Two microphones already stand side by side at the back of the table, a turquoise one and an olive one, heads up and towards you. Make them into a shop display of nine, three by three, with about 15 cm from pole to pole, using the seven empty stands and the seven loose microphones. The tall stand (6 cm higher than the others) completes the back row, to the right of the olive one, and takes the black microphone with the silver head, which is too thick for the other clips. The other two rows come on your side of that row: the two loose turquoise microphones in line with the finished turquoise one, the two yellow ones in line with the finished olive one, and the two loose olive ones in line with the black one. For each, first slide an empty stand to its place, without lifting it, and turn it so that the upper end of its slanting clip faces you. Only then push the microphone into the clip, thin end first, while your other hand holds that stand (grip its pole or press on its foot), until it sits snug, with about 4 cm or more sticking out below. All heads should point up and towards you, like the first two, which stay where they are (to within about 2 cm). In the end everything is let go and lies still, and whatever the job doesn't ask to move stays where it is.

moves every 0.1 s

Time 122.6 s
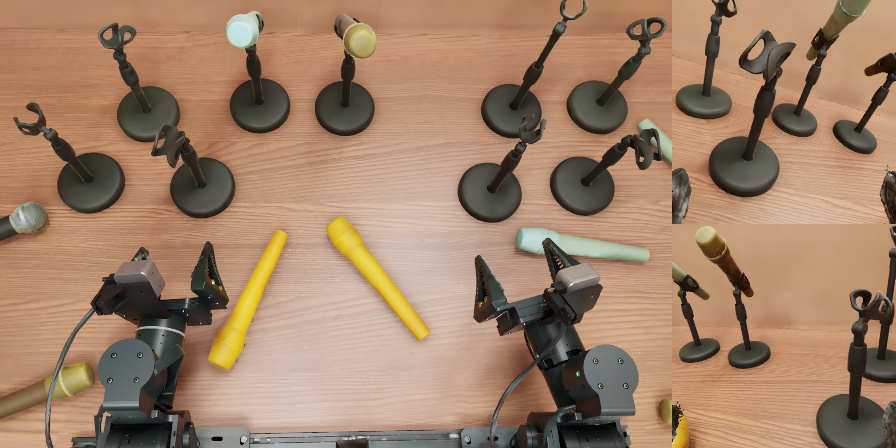C568 R567674310471504596595510529092 L456679312504511599595470500093

R502500501499501495472 L498501501498497498460
R504500503498502491472 L495502502496494497460
R508500507494502481486 L494503505492489494475
R513496510492503473500 L492500508489484492493
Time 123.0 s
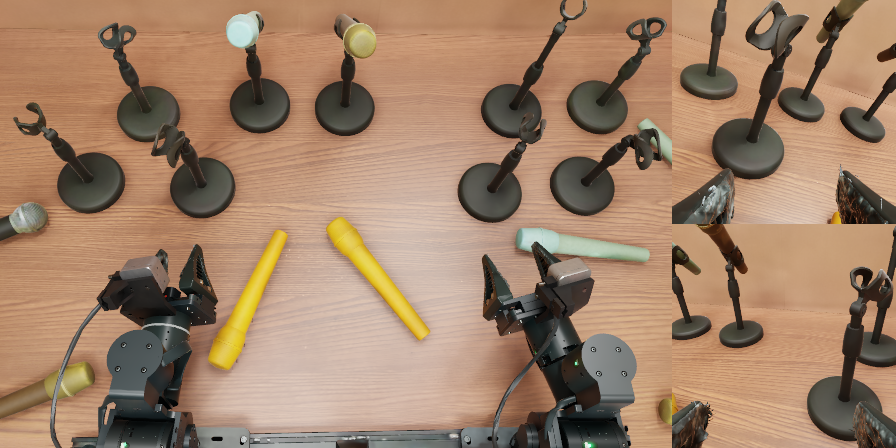C568 R568678312473516595596502527064 L457684312501522598594467506049

R517493514488500464500 L493492513488477492500
R520494516486497459500 L492485517488471492500
R523495519484493456500 L496486521489466495500
R524494520483490455500 L498487523491463497500
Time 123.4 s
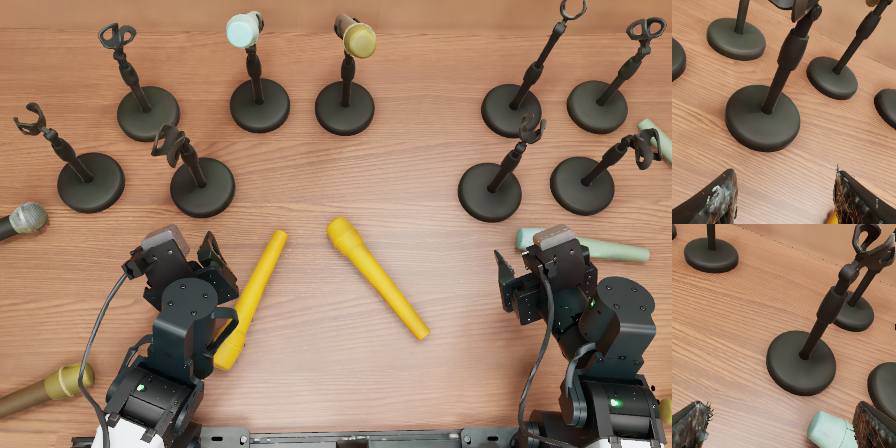C568 R574681315481548585590475535064 L461687317485544588590469531047

R526495521482486456500 L503490525495461501500
R528496522481483458500 L506490528500461503500
R531498523479480460500 L511493532506462506500
R532499523477477462500 L515495535510463508500
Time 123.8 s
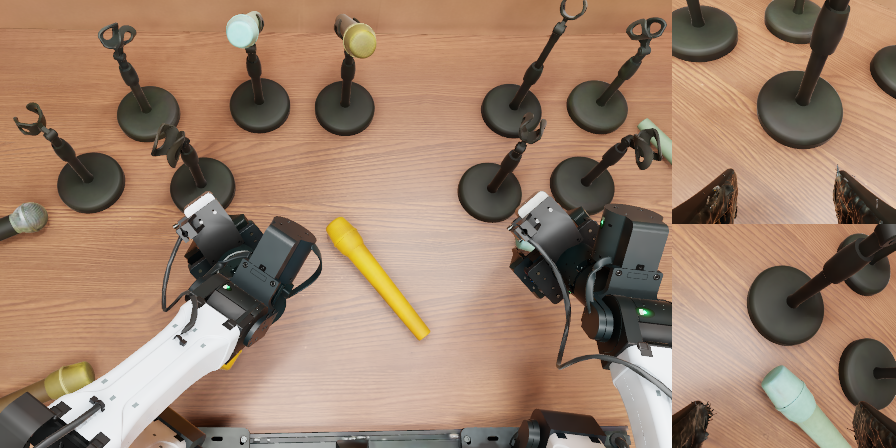C568 R582685320492578562568459561064 L465693324451555568577490563047

R534502522475475465500 L516498536513468510500
R535502521475474468500 L517500538517472511500
R537506520473473471500 L513501537518478512500
R538510519471473473500 L510503537518483511500
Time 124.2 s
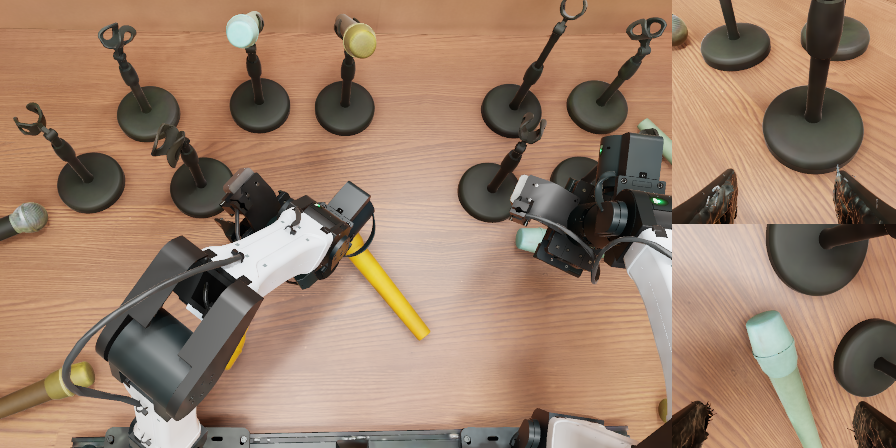C568 R591690325504596529537472588064 L469699334426543551558504581047

R538518515470474477500 L503504535514489511500
R537524511470476481500 L497504534510493511500
R531529508478483486500 L488503529507496509500
R524531507487488491500 L482502525505497507500
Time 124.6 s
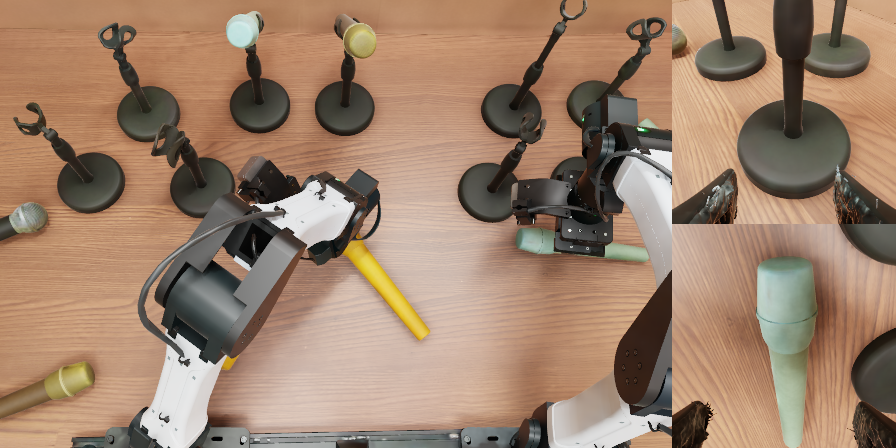C568 R599700327516599499514498599064 L469703342419534547551502586047

R517522506495494494500 L485498519505499504500
R512515506499497496500 L488498513503500505500
R508509502 L491498505500500506500
R505508499 L493496502499500506500
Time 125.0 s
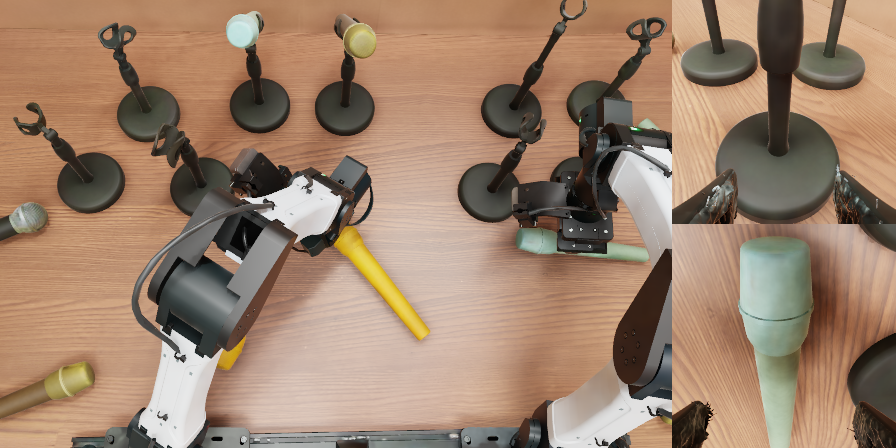C568 R602704329519598499510499599064 L467704346419533548550498586047

R504506498 L494496502500500505500
R504506498 L495496502500500504500
R504506498 L494496501500500505500
R504506498 L494496502500500504500
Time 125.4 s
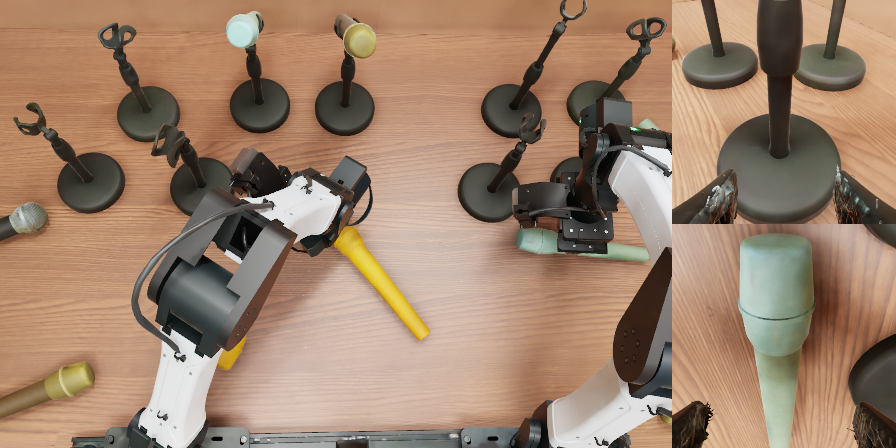C568 R602704329520598499510499600064 L466704346418532548551499586047

R503505498 L495497501500500504500
R501503499 L497497501
L499498500
hold
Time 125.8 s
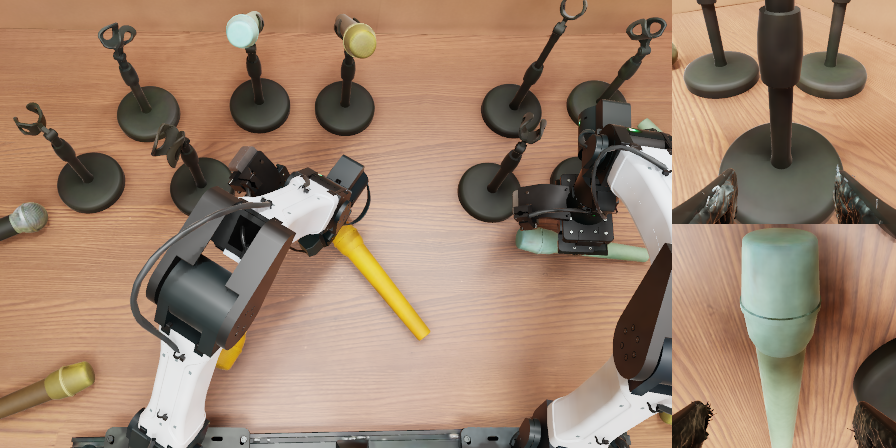C568 R603705329520598498510500599064 L465703346417529548551500586047

hold
hold
hold
L497502500498500500500
L495503501497500501500
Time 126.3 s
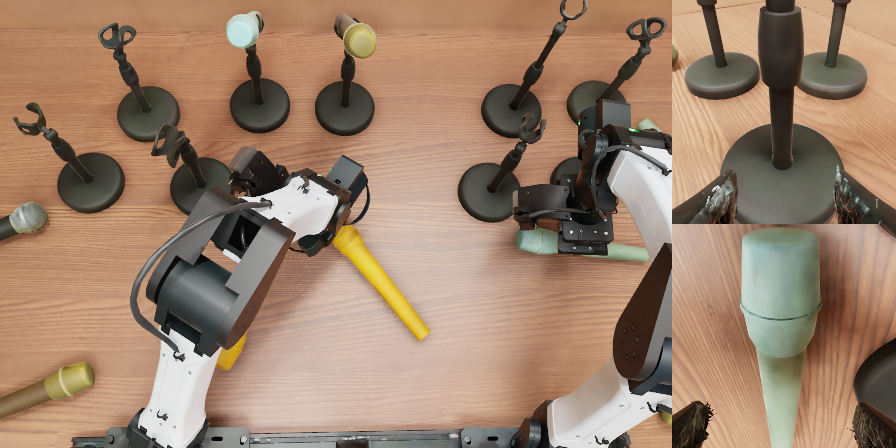C568 R603705329520598497510501599064 L465703346417529548551501586047

L488504503495500502500
L483506506494500502500
L478507508494500502500
L476505511495501501500
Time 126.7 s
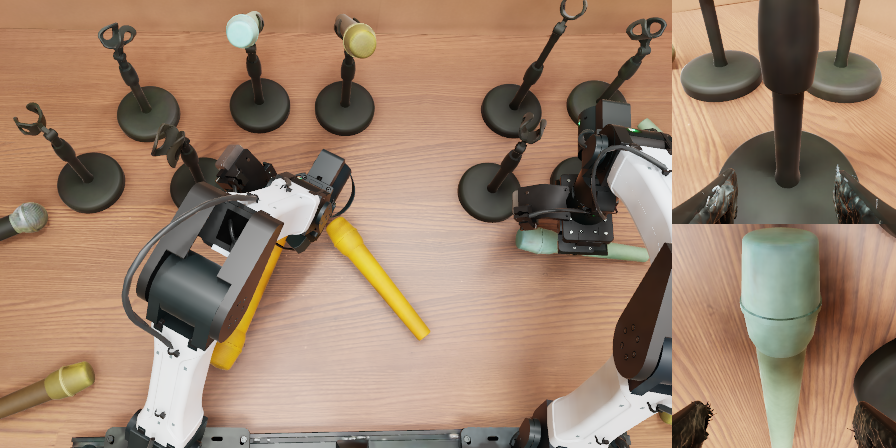C568 R603705329520598497510501599064 L459707349416529547549501587047

L480503511496501501500
L483499510496502500500
L491496509498502499500
L495496507499502498500
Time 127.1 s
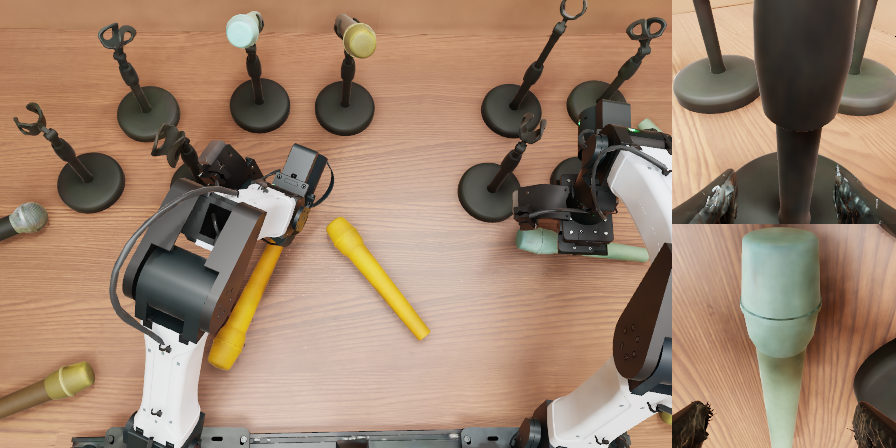C568 R603705329520598497510501599064 L452709352415528546548502588047

L500494505500502497500
L502494504500502497500
L503494504501502497500
L503493504502501496500
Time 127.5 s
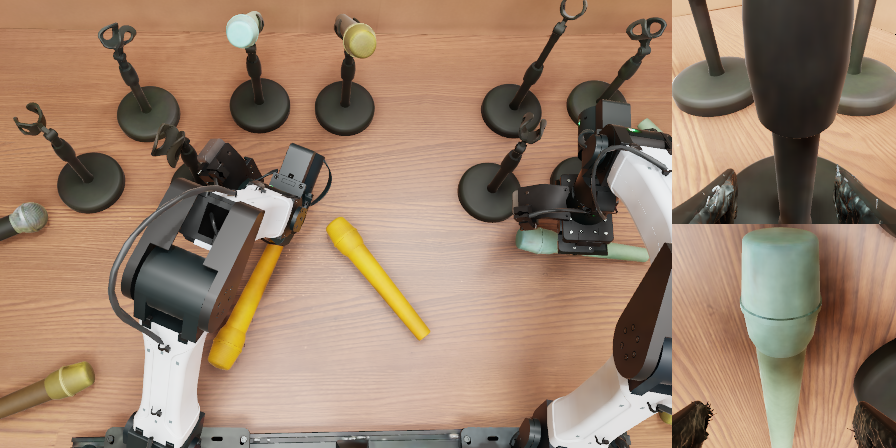C568 R603705329520598497510501599064 L452709352416528546549504587047

L503494503502501496500
L503493504502501496500
L503494504503501496500
L502496503502501497500
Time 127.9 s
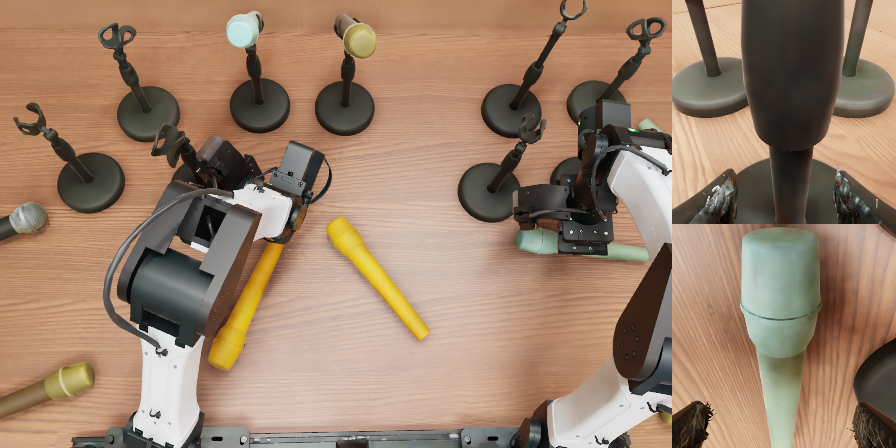C568 R603705329520598497510501599064 L452708352417529547549502587047

L501499502
hold
hold
hold
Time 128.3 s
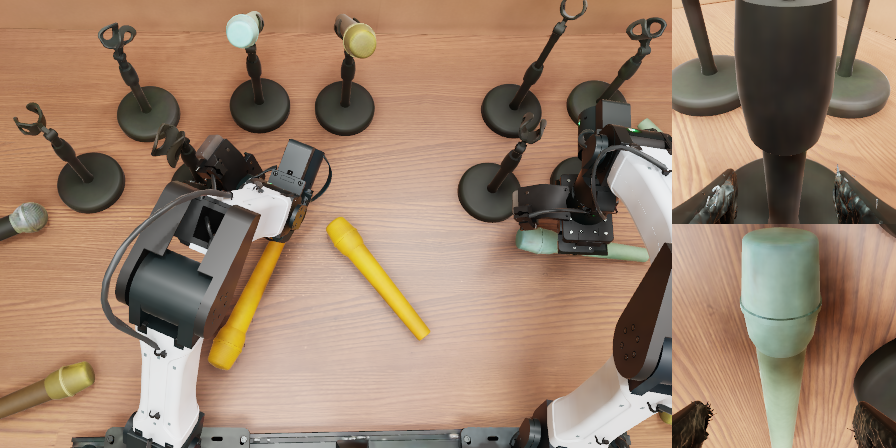C568 R603705329520598497510501599064 L453708353417530547550500587047

hold
L500500499499500501467
L500500499499500501467
L500501499498501502485
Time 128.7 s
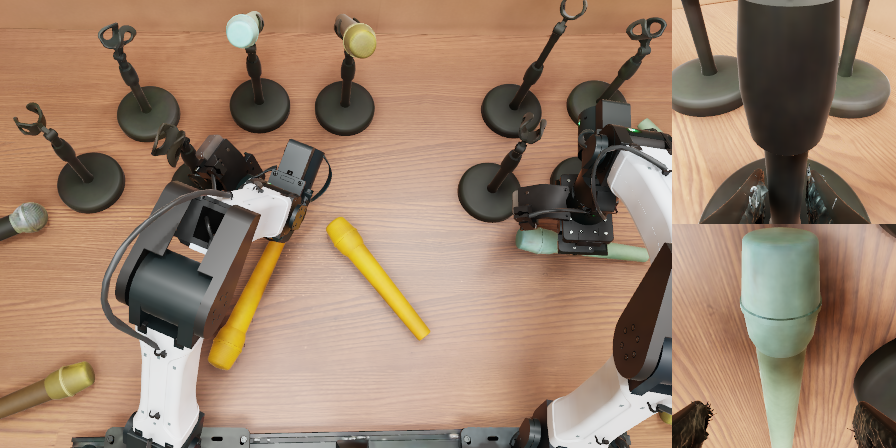C568 R603705329520598497510501599064 L453708353417530548550500587021

L500501499496502502494
L501503500495505503494
L501504501493508503494
L502504503492512503504
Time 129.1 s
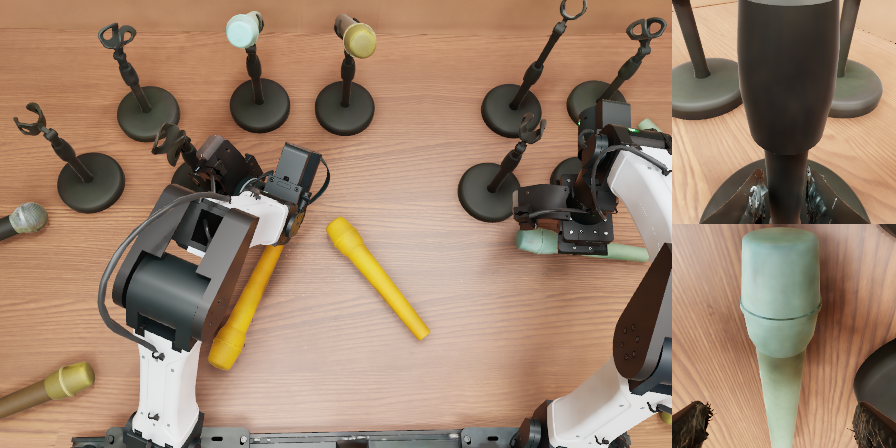C568 R603705329520598497510501599064 L453708354419529552554500584021

L502505504492514502500
L503506506492517502500
L504506507492518502500
L506507509492522502500
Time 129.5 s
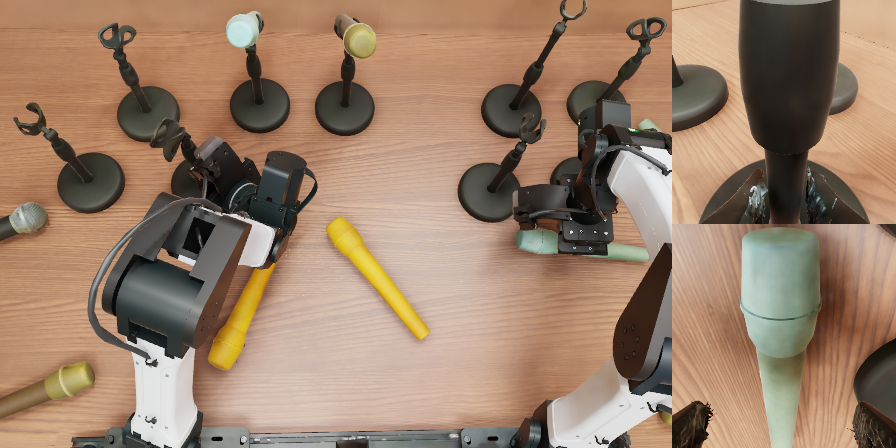C568 R603705329520598497510501599064 L453708355428529563566500575021

L508508510492526502500
L510508511493532502500
L513508512494536501500
L514506511495536501500
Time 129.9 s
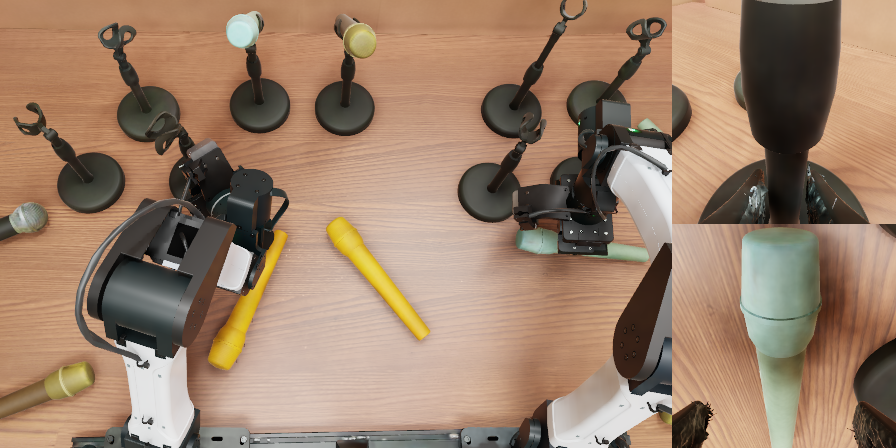C568 R603705329520598497510501599064 L452708357446529579582500557021

L515505510496535501500
L518505508497532501500
L520505507497531501500
L523505505497533501500
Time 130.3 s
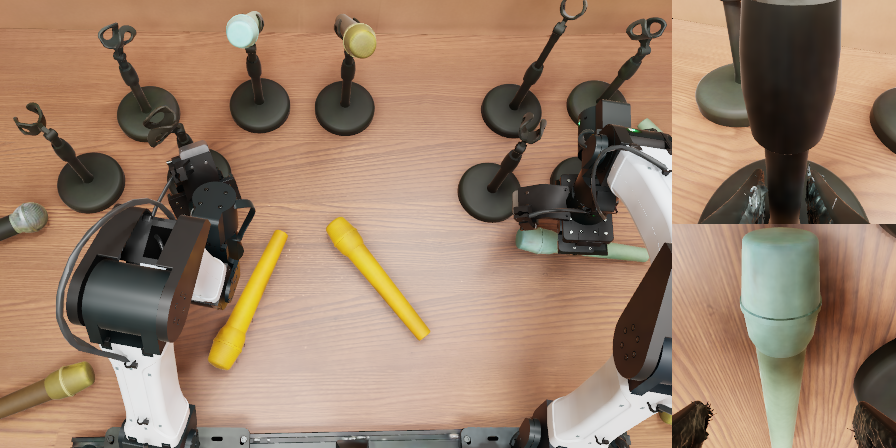C568 R603705329520598497510501599064 L452708358467529590594500534021

L524504503498536501500
L524503500499538501500
L525503497499539501500
L522503495499535501500
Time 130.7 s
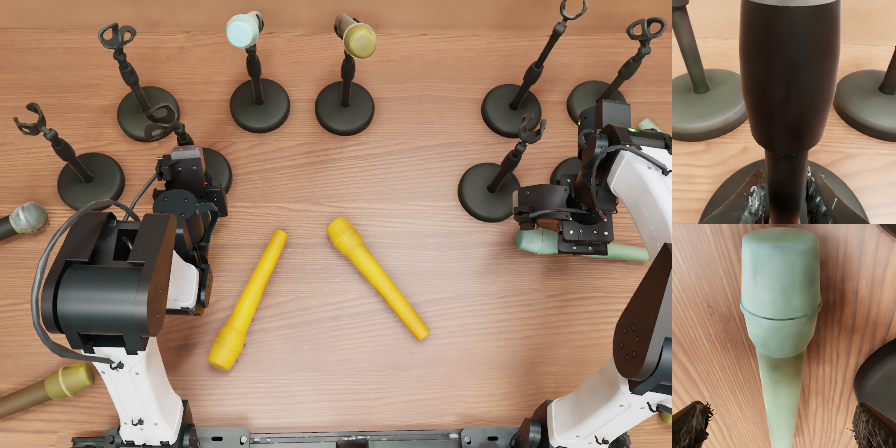C568 R603705329520598497510501599064 L452708358494529595600500507021

L520502494499531501500
L518503495499524501500
L515503496499518501500
L514503497500513500500
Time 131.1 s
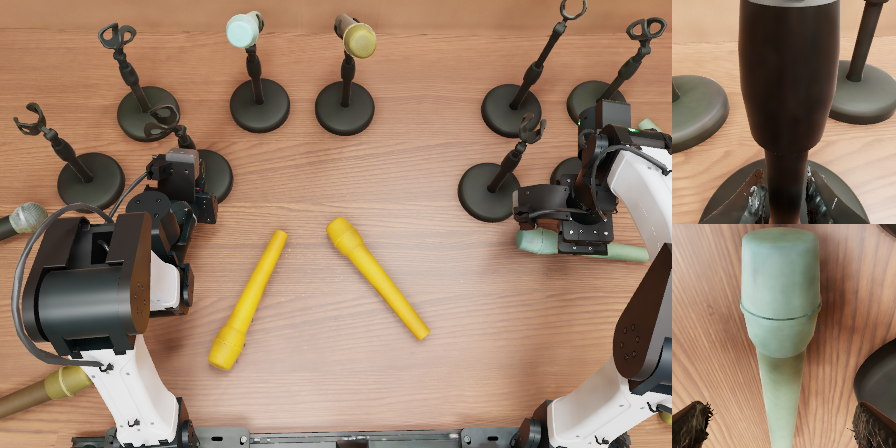C568 R603705329520598497510501599064 L453708358510530595599500490021

L513503497500510500500
L512503498499507500500
L511503498499506500500
L510503499499506500500
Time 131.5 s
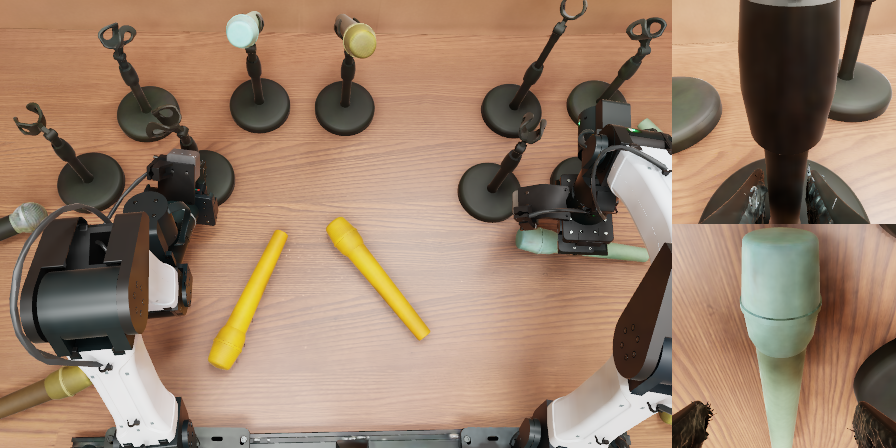C568 R603705329520598497510501599064 L454708357513529595599500487021

L510503499499506500500
L508503499499505500500
L506503499499503500500
L504502500
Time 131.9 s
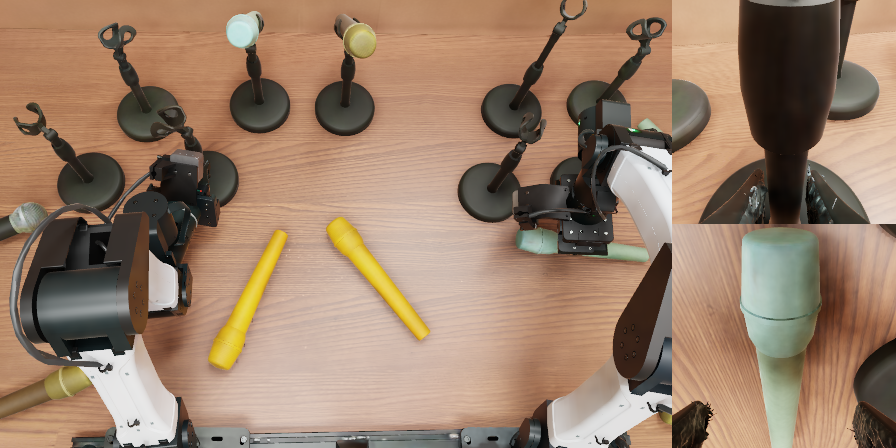C568 R603705329520598497510501599064 L455708357516529594599500483021

L502502500
L501502500
L500502500
L500502500
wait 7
R501503499 L495495503502497500540
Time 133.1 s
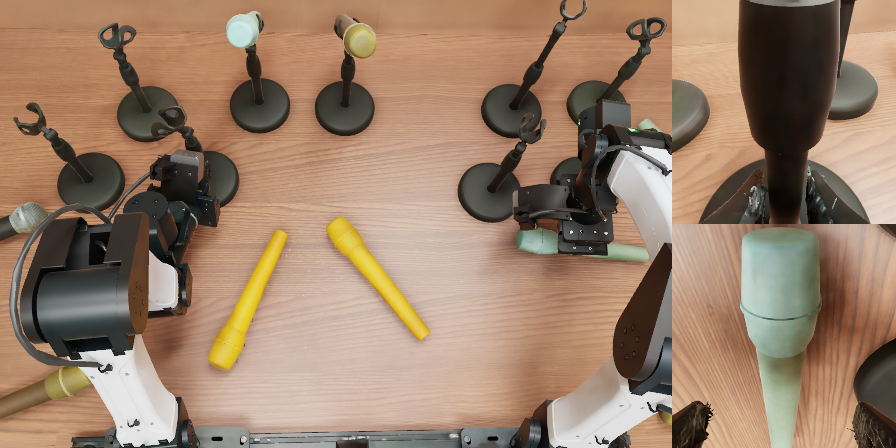C568 R603705329520598498510500600064 L455708357517530594598500483030

R501505498499500500500 L491490506504495501540
R503516496 L489486507505490500526
R505526496 L488487506505485500507
R507532495 L487486504506477499500
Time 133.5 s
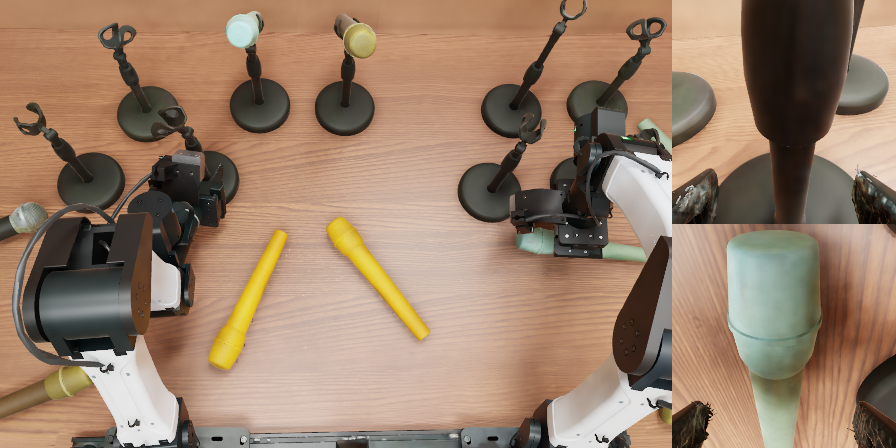C568 R604711329520598498510500599064 L455708357511531595599501488066

R508533494 L486485502506470498500
R507524497 L486490499504465496500
R505516498 L485491496504463496500
R503507499 L485492496504466496500
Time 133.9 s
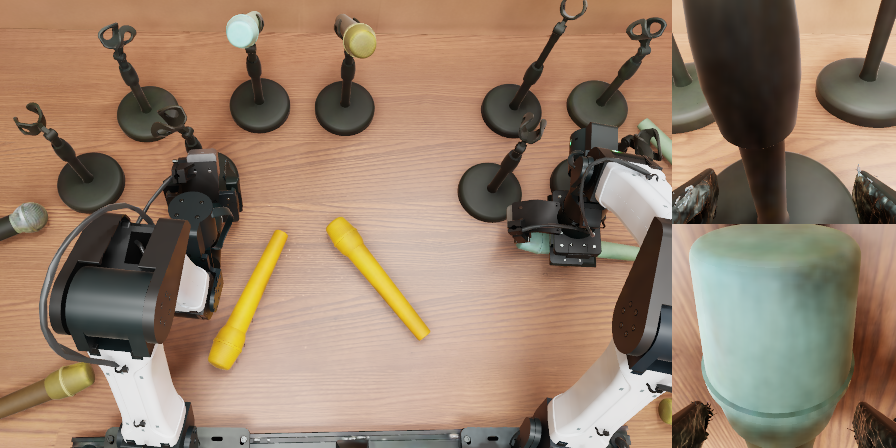C568 R605719329520598497510501599064 L457709357488532594599503512066

R502503499 L486491499505470496500
R502501498 L489490502505478497500
R502501499 L493493502505484497500
R502501499 L493493502505489497500
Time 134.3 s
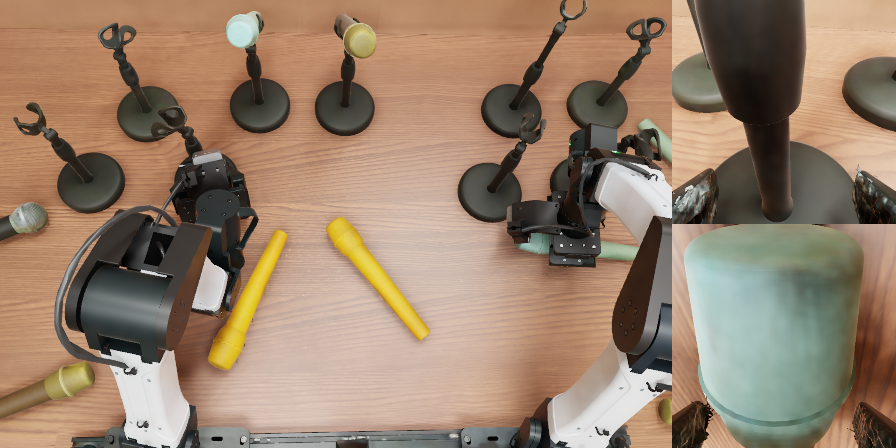C568 R605719329520598497510501599064 L456709356473533590596503527066

R502501499 L493493503505492497500
R502501499 L494493503504493497500
L495493504504494498500
L496491504505495497500
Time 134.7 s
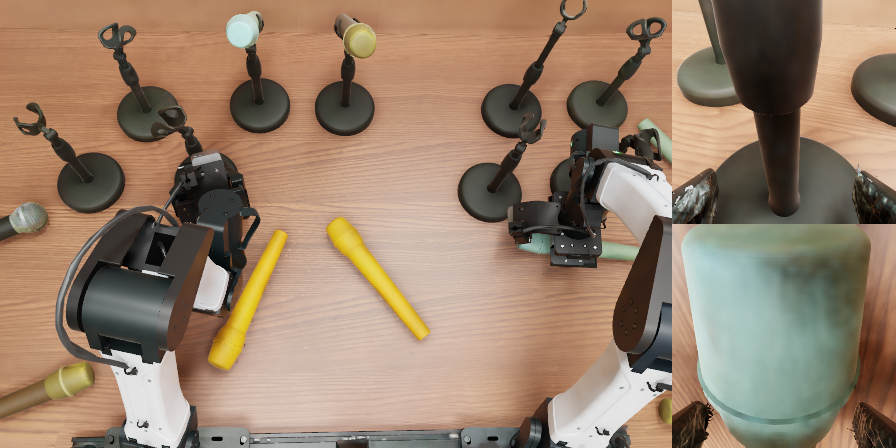C568 R606720328520598497510501599064 L456710355470534589595504530066

L497490505506496497500
L498492504505497498500
L498496502503498499500
hold
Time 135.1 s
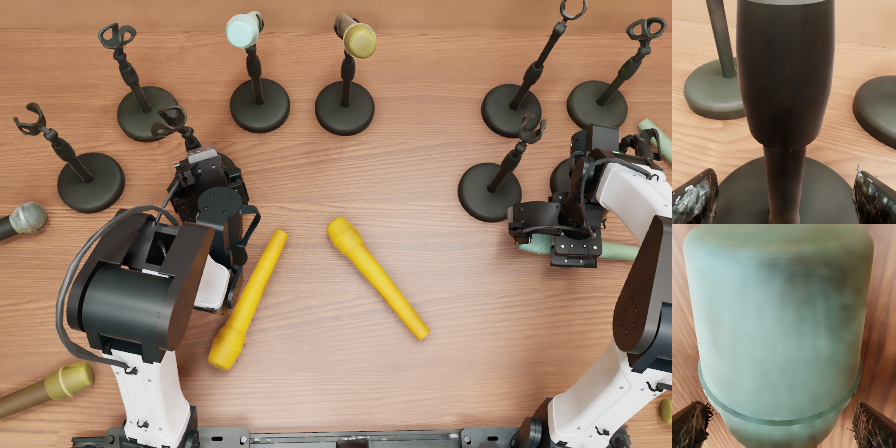C568 R606720328520598497510501599064 L455708356468530590594500533066

hold
hold
hold
hold
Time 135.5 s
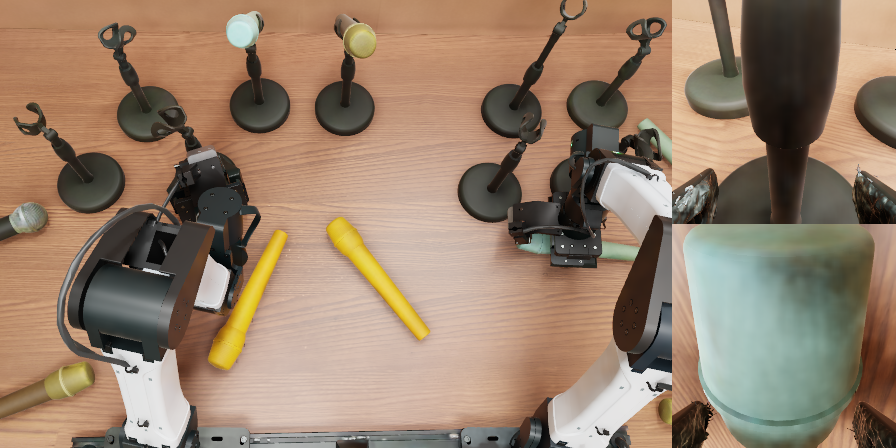C568 R606720328520598497510501599064 L455708356468530590594500534066

R500500500501500500460 L501500500500500500460
R500500500501500500460 L501500500500500500460
R500497500501500500472 L502501501500501500470
R500494501501500500483 L502501501499502500488
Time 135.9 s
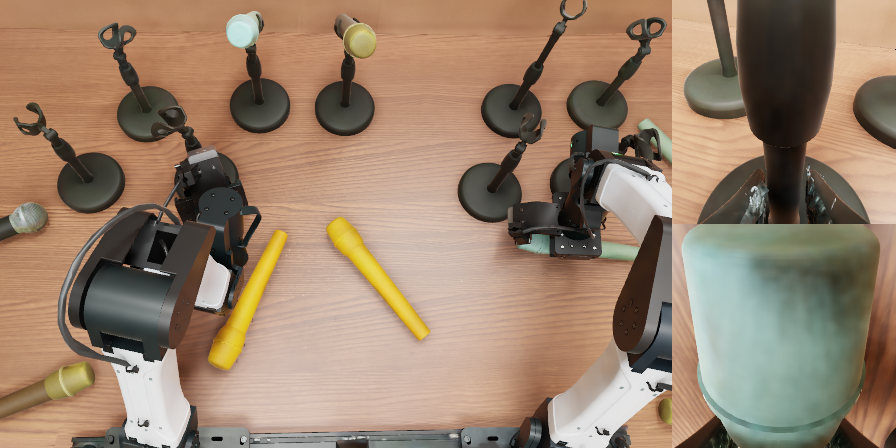C568 R606720328520598497510501599032 L455708356468530590594500534020

R498481503501500500483 L506502503499508500494
R497469505502500500483 L510502506499514501495
R483449509506497504490 L517502508499523501495
R471432517512495507490 L521502508499530501495
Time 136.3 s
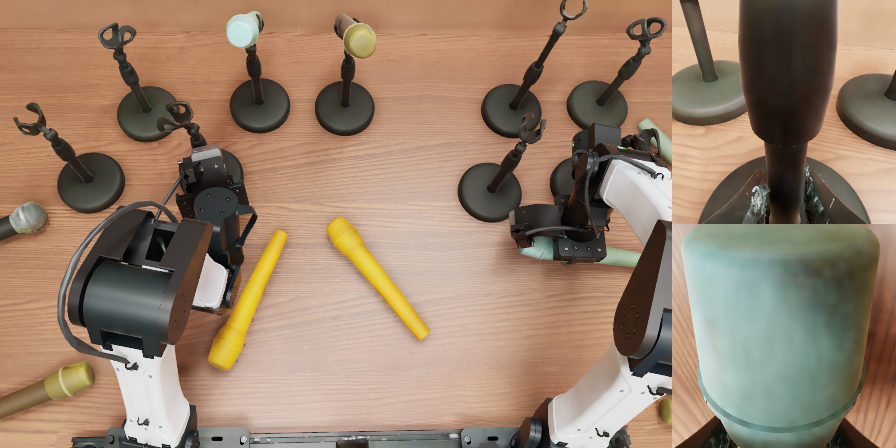C568 R604714325518598491509507599032 L457708358478529593597500523020

R451426517516490512490 L523501506499535501505
R434430515517486517490 L525500504499537501500
R423439509516484521490 L527500501500538501500
R418444506516484523490 L529499499501539501500
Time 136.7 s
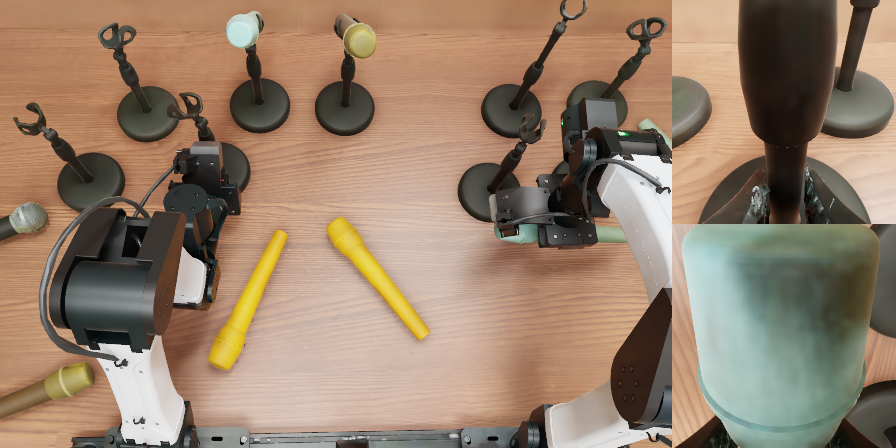C568 R586696326505600504495496600032 L460708361505530595600500495020

R416447503517483524490 L531498498501541501500
R414446500517483525490 L531497498502541501500
R414446497516483526490 L531496495503542501500
R414445495515484527490 L531495492504543502500
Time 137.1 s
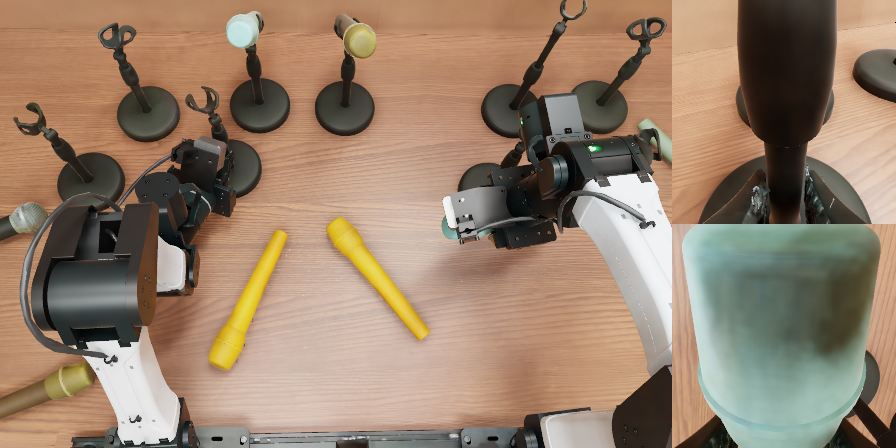C568 R561685324482597515477481595032 L466708362536530588593500462020

R415444493515484527490 L529495489504544502500
R415442493515485528490 L528494486506544502500
R416440490515485529490 L526494484507542501500
R418438487513485529490 L525495482507540501500
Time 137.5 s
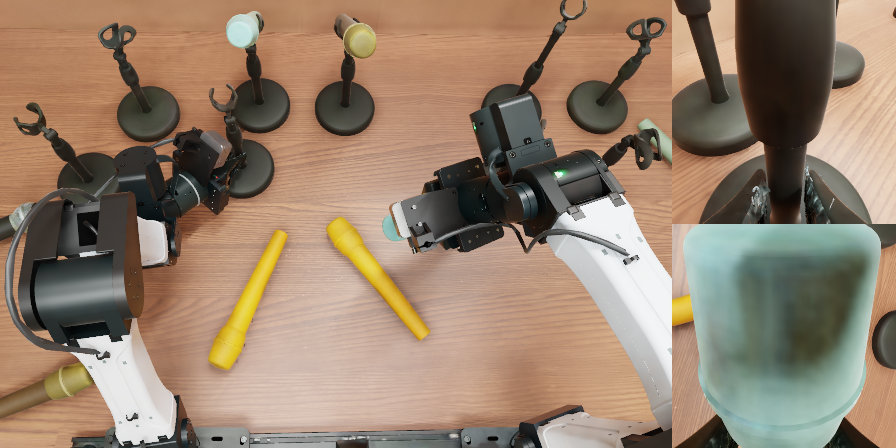C568 R536673323457587523466461585032 L471708362565531569573501432020

R419437484512484529490 L521496482506535500500
R420436482511484529490 L518497483506530499500
R422435480510484529490 L514499484505524498500
R424434479509484530490 L511500485503519498500
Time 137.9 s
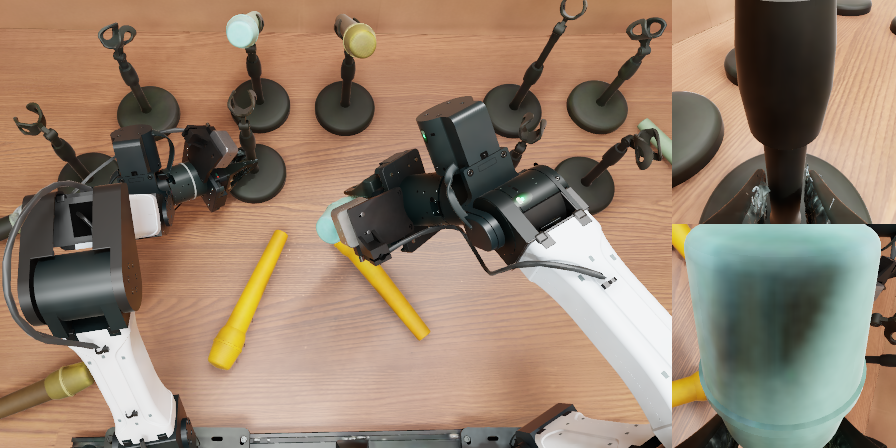C568 R511660320432569525465440572032 L476708360580532550553501415020

R425435479508484530490 L507501487502514498500
R425440479506483529490 L505502489501510497500
R430452485504484526490 L503502491501506497500
R437462491503485524490 L502502492501505497500
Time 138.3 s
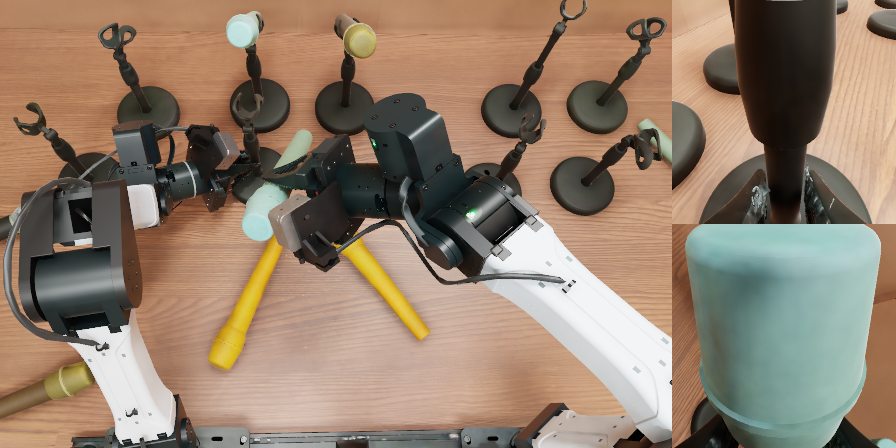C568 R487646319412544520474422557032 L478708359584532544547501412020

R455479503501488519490 L501502492500504497500
R469490512501491514490 L501502492500504497500
R483498515500493509490 L501502492500503498500
R490501515500495507490 L500502493500503498500
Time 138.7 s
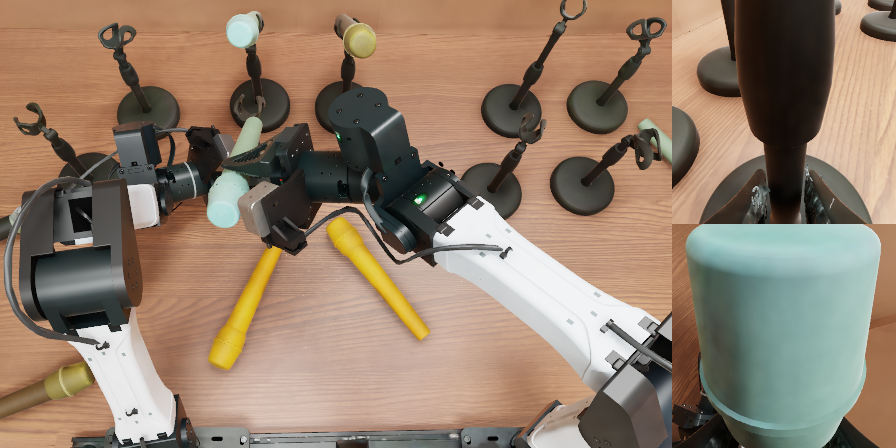C568 R477650324407533515479418554032 L478708358585530542544501410020

R496496513500497506490 L499502495
R497494508500497505490 L499502496
R497490501500497504490 L499501499
R497487498500497504490 L498502500
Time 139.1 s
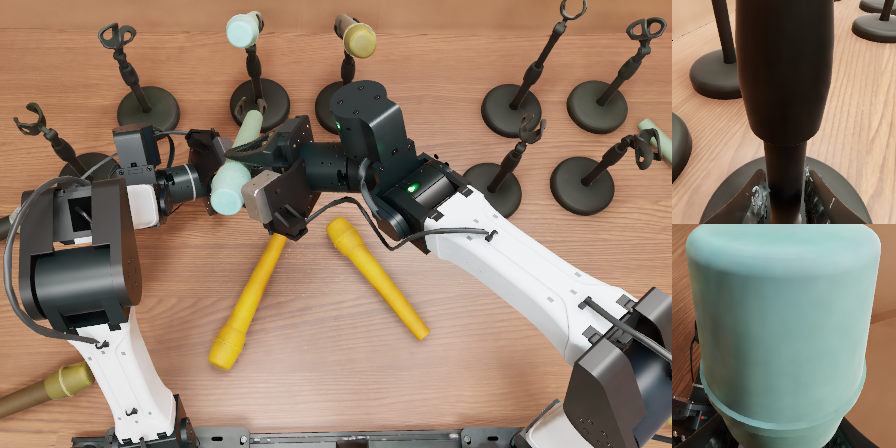C568 R477653328406532515480418554032 L479708357587529541542501409020

R497485496501497504490 L498502500
R497485496501497504490 L498501500
R497485496500497504490 L498502500
R497486497500497504490 L499501500
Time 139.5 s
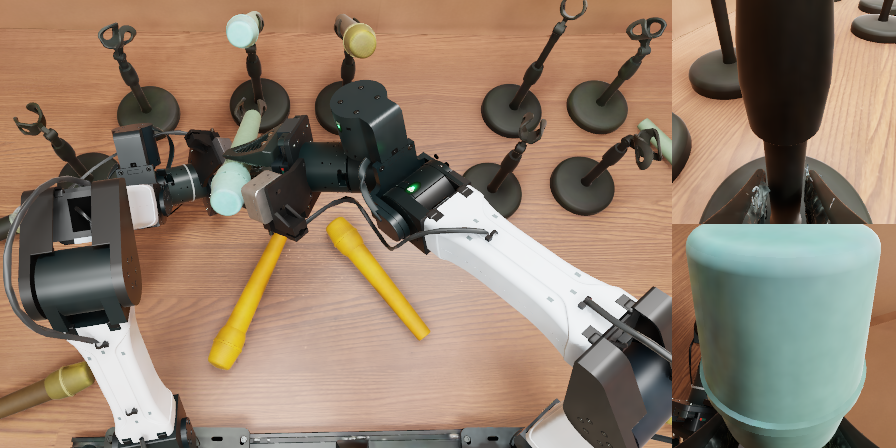C568 R477652328406531514480418553032 L479708357587529541542501409020

R498487497500498503490
R498488499
R499489500
R499492500
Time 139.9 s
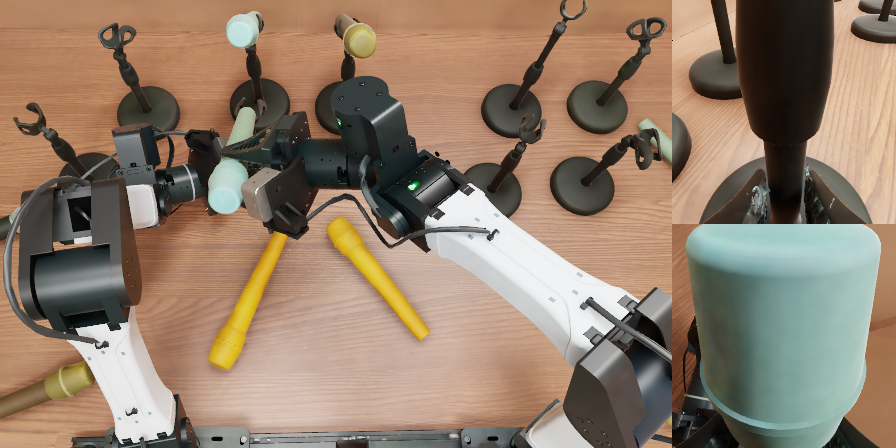C568 R476650327405529512482417553032 L479708357587529541542501409020

R500497500
hold
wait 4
R499500501501501499490 L499501500499499500490
R498500502501502498490
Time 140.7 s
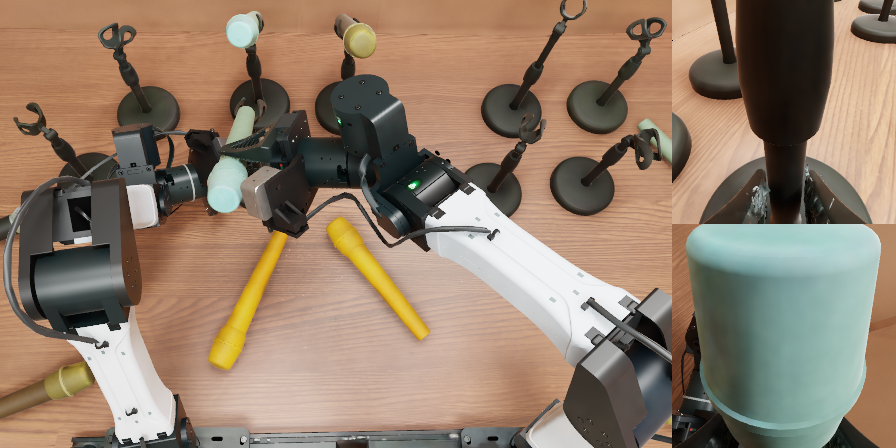C568 R476649327405529512482417553032 L479708357587529541542501409020

R499503505500503498490
R499507508500503498490
R500512509500503498490
R500515510500502498490
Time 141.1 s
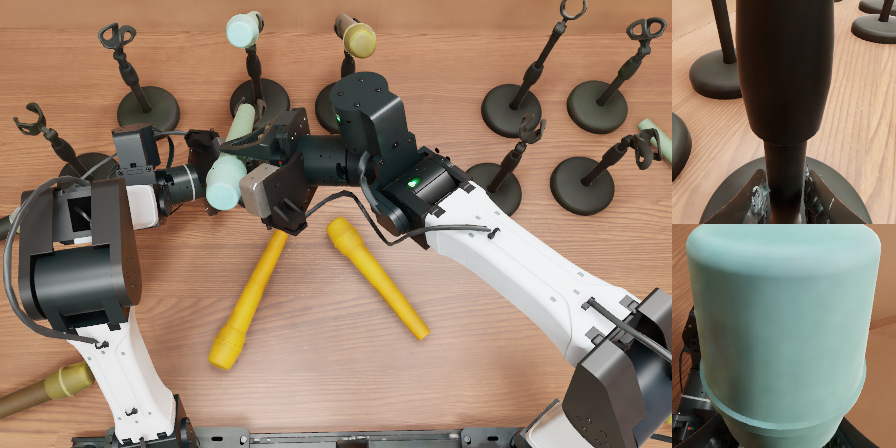C568 R476649328405529513482418554032 L478708357587529541542501409020

R500518510500502498490
R500520509
R498518508499502498490
R498519508497502498490
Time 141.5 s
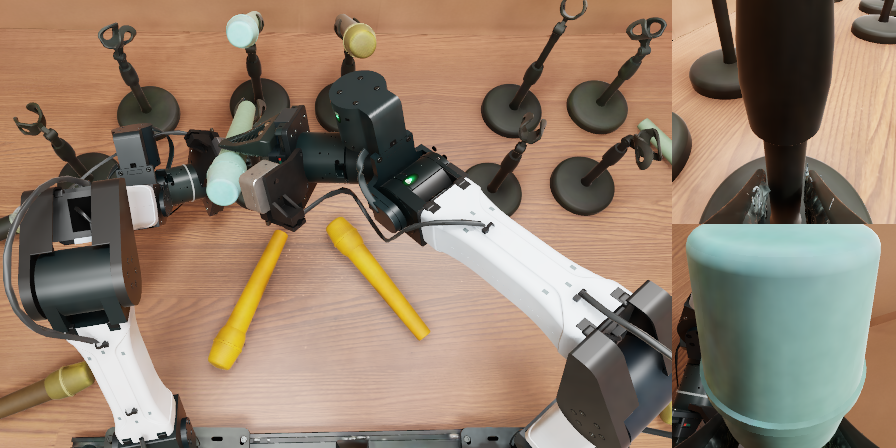C568 R476651330405529513482417553032 L478708357587529541542500409020

R496516512493503498490
R495510516491503498490
R495504520488504498490
R497501521487504499490
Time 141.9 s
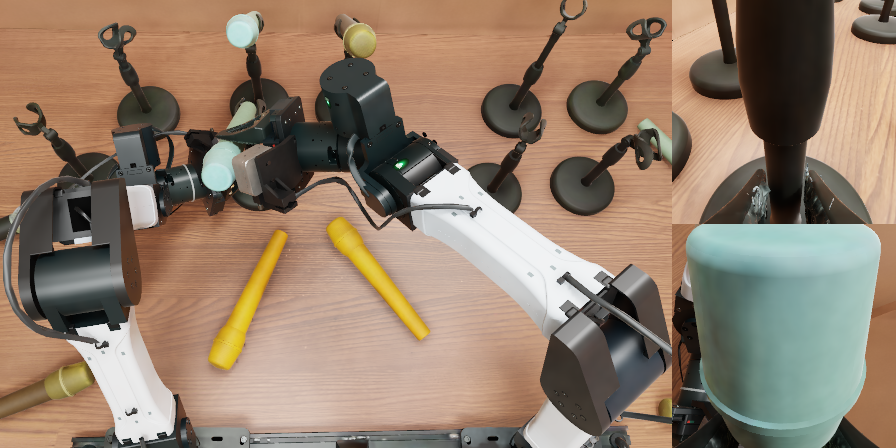C568 R474652335406532514482423561032 L478708357587529541542500409020

R497502519488503499490
R498504516488502499490
R499508514491501499490
R500511513494500499490
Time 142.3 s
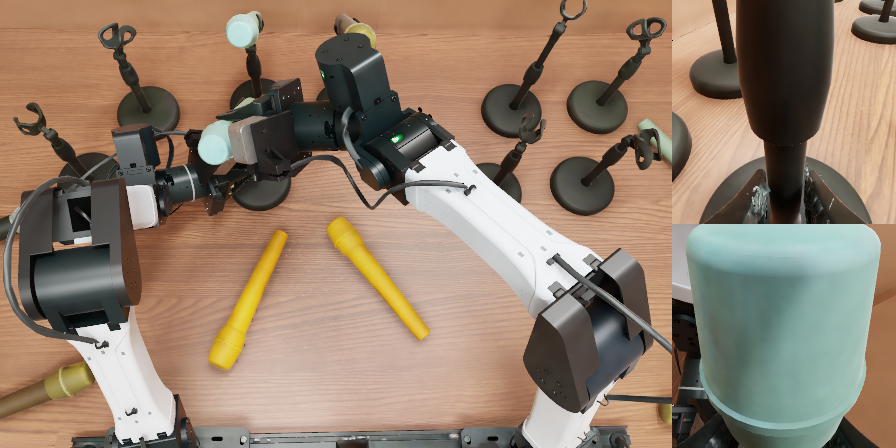C568 R474652340407534513484430570032 L478708357587529541543500409020

R501519517496500499490
R502525521
R503530524
R503531526
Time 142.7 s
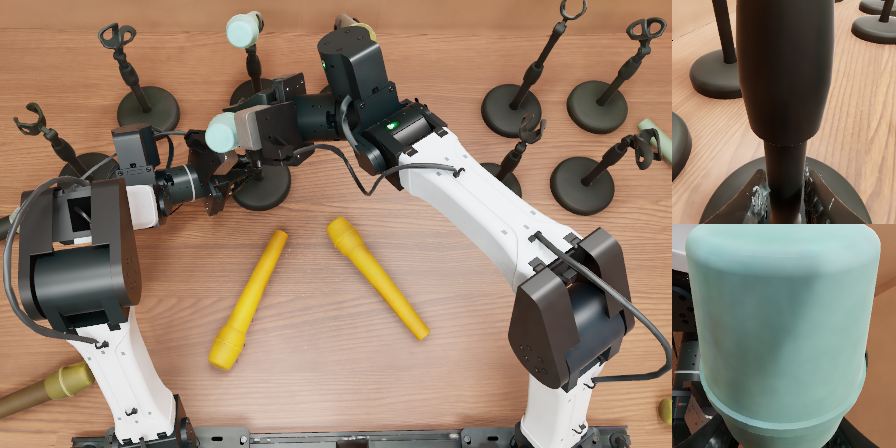C568 R475659347407535512484433573032 L478708357587529541543500409020

R502527523
R502524521
R502518515
R501514511
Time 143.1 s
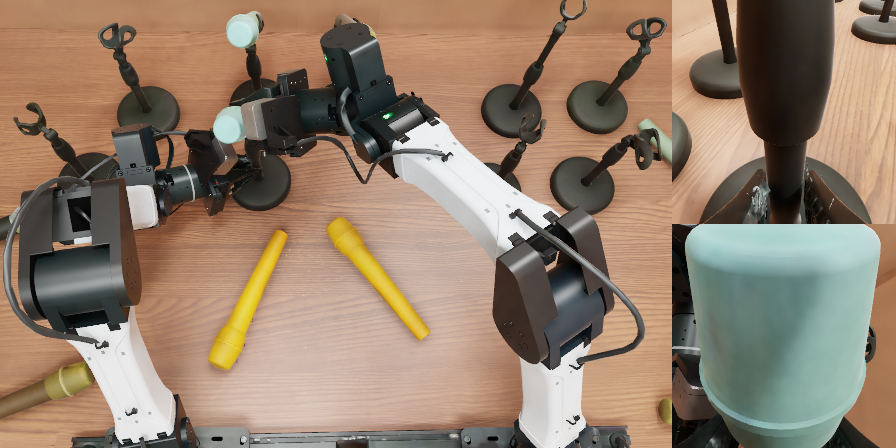C568 R475665352407535512484434573032 L478708357587529541543500410020

R501509507
R501509506
R501508505503500499490
R501508505503500499490
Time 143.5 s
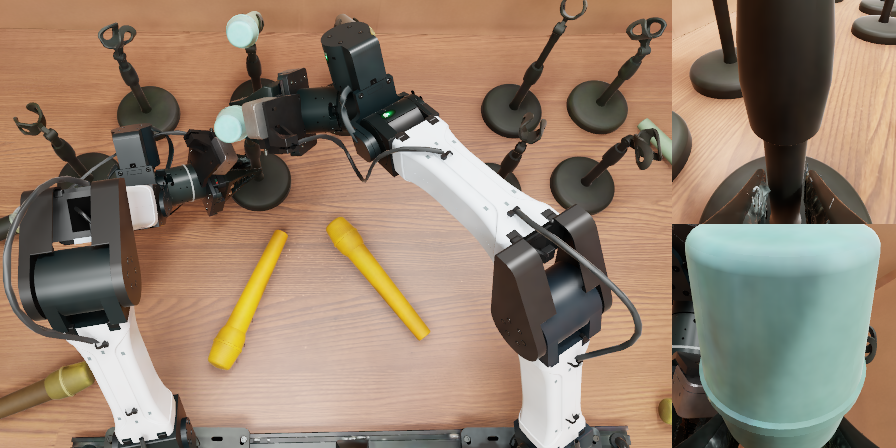C568 R475665353407535511484434573032 L478708357587529541543500410020

R501508505503500499490
R501508505
R501508505
R501506504
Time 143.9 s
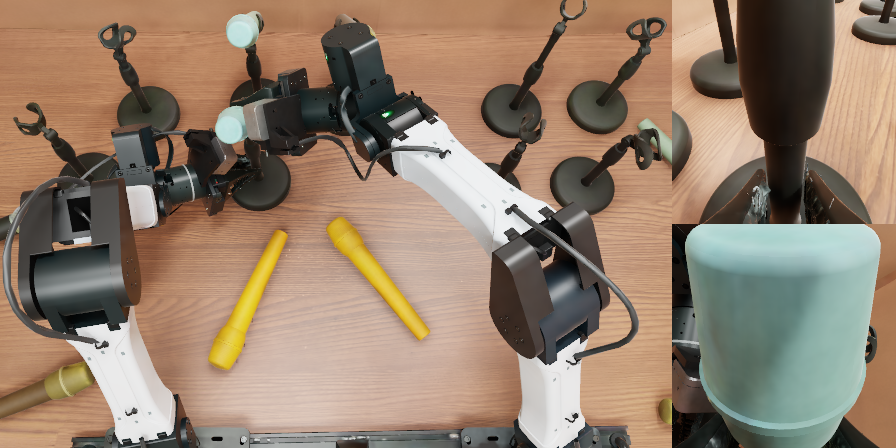C568 R475666353407535511483432571032 L478708357587528541543500410020

R501504502
R501502501
hold
hold
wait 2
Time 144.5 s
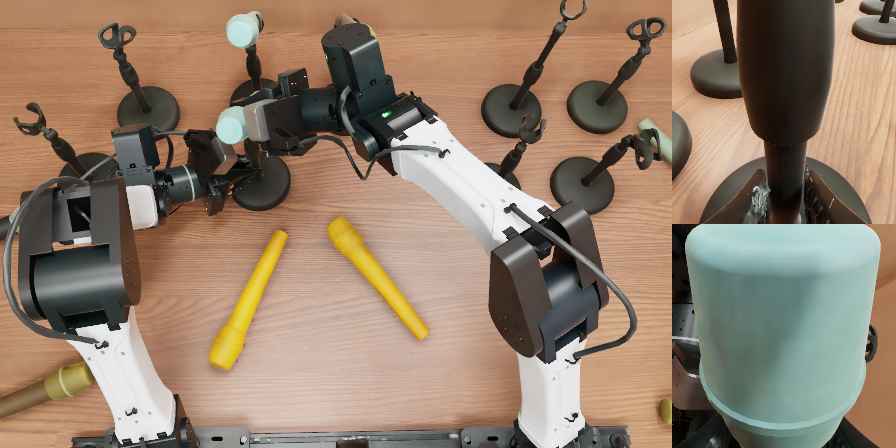C568 R475666354407535511483432571032 L478708357587528541543500410020

R499505499499501499533 L501491503504501500540
R498507497498500499533 L502481506508503500540
R505504495498499499521 L497475504512504500529
R511501492498498499500 L492469503516506500507
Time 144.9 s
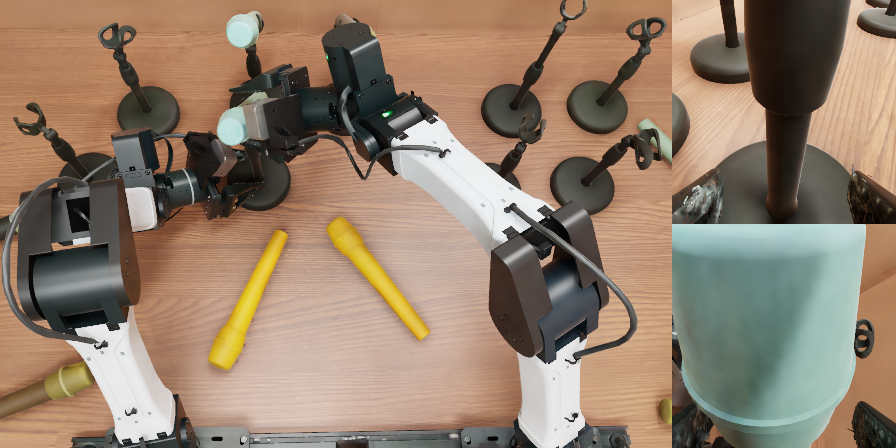C568 R476667355407535513484431571063 L477710356585532542546496411062

R526495489498498500500 L481465499518506501500
R538489484498497500500 L475459496520507501500
R556483476494499502500 L482455489523510502500
R567478470491502505500 L491454485525513503500
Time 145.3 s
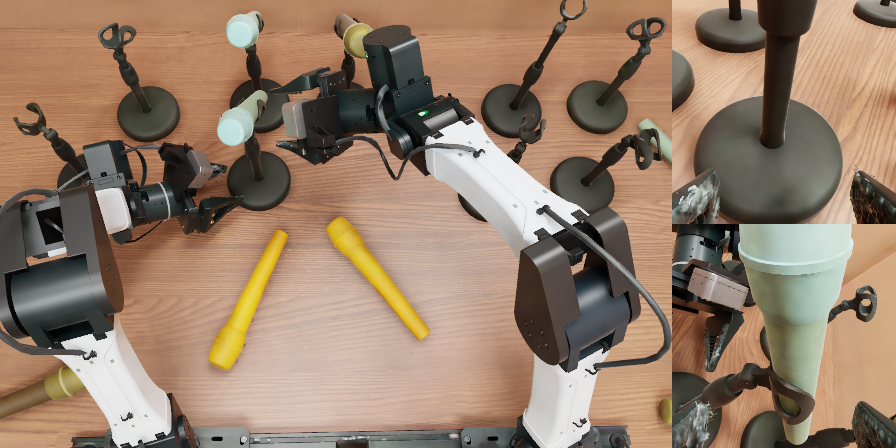C568 R491668355409538516486435574063 L469710348584536540547489412064

R573490465486506507500 L518459472524519502500
R573503464482509508500 L537464463523523500500
R571516464478513510500 L556470455520528498500
R569521465477515511500 L569476450517532495500
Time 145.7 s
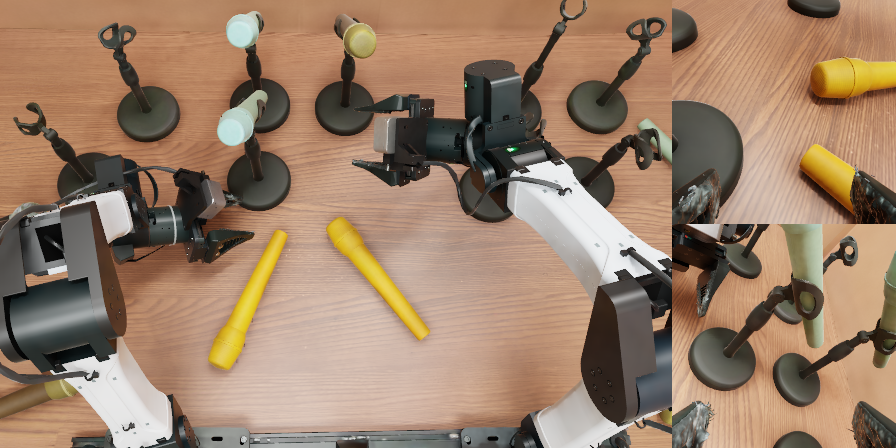C568 R519671349411536527503445583063 L478708331590537522529487405064

R568524465477517513500 L574478453518535494500
R566524465477519515500 L573478455519535492500
R565527465477521517500 L574478456520537491500
R564528466478522518500 L574480454518538490500
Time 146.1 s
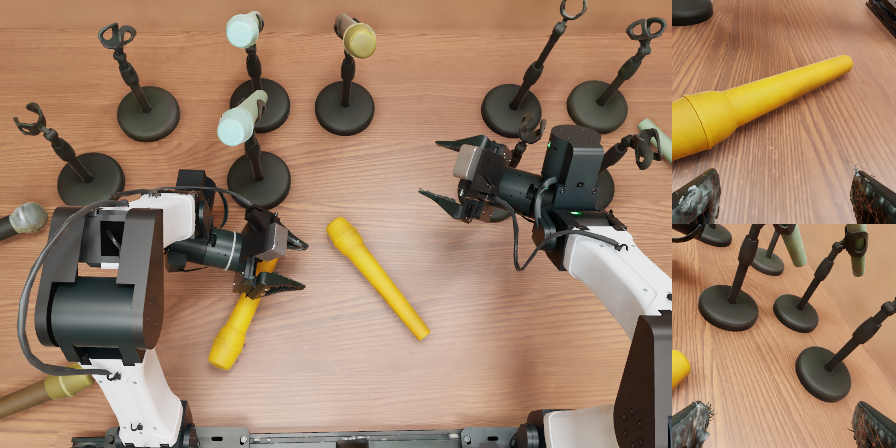C568 R546680342418532547534461586063 L502707311592536486490487401064

R564530467479524519500 L571482461517539492500
R563531469479525520500 L568484470516539494500
R562533474480527520500 L555485493518536501500
R562535479481529521500 L544486508519532506500
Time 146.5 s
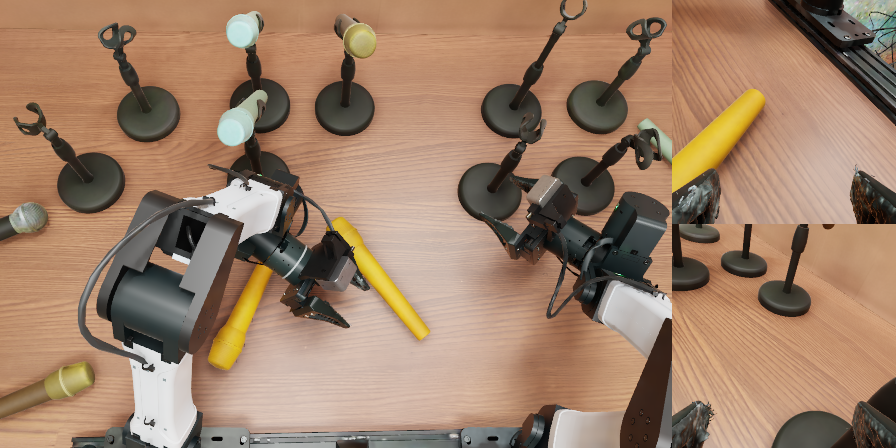C568 R573690337434529570567480572063 L520705298576541450452485414064

R551536489483527519500 L526489536524528513500
R539539496483524519500 L514494551527526520500
R516531507487515514500 L506502557529524521500
R501525514490510511500 L502508554528524520500
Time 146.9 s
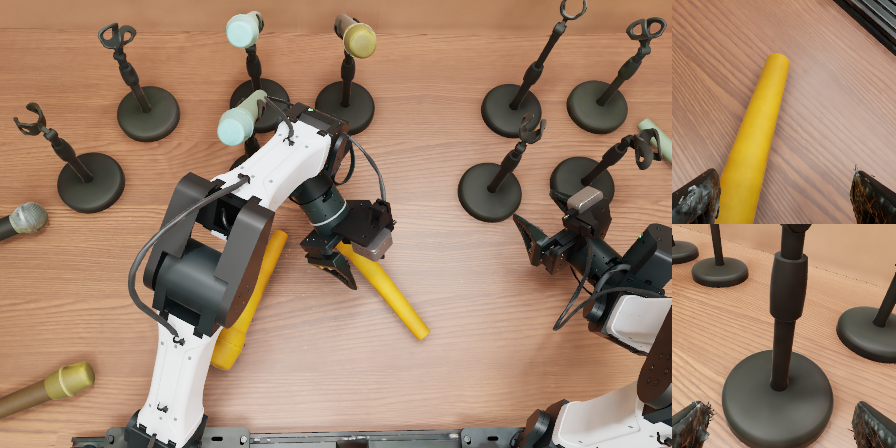C568 R587700338450528582584494554063 L522703312548568444436484425064

R491516513494504507500 L502511543523522516500
R487508511496501505500 L503511536520520511500
R490502507498499504500 L506507524515516505500
R492499504499499503500 L509502516510513501500
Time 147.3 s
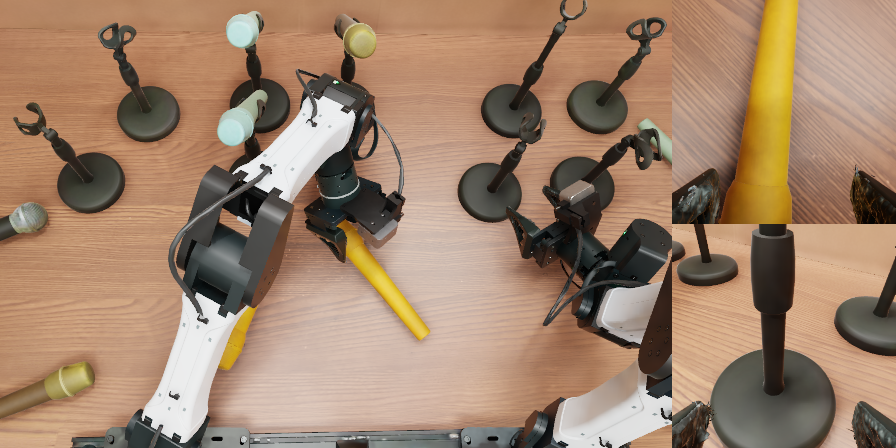C568 R586703342452529583586497551063 L518708322525582449429480433064

R493500501498499503500 L513497509507510497500
R492500500498498503500 L516496507506508494500
R492500499499498503500 L518494504505507492500
R491500499499497503500 L519493504504506491500
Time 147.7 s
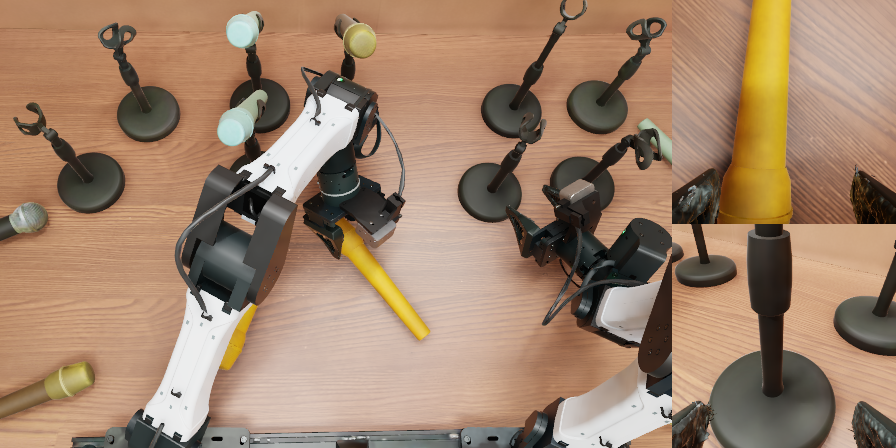C568 R586703342452529583586498551063 L517709323520584450428478435064

R493500499499498502500 L520493503504506491500
R495500499 L521493503504505491500
R497500499 L518494501502504492500
R498500499 L513495501501502493500
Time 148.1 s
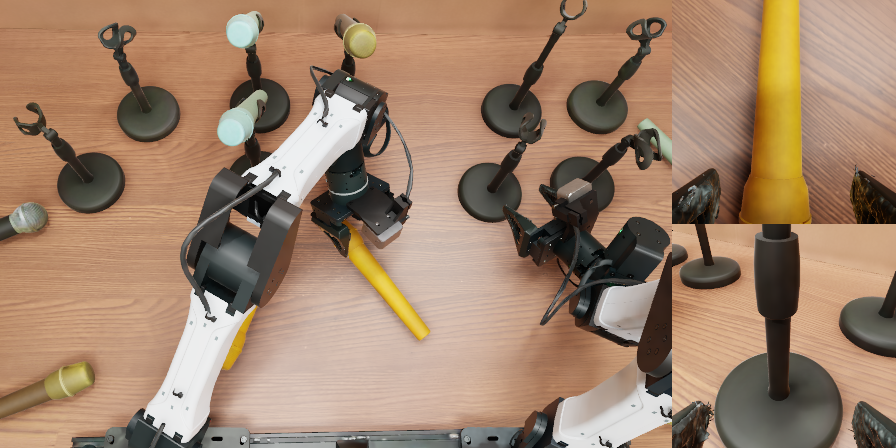C568 R585703342451529582586499551063 L520707324521585451424483438064

R498500499 L508497502500501495500
R498500499 L504499501500500497500
R499500499 L502500501
hold
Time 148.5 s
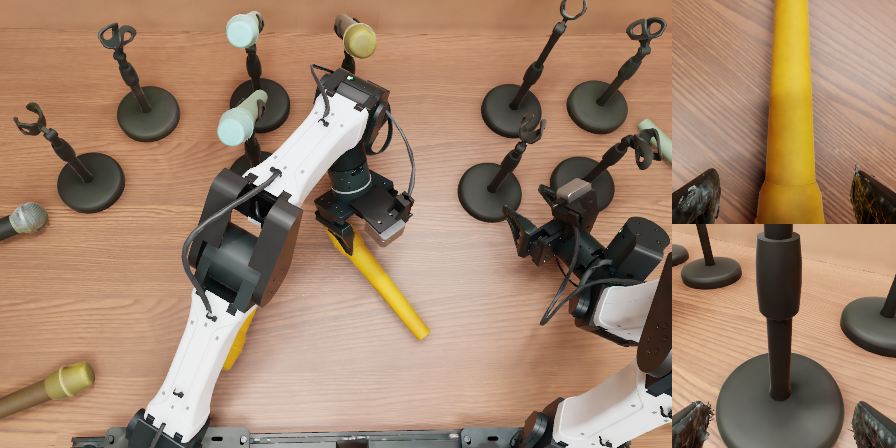C568 R584703342451529582586500552063 L522707324524584452423486438064

hold
hold
hold
R498502503499500500482 L499503497499499501500
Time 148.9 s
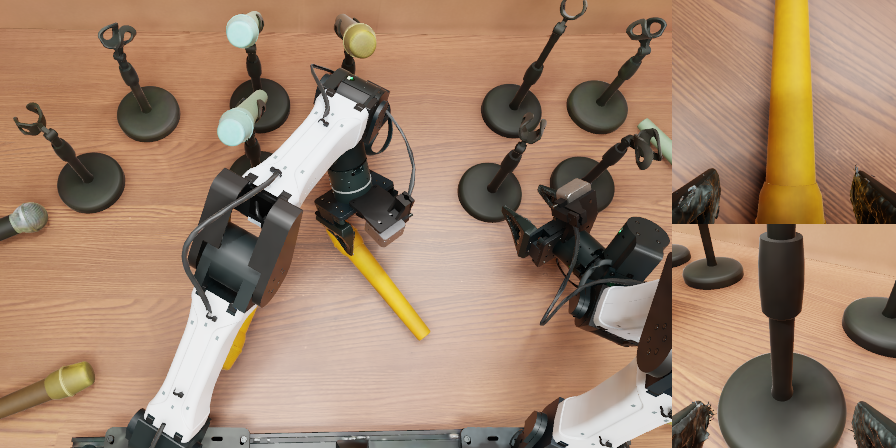C568 R584703342450529582585500552059 L522707324524584452423487438064

R497504506499501501482 L499506494
R493506515499501500491 L501515486497499502500
R491509523 L502520479497499503500
R490508528500503499500 L505520478498499502500
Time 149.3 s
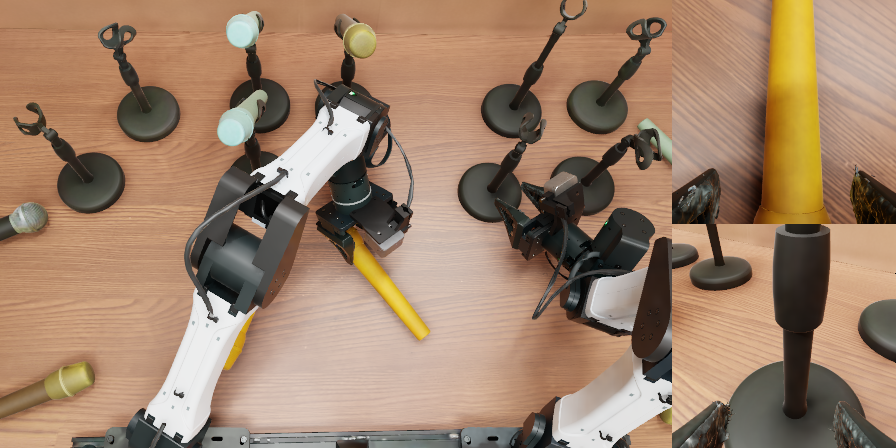C568 R579705346447529580583501555046 L523715321523584450422485439064

R492508529500504499500 L507517479
R496506523500505499500 L506507486
R499504517501505499500 L504500491501499500500
R503502511501504499500 L502495495
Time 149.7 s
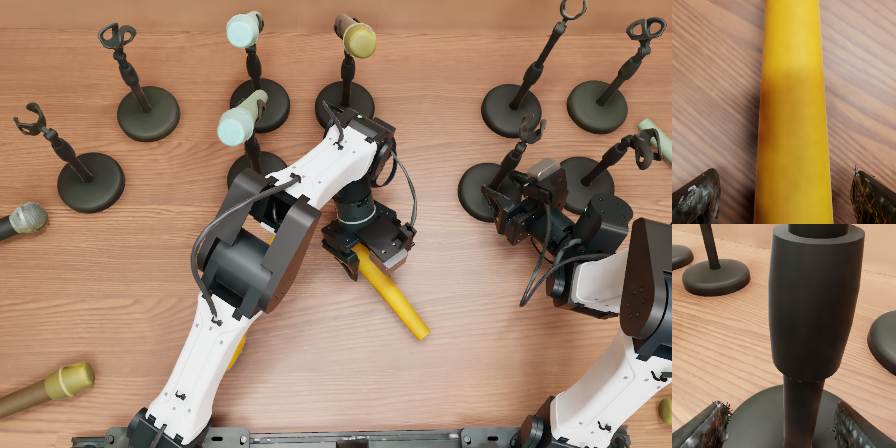C568 R576707352447529580583501555046 L525721318524583449422485439064

R505502507500504499500 L500495495
R506501506500504499500 L500495496
R505501505500504499500 L500494496
R505501505500503499500 L499494496
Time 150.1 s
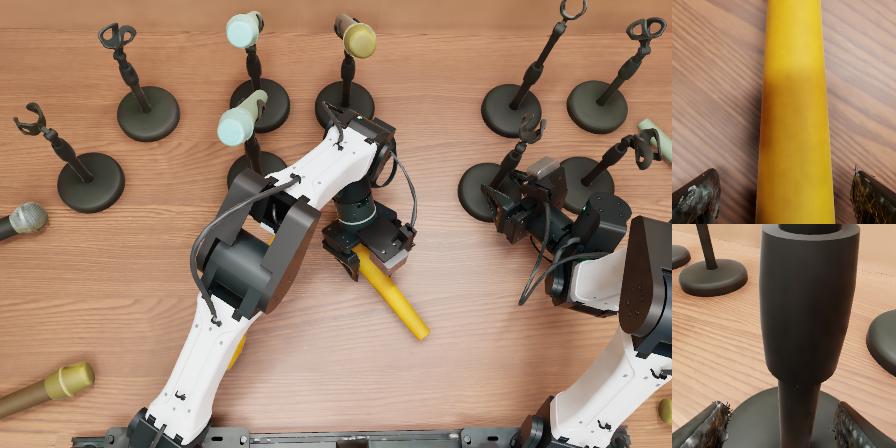C568 R576707352448529580584501555046 L525721317524583450422485439064

R505501504500503499500 L499494496
R504501503 L499495497
R502501502 L499495500
R501501501 L499495502
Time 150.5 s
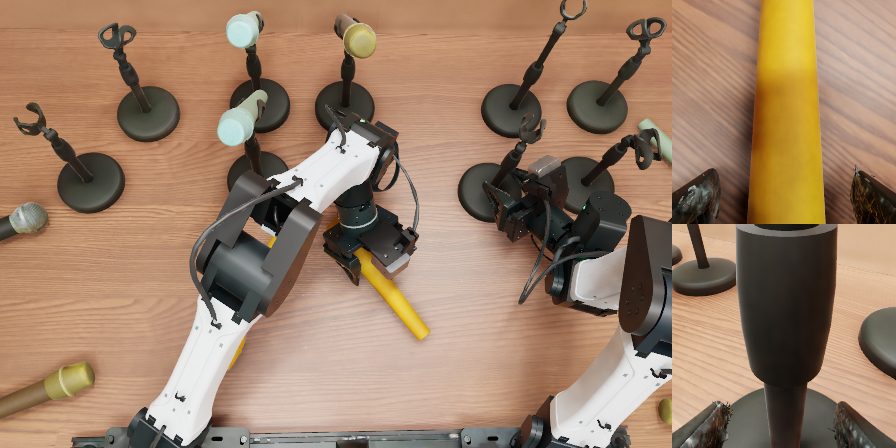C568 R577707353450529581585500553046 L525720316523583449423484439064

L499496503
L499497502
L499498501
hold
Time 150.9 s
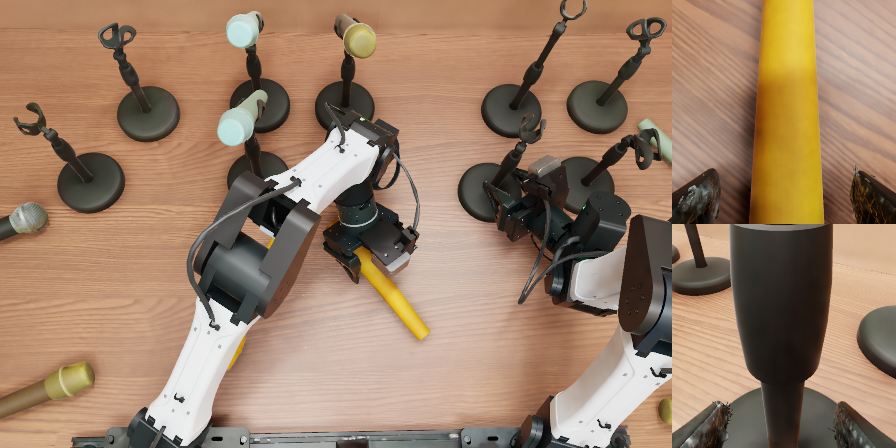C568 R577707353450529581585500552046 L525719316523584450423485439064

hold
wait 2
R500499500500500500468 L499500500500500500460
R500500500500500500468 L500500501500500500460
R499500500500500500485 L500497502501500499473
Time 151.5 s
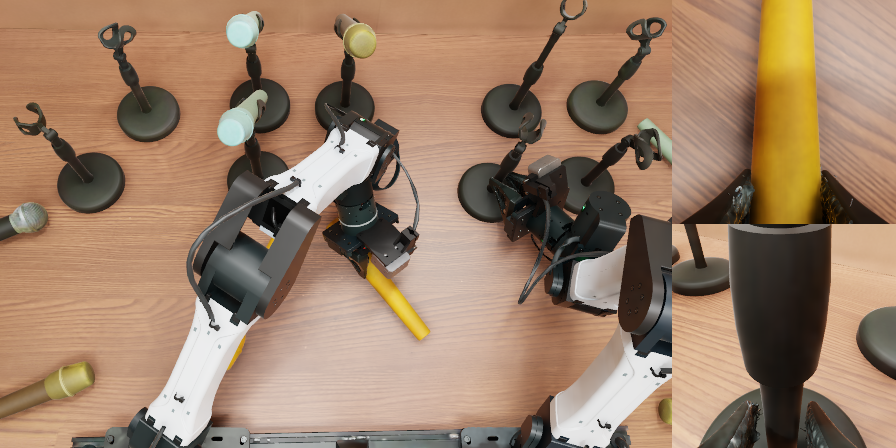C568 R577707353450529581585500552019 L525719316523584450423485439032

R497500500500499500495 L500494504501500499485
R488499501500496500495 L499480506501498500486
R479499502500494500495 L498466509501497500486
R463499503501489500505 L494450507501487505490
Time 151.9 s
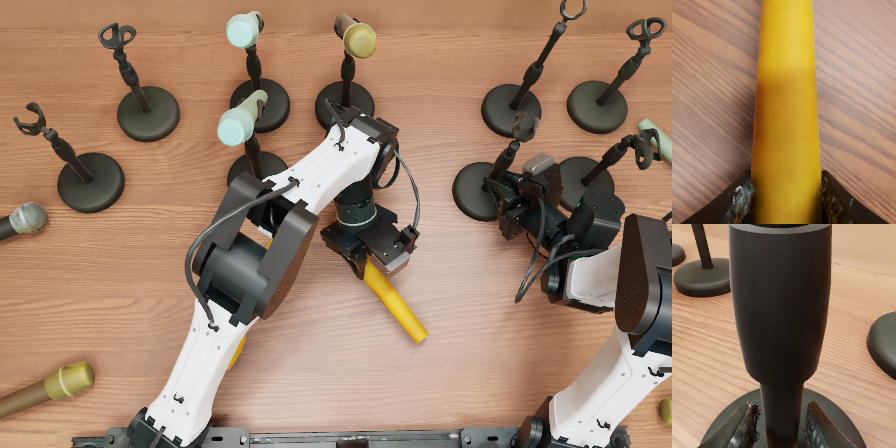C568 R573707354448530580584500555020 L523714315520583448424480438031

R452499504501486500500 L488440505501478510490
R443499504501483500500 L481441497500465517490
R438498503500482500500 L478448493499456522490
R436498502500482500500 L475460486497450524490
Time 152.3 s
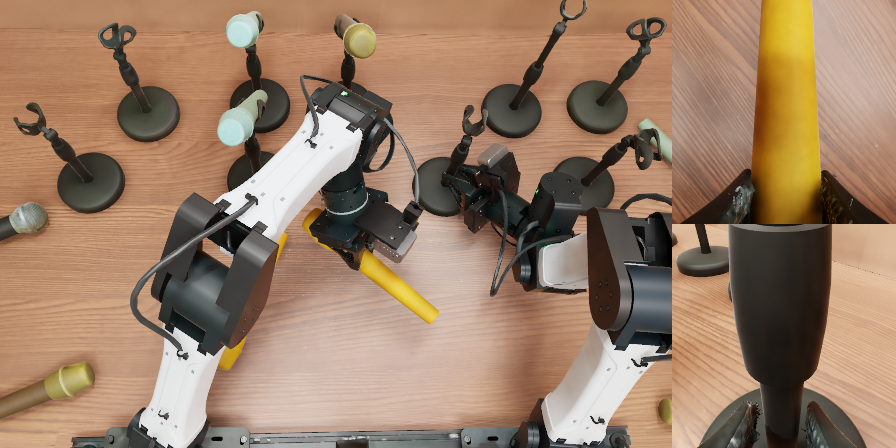C568 R554707356434529569573500569020 L518695312523587457449473418031

R436498502501482500500 L474469483496447524490
R437498501501483500500 L476475484497445523490
R437498501501484500500 L478476487499444521490
R441498500501485500500 L482476489499443518490
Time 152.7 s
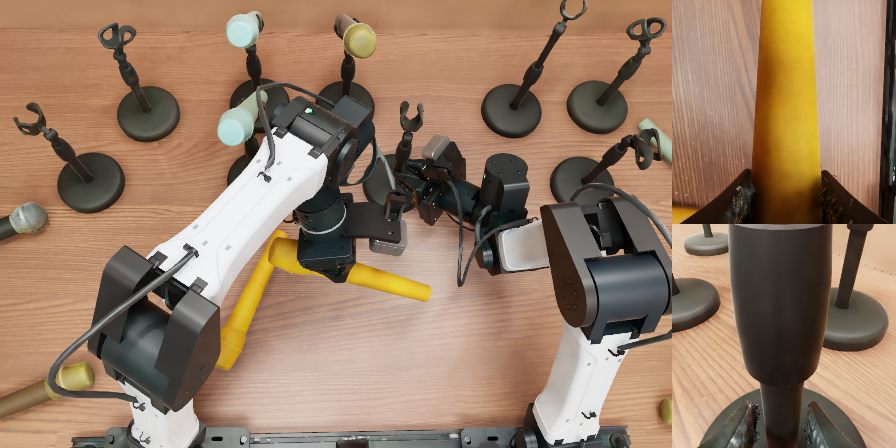C568 R533707356422529556558500581020 L510684305523592469503467405031

R446499500500486500500 L485476490499442515490
R457499500500489500500 L491475492499442510490
R465500500500491500500 L495473494499441506490
R476501499500494500500 L502471496498442502490
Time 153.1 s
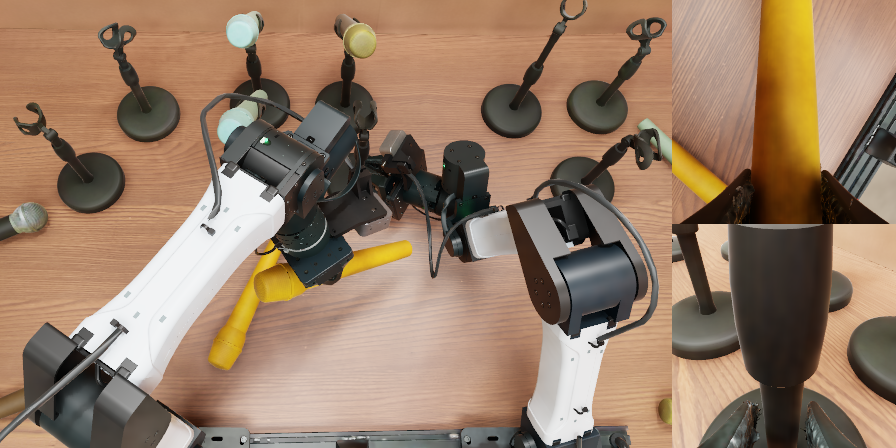C568 R518707357416529546548500587020 L507674302529595487555472421031

R483501499500495500500 L506470497496442498490
R490501499500497500500 L509470501494443494490
R494501499 L510470503493443490490
R497501498 L511470506492444487490
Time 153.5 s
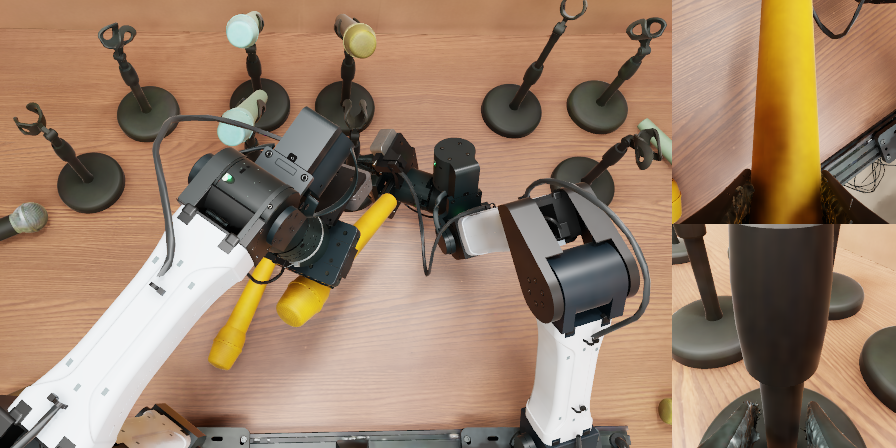C568 R516707357416529545547500588019 L509662302540591506585465461031

R497501498 L511469508491445484490
R497501498 L509473515490449482490
R497501498 L509477521490452481490
R498501498 L508492530491463484490
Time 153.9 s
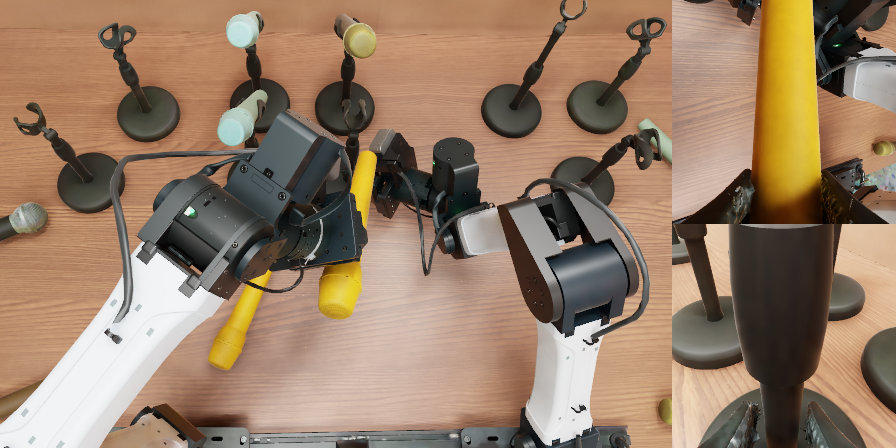C568 R515707357415529545546500589019 L513651306552581525583445504031

R499501498 L506505537493473488490
R499501498 L502518537494484495490
R499501498 L499524537495491499490
R499501498 L500526530496496501490
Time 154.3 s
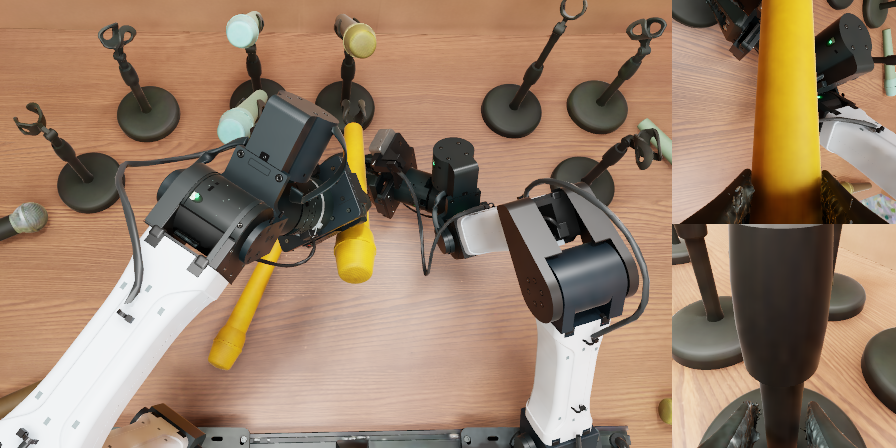C568 R515707357415529544546500589019 L514653317554578533576439520031

L501523524497498501490
L502516515
L502511510
L502510507
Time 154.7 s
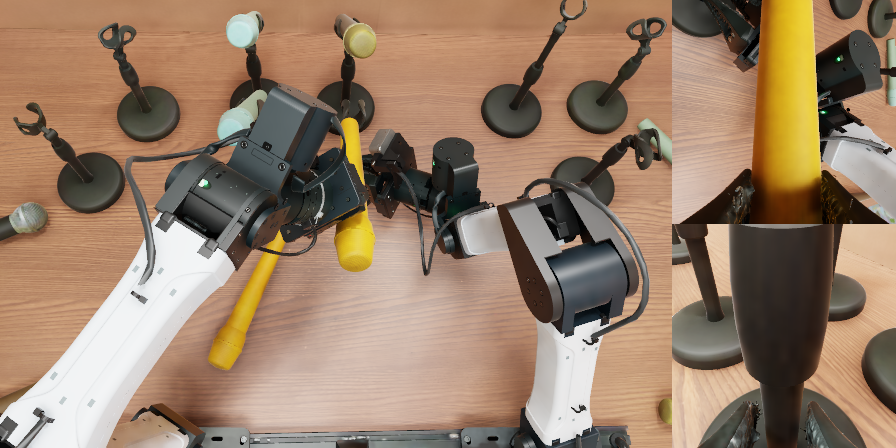C568 R515707357415529544546500589019 L514656320553578534576439522031

L502509507
L502509508
L502509508
L502507506
L502503503
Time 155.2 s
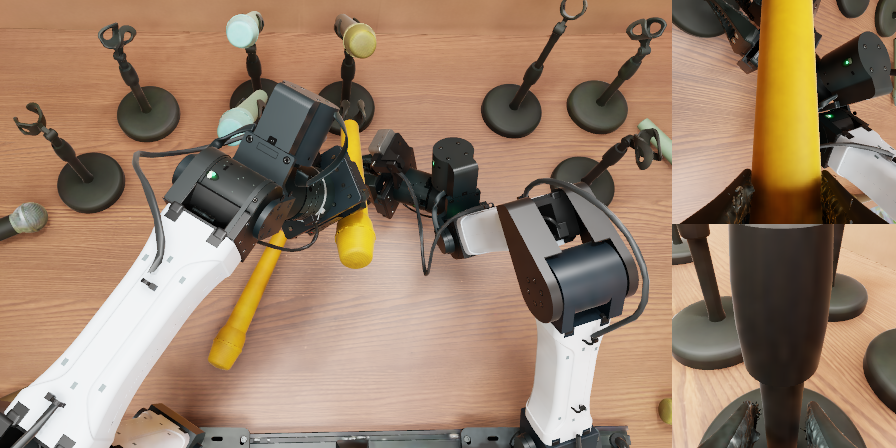C568 R515707357415529544546500589019 L514658321553579532577440523031

L501500502
hold
hold
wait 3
R500501500500500500490 L501499502
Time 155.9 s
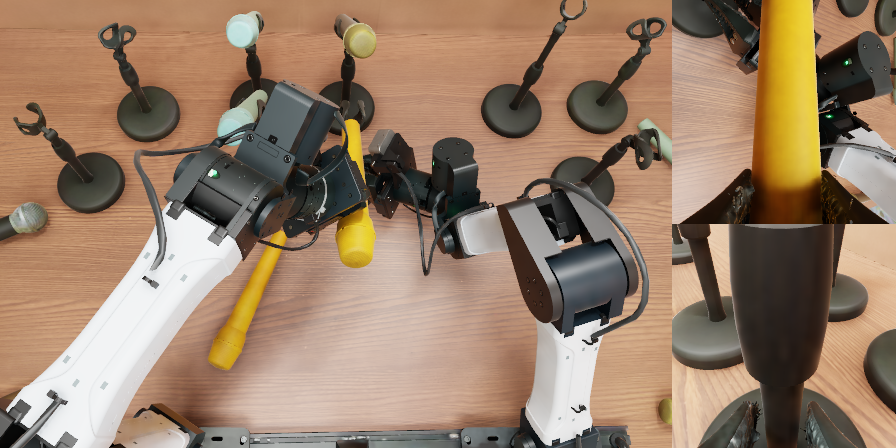C568 R515707357415529544546500589019 L514658321553579531577440522031

L501500504
L501502507
L500502509
L500503509
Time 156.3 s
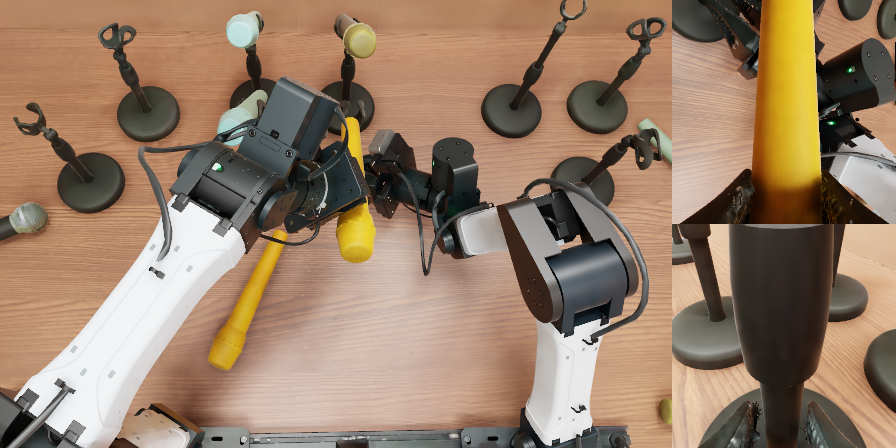C568 R515707357415529544546500589019 L514660324552579531577440523031

L500504508
L500506506
L500509504
L501510503498500500490
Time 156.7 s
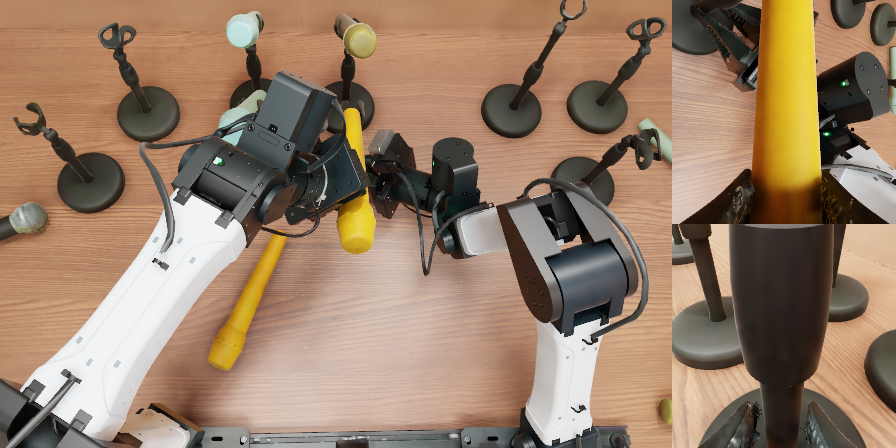C568 R515707357415529544546500589019 L515661326553578533576439522031

L502511503496500501490
L504507505494500501490
L505501507493499500490
L504494509493498500490
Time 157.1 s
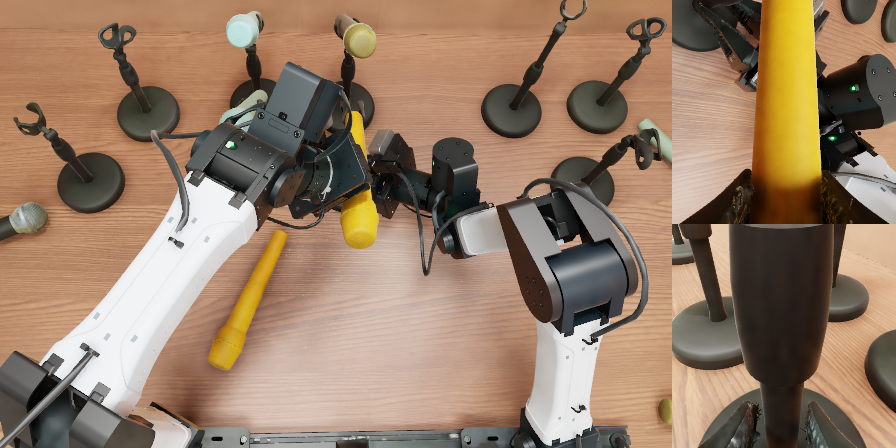C568 R515707357415529544545500589019 L516663329552580529577441524031

L503493510492497500490
L503492510491497499490
L503492511492497499490
L503492510492497499490
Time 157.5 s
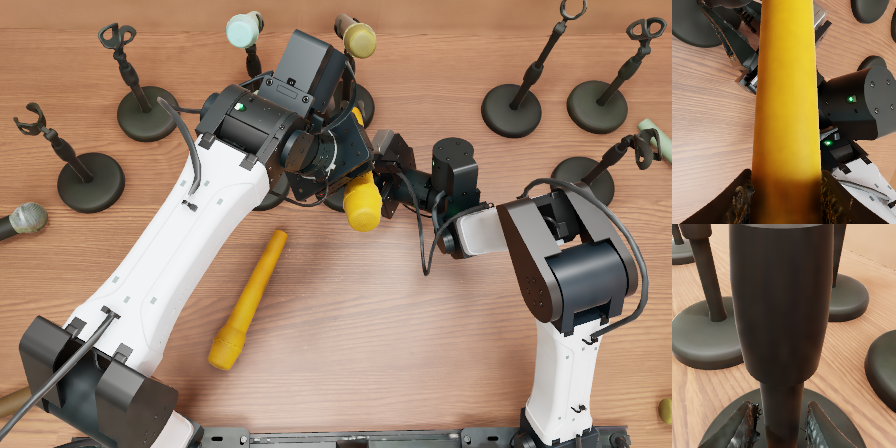C568 R515707357415529544545500589019 L516662332551583522577445531031

L503491509492497499490
L503491509493497499490
L503492508494497499490
L502494508495497499490
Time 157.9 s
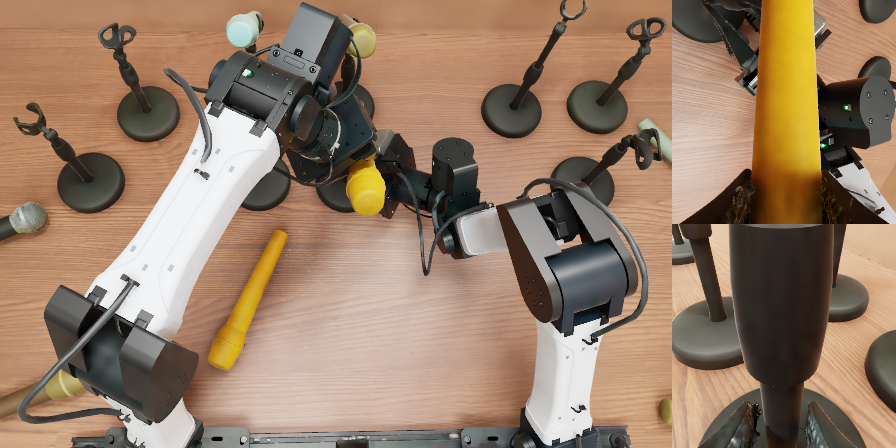C568 R515707357415529544545500589019 L517661335550585516577448536031

L501496508496498499490
L500503515497498499490
L500509520
L499514525
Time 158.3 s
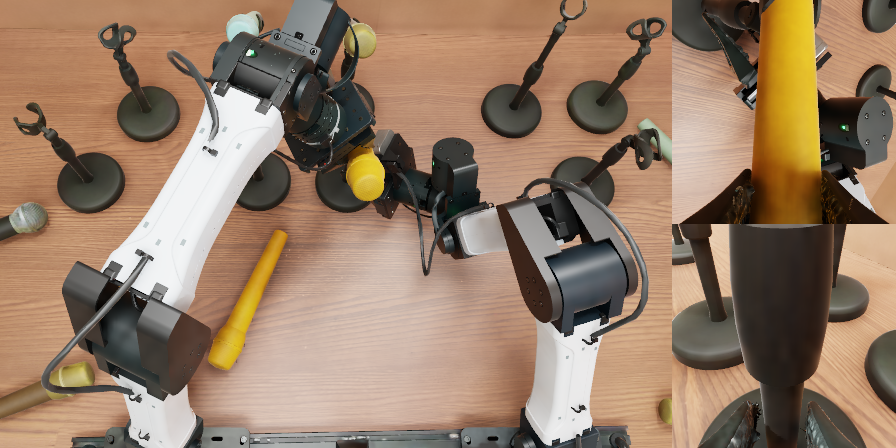C568 R515707357415529544545500589019 L517663340550586514577449539031

L499515527
L498516529
L498516530
L499514527
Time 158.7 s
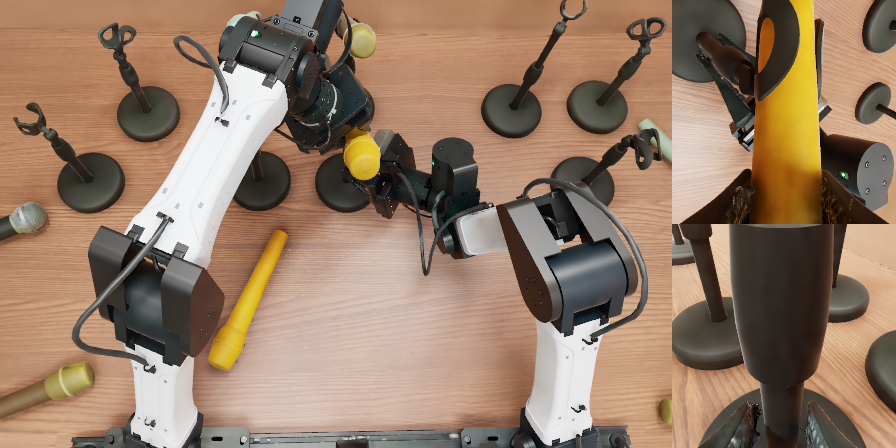C568 R515707357415529543545500589019 L516669350550585514576449540031

L499513523
L499508516
L500505511
L500502506
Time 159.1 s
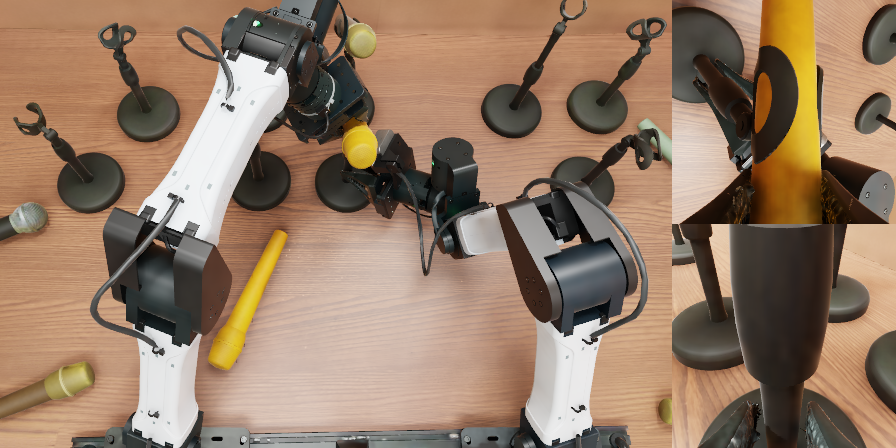C568 R515707357415529543545500589019 L516672355551585514576449540031

L500501505
L500501504
L500501504
L500501504
L500501504
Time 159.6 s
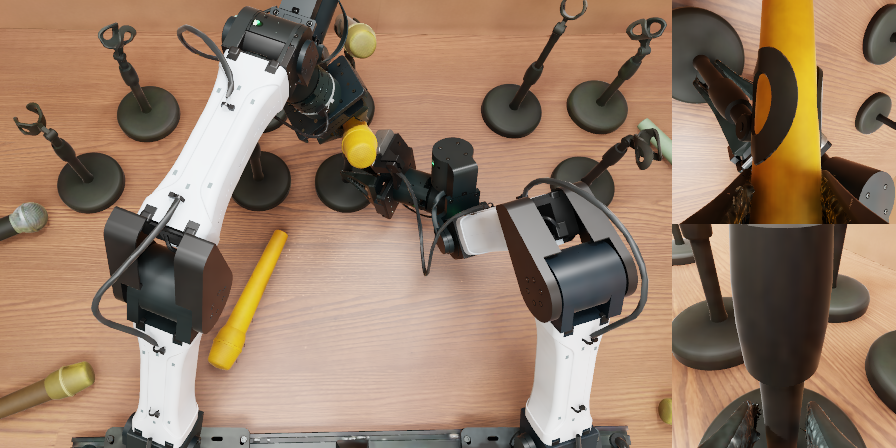C568 R515707357415529543545500589019 L516672355551585513576449540031

L500501504
L500501503
L500501503
L500501503
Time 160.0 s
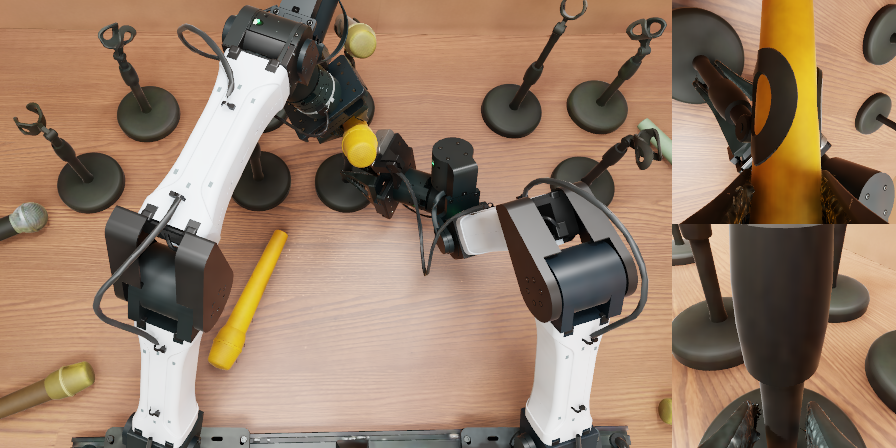C568 R515707357415529544545500589019 L516672355551585513576449540031

R506489508504502501527 L499500502501500500534
R510477516508504501527 L499498501502500500534
R517475512508503501517 L495492498501500500521
R521472506508503501500 L492486495
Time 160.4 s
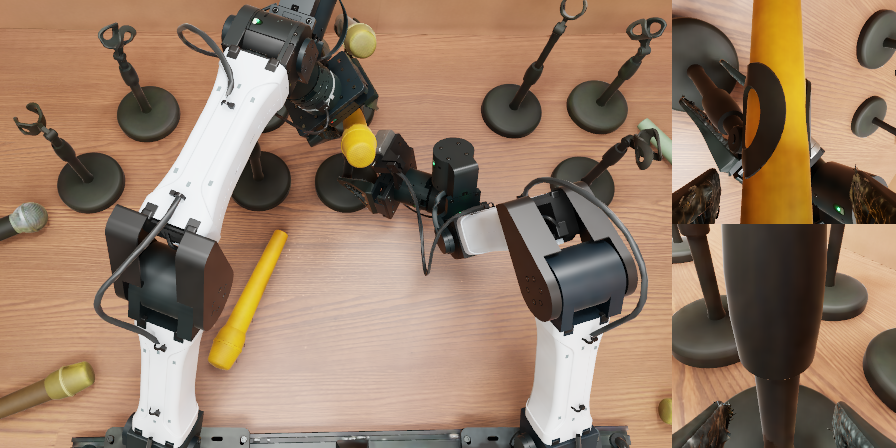C568 R516708357415529544546499589045 L516671356551585515576447539064

R535469499507504501500 L486474493501500501500
R542465490507503501500 L481465493
R556463493503515500500 L480459483504503503500
R565465497498527500500 L481456476507506504500
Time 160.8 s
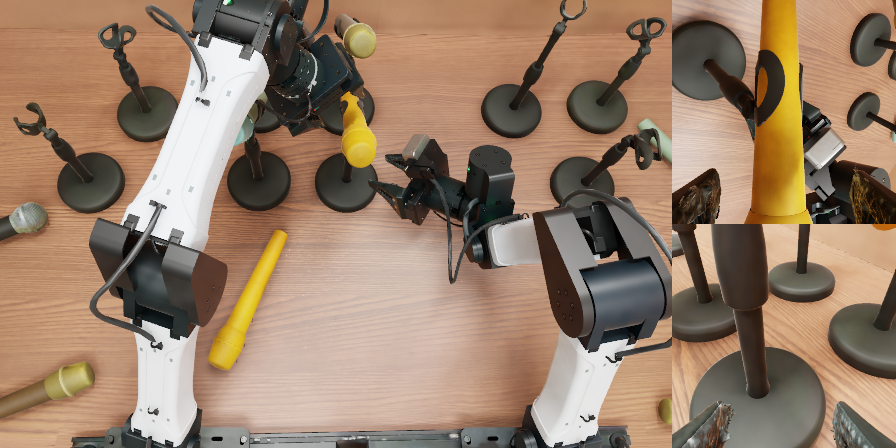C568 R530704353420532552554500584045 L510662354550585516577448538064

R567468502496540499500 L480462459509511508500
R568472508495549500500 L476459447513514510500
R568476511495555501500 L468471433515517514500
R571479512496559502500 L463489426514520517500
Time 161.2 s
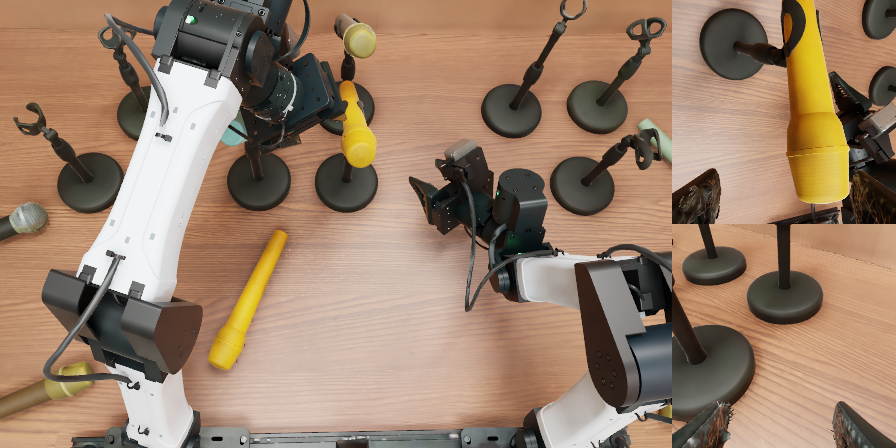C568 R547701352450540577584502554045 L502653339544588519585453522064

R573480509498561503500 L461515427512521519500
R572480504501561503500 L460532429511521520500
R572479500504562503500 L461543431511521520500
R572479496506562502500 L461546432511522520500
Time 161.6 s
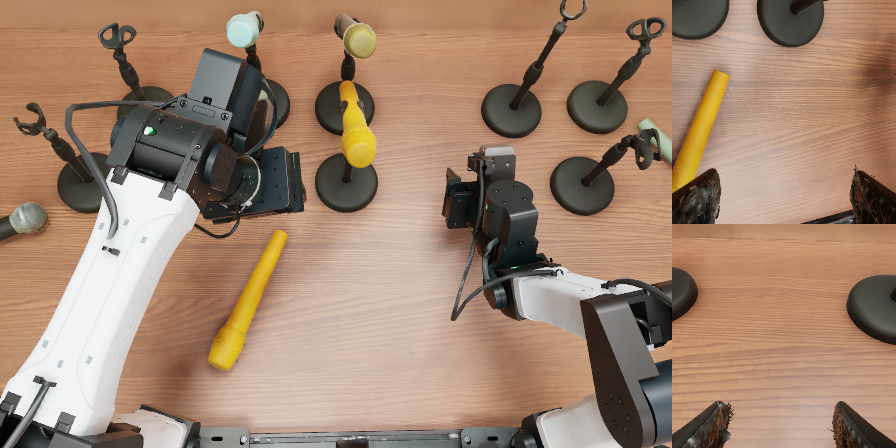C568 R564702352497547588600501503045 L490663319532592523594467500064

R572478492509562501500 L462549434511522520500
R572473491513562500500 L462553437511521519500
R572469493518561499500 L464558441510520519500
R572472492521560497500 L465562445509519518500
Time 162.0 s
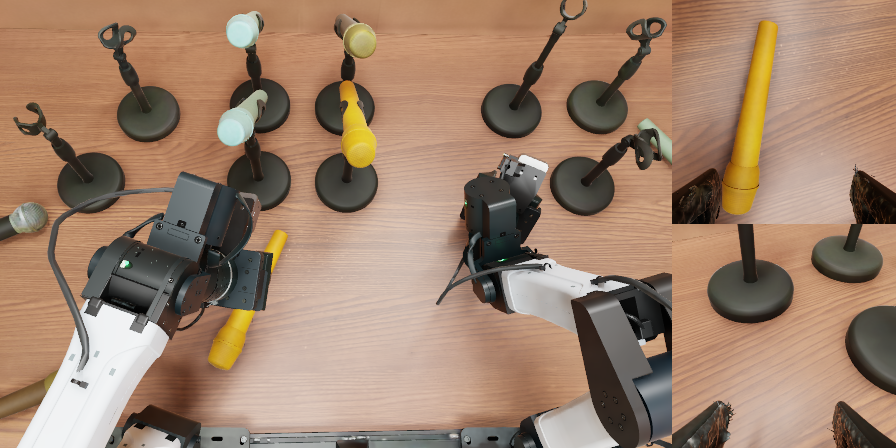C568 R582702348546545576587495450045 L478680300522593529596484478064

R571480492519554494500 L471564455507517516500
R569484494518548492500 L476564464506514514500
R562487501516536493500 L485558478503510511500
R552490507513525495500 L491551487501507508500
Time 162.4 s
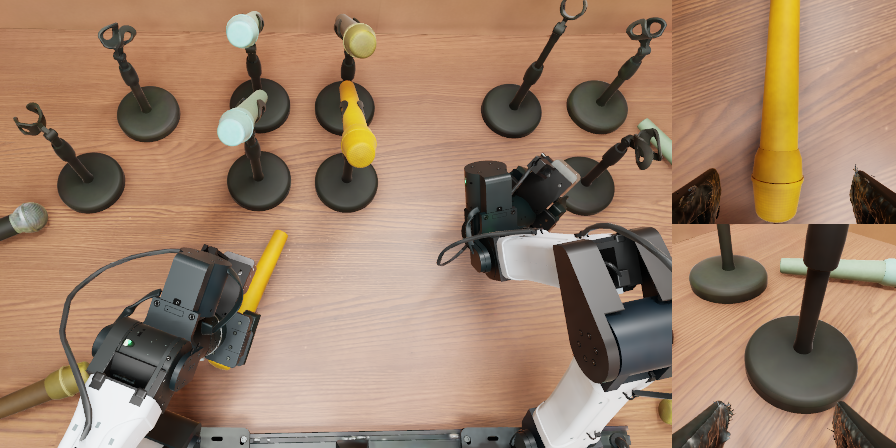C568 R600705347577535554559493420045 L473698292516592535594496466064

R536490508511515497500 L496536495500504505500
R524489508509509499500 L498527495499503504500
R515486506508506499500 L498518493498502503500
R511483505507505499500 L497514490497502503500
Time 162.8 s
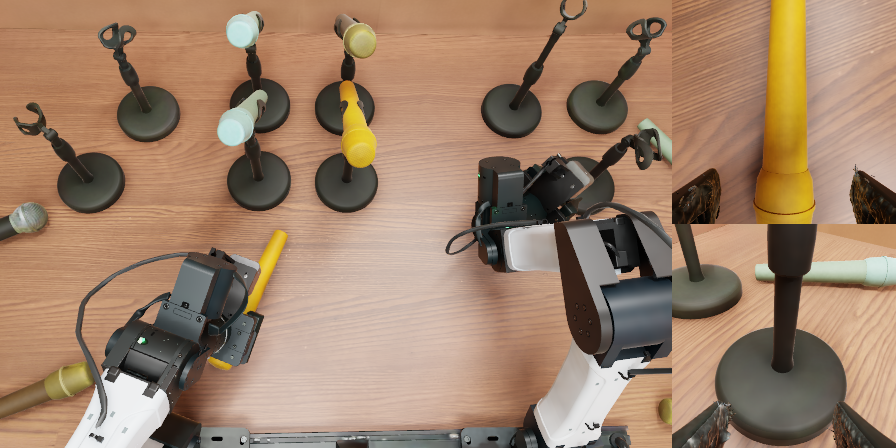C568 R605707348581533549554495416045 L473703294515592536593499464064

R509482505507504499500 L497512489498501502500
R508482505507504499500 L497511490498501502500
R508482505507504499500 L497510490498501502500
R509482505507504499500 L497509490
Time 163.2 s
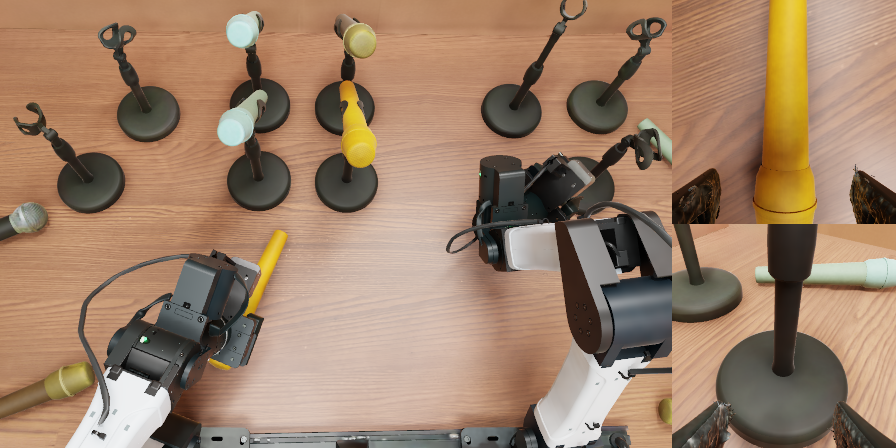C568 R606707349581532549553496415045 L472705293515593535593499464064

R507484504506504499500 L498507492
R505487502504503499500 L498504495
R502490501503501499500 L499502497
R501493500 L499501498
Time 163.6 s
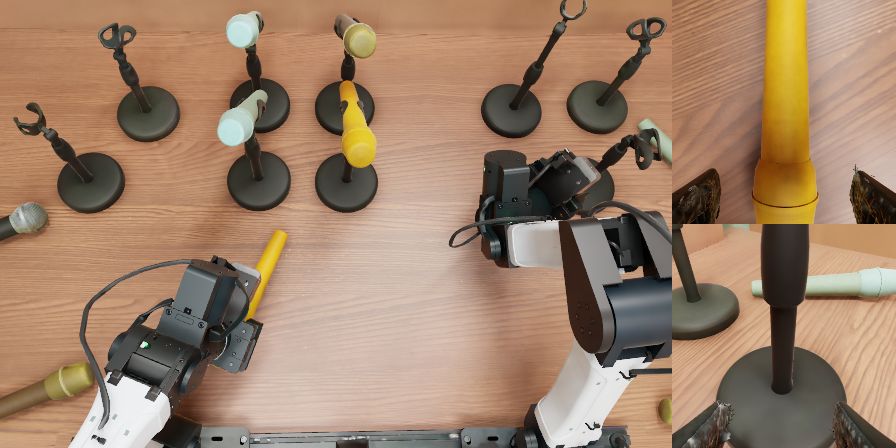C568 R607704350583530548551498414045 L472706292514593534593500463064

R501494500
R500497499
hold
hold
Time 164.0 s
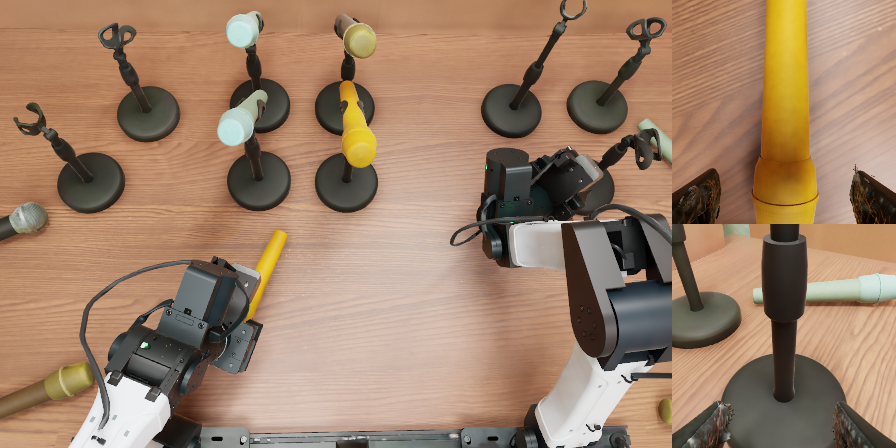C568 R608703350583529548551499414045 L472706291514593534593500463064

R500502499
hold
R500502499
R500502499
R500502499
R500502499
R500502499
R500502499
R500502499
R500502499
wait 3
R502502502 L500505500
R504504503498499500500 L500509500499500500500
R512508508 L502519504
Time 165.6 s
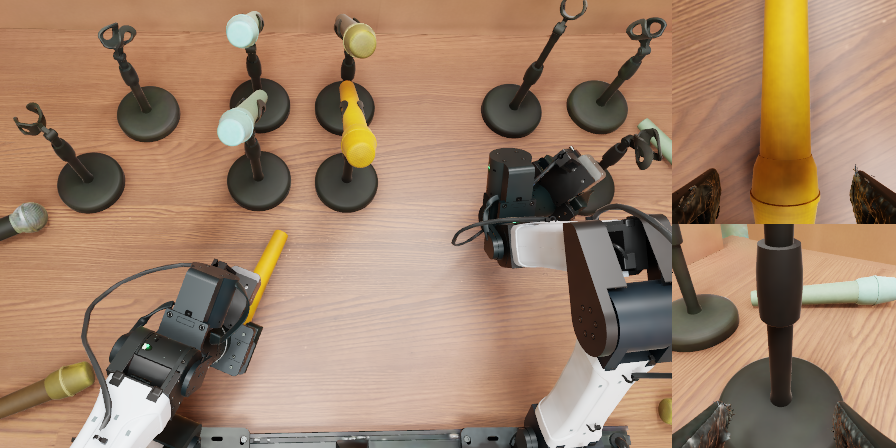C568 R609702350583528548550500413045 L472708291514593534593500463064

R518512513497498501500 L504526509499500500500
R523516517497498501500 L504530509
R523517520497498501500 L504529508
R516512520 L503520507500500500500
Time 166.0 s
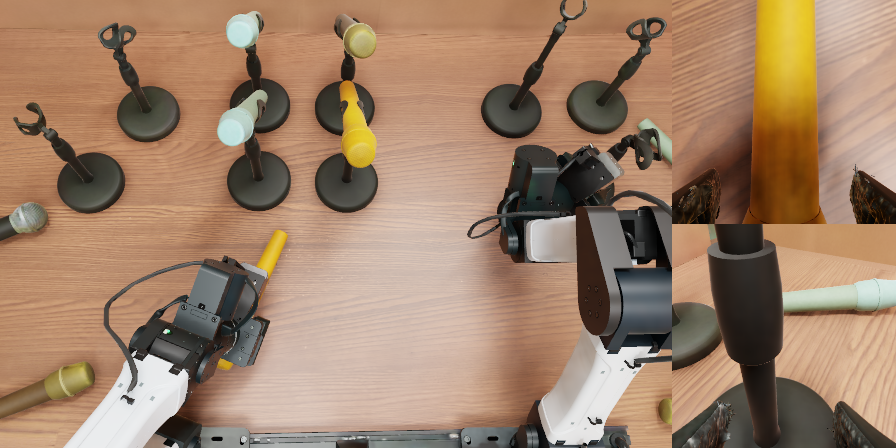C568 R618705353584529546548500412045 L473717295514593533593500463064

R510509517499497500500 L503512507
R503507514 L501506504
R499507511 L501503503
R498506510 L500501502
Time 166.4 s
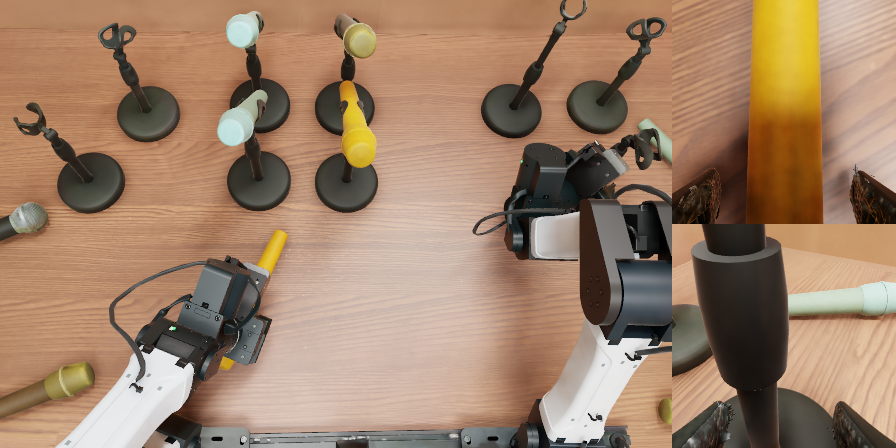C568 R620706354583528547549499413045 L474720296514593534593500463064

R498505510 L501501502
R498505509 L501500502
R498505509
R498504507
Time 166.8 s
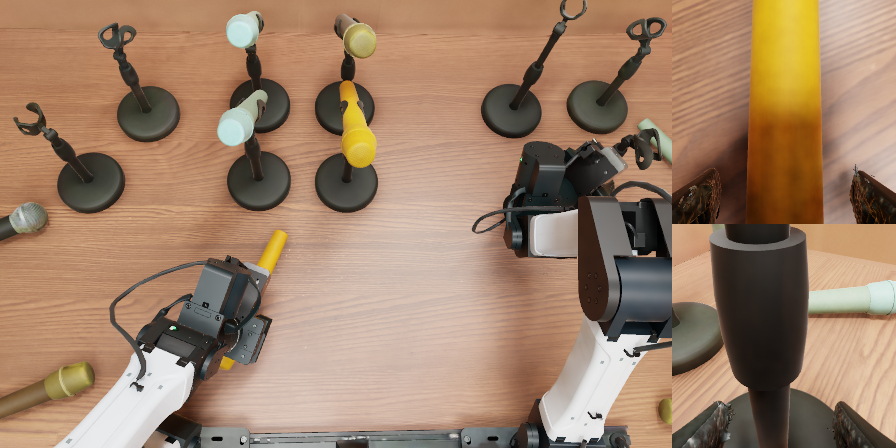C568 R619707356583529548550499413045 L474720296514593534593500463064

R499502504
R499501502
hold
hold
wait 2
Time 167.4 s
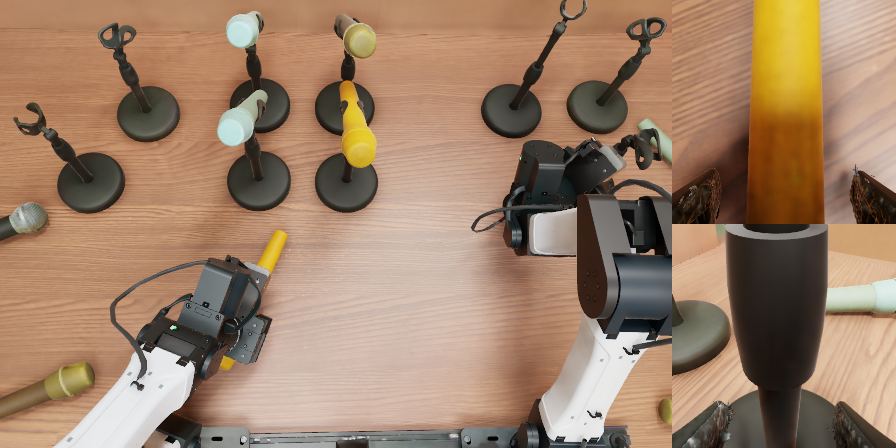C568 R619707356583529548551499414045 L474720296514593534593500463064

R500500500500500500468 L500500501500500500460
R499500500500500500468 L500500501500500500460
R495501501499497500484 L500499501500500500475
R490503502498494500493 L500499500500500500486
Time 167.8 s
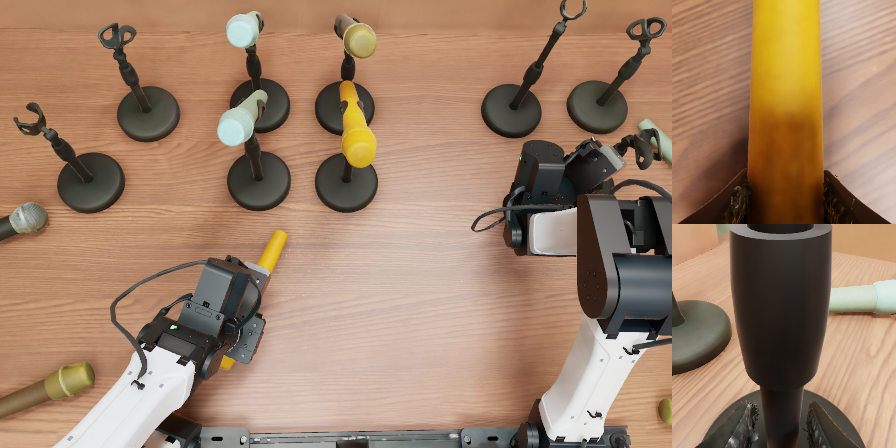C568 R619707357582529549551499414021 L474720296514593534593500463033

R481505503497487500493 L500499500500500500486
R472506502496480500493 L500499501500500500486
R460507500496472500490
R450507499495465500490
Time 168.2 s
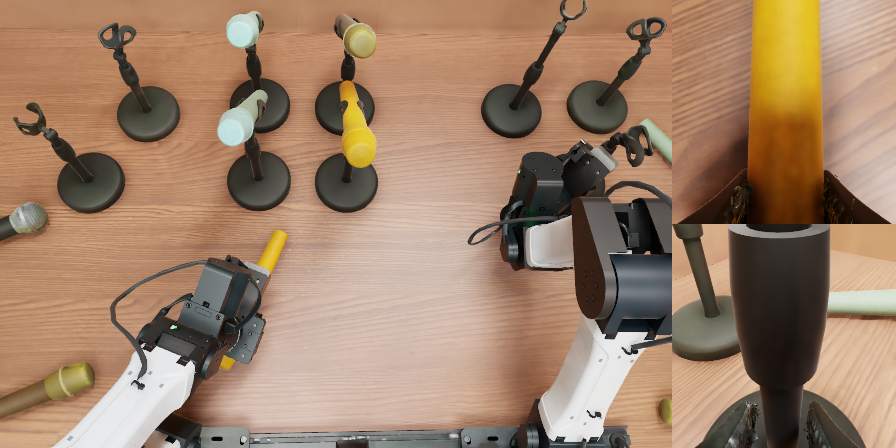C568 R614707358573527562565501424021 L474720296514593534593500463033

R442507498494460500490
R439507497494458500490
R438506495495457500490
R435505494496455499490
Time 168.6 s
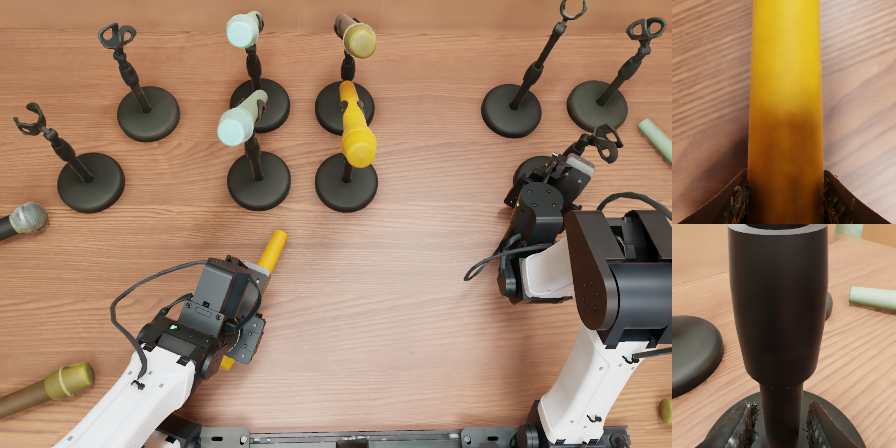C568 R601707357548527583587500450021 L474720296514593534593500463033

R433504492496454499490 L501495502501500499490
R432504490497454499490 L502492503
R431503486497453499490 L502483503502500499490
R431503483497453499490 L502474504503500498490
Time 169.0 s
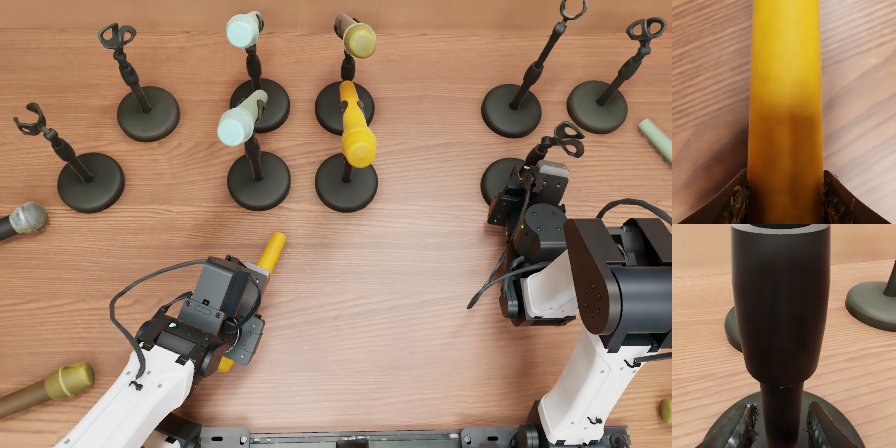C568 R586707356514527595599499486021 L473718295513594531593500463033

R432502479498453499490 L508461504504496494490
R432502475498453499490 L514452504504493489490
R433501471499453499490 L523444499501488482490
R434499468499454499490 L530440494498484476490
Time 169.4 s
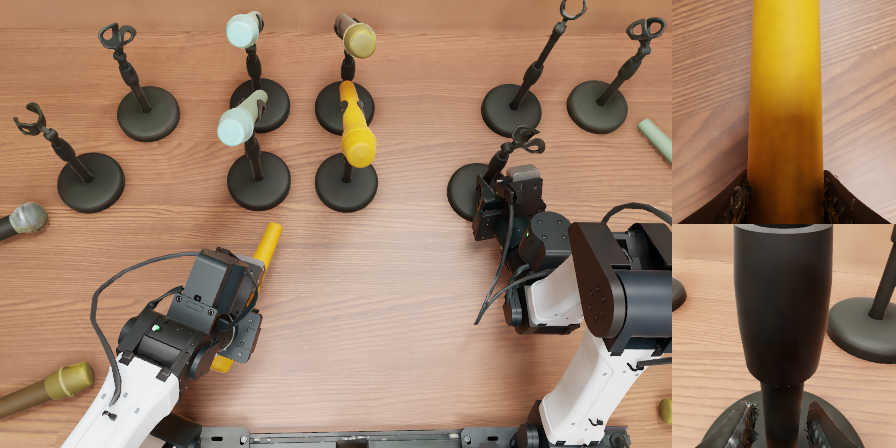C568 R571707352477527593597498525021 L475704293516593532595494470033

R434499464499453499490 L538438490495480471490
R434498461500453499490 L542437488492478468490
R434498458501453500490 L543438485489477466490
R435497457501453500490 L543439484487477465490
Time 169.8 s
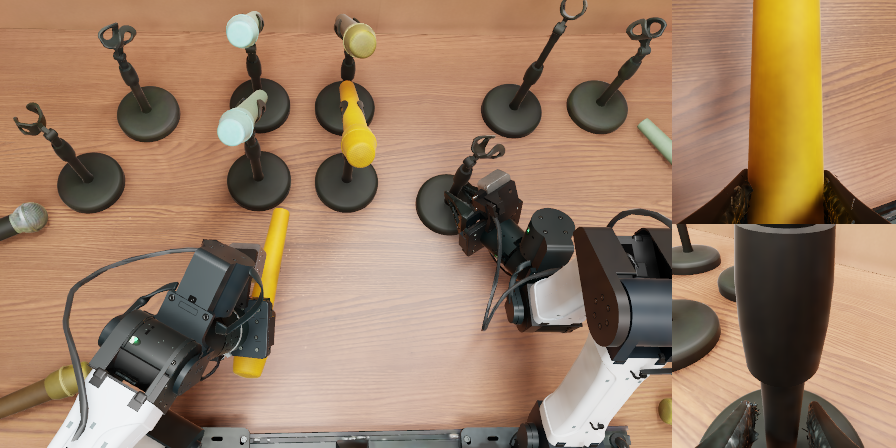C568 R556707346445528578581497558021 L486685290535588531594466490033

R435496455502453500490 L543439482485477464490
R436495452503452501490 L542439480483478464490
R437495449503453501490 L540439479480479464490
R439495448503454501490 L538439478478480465490
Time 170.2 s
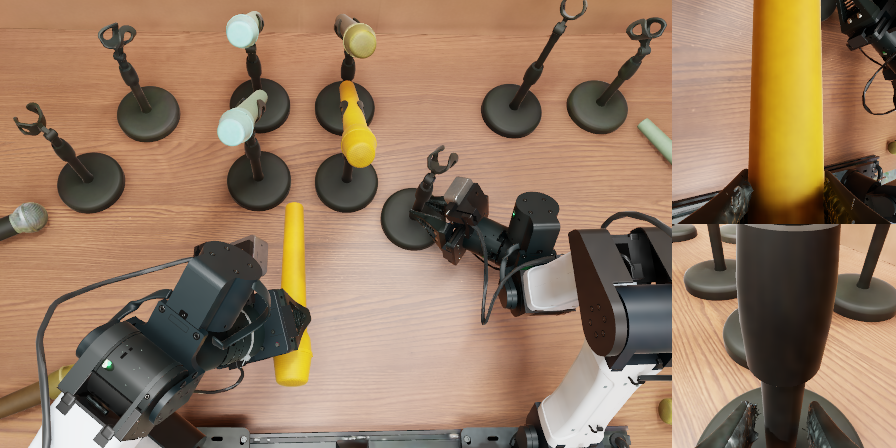C568 R540707339419530551552496585021 L499667285557577530577438514033

R441494447504455502490 L536442479477483466490
R443494448504456503490 L534444481478485467490
R450496451503461503490 L530451482479489471490
R456496455503466503490 L526456482480492474490
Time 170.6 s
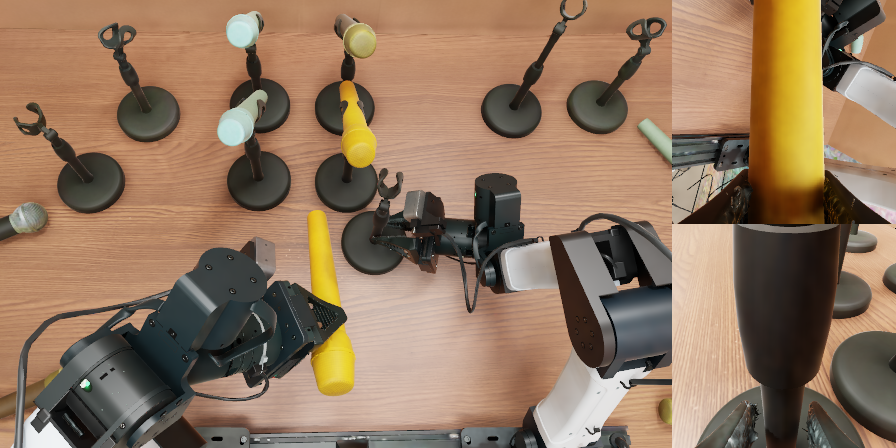C568 R524707328406531516516498599021 L509652281573562527552423536033

R465498461502473503490 L522466483483496478490
R472499468501478503490 L520474484485499481490
R481500475500484503490 L515487491489502486490
R486500480499488503490 L511498498493504489490
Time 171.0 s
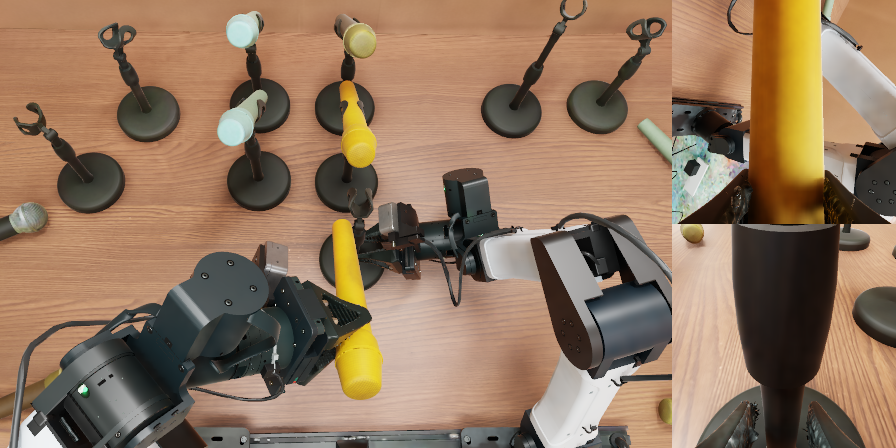C568 R516707321405531498497498600021 L515644280583551523537419546033

R491500483499492503490 L506510504495504494490
R493500485498493502490 L502518508496503497490
R495501486498495502490 L501515507498502498490
R496501486498495502490 L502512505499503498490
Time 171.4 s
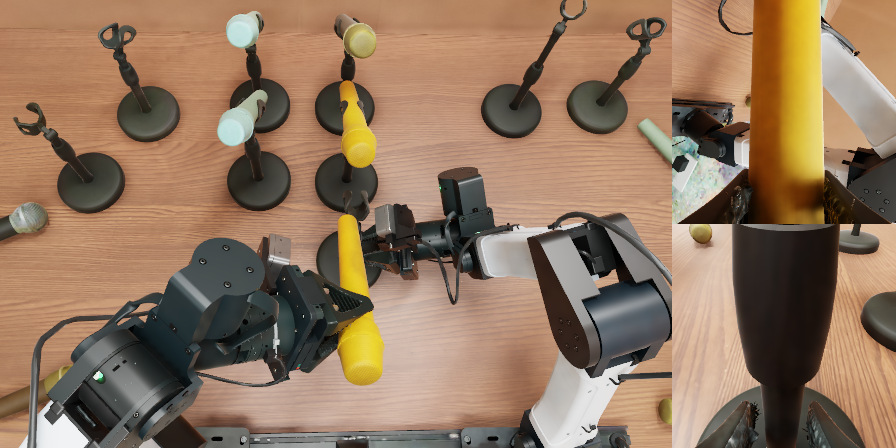C568 R515707320405531496495497600021 L516647283585548523533419549033

R496501486497495502490 L501509501499503499490
R496501487497496502490 L501506499499503499490
R497501488497496502490 L501505497500503499490
R499501490497497501490 L501504497
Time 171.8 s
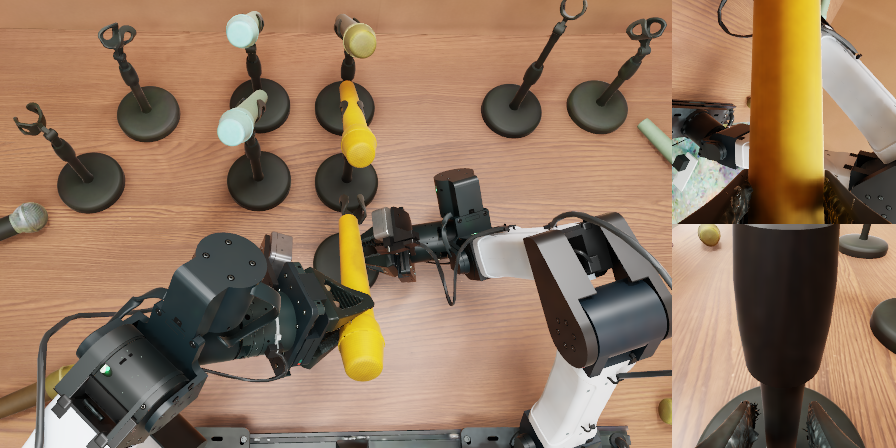C568 R514707319405530493492498600021 L516648284585549522534420549033

R501501493 L501505497
R501500495 L501505498
R501500497 L501504498
R501500498
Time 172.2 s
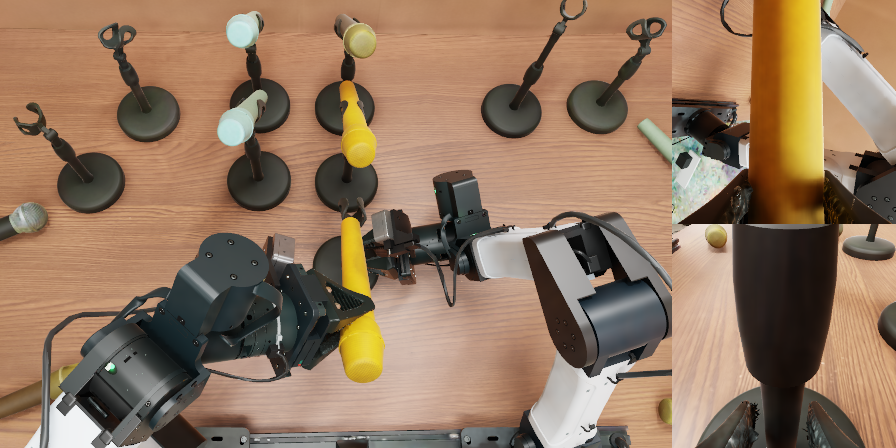C568 R514707318405529491490498599021 L516650283585549520534420549033

R501501498
hold
hold
hold
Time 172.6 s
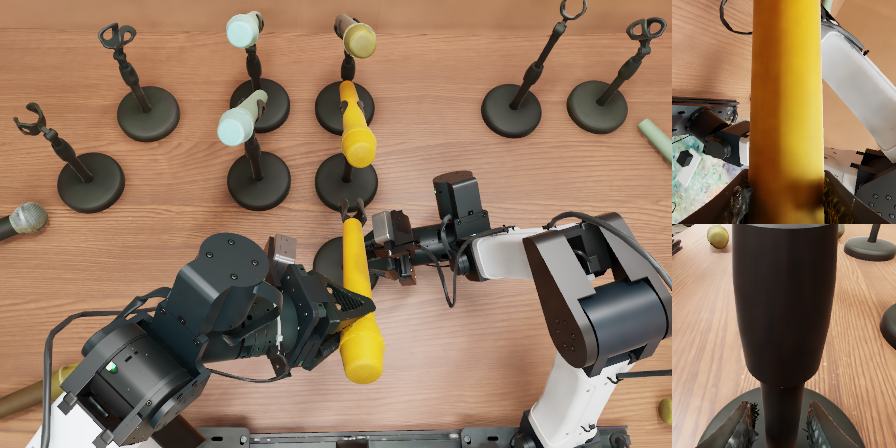C568 R514707317405529491490498599021 L516650283585548520534420549033

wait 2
L499500501
L500501502
L500504504
L500507506
L500509507
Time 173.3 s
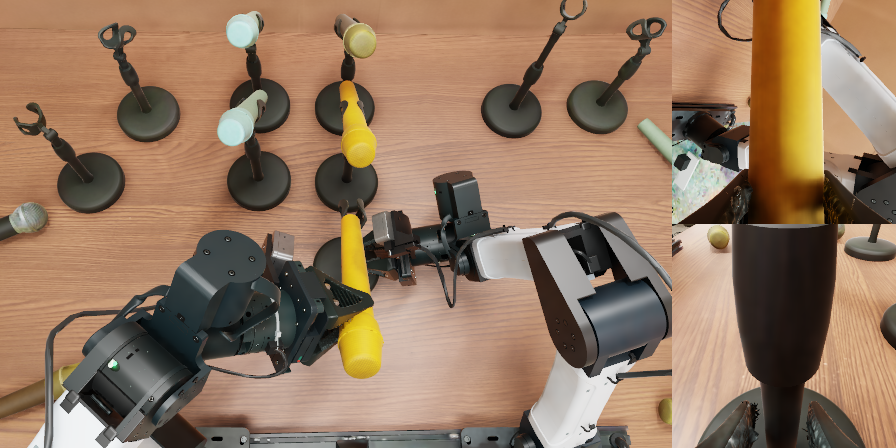C568 R514707317405529491490498599021 L516651285585548521533419548033

L501510507
L501512504
L501513502
L503511503497501501490
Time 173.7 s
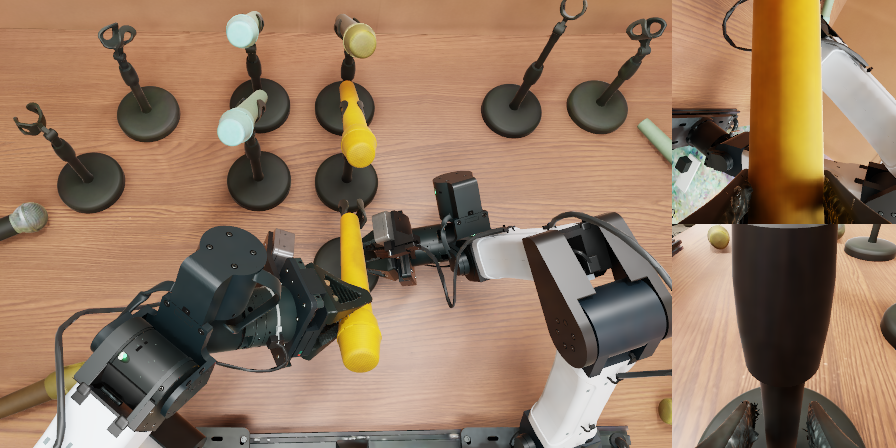C568 R514707317405529491490498599021 L516654286585548521534419548033

L504507505496501500490
L506502510493500500490
L507498513490499501490
L507492518487498501490
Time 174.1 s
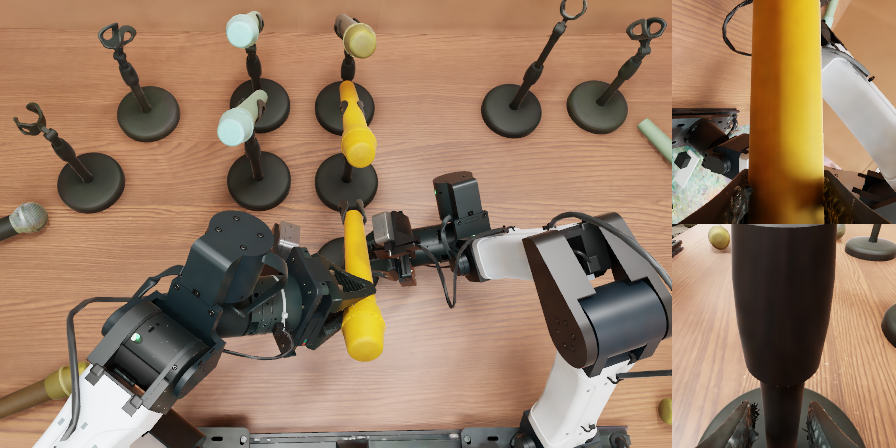C568 R514707317405528491490498599021 L517655290585549518534422552033

L506489520486497501490
L504490518486497500490
L503489515488497500490
L502493513491498500490
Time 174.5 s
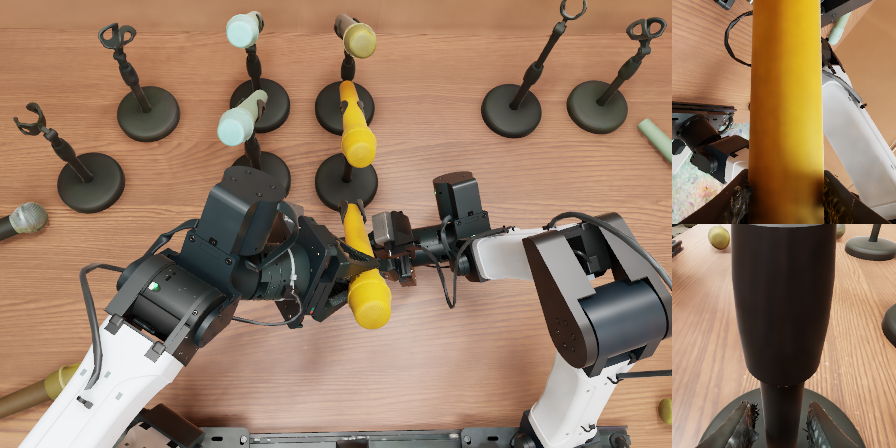C568 R514707317405529491490499599021 L518654296583554514535430563033

L502497513493499500490
L501504516495500499490
L500510519497500499490
L500516522
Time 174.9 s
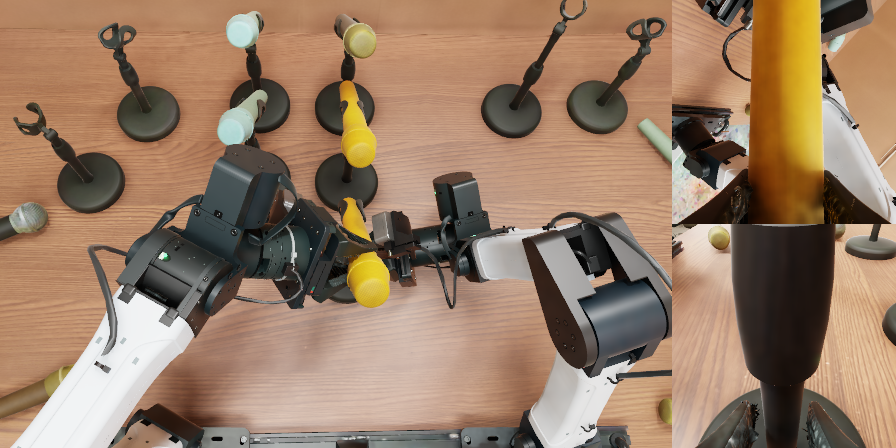C568 R514707317405529491490499599021 L518657302584554512533433566033

L500521523
L499526524
L498527525
L498524522
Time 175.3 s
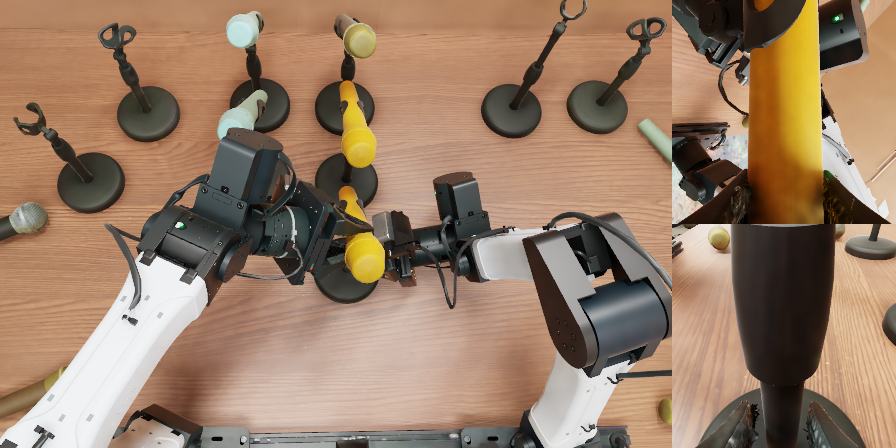C568 R514707317405529491490499599021 L518664310584553512533433567033

L499521519
L499515514
L499511511
L500507506
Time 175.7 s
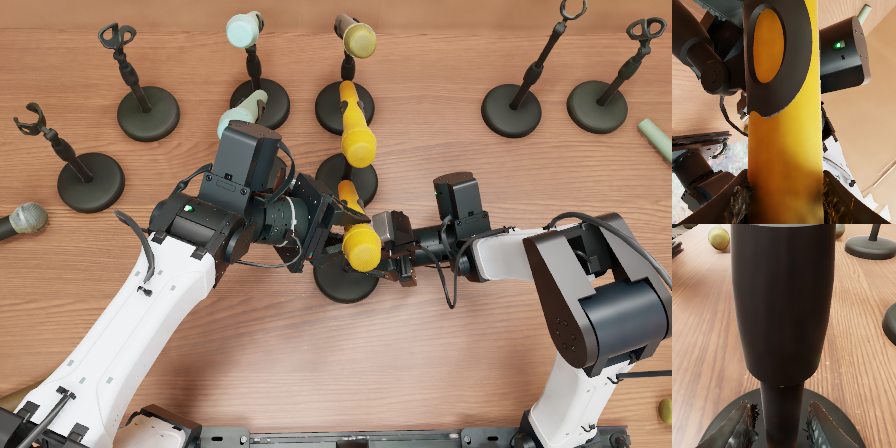C568 R514707317405528491490500600021 L517668314584553511533433567033

L500505504
L500504503
L500504503
L500503503
L500503503
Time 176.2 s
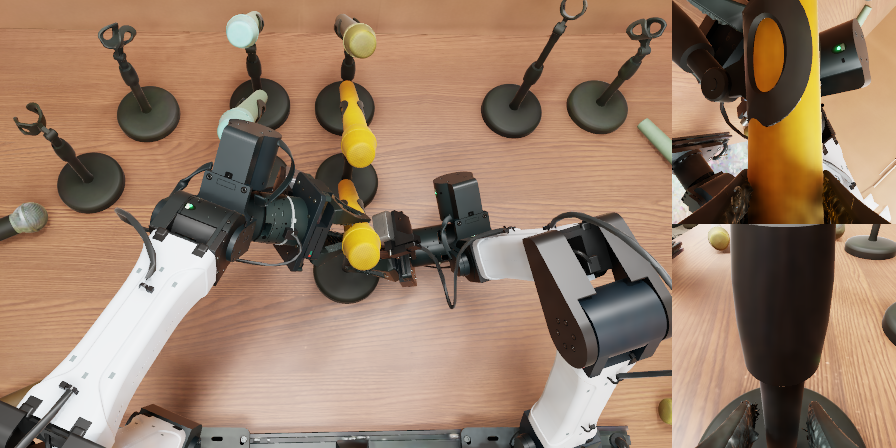C568 R514707317405528491490500600021 L517668314584553511533433566033

L500502502
L500502502
L500502502
L500502502
L500502502
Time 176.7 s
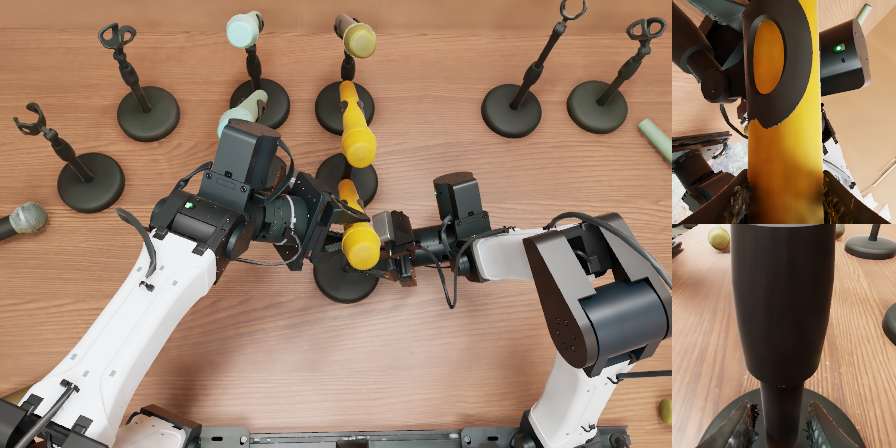C568 R514707317405528491490500600021 L517668314584553511533433566033

R501496505503501501526 L500497501501499500533
R503492509505502502526 L500493500502500499533
R508489510506501502516 L495489498503500499520
R512485510508499504500 L490484497504501499500
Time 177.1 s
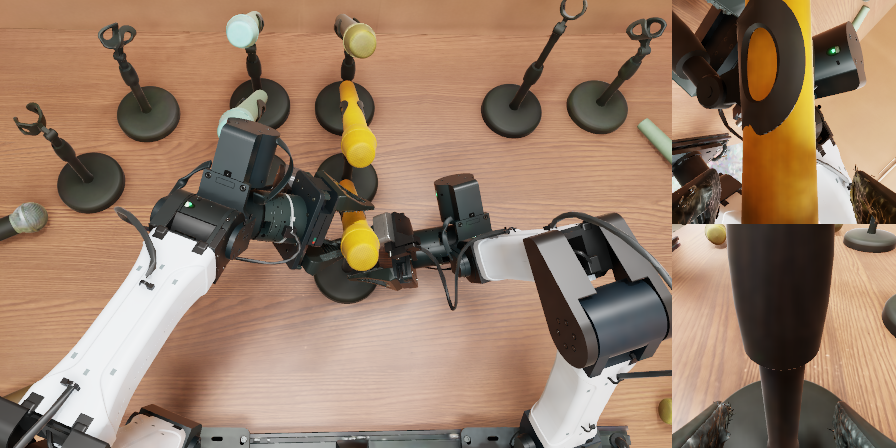C568 R516709317405531492492501600045 L516669315584553511533433566064

R521480512512499504500 L479476496506502499500
R526473516516498506500 L472465496509503498500
R532469519514500506500 L464464491515507501500
R536469522512502506500 L459469484520510506500
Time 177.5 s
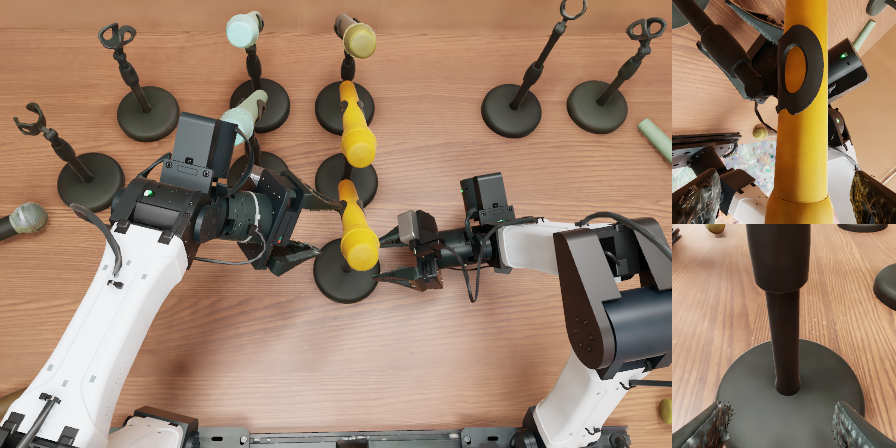C568 R526708317406534493495506600045 L505666313581558511536436568064

R547471530509511504500 L456485478523517514500
R557474538507518503500 L455497476525522520500
R567476545505526501500 L453509476526528526500
R571479549503531499500 L449517476526533530500
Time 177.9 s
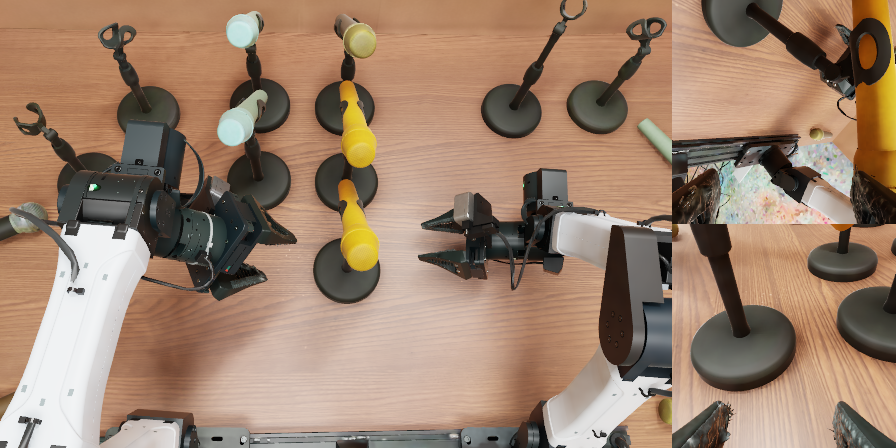C568 R547705327408536515518506598045 L490668303570572503560439553064

R574482550501534498500 L445521475524539532500
R575486545497536499500 L440524475522543533500
R577491541494538500500 L438524475518547532500
R578492539494539501500 L436524474514549532500
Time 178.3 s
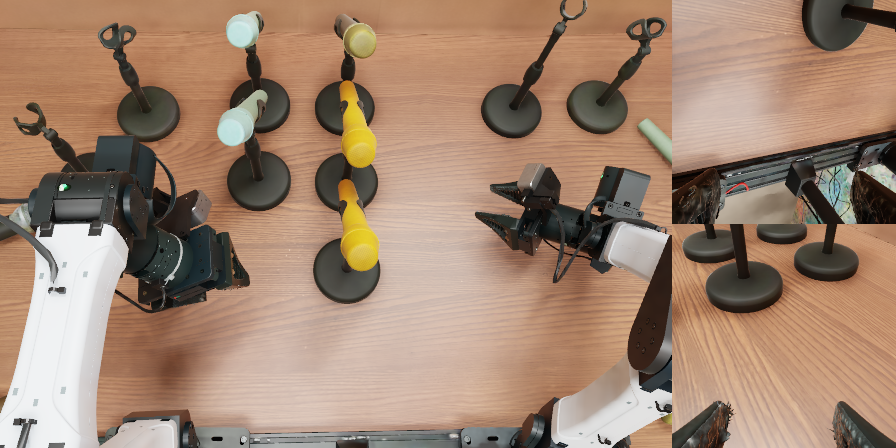C568 R572703342423539551555498584045 L472676296544589494589457514064

R580491539495540502500 L435524471510551531500
R581491539495540504500 L434524468506552531500
R582493538496541506500 L434521467502553529500
R584497539498543507500 L434519468499553528500
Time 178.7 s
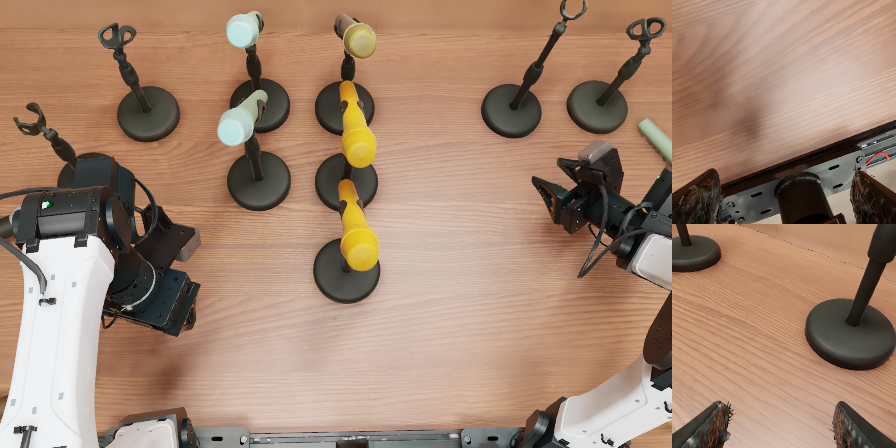C568 R597700355452539578584494554045 L453684288513598485593483467064

R586498543500544508500 L434518470495554527500
R589496546503544509500 L435517471493555526500
R580494550506539508500 L437517472489553524500
R570494551508534508500 L440518471486551522500
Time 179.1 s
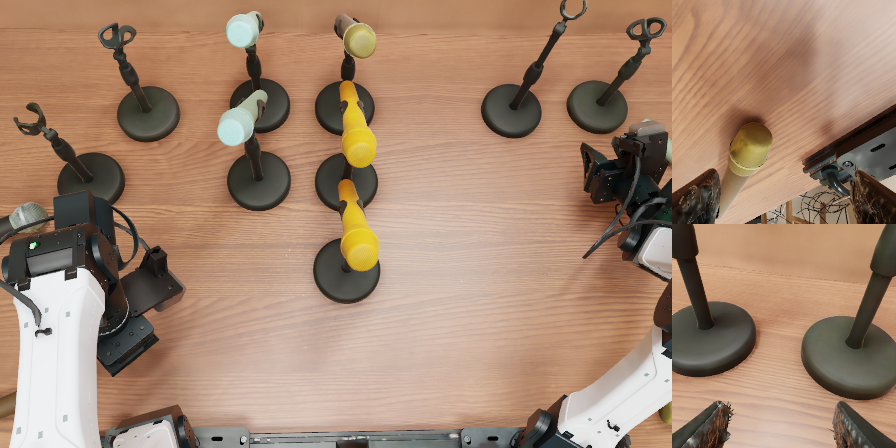C568 R621702368486534593599496517045 L434693281481597484568501427064

R550497549507524506500 L448521474485542518500
R535498546506517505500 L456523476485534515500
R517497537505509503500 L467523480488523510500
R507495529504504502500 L476522482490515507500
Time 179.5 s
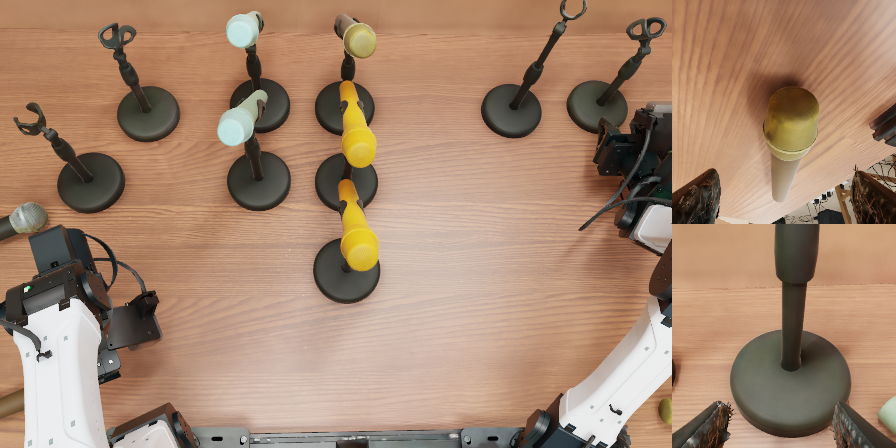C568 R630705380500533595600499500045 L421702277463592484543502410064

R505492519504502501500 L485516487494508505500
R506490514504501500500 L491512490496504503500
R505492510504500501500 L495506492497502502500
R504492509504500501500 L498503492497501501500
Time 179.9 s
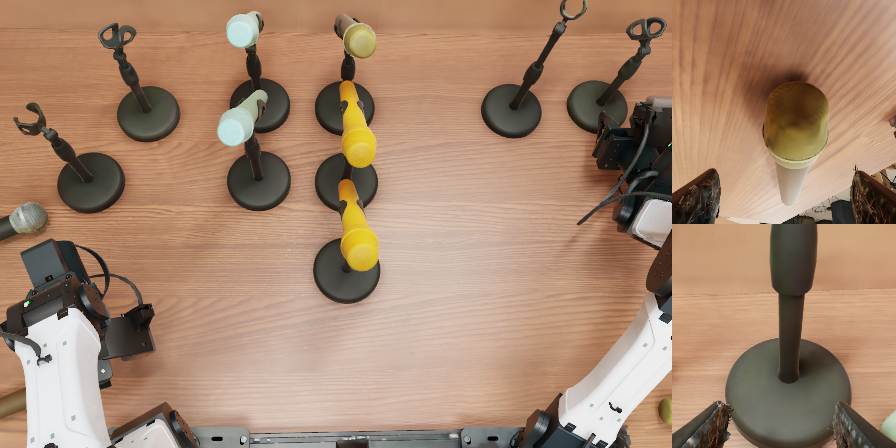C568 R630705382501532595600499499045 L417706276460590484539501408064

R503493509503500501500 L500501493
R504491509504500500500 L500500494
R503492507503500500500 L500500494
R501495504 L500500495
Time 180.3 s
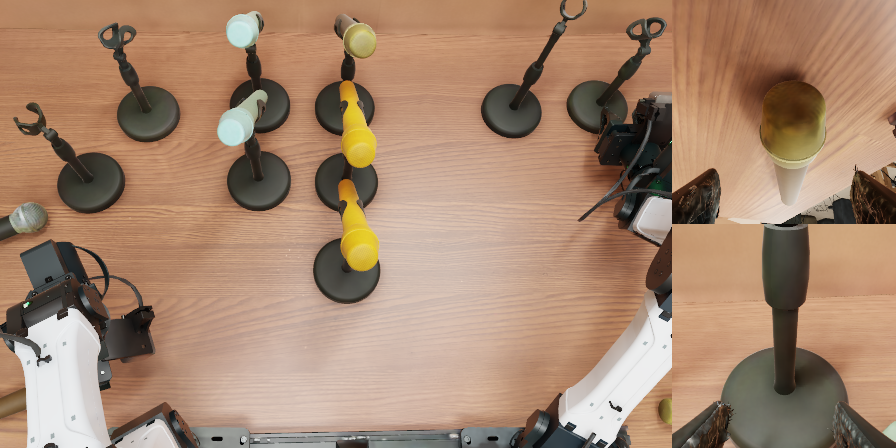C568 R631704384502530595600500498045 L417706275460590483538500407064

R500497502 L500500495
L500499497
L500499498
hold
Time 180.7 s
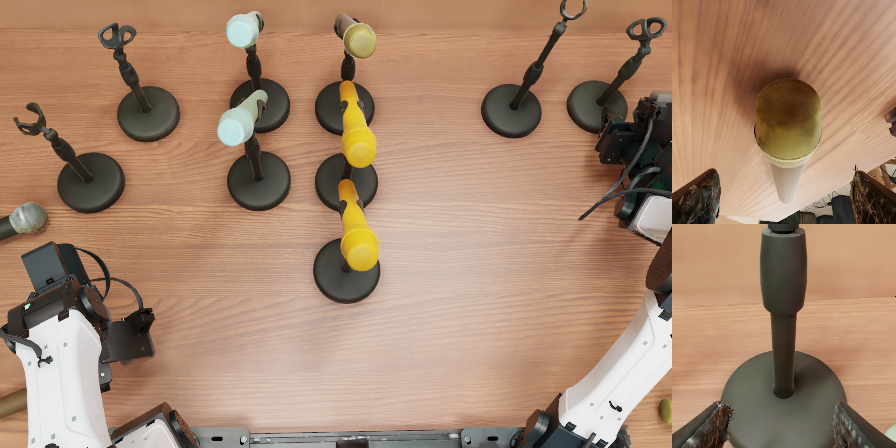C568 R631703384502530595600500498045 L417706274459590483538499408064

hold
hold
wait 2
R500501503 L499504498499500500500
R501501507 L498508496498501499500
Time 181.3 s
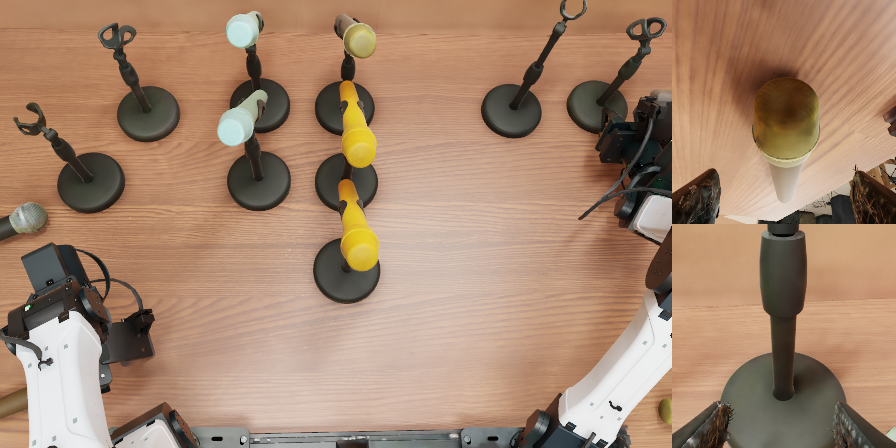C568 R632703385502529596600500498045 L417707274459590482539499408064

R501504517 L494518493497502499500
R501507524 L490525492497502499500
R500511528 L490529491496503498500
R500513527 L490528493497503498500
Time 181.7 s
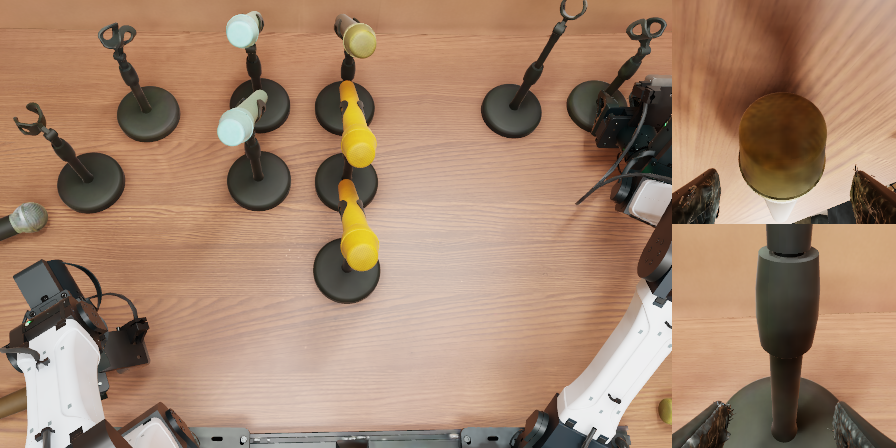C568 R631704393500528596600499500045 L413714272458589482540501409064

R501511520 L492521496498503498500
R502508513 L495515498498503498500
R502505505 L499508500499503498500
R503504501 L501505501499502498500
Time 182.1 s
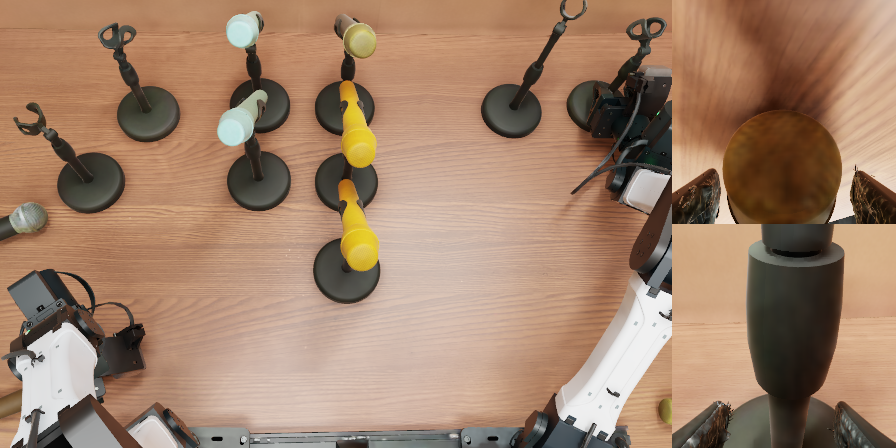C568 R631706398501528596600499500045 L411718271458589482540500408064

R502504499 L502504501
R501505499 L501503502
R501505499 L501503502
R501505499 L501503502
R501504499 L501502502
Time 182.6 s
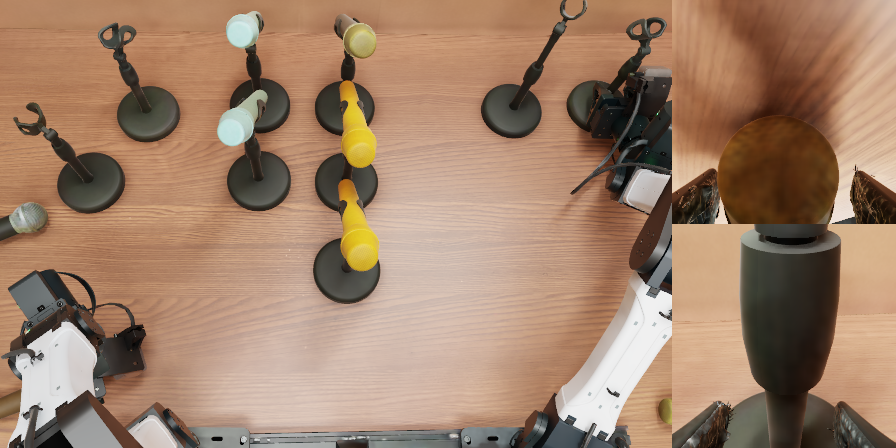C568 R631707398501529596600499499045 L411719271458589481540499408064

R501502500 L501501502
L501501502
L501501502
hold
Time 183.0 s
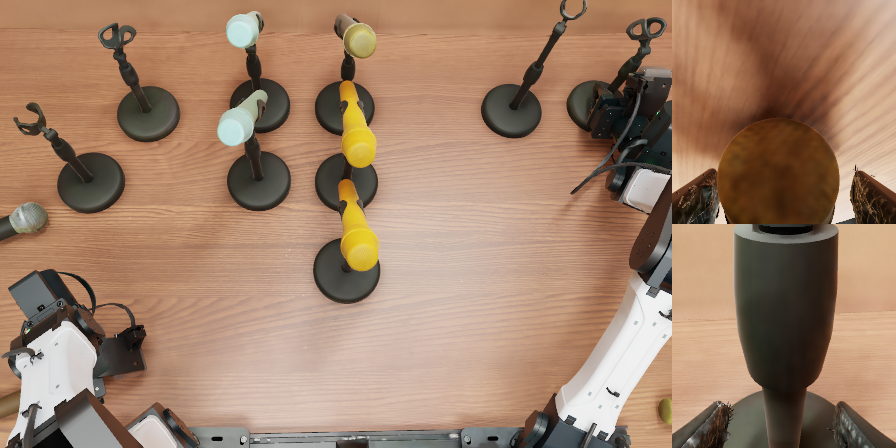C568 R632707398501529596600500499045 L411719271459589481539499408064

hold
hold
R500500500500500500469 L500500501500501500463
R500500500500500500469 L499499501500500500463
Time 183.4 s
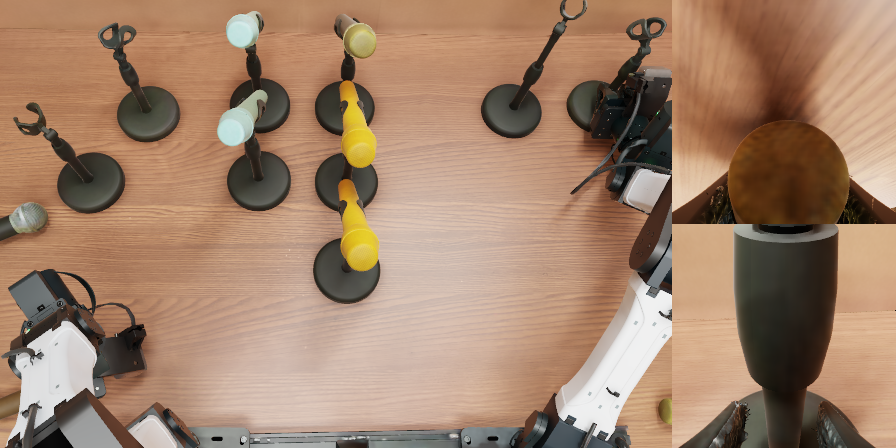C568 R632707398501529596600500499026 L411719271459589482539499408045

R499501498500500500484 L499494503501500501483
R498501496500500501493 L499489505502500501483
R495503488499502501493 L500474509503500502483
R490505481499503501493 L500460513505500503490
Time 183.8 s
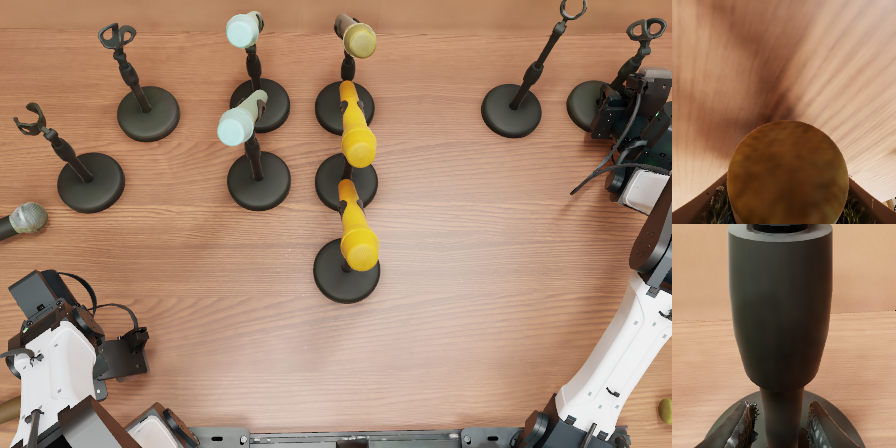C568 R632707397502528596600500498021 L414717270462590480538495408045

R483507468498505501490 L505444529511504504490
R477508458497506501490 L512435541515508503490
R470508449496507501504 L523434551519513501490
R466508445496508502500 L529437556521516500490
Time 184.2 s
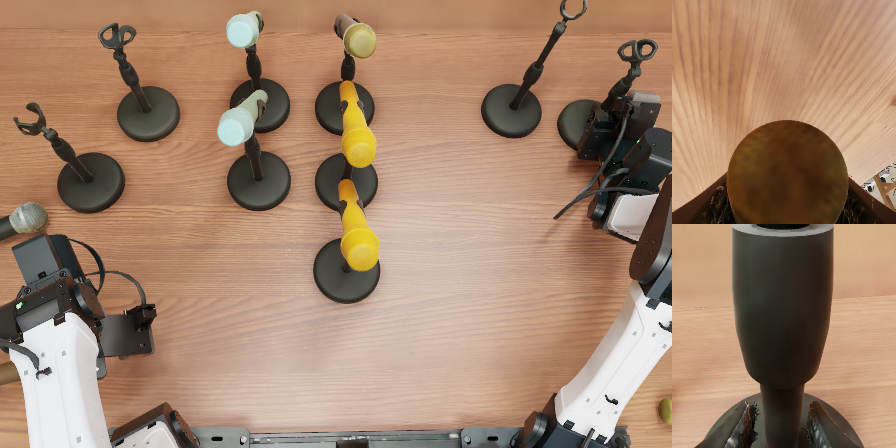C568 R625707385508527596600499491021 L420699281461592494524504403045

R461507444496508502490 L536441557522517499490
R458507445496508502490 L539442557522517497490
R453507451497506502504 L542443555523516496490
R450506456497505502500 L544442554523516496490
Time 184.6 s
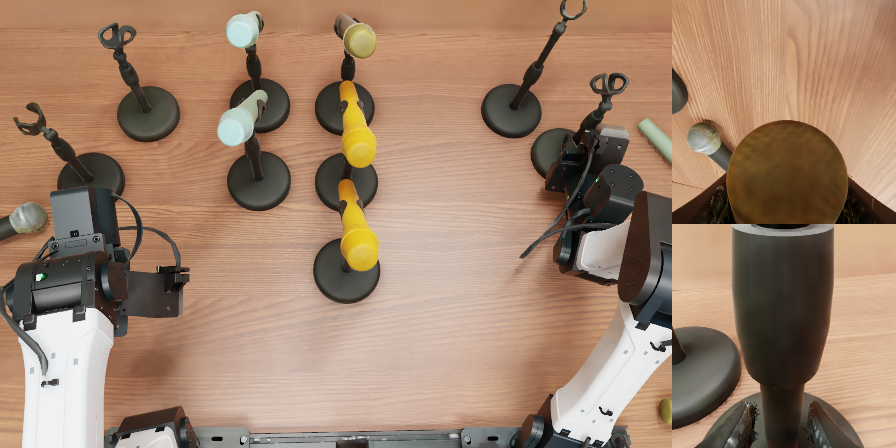C568 R610707370514527595599499486021 L434682299467592522501523403045

R445505464498503501490 L547443551523515495490
R442504469498502501490 L547443549522515494490
R441504475498500501504 L549443547522514493490
R441503478497499501500 L551441547523513493490
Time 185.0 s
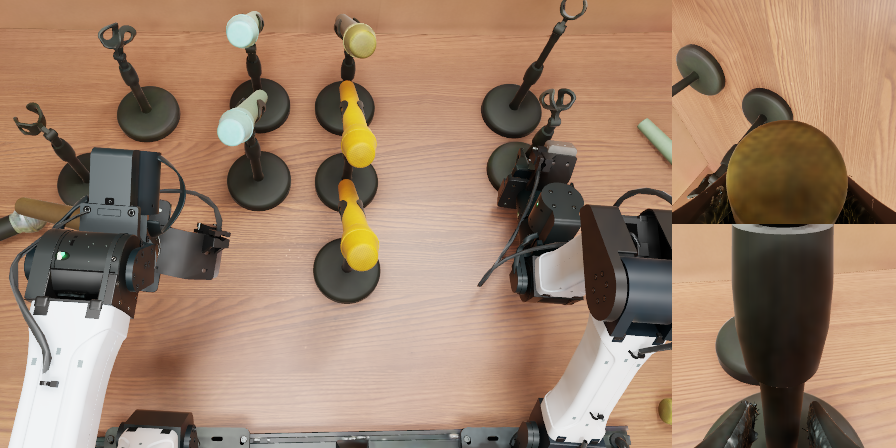C568 R589707364512527595599499487021 L450666315478586547483544412045

R442503480498498501490 L555439541523513491490
R441502481498498501490 L556437536523512489490
R446502482498498501504 L560436529522512486490
R451501483498498501500 L563436523520512483490
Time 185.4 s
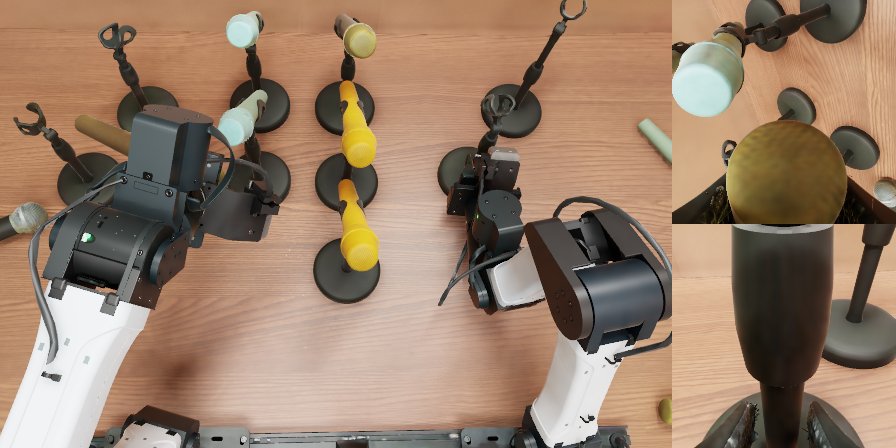C568 R567707361507527596600499493021 L469649327497575567474564427045

R462502485498498501490 L568440514517511479490
R468501488498498501490 L571443508515511476490
R477502491498498501504 L575449501510510472490
R482502492498497501500 L577453497506510470490
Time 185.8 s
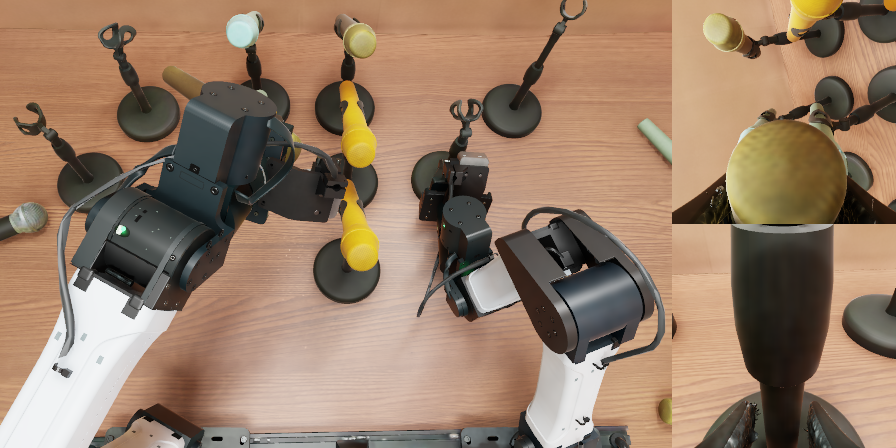C568 R557707359506528596600499494021 L493636330523563574479578440045

R490502493499497500490 L580457492502510468490
R494502494499497500490 L581460489499510467490
R495502494498497500504 L581463485495510467490
R496502494498497500500 L581465483492510468490
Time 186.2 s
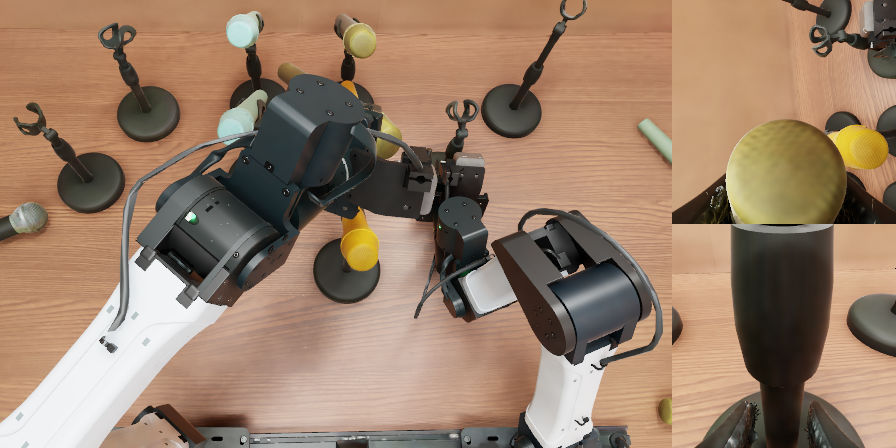C568 R556707358505528596600499494021 L520628328549554568494580441045

R496502494 L581468482489511469490
R495502494498497500490 L581471481488511469490
R496502494 L576478484487511472490
R496502494499498500504 L571486485487511475490
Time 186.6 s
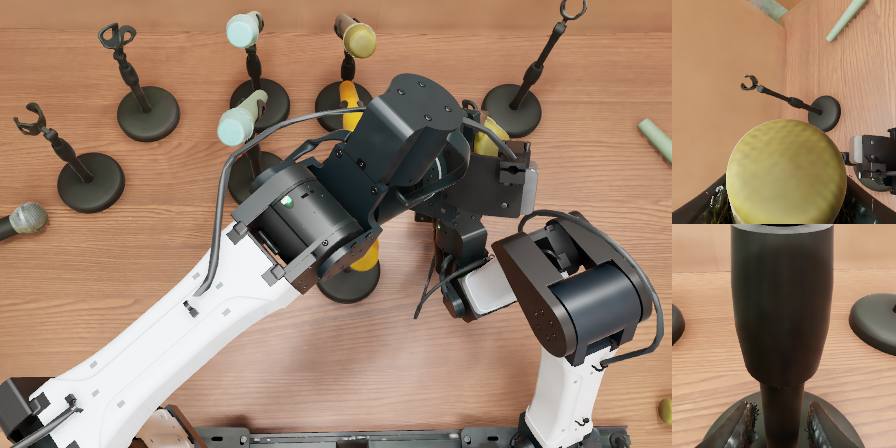C568 R555707358505528596600499495021 L547626325570545555507573432045

R498502495 L552498496490509481490
R499502496 L535507504493506485490
R500502498499499500490 L516512509496503490490
R500502498 L506521511497502495490
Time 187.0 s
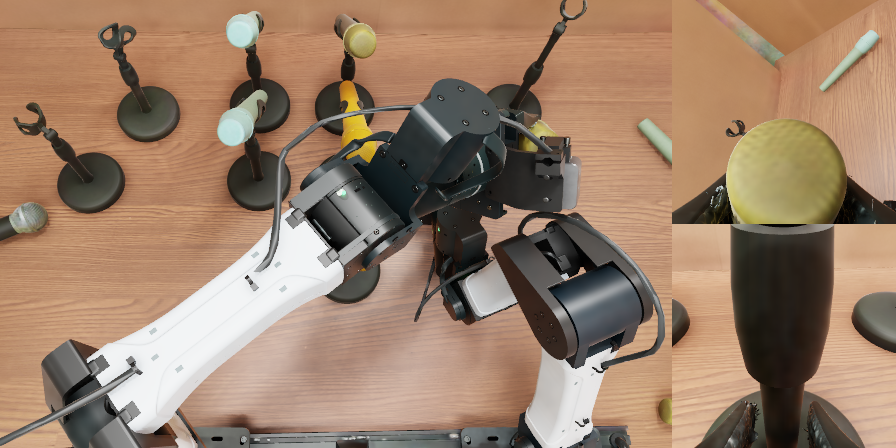C568 R555707357504528596600499496021 L559629326580537548512568428045

R500502499499499500504 L500520512498500498490
L497514512
L497504507
R500501499500500500490 L498497504
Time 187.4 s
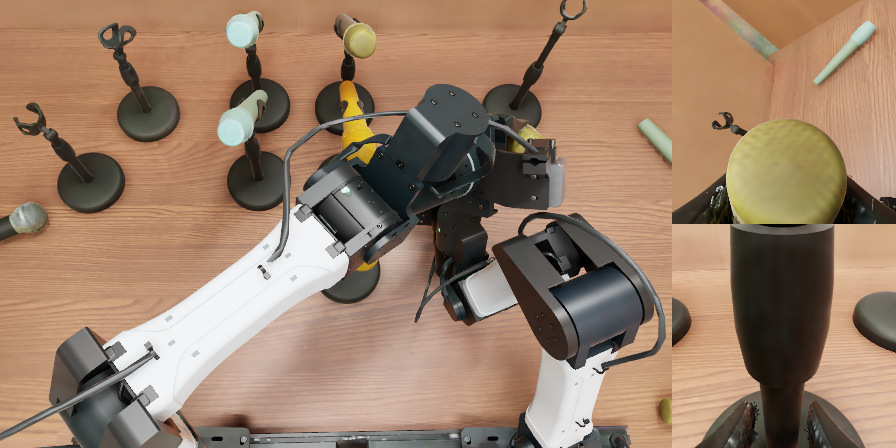C568 R555707357503528596600499497021 L559636329579538547512567427045

R501501500 L499494503500500497490
R501502500499500500504 L498494503
R501501500 L498494503
R500501500 L498495503
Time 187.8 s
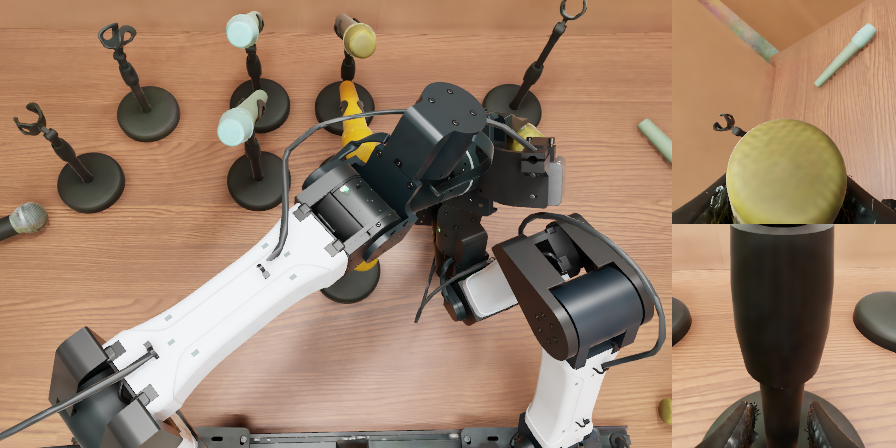C568 R555707357503529596600499497021 L559635329580537547512567427045

R501501500500500500490 L499496502
L499496501
R501501500500500500504 L499498500
L499497500
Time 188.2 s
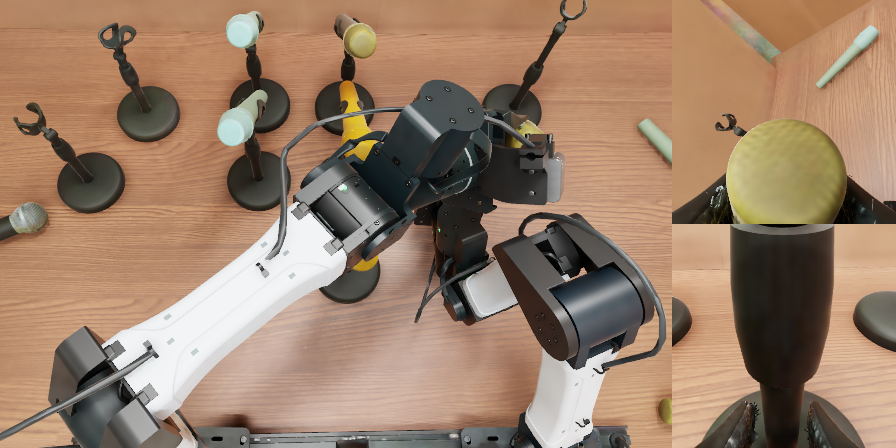C568 R555707357503529596600499497021 L559635330580537547513566426045

L500498500
R500501500500500500490 L500498499
L499498500
R500501500500500500504 L499498500
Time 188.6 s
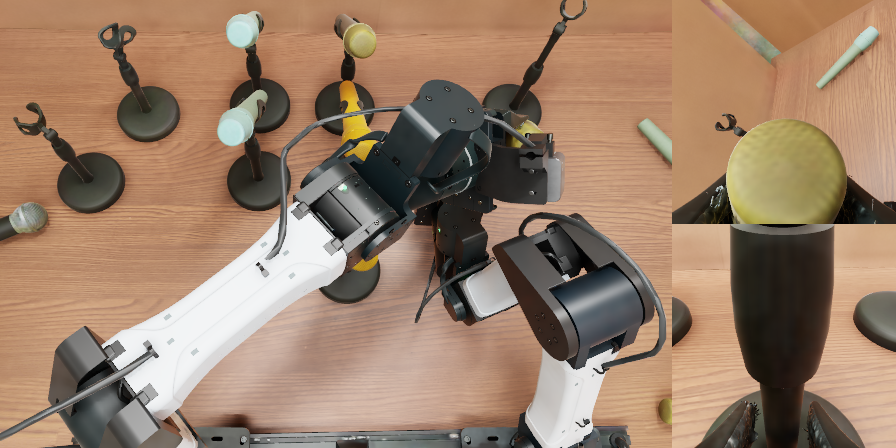C568 R555707357503529596600499497021 L559635330580536547513566426045

L500498499
hold
R500501500500500500490 L500498499
hold
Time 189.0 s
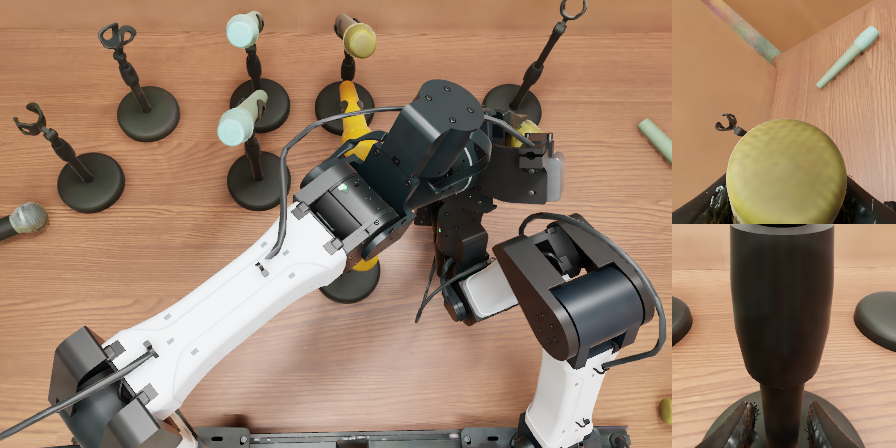C568 R555707357503529596600499497021 L559635330580536547513566426045

R500501500500501500504
hold
hold
hold
R501501500500501500490
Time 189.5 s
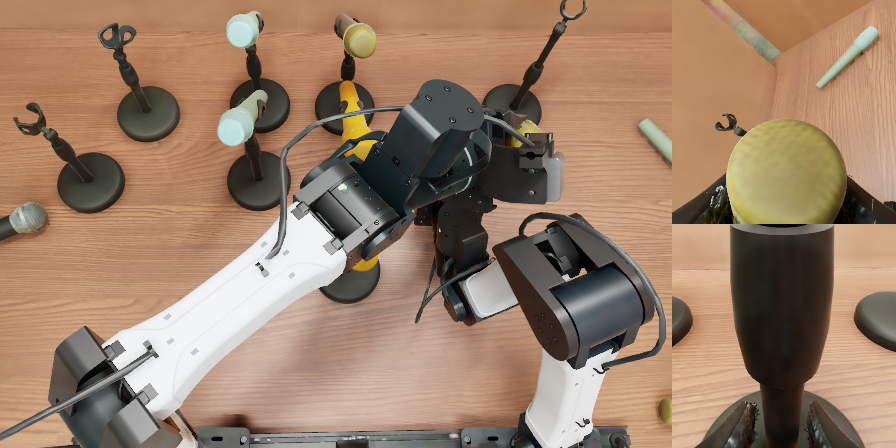C568 R555707357503529596600499497021 L559635330580536547513566426045

hold
R501501500500501500504
R501501500500501500490 L500500499501502500490
R501501500500501500486 L500502499501503501490
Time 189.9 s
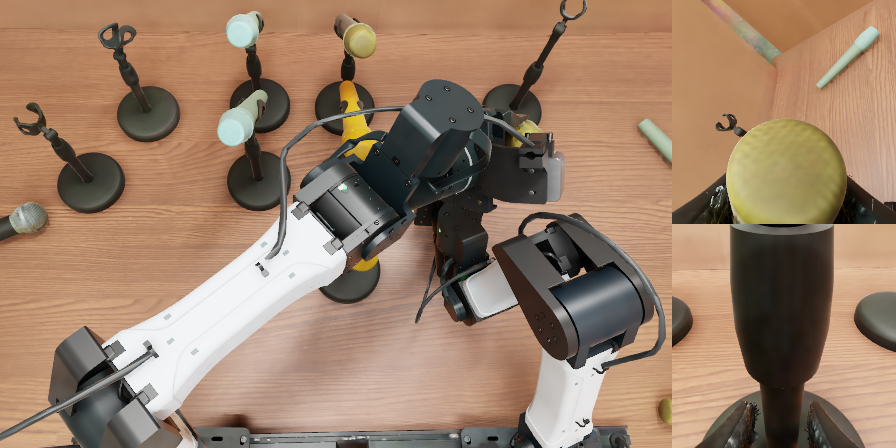C568 R555707357503528596600499497021 L559635330580536547513566426045

R501501500499501500486 L499506500501505502490
R501501500499501500487 L498509502501506503490
L496513504500506504490
L496518504499506505490
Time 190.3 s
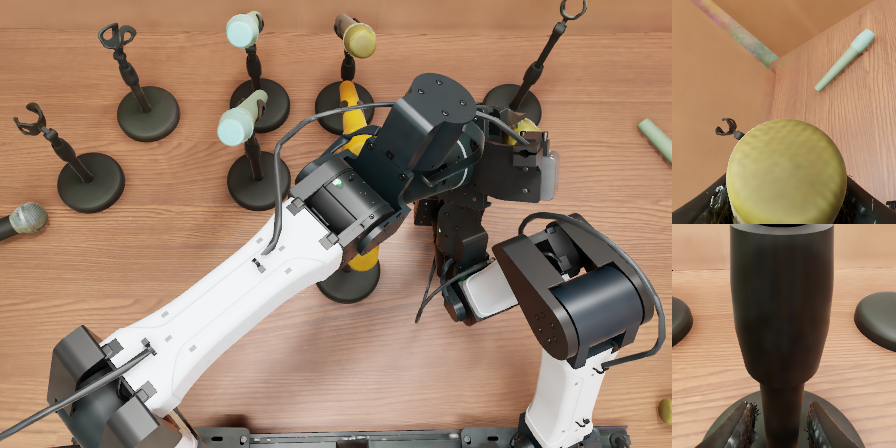C568 R555707357503528596600500497021 L558635330582536544510567426045

L499521502499505505490
L502523500499503504490
L504522502497502503490
L504516506496502502490
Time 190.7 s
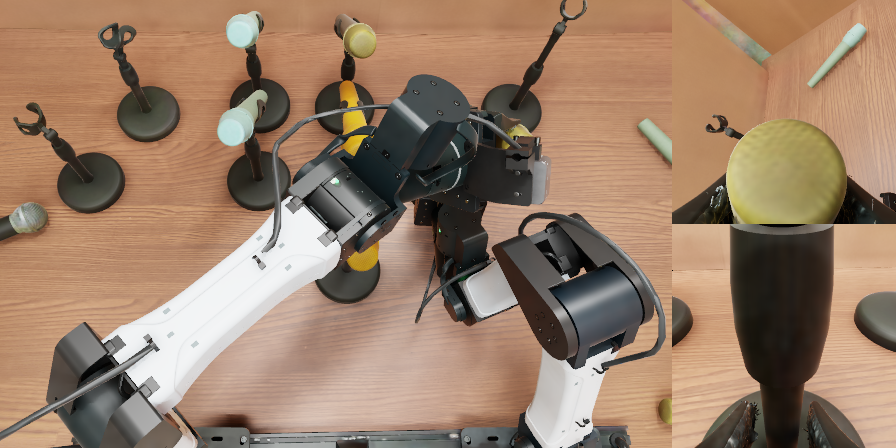C568 R555707357503528596600500497021 L558638330582538542508566426045

L505512510495502501490
L505510515493501501490
L503505515493501501490
L502503513494500500490
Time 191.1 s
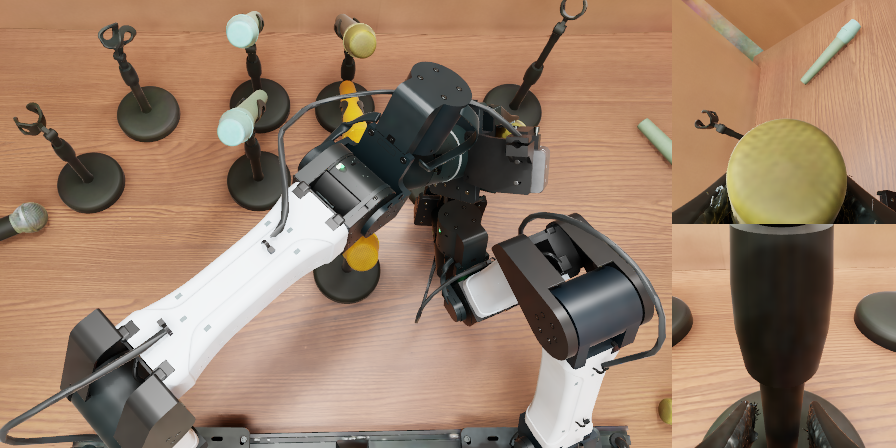C568 R555707357503528596600500497021 L558640333582541540506563423045

L502503509496500500490
L503503505497501500490
L502502505
L502502505
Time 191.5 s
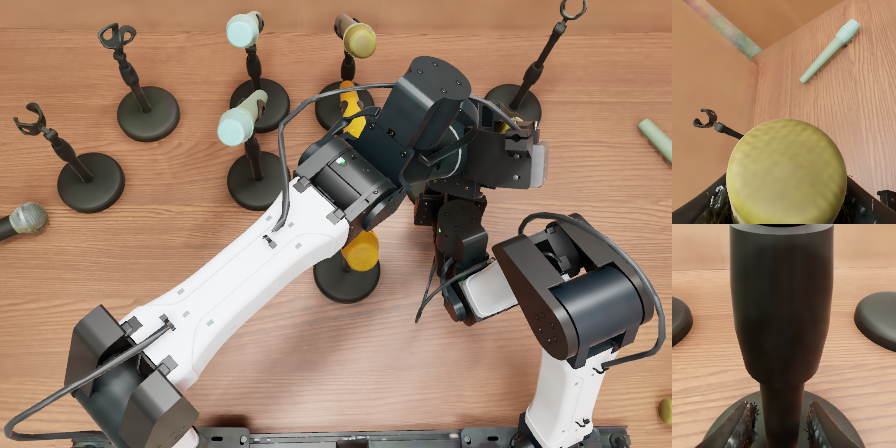C568 R555707357503528596600500497021 L558640334582542539506562422045

L503502504
L503502504
L502502503
L501501502
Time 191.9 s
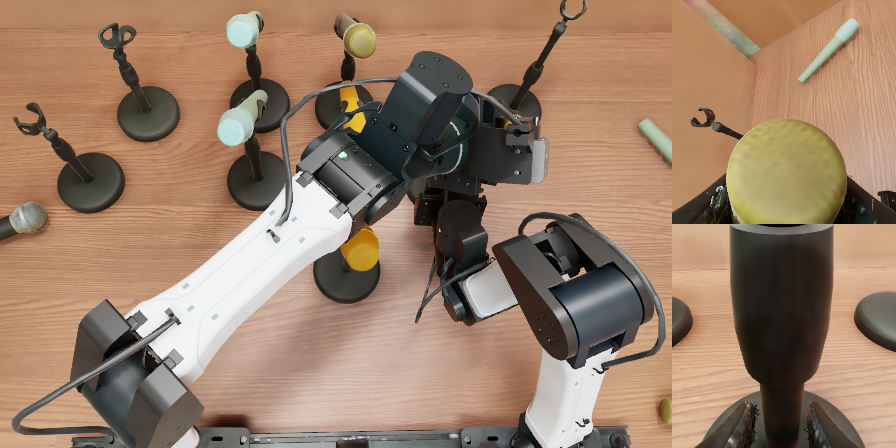C568 R555707357503528596600500497021 L559641335582543539506561421045

hold
hold
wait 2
L501500501499500499490
L501500503498500499490
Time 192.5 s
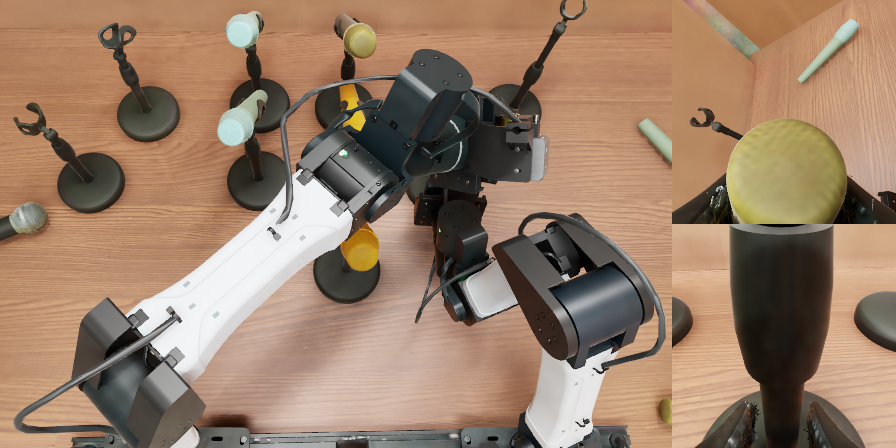C568 R555707357503528596600500497021 L559641336582543538506560420045

L501501510495500499490
L501502515493500499490
L500504517492500499490
L499504516493500499490
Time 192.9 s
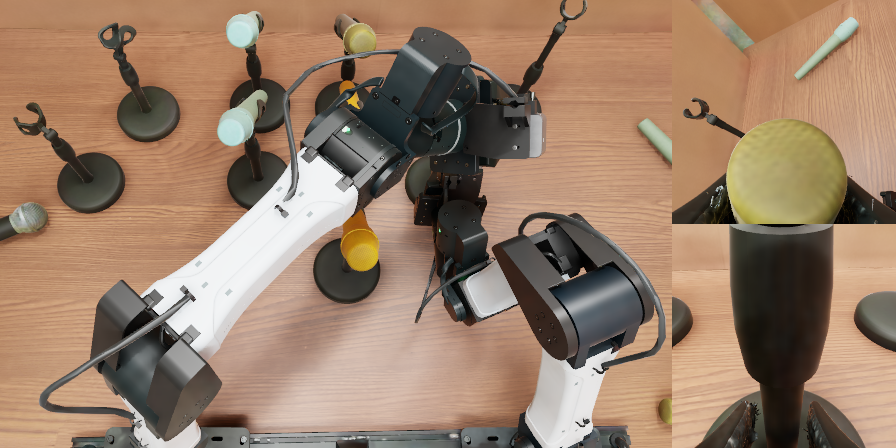C568 R555707357503528596600500497021 L559642341582546536507554416045

L498505512495501499490
L499506508497501499490
L498512509
L499518511
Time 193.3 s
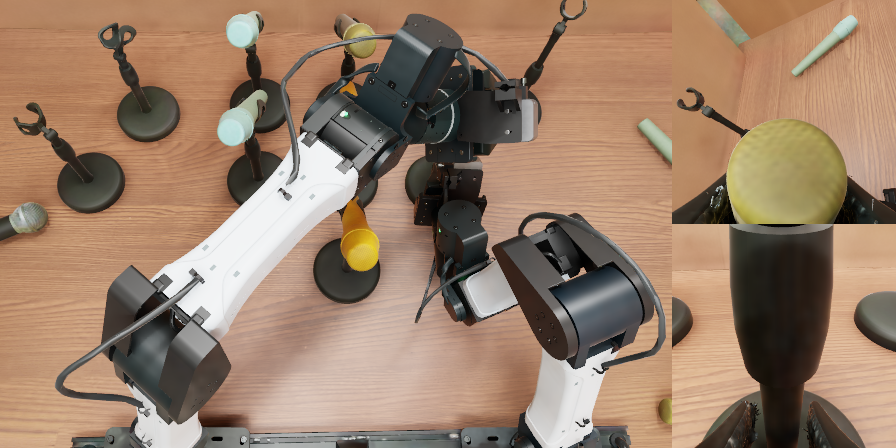C568 R555707357503528596600500497021 L558644344582546534507550414045

L498527515
L497536517
L496537517
L496535515501501503490
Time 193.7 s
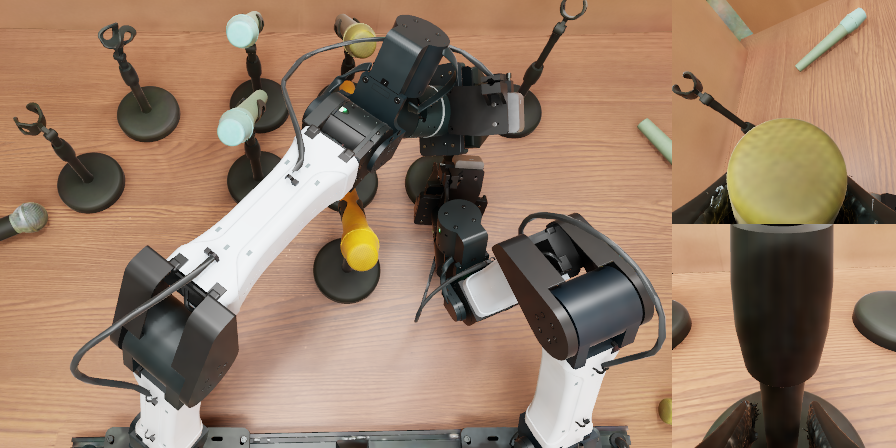C568 R555707357503528596600501496021 L557652350583545534509549413045

L497527509502501503490
L497521506502501503490
L497515503502501502490
L498513501502501502490
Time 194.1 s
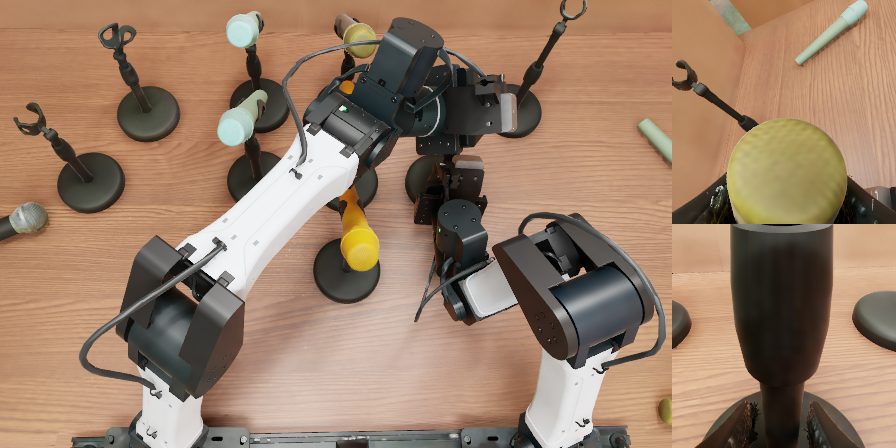C568 R555707357504528596600501496021 L557655352583545533509548413045

L498512501502501502490
L498511501502501503490
L498511500502501503490
L498511501502501502490
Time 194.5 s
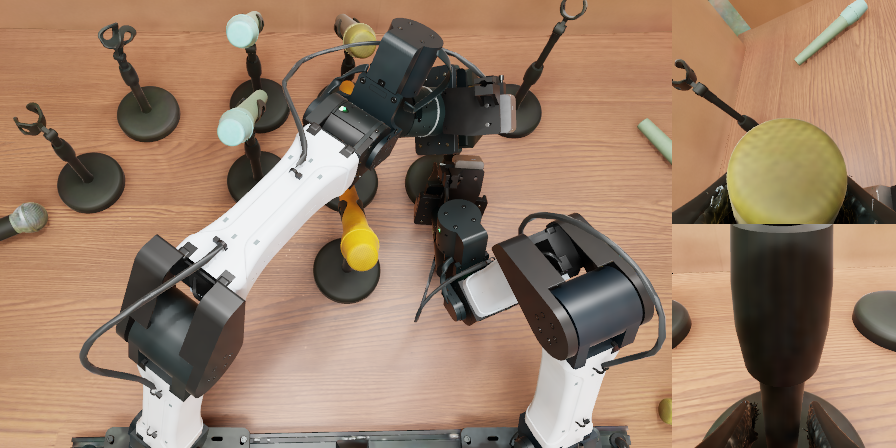C568 R555707357504528596600501496021 L557656352583545533508549413045

L498510500
L498508500
L498506500
L499505500
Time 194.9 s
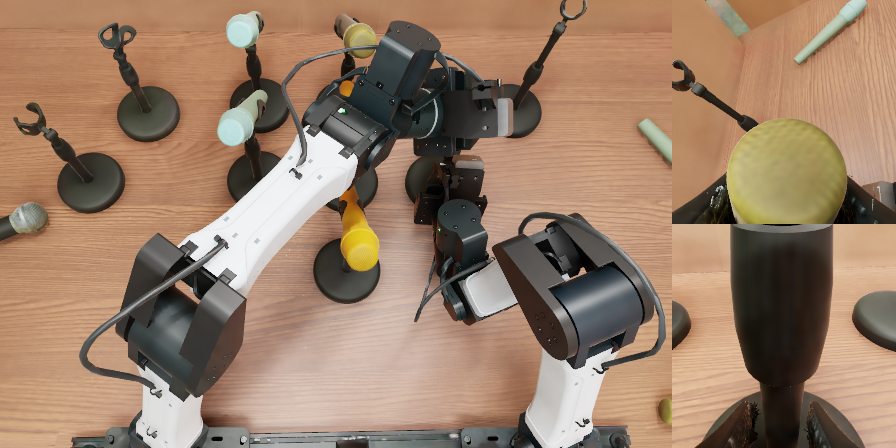C568 R555707357504528596600501496021 L557657352583545533507551414045

L499505500
L499504500
R498484505505499501540 L498495499501499500521
R496469510510500503540 L497485497502500498521
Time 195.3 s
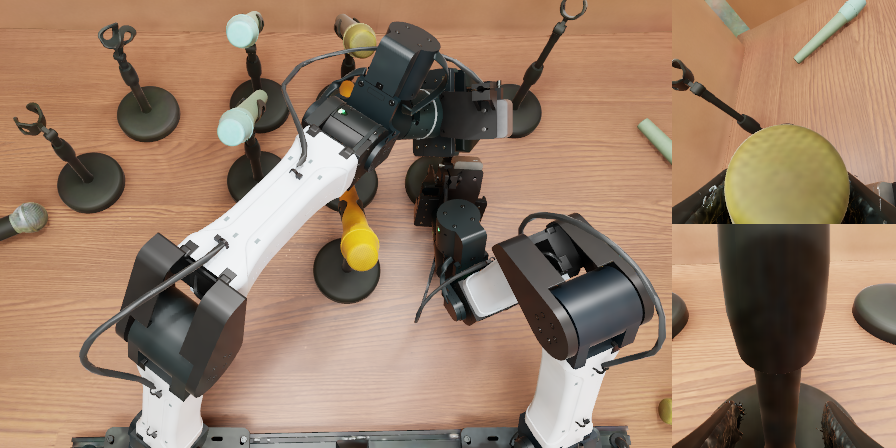C568 R555708357504530595600500496047 L557657352583545533506551414057

R496466505511500503529 L491480494502500498515
R497465498511501503505 L484474492503501497500
R497463484510501504500 L470464485502500496500
R499462471510502504500 L460454479502500495500
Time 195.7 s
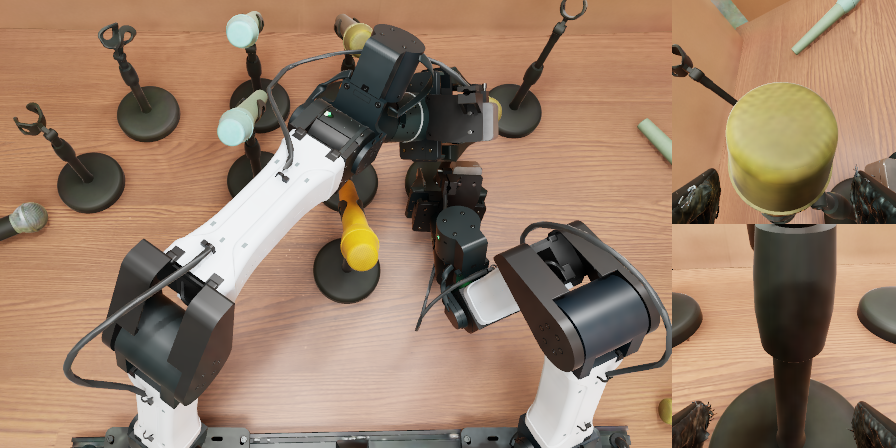C568 R553706352501529596600502498063 L551657351582547534507550414064

R510459462508506507500 L447444470501496493500
R521459458507509510500 L439440464499492491500
R543463459503516514500 L430449464499488489500
R558470462500520516500 L425458468499486487500
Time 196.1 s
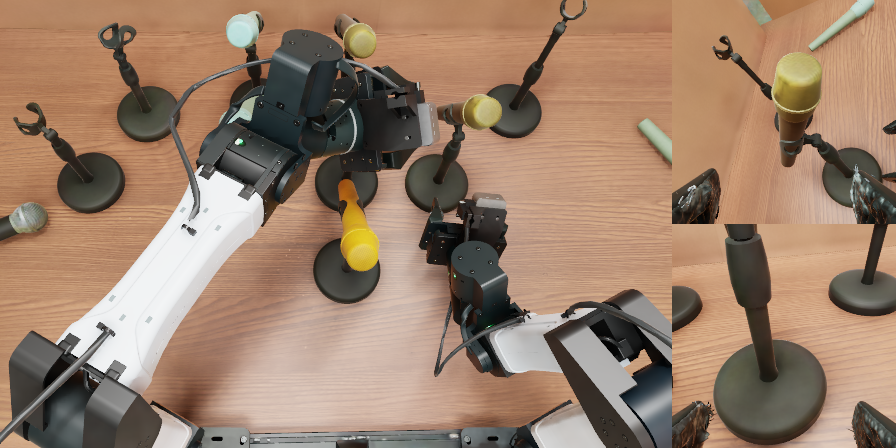C568 R560701336506535593599507491063 L528643342580541543519551416064

R568475467500525517500 L421474473499483486500
R573477471501528517500 L422482477500482486500
R574481470499530516500 L423491478501481485500
R574482468499530515500 L424495480502480485500
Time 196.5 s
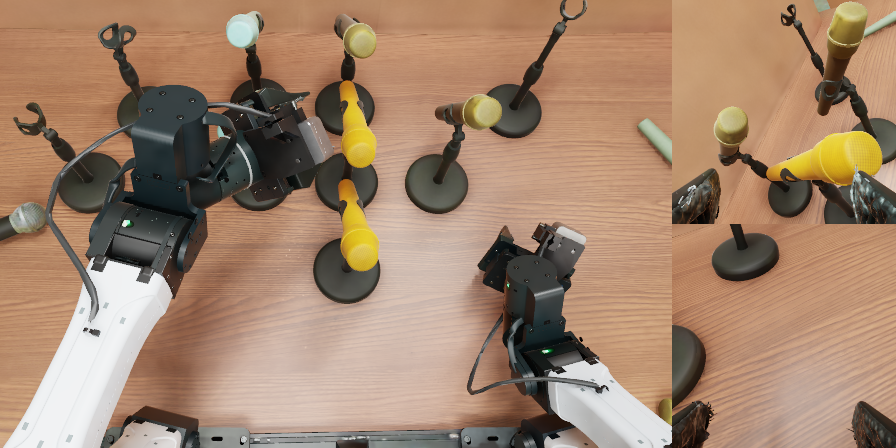C568 R586701321530551581590515458063 L499640336571530564545550426064

R571481465500531514500 L425505482500479484500
R568479464499531513500 L427511484499479484500
R564473462500532511500 L431524488496480483500
R562468461500532509500 L435533491494480483500
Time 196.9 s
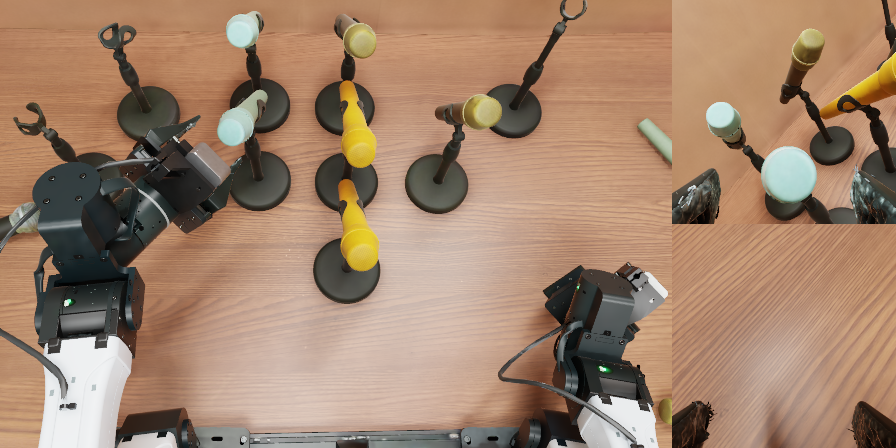C568 R610703301550568553562515423063 L471648333552520583571544445064

R559468455499533507500 L439543493492480482500
R558469451497533506500 L440546495492480482500
R556472446496533505500 L440549496492480481500
R555475442494532504500 L440552497491479481500
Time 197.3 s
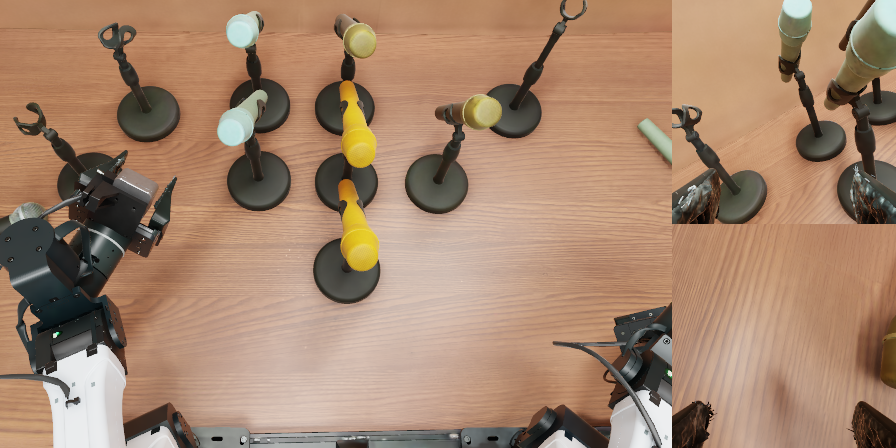C568 R627701279556581519519510402063 L447665332530518594589531465064

R551485446493526503500 L440557496490478480500
R549493452493521502500 L440556495491477480500
R542502468495512500500 L438557496491476481500
R538505482497506497500 L436558497491474481500
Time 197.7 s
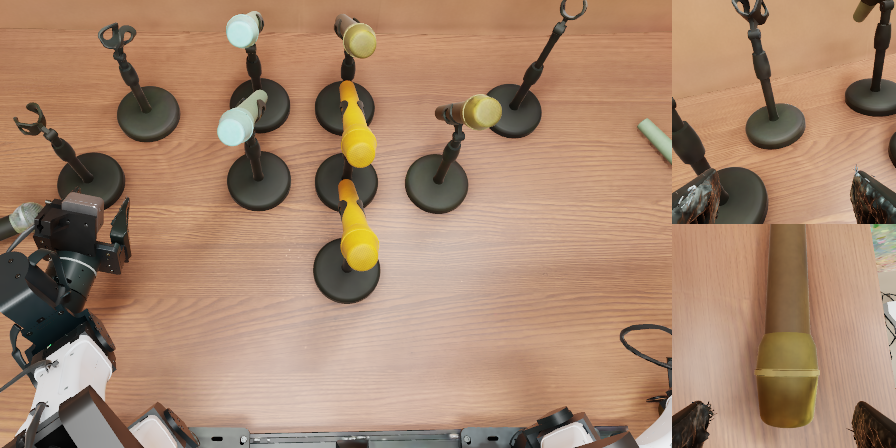C568 R638706262548588495490500401063 L426685331508523597598513488064

R530503494499500495500 L442553505492476484500
R523501498499498495500 L448548513494478487500
R516496501500497494500 L462534523496485491500
R512493501500497494500 L468519532499489495500
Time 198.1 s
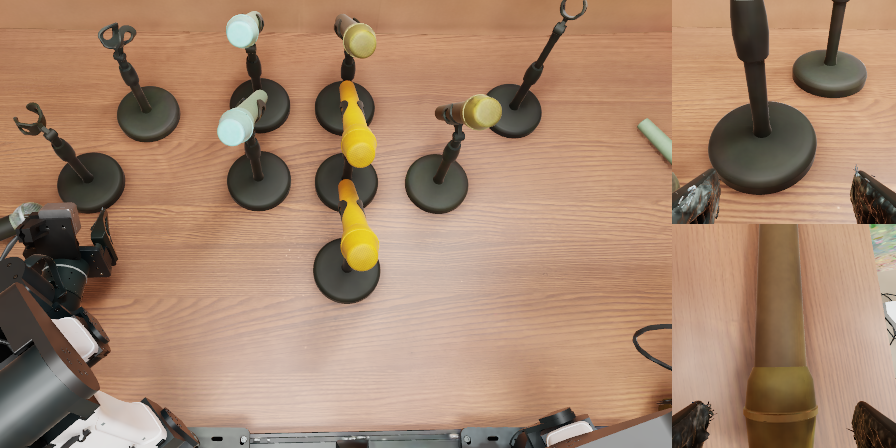C568 R642709261547588494488500401063 L412703333493531595600501507064

R511491500500498494500 L479504532502494498500
R510491500500498494500 L489499528503497499500
R511491500500498494500 L495496520502498499500
R510491500500498494500 L496493515
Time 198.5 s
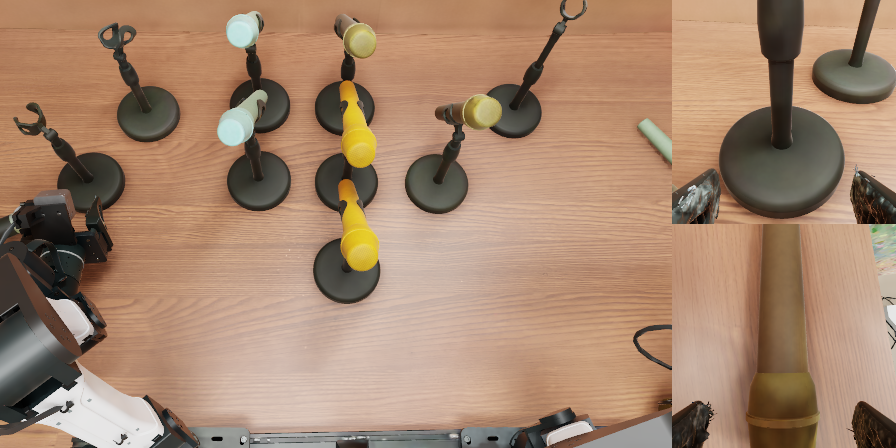C568 R644708261549587495489500401063 L409705339490532594599500511064

R508493500499498496500 L496491512
R505494500500499497500 L497491511
R504495500 L497491511
R503496500 L498491511
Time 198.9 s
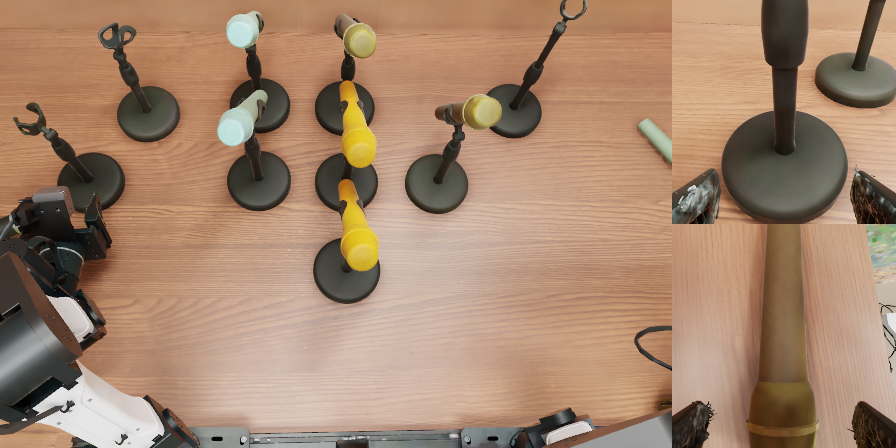C568 R645707261551586495490500400063 L408705340489531594599500511064

R502497500 L498493508
R501498500 L499496504
L499498502
hold
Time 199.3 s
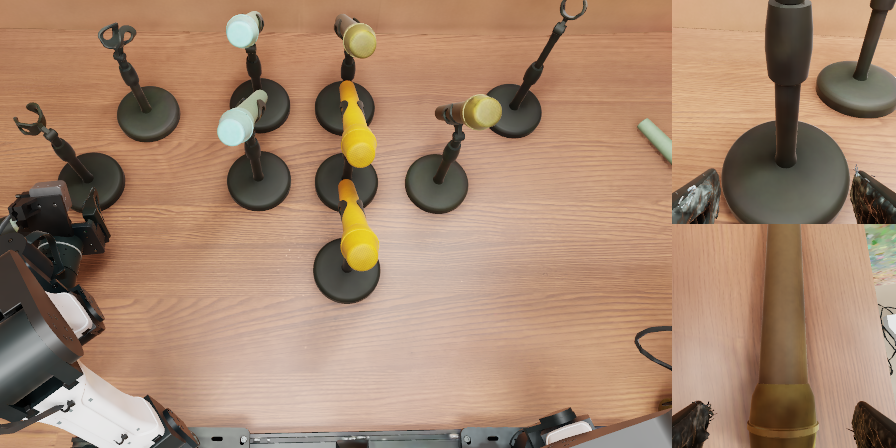C568 R645707261551586495490500400063 L408704341489530595599500512064

hold
hold
hold
R502503500499500500500 L499500503500500500482
R504508499499499501500 L499502506500500500482
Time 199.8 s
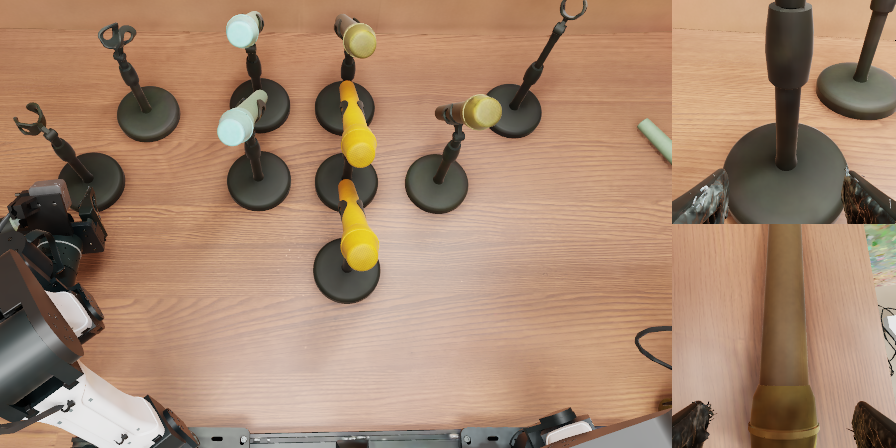C568 R646707261552585496490501400063 L408703342489530595599500512051

R509518498 L497505516500499500491
R511529496498499503500 L497510524
R509534496498499505500 L496512528
R506536496498499505500 L495510528500499500500
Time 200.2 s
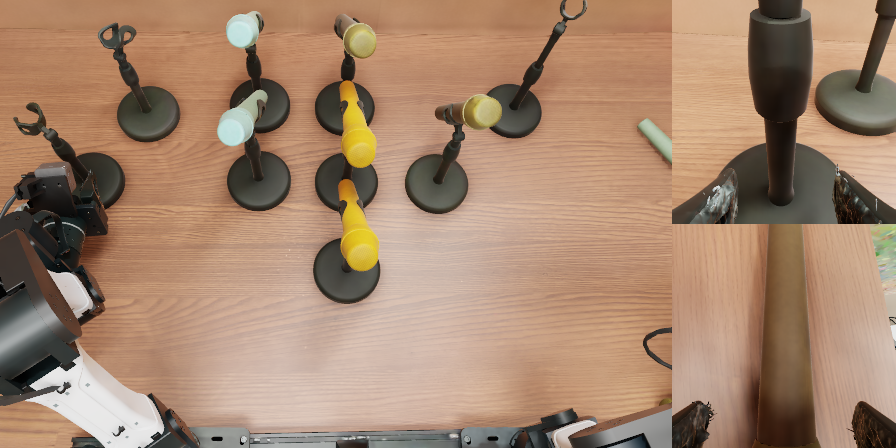C568 R653712261555584495489501401063 L408705350490530595599500510047

R504528498499499504500 L495509520
R500522498499499504500 L497508513
R496516499500499504500 L498506506
R494512499500499503500 L499505502
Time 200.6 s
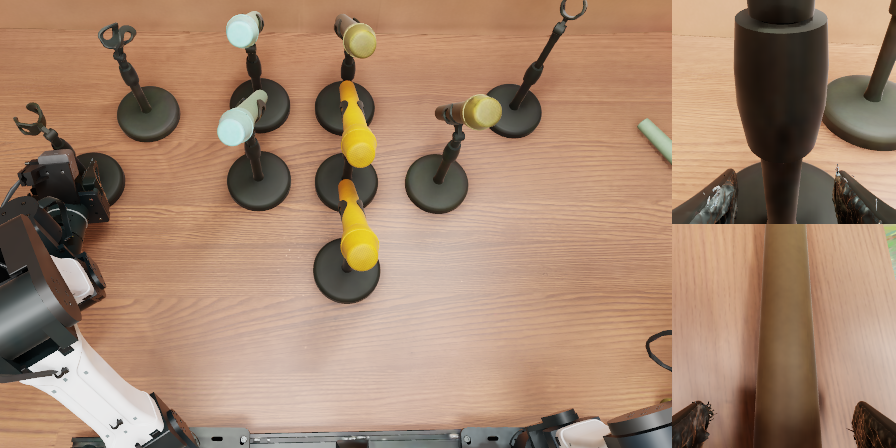C568 R655716261555584495489501401063 L407706355490529595599500511047

R493510499500499503500 L499504500
R492510499499499504500 L499504500
R492510499499499504500 L499504500
R493509499499499504500 L499504500
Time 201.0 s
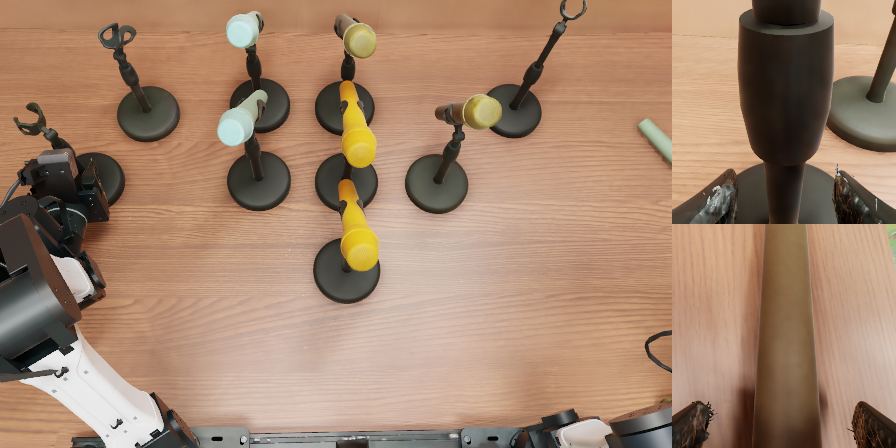C568 R655717261554584495490501401063 L407707355489530595599500511047

R493508499500499503500 L500504499
R496505500
R497503500
hold
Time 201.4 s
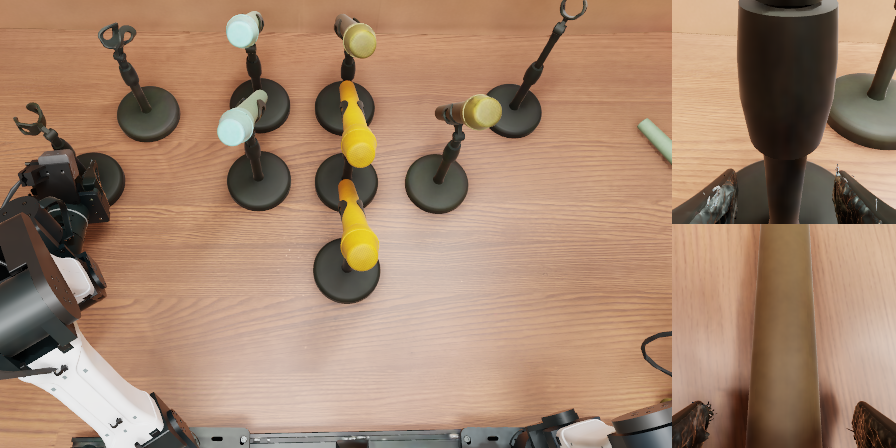C568 R653719261552585495490500400063 L407707355489530595599500511047

hold
hold
R500500500500500500460 L501501499500501500467
R500500500500500500460 L501501499500501500467
R500500499500500500472 L505501497500504500484
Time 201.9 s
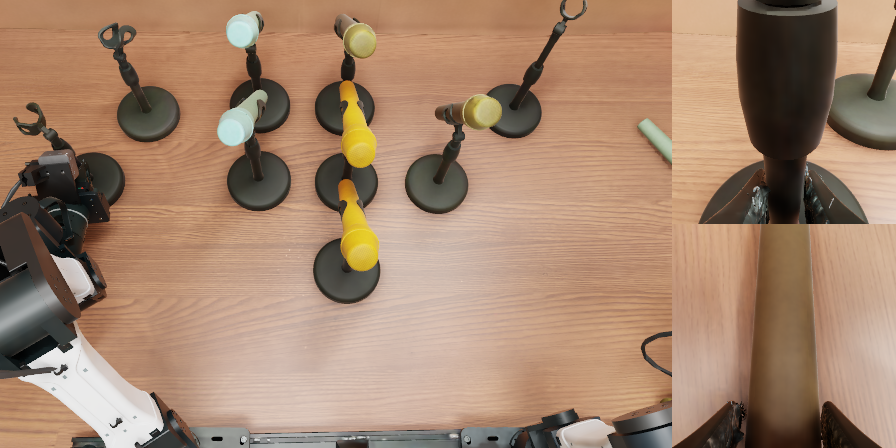C568 R653719261552585495490500400033 L407707355489530595599500511019

R500500500500500500483 L510501495500506501494
R500500500500500500483 L522501488500513501494
R500500500500500500483 L534501482501519501495
L550501473501527502505
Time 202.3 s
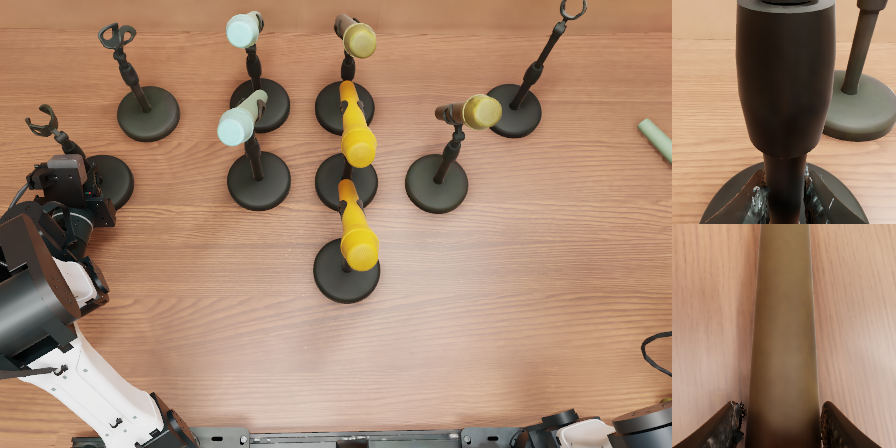C568 R653719261552585495491500400033 L412707353499528596600500501020

L559500465500531502500
L565500459500534502500
L569499457501535502500
R501499500 L569499455502534502500
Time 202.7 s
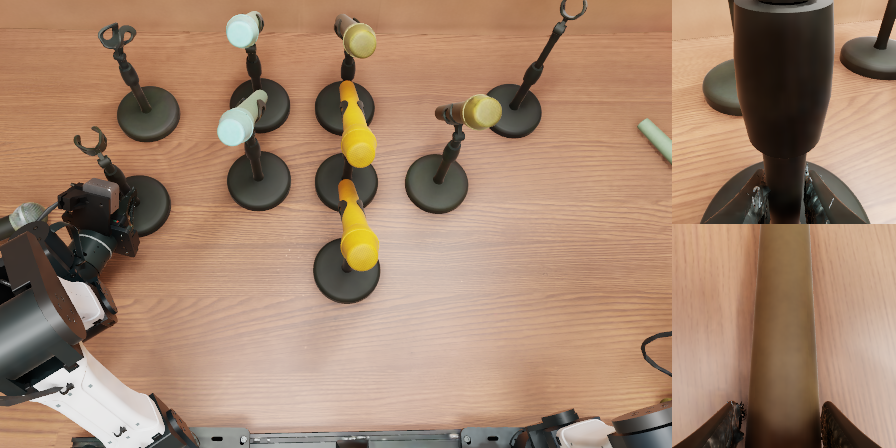C568 R653719261552585495491500400033 L430707343527529592596501471020

R501498500 L569499454502533503500
R502492501 L568499453503532503500
R503487502500500499490 L568498453504531503500
R503475503501500497490 L568498453504530502500
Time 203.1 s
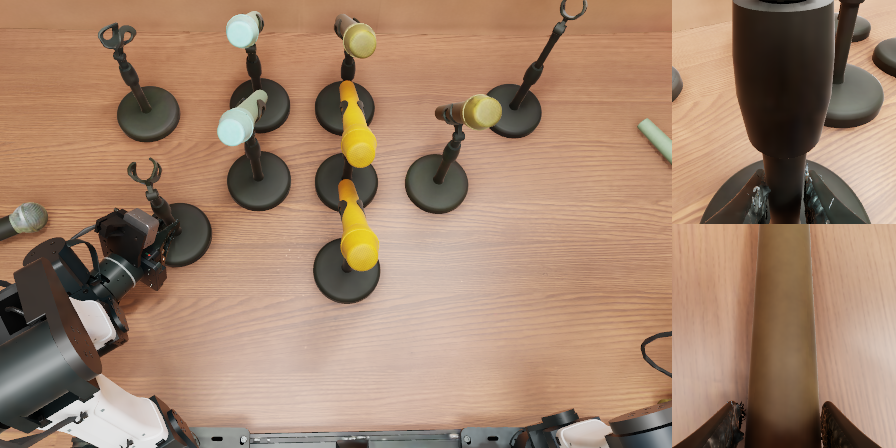C568 R651719260550587495490499400033 L449707331553530580583501445020

R505465506502500496490 L566498453504529502500
R503453512505499495490 L564498452505528502500
R504443519508498494490 L562498451505528502500
R494439528512496497490 L560498449505528501500
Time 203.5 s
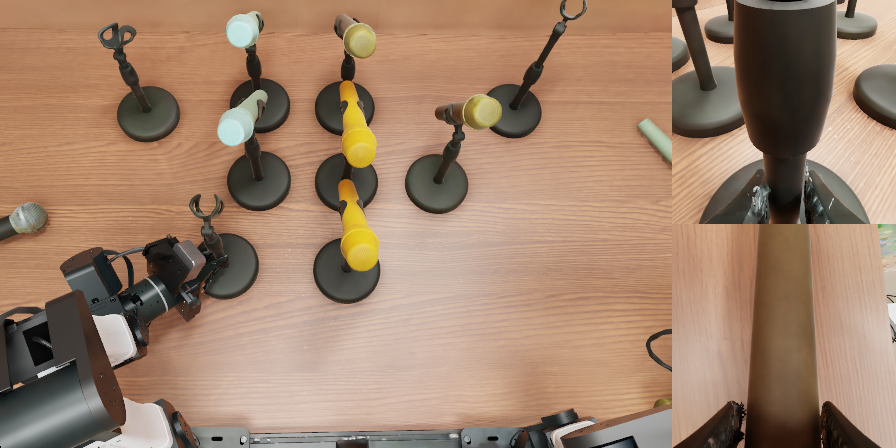C568 R646710261544590496492500400033 L469707317574530561564500423019

R485439533515495500490 L557498449505528501500
R476442537517494504490 L556499448504529500500
R471444539519494505490 L554499447503529500500
R467446540520494507490 L552500447500529499500
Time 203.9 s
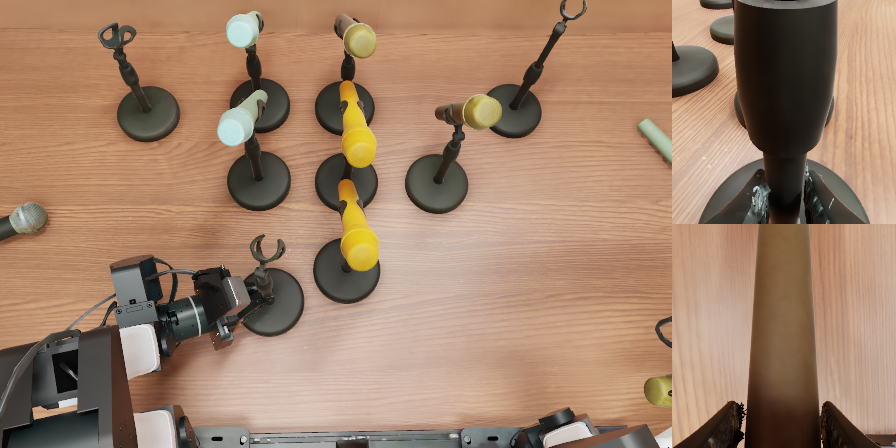C568 R633696269532594509499510401033 L488707302589530534535500407020

R464448540521494508490 L551500447497529498500
R462449540522494509490 L549502454495527499500
R459449539522495511490 L547503459493524500500
R456449538521495513490 L543504471492517500500
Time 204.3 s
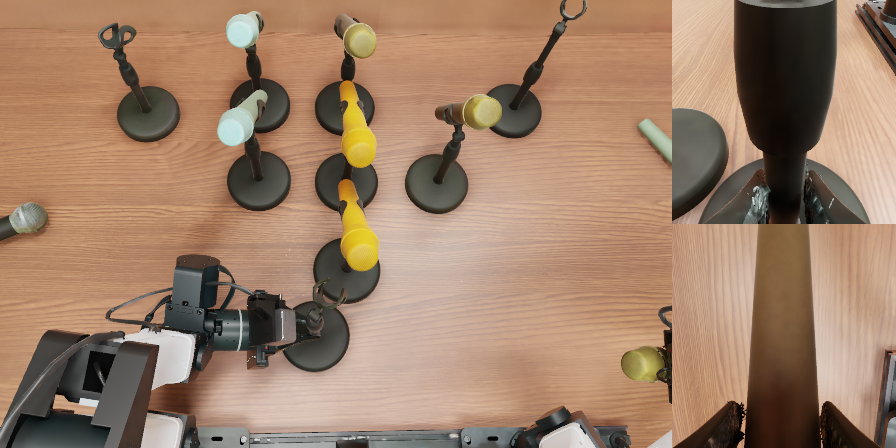C568 R618684277515595526503526403033 L506707289595530503503502400019

R455449537521495514490 L539505479491512501500
R453449535521495515490 L536506487489505502500
R451448533521496516490 L535507494490501503500
R449447531521496518490 L539507506491493504500
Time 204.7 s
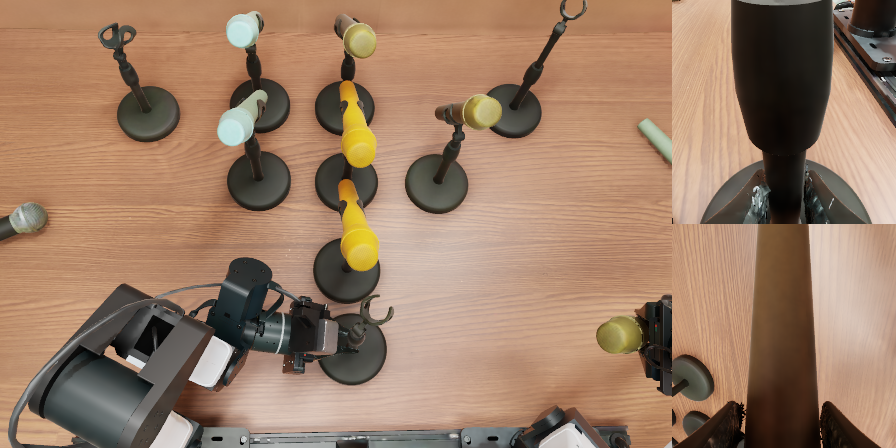C568 R603672286496591540503541409033 L520707285595529492491502400019

R447446529521496520490 L543507516493487504500
R446446526519495522490 L544505527494479503500
R445444524518495524490 L542503535495473502500
R444443521517494526490 L537502542496469502500
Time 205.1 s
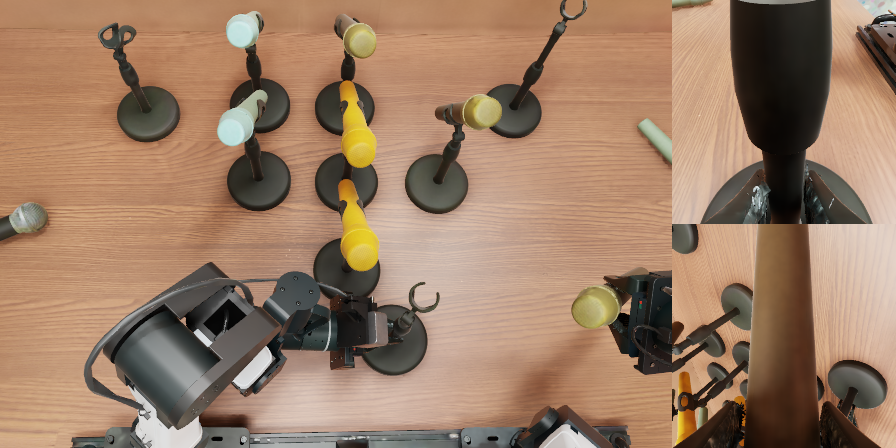C568 R587659293474581552500554416033 L536707290596529505504501400020

R444442518515493528490 L533501547497466501500
R443441514513492531490 L529499552498464500500
R444439511511491532490 L526498554498463499500
R447442507508489532490 L523498553498465499500
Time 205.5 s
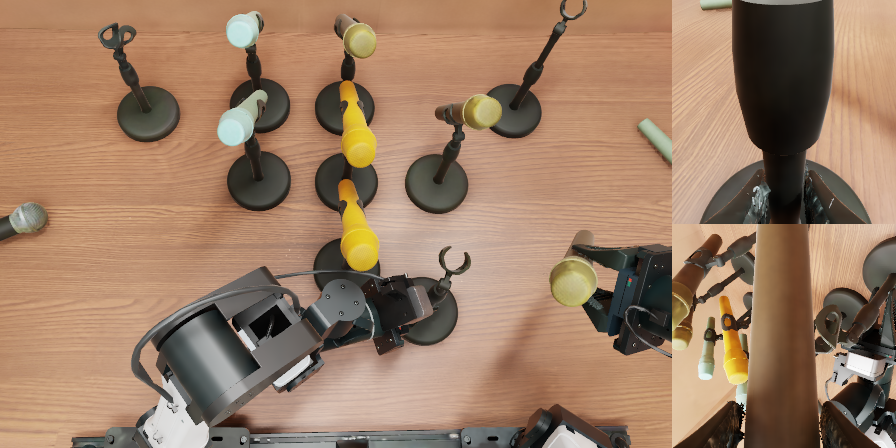C568 R571645297449565556492561422033 L548707303590529532534501406019

R449444502506488532490 L520498550499469499500
R455452500503488530490 L515499543499475500500
R460459499501488527490 L511500537499480500500
R468473500499490522490 L506501526499486500500
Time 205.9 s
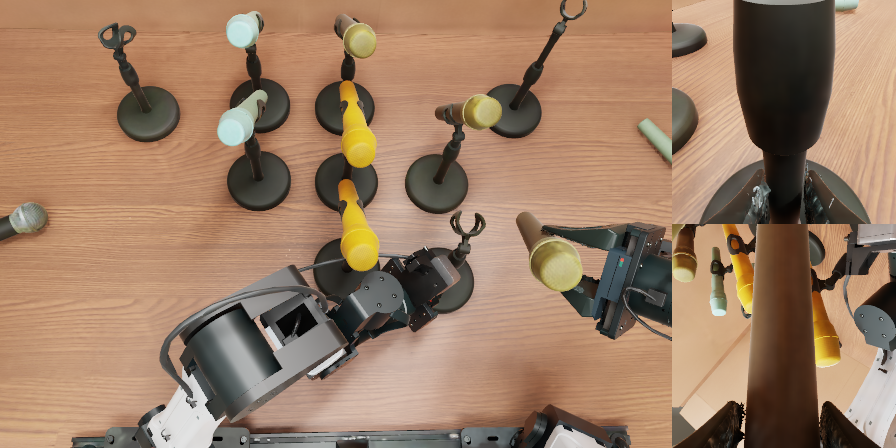C568 R559636298428549549485558420033 L554707315580529552554500416019

R475484502499492518490 L504502518499490500500
R483498505500495513490 L501502509499494500500
R488510505499496510490 L501502505499496500500
R491512504499497507490 L500502503
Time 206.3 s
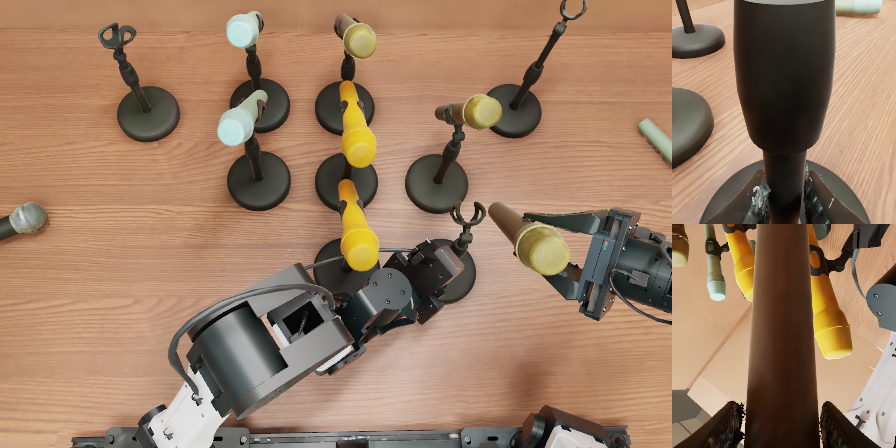C568 R557639302422543545484556419033 L555707318577529557559500419019

R491509502501497505490 L500502502
R492503500502498504490 L500502501
R492499498502498504490 L500502501
R493495496502498504490
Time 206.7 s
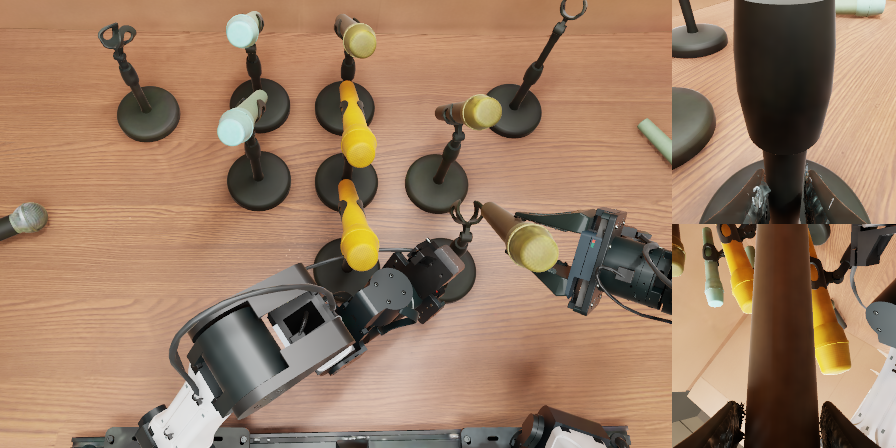C568 R556643304421542545483556419033 L555707318577529558560500420019

R493493495502498504490
R493492495502498503490
R493491495502497503490
R493491496502497503490
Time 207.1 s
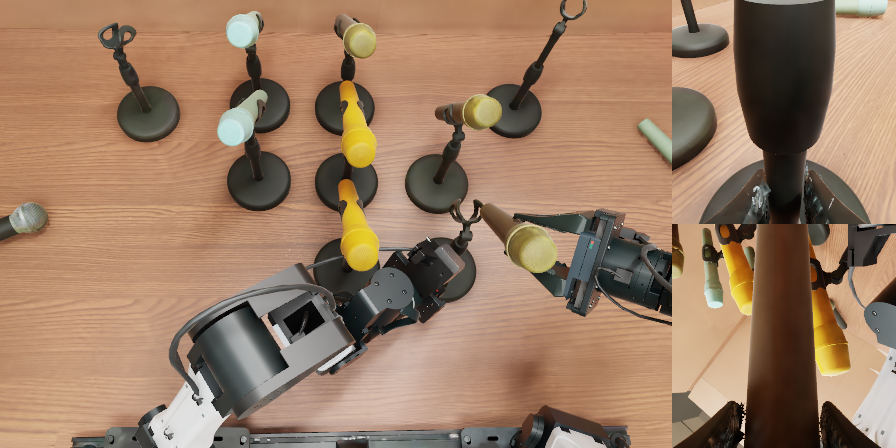C568 R556643304421542545483556419033 L555707319576529558560500420019

R494491496502497503490
R495491496502498503490
R496492497502499502490
R497494498
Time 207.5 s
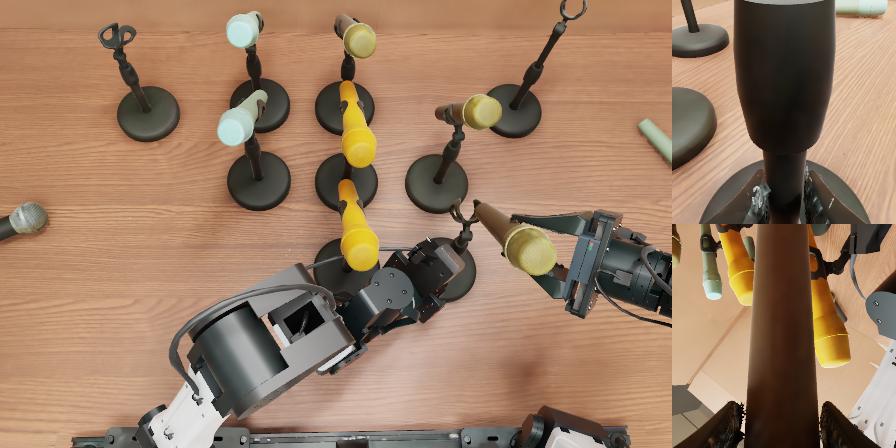C568 R555642303419540544483556419033 L555707319576529558560500420019

R499496499
R500498501
R501498501
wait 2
R501498501
hold
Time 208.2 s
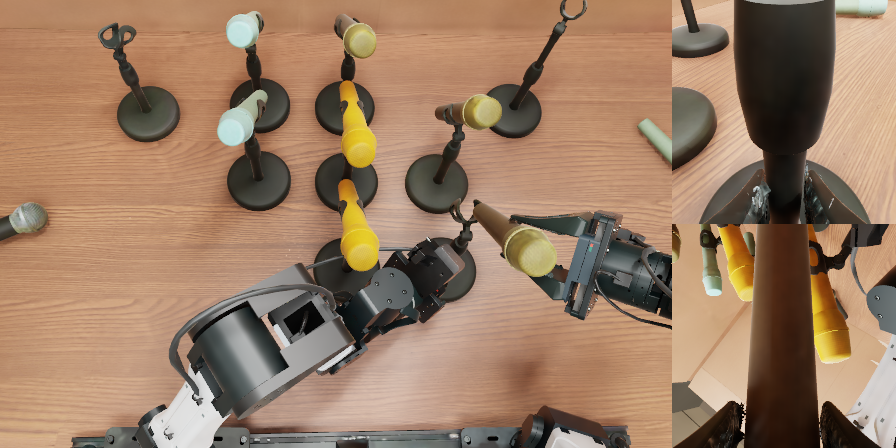C568 R554641303419539544483556419033 L555707319576529558560500420019

hold
hold
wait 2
R499502502499500500490 L500501500500501501490
R498503503498500501490
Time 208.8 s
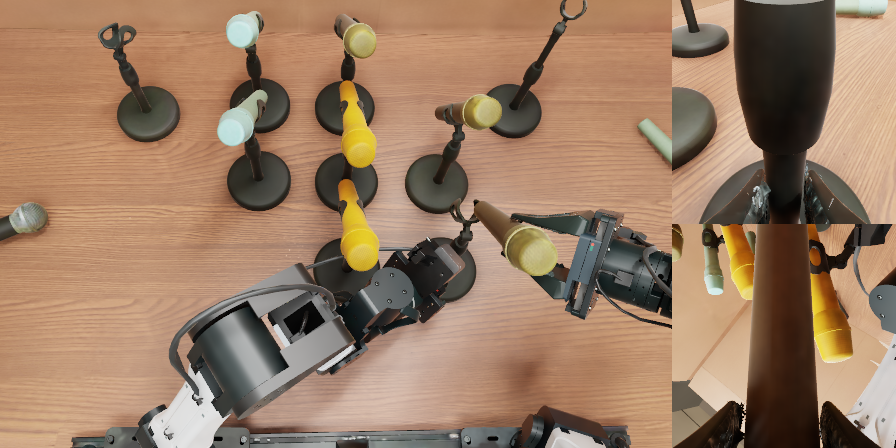C568 R554641303419539545483557420033 L555707319576529558560500420019

R498505505
R498509505
R498514505497500500490
R499519503496500500490
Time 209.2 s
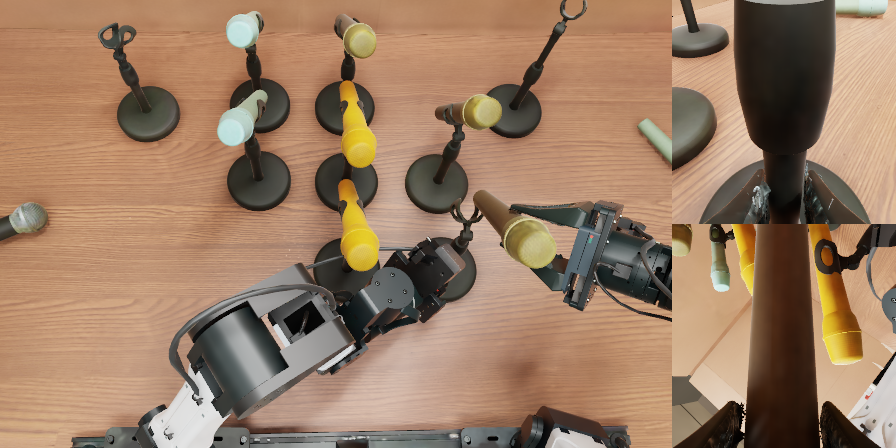C568 R554640305419537545483560421033 L555707319576529558560500420019

R499523500495500500490
R500524499496501500490
R499523498495501500490
R498522496494501500490
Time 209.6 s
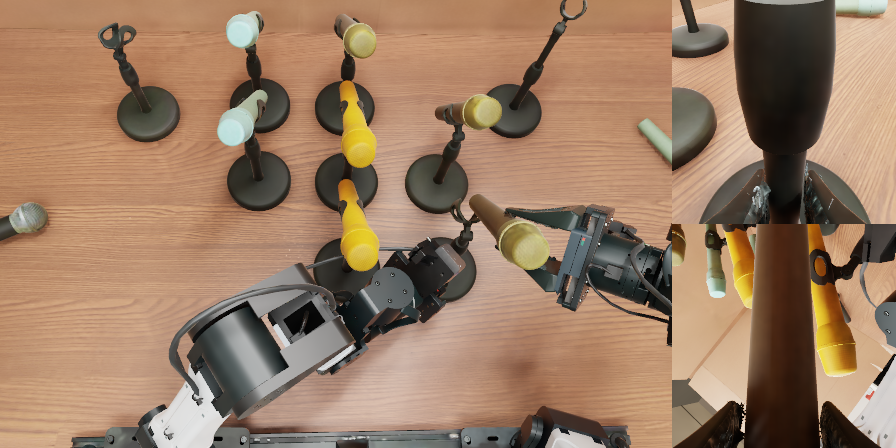C568 R554644306419537545483559421033 L555707319576529558560500420019

R497519503490501500490
R497517510487502499490
R498516517484502499490
R500512522483502498490
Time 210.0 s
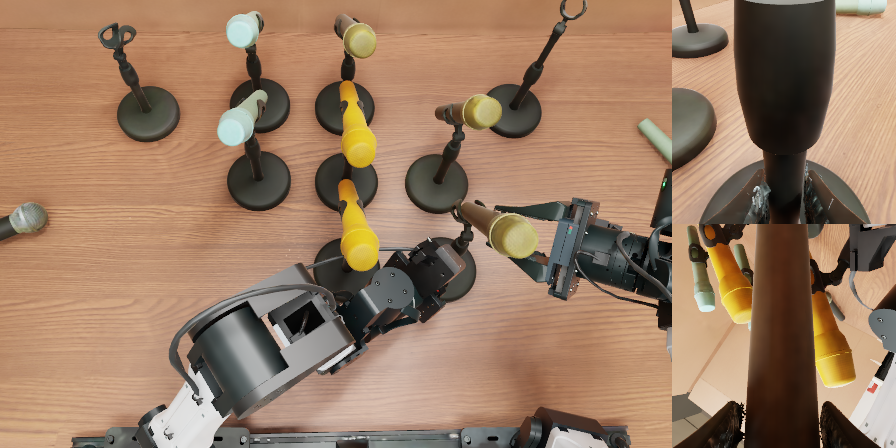C568 R553648309418541540483549414033 L555708319576529558560500420019

R501507520486502498490
R500506517487502498490
R500509511490501498490
R500511508492501499490
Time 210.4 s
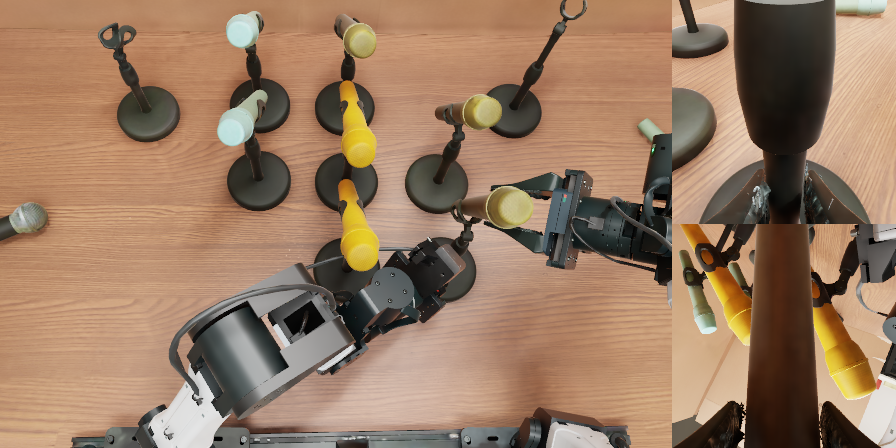C568 R553649315419546535482538409033 L555708319576529558560500420019

R500519507495500499490
R500525507496500499490
R500534509497500499490
R501542511497500498490
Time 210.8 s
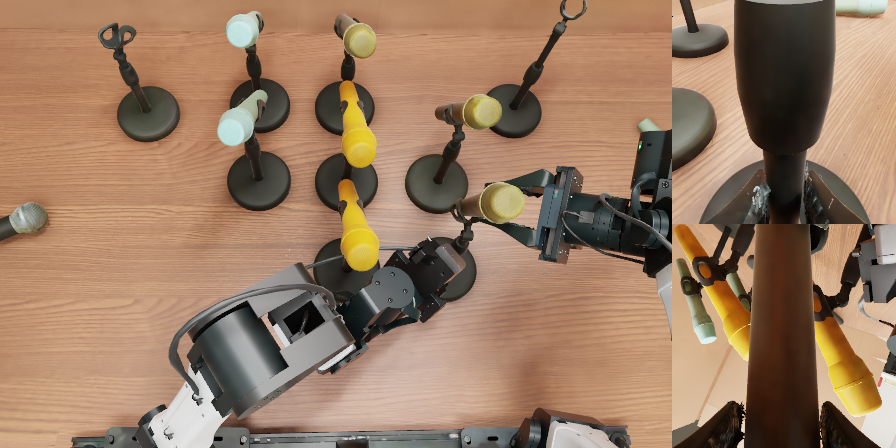C568 R552654318418546534482536409033 L555707319576529558560500420019

R501541511497501498490
R502537510498501497490
R503529507498501497490 L498501499
R503524505499501497490 L498501498
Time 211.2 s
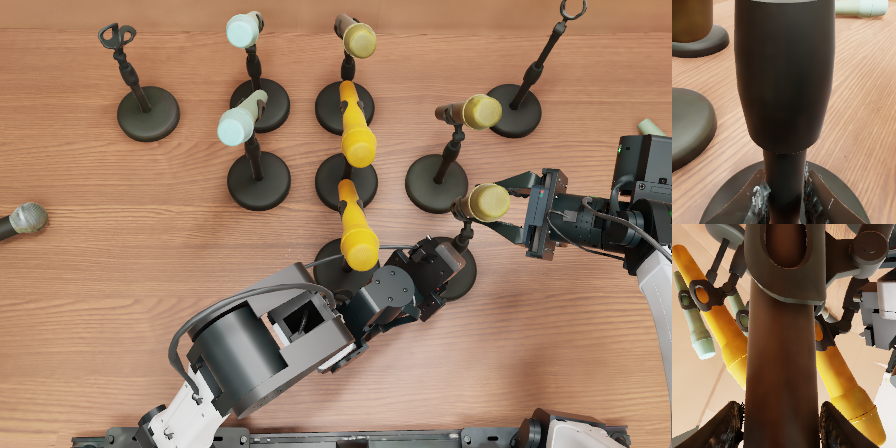C568 R552662321418545534482536408032 L555707319576529558561499420019

R503519503499501497490 L498502498
R503516501499501496490 L498502498
R503514501499501496490 L498502498
R503514501499501496490 L498502498
R503514501499501496490 L498502498
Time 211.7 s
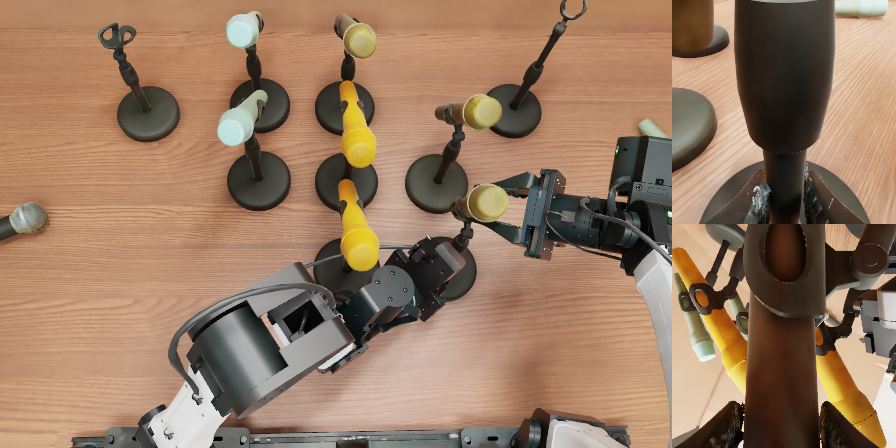C568 R552663321418545534482536408032 L555707319576529558561499420019

R503514501499501496490 L498502498
R503512500499501497490 L498502498
R503509500499501497490 L498502498
R503508500499501497490 L499502498
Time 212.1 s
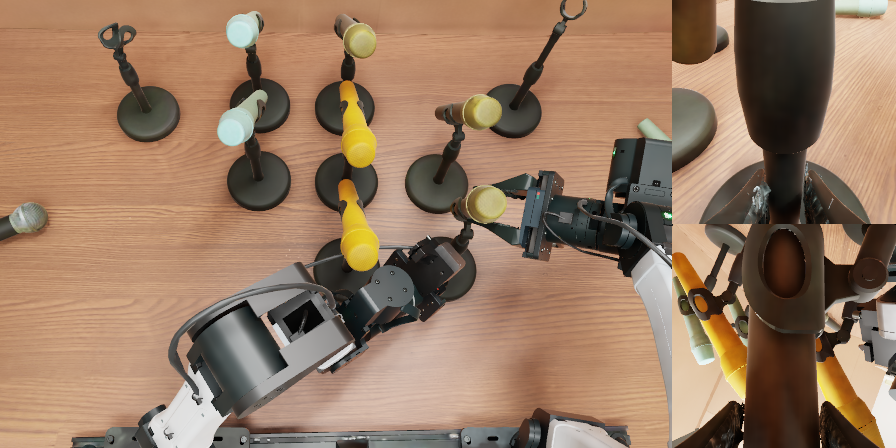C568 R552664321418546534482536408032 L555707319576529558560499420019

R502507500 L499502499
R502507500 L499502498
R499499497500499500532 L499492503502498498540
R495492495502497503532 L499483508504497496540
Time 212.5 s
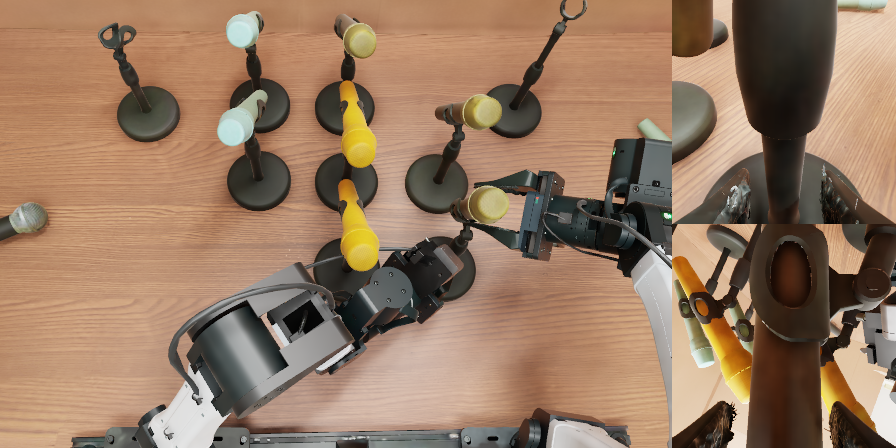C568 R553665322419547535483537409052 L554709318576531557560500420046

R498488495503497503521 L496478506504496495529
R502486495504497504500 L493473503504496494507
R511480493506497504500 L482468494505496494500
R518474492508497503500 L475459489506496492500
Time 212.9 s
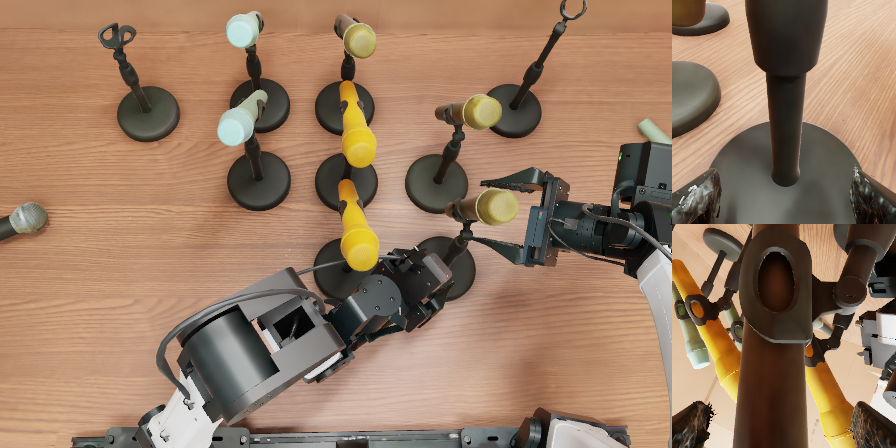C568 R555665319419548534484537408063 L549709314575533557560500420063

R524470493511496502500 L468457478507497495500
R526470494513495501500 L465459470507497499500
R528479504524493495500 L459469473505498505500
R529487514534491490500 L453476481503497510500
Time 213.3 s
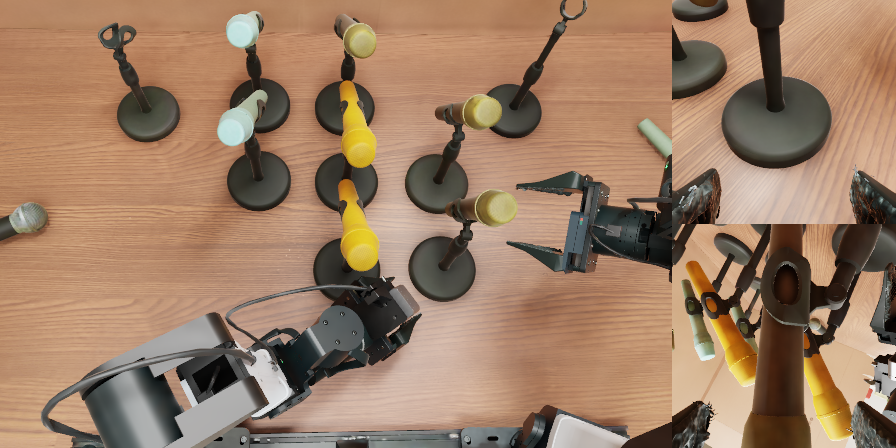C568 R565662318420549536488545411063 L534706301573542553557505418063

R527497522541488485500 L449483497503495513500
R527503528544487482500 L450483509504495513500
R525510531544486480500 L447484527505493516500
R523517530541487479500 L445485535504494518500
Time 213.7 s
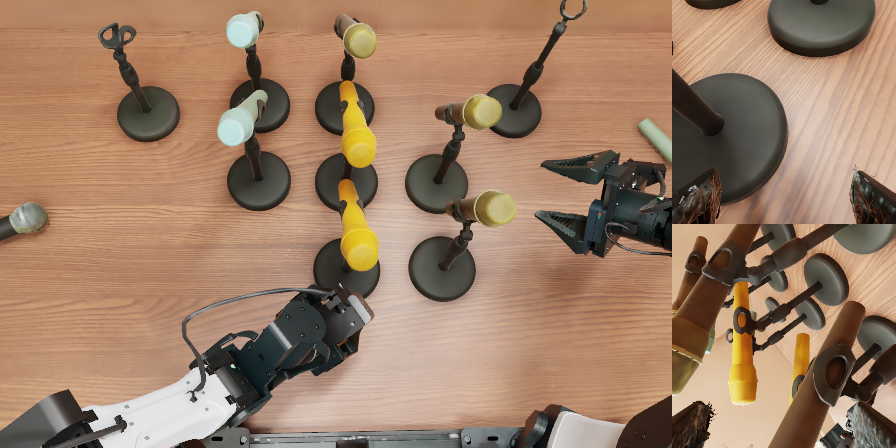C568 R576666329427547549513581442063 L511711299555565552559515420063

R520523529538487478500 L442480543503494521500
R519526528536487476500 L443471551503495521500
R520528528535488475500 L440463556503496521500
R521531528534488473500 L435463556502497523500
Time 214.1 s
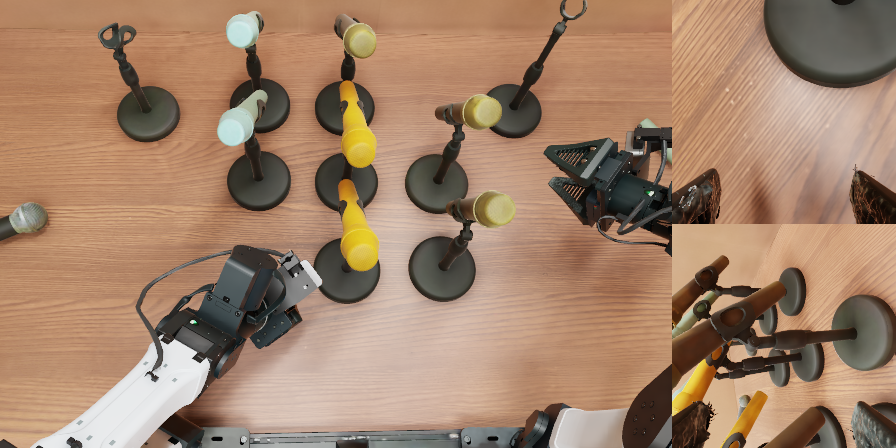C568 R584675342434544561545588486063 L486711307527585545561521424063

R520532528532489472500 L430465552499499524500
R519533529531489471500 L425468550497500525500
R518534530530490469500 L422467548496502524500
R516535531529491468500 L418468547494502525500
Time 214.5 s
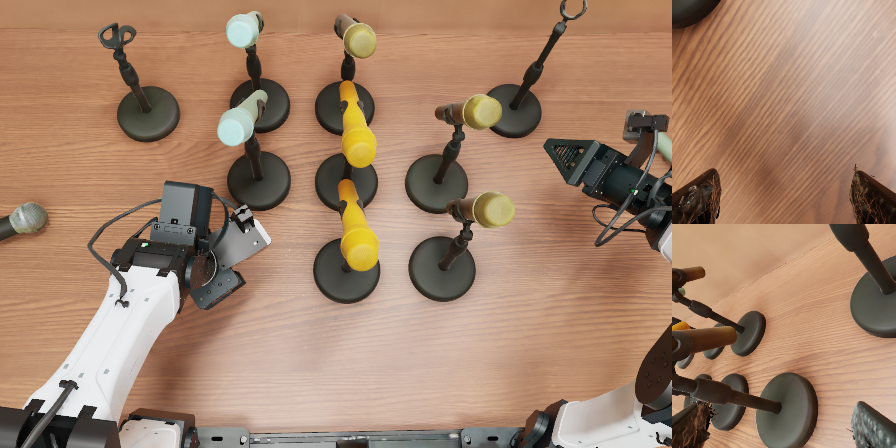C568 R593685355443539572573564523063 L462707316506596529558520421063

R515537533528493467500 L414468544493503525500
R514538535526494466500 L411469542491504525500
R508538538523495468500 L409469539490504524500
R506535542521497470500 L407470537489505524500
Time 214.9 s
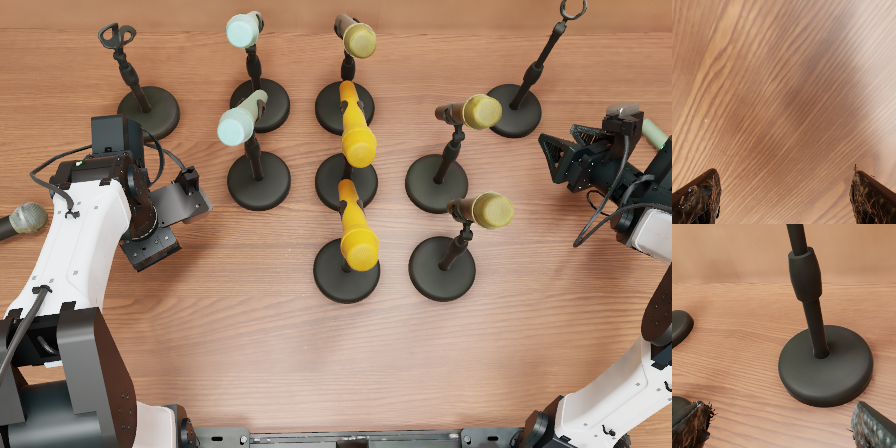C568 R598696368453533582588521542063 L437702324488599509553514416063

R500525542516498478500 L406471534489505524500
R497514542512499485500 L405472530487506523500
R495505533507500493500 L405476526487506522500
R495502524503500498500 L404479523487506522500
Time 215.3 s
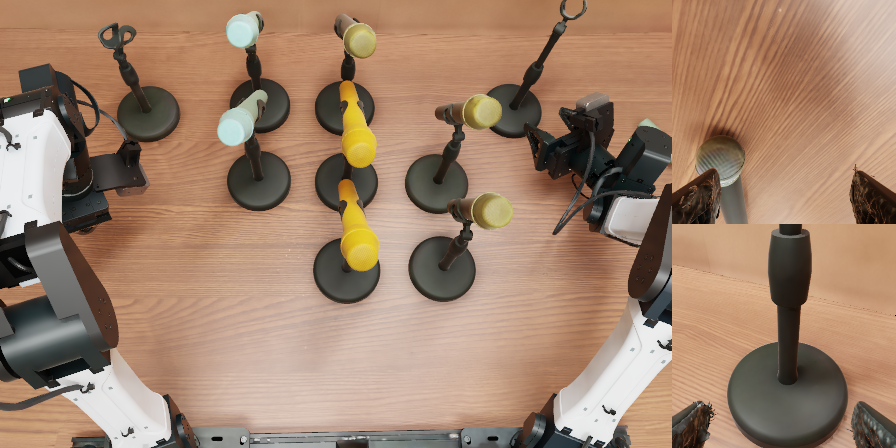C568 R597703379458530586590500544063 L411698331474596491547504412063

R497500514 L411490517488505519500
R498497509 L416498513489504517500
R498495507 L433509507493503514500
R497495506 L447515503496502511500
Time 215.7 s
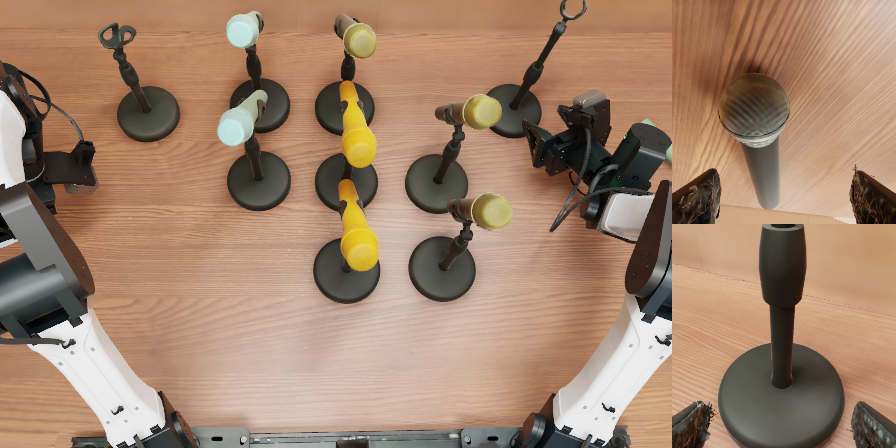C568 R598704381460530586590499543063 L390703333465591480543496410063

R497495506 L463510503500501509500
R496495505 L473507503501500508500
R496497503 L480501502501499507500
R496499501 L483499500500498506500
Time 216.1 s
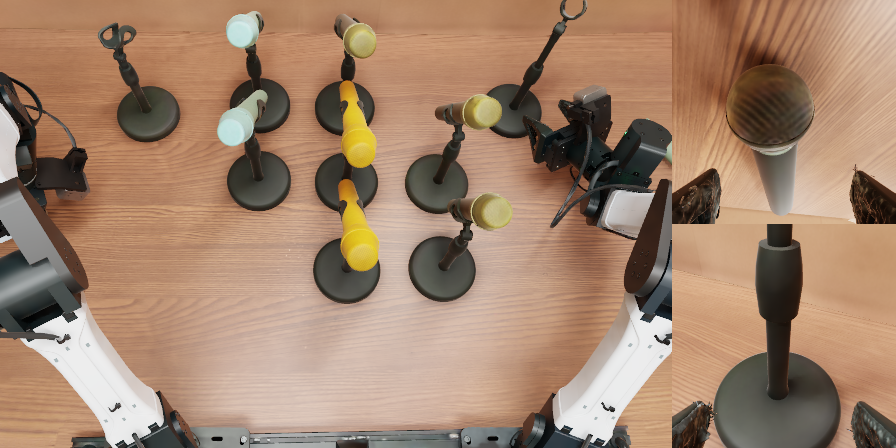C568 R598703383459529587590498543063 L386707333463591480541497409063

R497501500499499502500 L484497500501498506500
R497501499 L484496501501498506500
R498501499 L484495501501497506500
L484494502501497507500
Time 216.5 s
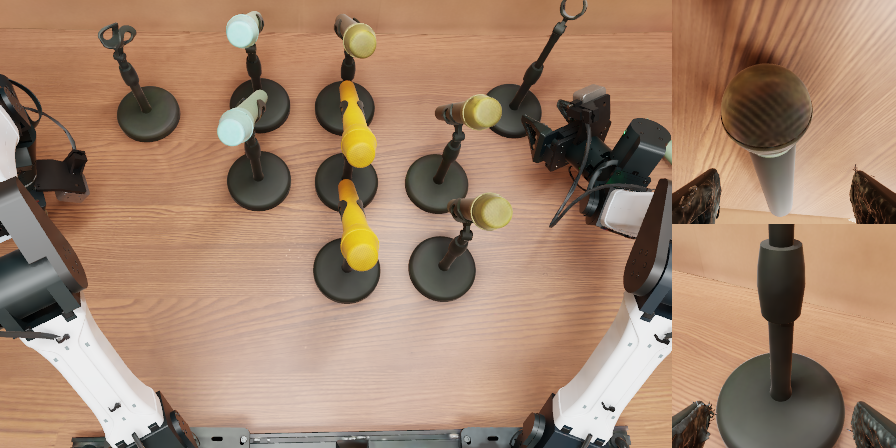C568 R597703383458529586590499544063 L385708332462590479541496409063

L486494503502497506500
L489493504503498505500
L493493505503499503500
L496494504502499502500
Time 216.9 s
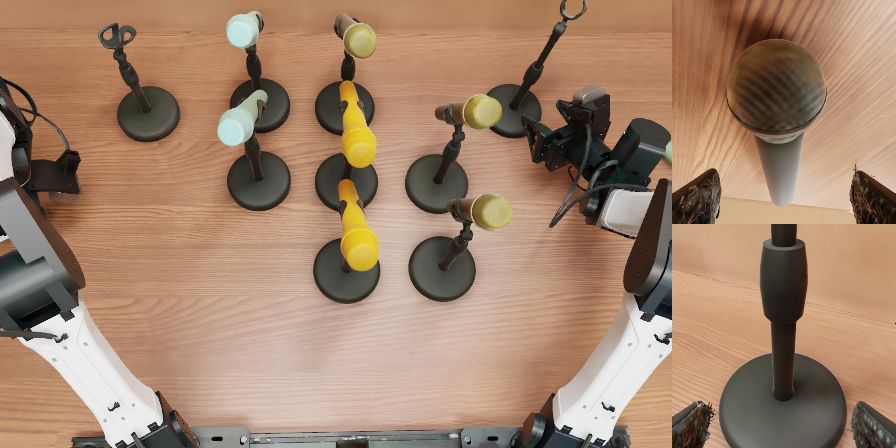C568 R597703382458529586590500544063 L382707333459589479542498409063

L499496503
hold
hold
hold
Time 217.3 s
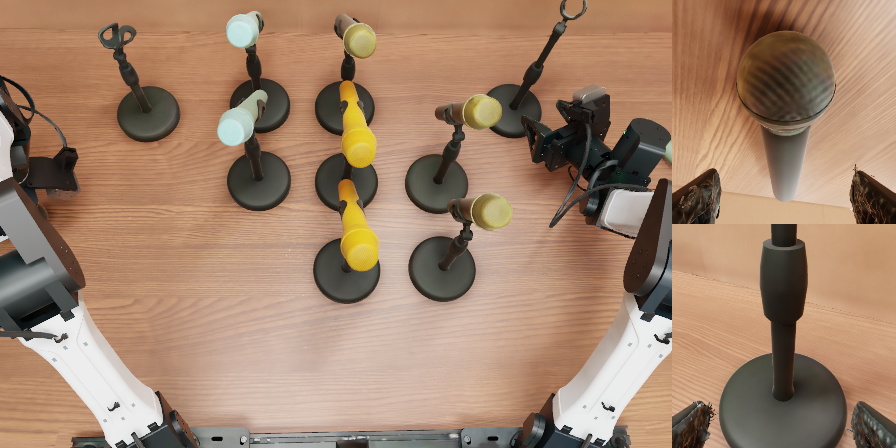C568 R597703382458529586590500544063 L382706333458589480543499410063

R499501502499500500483 L500504499
R499502505499500500483 L498508497499501499500
R495503515500501500491 L494518495
R491505523 L491528490497501498500
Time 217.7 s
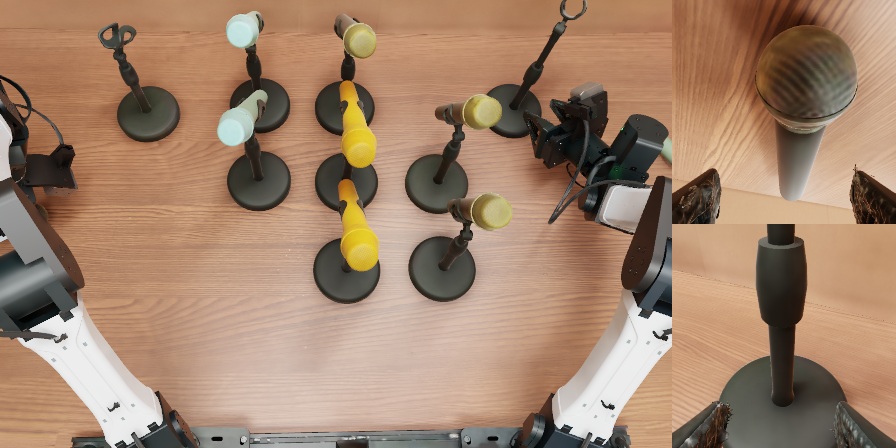C568 R595704385457529585589500545046 L380707335456588483543504410063

R488508527 L490536486496501497500
R489509528 L492539484495501496500
R494507522500503499500 L496532487495502497500
R498504516500503499500 L499524490496502497500
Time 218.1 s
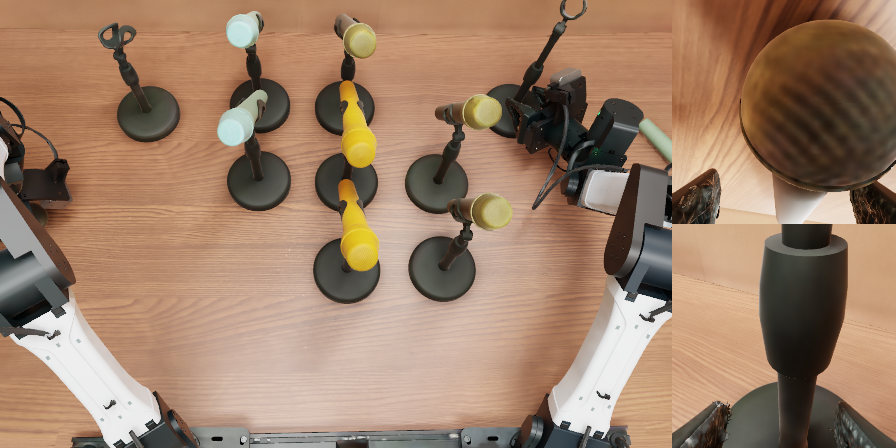C568 R590707393455529585588500547046 L375715333457588482545504411063

R502502509500503499500 L503516492496502497500
R504500505500503499500 L504512492496502497500
R504500503500503499500 L504511492496502497500
R504500503 L504511492496502497500
R503500503 L504511492496502497500
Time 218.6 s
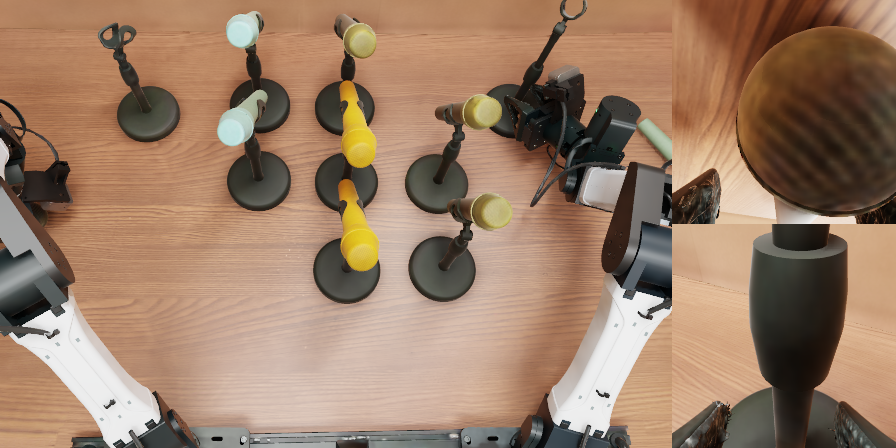C568 R590707394456529585589500546046 L375716333457588482544503410063

R503500503 L504510492496502497500
R503501502 L504509493497502498500
R502500501 L503506496
L502502499
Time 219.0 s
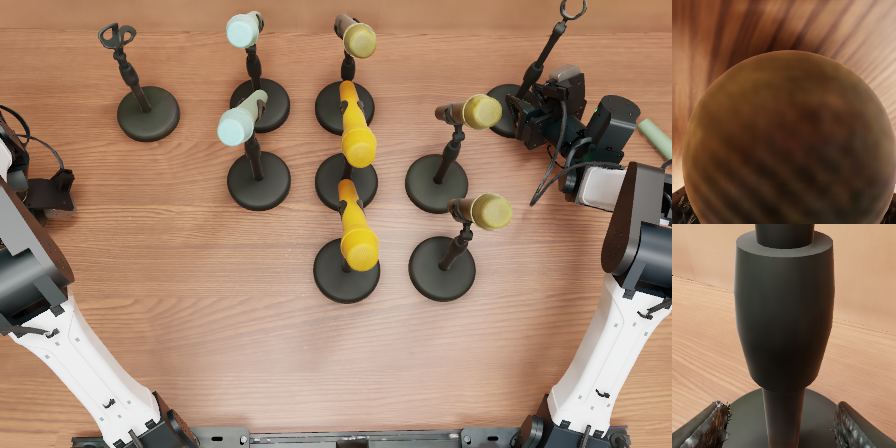C568 R591707394458529586590500544046 L376719330458589480543499410063

hold
hold
hold
R499500500500500500468 L500500501501500500460
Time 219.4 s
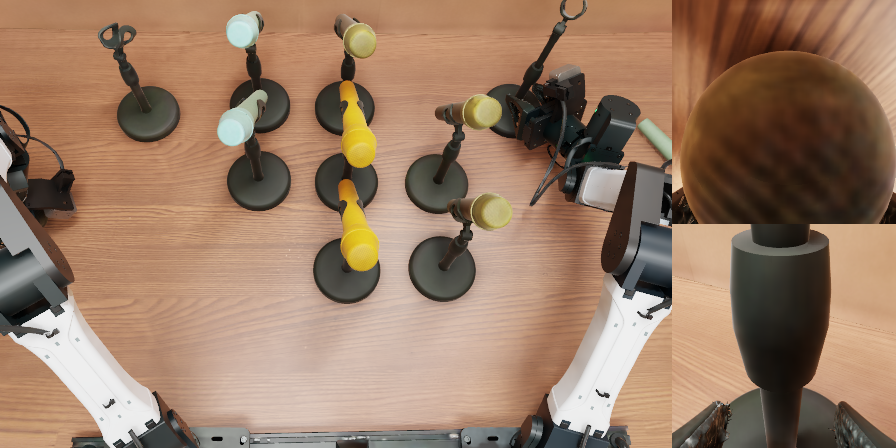C568 R591707394458530586590500544038 L376719331458589480543499410053

R499499500500499500468 L500500501501500500460
R494499500501496500485 L500496501500500500475
R490498500502493500494 L500493502500500499485
R478497500503485499494 L501478506501500500485
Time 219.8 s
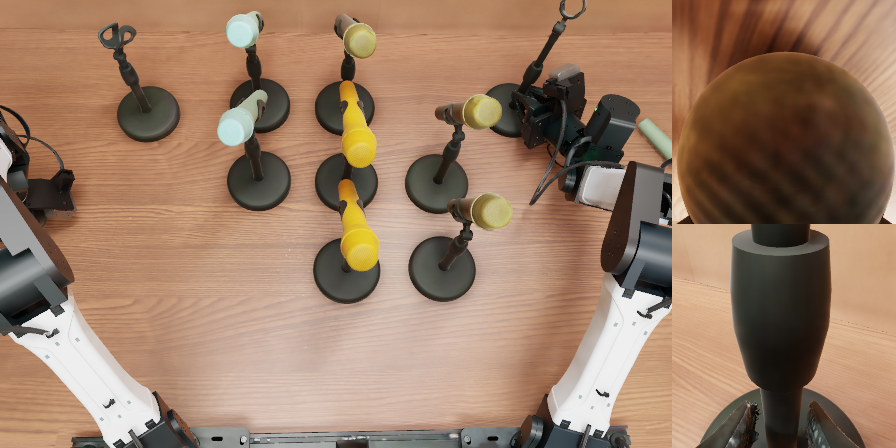C568 R591707395457529585589500545020 L376719330459589479543498410033

R466496499503478499494 L501462511503500501485
R451495498504470498504 L509442520508501501490
R441494496506464498500 L517426526512503502490
R436495494506462498500 L533415531517506502490
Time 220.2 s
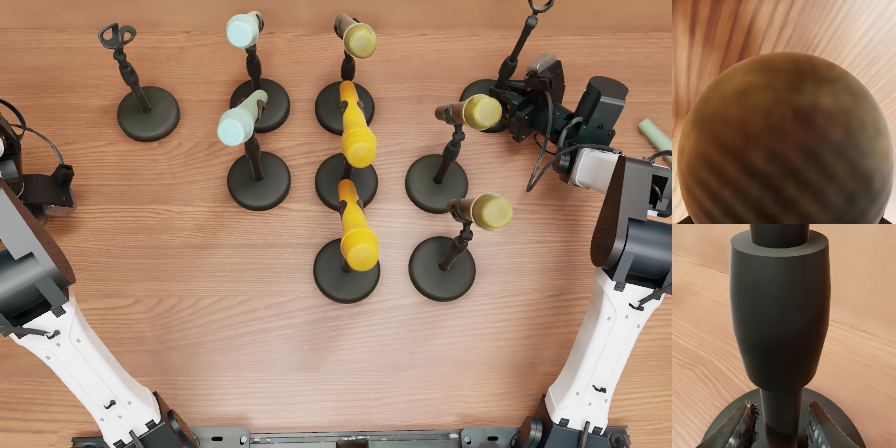C568 R578707397437530572575500566021 L381711329465591476541492409033

R436495492506462498500 L545405539523509502490
R443496490506467499500 L555404543527511501490
R450497490507471500500 L560409540528511499490
R461498490505477501500 L563417536528511497490
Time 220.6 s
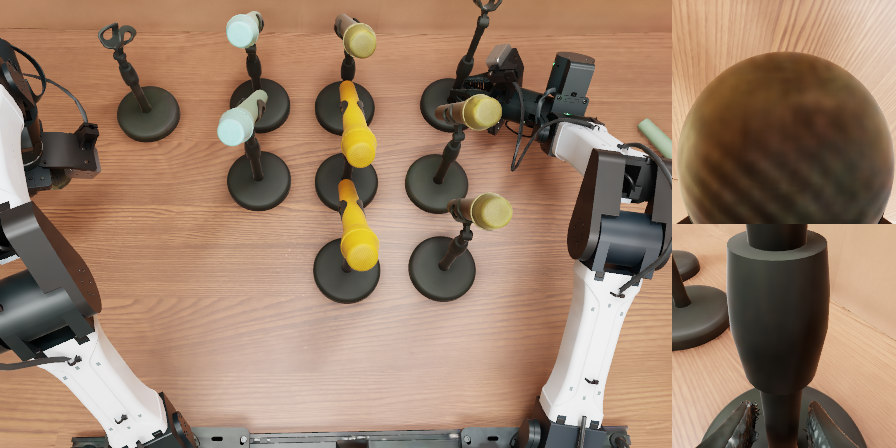C568 R561707396419531549552501585021 L399689340466594498529508405033

R469500491504481501500 L566421533528511495490
R478500492504486502500 L569421531529512494490
R484502492503490502500 L572420529530513493490
R490501493502493502500 L574419526531513492490
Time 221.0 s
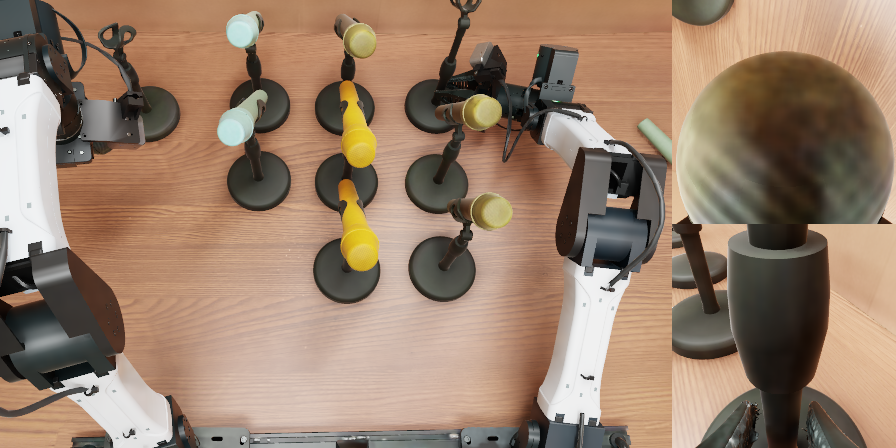C568 R555707396414531541543500590021 L420674348475594522516526405033

R493502494502494501500 L575419525531514492490
R495502494502495502500 L576420522531515491490
R495501494502496502500 L578420519531516491490
R495502494501496502500 L579422514530518491490
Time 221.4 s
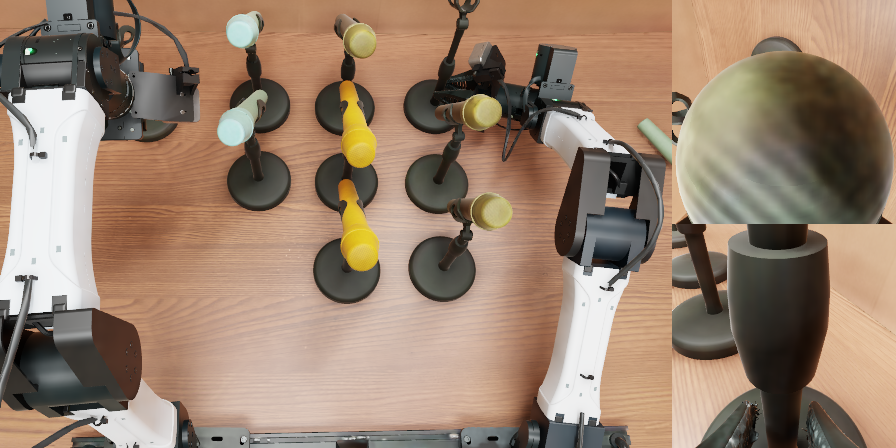C568 R555707396414531540542500591021 L443658355488588547502547412033

R495502494501496502500 L580422510530519491490
R496502494501496501500 L582424505529519490490
R497502496501497501500 L583426501528520490490
R498502497 L583430496526520488490
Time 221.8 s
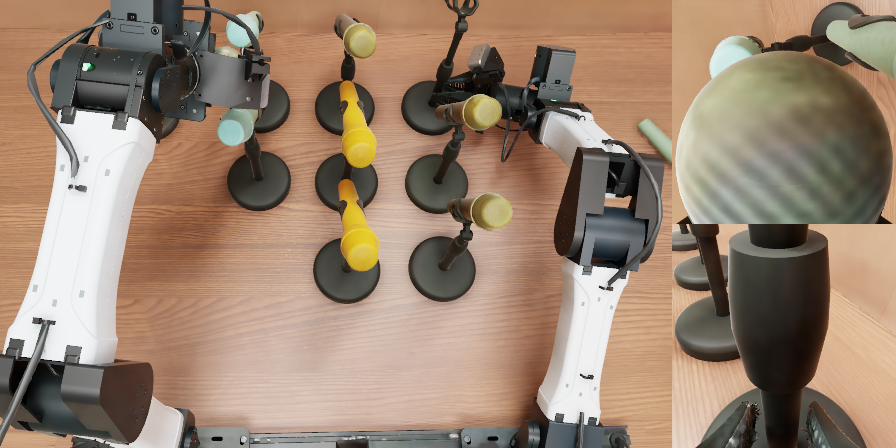C568 R554707394412529537539499592021 L469644360506574567488568427033

R499502498 L582434492525520487490
R500502499 L583438487522519484490
R500502500 L583442482519519482490
R500503500 L584449476515518478490
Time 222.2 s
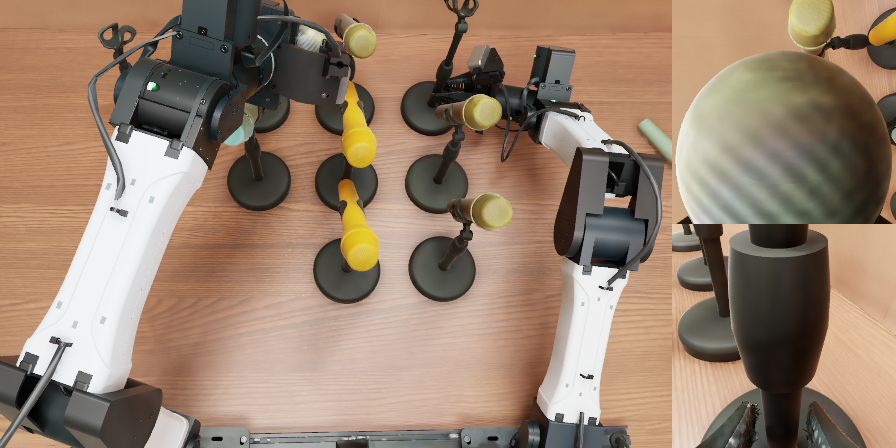C568 R553707394412528537538499592021 L496631361530556577484583446033

R500502500 L584454472512517475490
R500502500 L583459468507517472490
R500502500 L582461465504517470490
R500502500 L582465465501517469490
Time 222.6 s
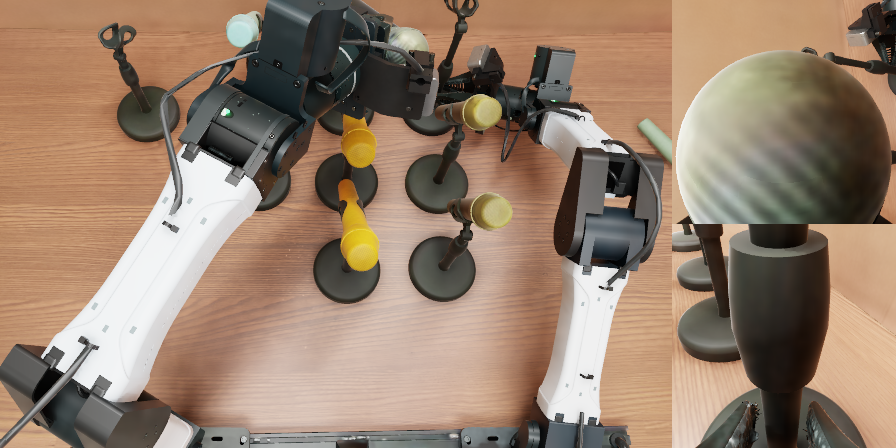C568 R553707394412528537538499592021 L524625356555539574496589455033

R500502500 L583472465497518469490
R501502500 L580485472495518472490
L576497479493518474490
R500502500 L555510496494514481490
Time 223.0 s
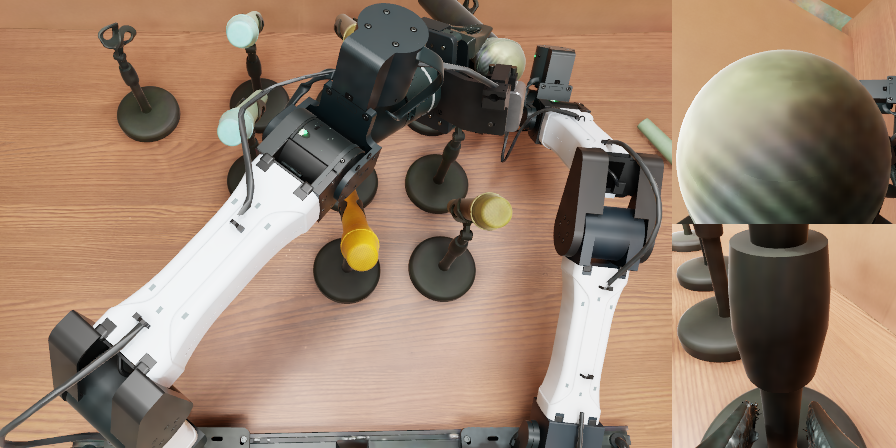C568 R553707394412528537538499592021 L549623351575522562513588454033

L537516509496511485490
L518514515498507490490
L508510515500505493490
L499502513501502494490
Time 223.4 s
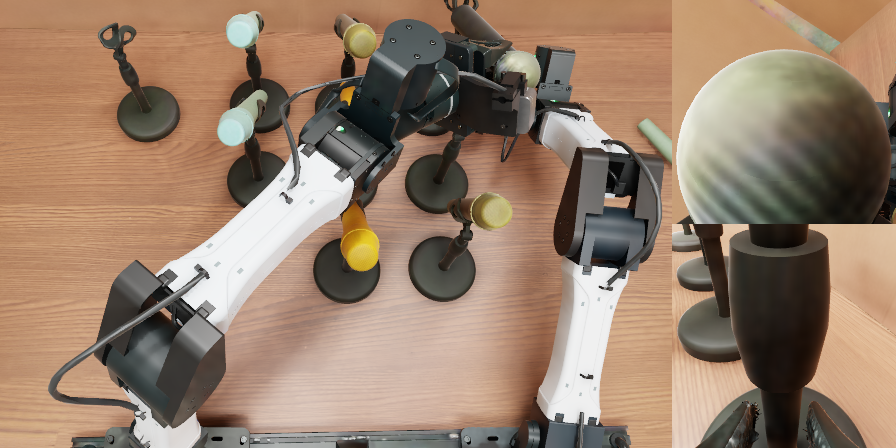C568 R553707394412528537538499592021 L557635357580519557516585449033

L498496511503502495490
L500489503503502495490
L501484498503502495490
L501481495503502496490
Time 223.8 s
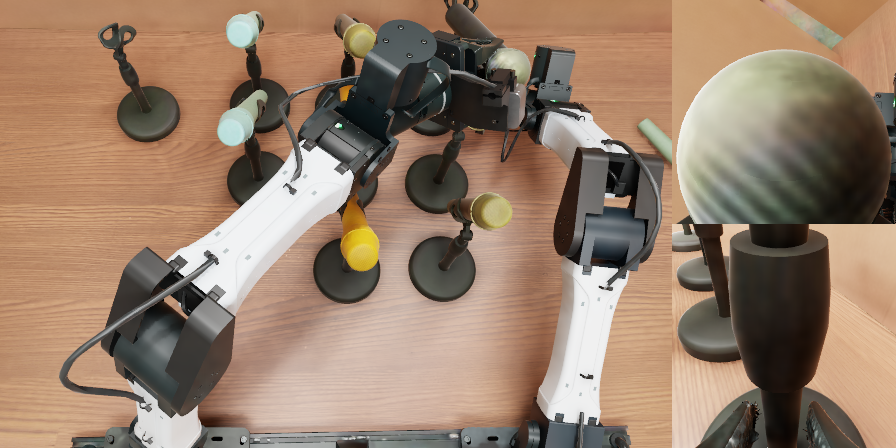C568 R553707394412528537538499592021 L556638360580518557517585450033

L501480495503502496490
L501480495503502496490
L501480495503502496490
L501481496502502496490
L500482496502502496490
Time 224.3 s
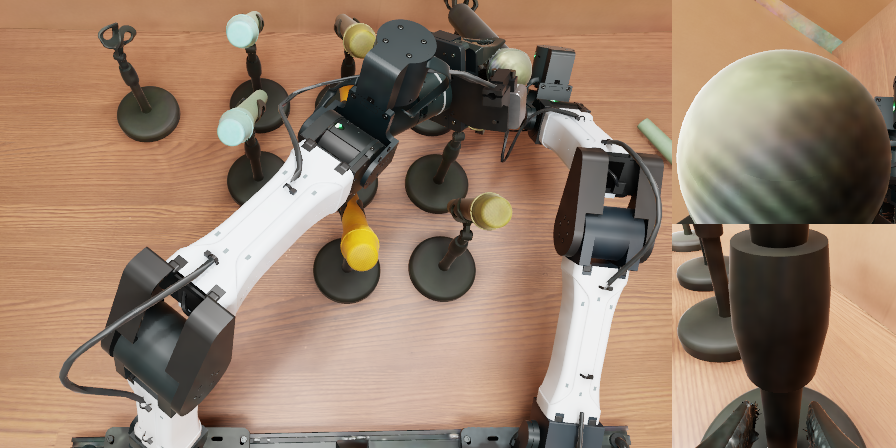C568 R553707394412528537538499592021 L557638360581518556517585449033

L500483497502501497490
L499484498503500497490
L498485498503500498490
L498486499
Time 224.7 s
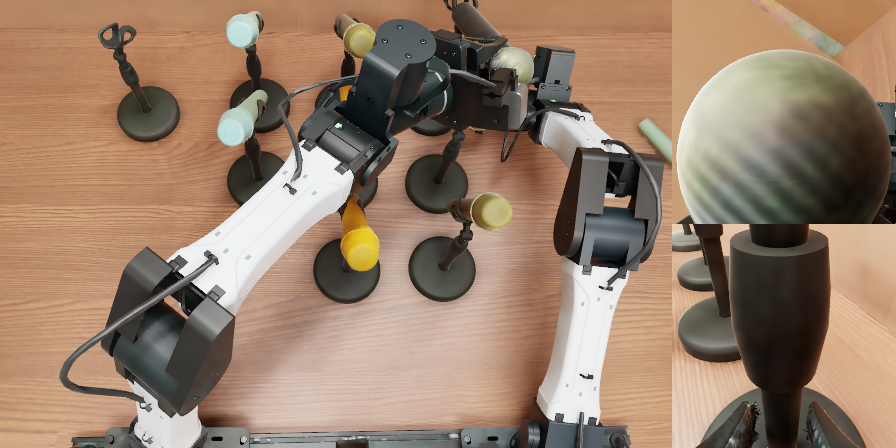C568 R553707394412528537538499592020 L557637360581516556518585450033

L498487498
L498488498
L498490498
L498492499
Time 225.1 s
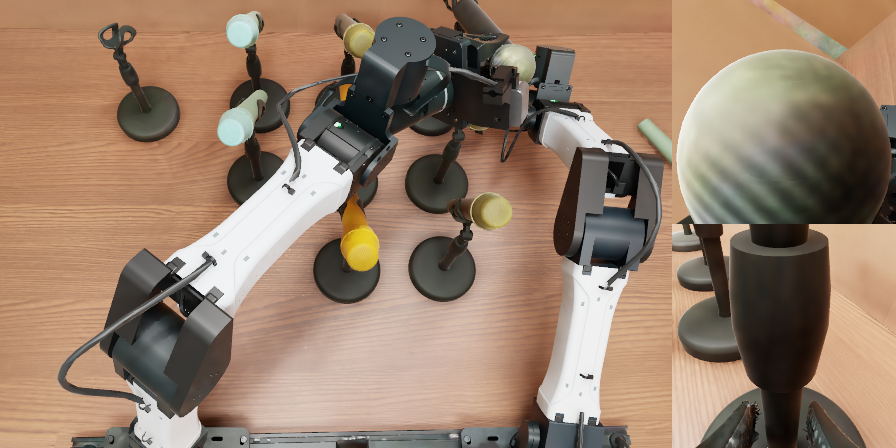C568 R553707394412528537538499592020 L557635359582515556518585451033

L499494499
L499497499
hold
L500502501
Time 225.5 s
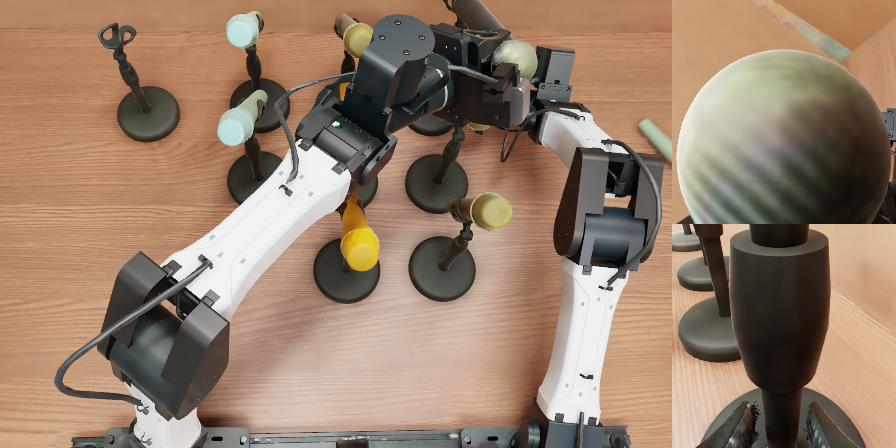C568 R553707394412528537538499592020 L557633359582514556519585452033

L500503501
L500502501
L500502501
L500502501
L500502501
R500501500500500500490 L500502502
L500501504
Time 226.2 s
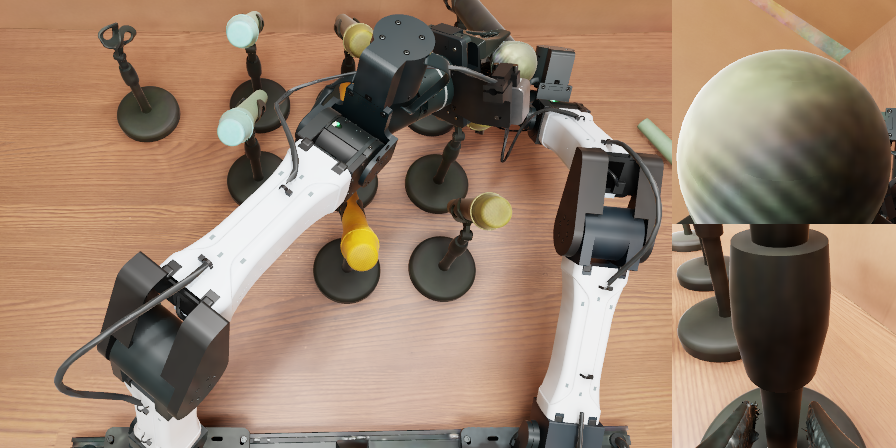C568 R553707394412528537538499592020 L557633359582514556519585451033

L500503507500501501490
L500505509
L500511511
L502519511498502503490
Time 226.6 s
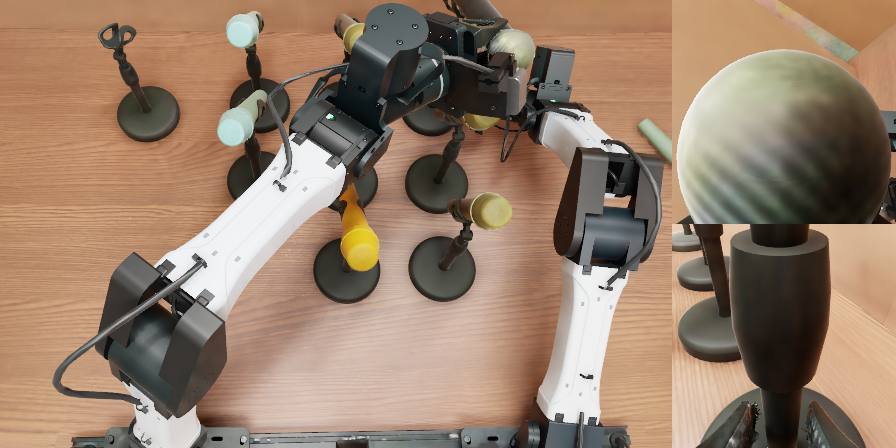C568 R553707394412528537538499592020 L555630361582512556520586453033

L504525512497502504490
L505528513497502504490
L507533511496502504490
L508536509496501504490
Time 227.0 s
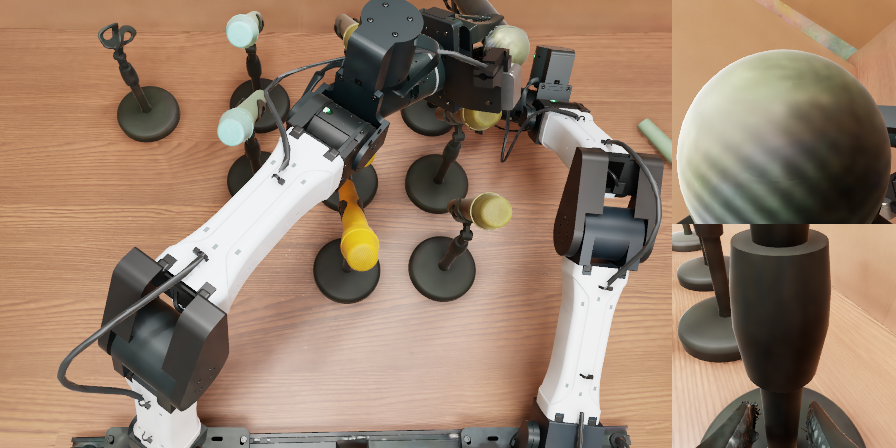C568 R553707394412528537538499592020 L554631362582513556518586453033

L509534507496501503490
L510534506497501502490
L510534507495501503490
L510536508492500503490
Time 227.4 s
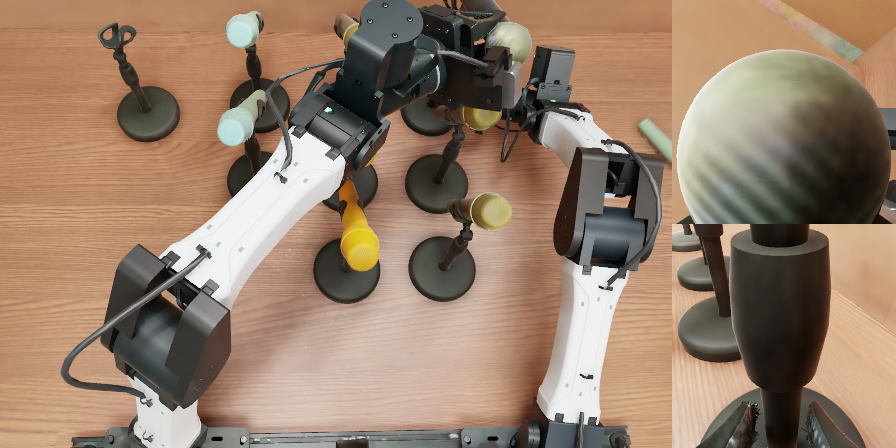C568 R553707394412528537538499592020 L555630363582511556520587455033

L509534512489499504490
L508527515488499503490
L507518517489498502490
L505514517491498501490
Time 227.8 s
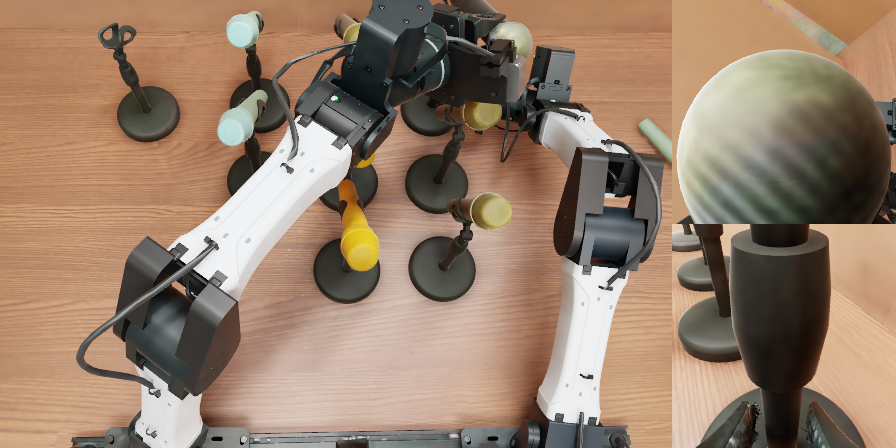C568 R553707394412528537538499592020 L556632365582518555517584448033

L504517515492498501490
L504522513492498501490
L505526511492499502490
L506528510493499502490
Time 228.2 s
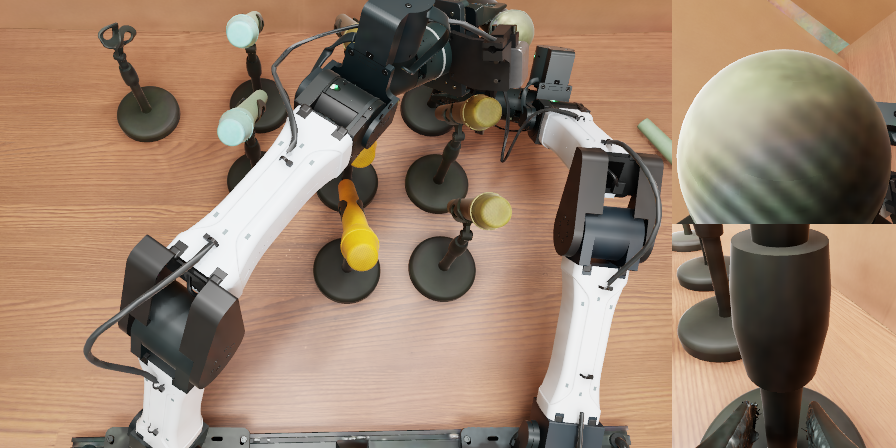C568 R553707394412528537538499592020 L556631367581519555518582446033

L506526509494499502490
L505525509495499502490
L505525508495499502490
L504523507495499502490
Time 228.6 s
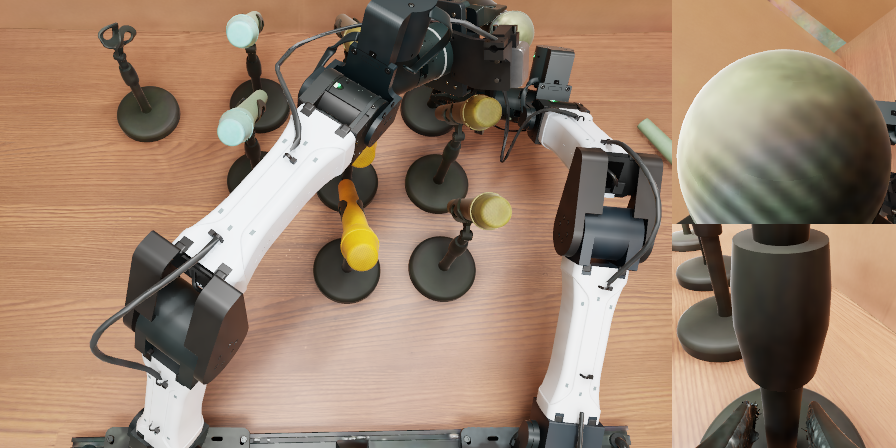C568 R553707394412529537539500592020 L556633368581520555517582445033

L503519505496499501490
L502518505496499501490
L500516504497498502490
L499515504497498502490
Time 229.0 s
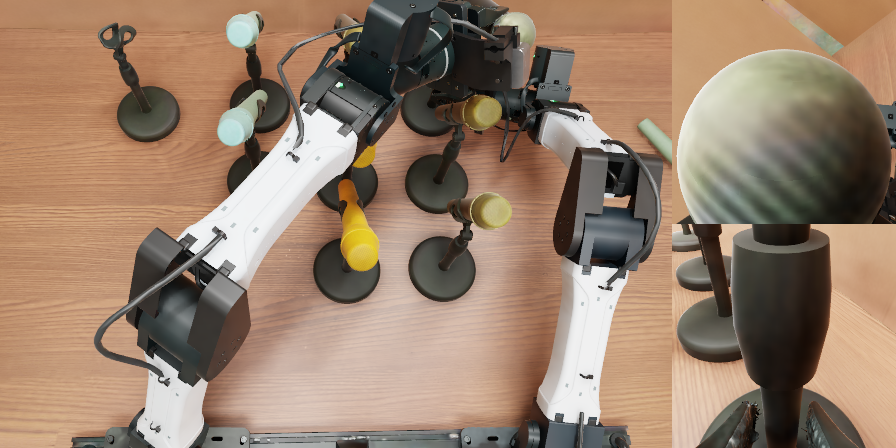C568 R553707394412529537539500592020 L557633368582520554517581444033

L499514504497498502490
L499514504497498502490
L504503499499499501490
L508492494500500500490
L510490491
L510488488
L504491486503501499490
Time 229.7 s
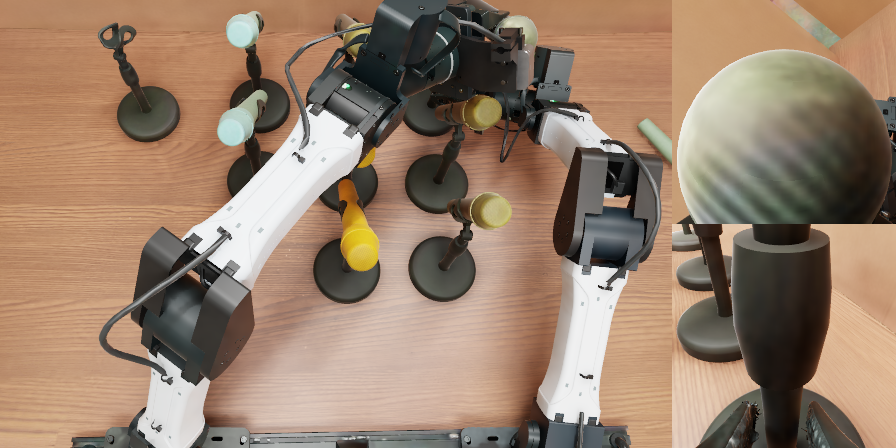C568 R553707394412529537538499592020 L558636368580523556517580443033

L500489482506502499490
L498490474508503498490
L496487466508504498490
L496483466506504498490
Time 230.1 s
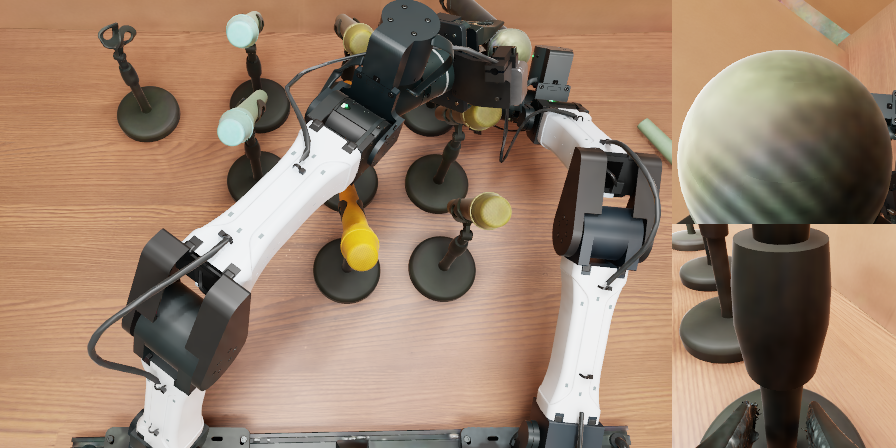C568 R552707394411528536536497593020 L557638366579518559519584449033

R503500500 L497482469505504498490
R505501501497503500490 L500481473504505498490
R504501502496503500490 L501480476502505498490
R504501501496503500490 L502479477502505498490
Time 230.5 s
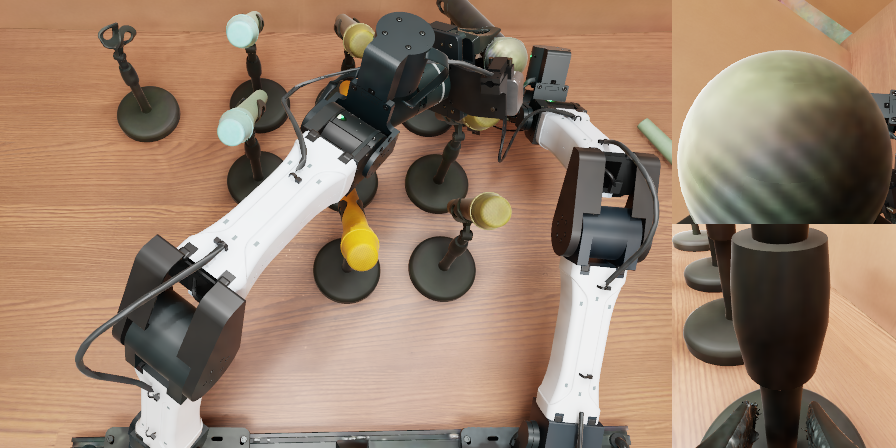C568 R552707394410527535535496593020 L556639365579517559519585451033

R504501502496503500490 L502479477502505498490
R504501502496503500490 L502479477502505498490
R504501502496503500490 L502479477502505498490
R504501502497503500490 L502479479501505497490
R504501502497503500490 L503479479501505497490
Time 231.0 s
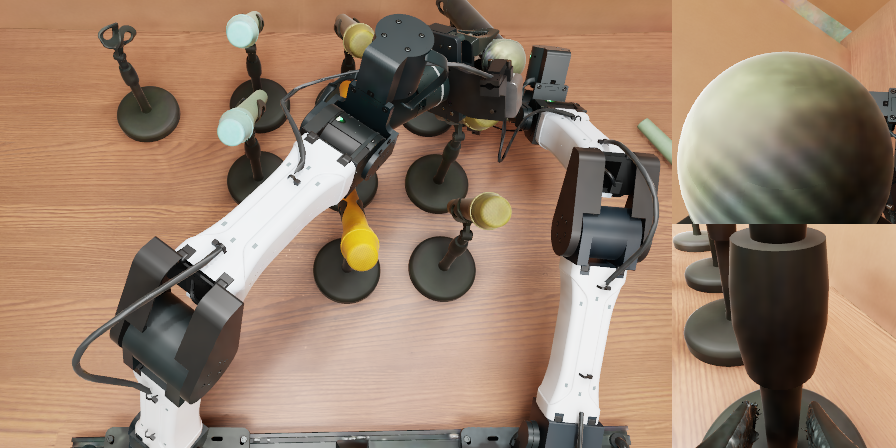C568 R551707393410527535535496594020 L556639365578517560519585451033

R504502502496503500490 L503479480501505497490
R504501502496503500490 L501488492500502498490
R504501502497503500490 L499496504498500499490
R504501502497503500490 L498494507496499499490
R504501502497503500490 L498490510494499498490
R504501502497503500490 L499490511493500498490
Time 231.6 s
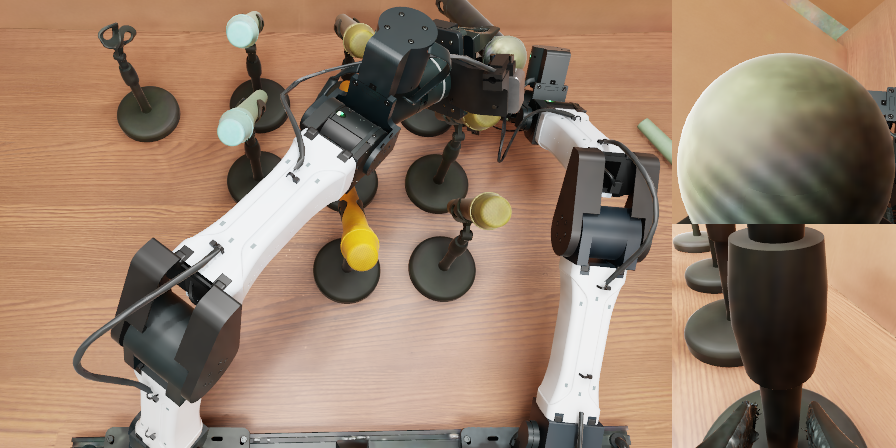C568 R551707393410527535536498593020 L556638365578520560518584448033

R504501502497503500490 L500491511493500497490
R504501501 L499494511494500497490
R504500501 L498495510494500497490
R504500501 L498496510494500498490
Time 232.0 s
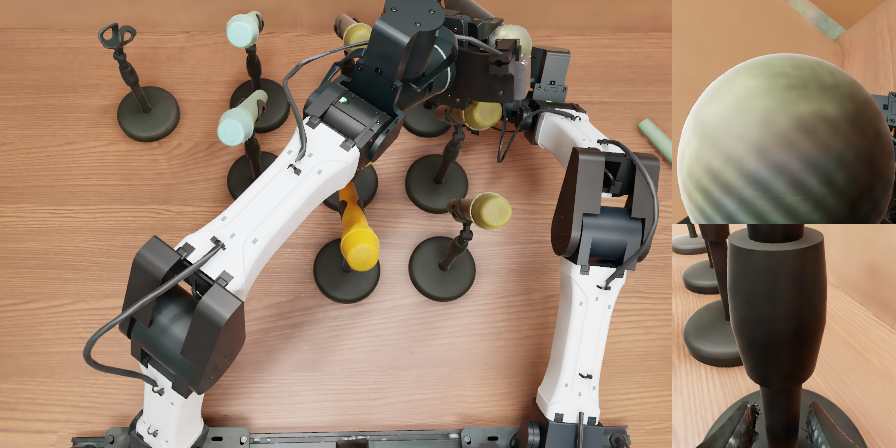C568 R551707394411528535537500593020 L556636366578523559518581444033

R503500501 L498496510494500498490
R504500501 L497501512495500498490
R503500501 L496505513496500498490
R503499501 L496508515497500498490
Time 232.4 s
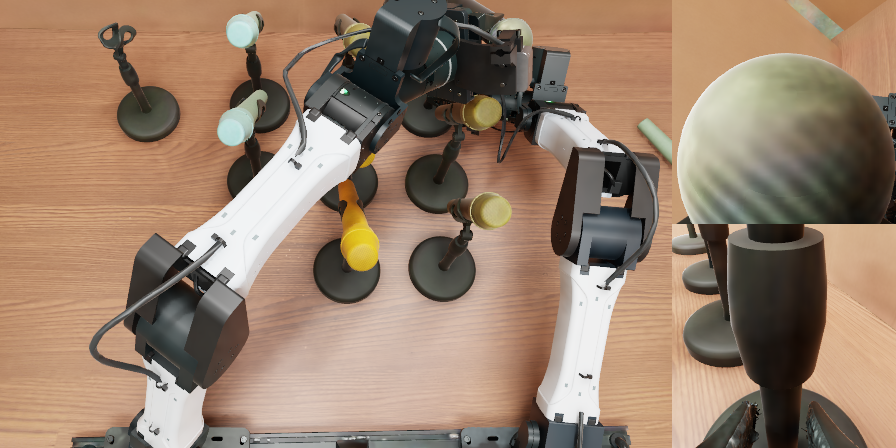C568 R551707394411528535537501593020 L556635367578524558519579442033

R503499501 L496509517
R503500501 L497509515
R503500501 L497507512
R503500501 L499503504
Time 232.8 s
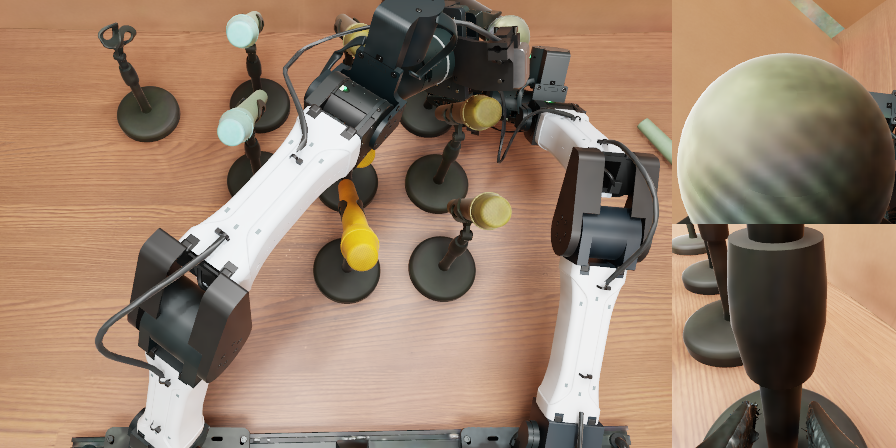C568 R551707394411528535537501593020 L556636369577524559519579442033

R503500501 L500500498
R503500501 L501499497
R503499501 L500499495
R503500501 L499499497
R503500501 L499499497
R503500501 L499499497
R503500501 L498499497
R503500501 L499499497
R503500501 L499499497
R503500501 L499499497
R503500501 L499499497
R503500501 L499499498
R503500501 L499499498
R503500501 L499499498
R503500501 L499499500
R503500501 L499499503
R503500501 L499498506498499499490
R503500501 L498497509496498500490
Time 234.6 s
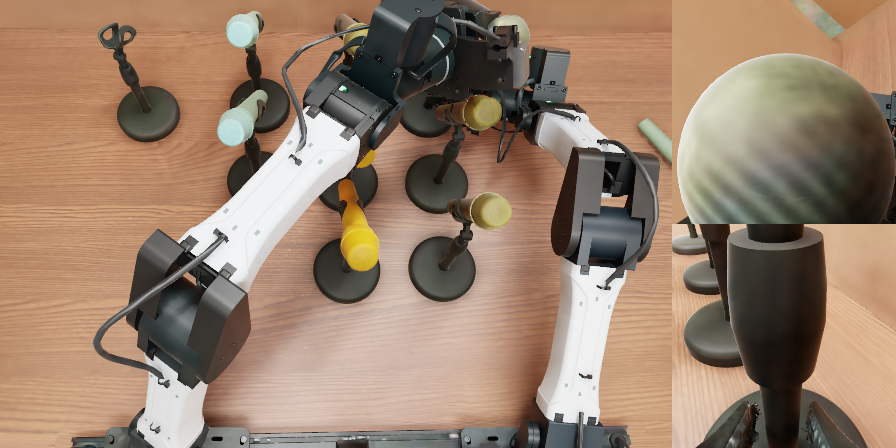C568 R551707393411527535537500593020 L556636368577525558520578441033

R503500501 L498498511496499500490
R504500501 L499502513497499500490
R505509500498502498490 L500511519
R505517499495503497490 L500518525
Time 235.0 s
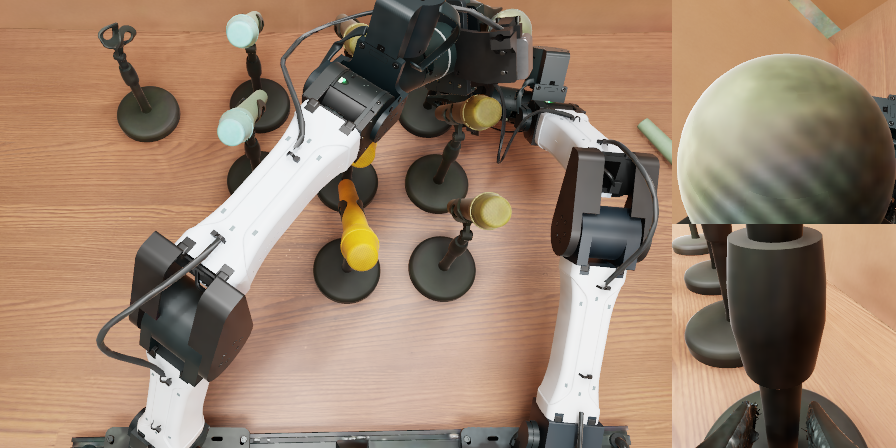C568 R551707393410527535537501593020 L556635369577526558520576438033

R506524498494503497490 L498524532
R506531497494503496490 L497530537
R506539494492504495490 L494539543499500502490
R506547492490504495490 L491546546499499503490
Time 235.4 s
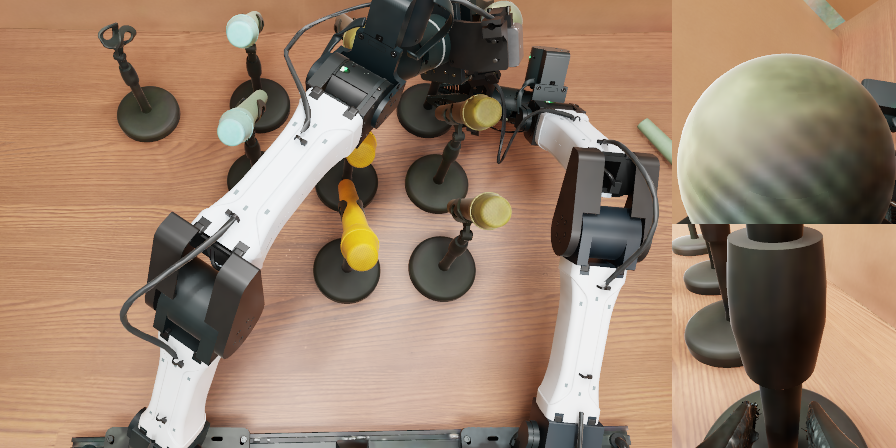C568 R551707393411528535537501593020 L555640377577527558521575438033

R506547491490504495490 L488549546498498503490
R506547491490504495490 L485552545497497504490
R506547492490493494490 L487552540496490510490
R506547493491483493490 L488553536495484516490
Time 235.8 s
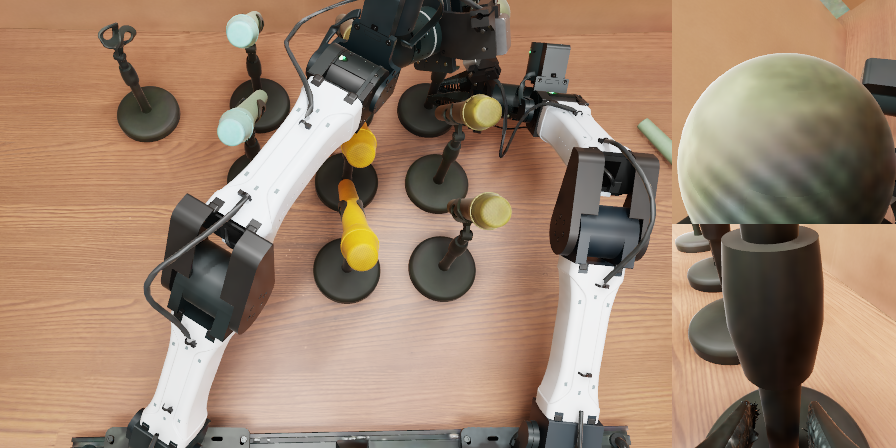C568 R551707394410531529532505595021 L554645384575528560522575437033

R505548492495485495490 L488549532496485515490
R506550491499492497490 L490550525497489514490
R505551491496510497490 L483549525499500503490
R503549489494515496490 L479548528
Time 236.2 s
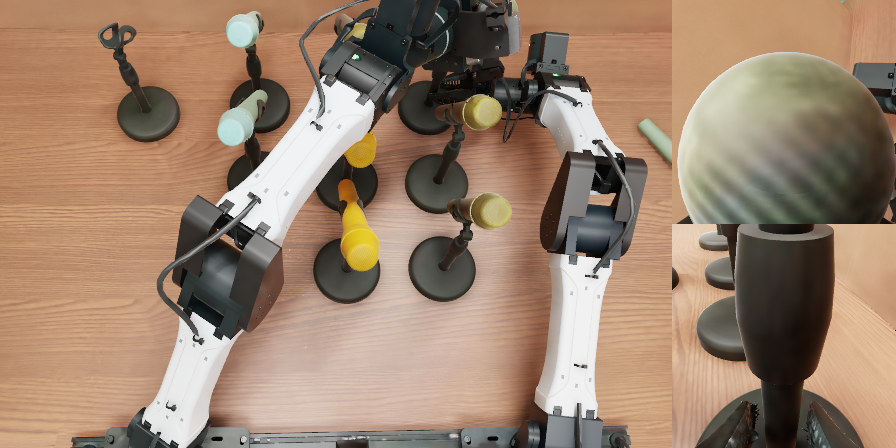C568 R552707395407526526527497596021 L556646385573529562522576438033

R503546482484531497490 L473549526497509495490
R501545484483525496490 L473548526496505498490
R500546484480517497490 L473548527495500502490
R498545489484491496490 L479548528494485514490
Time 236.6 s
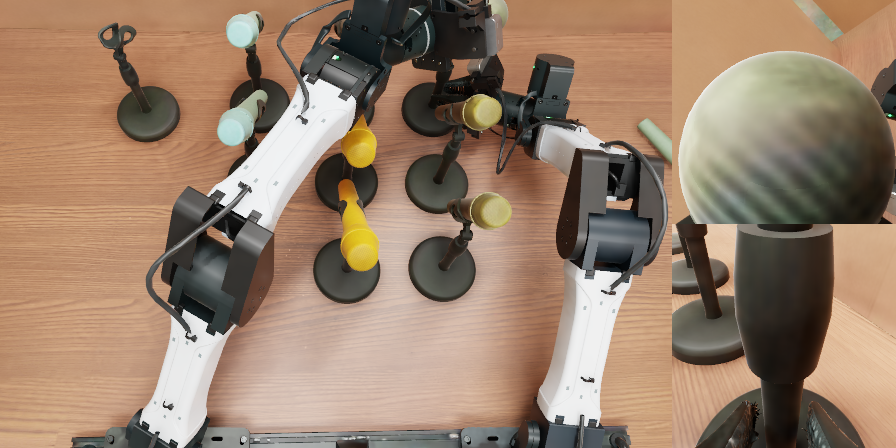C568 R554708394414529543545501589021 L555646384582522553521574436033

R498547493487474494490 L486549528494475523490
R498546491495474496490 L486546529496476522490
R504547491502486497486 L489547525498484517490
R505547491501495496486 L488547525499490513490
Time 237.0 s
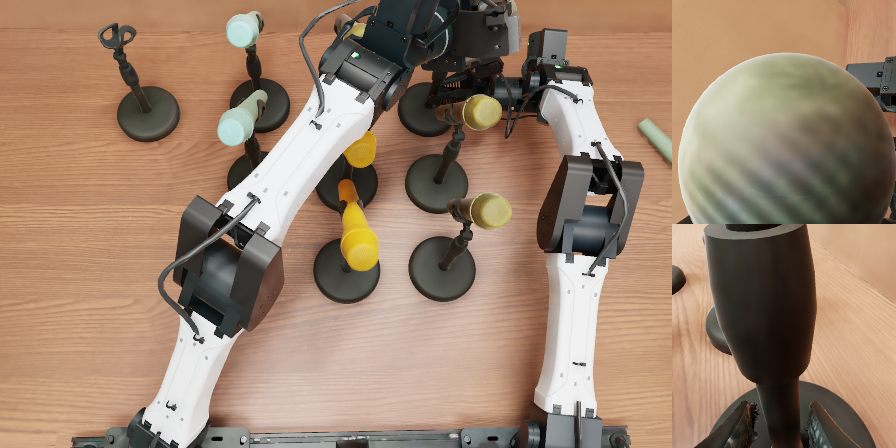C568 R552708394407530521523505597021 L556646385571532563522575437033

R503547492497511495486 L478545528499500502490
R503545490494516496490 L478545527
R502543483484531497490 L474547524497509494490
R501543485483525496490 L474546525496505497490
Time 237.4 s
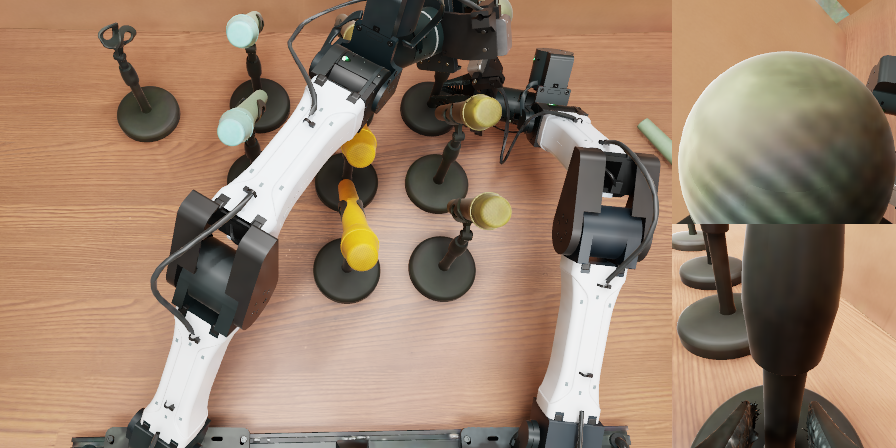C568 R554708394412526540540496592021 L556646385579524556522575437033

R500544485480517497490 L475546525495501501490
R498543490484491496490 L480547527495486514490
R498545494488475494490 L487547527494476523490
R499544492495474496490 L487545527496477522490
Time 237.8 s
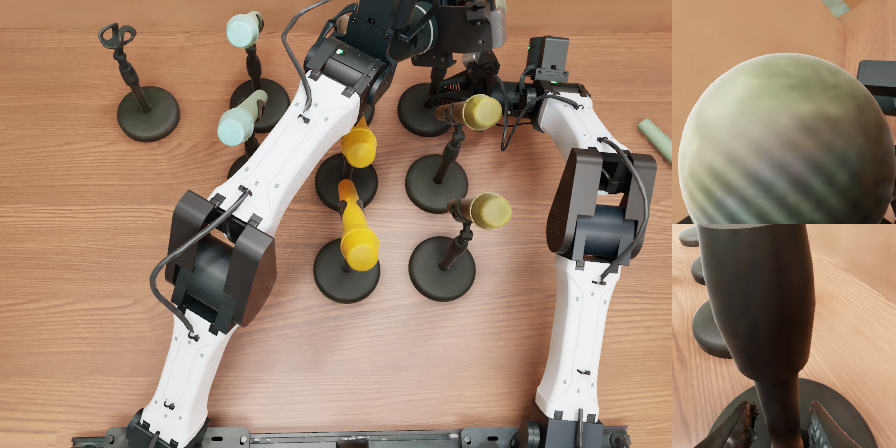C568 R552708394409533526530509595022 L554646386574529560523573436033

R504545492502486497490 L490546524499484517490
R506545493502495497490 L489546523499490512490
R504545493497512495490 L480544526499500502490
R503544490494516496490 L479544526
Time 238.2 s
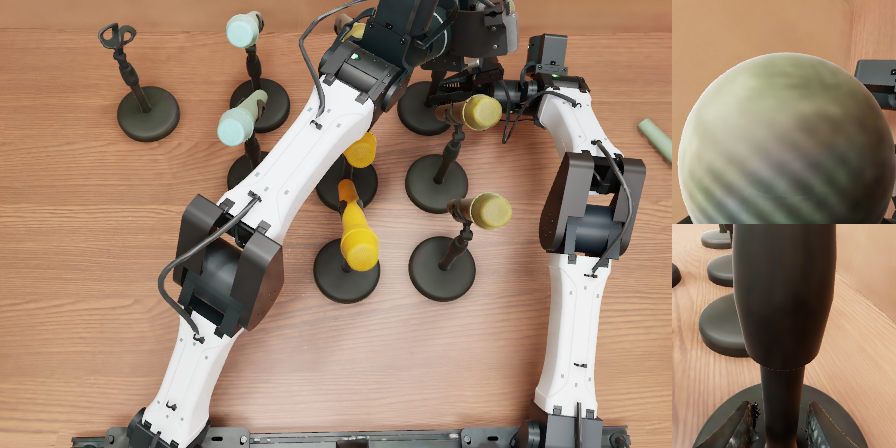C568 R552709394407526526526498597020 L556647386572530562523575438033

R503541484484532497490 L475545523498510494490
R501541486484525496490 L475545523497506497490
R500542486481517497490 L476545524496501501490
R498540489484502497490 L478545526495492508490
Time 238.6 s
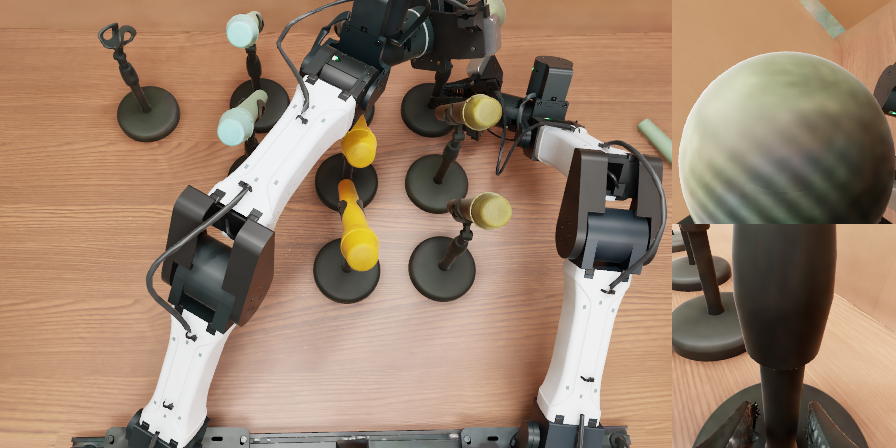C568 R554709394415528544546500589020 L555647385582522553522574436033

R497540490487493497490 L482545525495487513490
R496528493493492498490 L486534522498489511490
R496516496499494500490 L491526518500492509490
R497504498502496500490 L495518513502496506490
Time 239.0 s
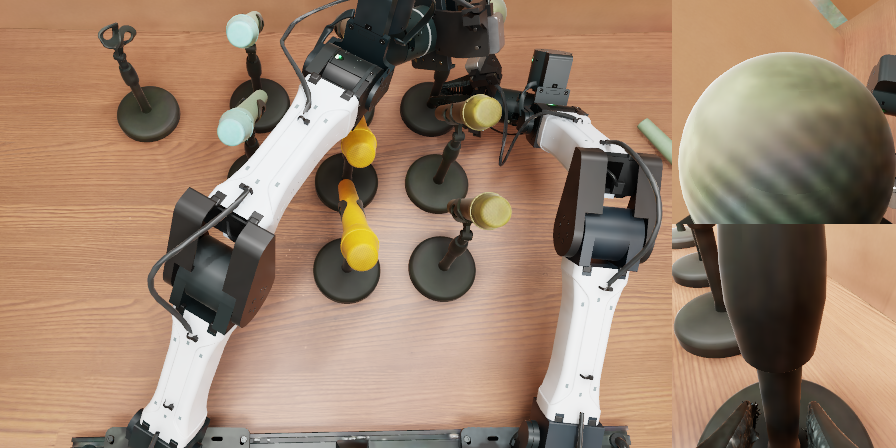C568 R553709394413530538541502591020 L555647385579524556522574436033

R496491501505496500490 L497510509503498504490
R496492501505496501490 L497510510503498504490
R496493501505496501490 L497511510502498505490
R497493500504496501490 L497511510502498505490
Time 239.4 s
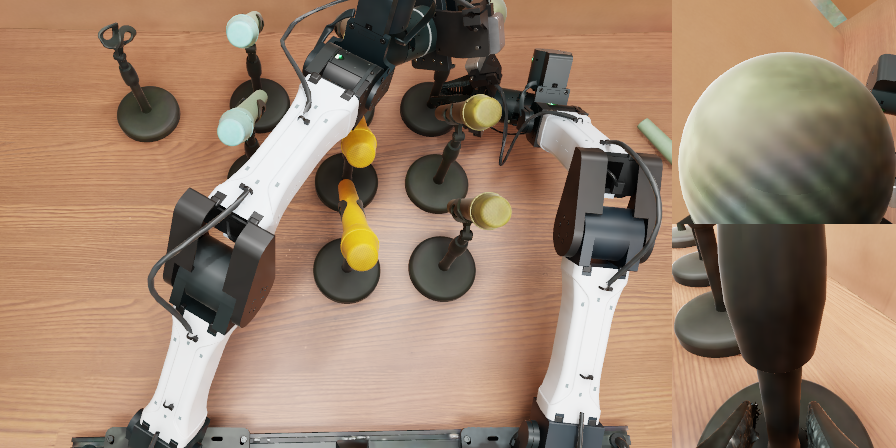C568 R553709394413530538541502591020 L555647385579525556522574436033

R496493500504496501490 L497510510503498504490
R497493501504496501490 L497510511503498503490
R497493501504496501490 L496511510502498504490
R497493501504497501490 L497512510502498504490
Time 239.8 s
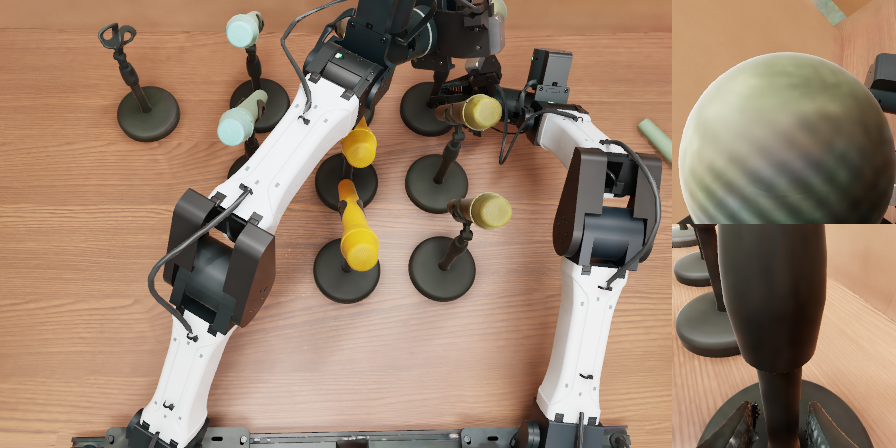C568 R553709394412530537540501592020 L555647385579526556521574436033

R497494500504497501490 L497511510502498503490
R498495500503498501490 L497511509502498502490
R497495500503498500490 L497511508501498502490
R498495499503498500490 L496511508501498502490
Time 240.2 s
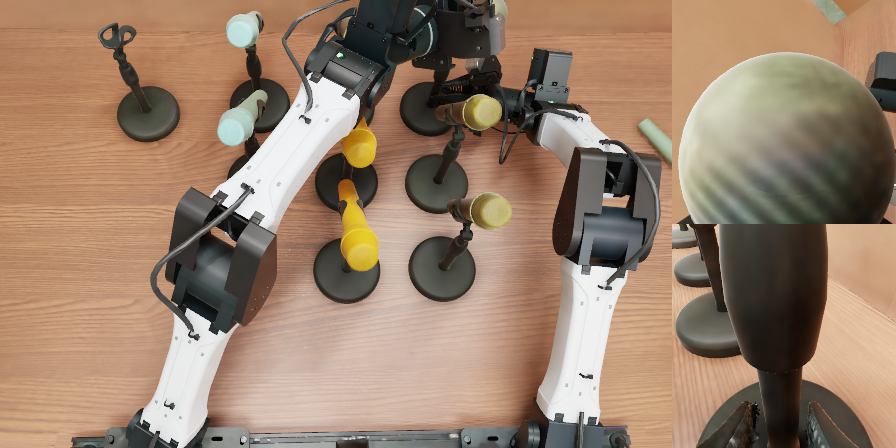C568 R553709394412530537540502592020 L555647386579526556520575437033

R498495499503498500490 L496510507
R498495499503498500490 L496510507
R498495499503498500490 L496510507
R498495499503498500490 L496509507
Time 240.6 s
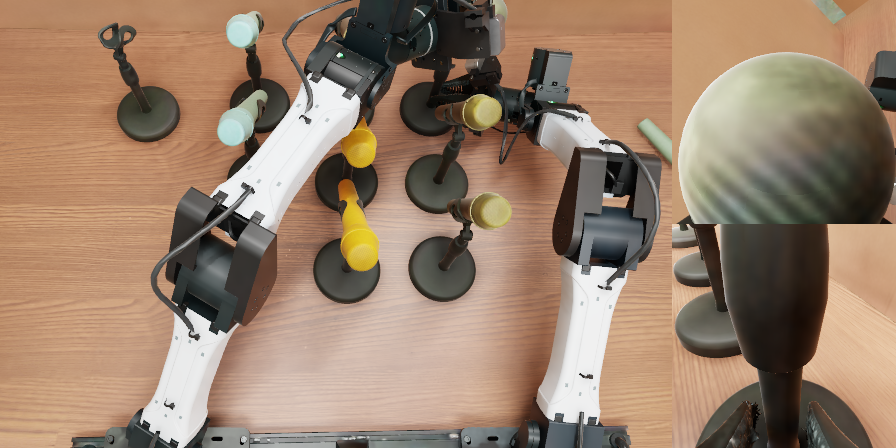C568 R553709394412530537540501592020 L555647386579526556520576438033

R498495499 L496509507
R498495499 L496509507
R498495499 L496509506
R498496499 L496509506
R498495499 L496509506
R498496499 L496509506
R499513497497490499490 L500509507499492506490
R500531494493481497490 L504510507498487511490
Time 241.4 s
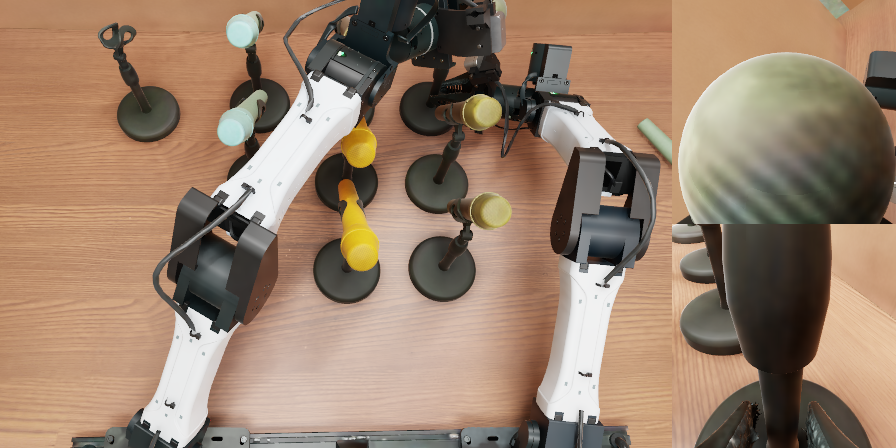C568 R553708394410533530533503594020 L554647387576528559521575438033

R502538493494485497490 L504512507498489510490
R504547492497494497490 L501514505500493508490
R503548494494513496490 L493515505501507496490
R502544491490519495490 L488514508500508494490
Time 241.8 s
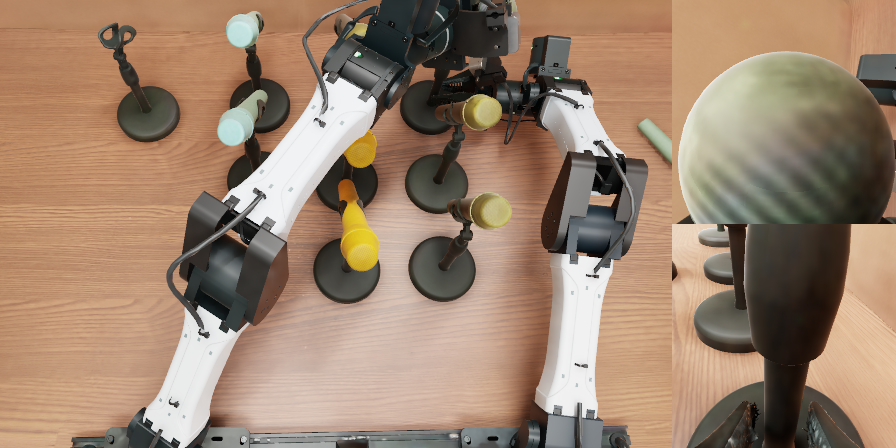C568 R554709395407525527526493596021 L557648387573529562521577439033

R502543483479537497490 L482515504499518487490
R500543484476531497490 L481514504498512490490
R498544485473523499490 L482514505496507494490
R497543489476495497490 L489515507494490508490
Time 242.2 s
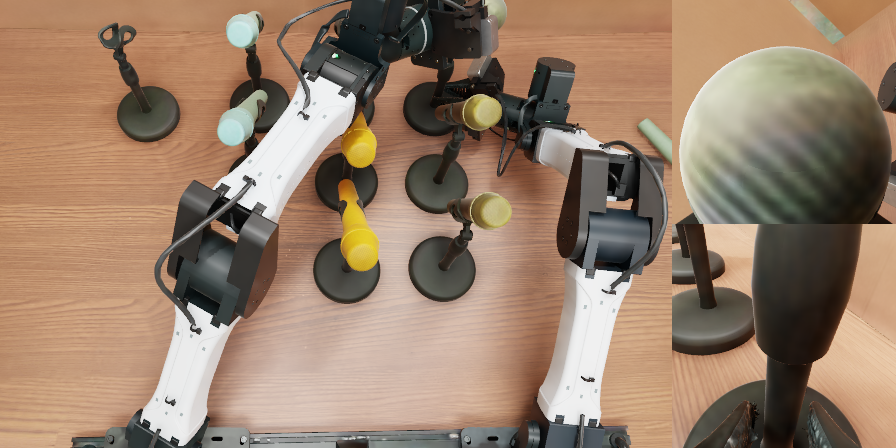C568 R555709394415529544545496589021 L556648386584520551520576438033

R498546494479478495490 L498516507494477519490
R498543492491475496487 L498513509496478517490
R502542493499487497487 L498514507499486511490
R506543493498497496487 L499514505500494506490
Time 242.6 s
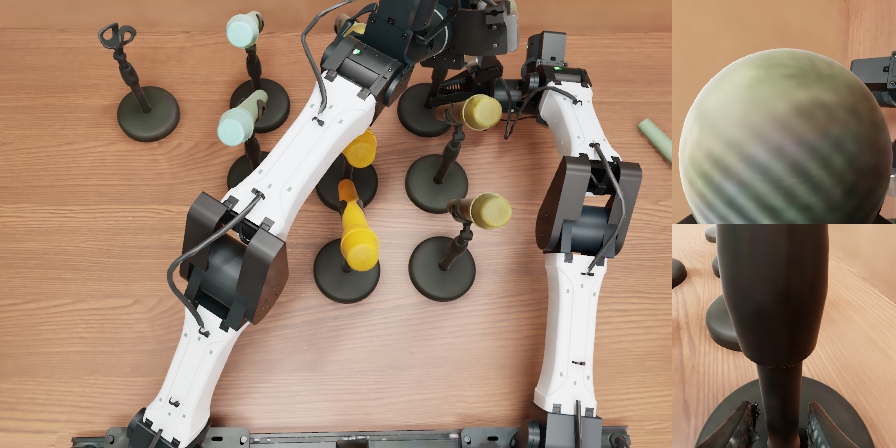C568 R552709393407530520522502598020 L556648387571532563520576438033

R504544496493515494490 L490514506500507494490
R503542492490521495490 L489513506500508494490
R504541484479538496490 L484514503499517487490
R501541484475532497490 L482513503497512490490
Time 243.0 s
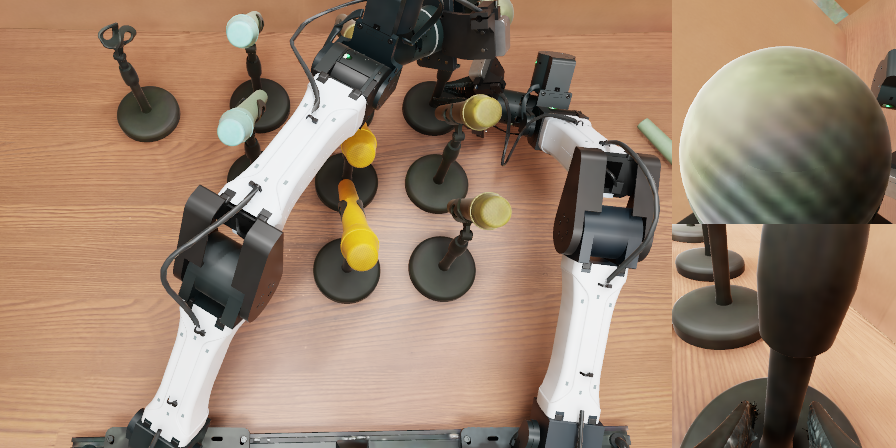C568 R555709394412526541540490591021 L557648387581523554520577439033

R499542486473523499490 L482513504496507494490
R497541489476506500490 L486513506495496503490
R498540491480495499490 L492514506495489508490
R497527494487494500490 L494508505497490507490
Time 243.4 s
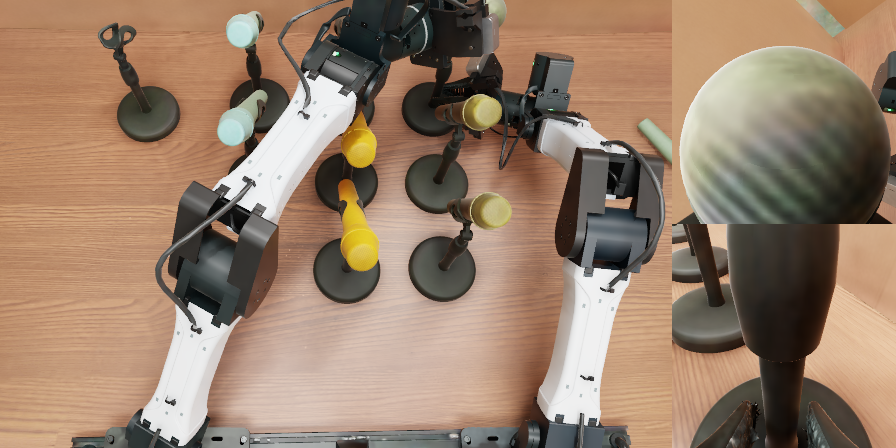C568 R554709394414531540542500591020 L556648387582522553520576438033

R498514497496496500490 L495505503498493505490
R499502499499499501490 L496501500499496503490
R498490501502499501490 L496498499499497501490
R498492500 L496498499
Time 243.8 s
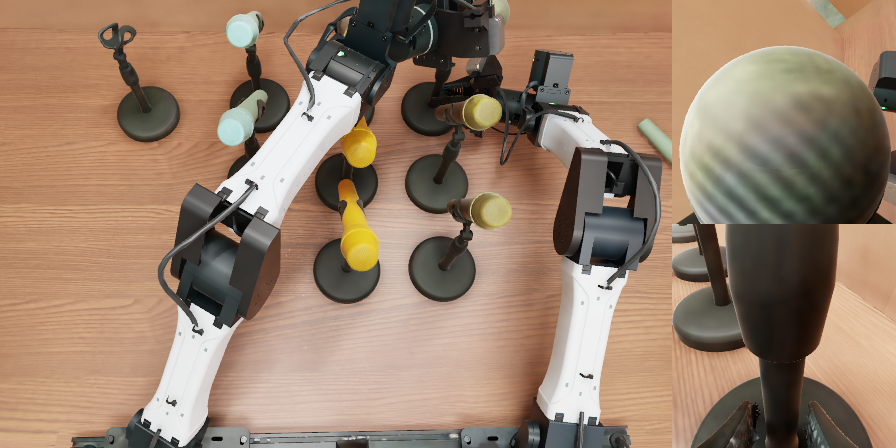C568 R554710394413530538539500592020 L556648387580524555519576438033

R498493500 L496498499
R498493500 L496498499
R498493500 L496498499
R498493500 L496498499
R498493500 L496498499
R498493500 L496498499
R498493500 L496498499
R498493500 L496498499
R499493500 L496498500
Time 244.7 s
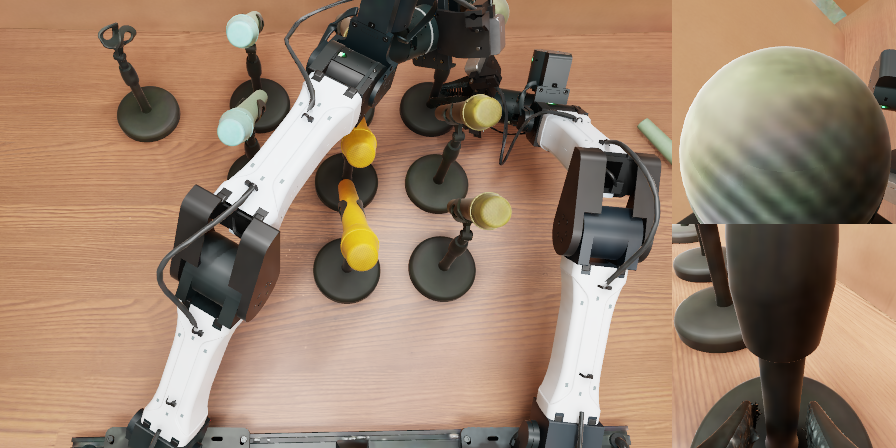C568 R553710394412530537539500592020 L556648387579525556520576438033

R500493501 L498498500
R500494501 L499498500
R500494501 L499498500
R500494501 L499498500
R500494501
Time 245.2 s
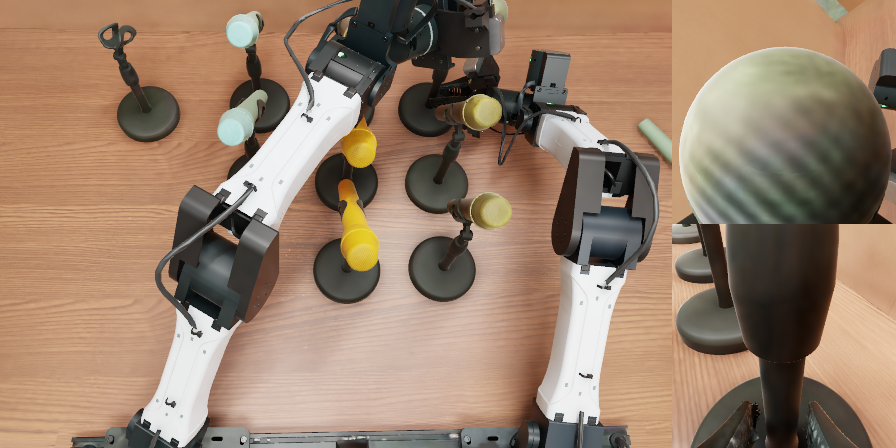C568 R553710394412530537538500592020 L555648387578526557520576438033

R500494501
R500495501
R500495501
R501513498497501500527 L501482495503502498532
R501531496494502498527 L502463490507503496532
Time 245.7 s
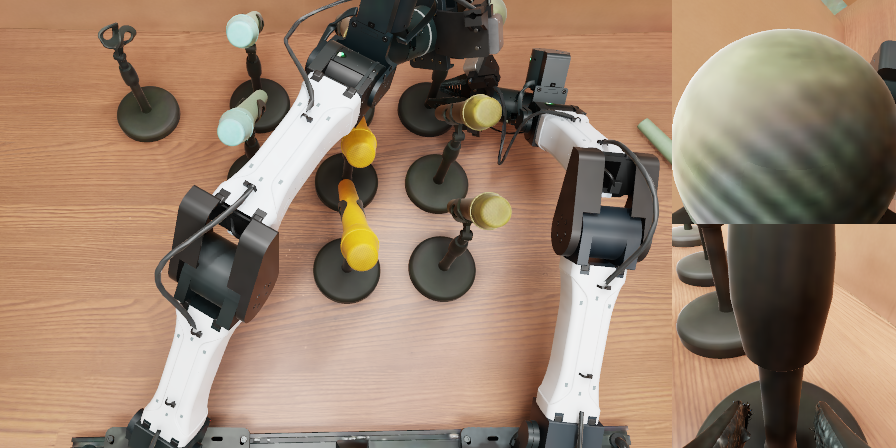C568 R552708394411528536537499593036 L554650388576528558521575437053

R509530493494502498518 L499460485508505495520
R518529492494503496500 L497456479509507494500
R531524487496503496500 L487452470509508494500
R541518485498503495500 L479449464509509494500
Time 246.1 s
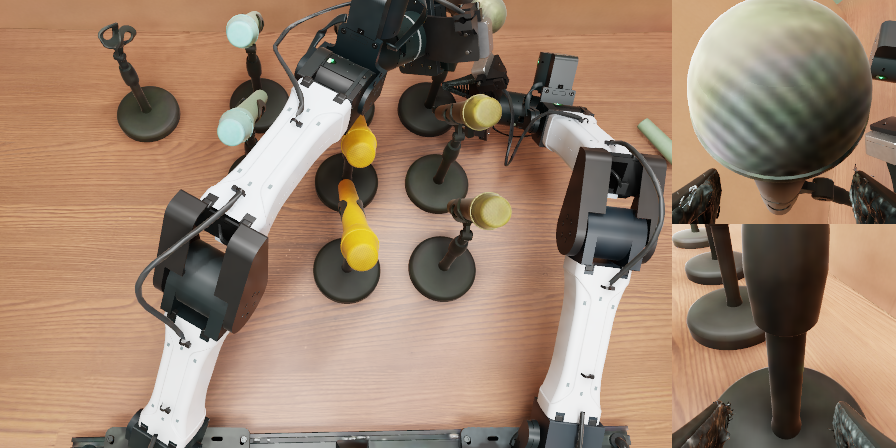C568 R557709392411528535537502593045 L549649385574529560522575437063

R557512480497507491500 L465442456508511493500
R567504476496509488500 L455436449507514493500
R576499474494512483500 L446436451505517493500
R581501473493514480500 L442439454503518494500
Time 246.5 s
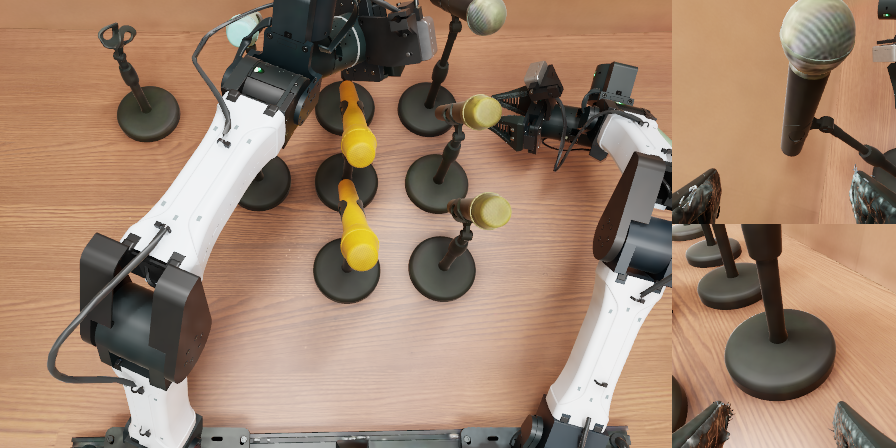C568 R578705384416535541547509588045 L527639375574530560524571434063

R583507471490516476500 L440452463502518495500
R584511468487516474500 L441463470501518496500
R584513465485515472500 L441474478501517495500
R585513465485514471500 L441476484504516495500
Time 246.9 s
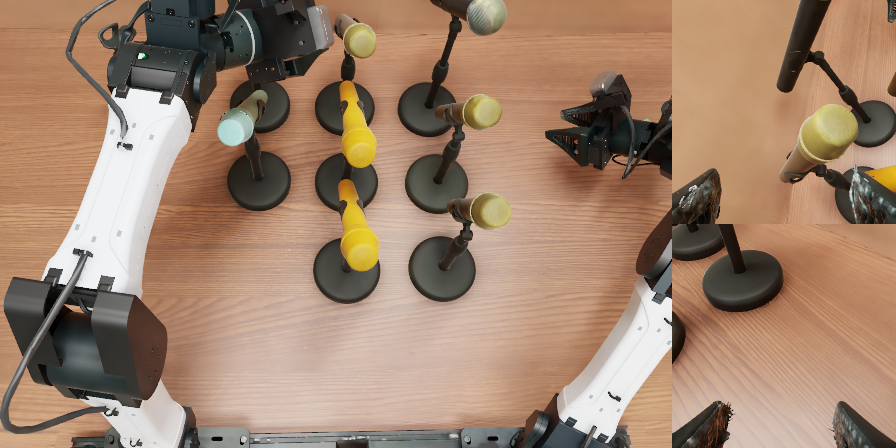C568 R604702374431553550563510577045 L499639371574539555525559424063

R586509465486513469500 L442474487506515493500
R587506463486513469500 L443477490507514492500
R587504461485512469500 L445492495505512491500
R588504459484512469500 L446507499502511490500
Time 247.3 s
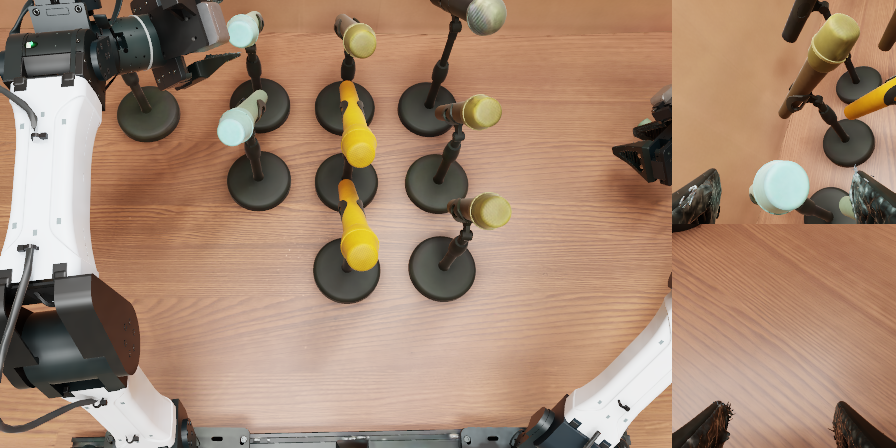C568 R631698365454571553576500565045 L472643369574542553531549418063

R588506457483512469500 L448519500500509489500
R587507456482511469500 L448522503502508488500
R581512459482510471500 L449523505503505487500
R575519464483509473500 L449525508504503486500
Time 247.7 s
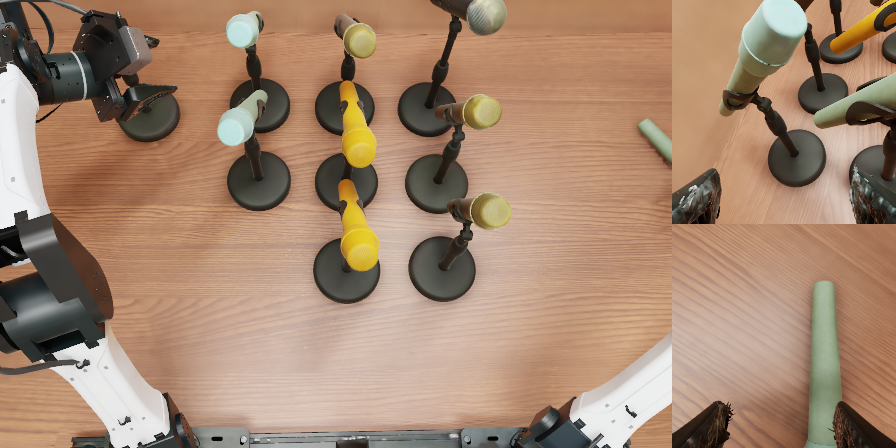C568 R657693356482583552582483555045 L449661368575545548539527412063

R555536476484507481500 L450527509503501485500
R539549488485505487500 L450529512504500485500
R522552495487503493500 L450532518506498485500
R512549496488502496500 L450534524507496485500
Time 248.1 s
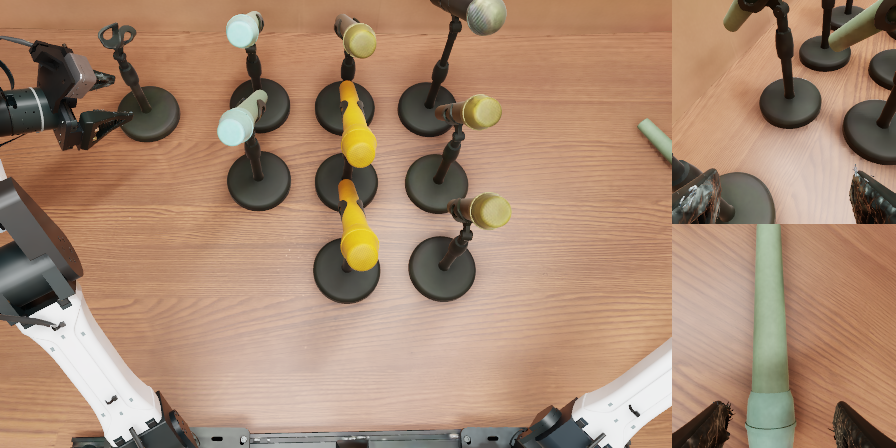C568 R668697356496586552582473551045 L429680368577544546549507413063

R507538493489501497500 L455534528508495485500
R503534491489501498500 L460534531509493486500
R501534490488501499500 L477526534510495487500
R501535489488501500500 L492518536509496487500
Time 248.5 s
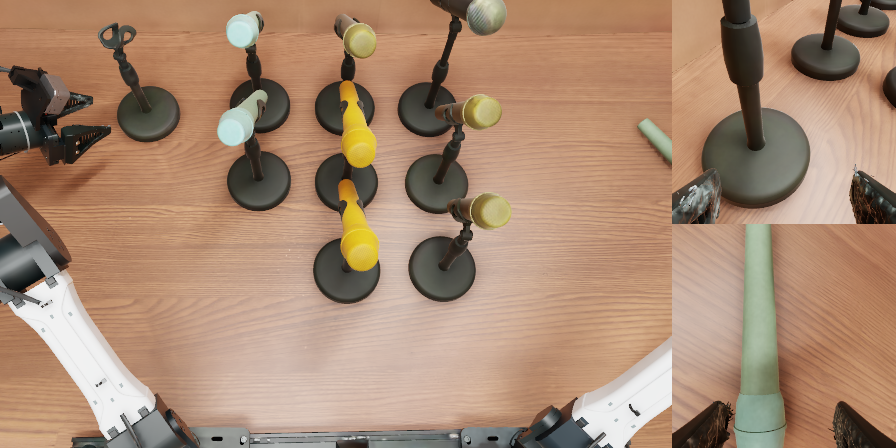C568 R669697356498585552581471551045 L415700374576541551557497418063

R501535489488501500500 L506505534510499489500
R501535489488501500500 L516497530510500490500
R501530489489501500500 L519490525512502492500
R502519492492500499500 L524489518510504491500
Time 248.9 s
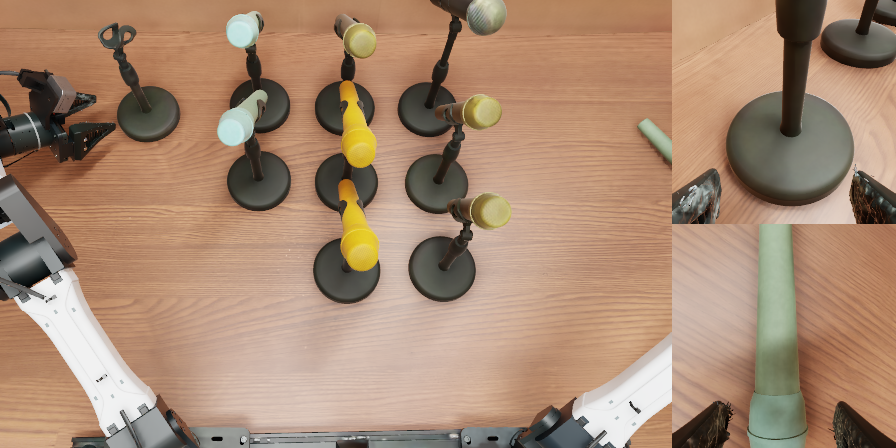C568 R669704355497589545582476552045 L414708380574539554560497420063

R503508495496500498500 L521481513510505492500
R503501498 L516478511511504493500
R502498499 L514478511512504494500
R501498500 L514478510512504494500
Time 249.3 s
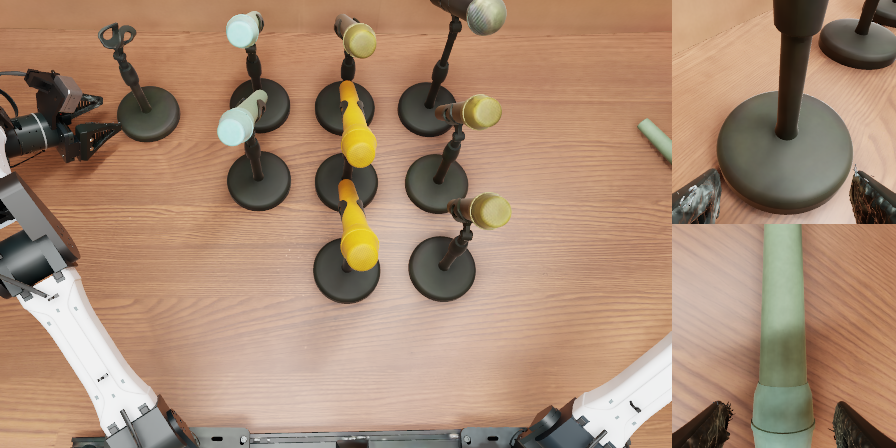C568 R669706353498590543582477553045 L415709380575539554560494421063

R500498501 L513475511513504494500
R500498501 L513473511513505494500
L513474509512504494500
R500498501 L509477508511504495500
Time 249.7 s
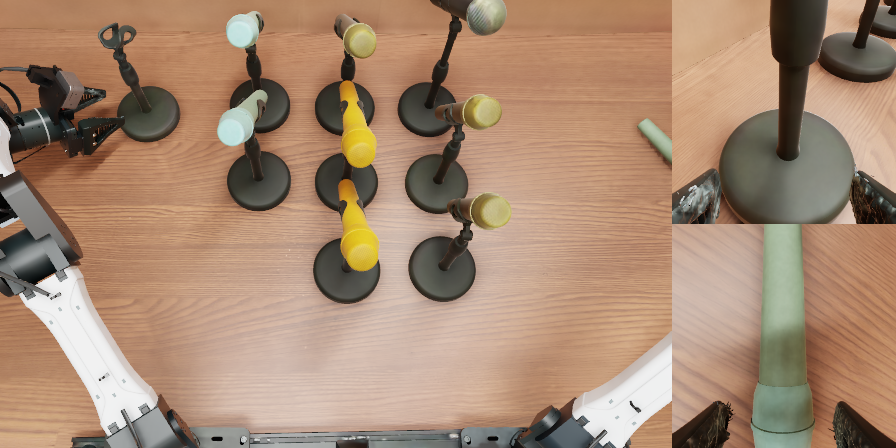C568 R669706353498590543582477553045 L418706382576535554559498419063

L506484504507502496500
L502487502506501497500
L500493501504501498500
L501496499
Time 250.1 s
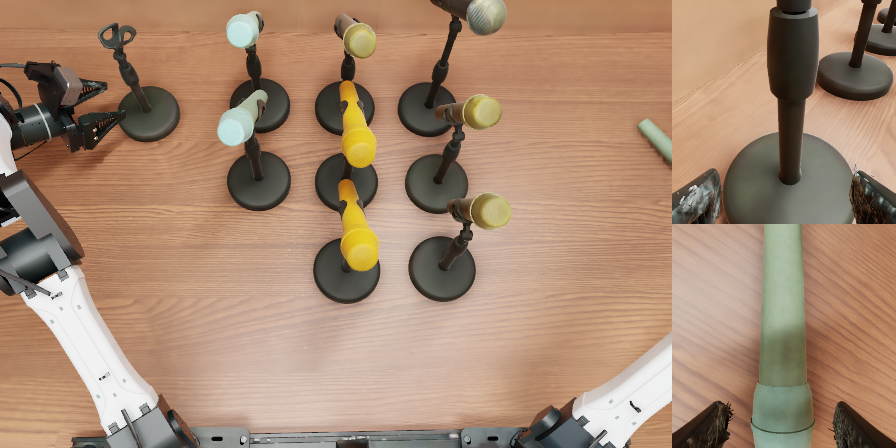C568 R669706353498590543582477553045 L419703383578529555557500418063

L500498500
L498500501
hold
hold
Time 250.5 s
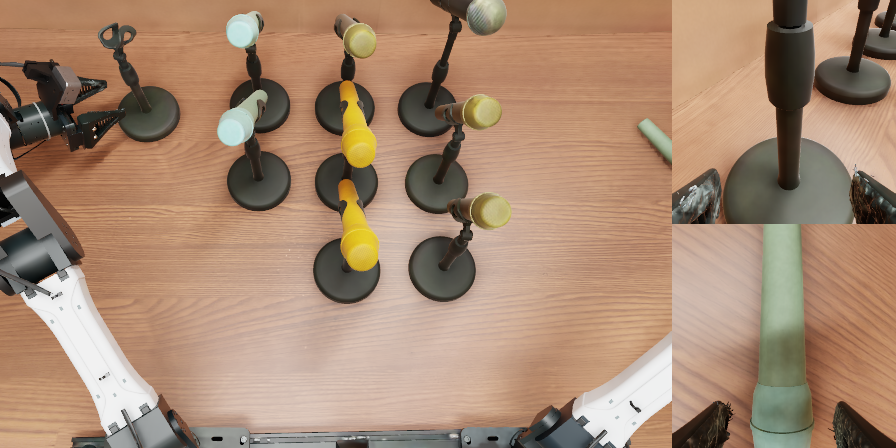C568 R670706353498590543582477553045 L419702383579528555557502418063

L499502500
L499504499
L499504499
L499504499
L499504500
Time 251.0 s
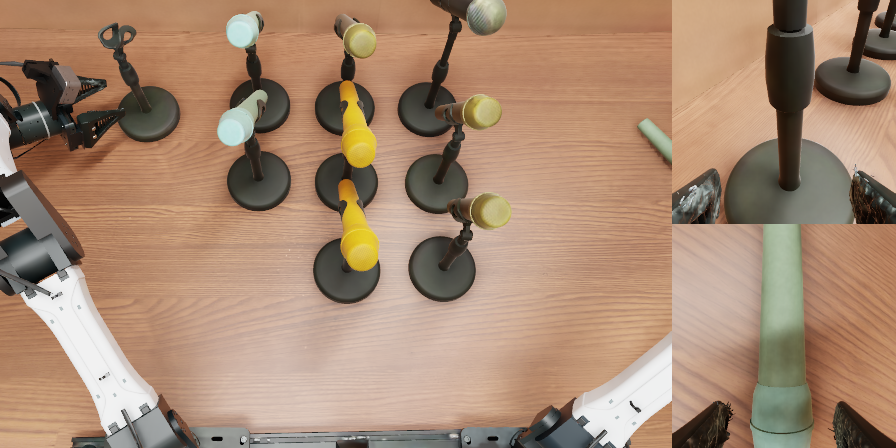C568 R669706354498590543582476553045 L419702383579528555557502418063

L499503500
L500504500
L500504499
L500505499
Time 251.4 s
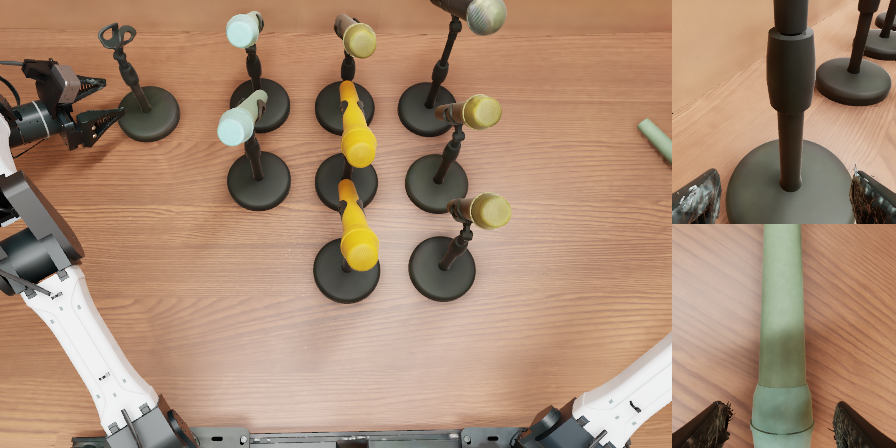C568 R669706354498590543582477553045 L419701383579528555557502418063

R500501500 L502506499496499499483
R500503501 L505508499495499498483
R498513505 L511513502493498497491
R497523508 L518515505492497496500
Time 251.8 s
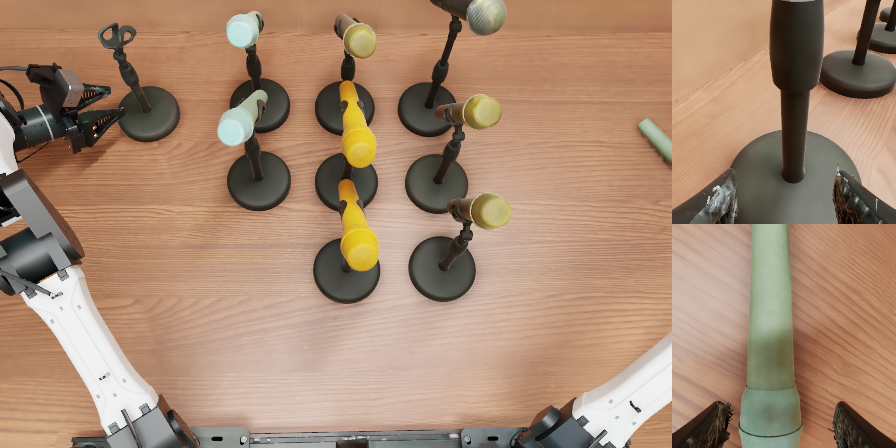C568 R671705355501589546581473552045 L419707384578529556558501419047

R495534510497500502500 L525508509493498497500
R492546510495500504500 L528495513495499498500
R494547507495501505500 L522483513499500500500
R497536506496502503500 L515479510501500501500
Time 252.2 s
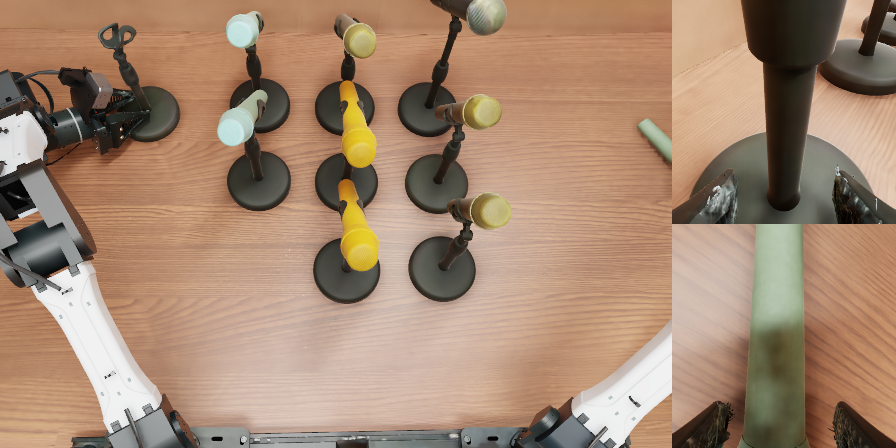C568 R669715359498590544580474555045 L427713388578529555558498418047

R500520503498503501500 L507481505
R501511501498503501500 L503483502
R500511498497503502500 L502483501
R500511498497502502500 L502482501
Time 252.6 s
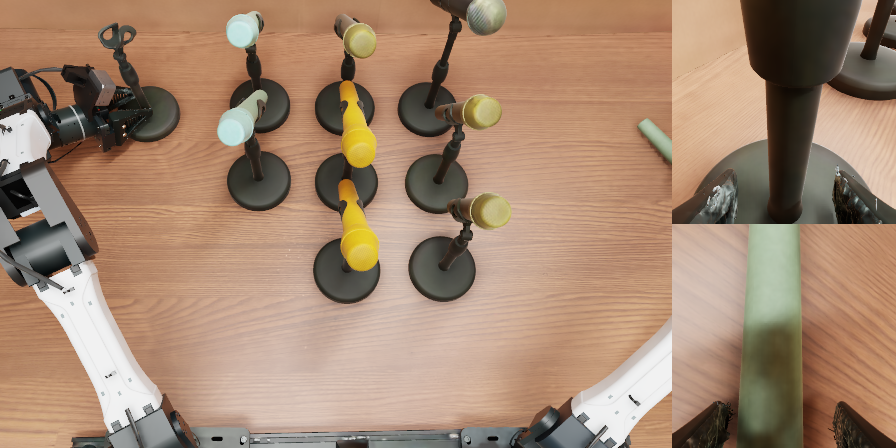C568 R669716360499589546580473554045 L427712389578530555558497419047

R500511498497502502500 L502482501
R499512497497502502500 L502483501
R499512497497502502500 L502489501
R499509497497502501500 L502497500
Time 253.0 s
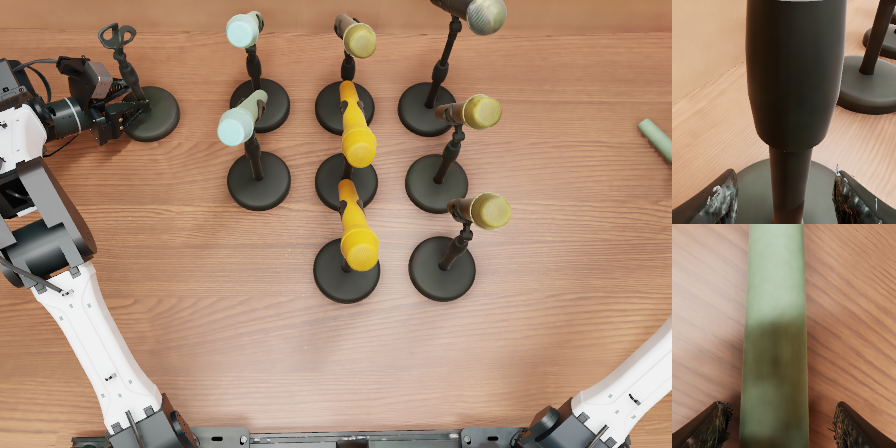C568 R669718360498590544581475554045 L428707389578529556558500419047

R500505498 L502503500
L501504499
L500503500
L500503500
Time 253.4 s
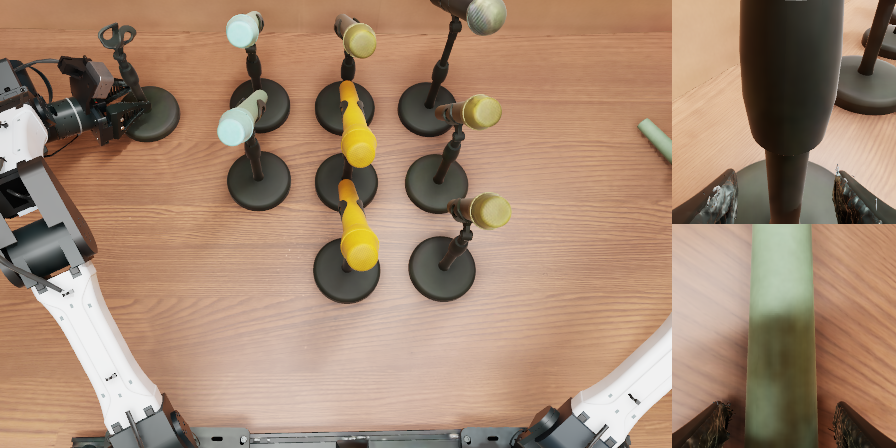C568 R669719360498590543581476553045 L428707389578530555558499419047

L500502500
L500502500
L500502500
L500502500
L500502500
L500502500
L500502500
hold
L500502500
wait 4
R500500500501500500469 L500502500500500500466
R500500500501500500469 L499502500500500500466
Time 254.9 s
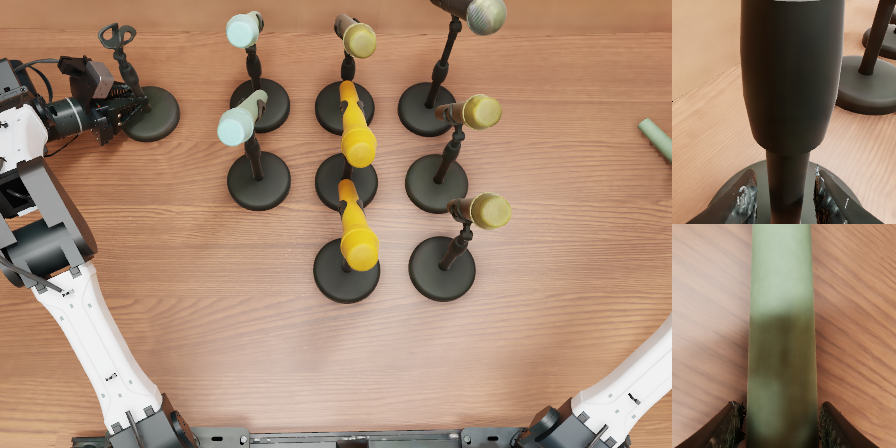C568 R669718360499590543581476553032 L428707389578530555558500419024

R501492500501500500484 L500502498500500500485
R502484500501500499484 L501502497499500500494
R500465498501501500484 L503503490499499499494
R500447497502502500490 L505504483498499499494
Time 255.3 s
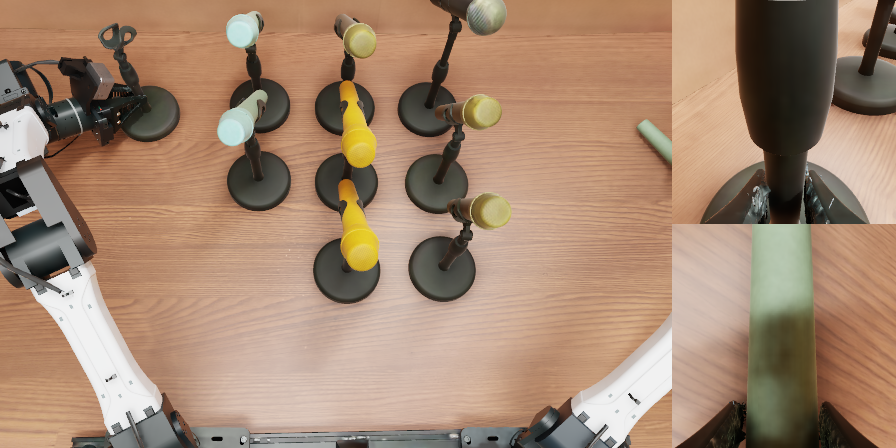C568 R668716358496592540582480554032 L428707388578529556558501419020

R487430495503506503490 L509505473496498498504
R474418493504510505490 L509506467496497499500
R458410491504514507490 L510506461495496499500
R446408492504515509490 L511506458495496500500
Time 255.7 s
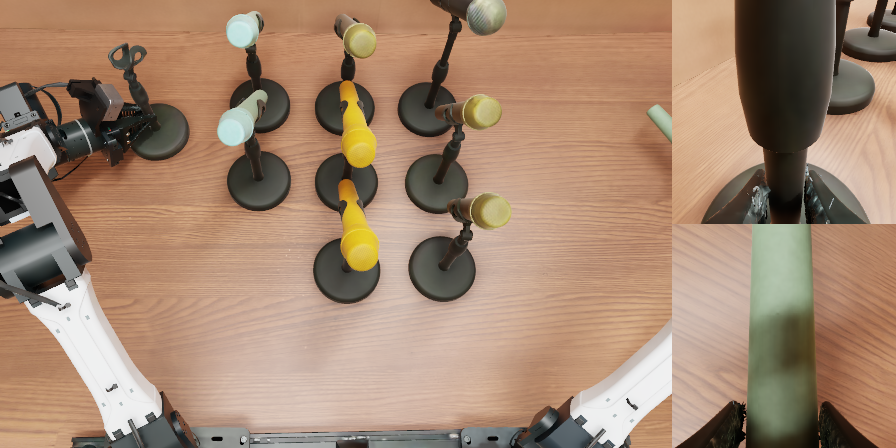C568 R659697354493592537588488547032 L434707378578527556558501419020

R435420488502516513490 L513506455494495500500
R432434485501517516490 L513506453494494500500
R431442483500519517490 L513506451494492499500
R430443481500519517490 L513506450494491499500
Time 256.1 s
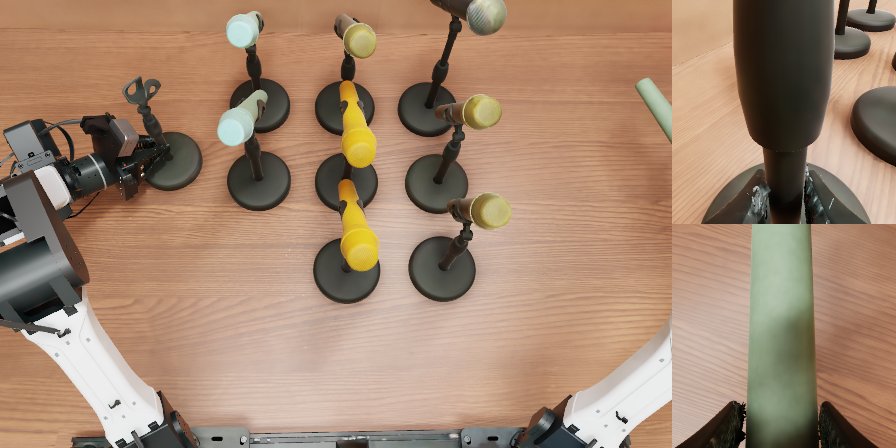C568 R638678349485593535594503533032 L441707364576527559561502421020

R428442481501519516490 L515507448492491498500
R427442480502519516490 L517507447492491499500
R426444479502519517490 L521507447492491499500
R426447477502519517490 L525507446492491498500
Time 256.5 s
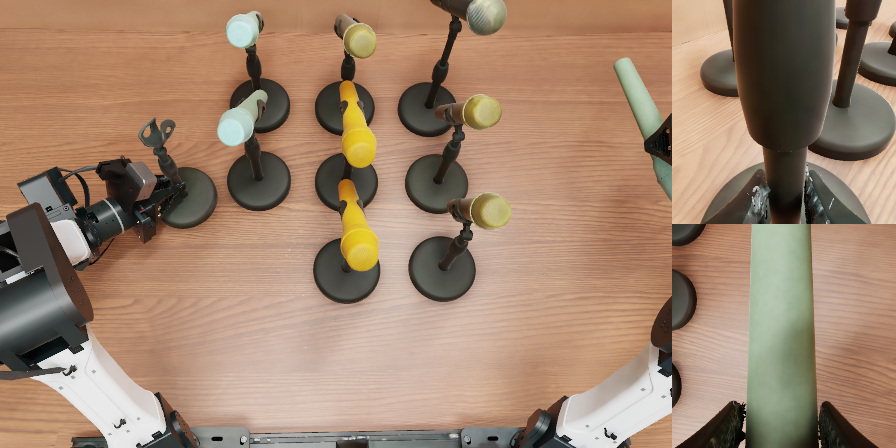C568 R615662344479591537597515517032 L449707347572528564566501425020

R426449475501518518490 L531508447492491498500
R426451473501518518490 L536508448492492498500
R427452473501517519490 L541508454491494498500
R427454471500517519490 L545507459492496498500
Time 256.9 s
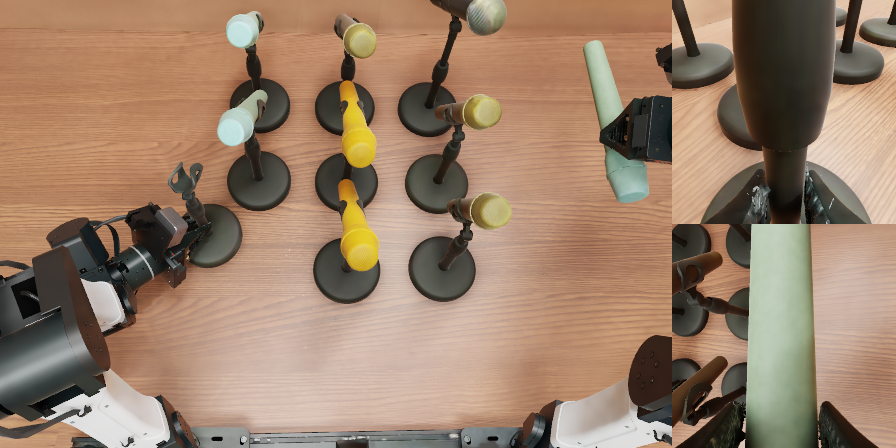C568 R591647337472587540596529504032 L462707330569528567569502428020

R428458469499516520490 L541506466493498498500
R428459468498515519490 L536506471494498498500
R428463465497513519490 L528505478495499499500
R429466464495512518490 L522505482496499499500
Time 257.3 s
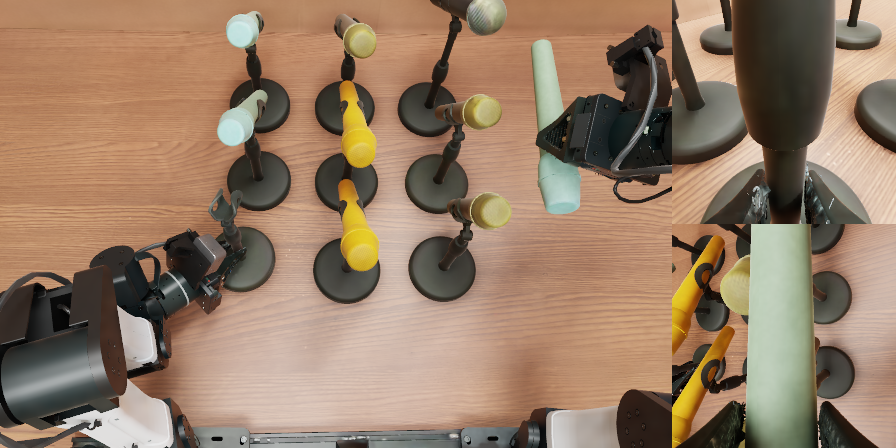C568 R565636328461583540590544495032 L474707321570528565568501426020

R430472462493511517490 L514503487497499500500
R432479461491511515490 L510503490
R434487460489510512490 L505502494
R436492461488510510490 L502502495
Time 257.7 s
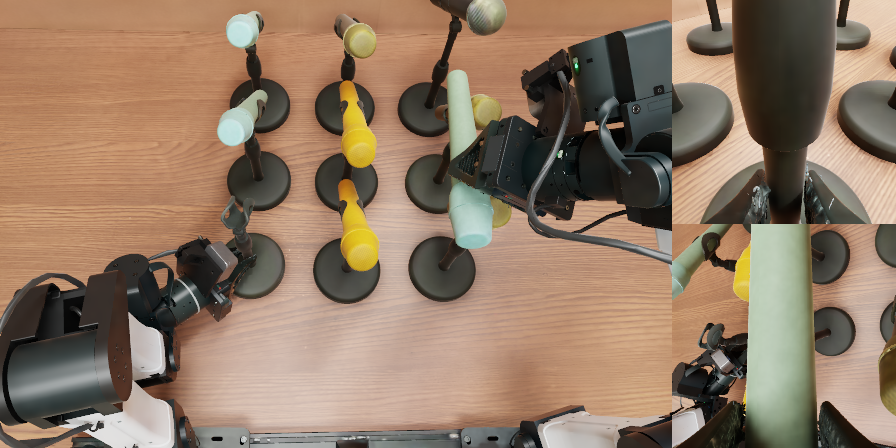C568 R539632315451582530583554489032 L478707319570529565568501426020

R437498462487510509490 L500502496
R439501463487511508490 L500502497
R440506464485511507490 L500502497
R440513466484512505490 L500502497
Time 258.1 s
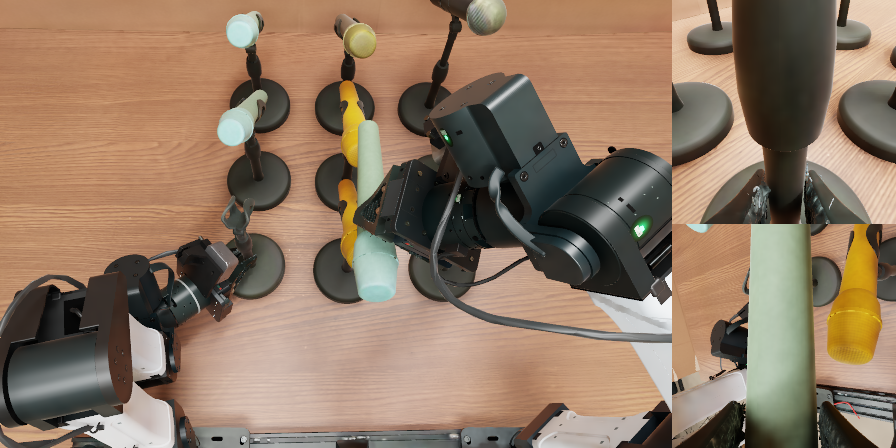C568 R514631300444580520578560482032 L478707319570529565568501427020

R439519468483513504490 L500502497
R439521468483513504490 L500502498
R441522469485514503490 L500502498
R442523470486514503490 L500502499
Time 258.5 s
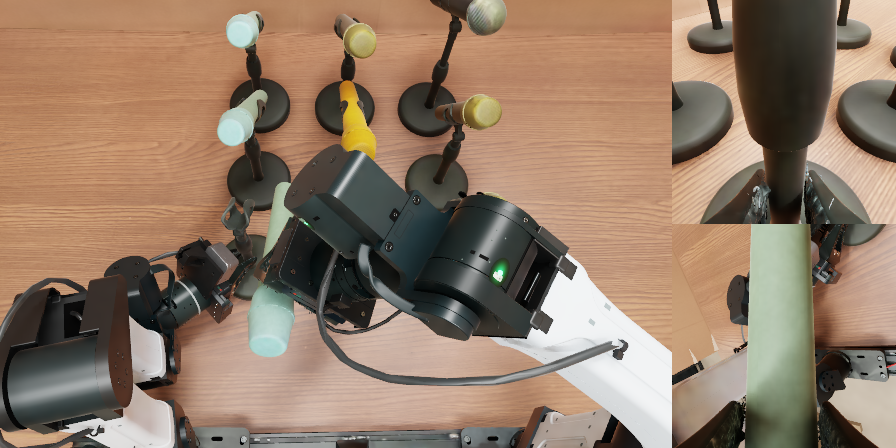C568 R490637287440579510574560469032 L478707319570529565568501427020

R450525477490514503490 L500502499
R458526483494514503490 L500502499
R473525496498512502490 L500502499
R483525505501510502490 L500502499
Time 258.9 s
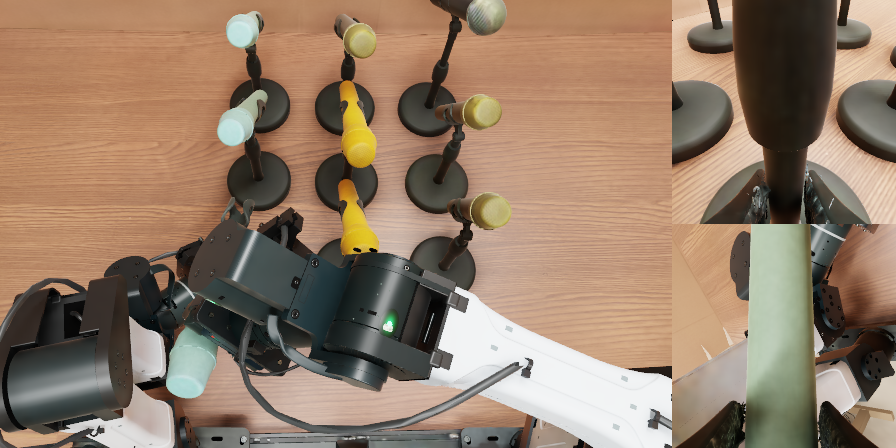C568 R474645280437577509568561459032 L478707319570529565568501427020

R494520514502508501490 L500502499
R501516515502506500490 L500502499
R503508511502504500490
R505504509502503500490
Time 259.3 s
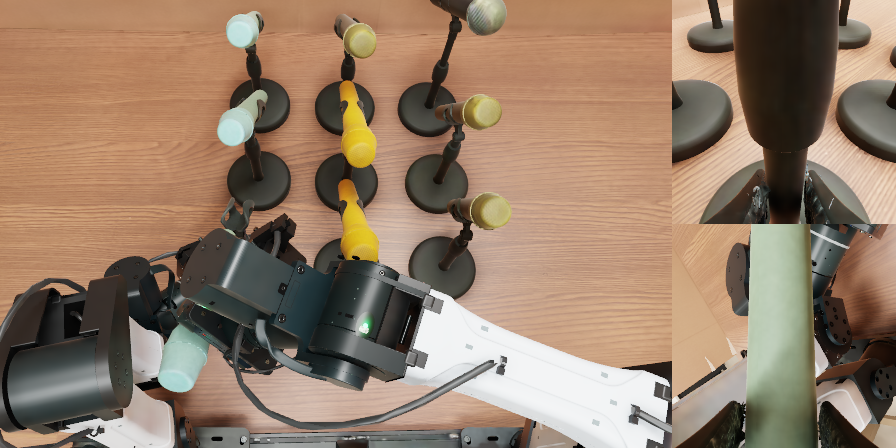C568 R472649281437577511567561457032 L478708319570529565568500427019

R505501508502503500490
R505501508502503500490
R505501508502503500490
R505501508502503500490
R505499507502502500490
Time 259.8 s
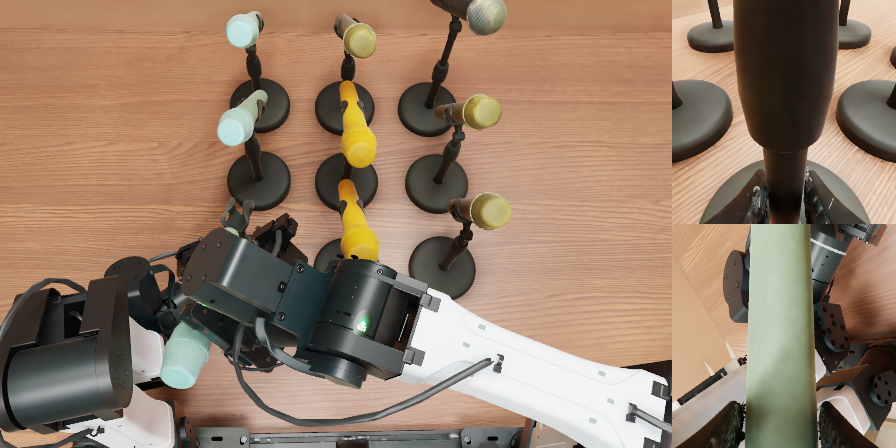C568 R473651282438577512567561457032 L478708319570529565568500427019

R504497505
R503495502
R502495500
R502494499
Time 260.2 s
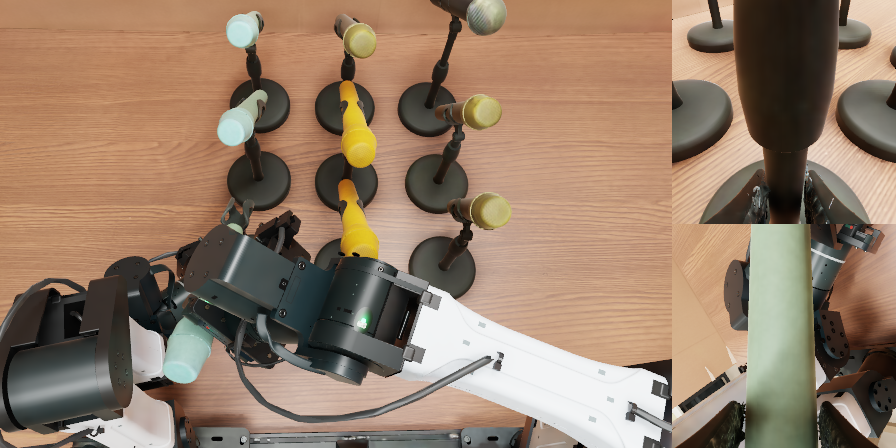C568 R473651283438577514566561456032 L478708319570529565568500427019

R501495499
R501497499
hold
hold
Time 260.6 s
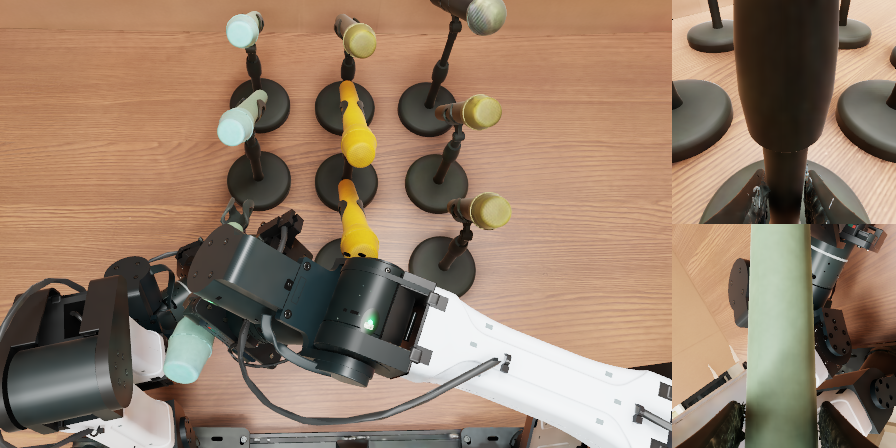C568 R473650283437577514566562457032 L478708319570529565568500427019

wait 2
R500501501 L500501499500500500490
R500502502 L500501500
R501504505 L500502500
R501506507 L500501500
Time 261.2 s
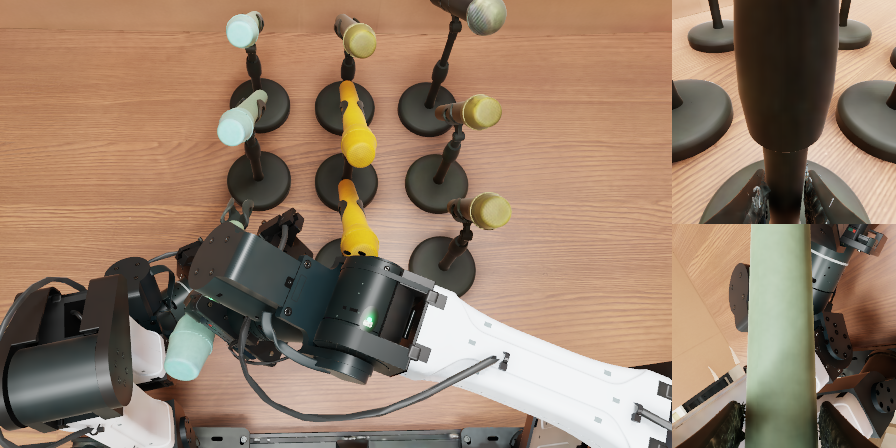C568 R473651284437577515565562456032 L478707319570529566569500427019

R501507508
R501507507
R500508504
R500509502
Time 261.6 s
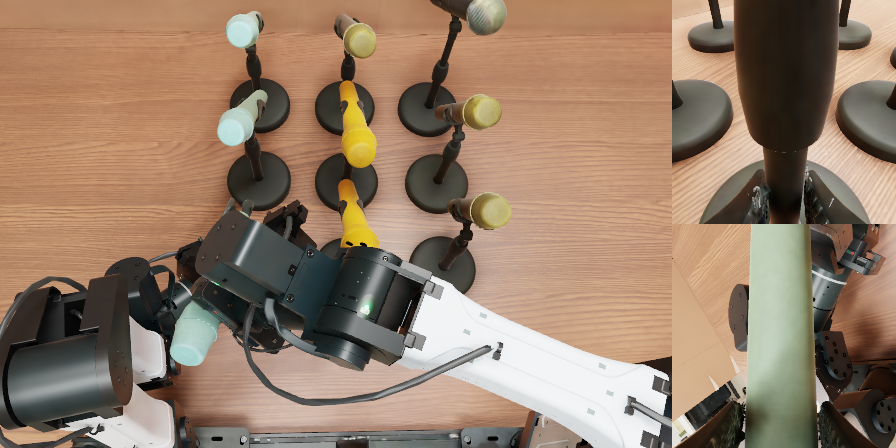C568 R474653288438577516565562456032 L478707319570529566569500427019

R499509500499497500490
R498508499498497501490
R496504501496496502490
R496501502494496503490
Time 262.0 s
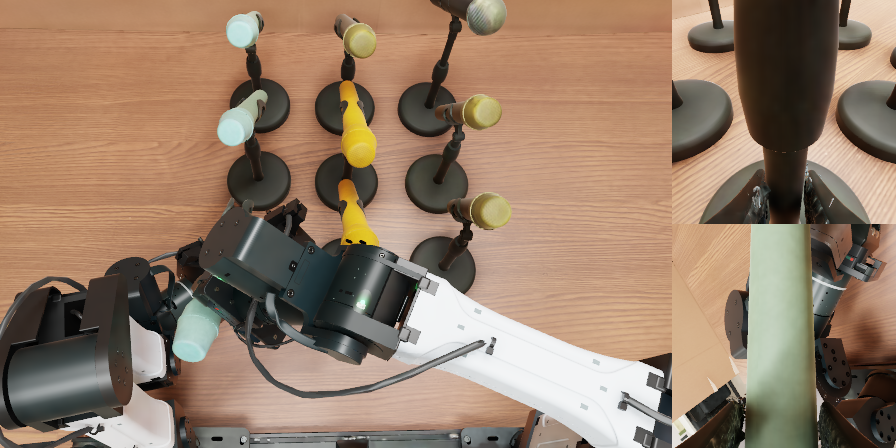C568 R474655289437576515565562456032 L478707319570529566569500427019

R497500508491495503490
R498499512489495503490
R498500515489496502490
R498502515490497500490
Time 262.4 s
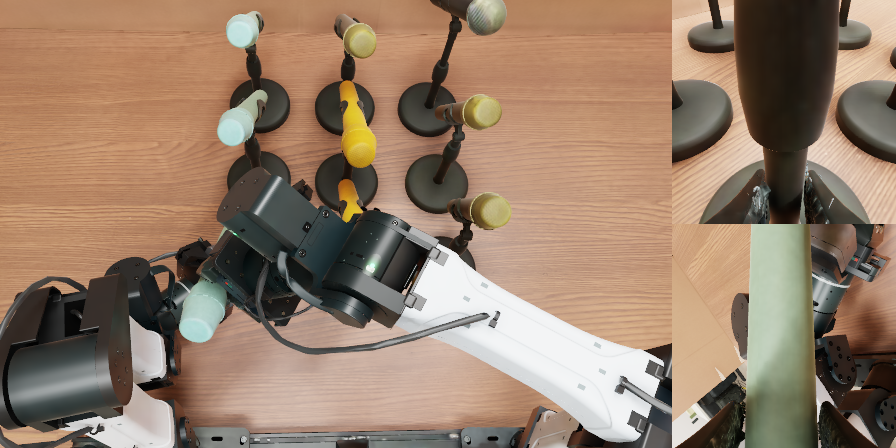C568 R475654294434575507564560452032 L478708319570529566568500427019

R498508517494497500490
R498513519496498499490
R498519523498498499490
R498523528
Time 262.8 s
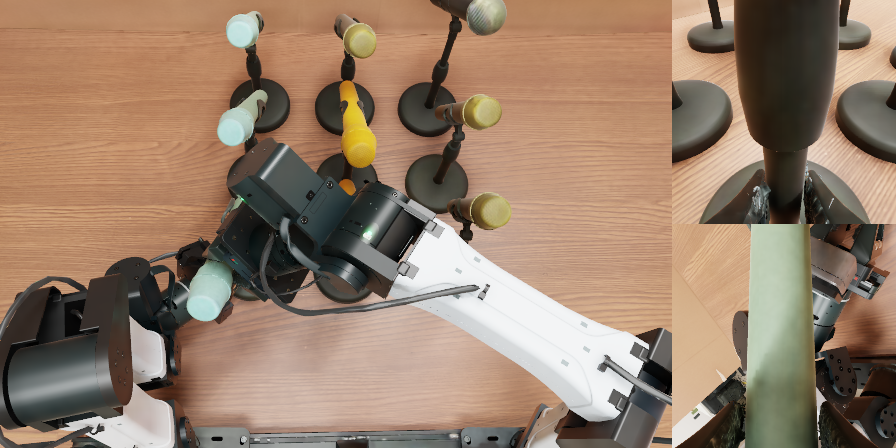C568 R476657299434575504564559450032 L478708319570529565568500427019

R499526530
R501530530
R500528528
R500526526
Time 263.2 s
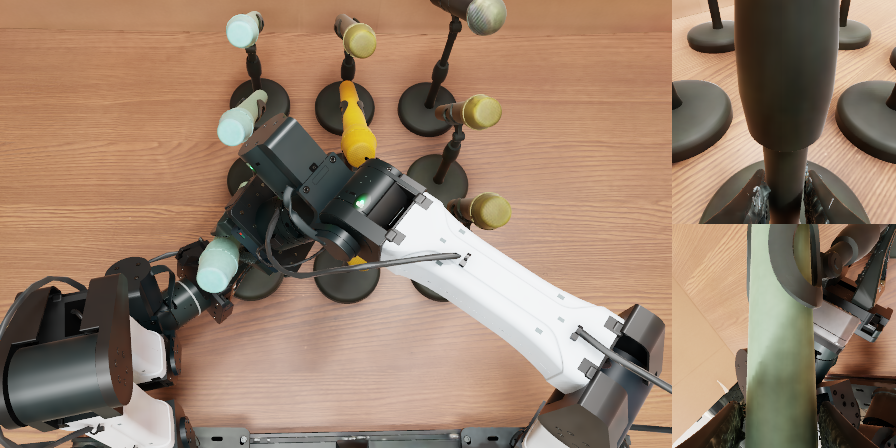C568 R476663308434575503564558450032 L478707319570529565568500427019

R499521519
R499517515500499499490
R498513510
R498511508
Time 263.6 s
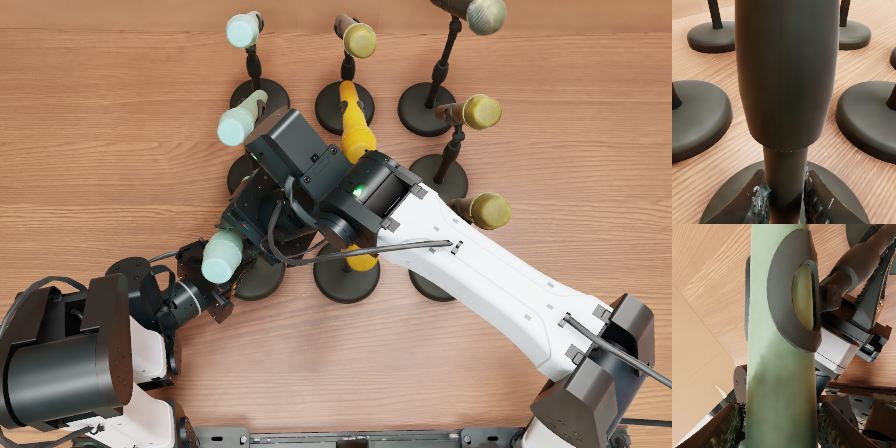C568 R477665311434575503564558450032 L478707319570529565568500427019

R498511507
R498511507
R498510507
R498509505
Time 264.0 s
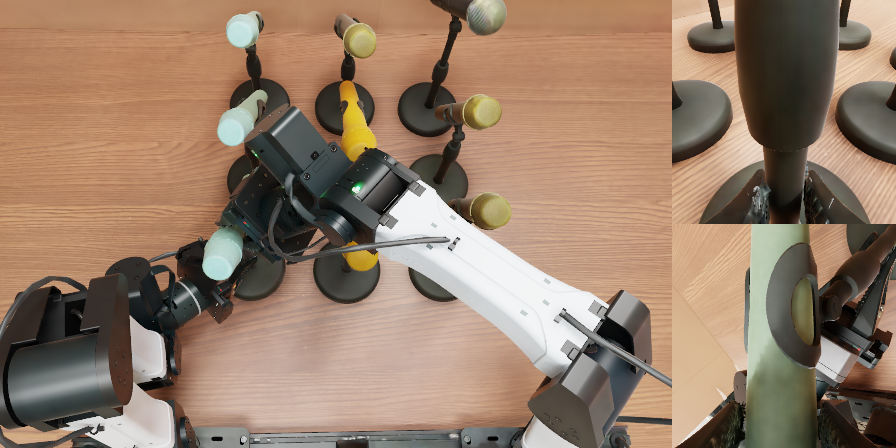C568 R476666312434575503564558450032 L478707319570529565568500427019

R498507503
R498506502
R499505501
R499505501
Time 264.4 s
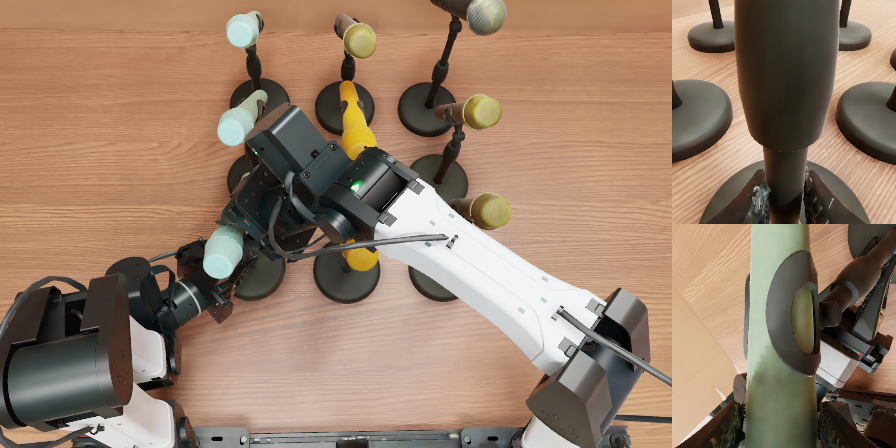C568 R476667313434575503564559451032 L478707319570529566569499427019

R499504500
R499503500
R499503499
R499502498
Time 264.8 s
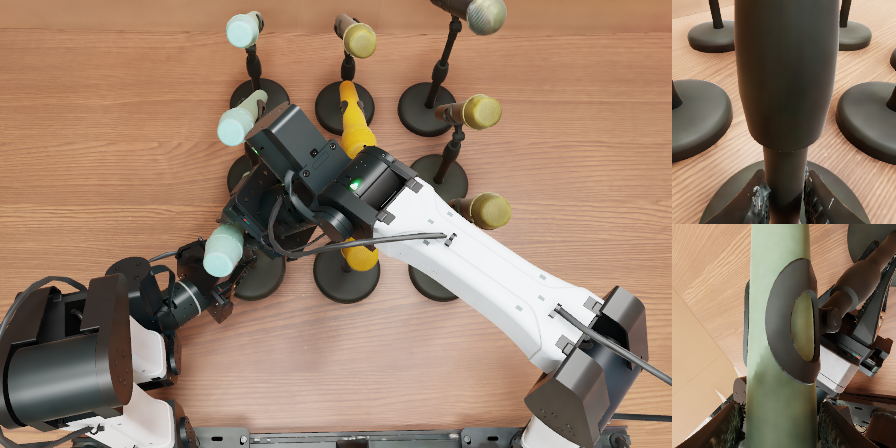C568 R476667313434575503564559450032 L478707319570529566569499427019

R499502498
R499501498
R499501497
R499500497
hold
R500496497499500501533 L498497503503500501528
R500492496499499502533 L496494507505500502528
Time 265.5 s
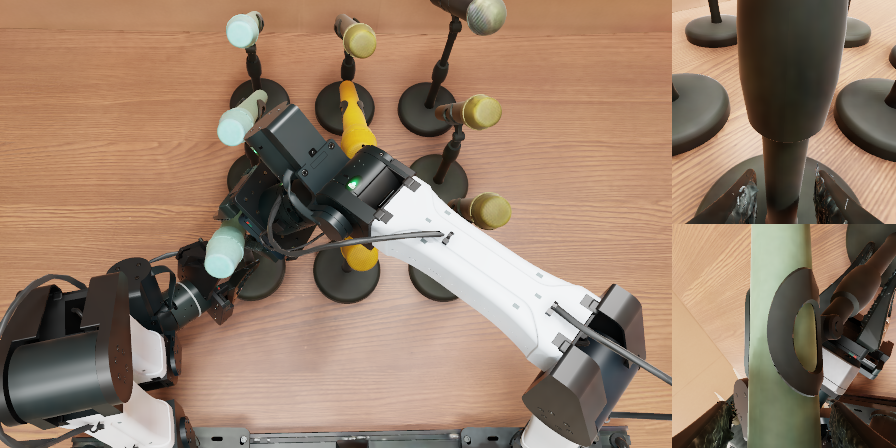C568 R476669314435576503565558450052 L478709318570530565569497427037

R504485496500499502521 L493490506507500502517
R509474496501499503500 L491485506510501503500
R516462496502499505500 L486480502513502504500
R522450497504499506500 L484474498516503505500
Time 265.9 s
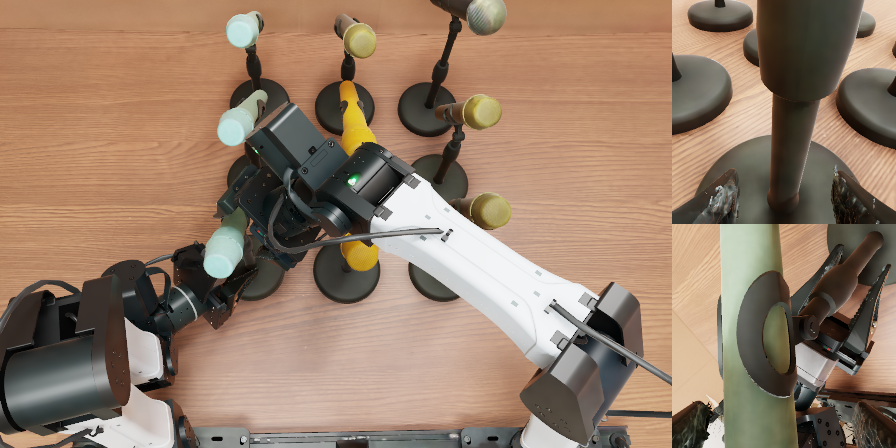C568 R479669313438579500567553448063 L475710317568533565570495429045

R527432490506498509500 L483472495516504505500
R527415482510497512500 L484474491515505505500
R529412466512495515500 L484476494514504505500
R532420454512494515500 L483476499514503505500
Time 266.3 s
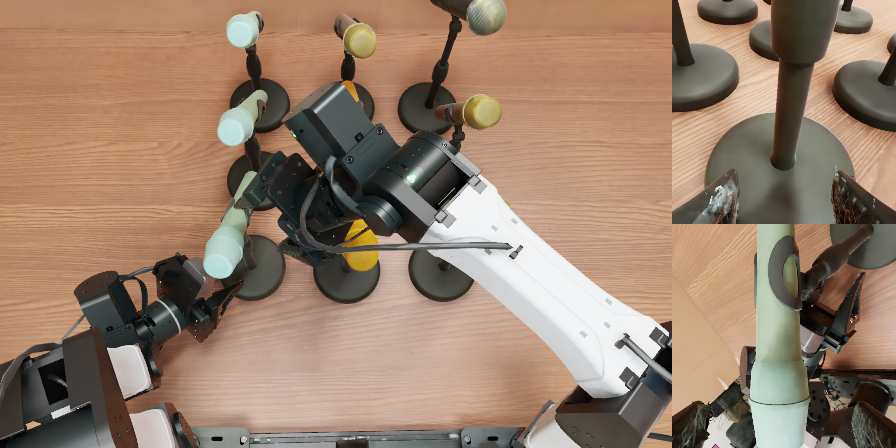C568 R488651308433574505564560451063 L470709311568534565571491431045

R540440442511494514500 L473478512512498504500
R546462435508494511500 L463479525511493505500
R543477437507493510500 L460480532511492505500
R539482444507494511500 L462485531508492504500
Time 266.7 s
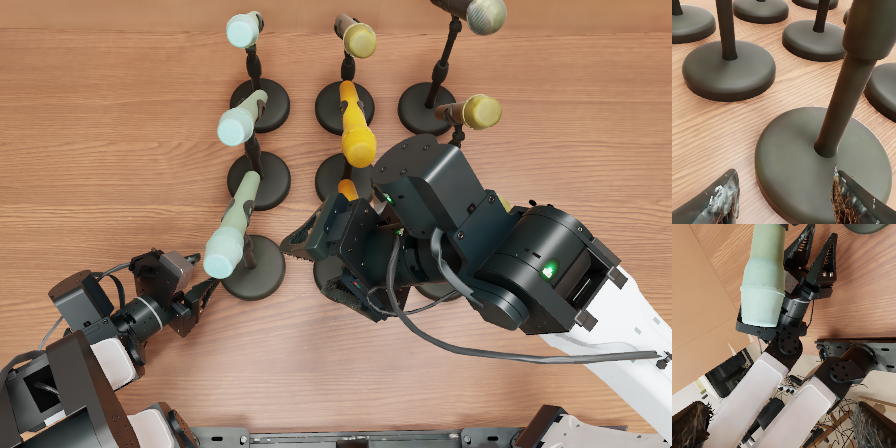C568 R502640291426567508559570460063 L462708315562534571577491437045

R532487454506495510500 L470487525507494504500
R527491460505495508500 L476486521508496504500
R518493471504496506500 L483486516508498504500
R513496479503497505500 L486485514508499504500
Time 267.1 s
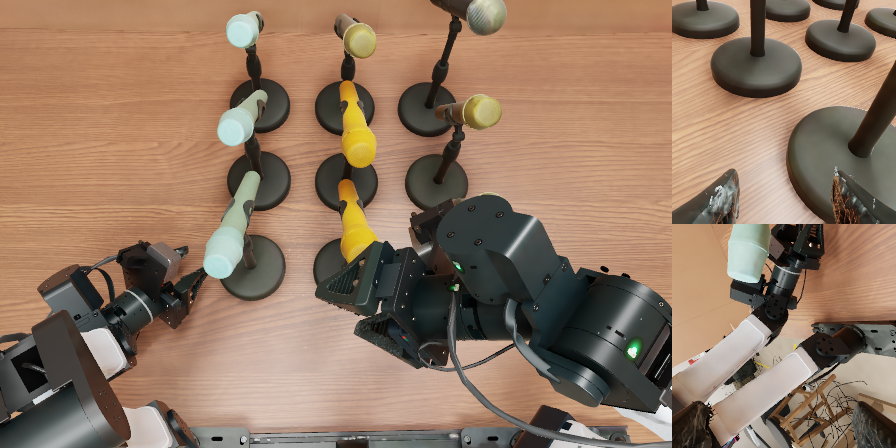C568 R509638281422562509556576465063 L458709317559535573579490440045

R508497487502498504500 L488484513508499505500
R506497490501499503500 L488484513509499505500
R505495492501499503500 L488484513509499504500
R504495492501499503500 L489484512509500504500
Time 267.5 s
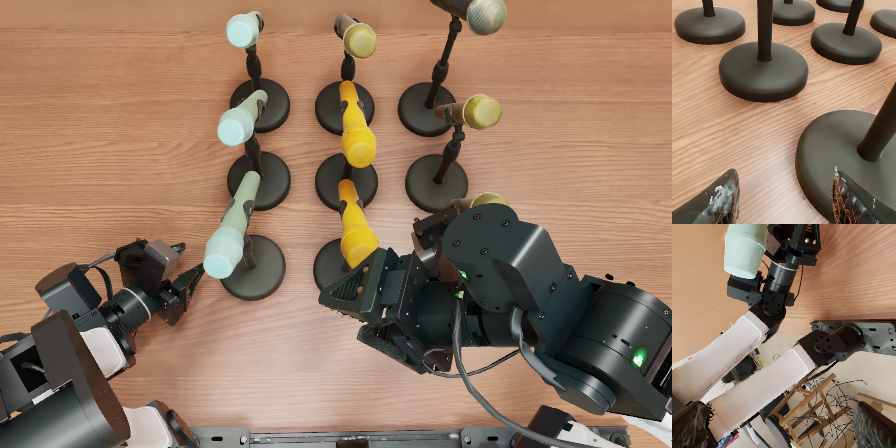C568 R510638280421561509555576466063 L456708319558534574580493441045

R505495492501499503500 L492487509506500503500
R505495492501499503500 L496490505505501502500
R504495493501499503500 L499493502504501501500
R502497495 L500495501
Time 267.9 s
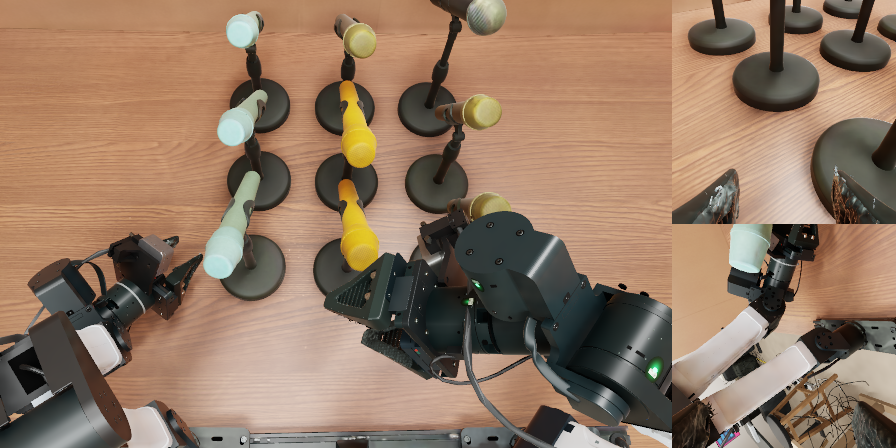C568 R511637279420559509554578468063 L454706320557533576581497441045

R500500497 L500496501
L500498500
hold
hold
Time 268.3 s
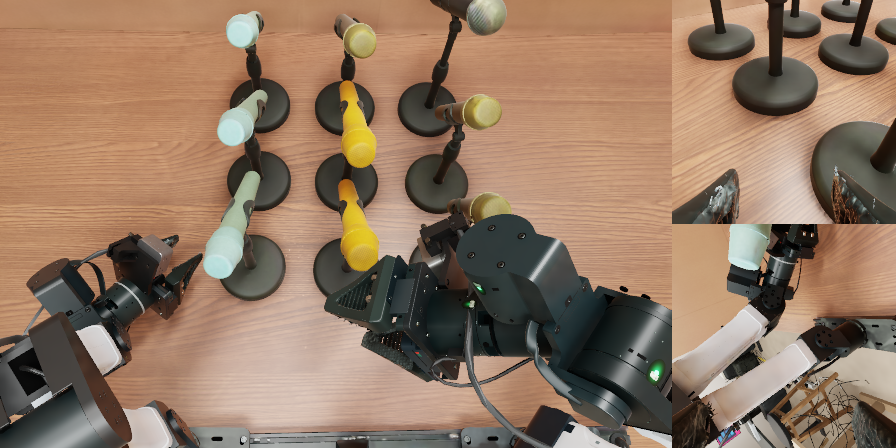C568 R511637278420559509554578467063 L455705320557532576580497440045

hold
hold
hold
hold
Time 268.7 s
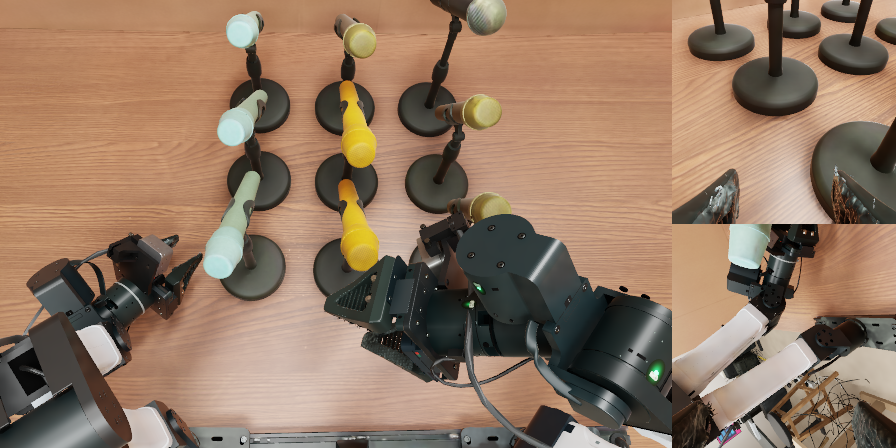C568 R511637278420559508553578467063 L455705321557531576580497440045

hold
hold
hold
hold
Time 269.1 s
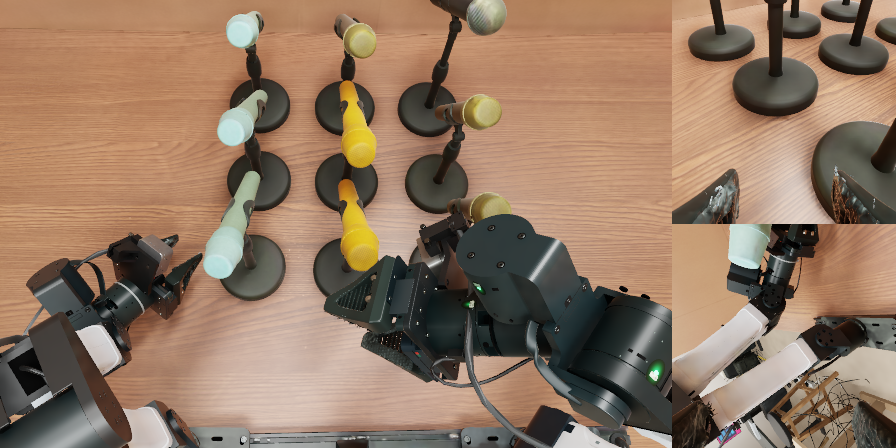C568 R511637278420559508553578467063 L455705321557531576580498440046

hold
hold
hold
hold
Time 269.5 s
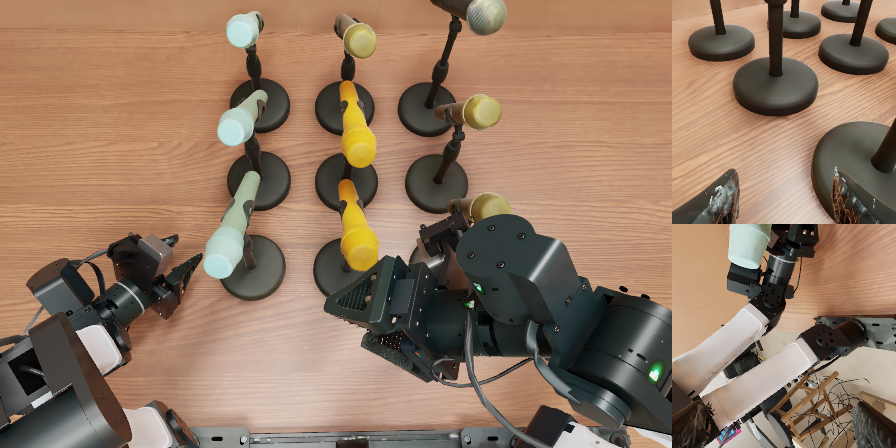C568 R511637278420559508553578467063 L454705321557531576580498440046

done
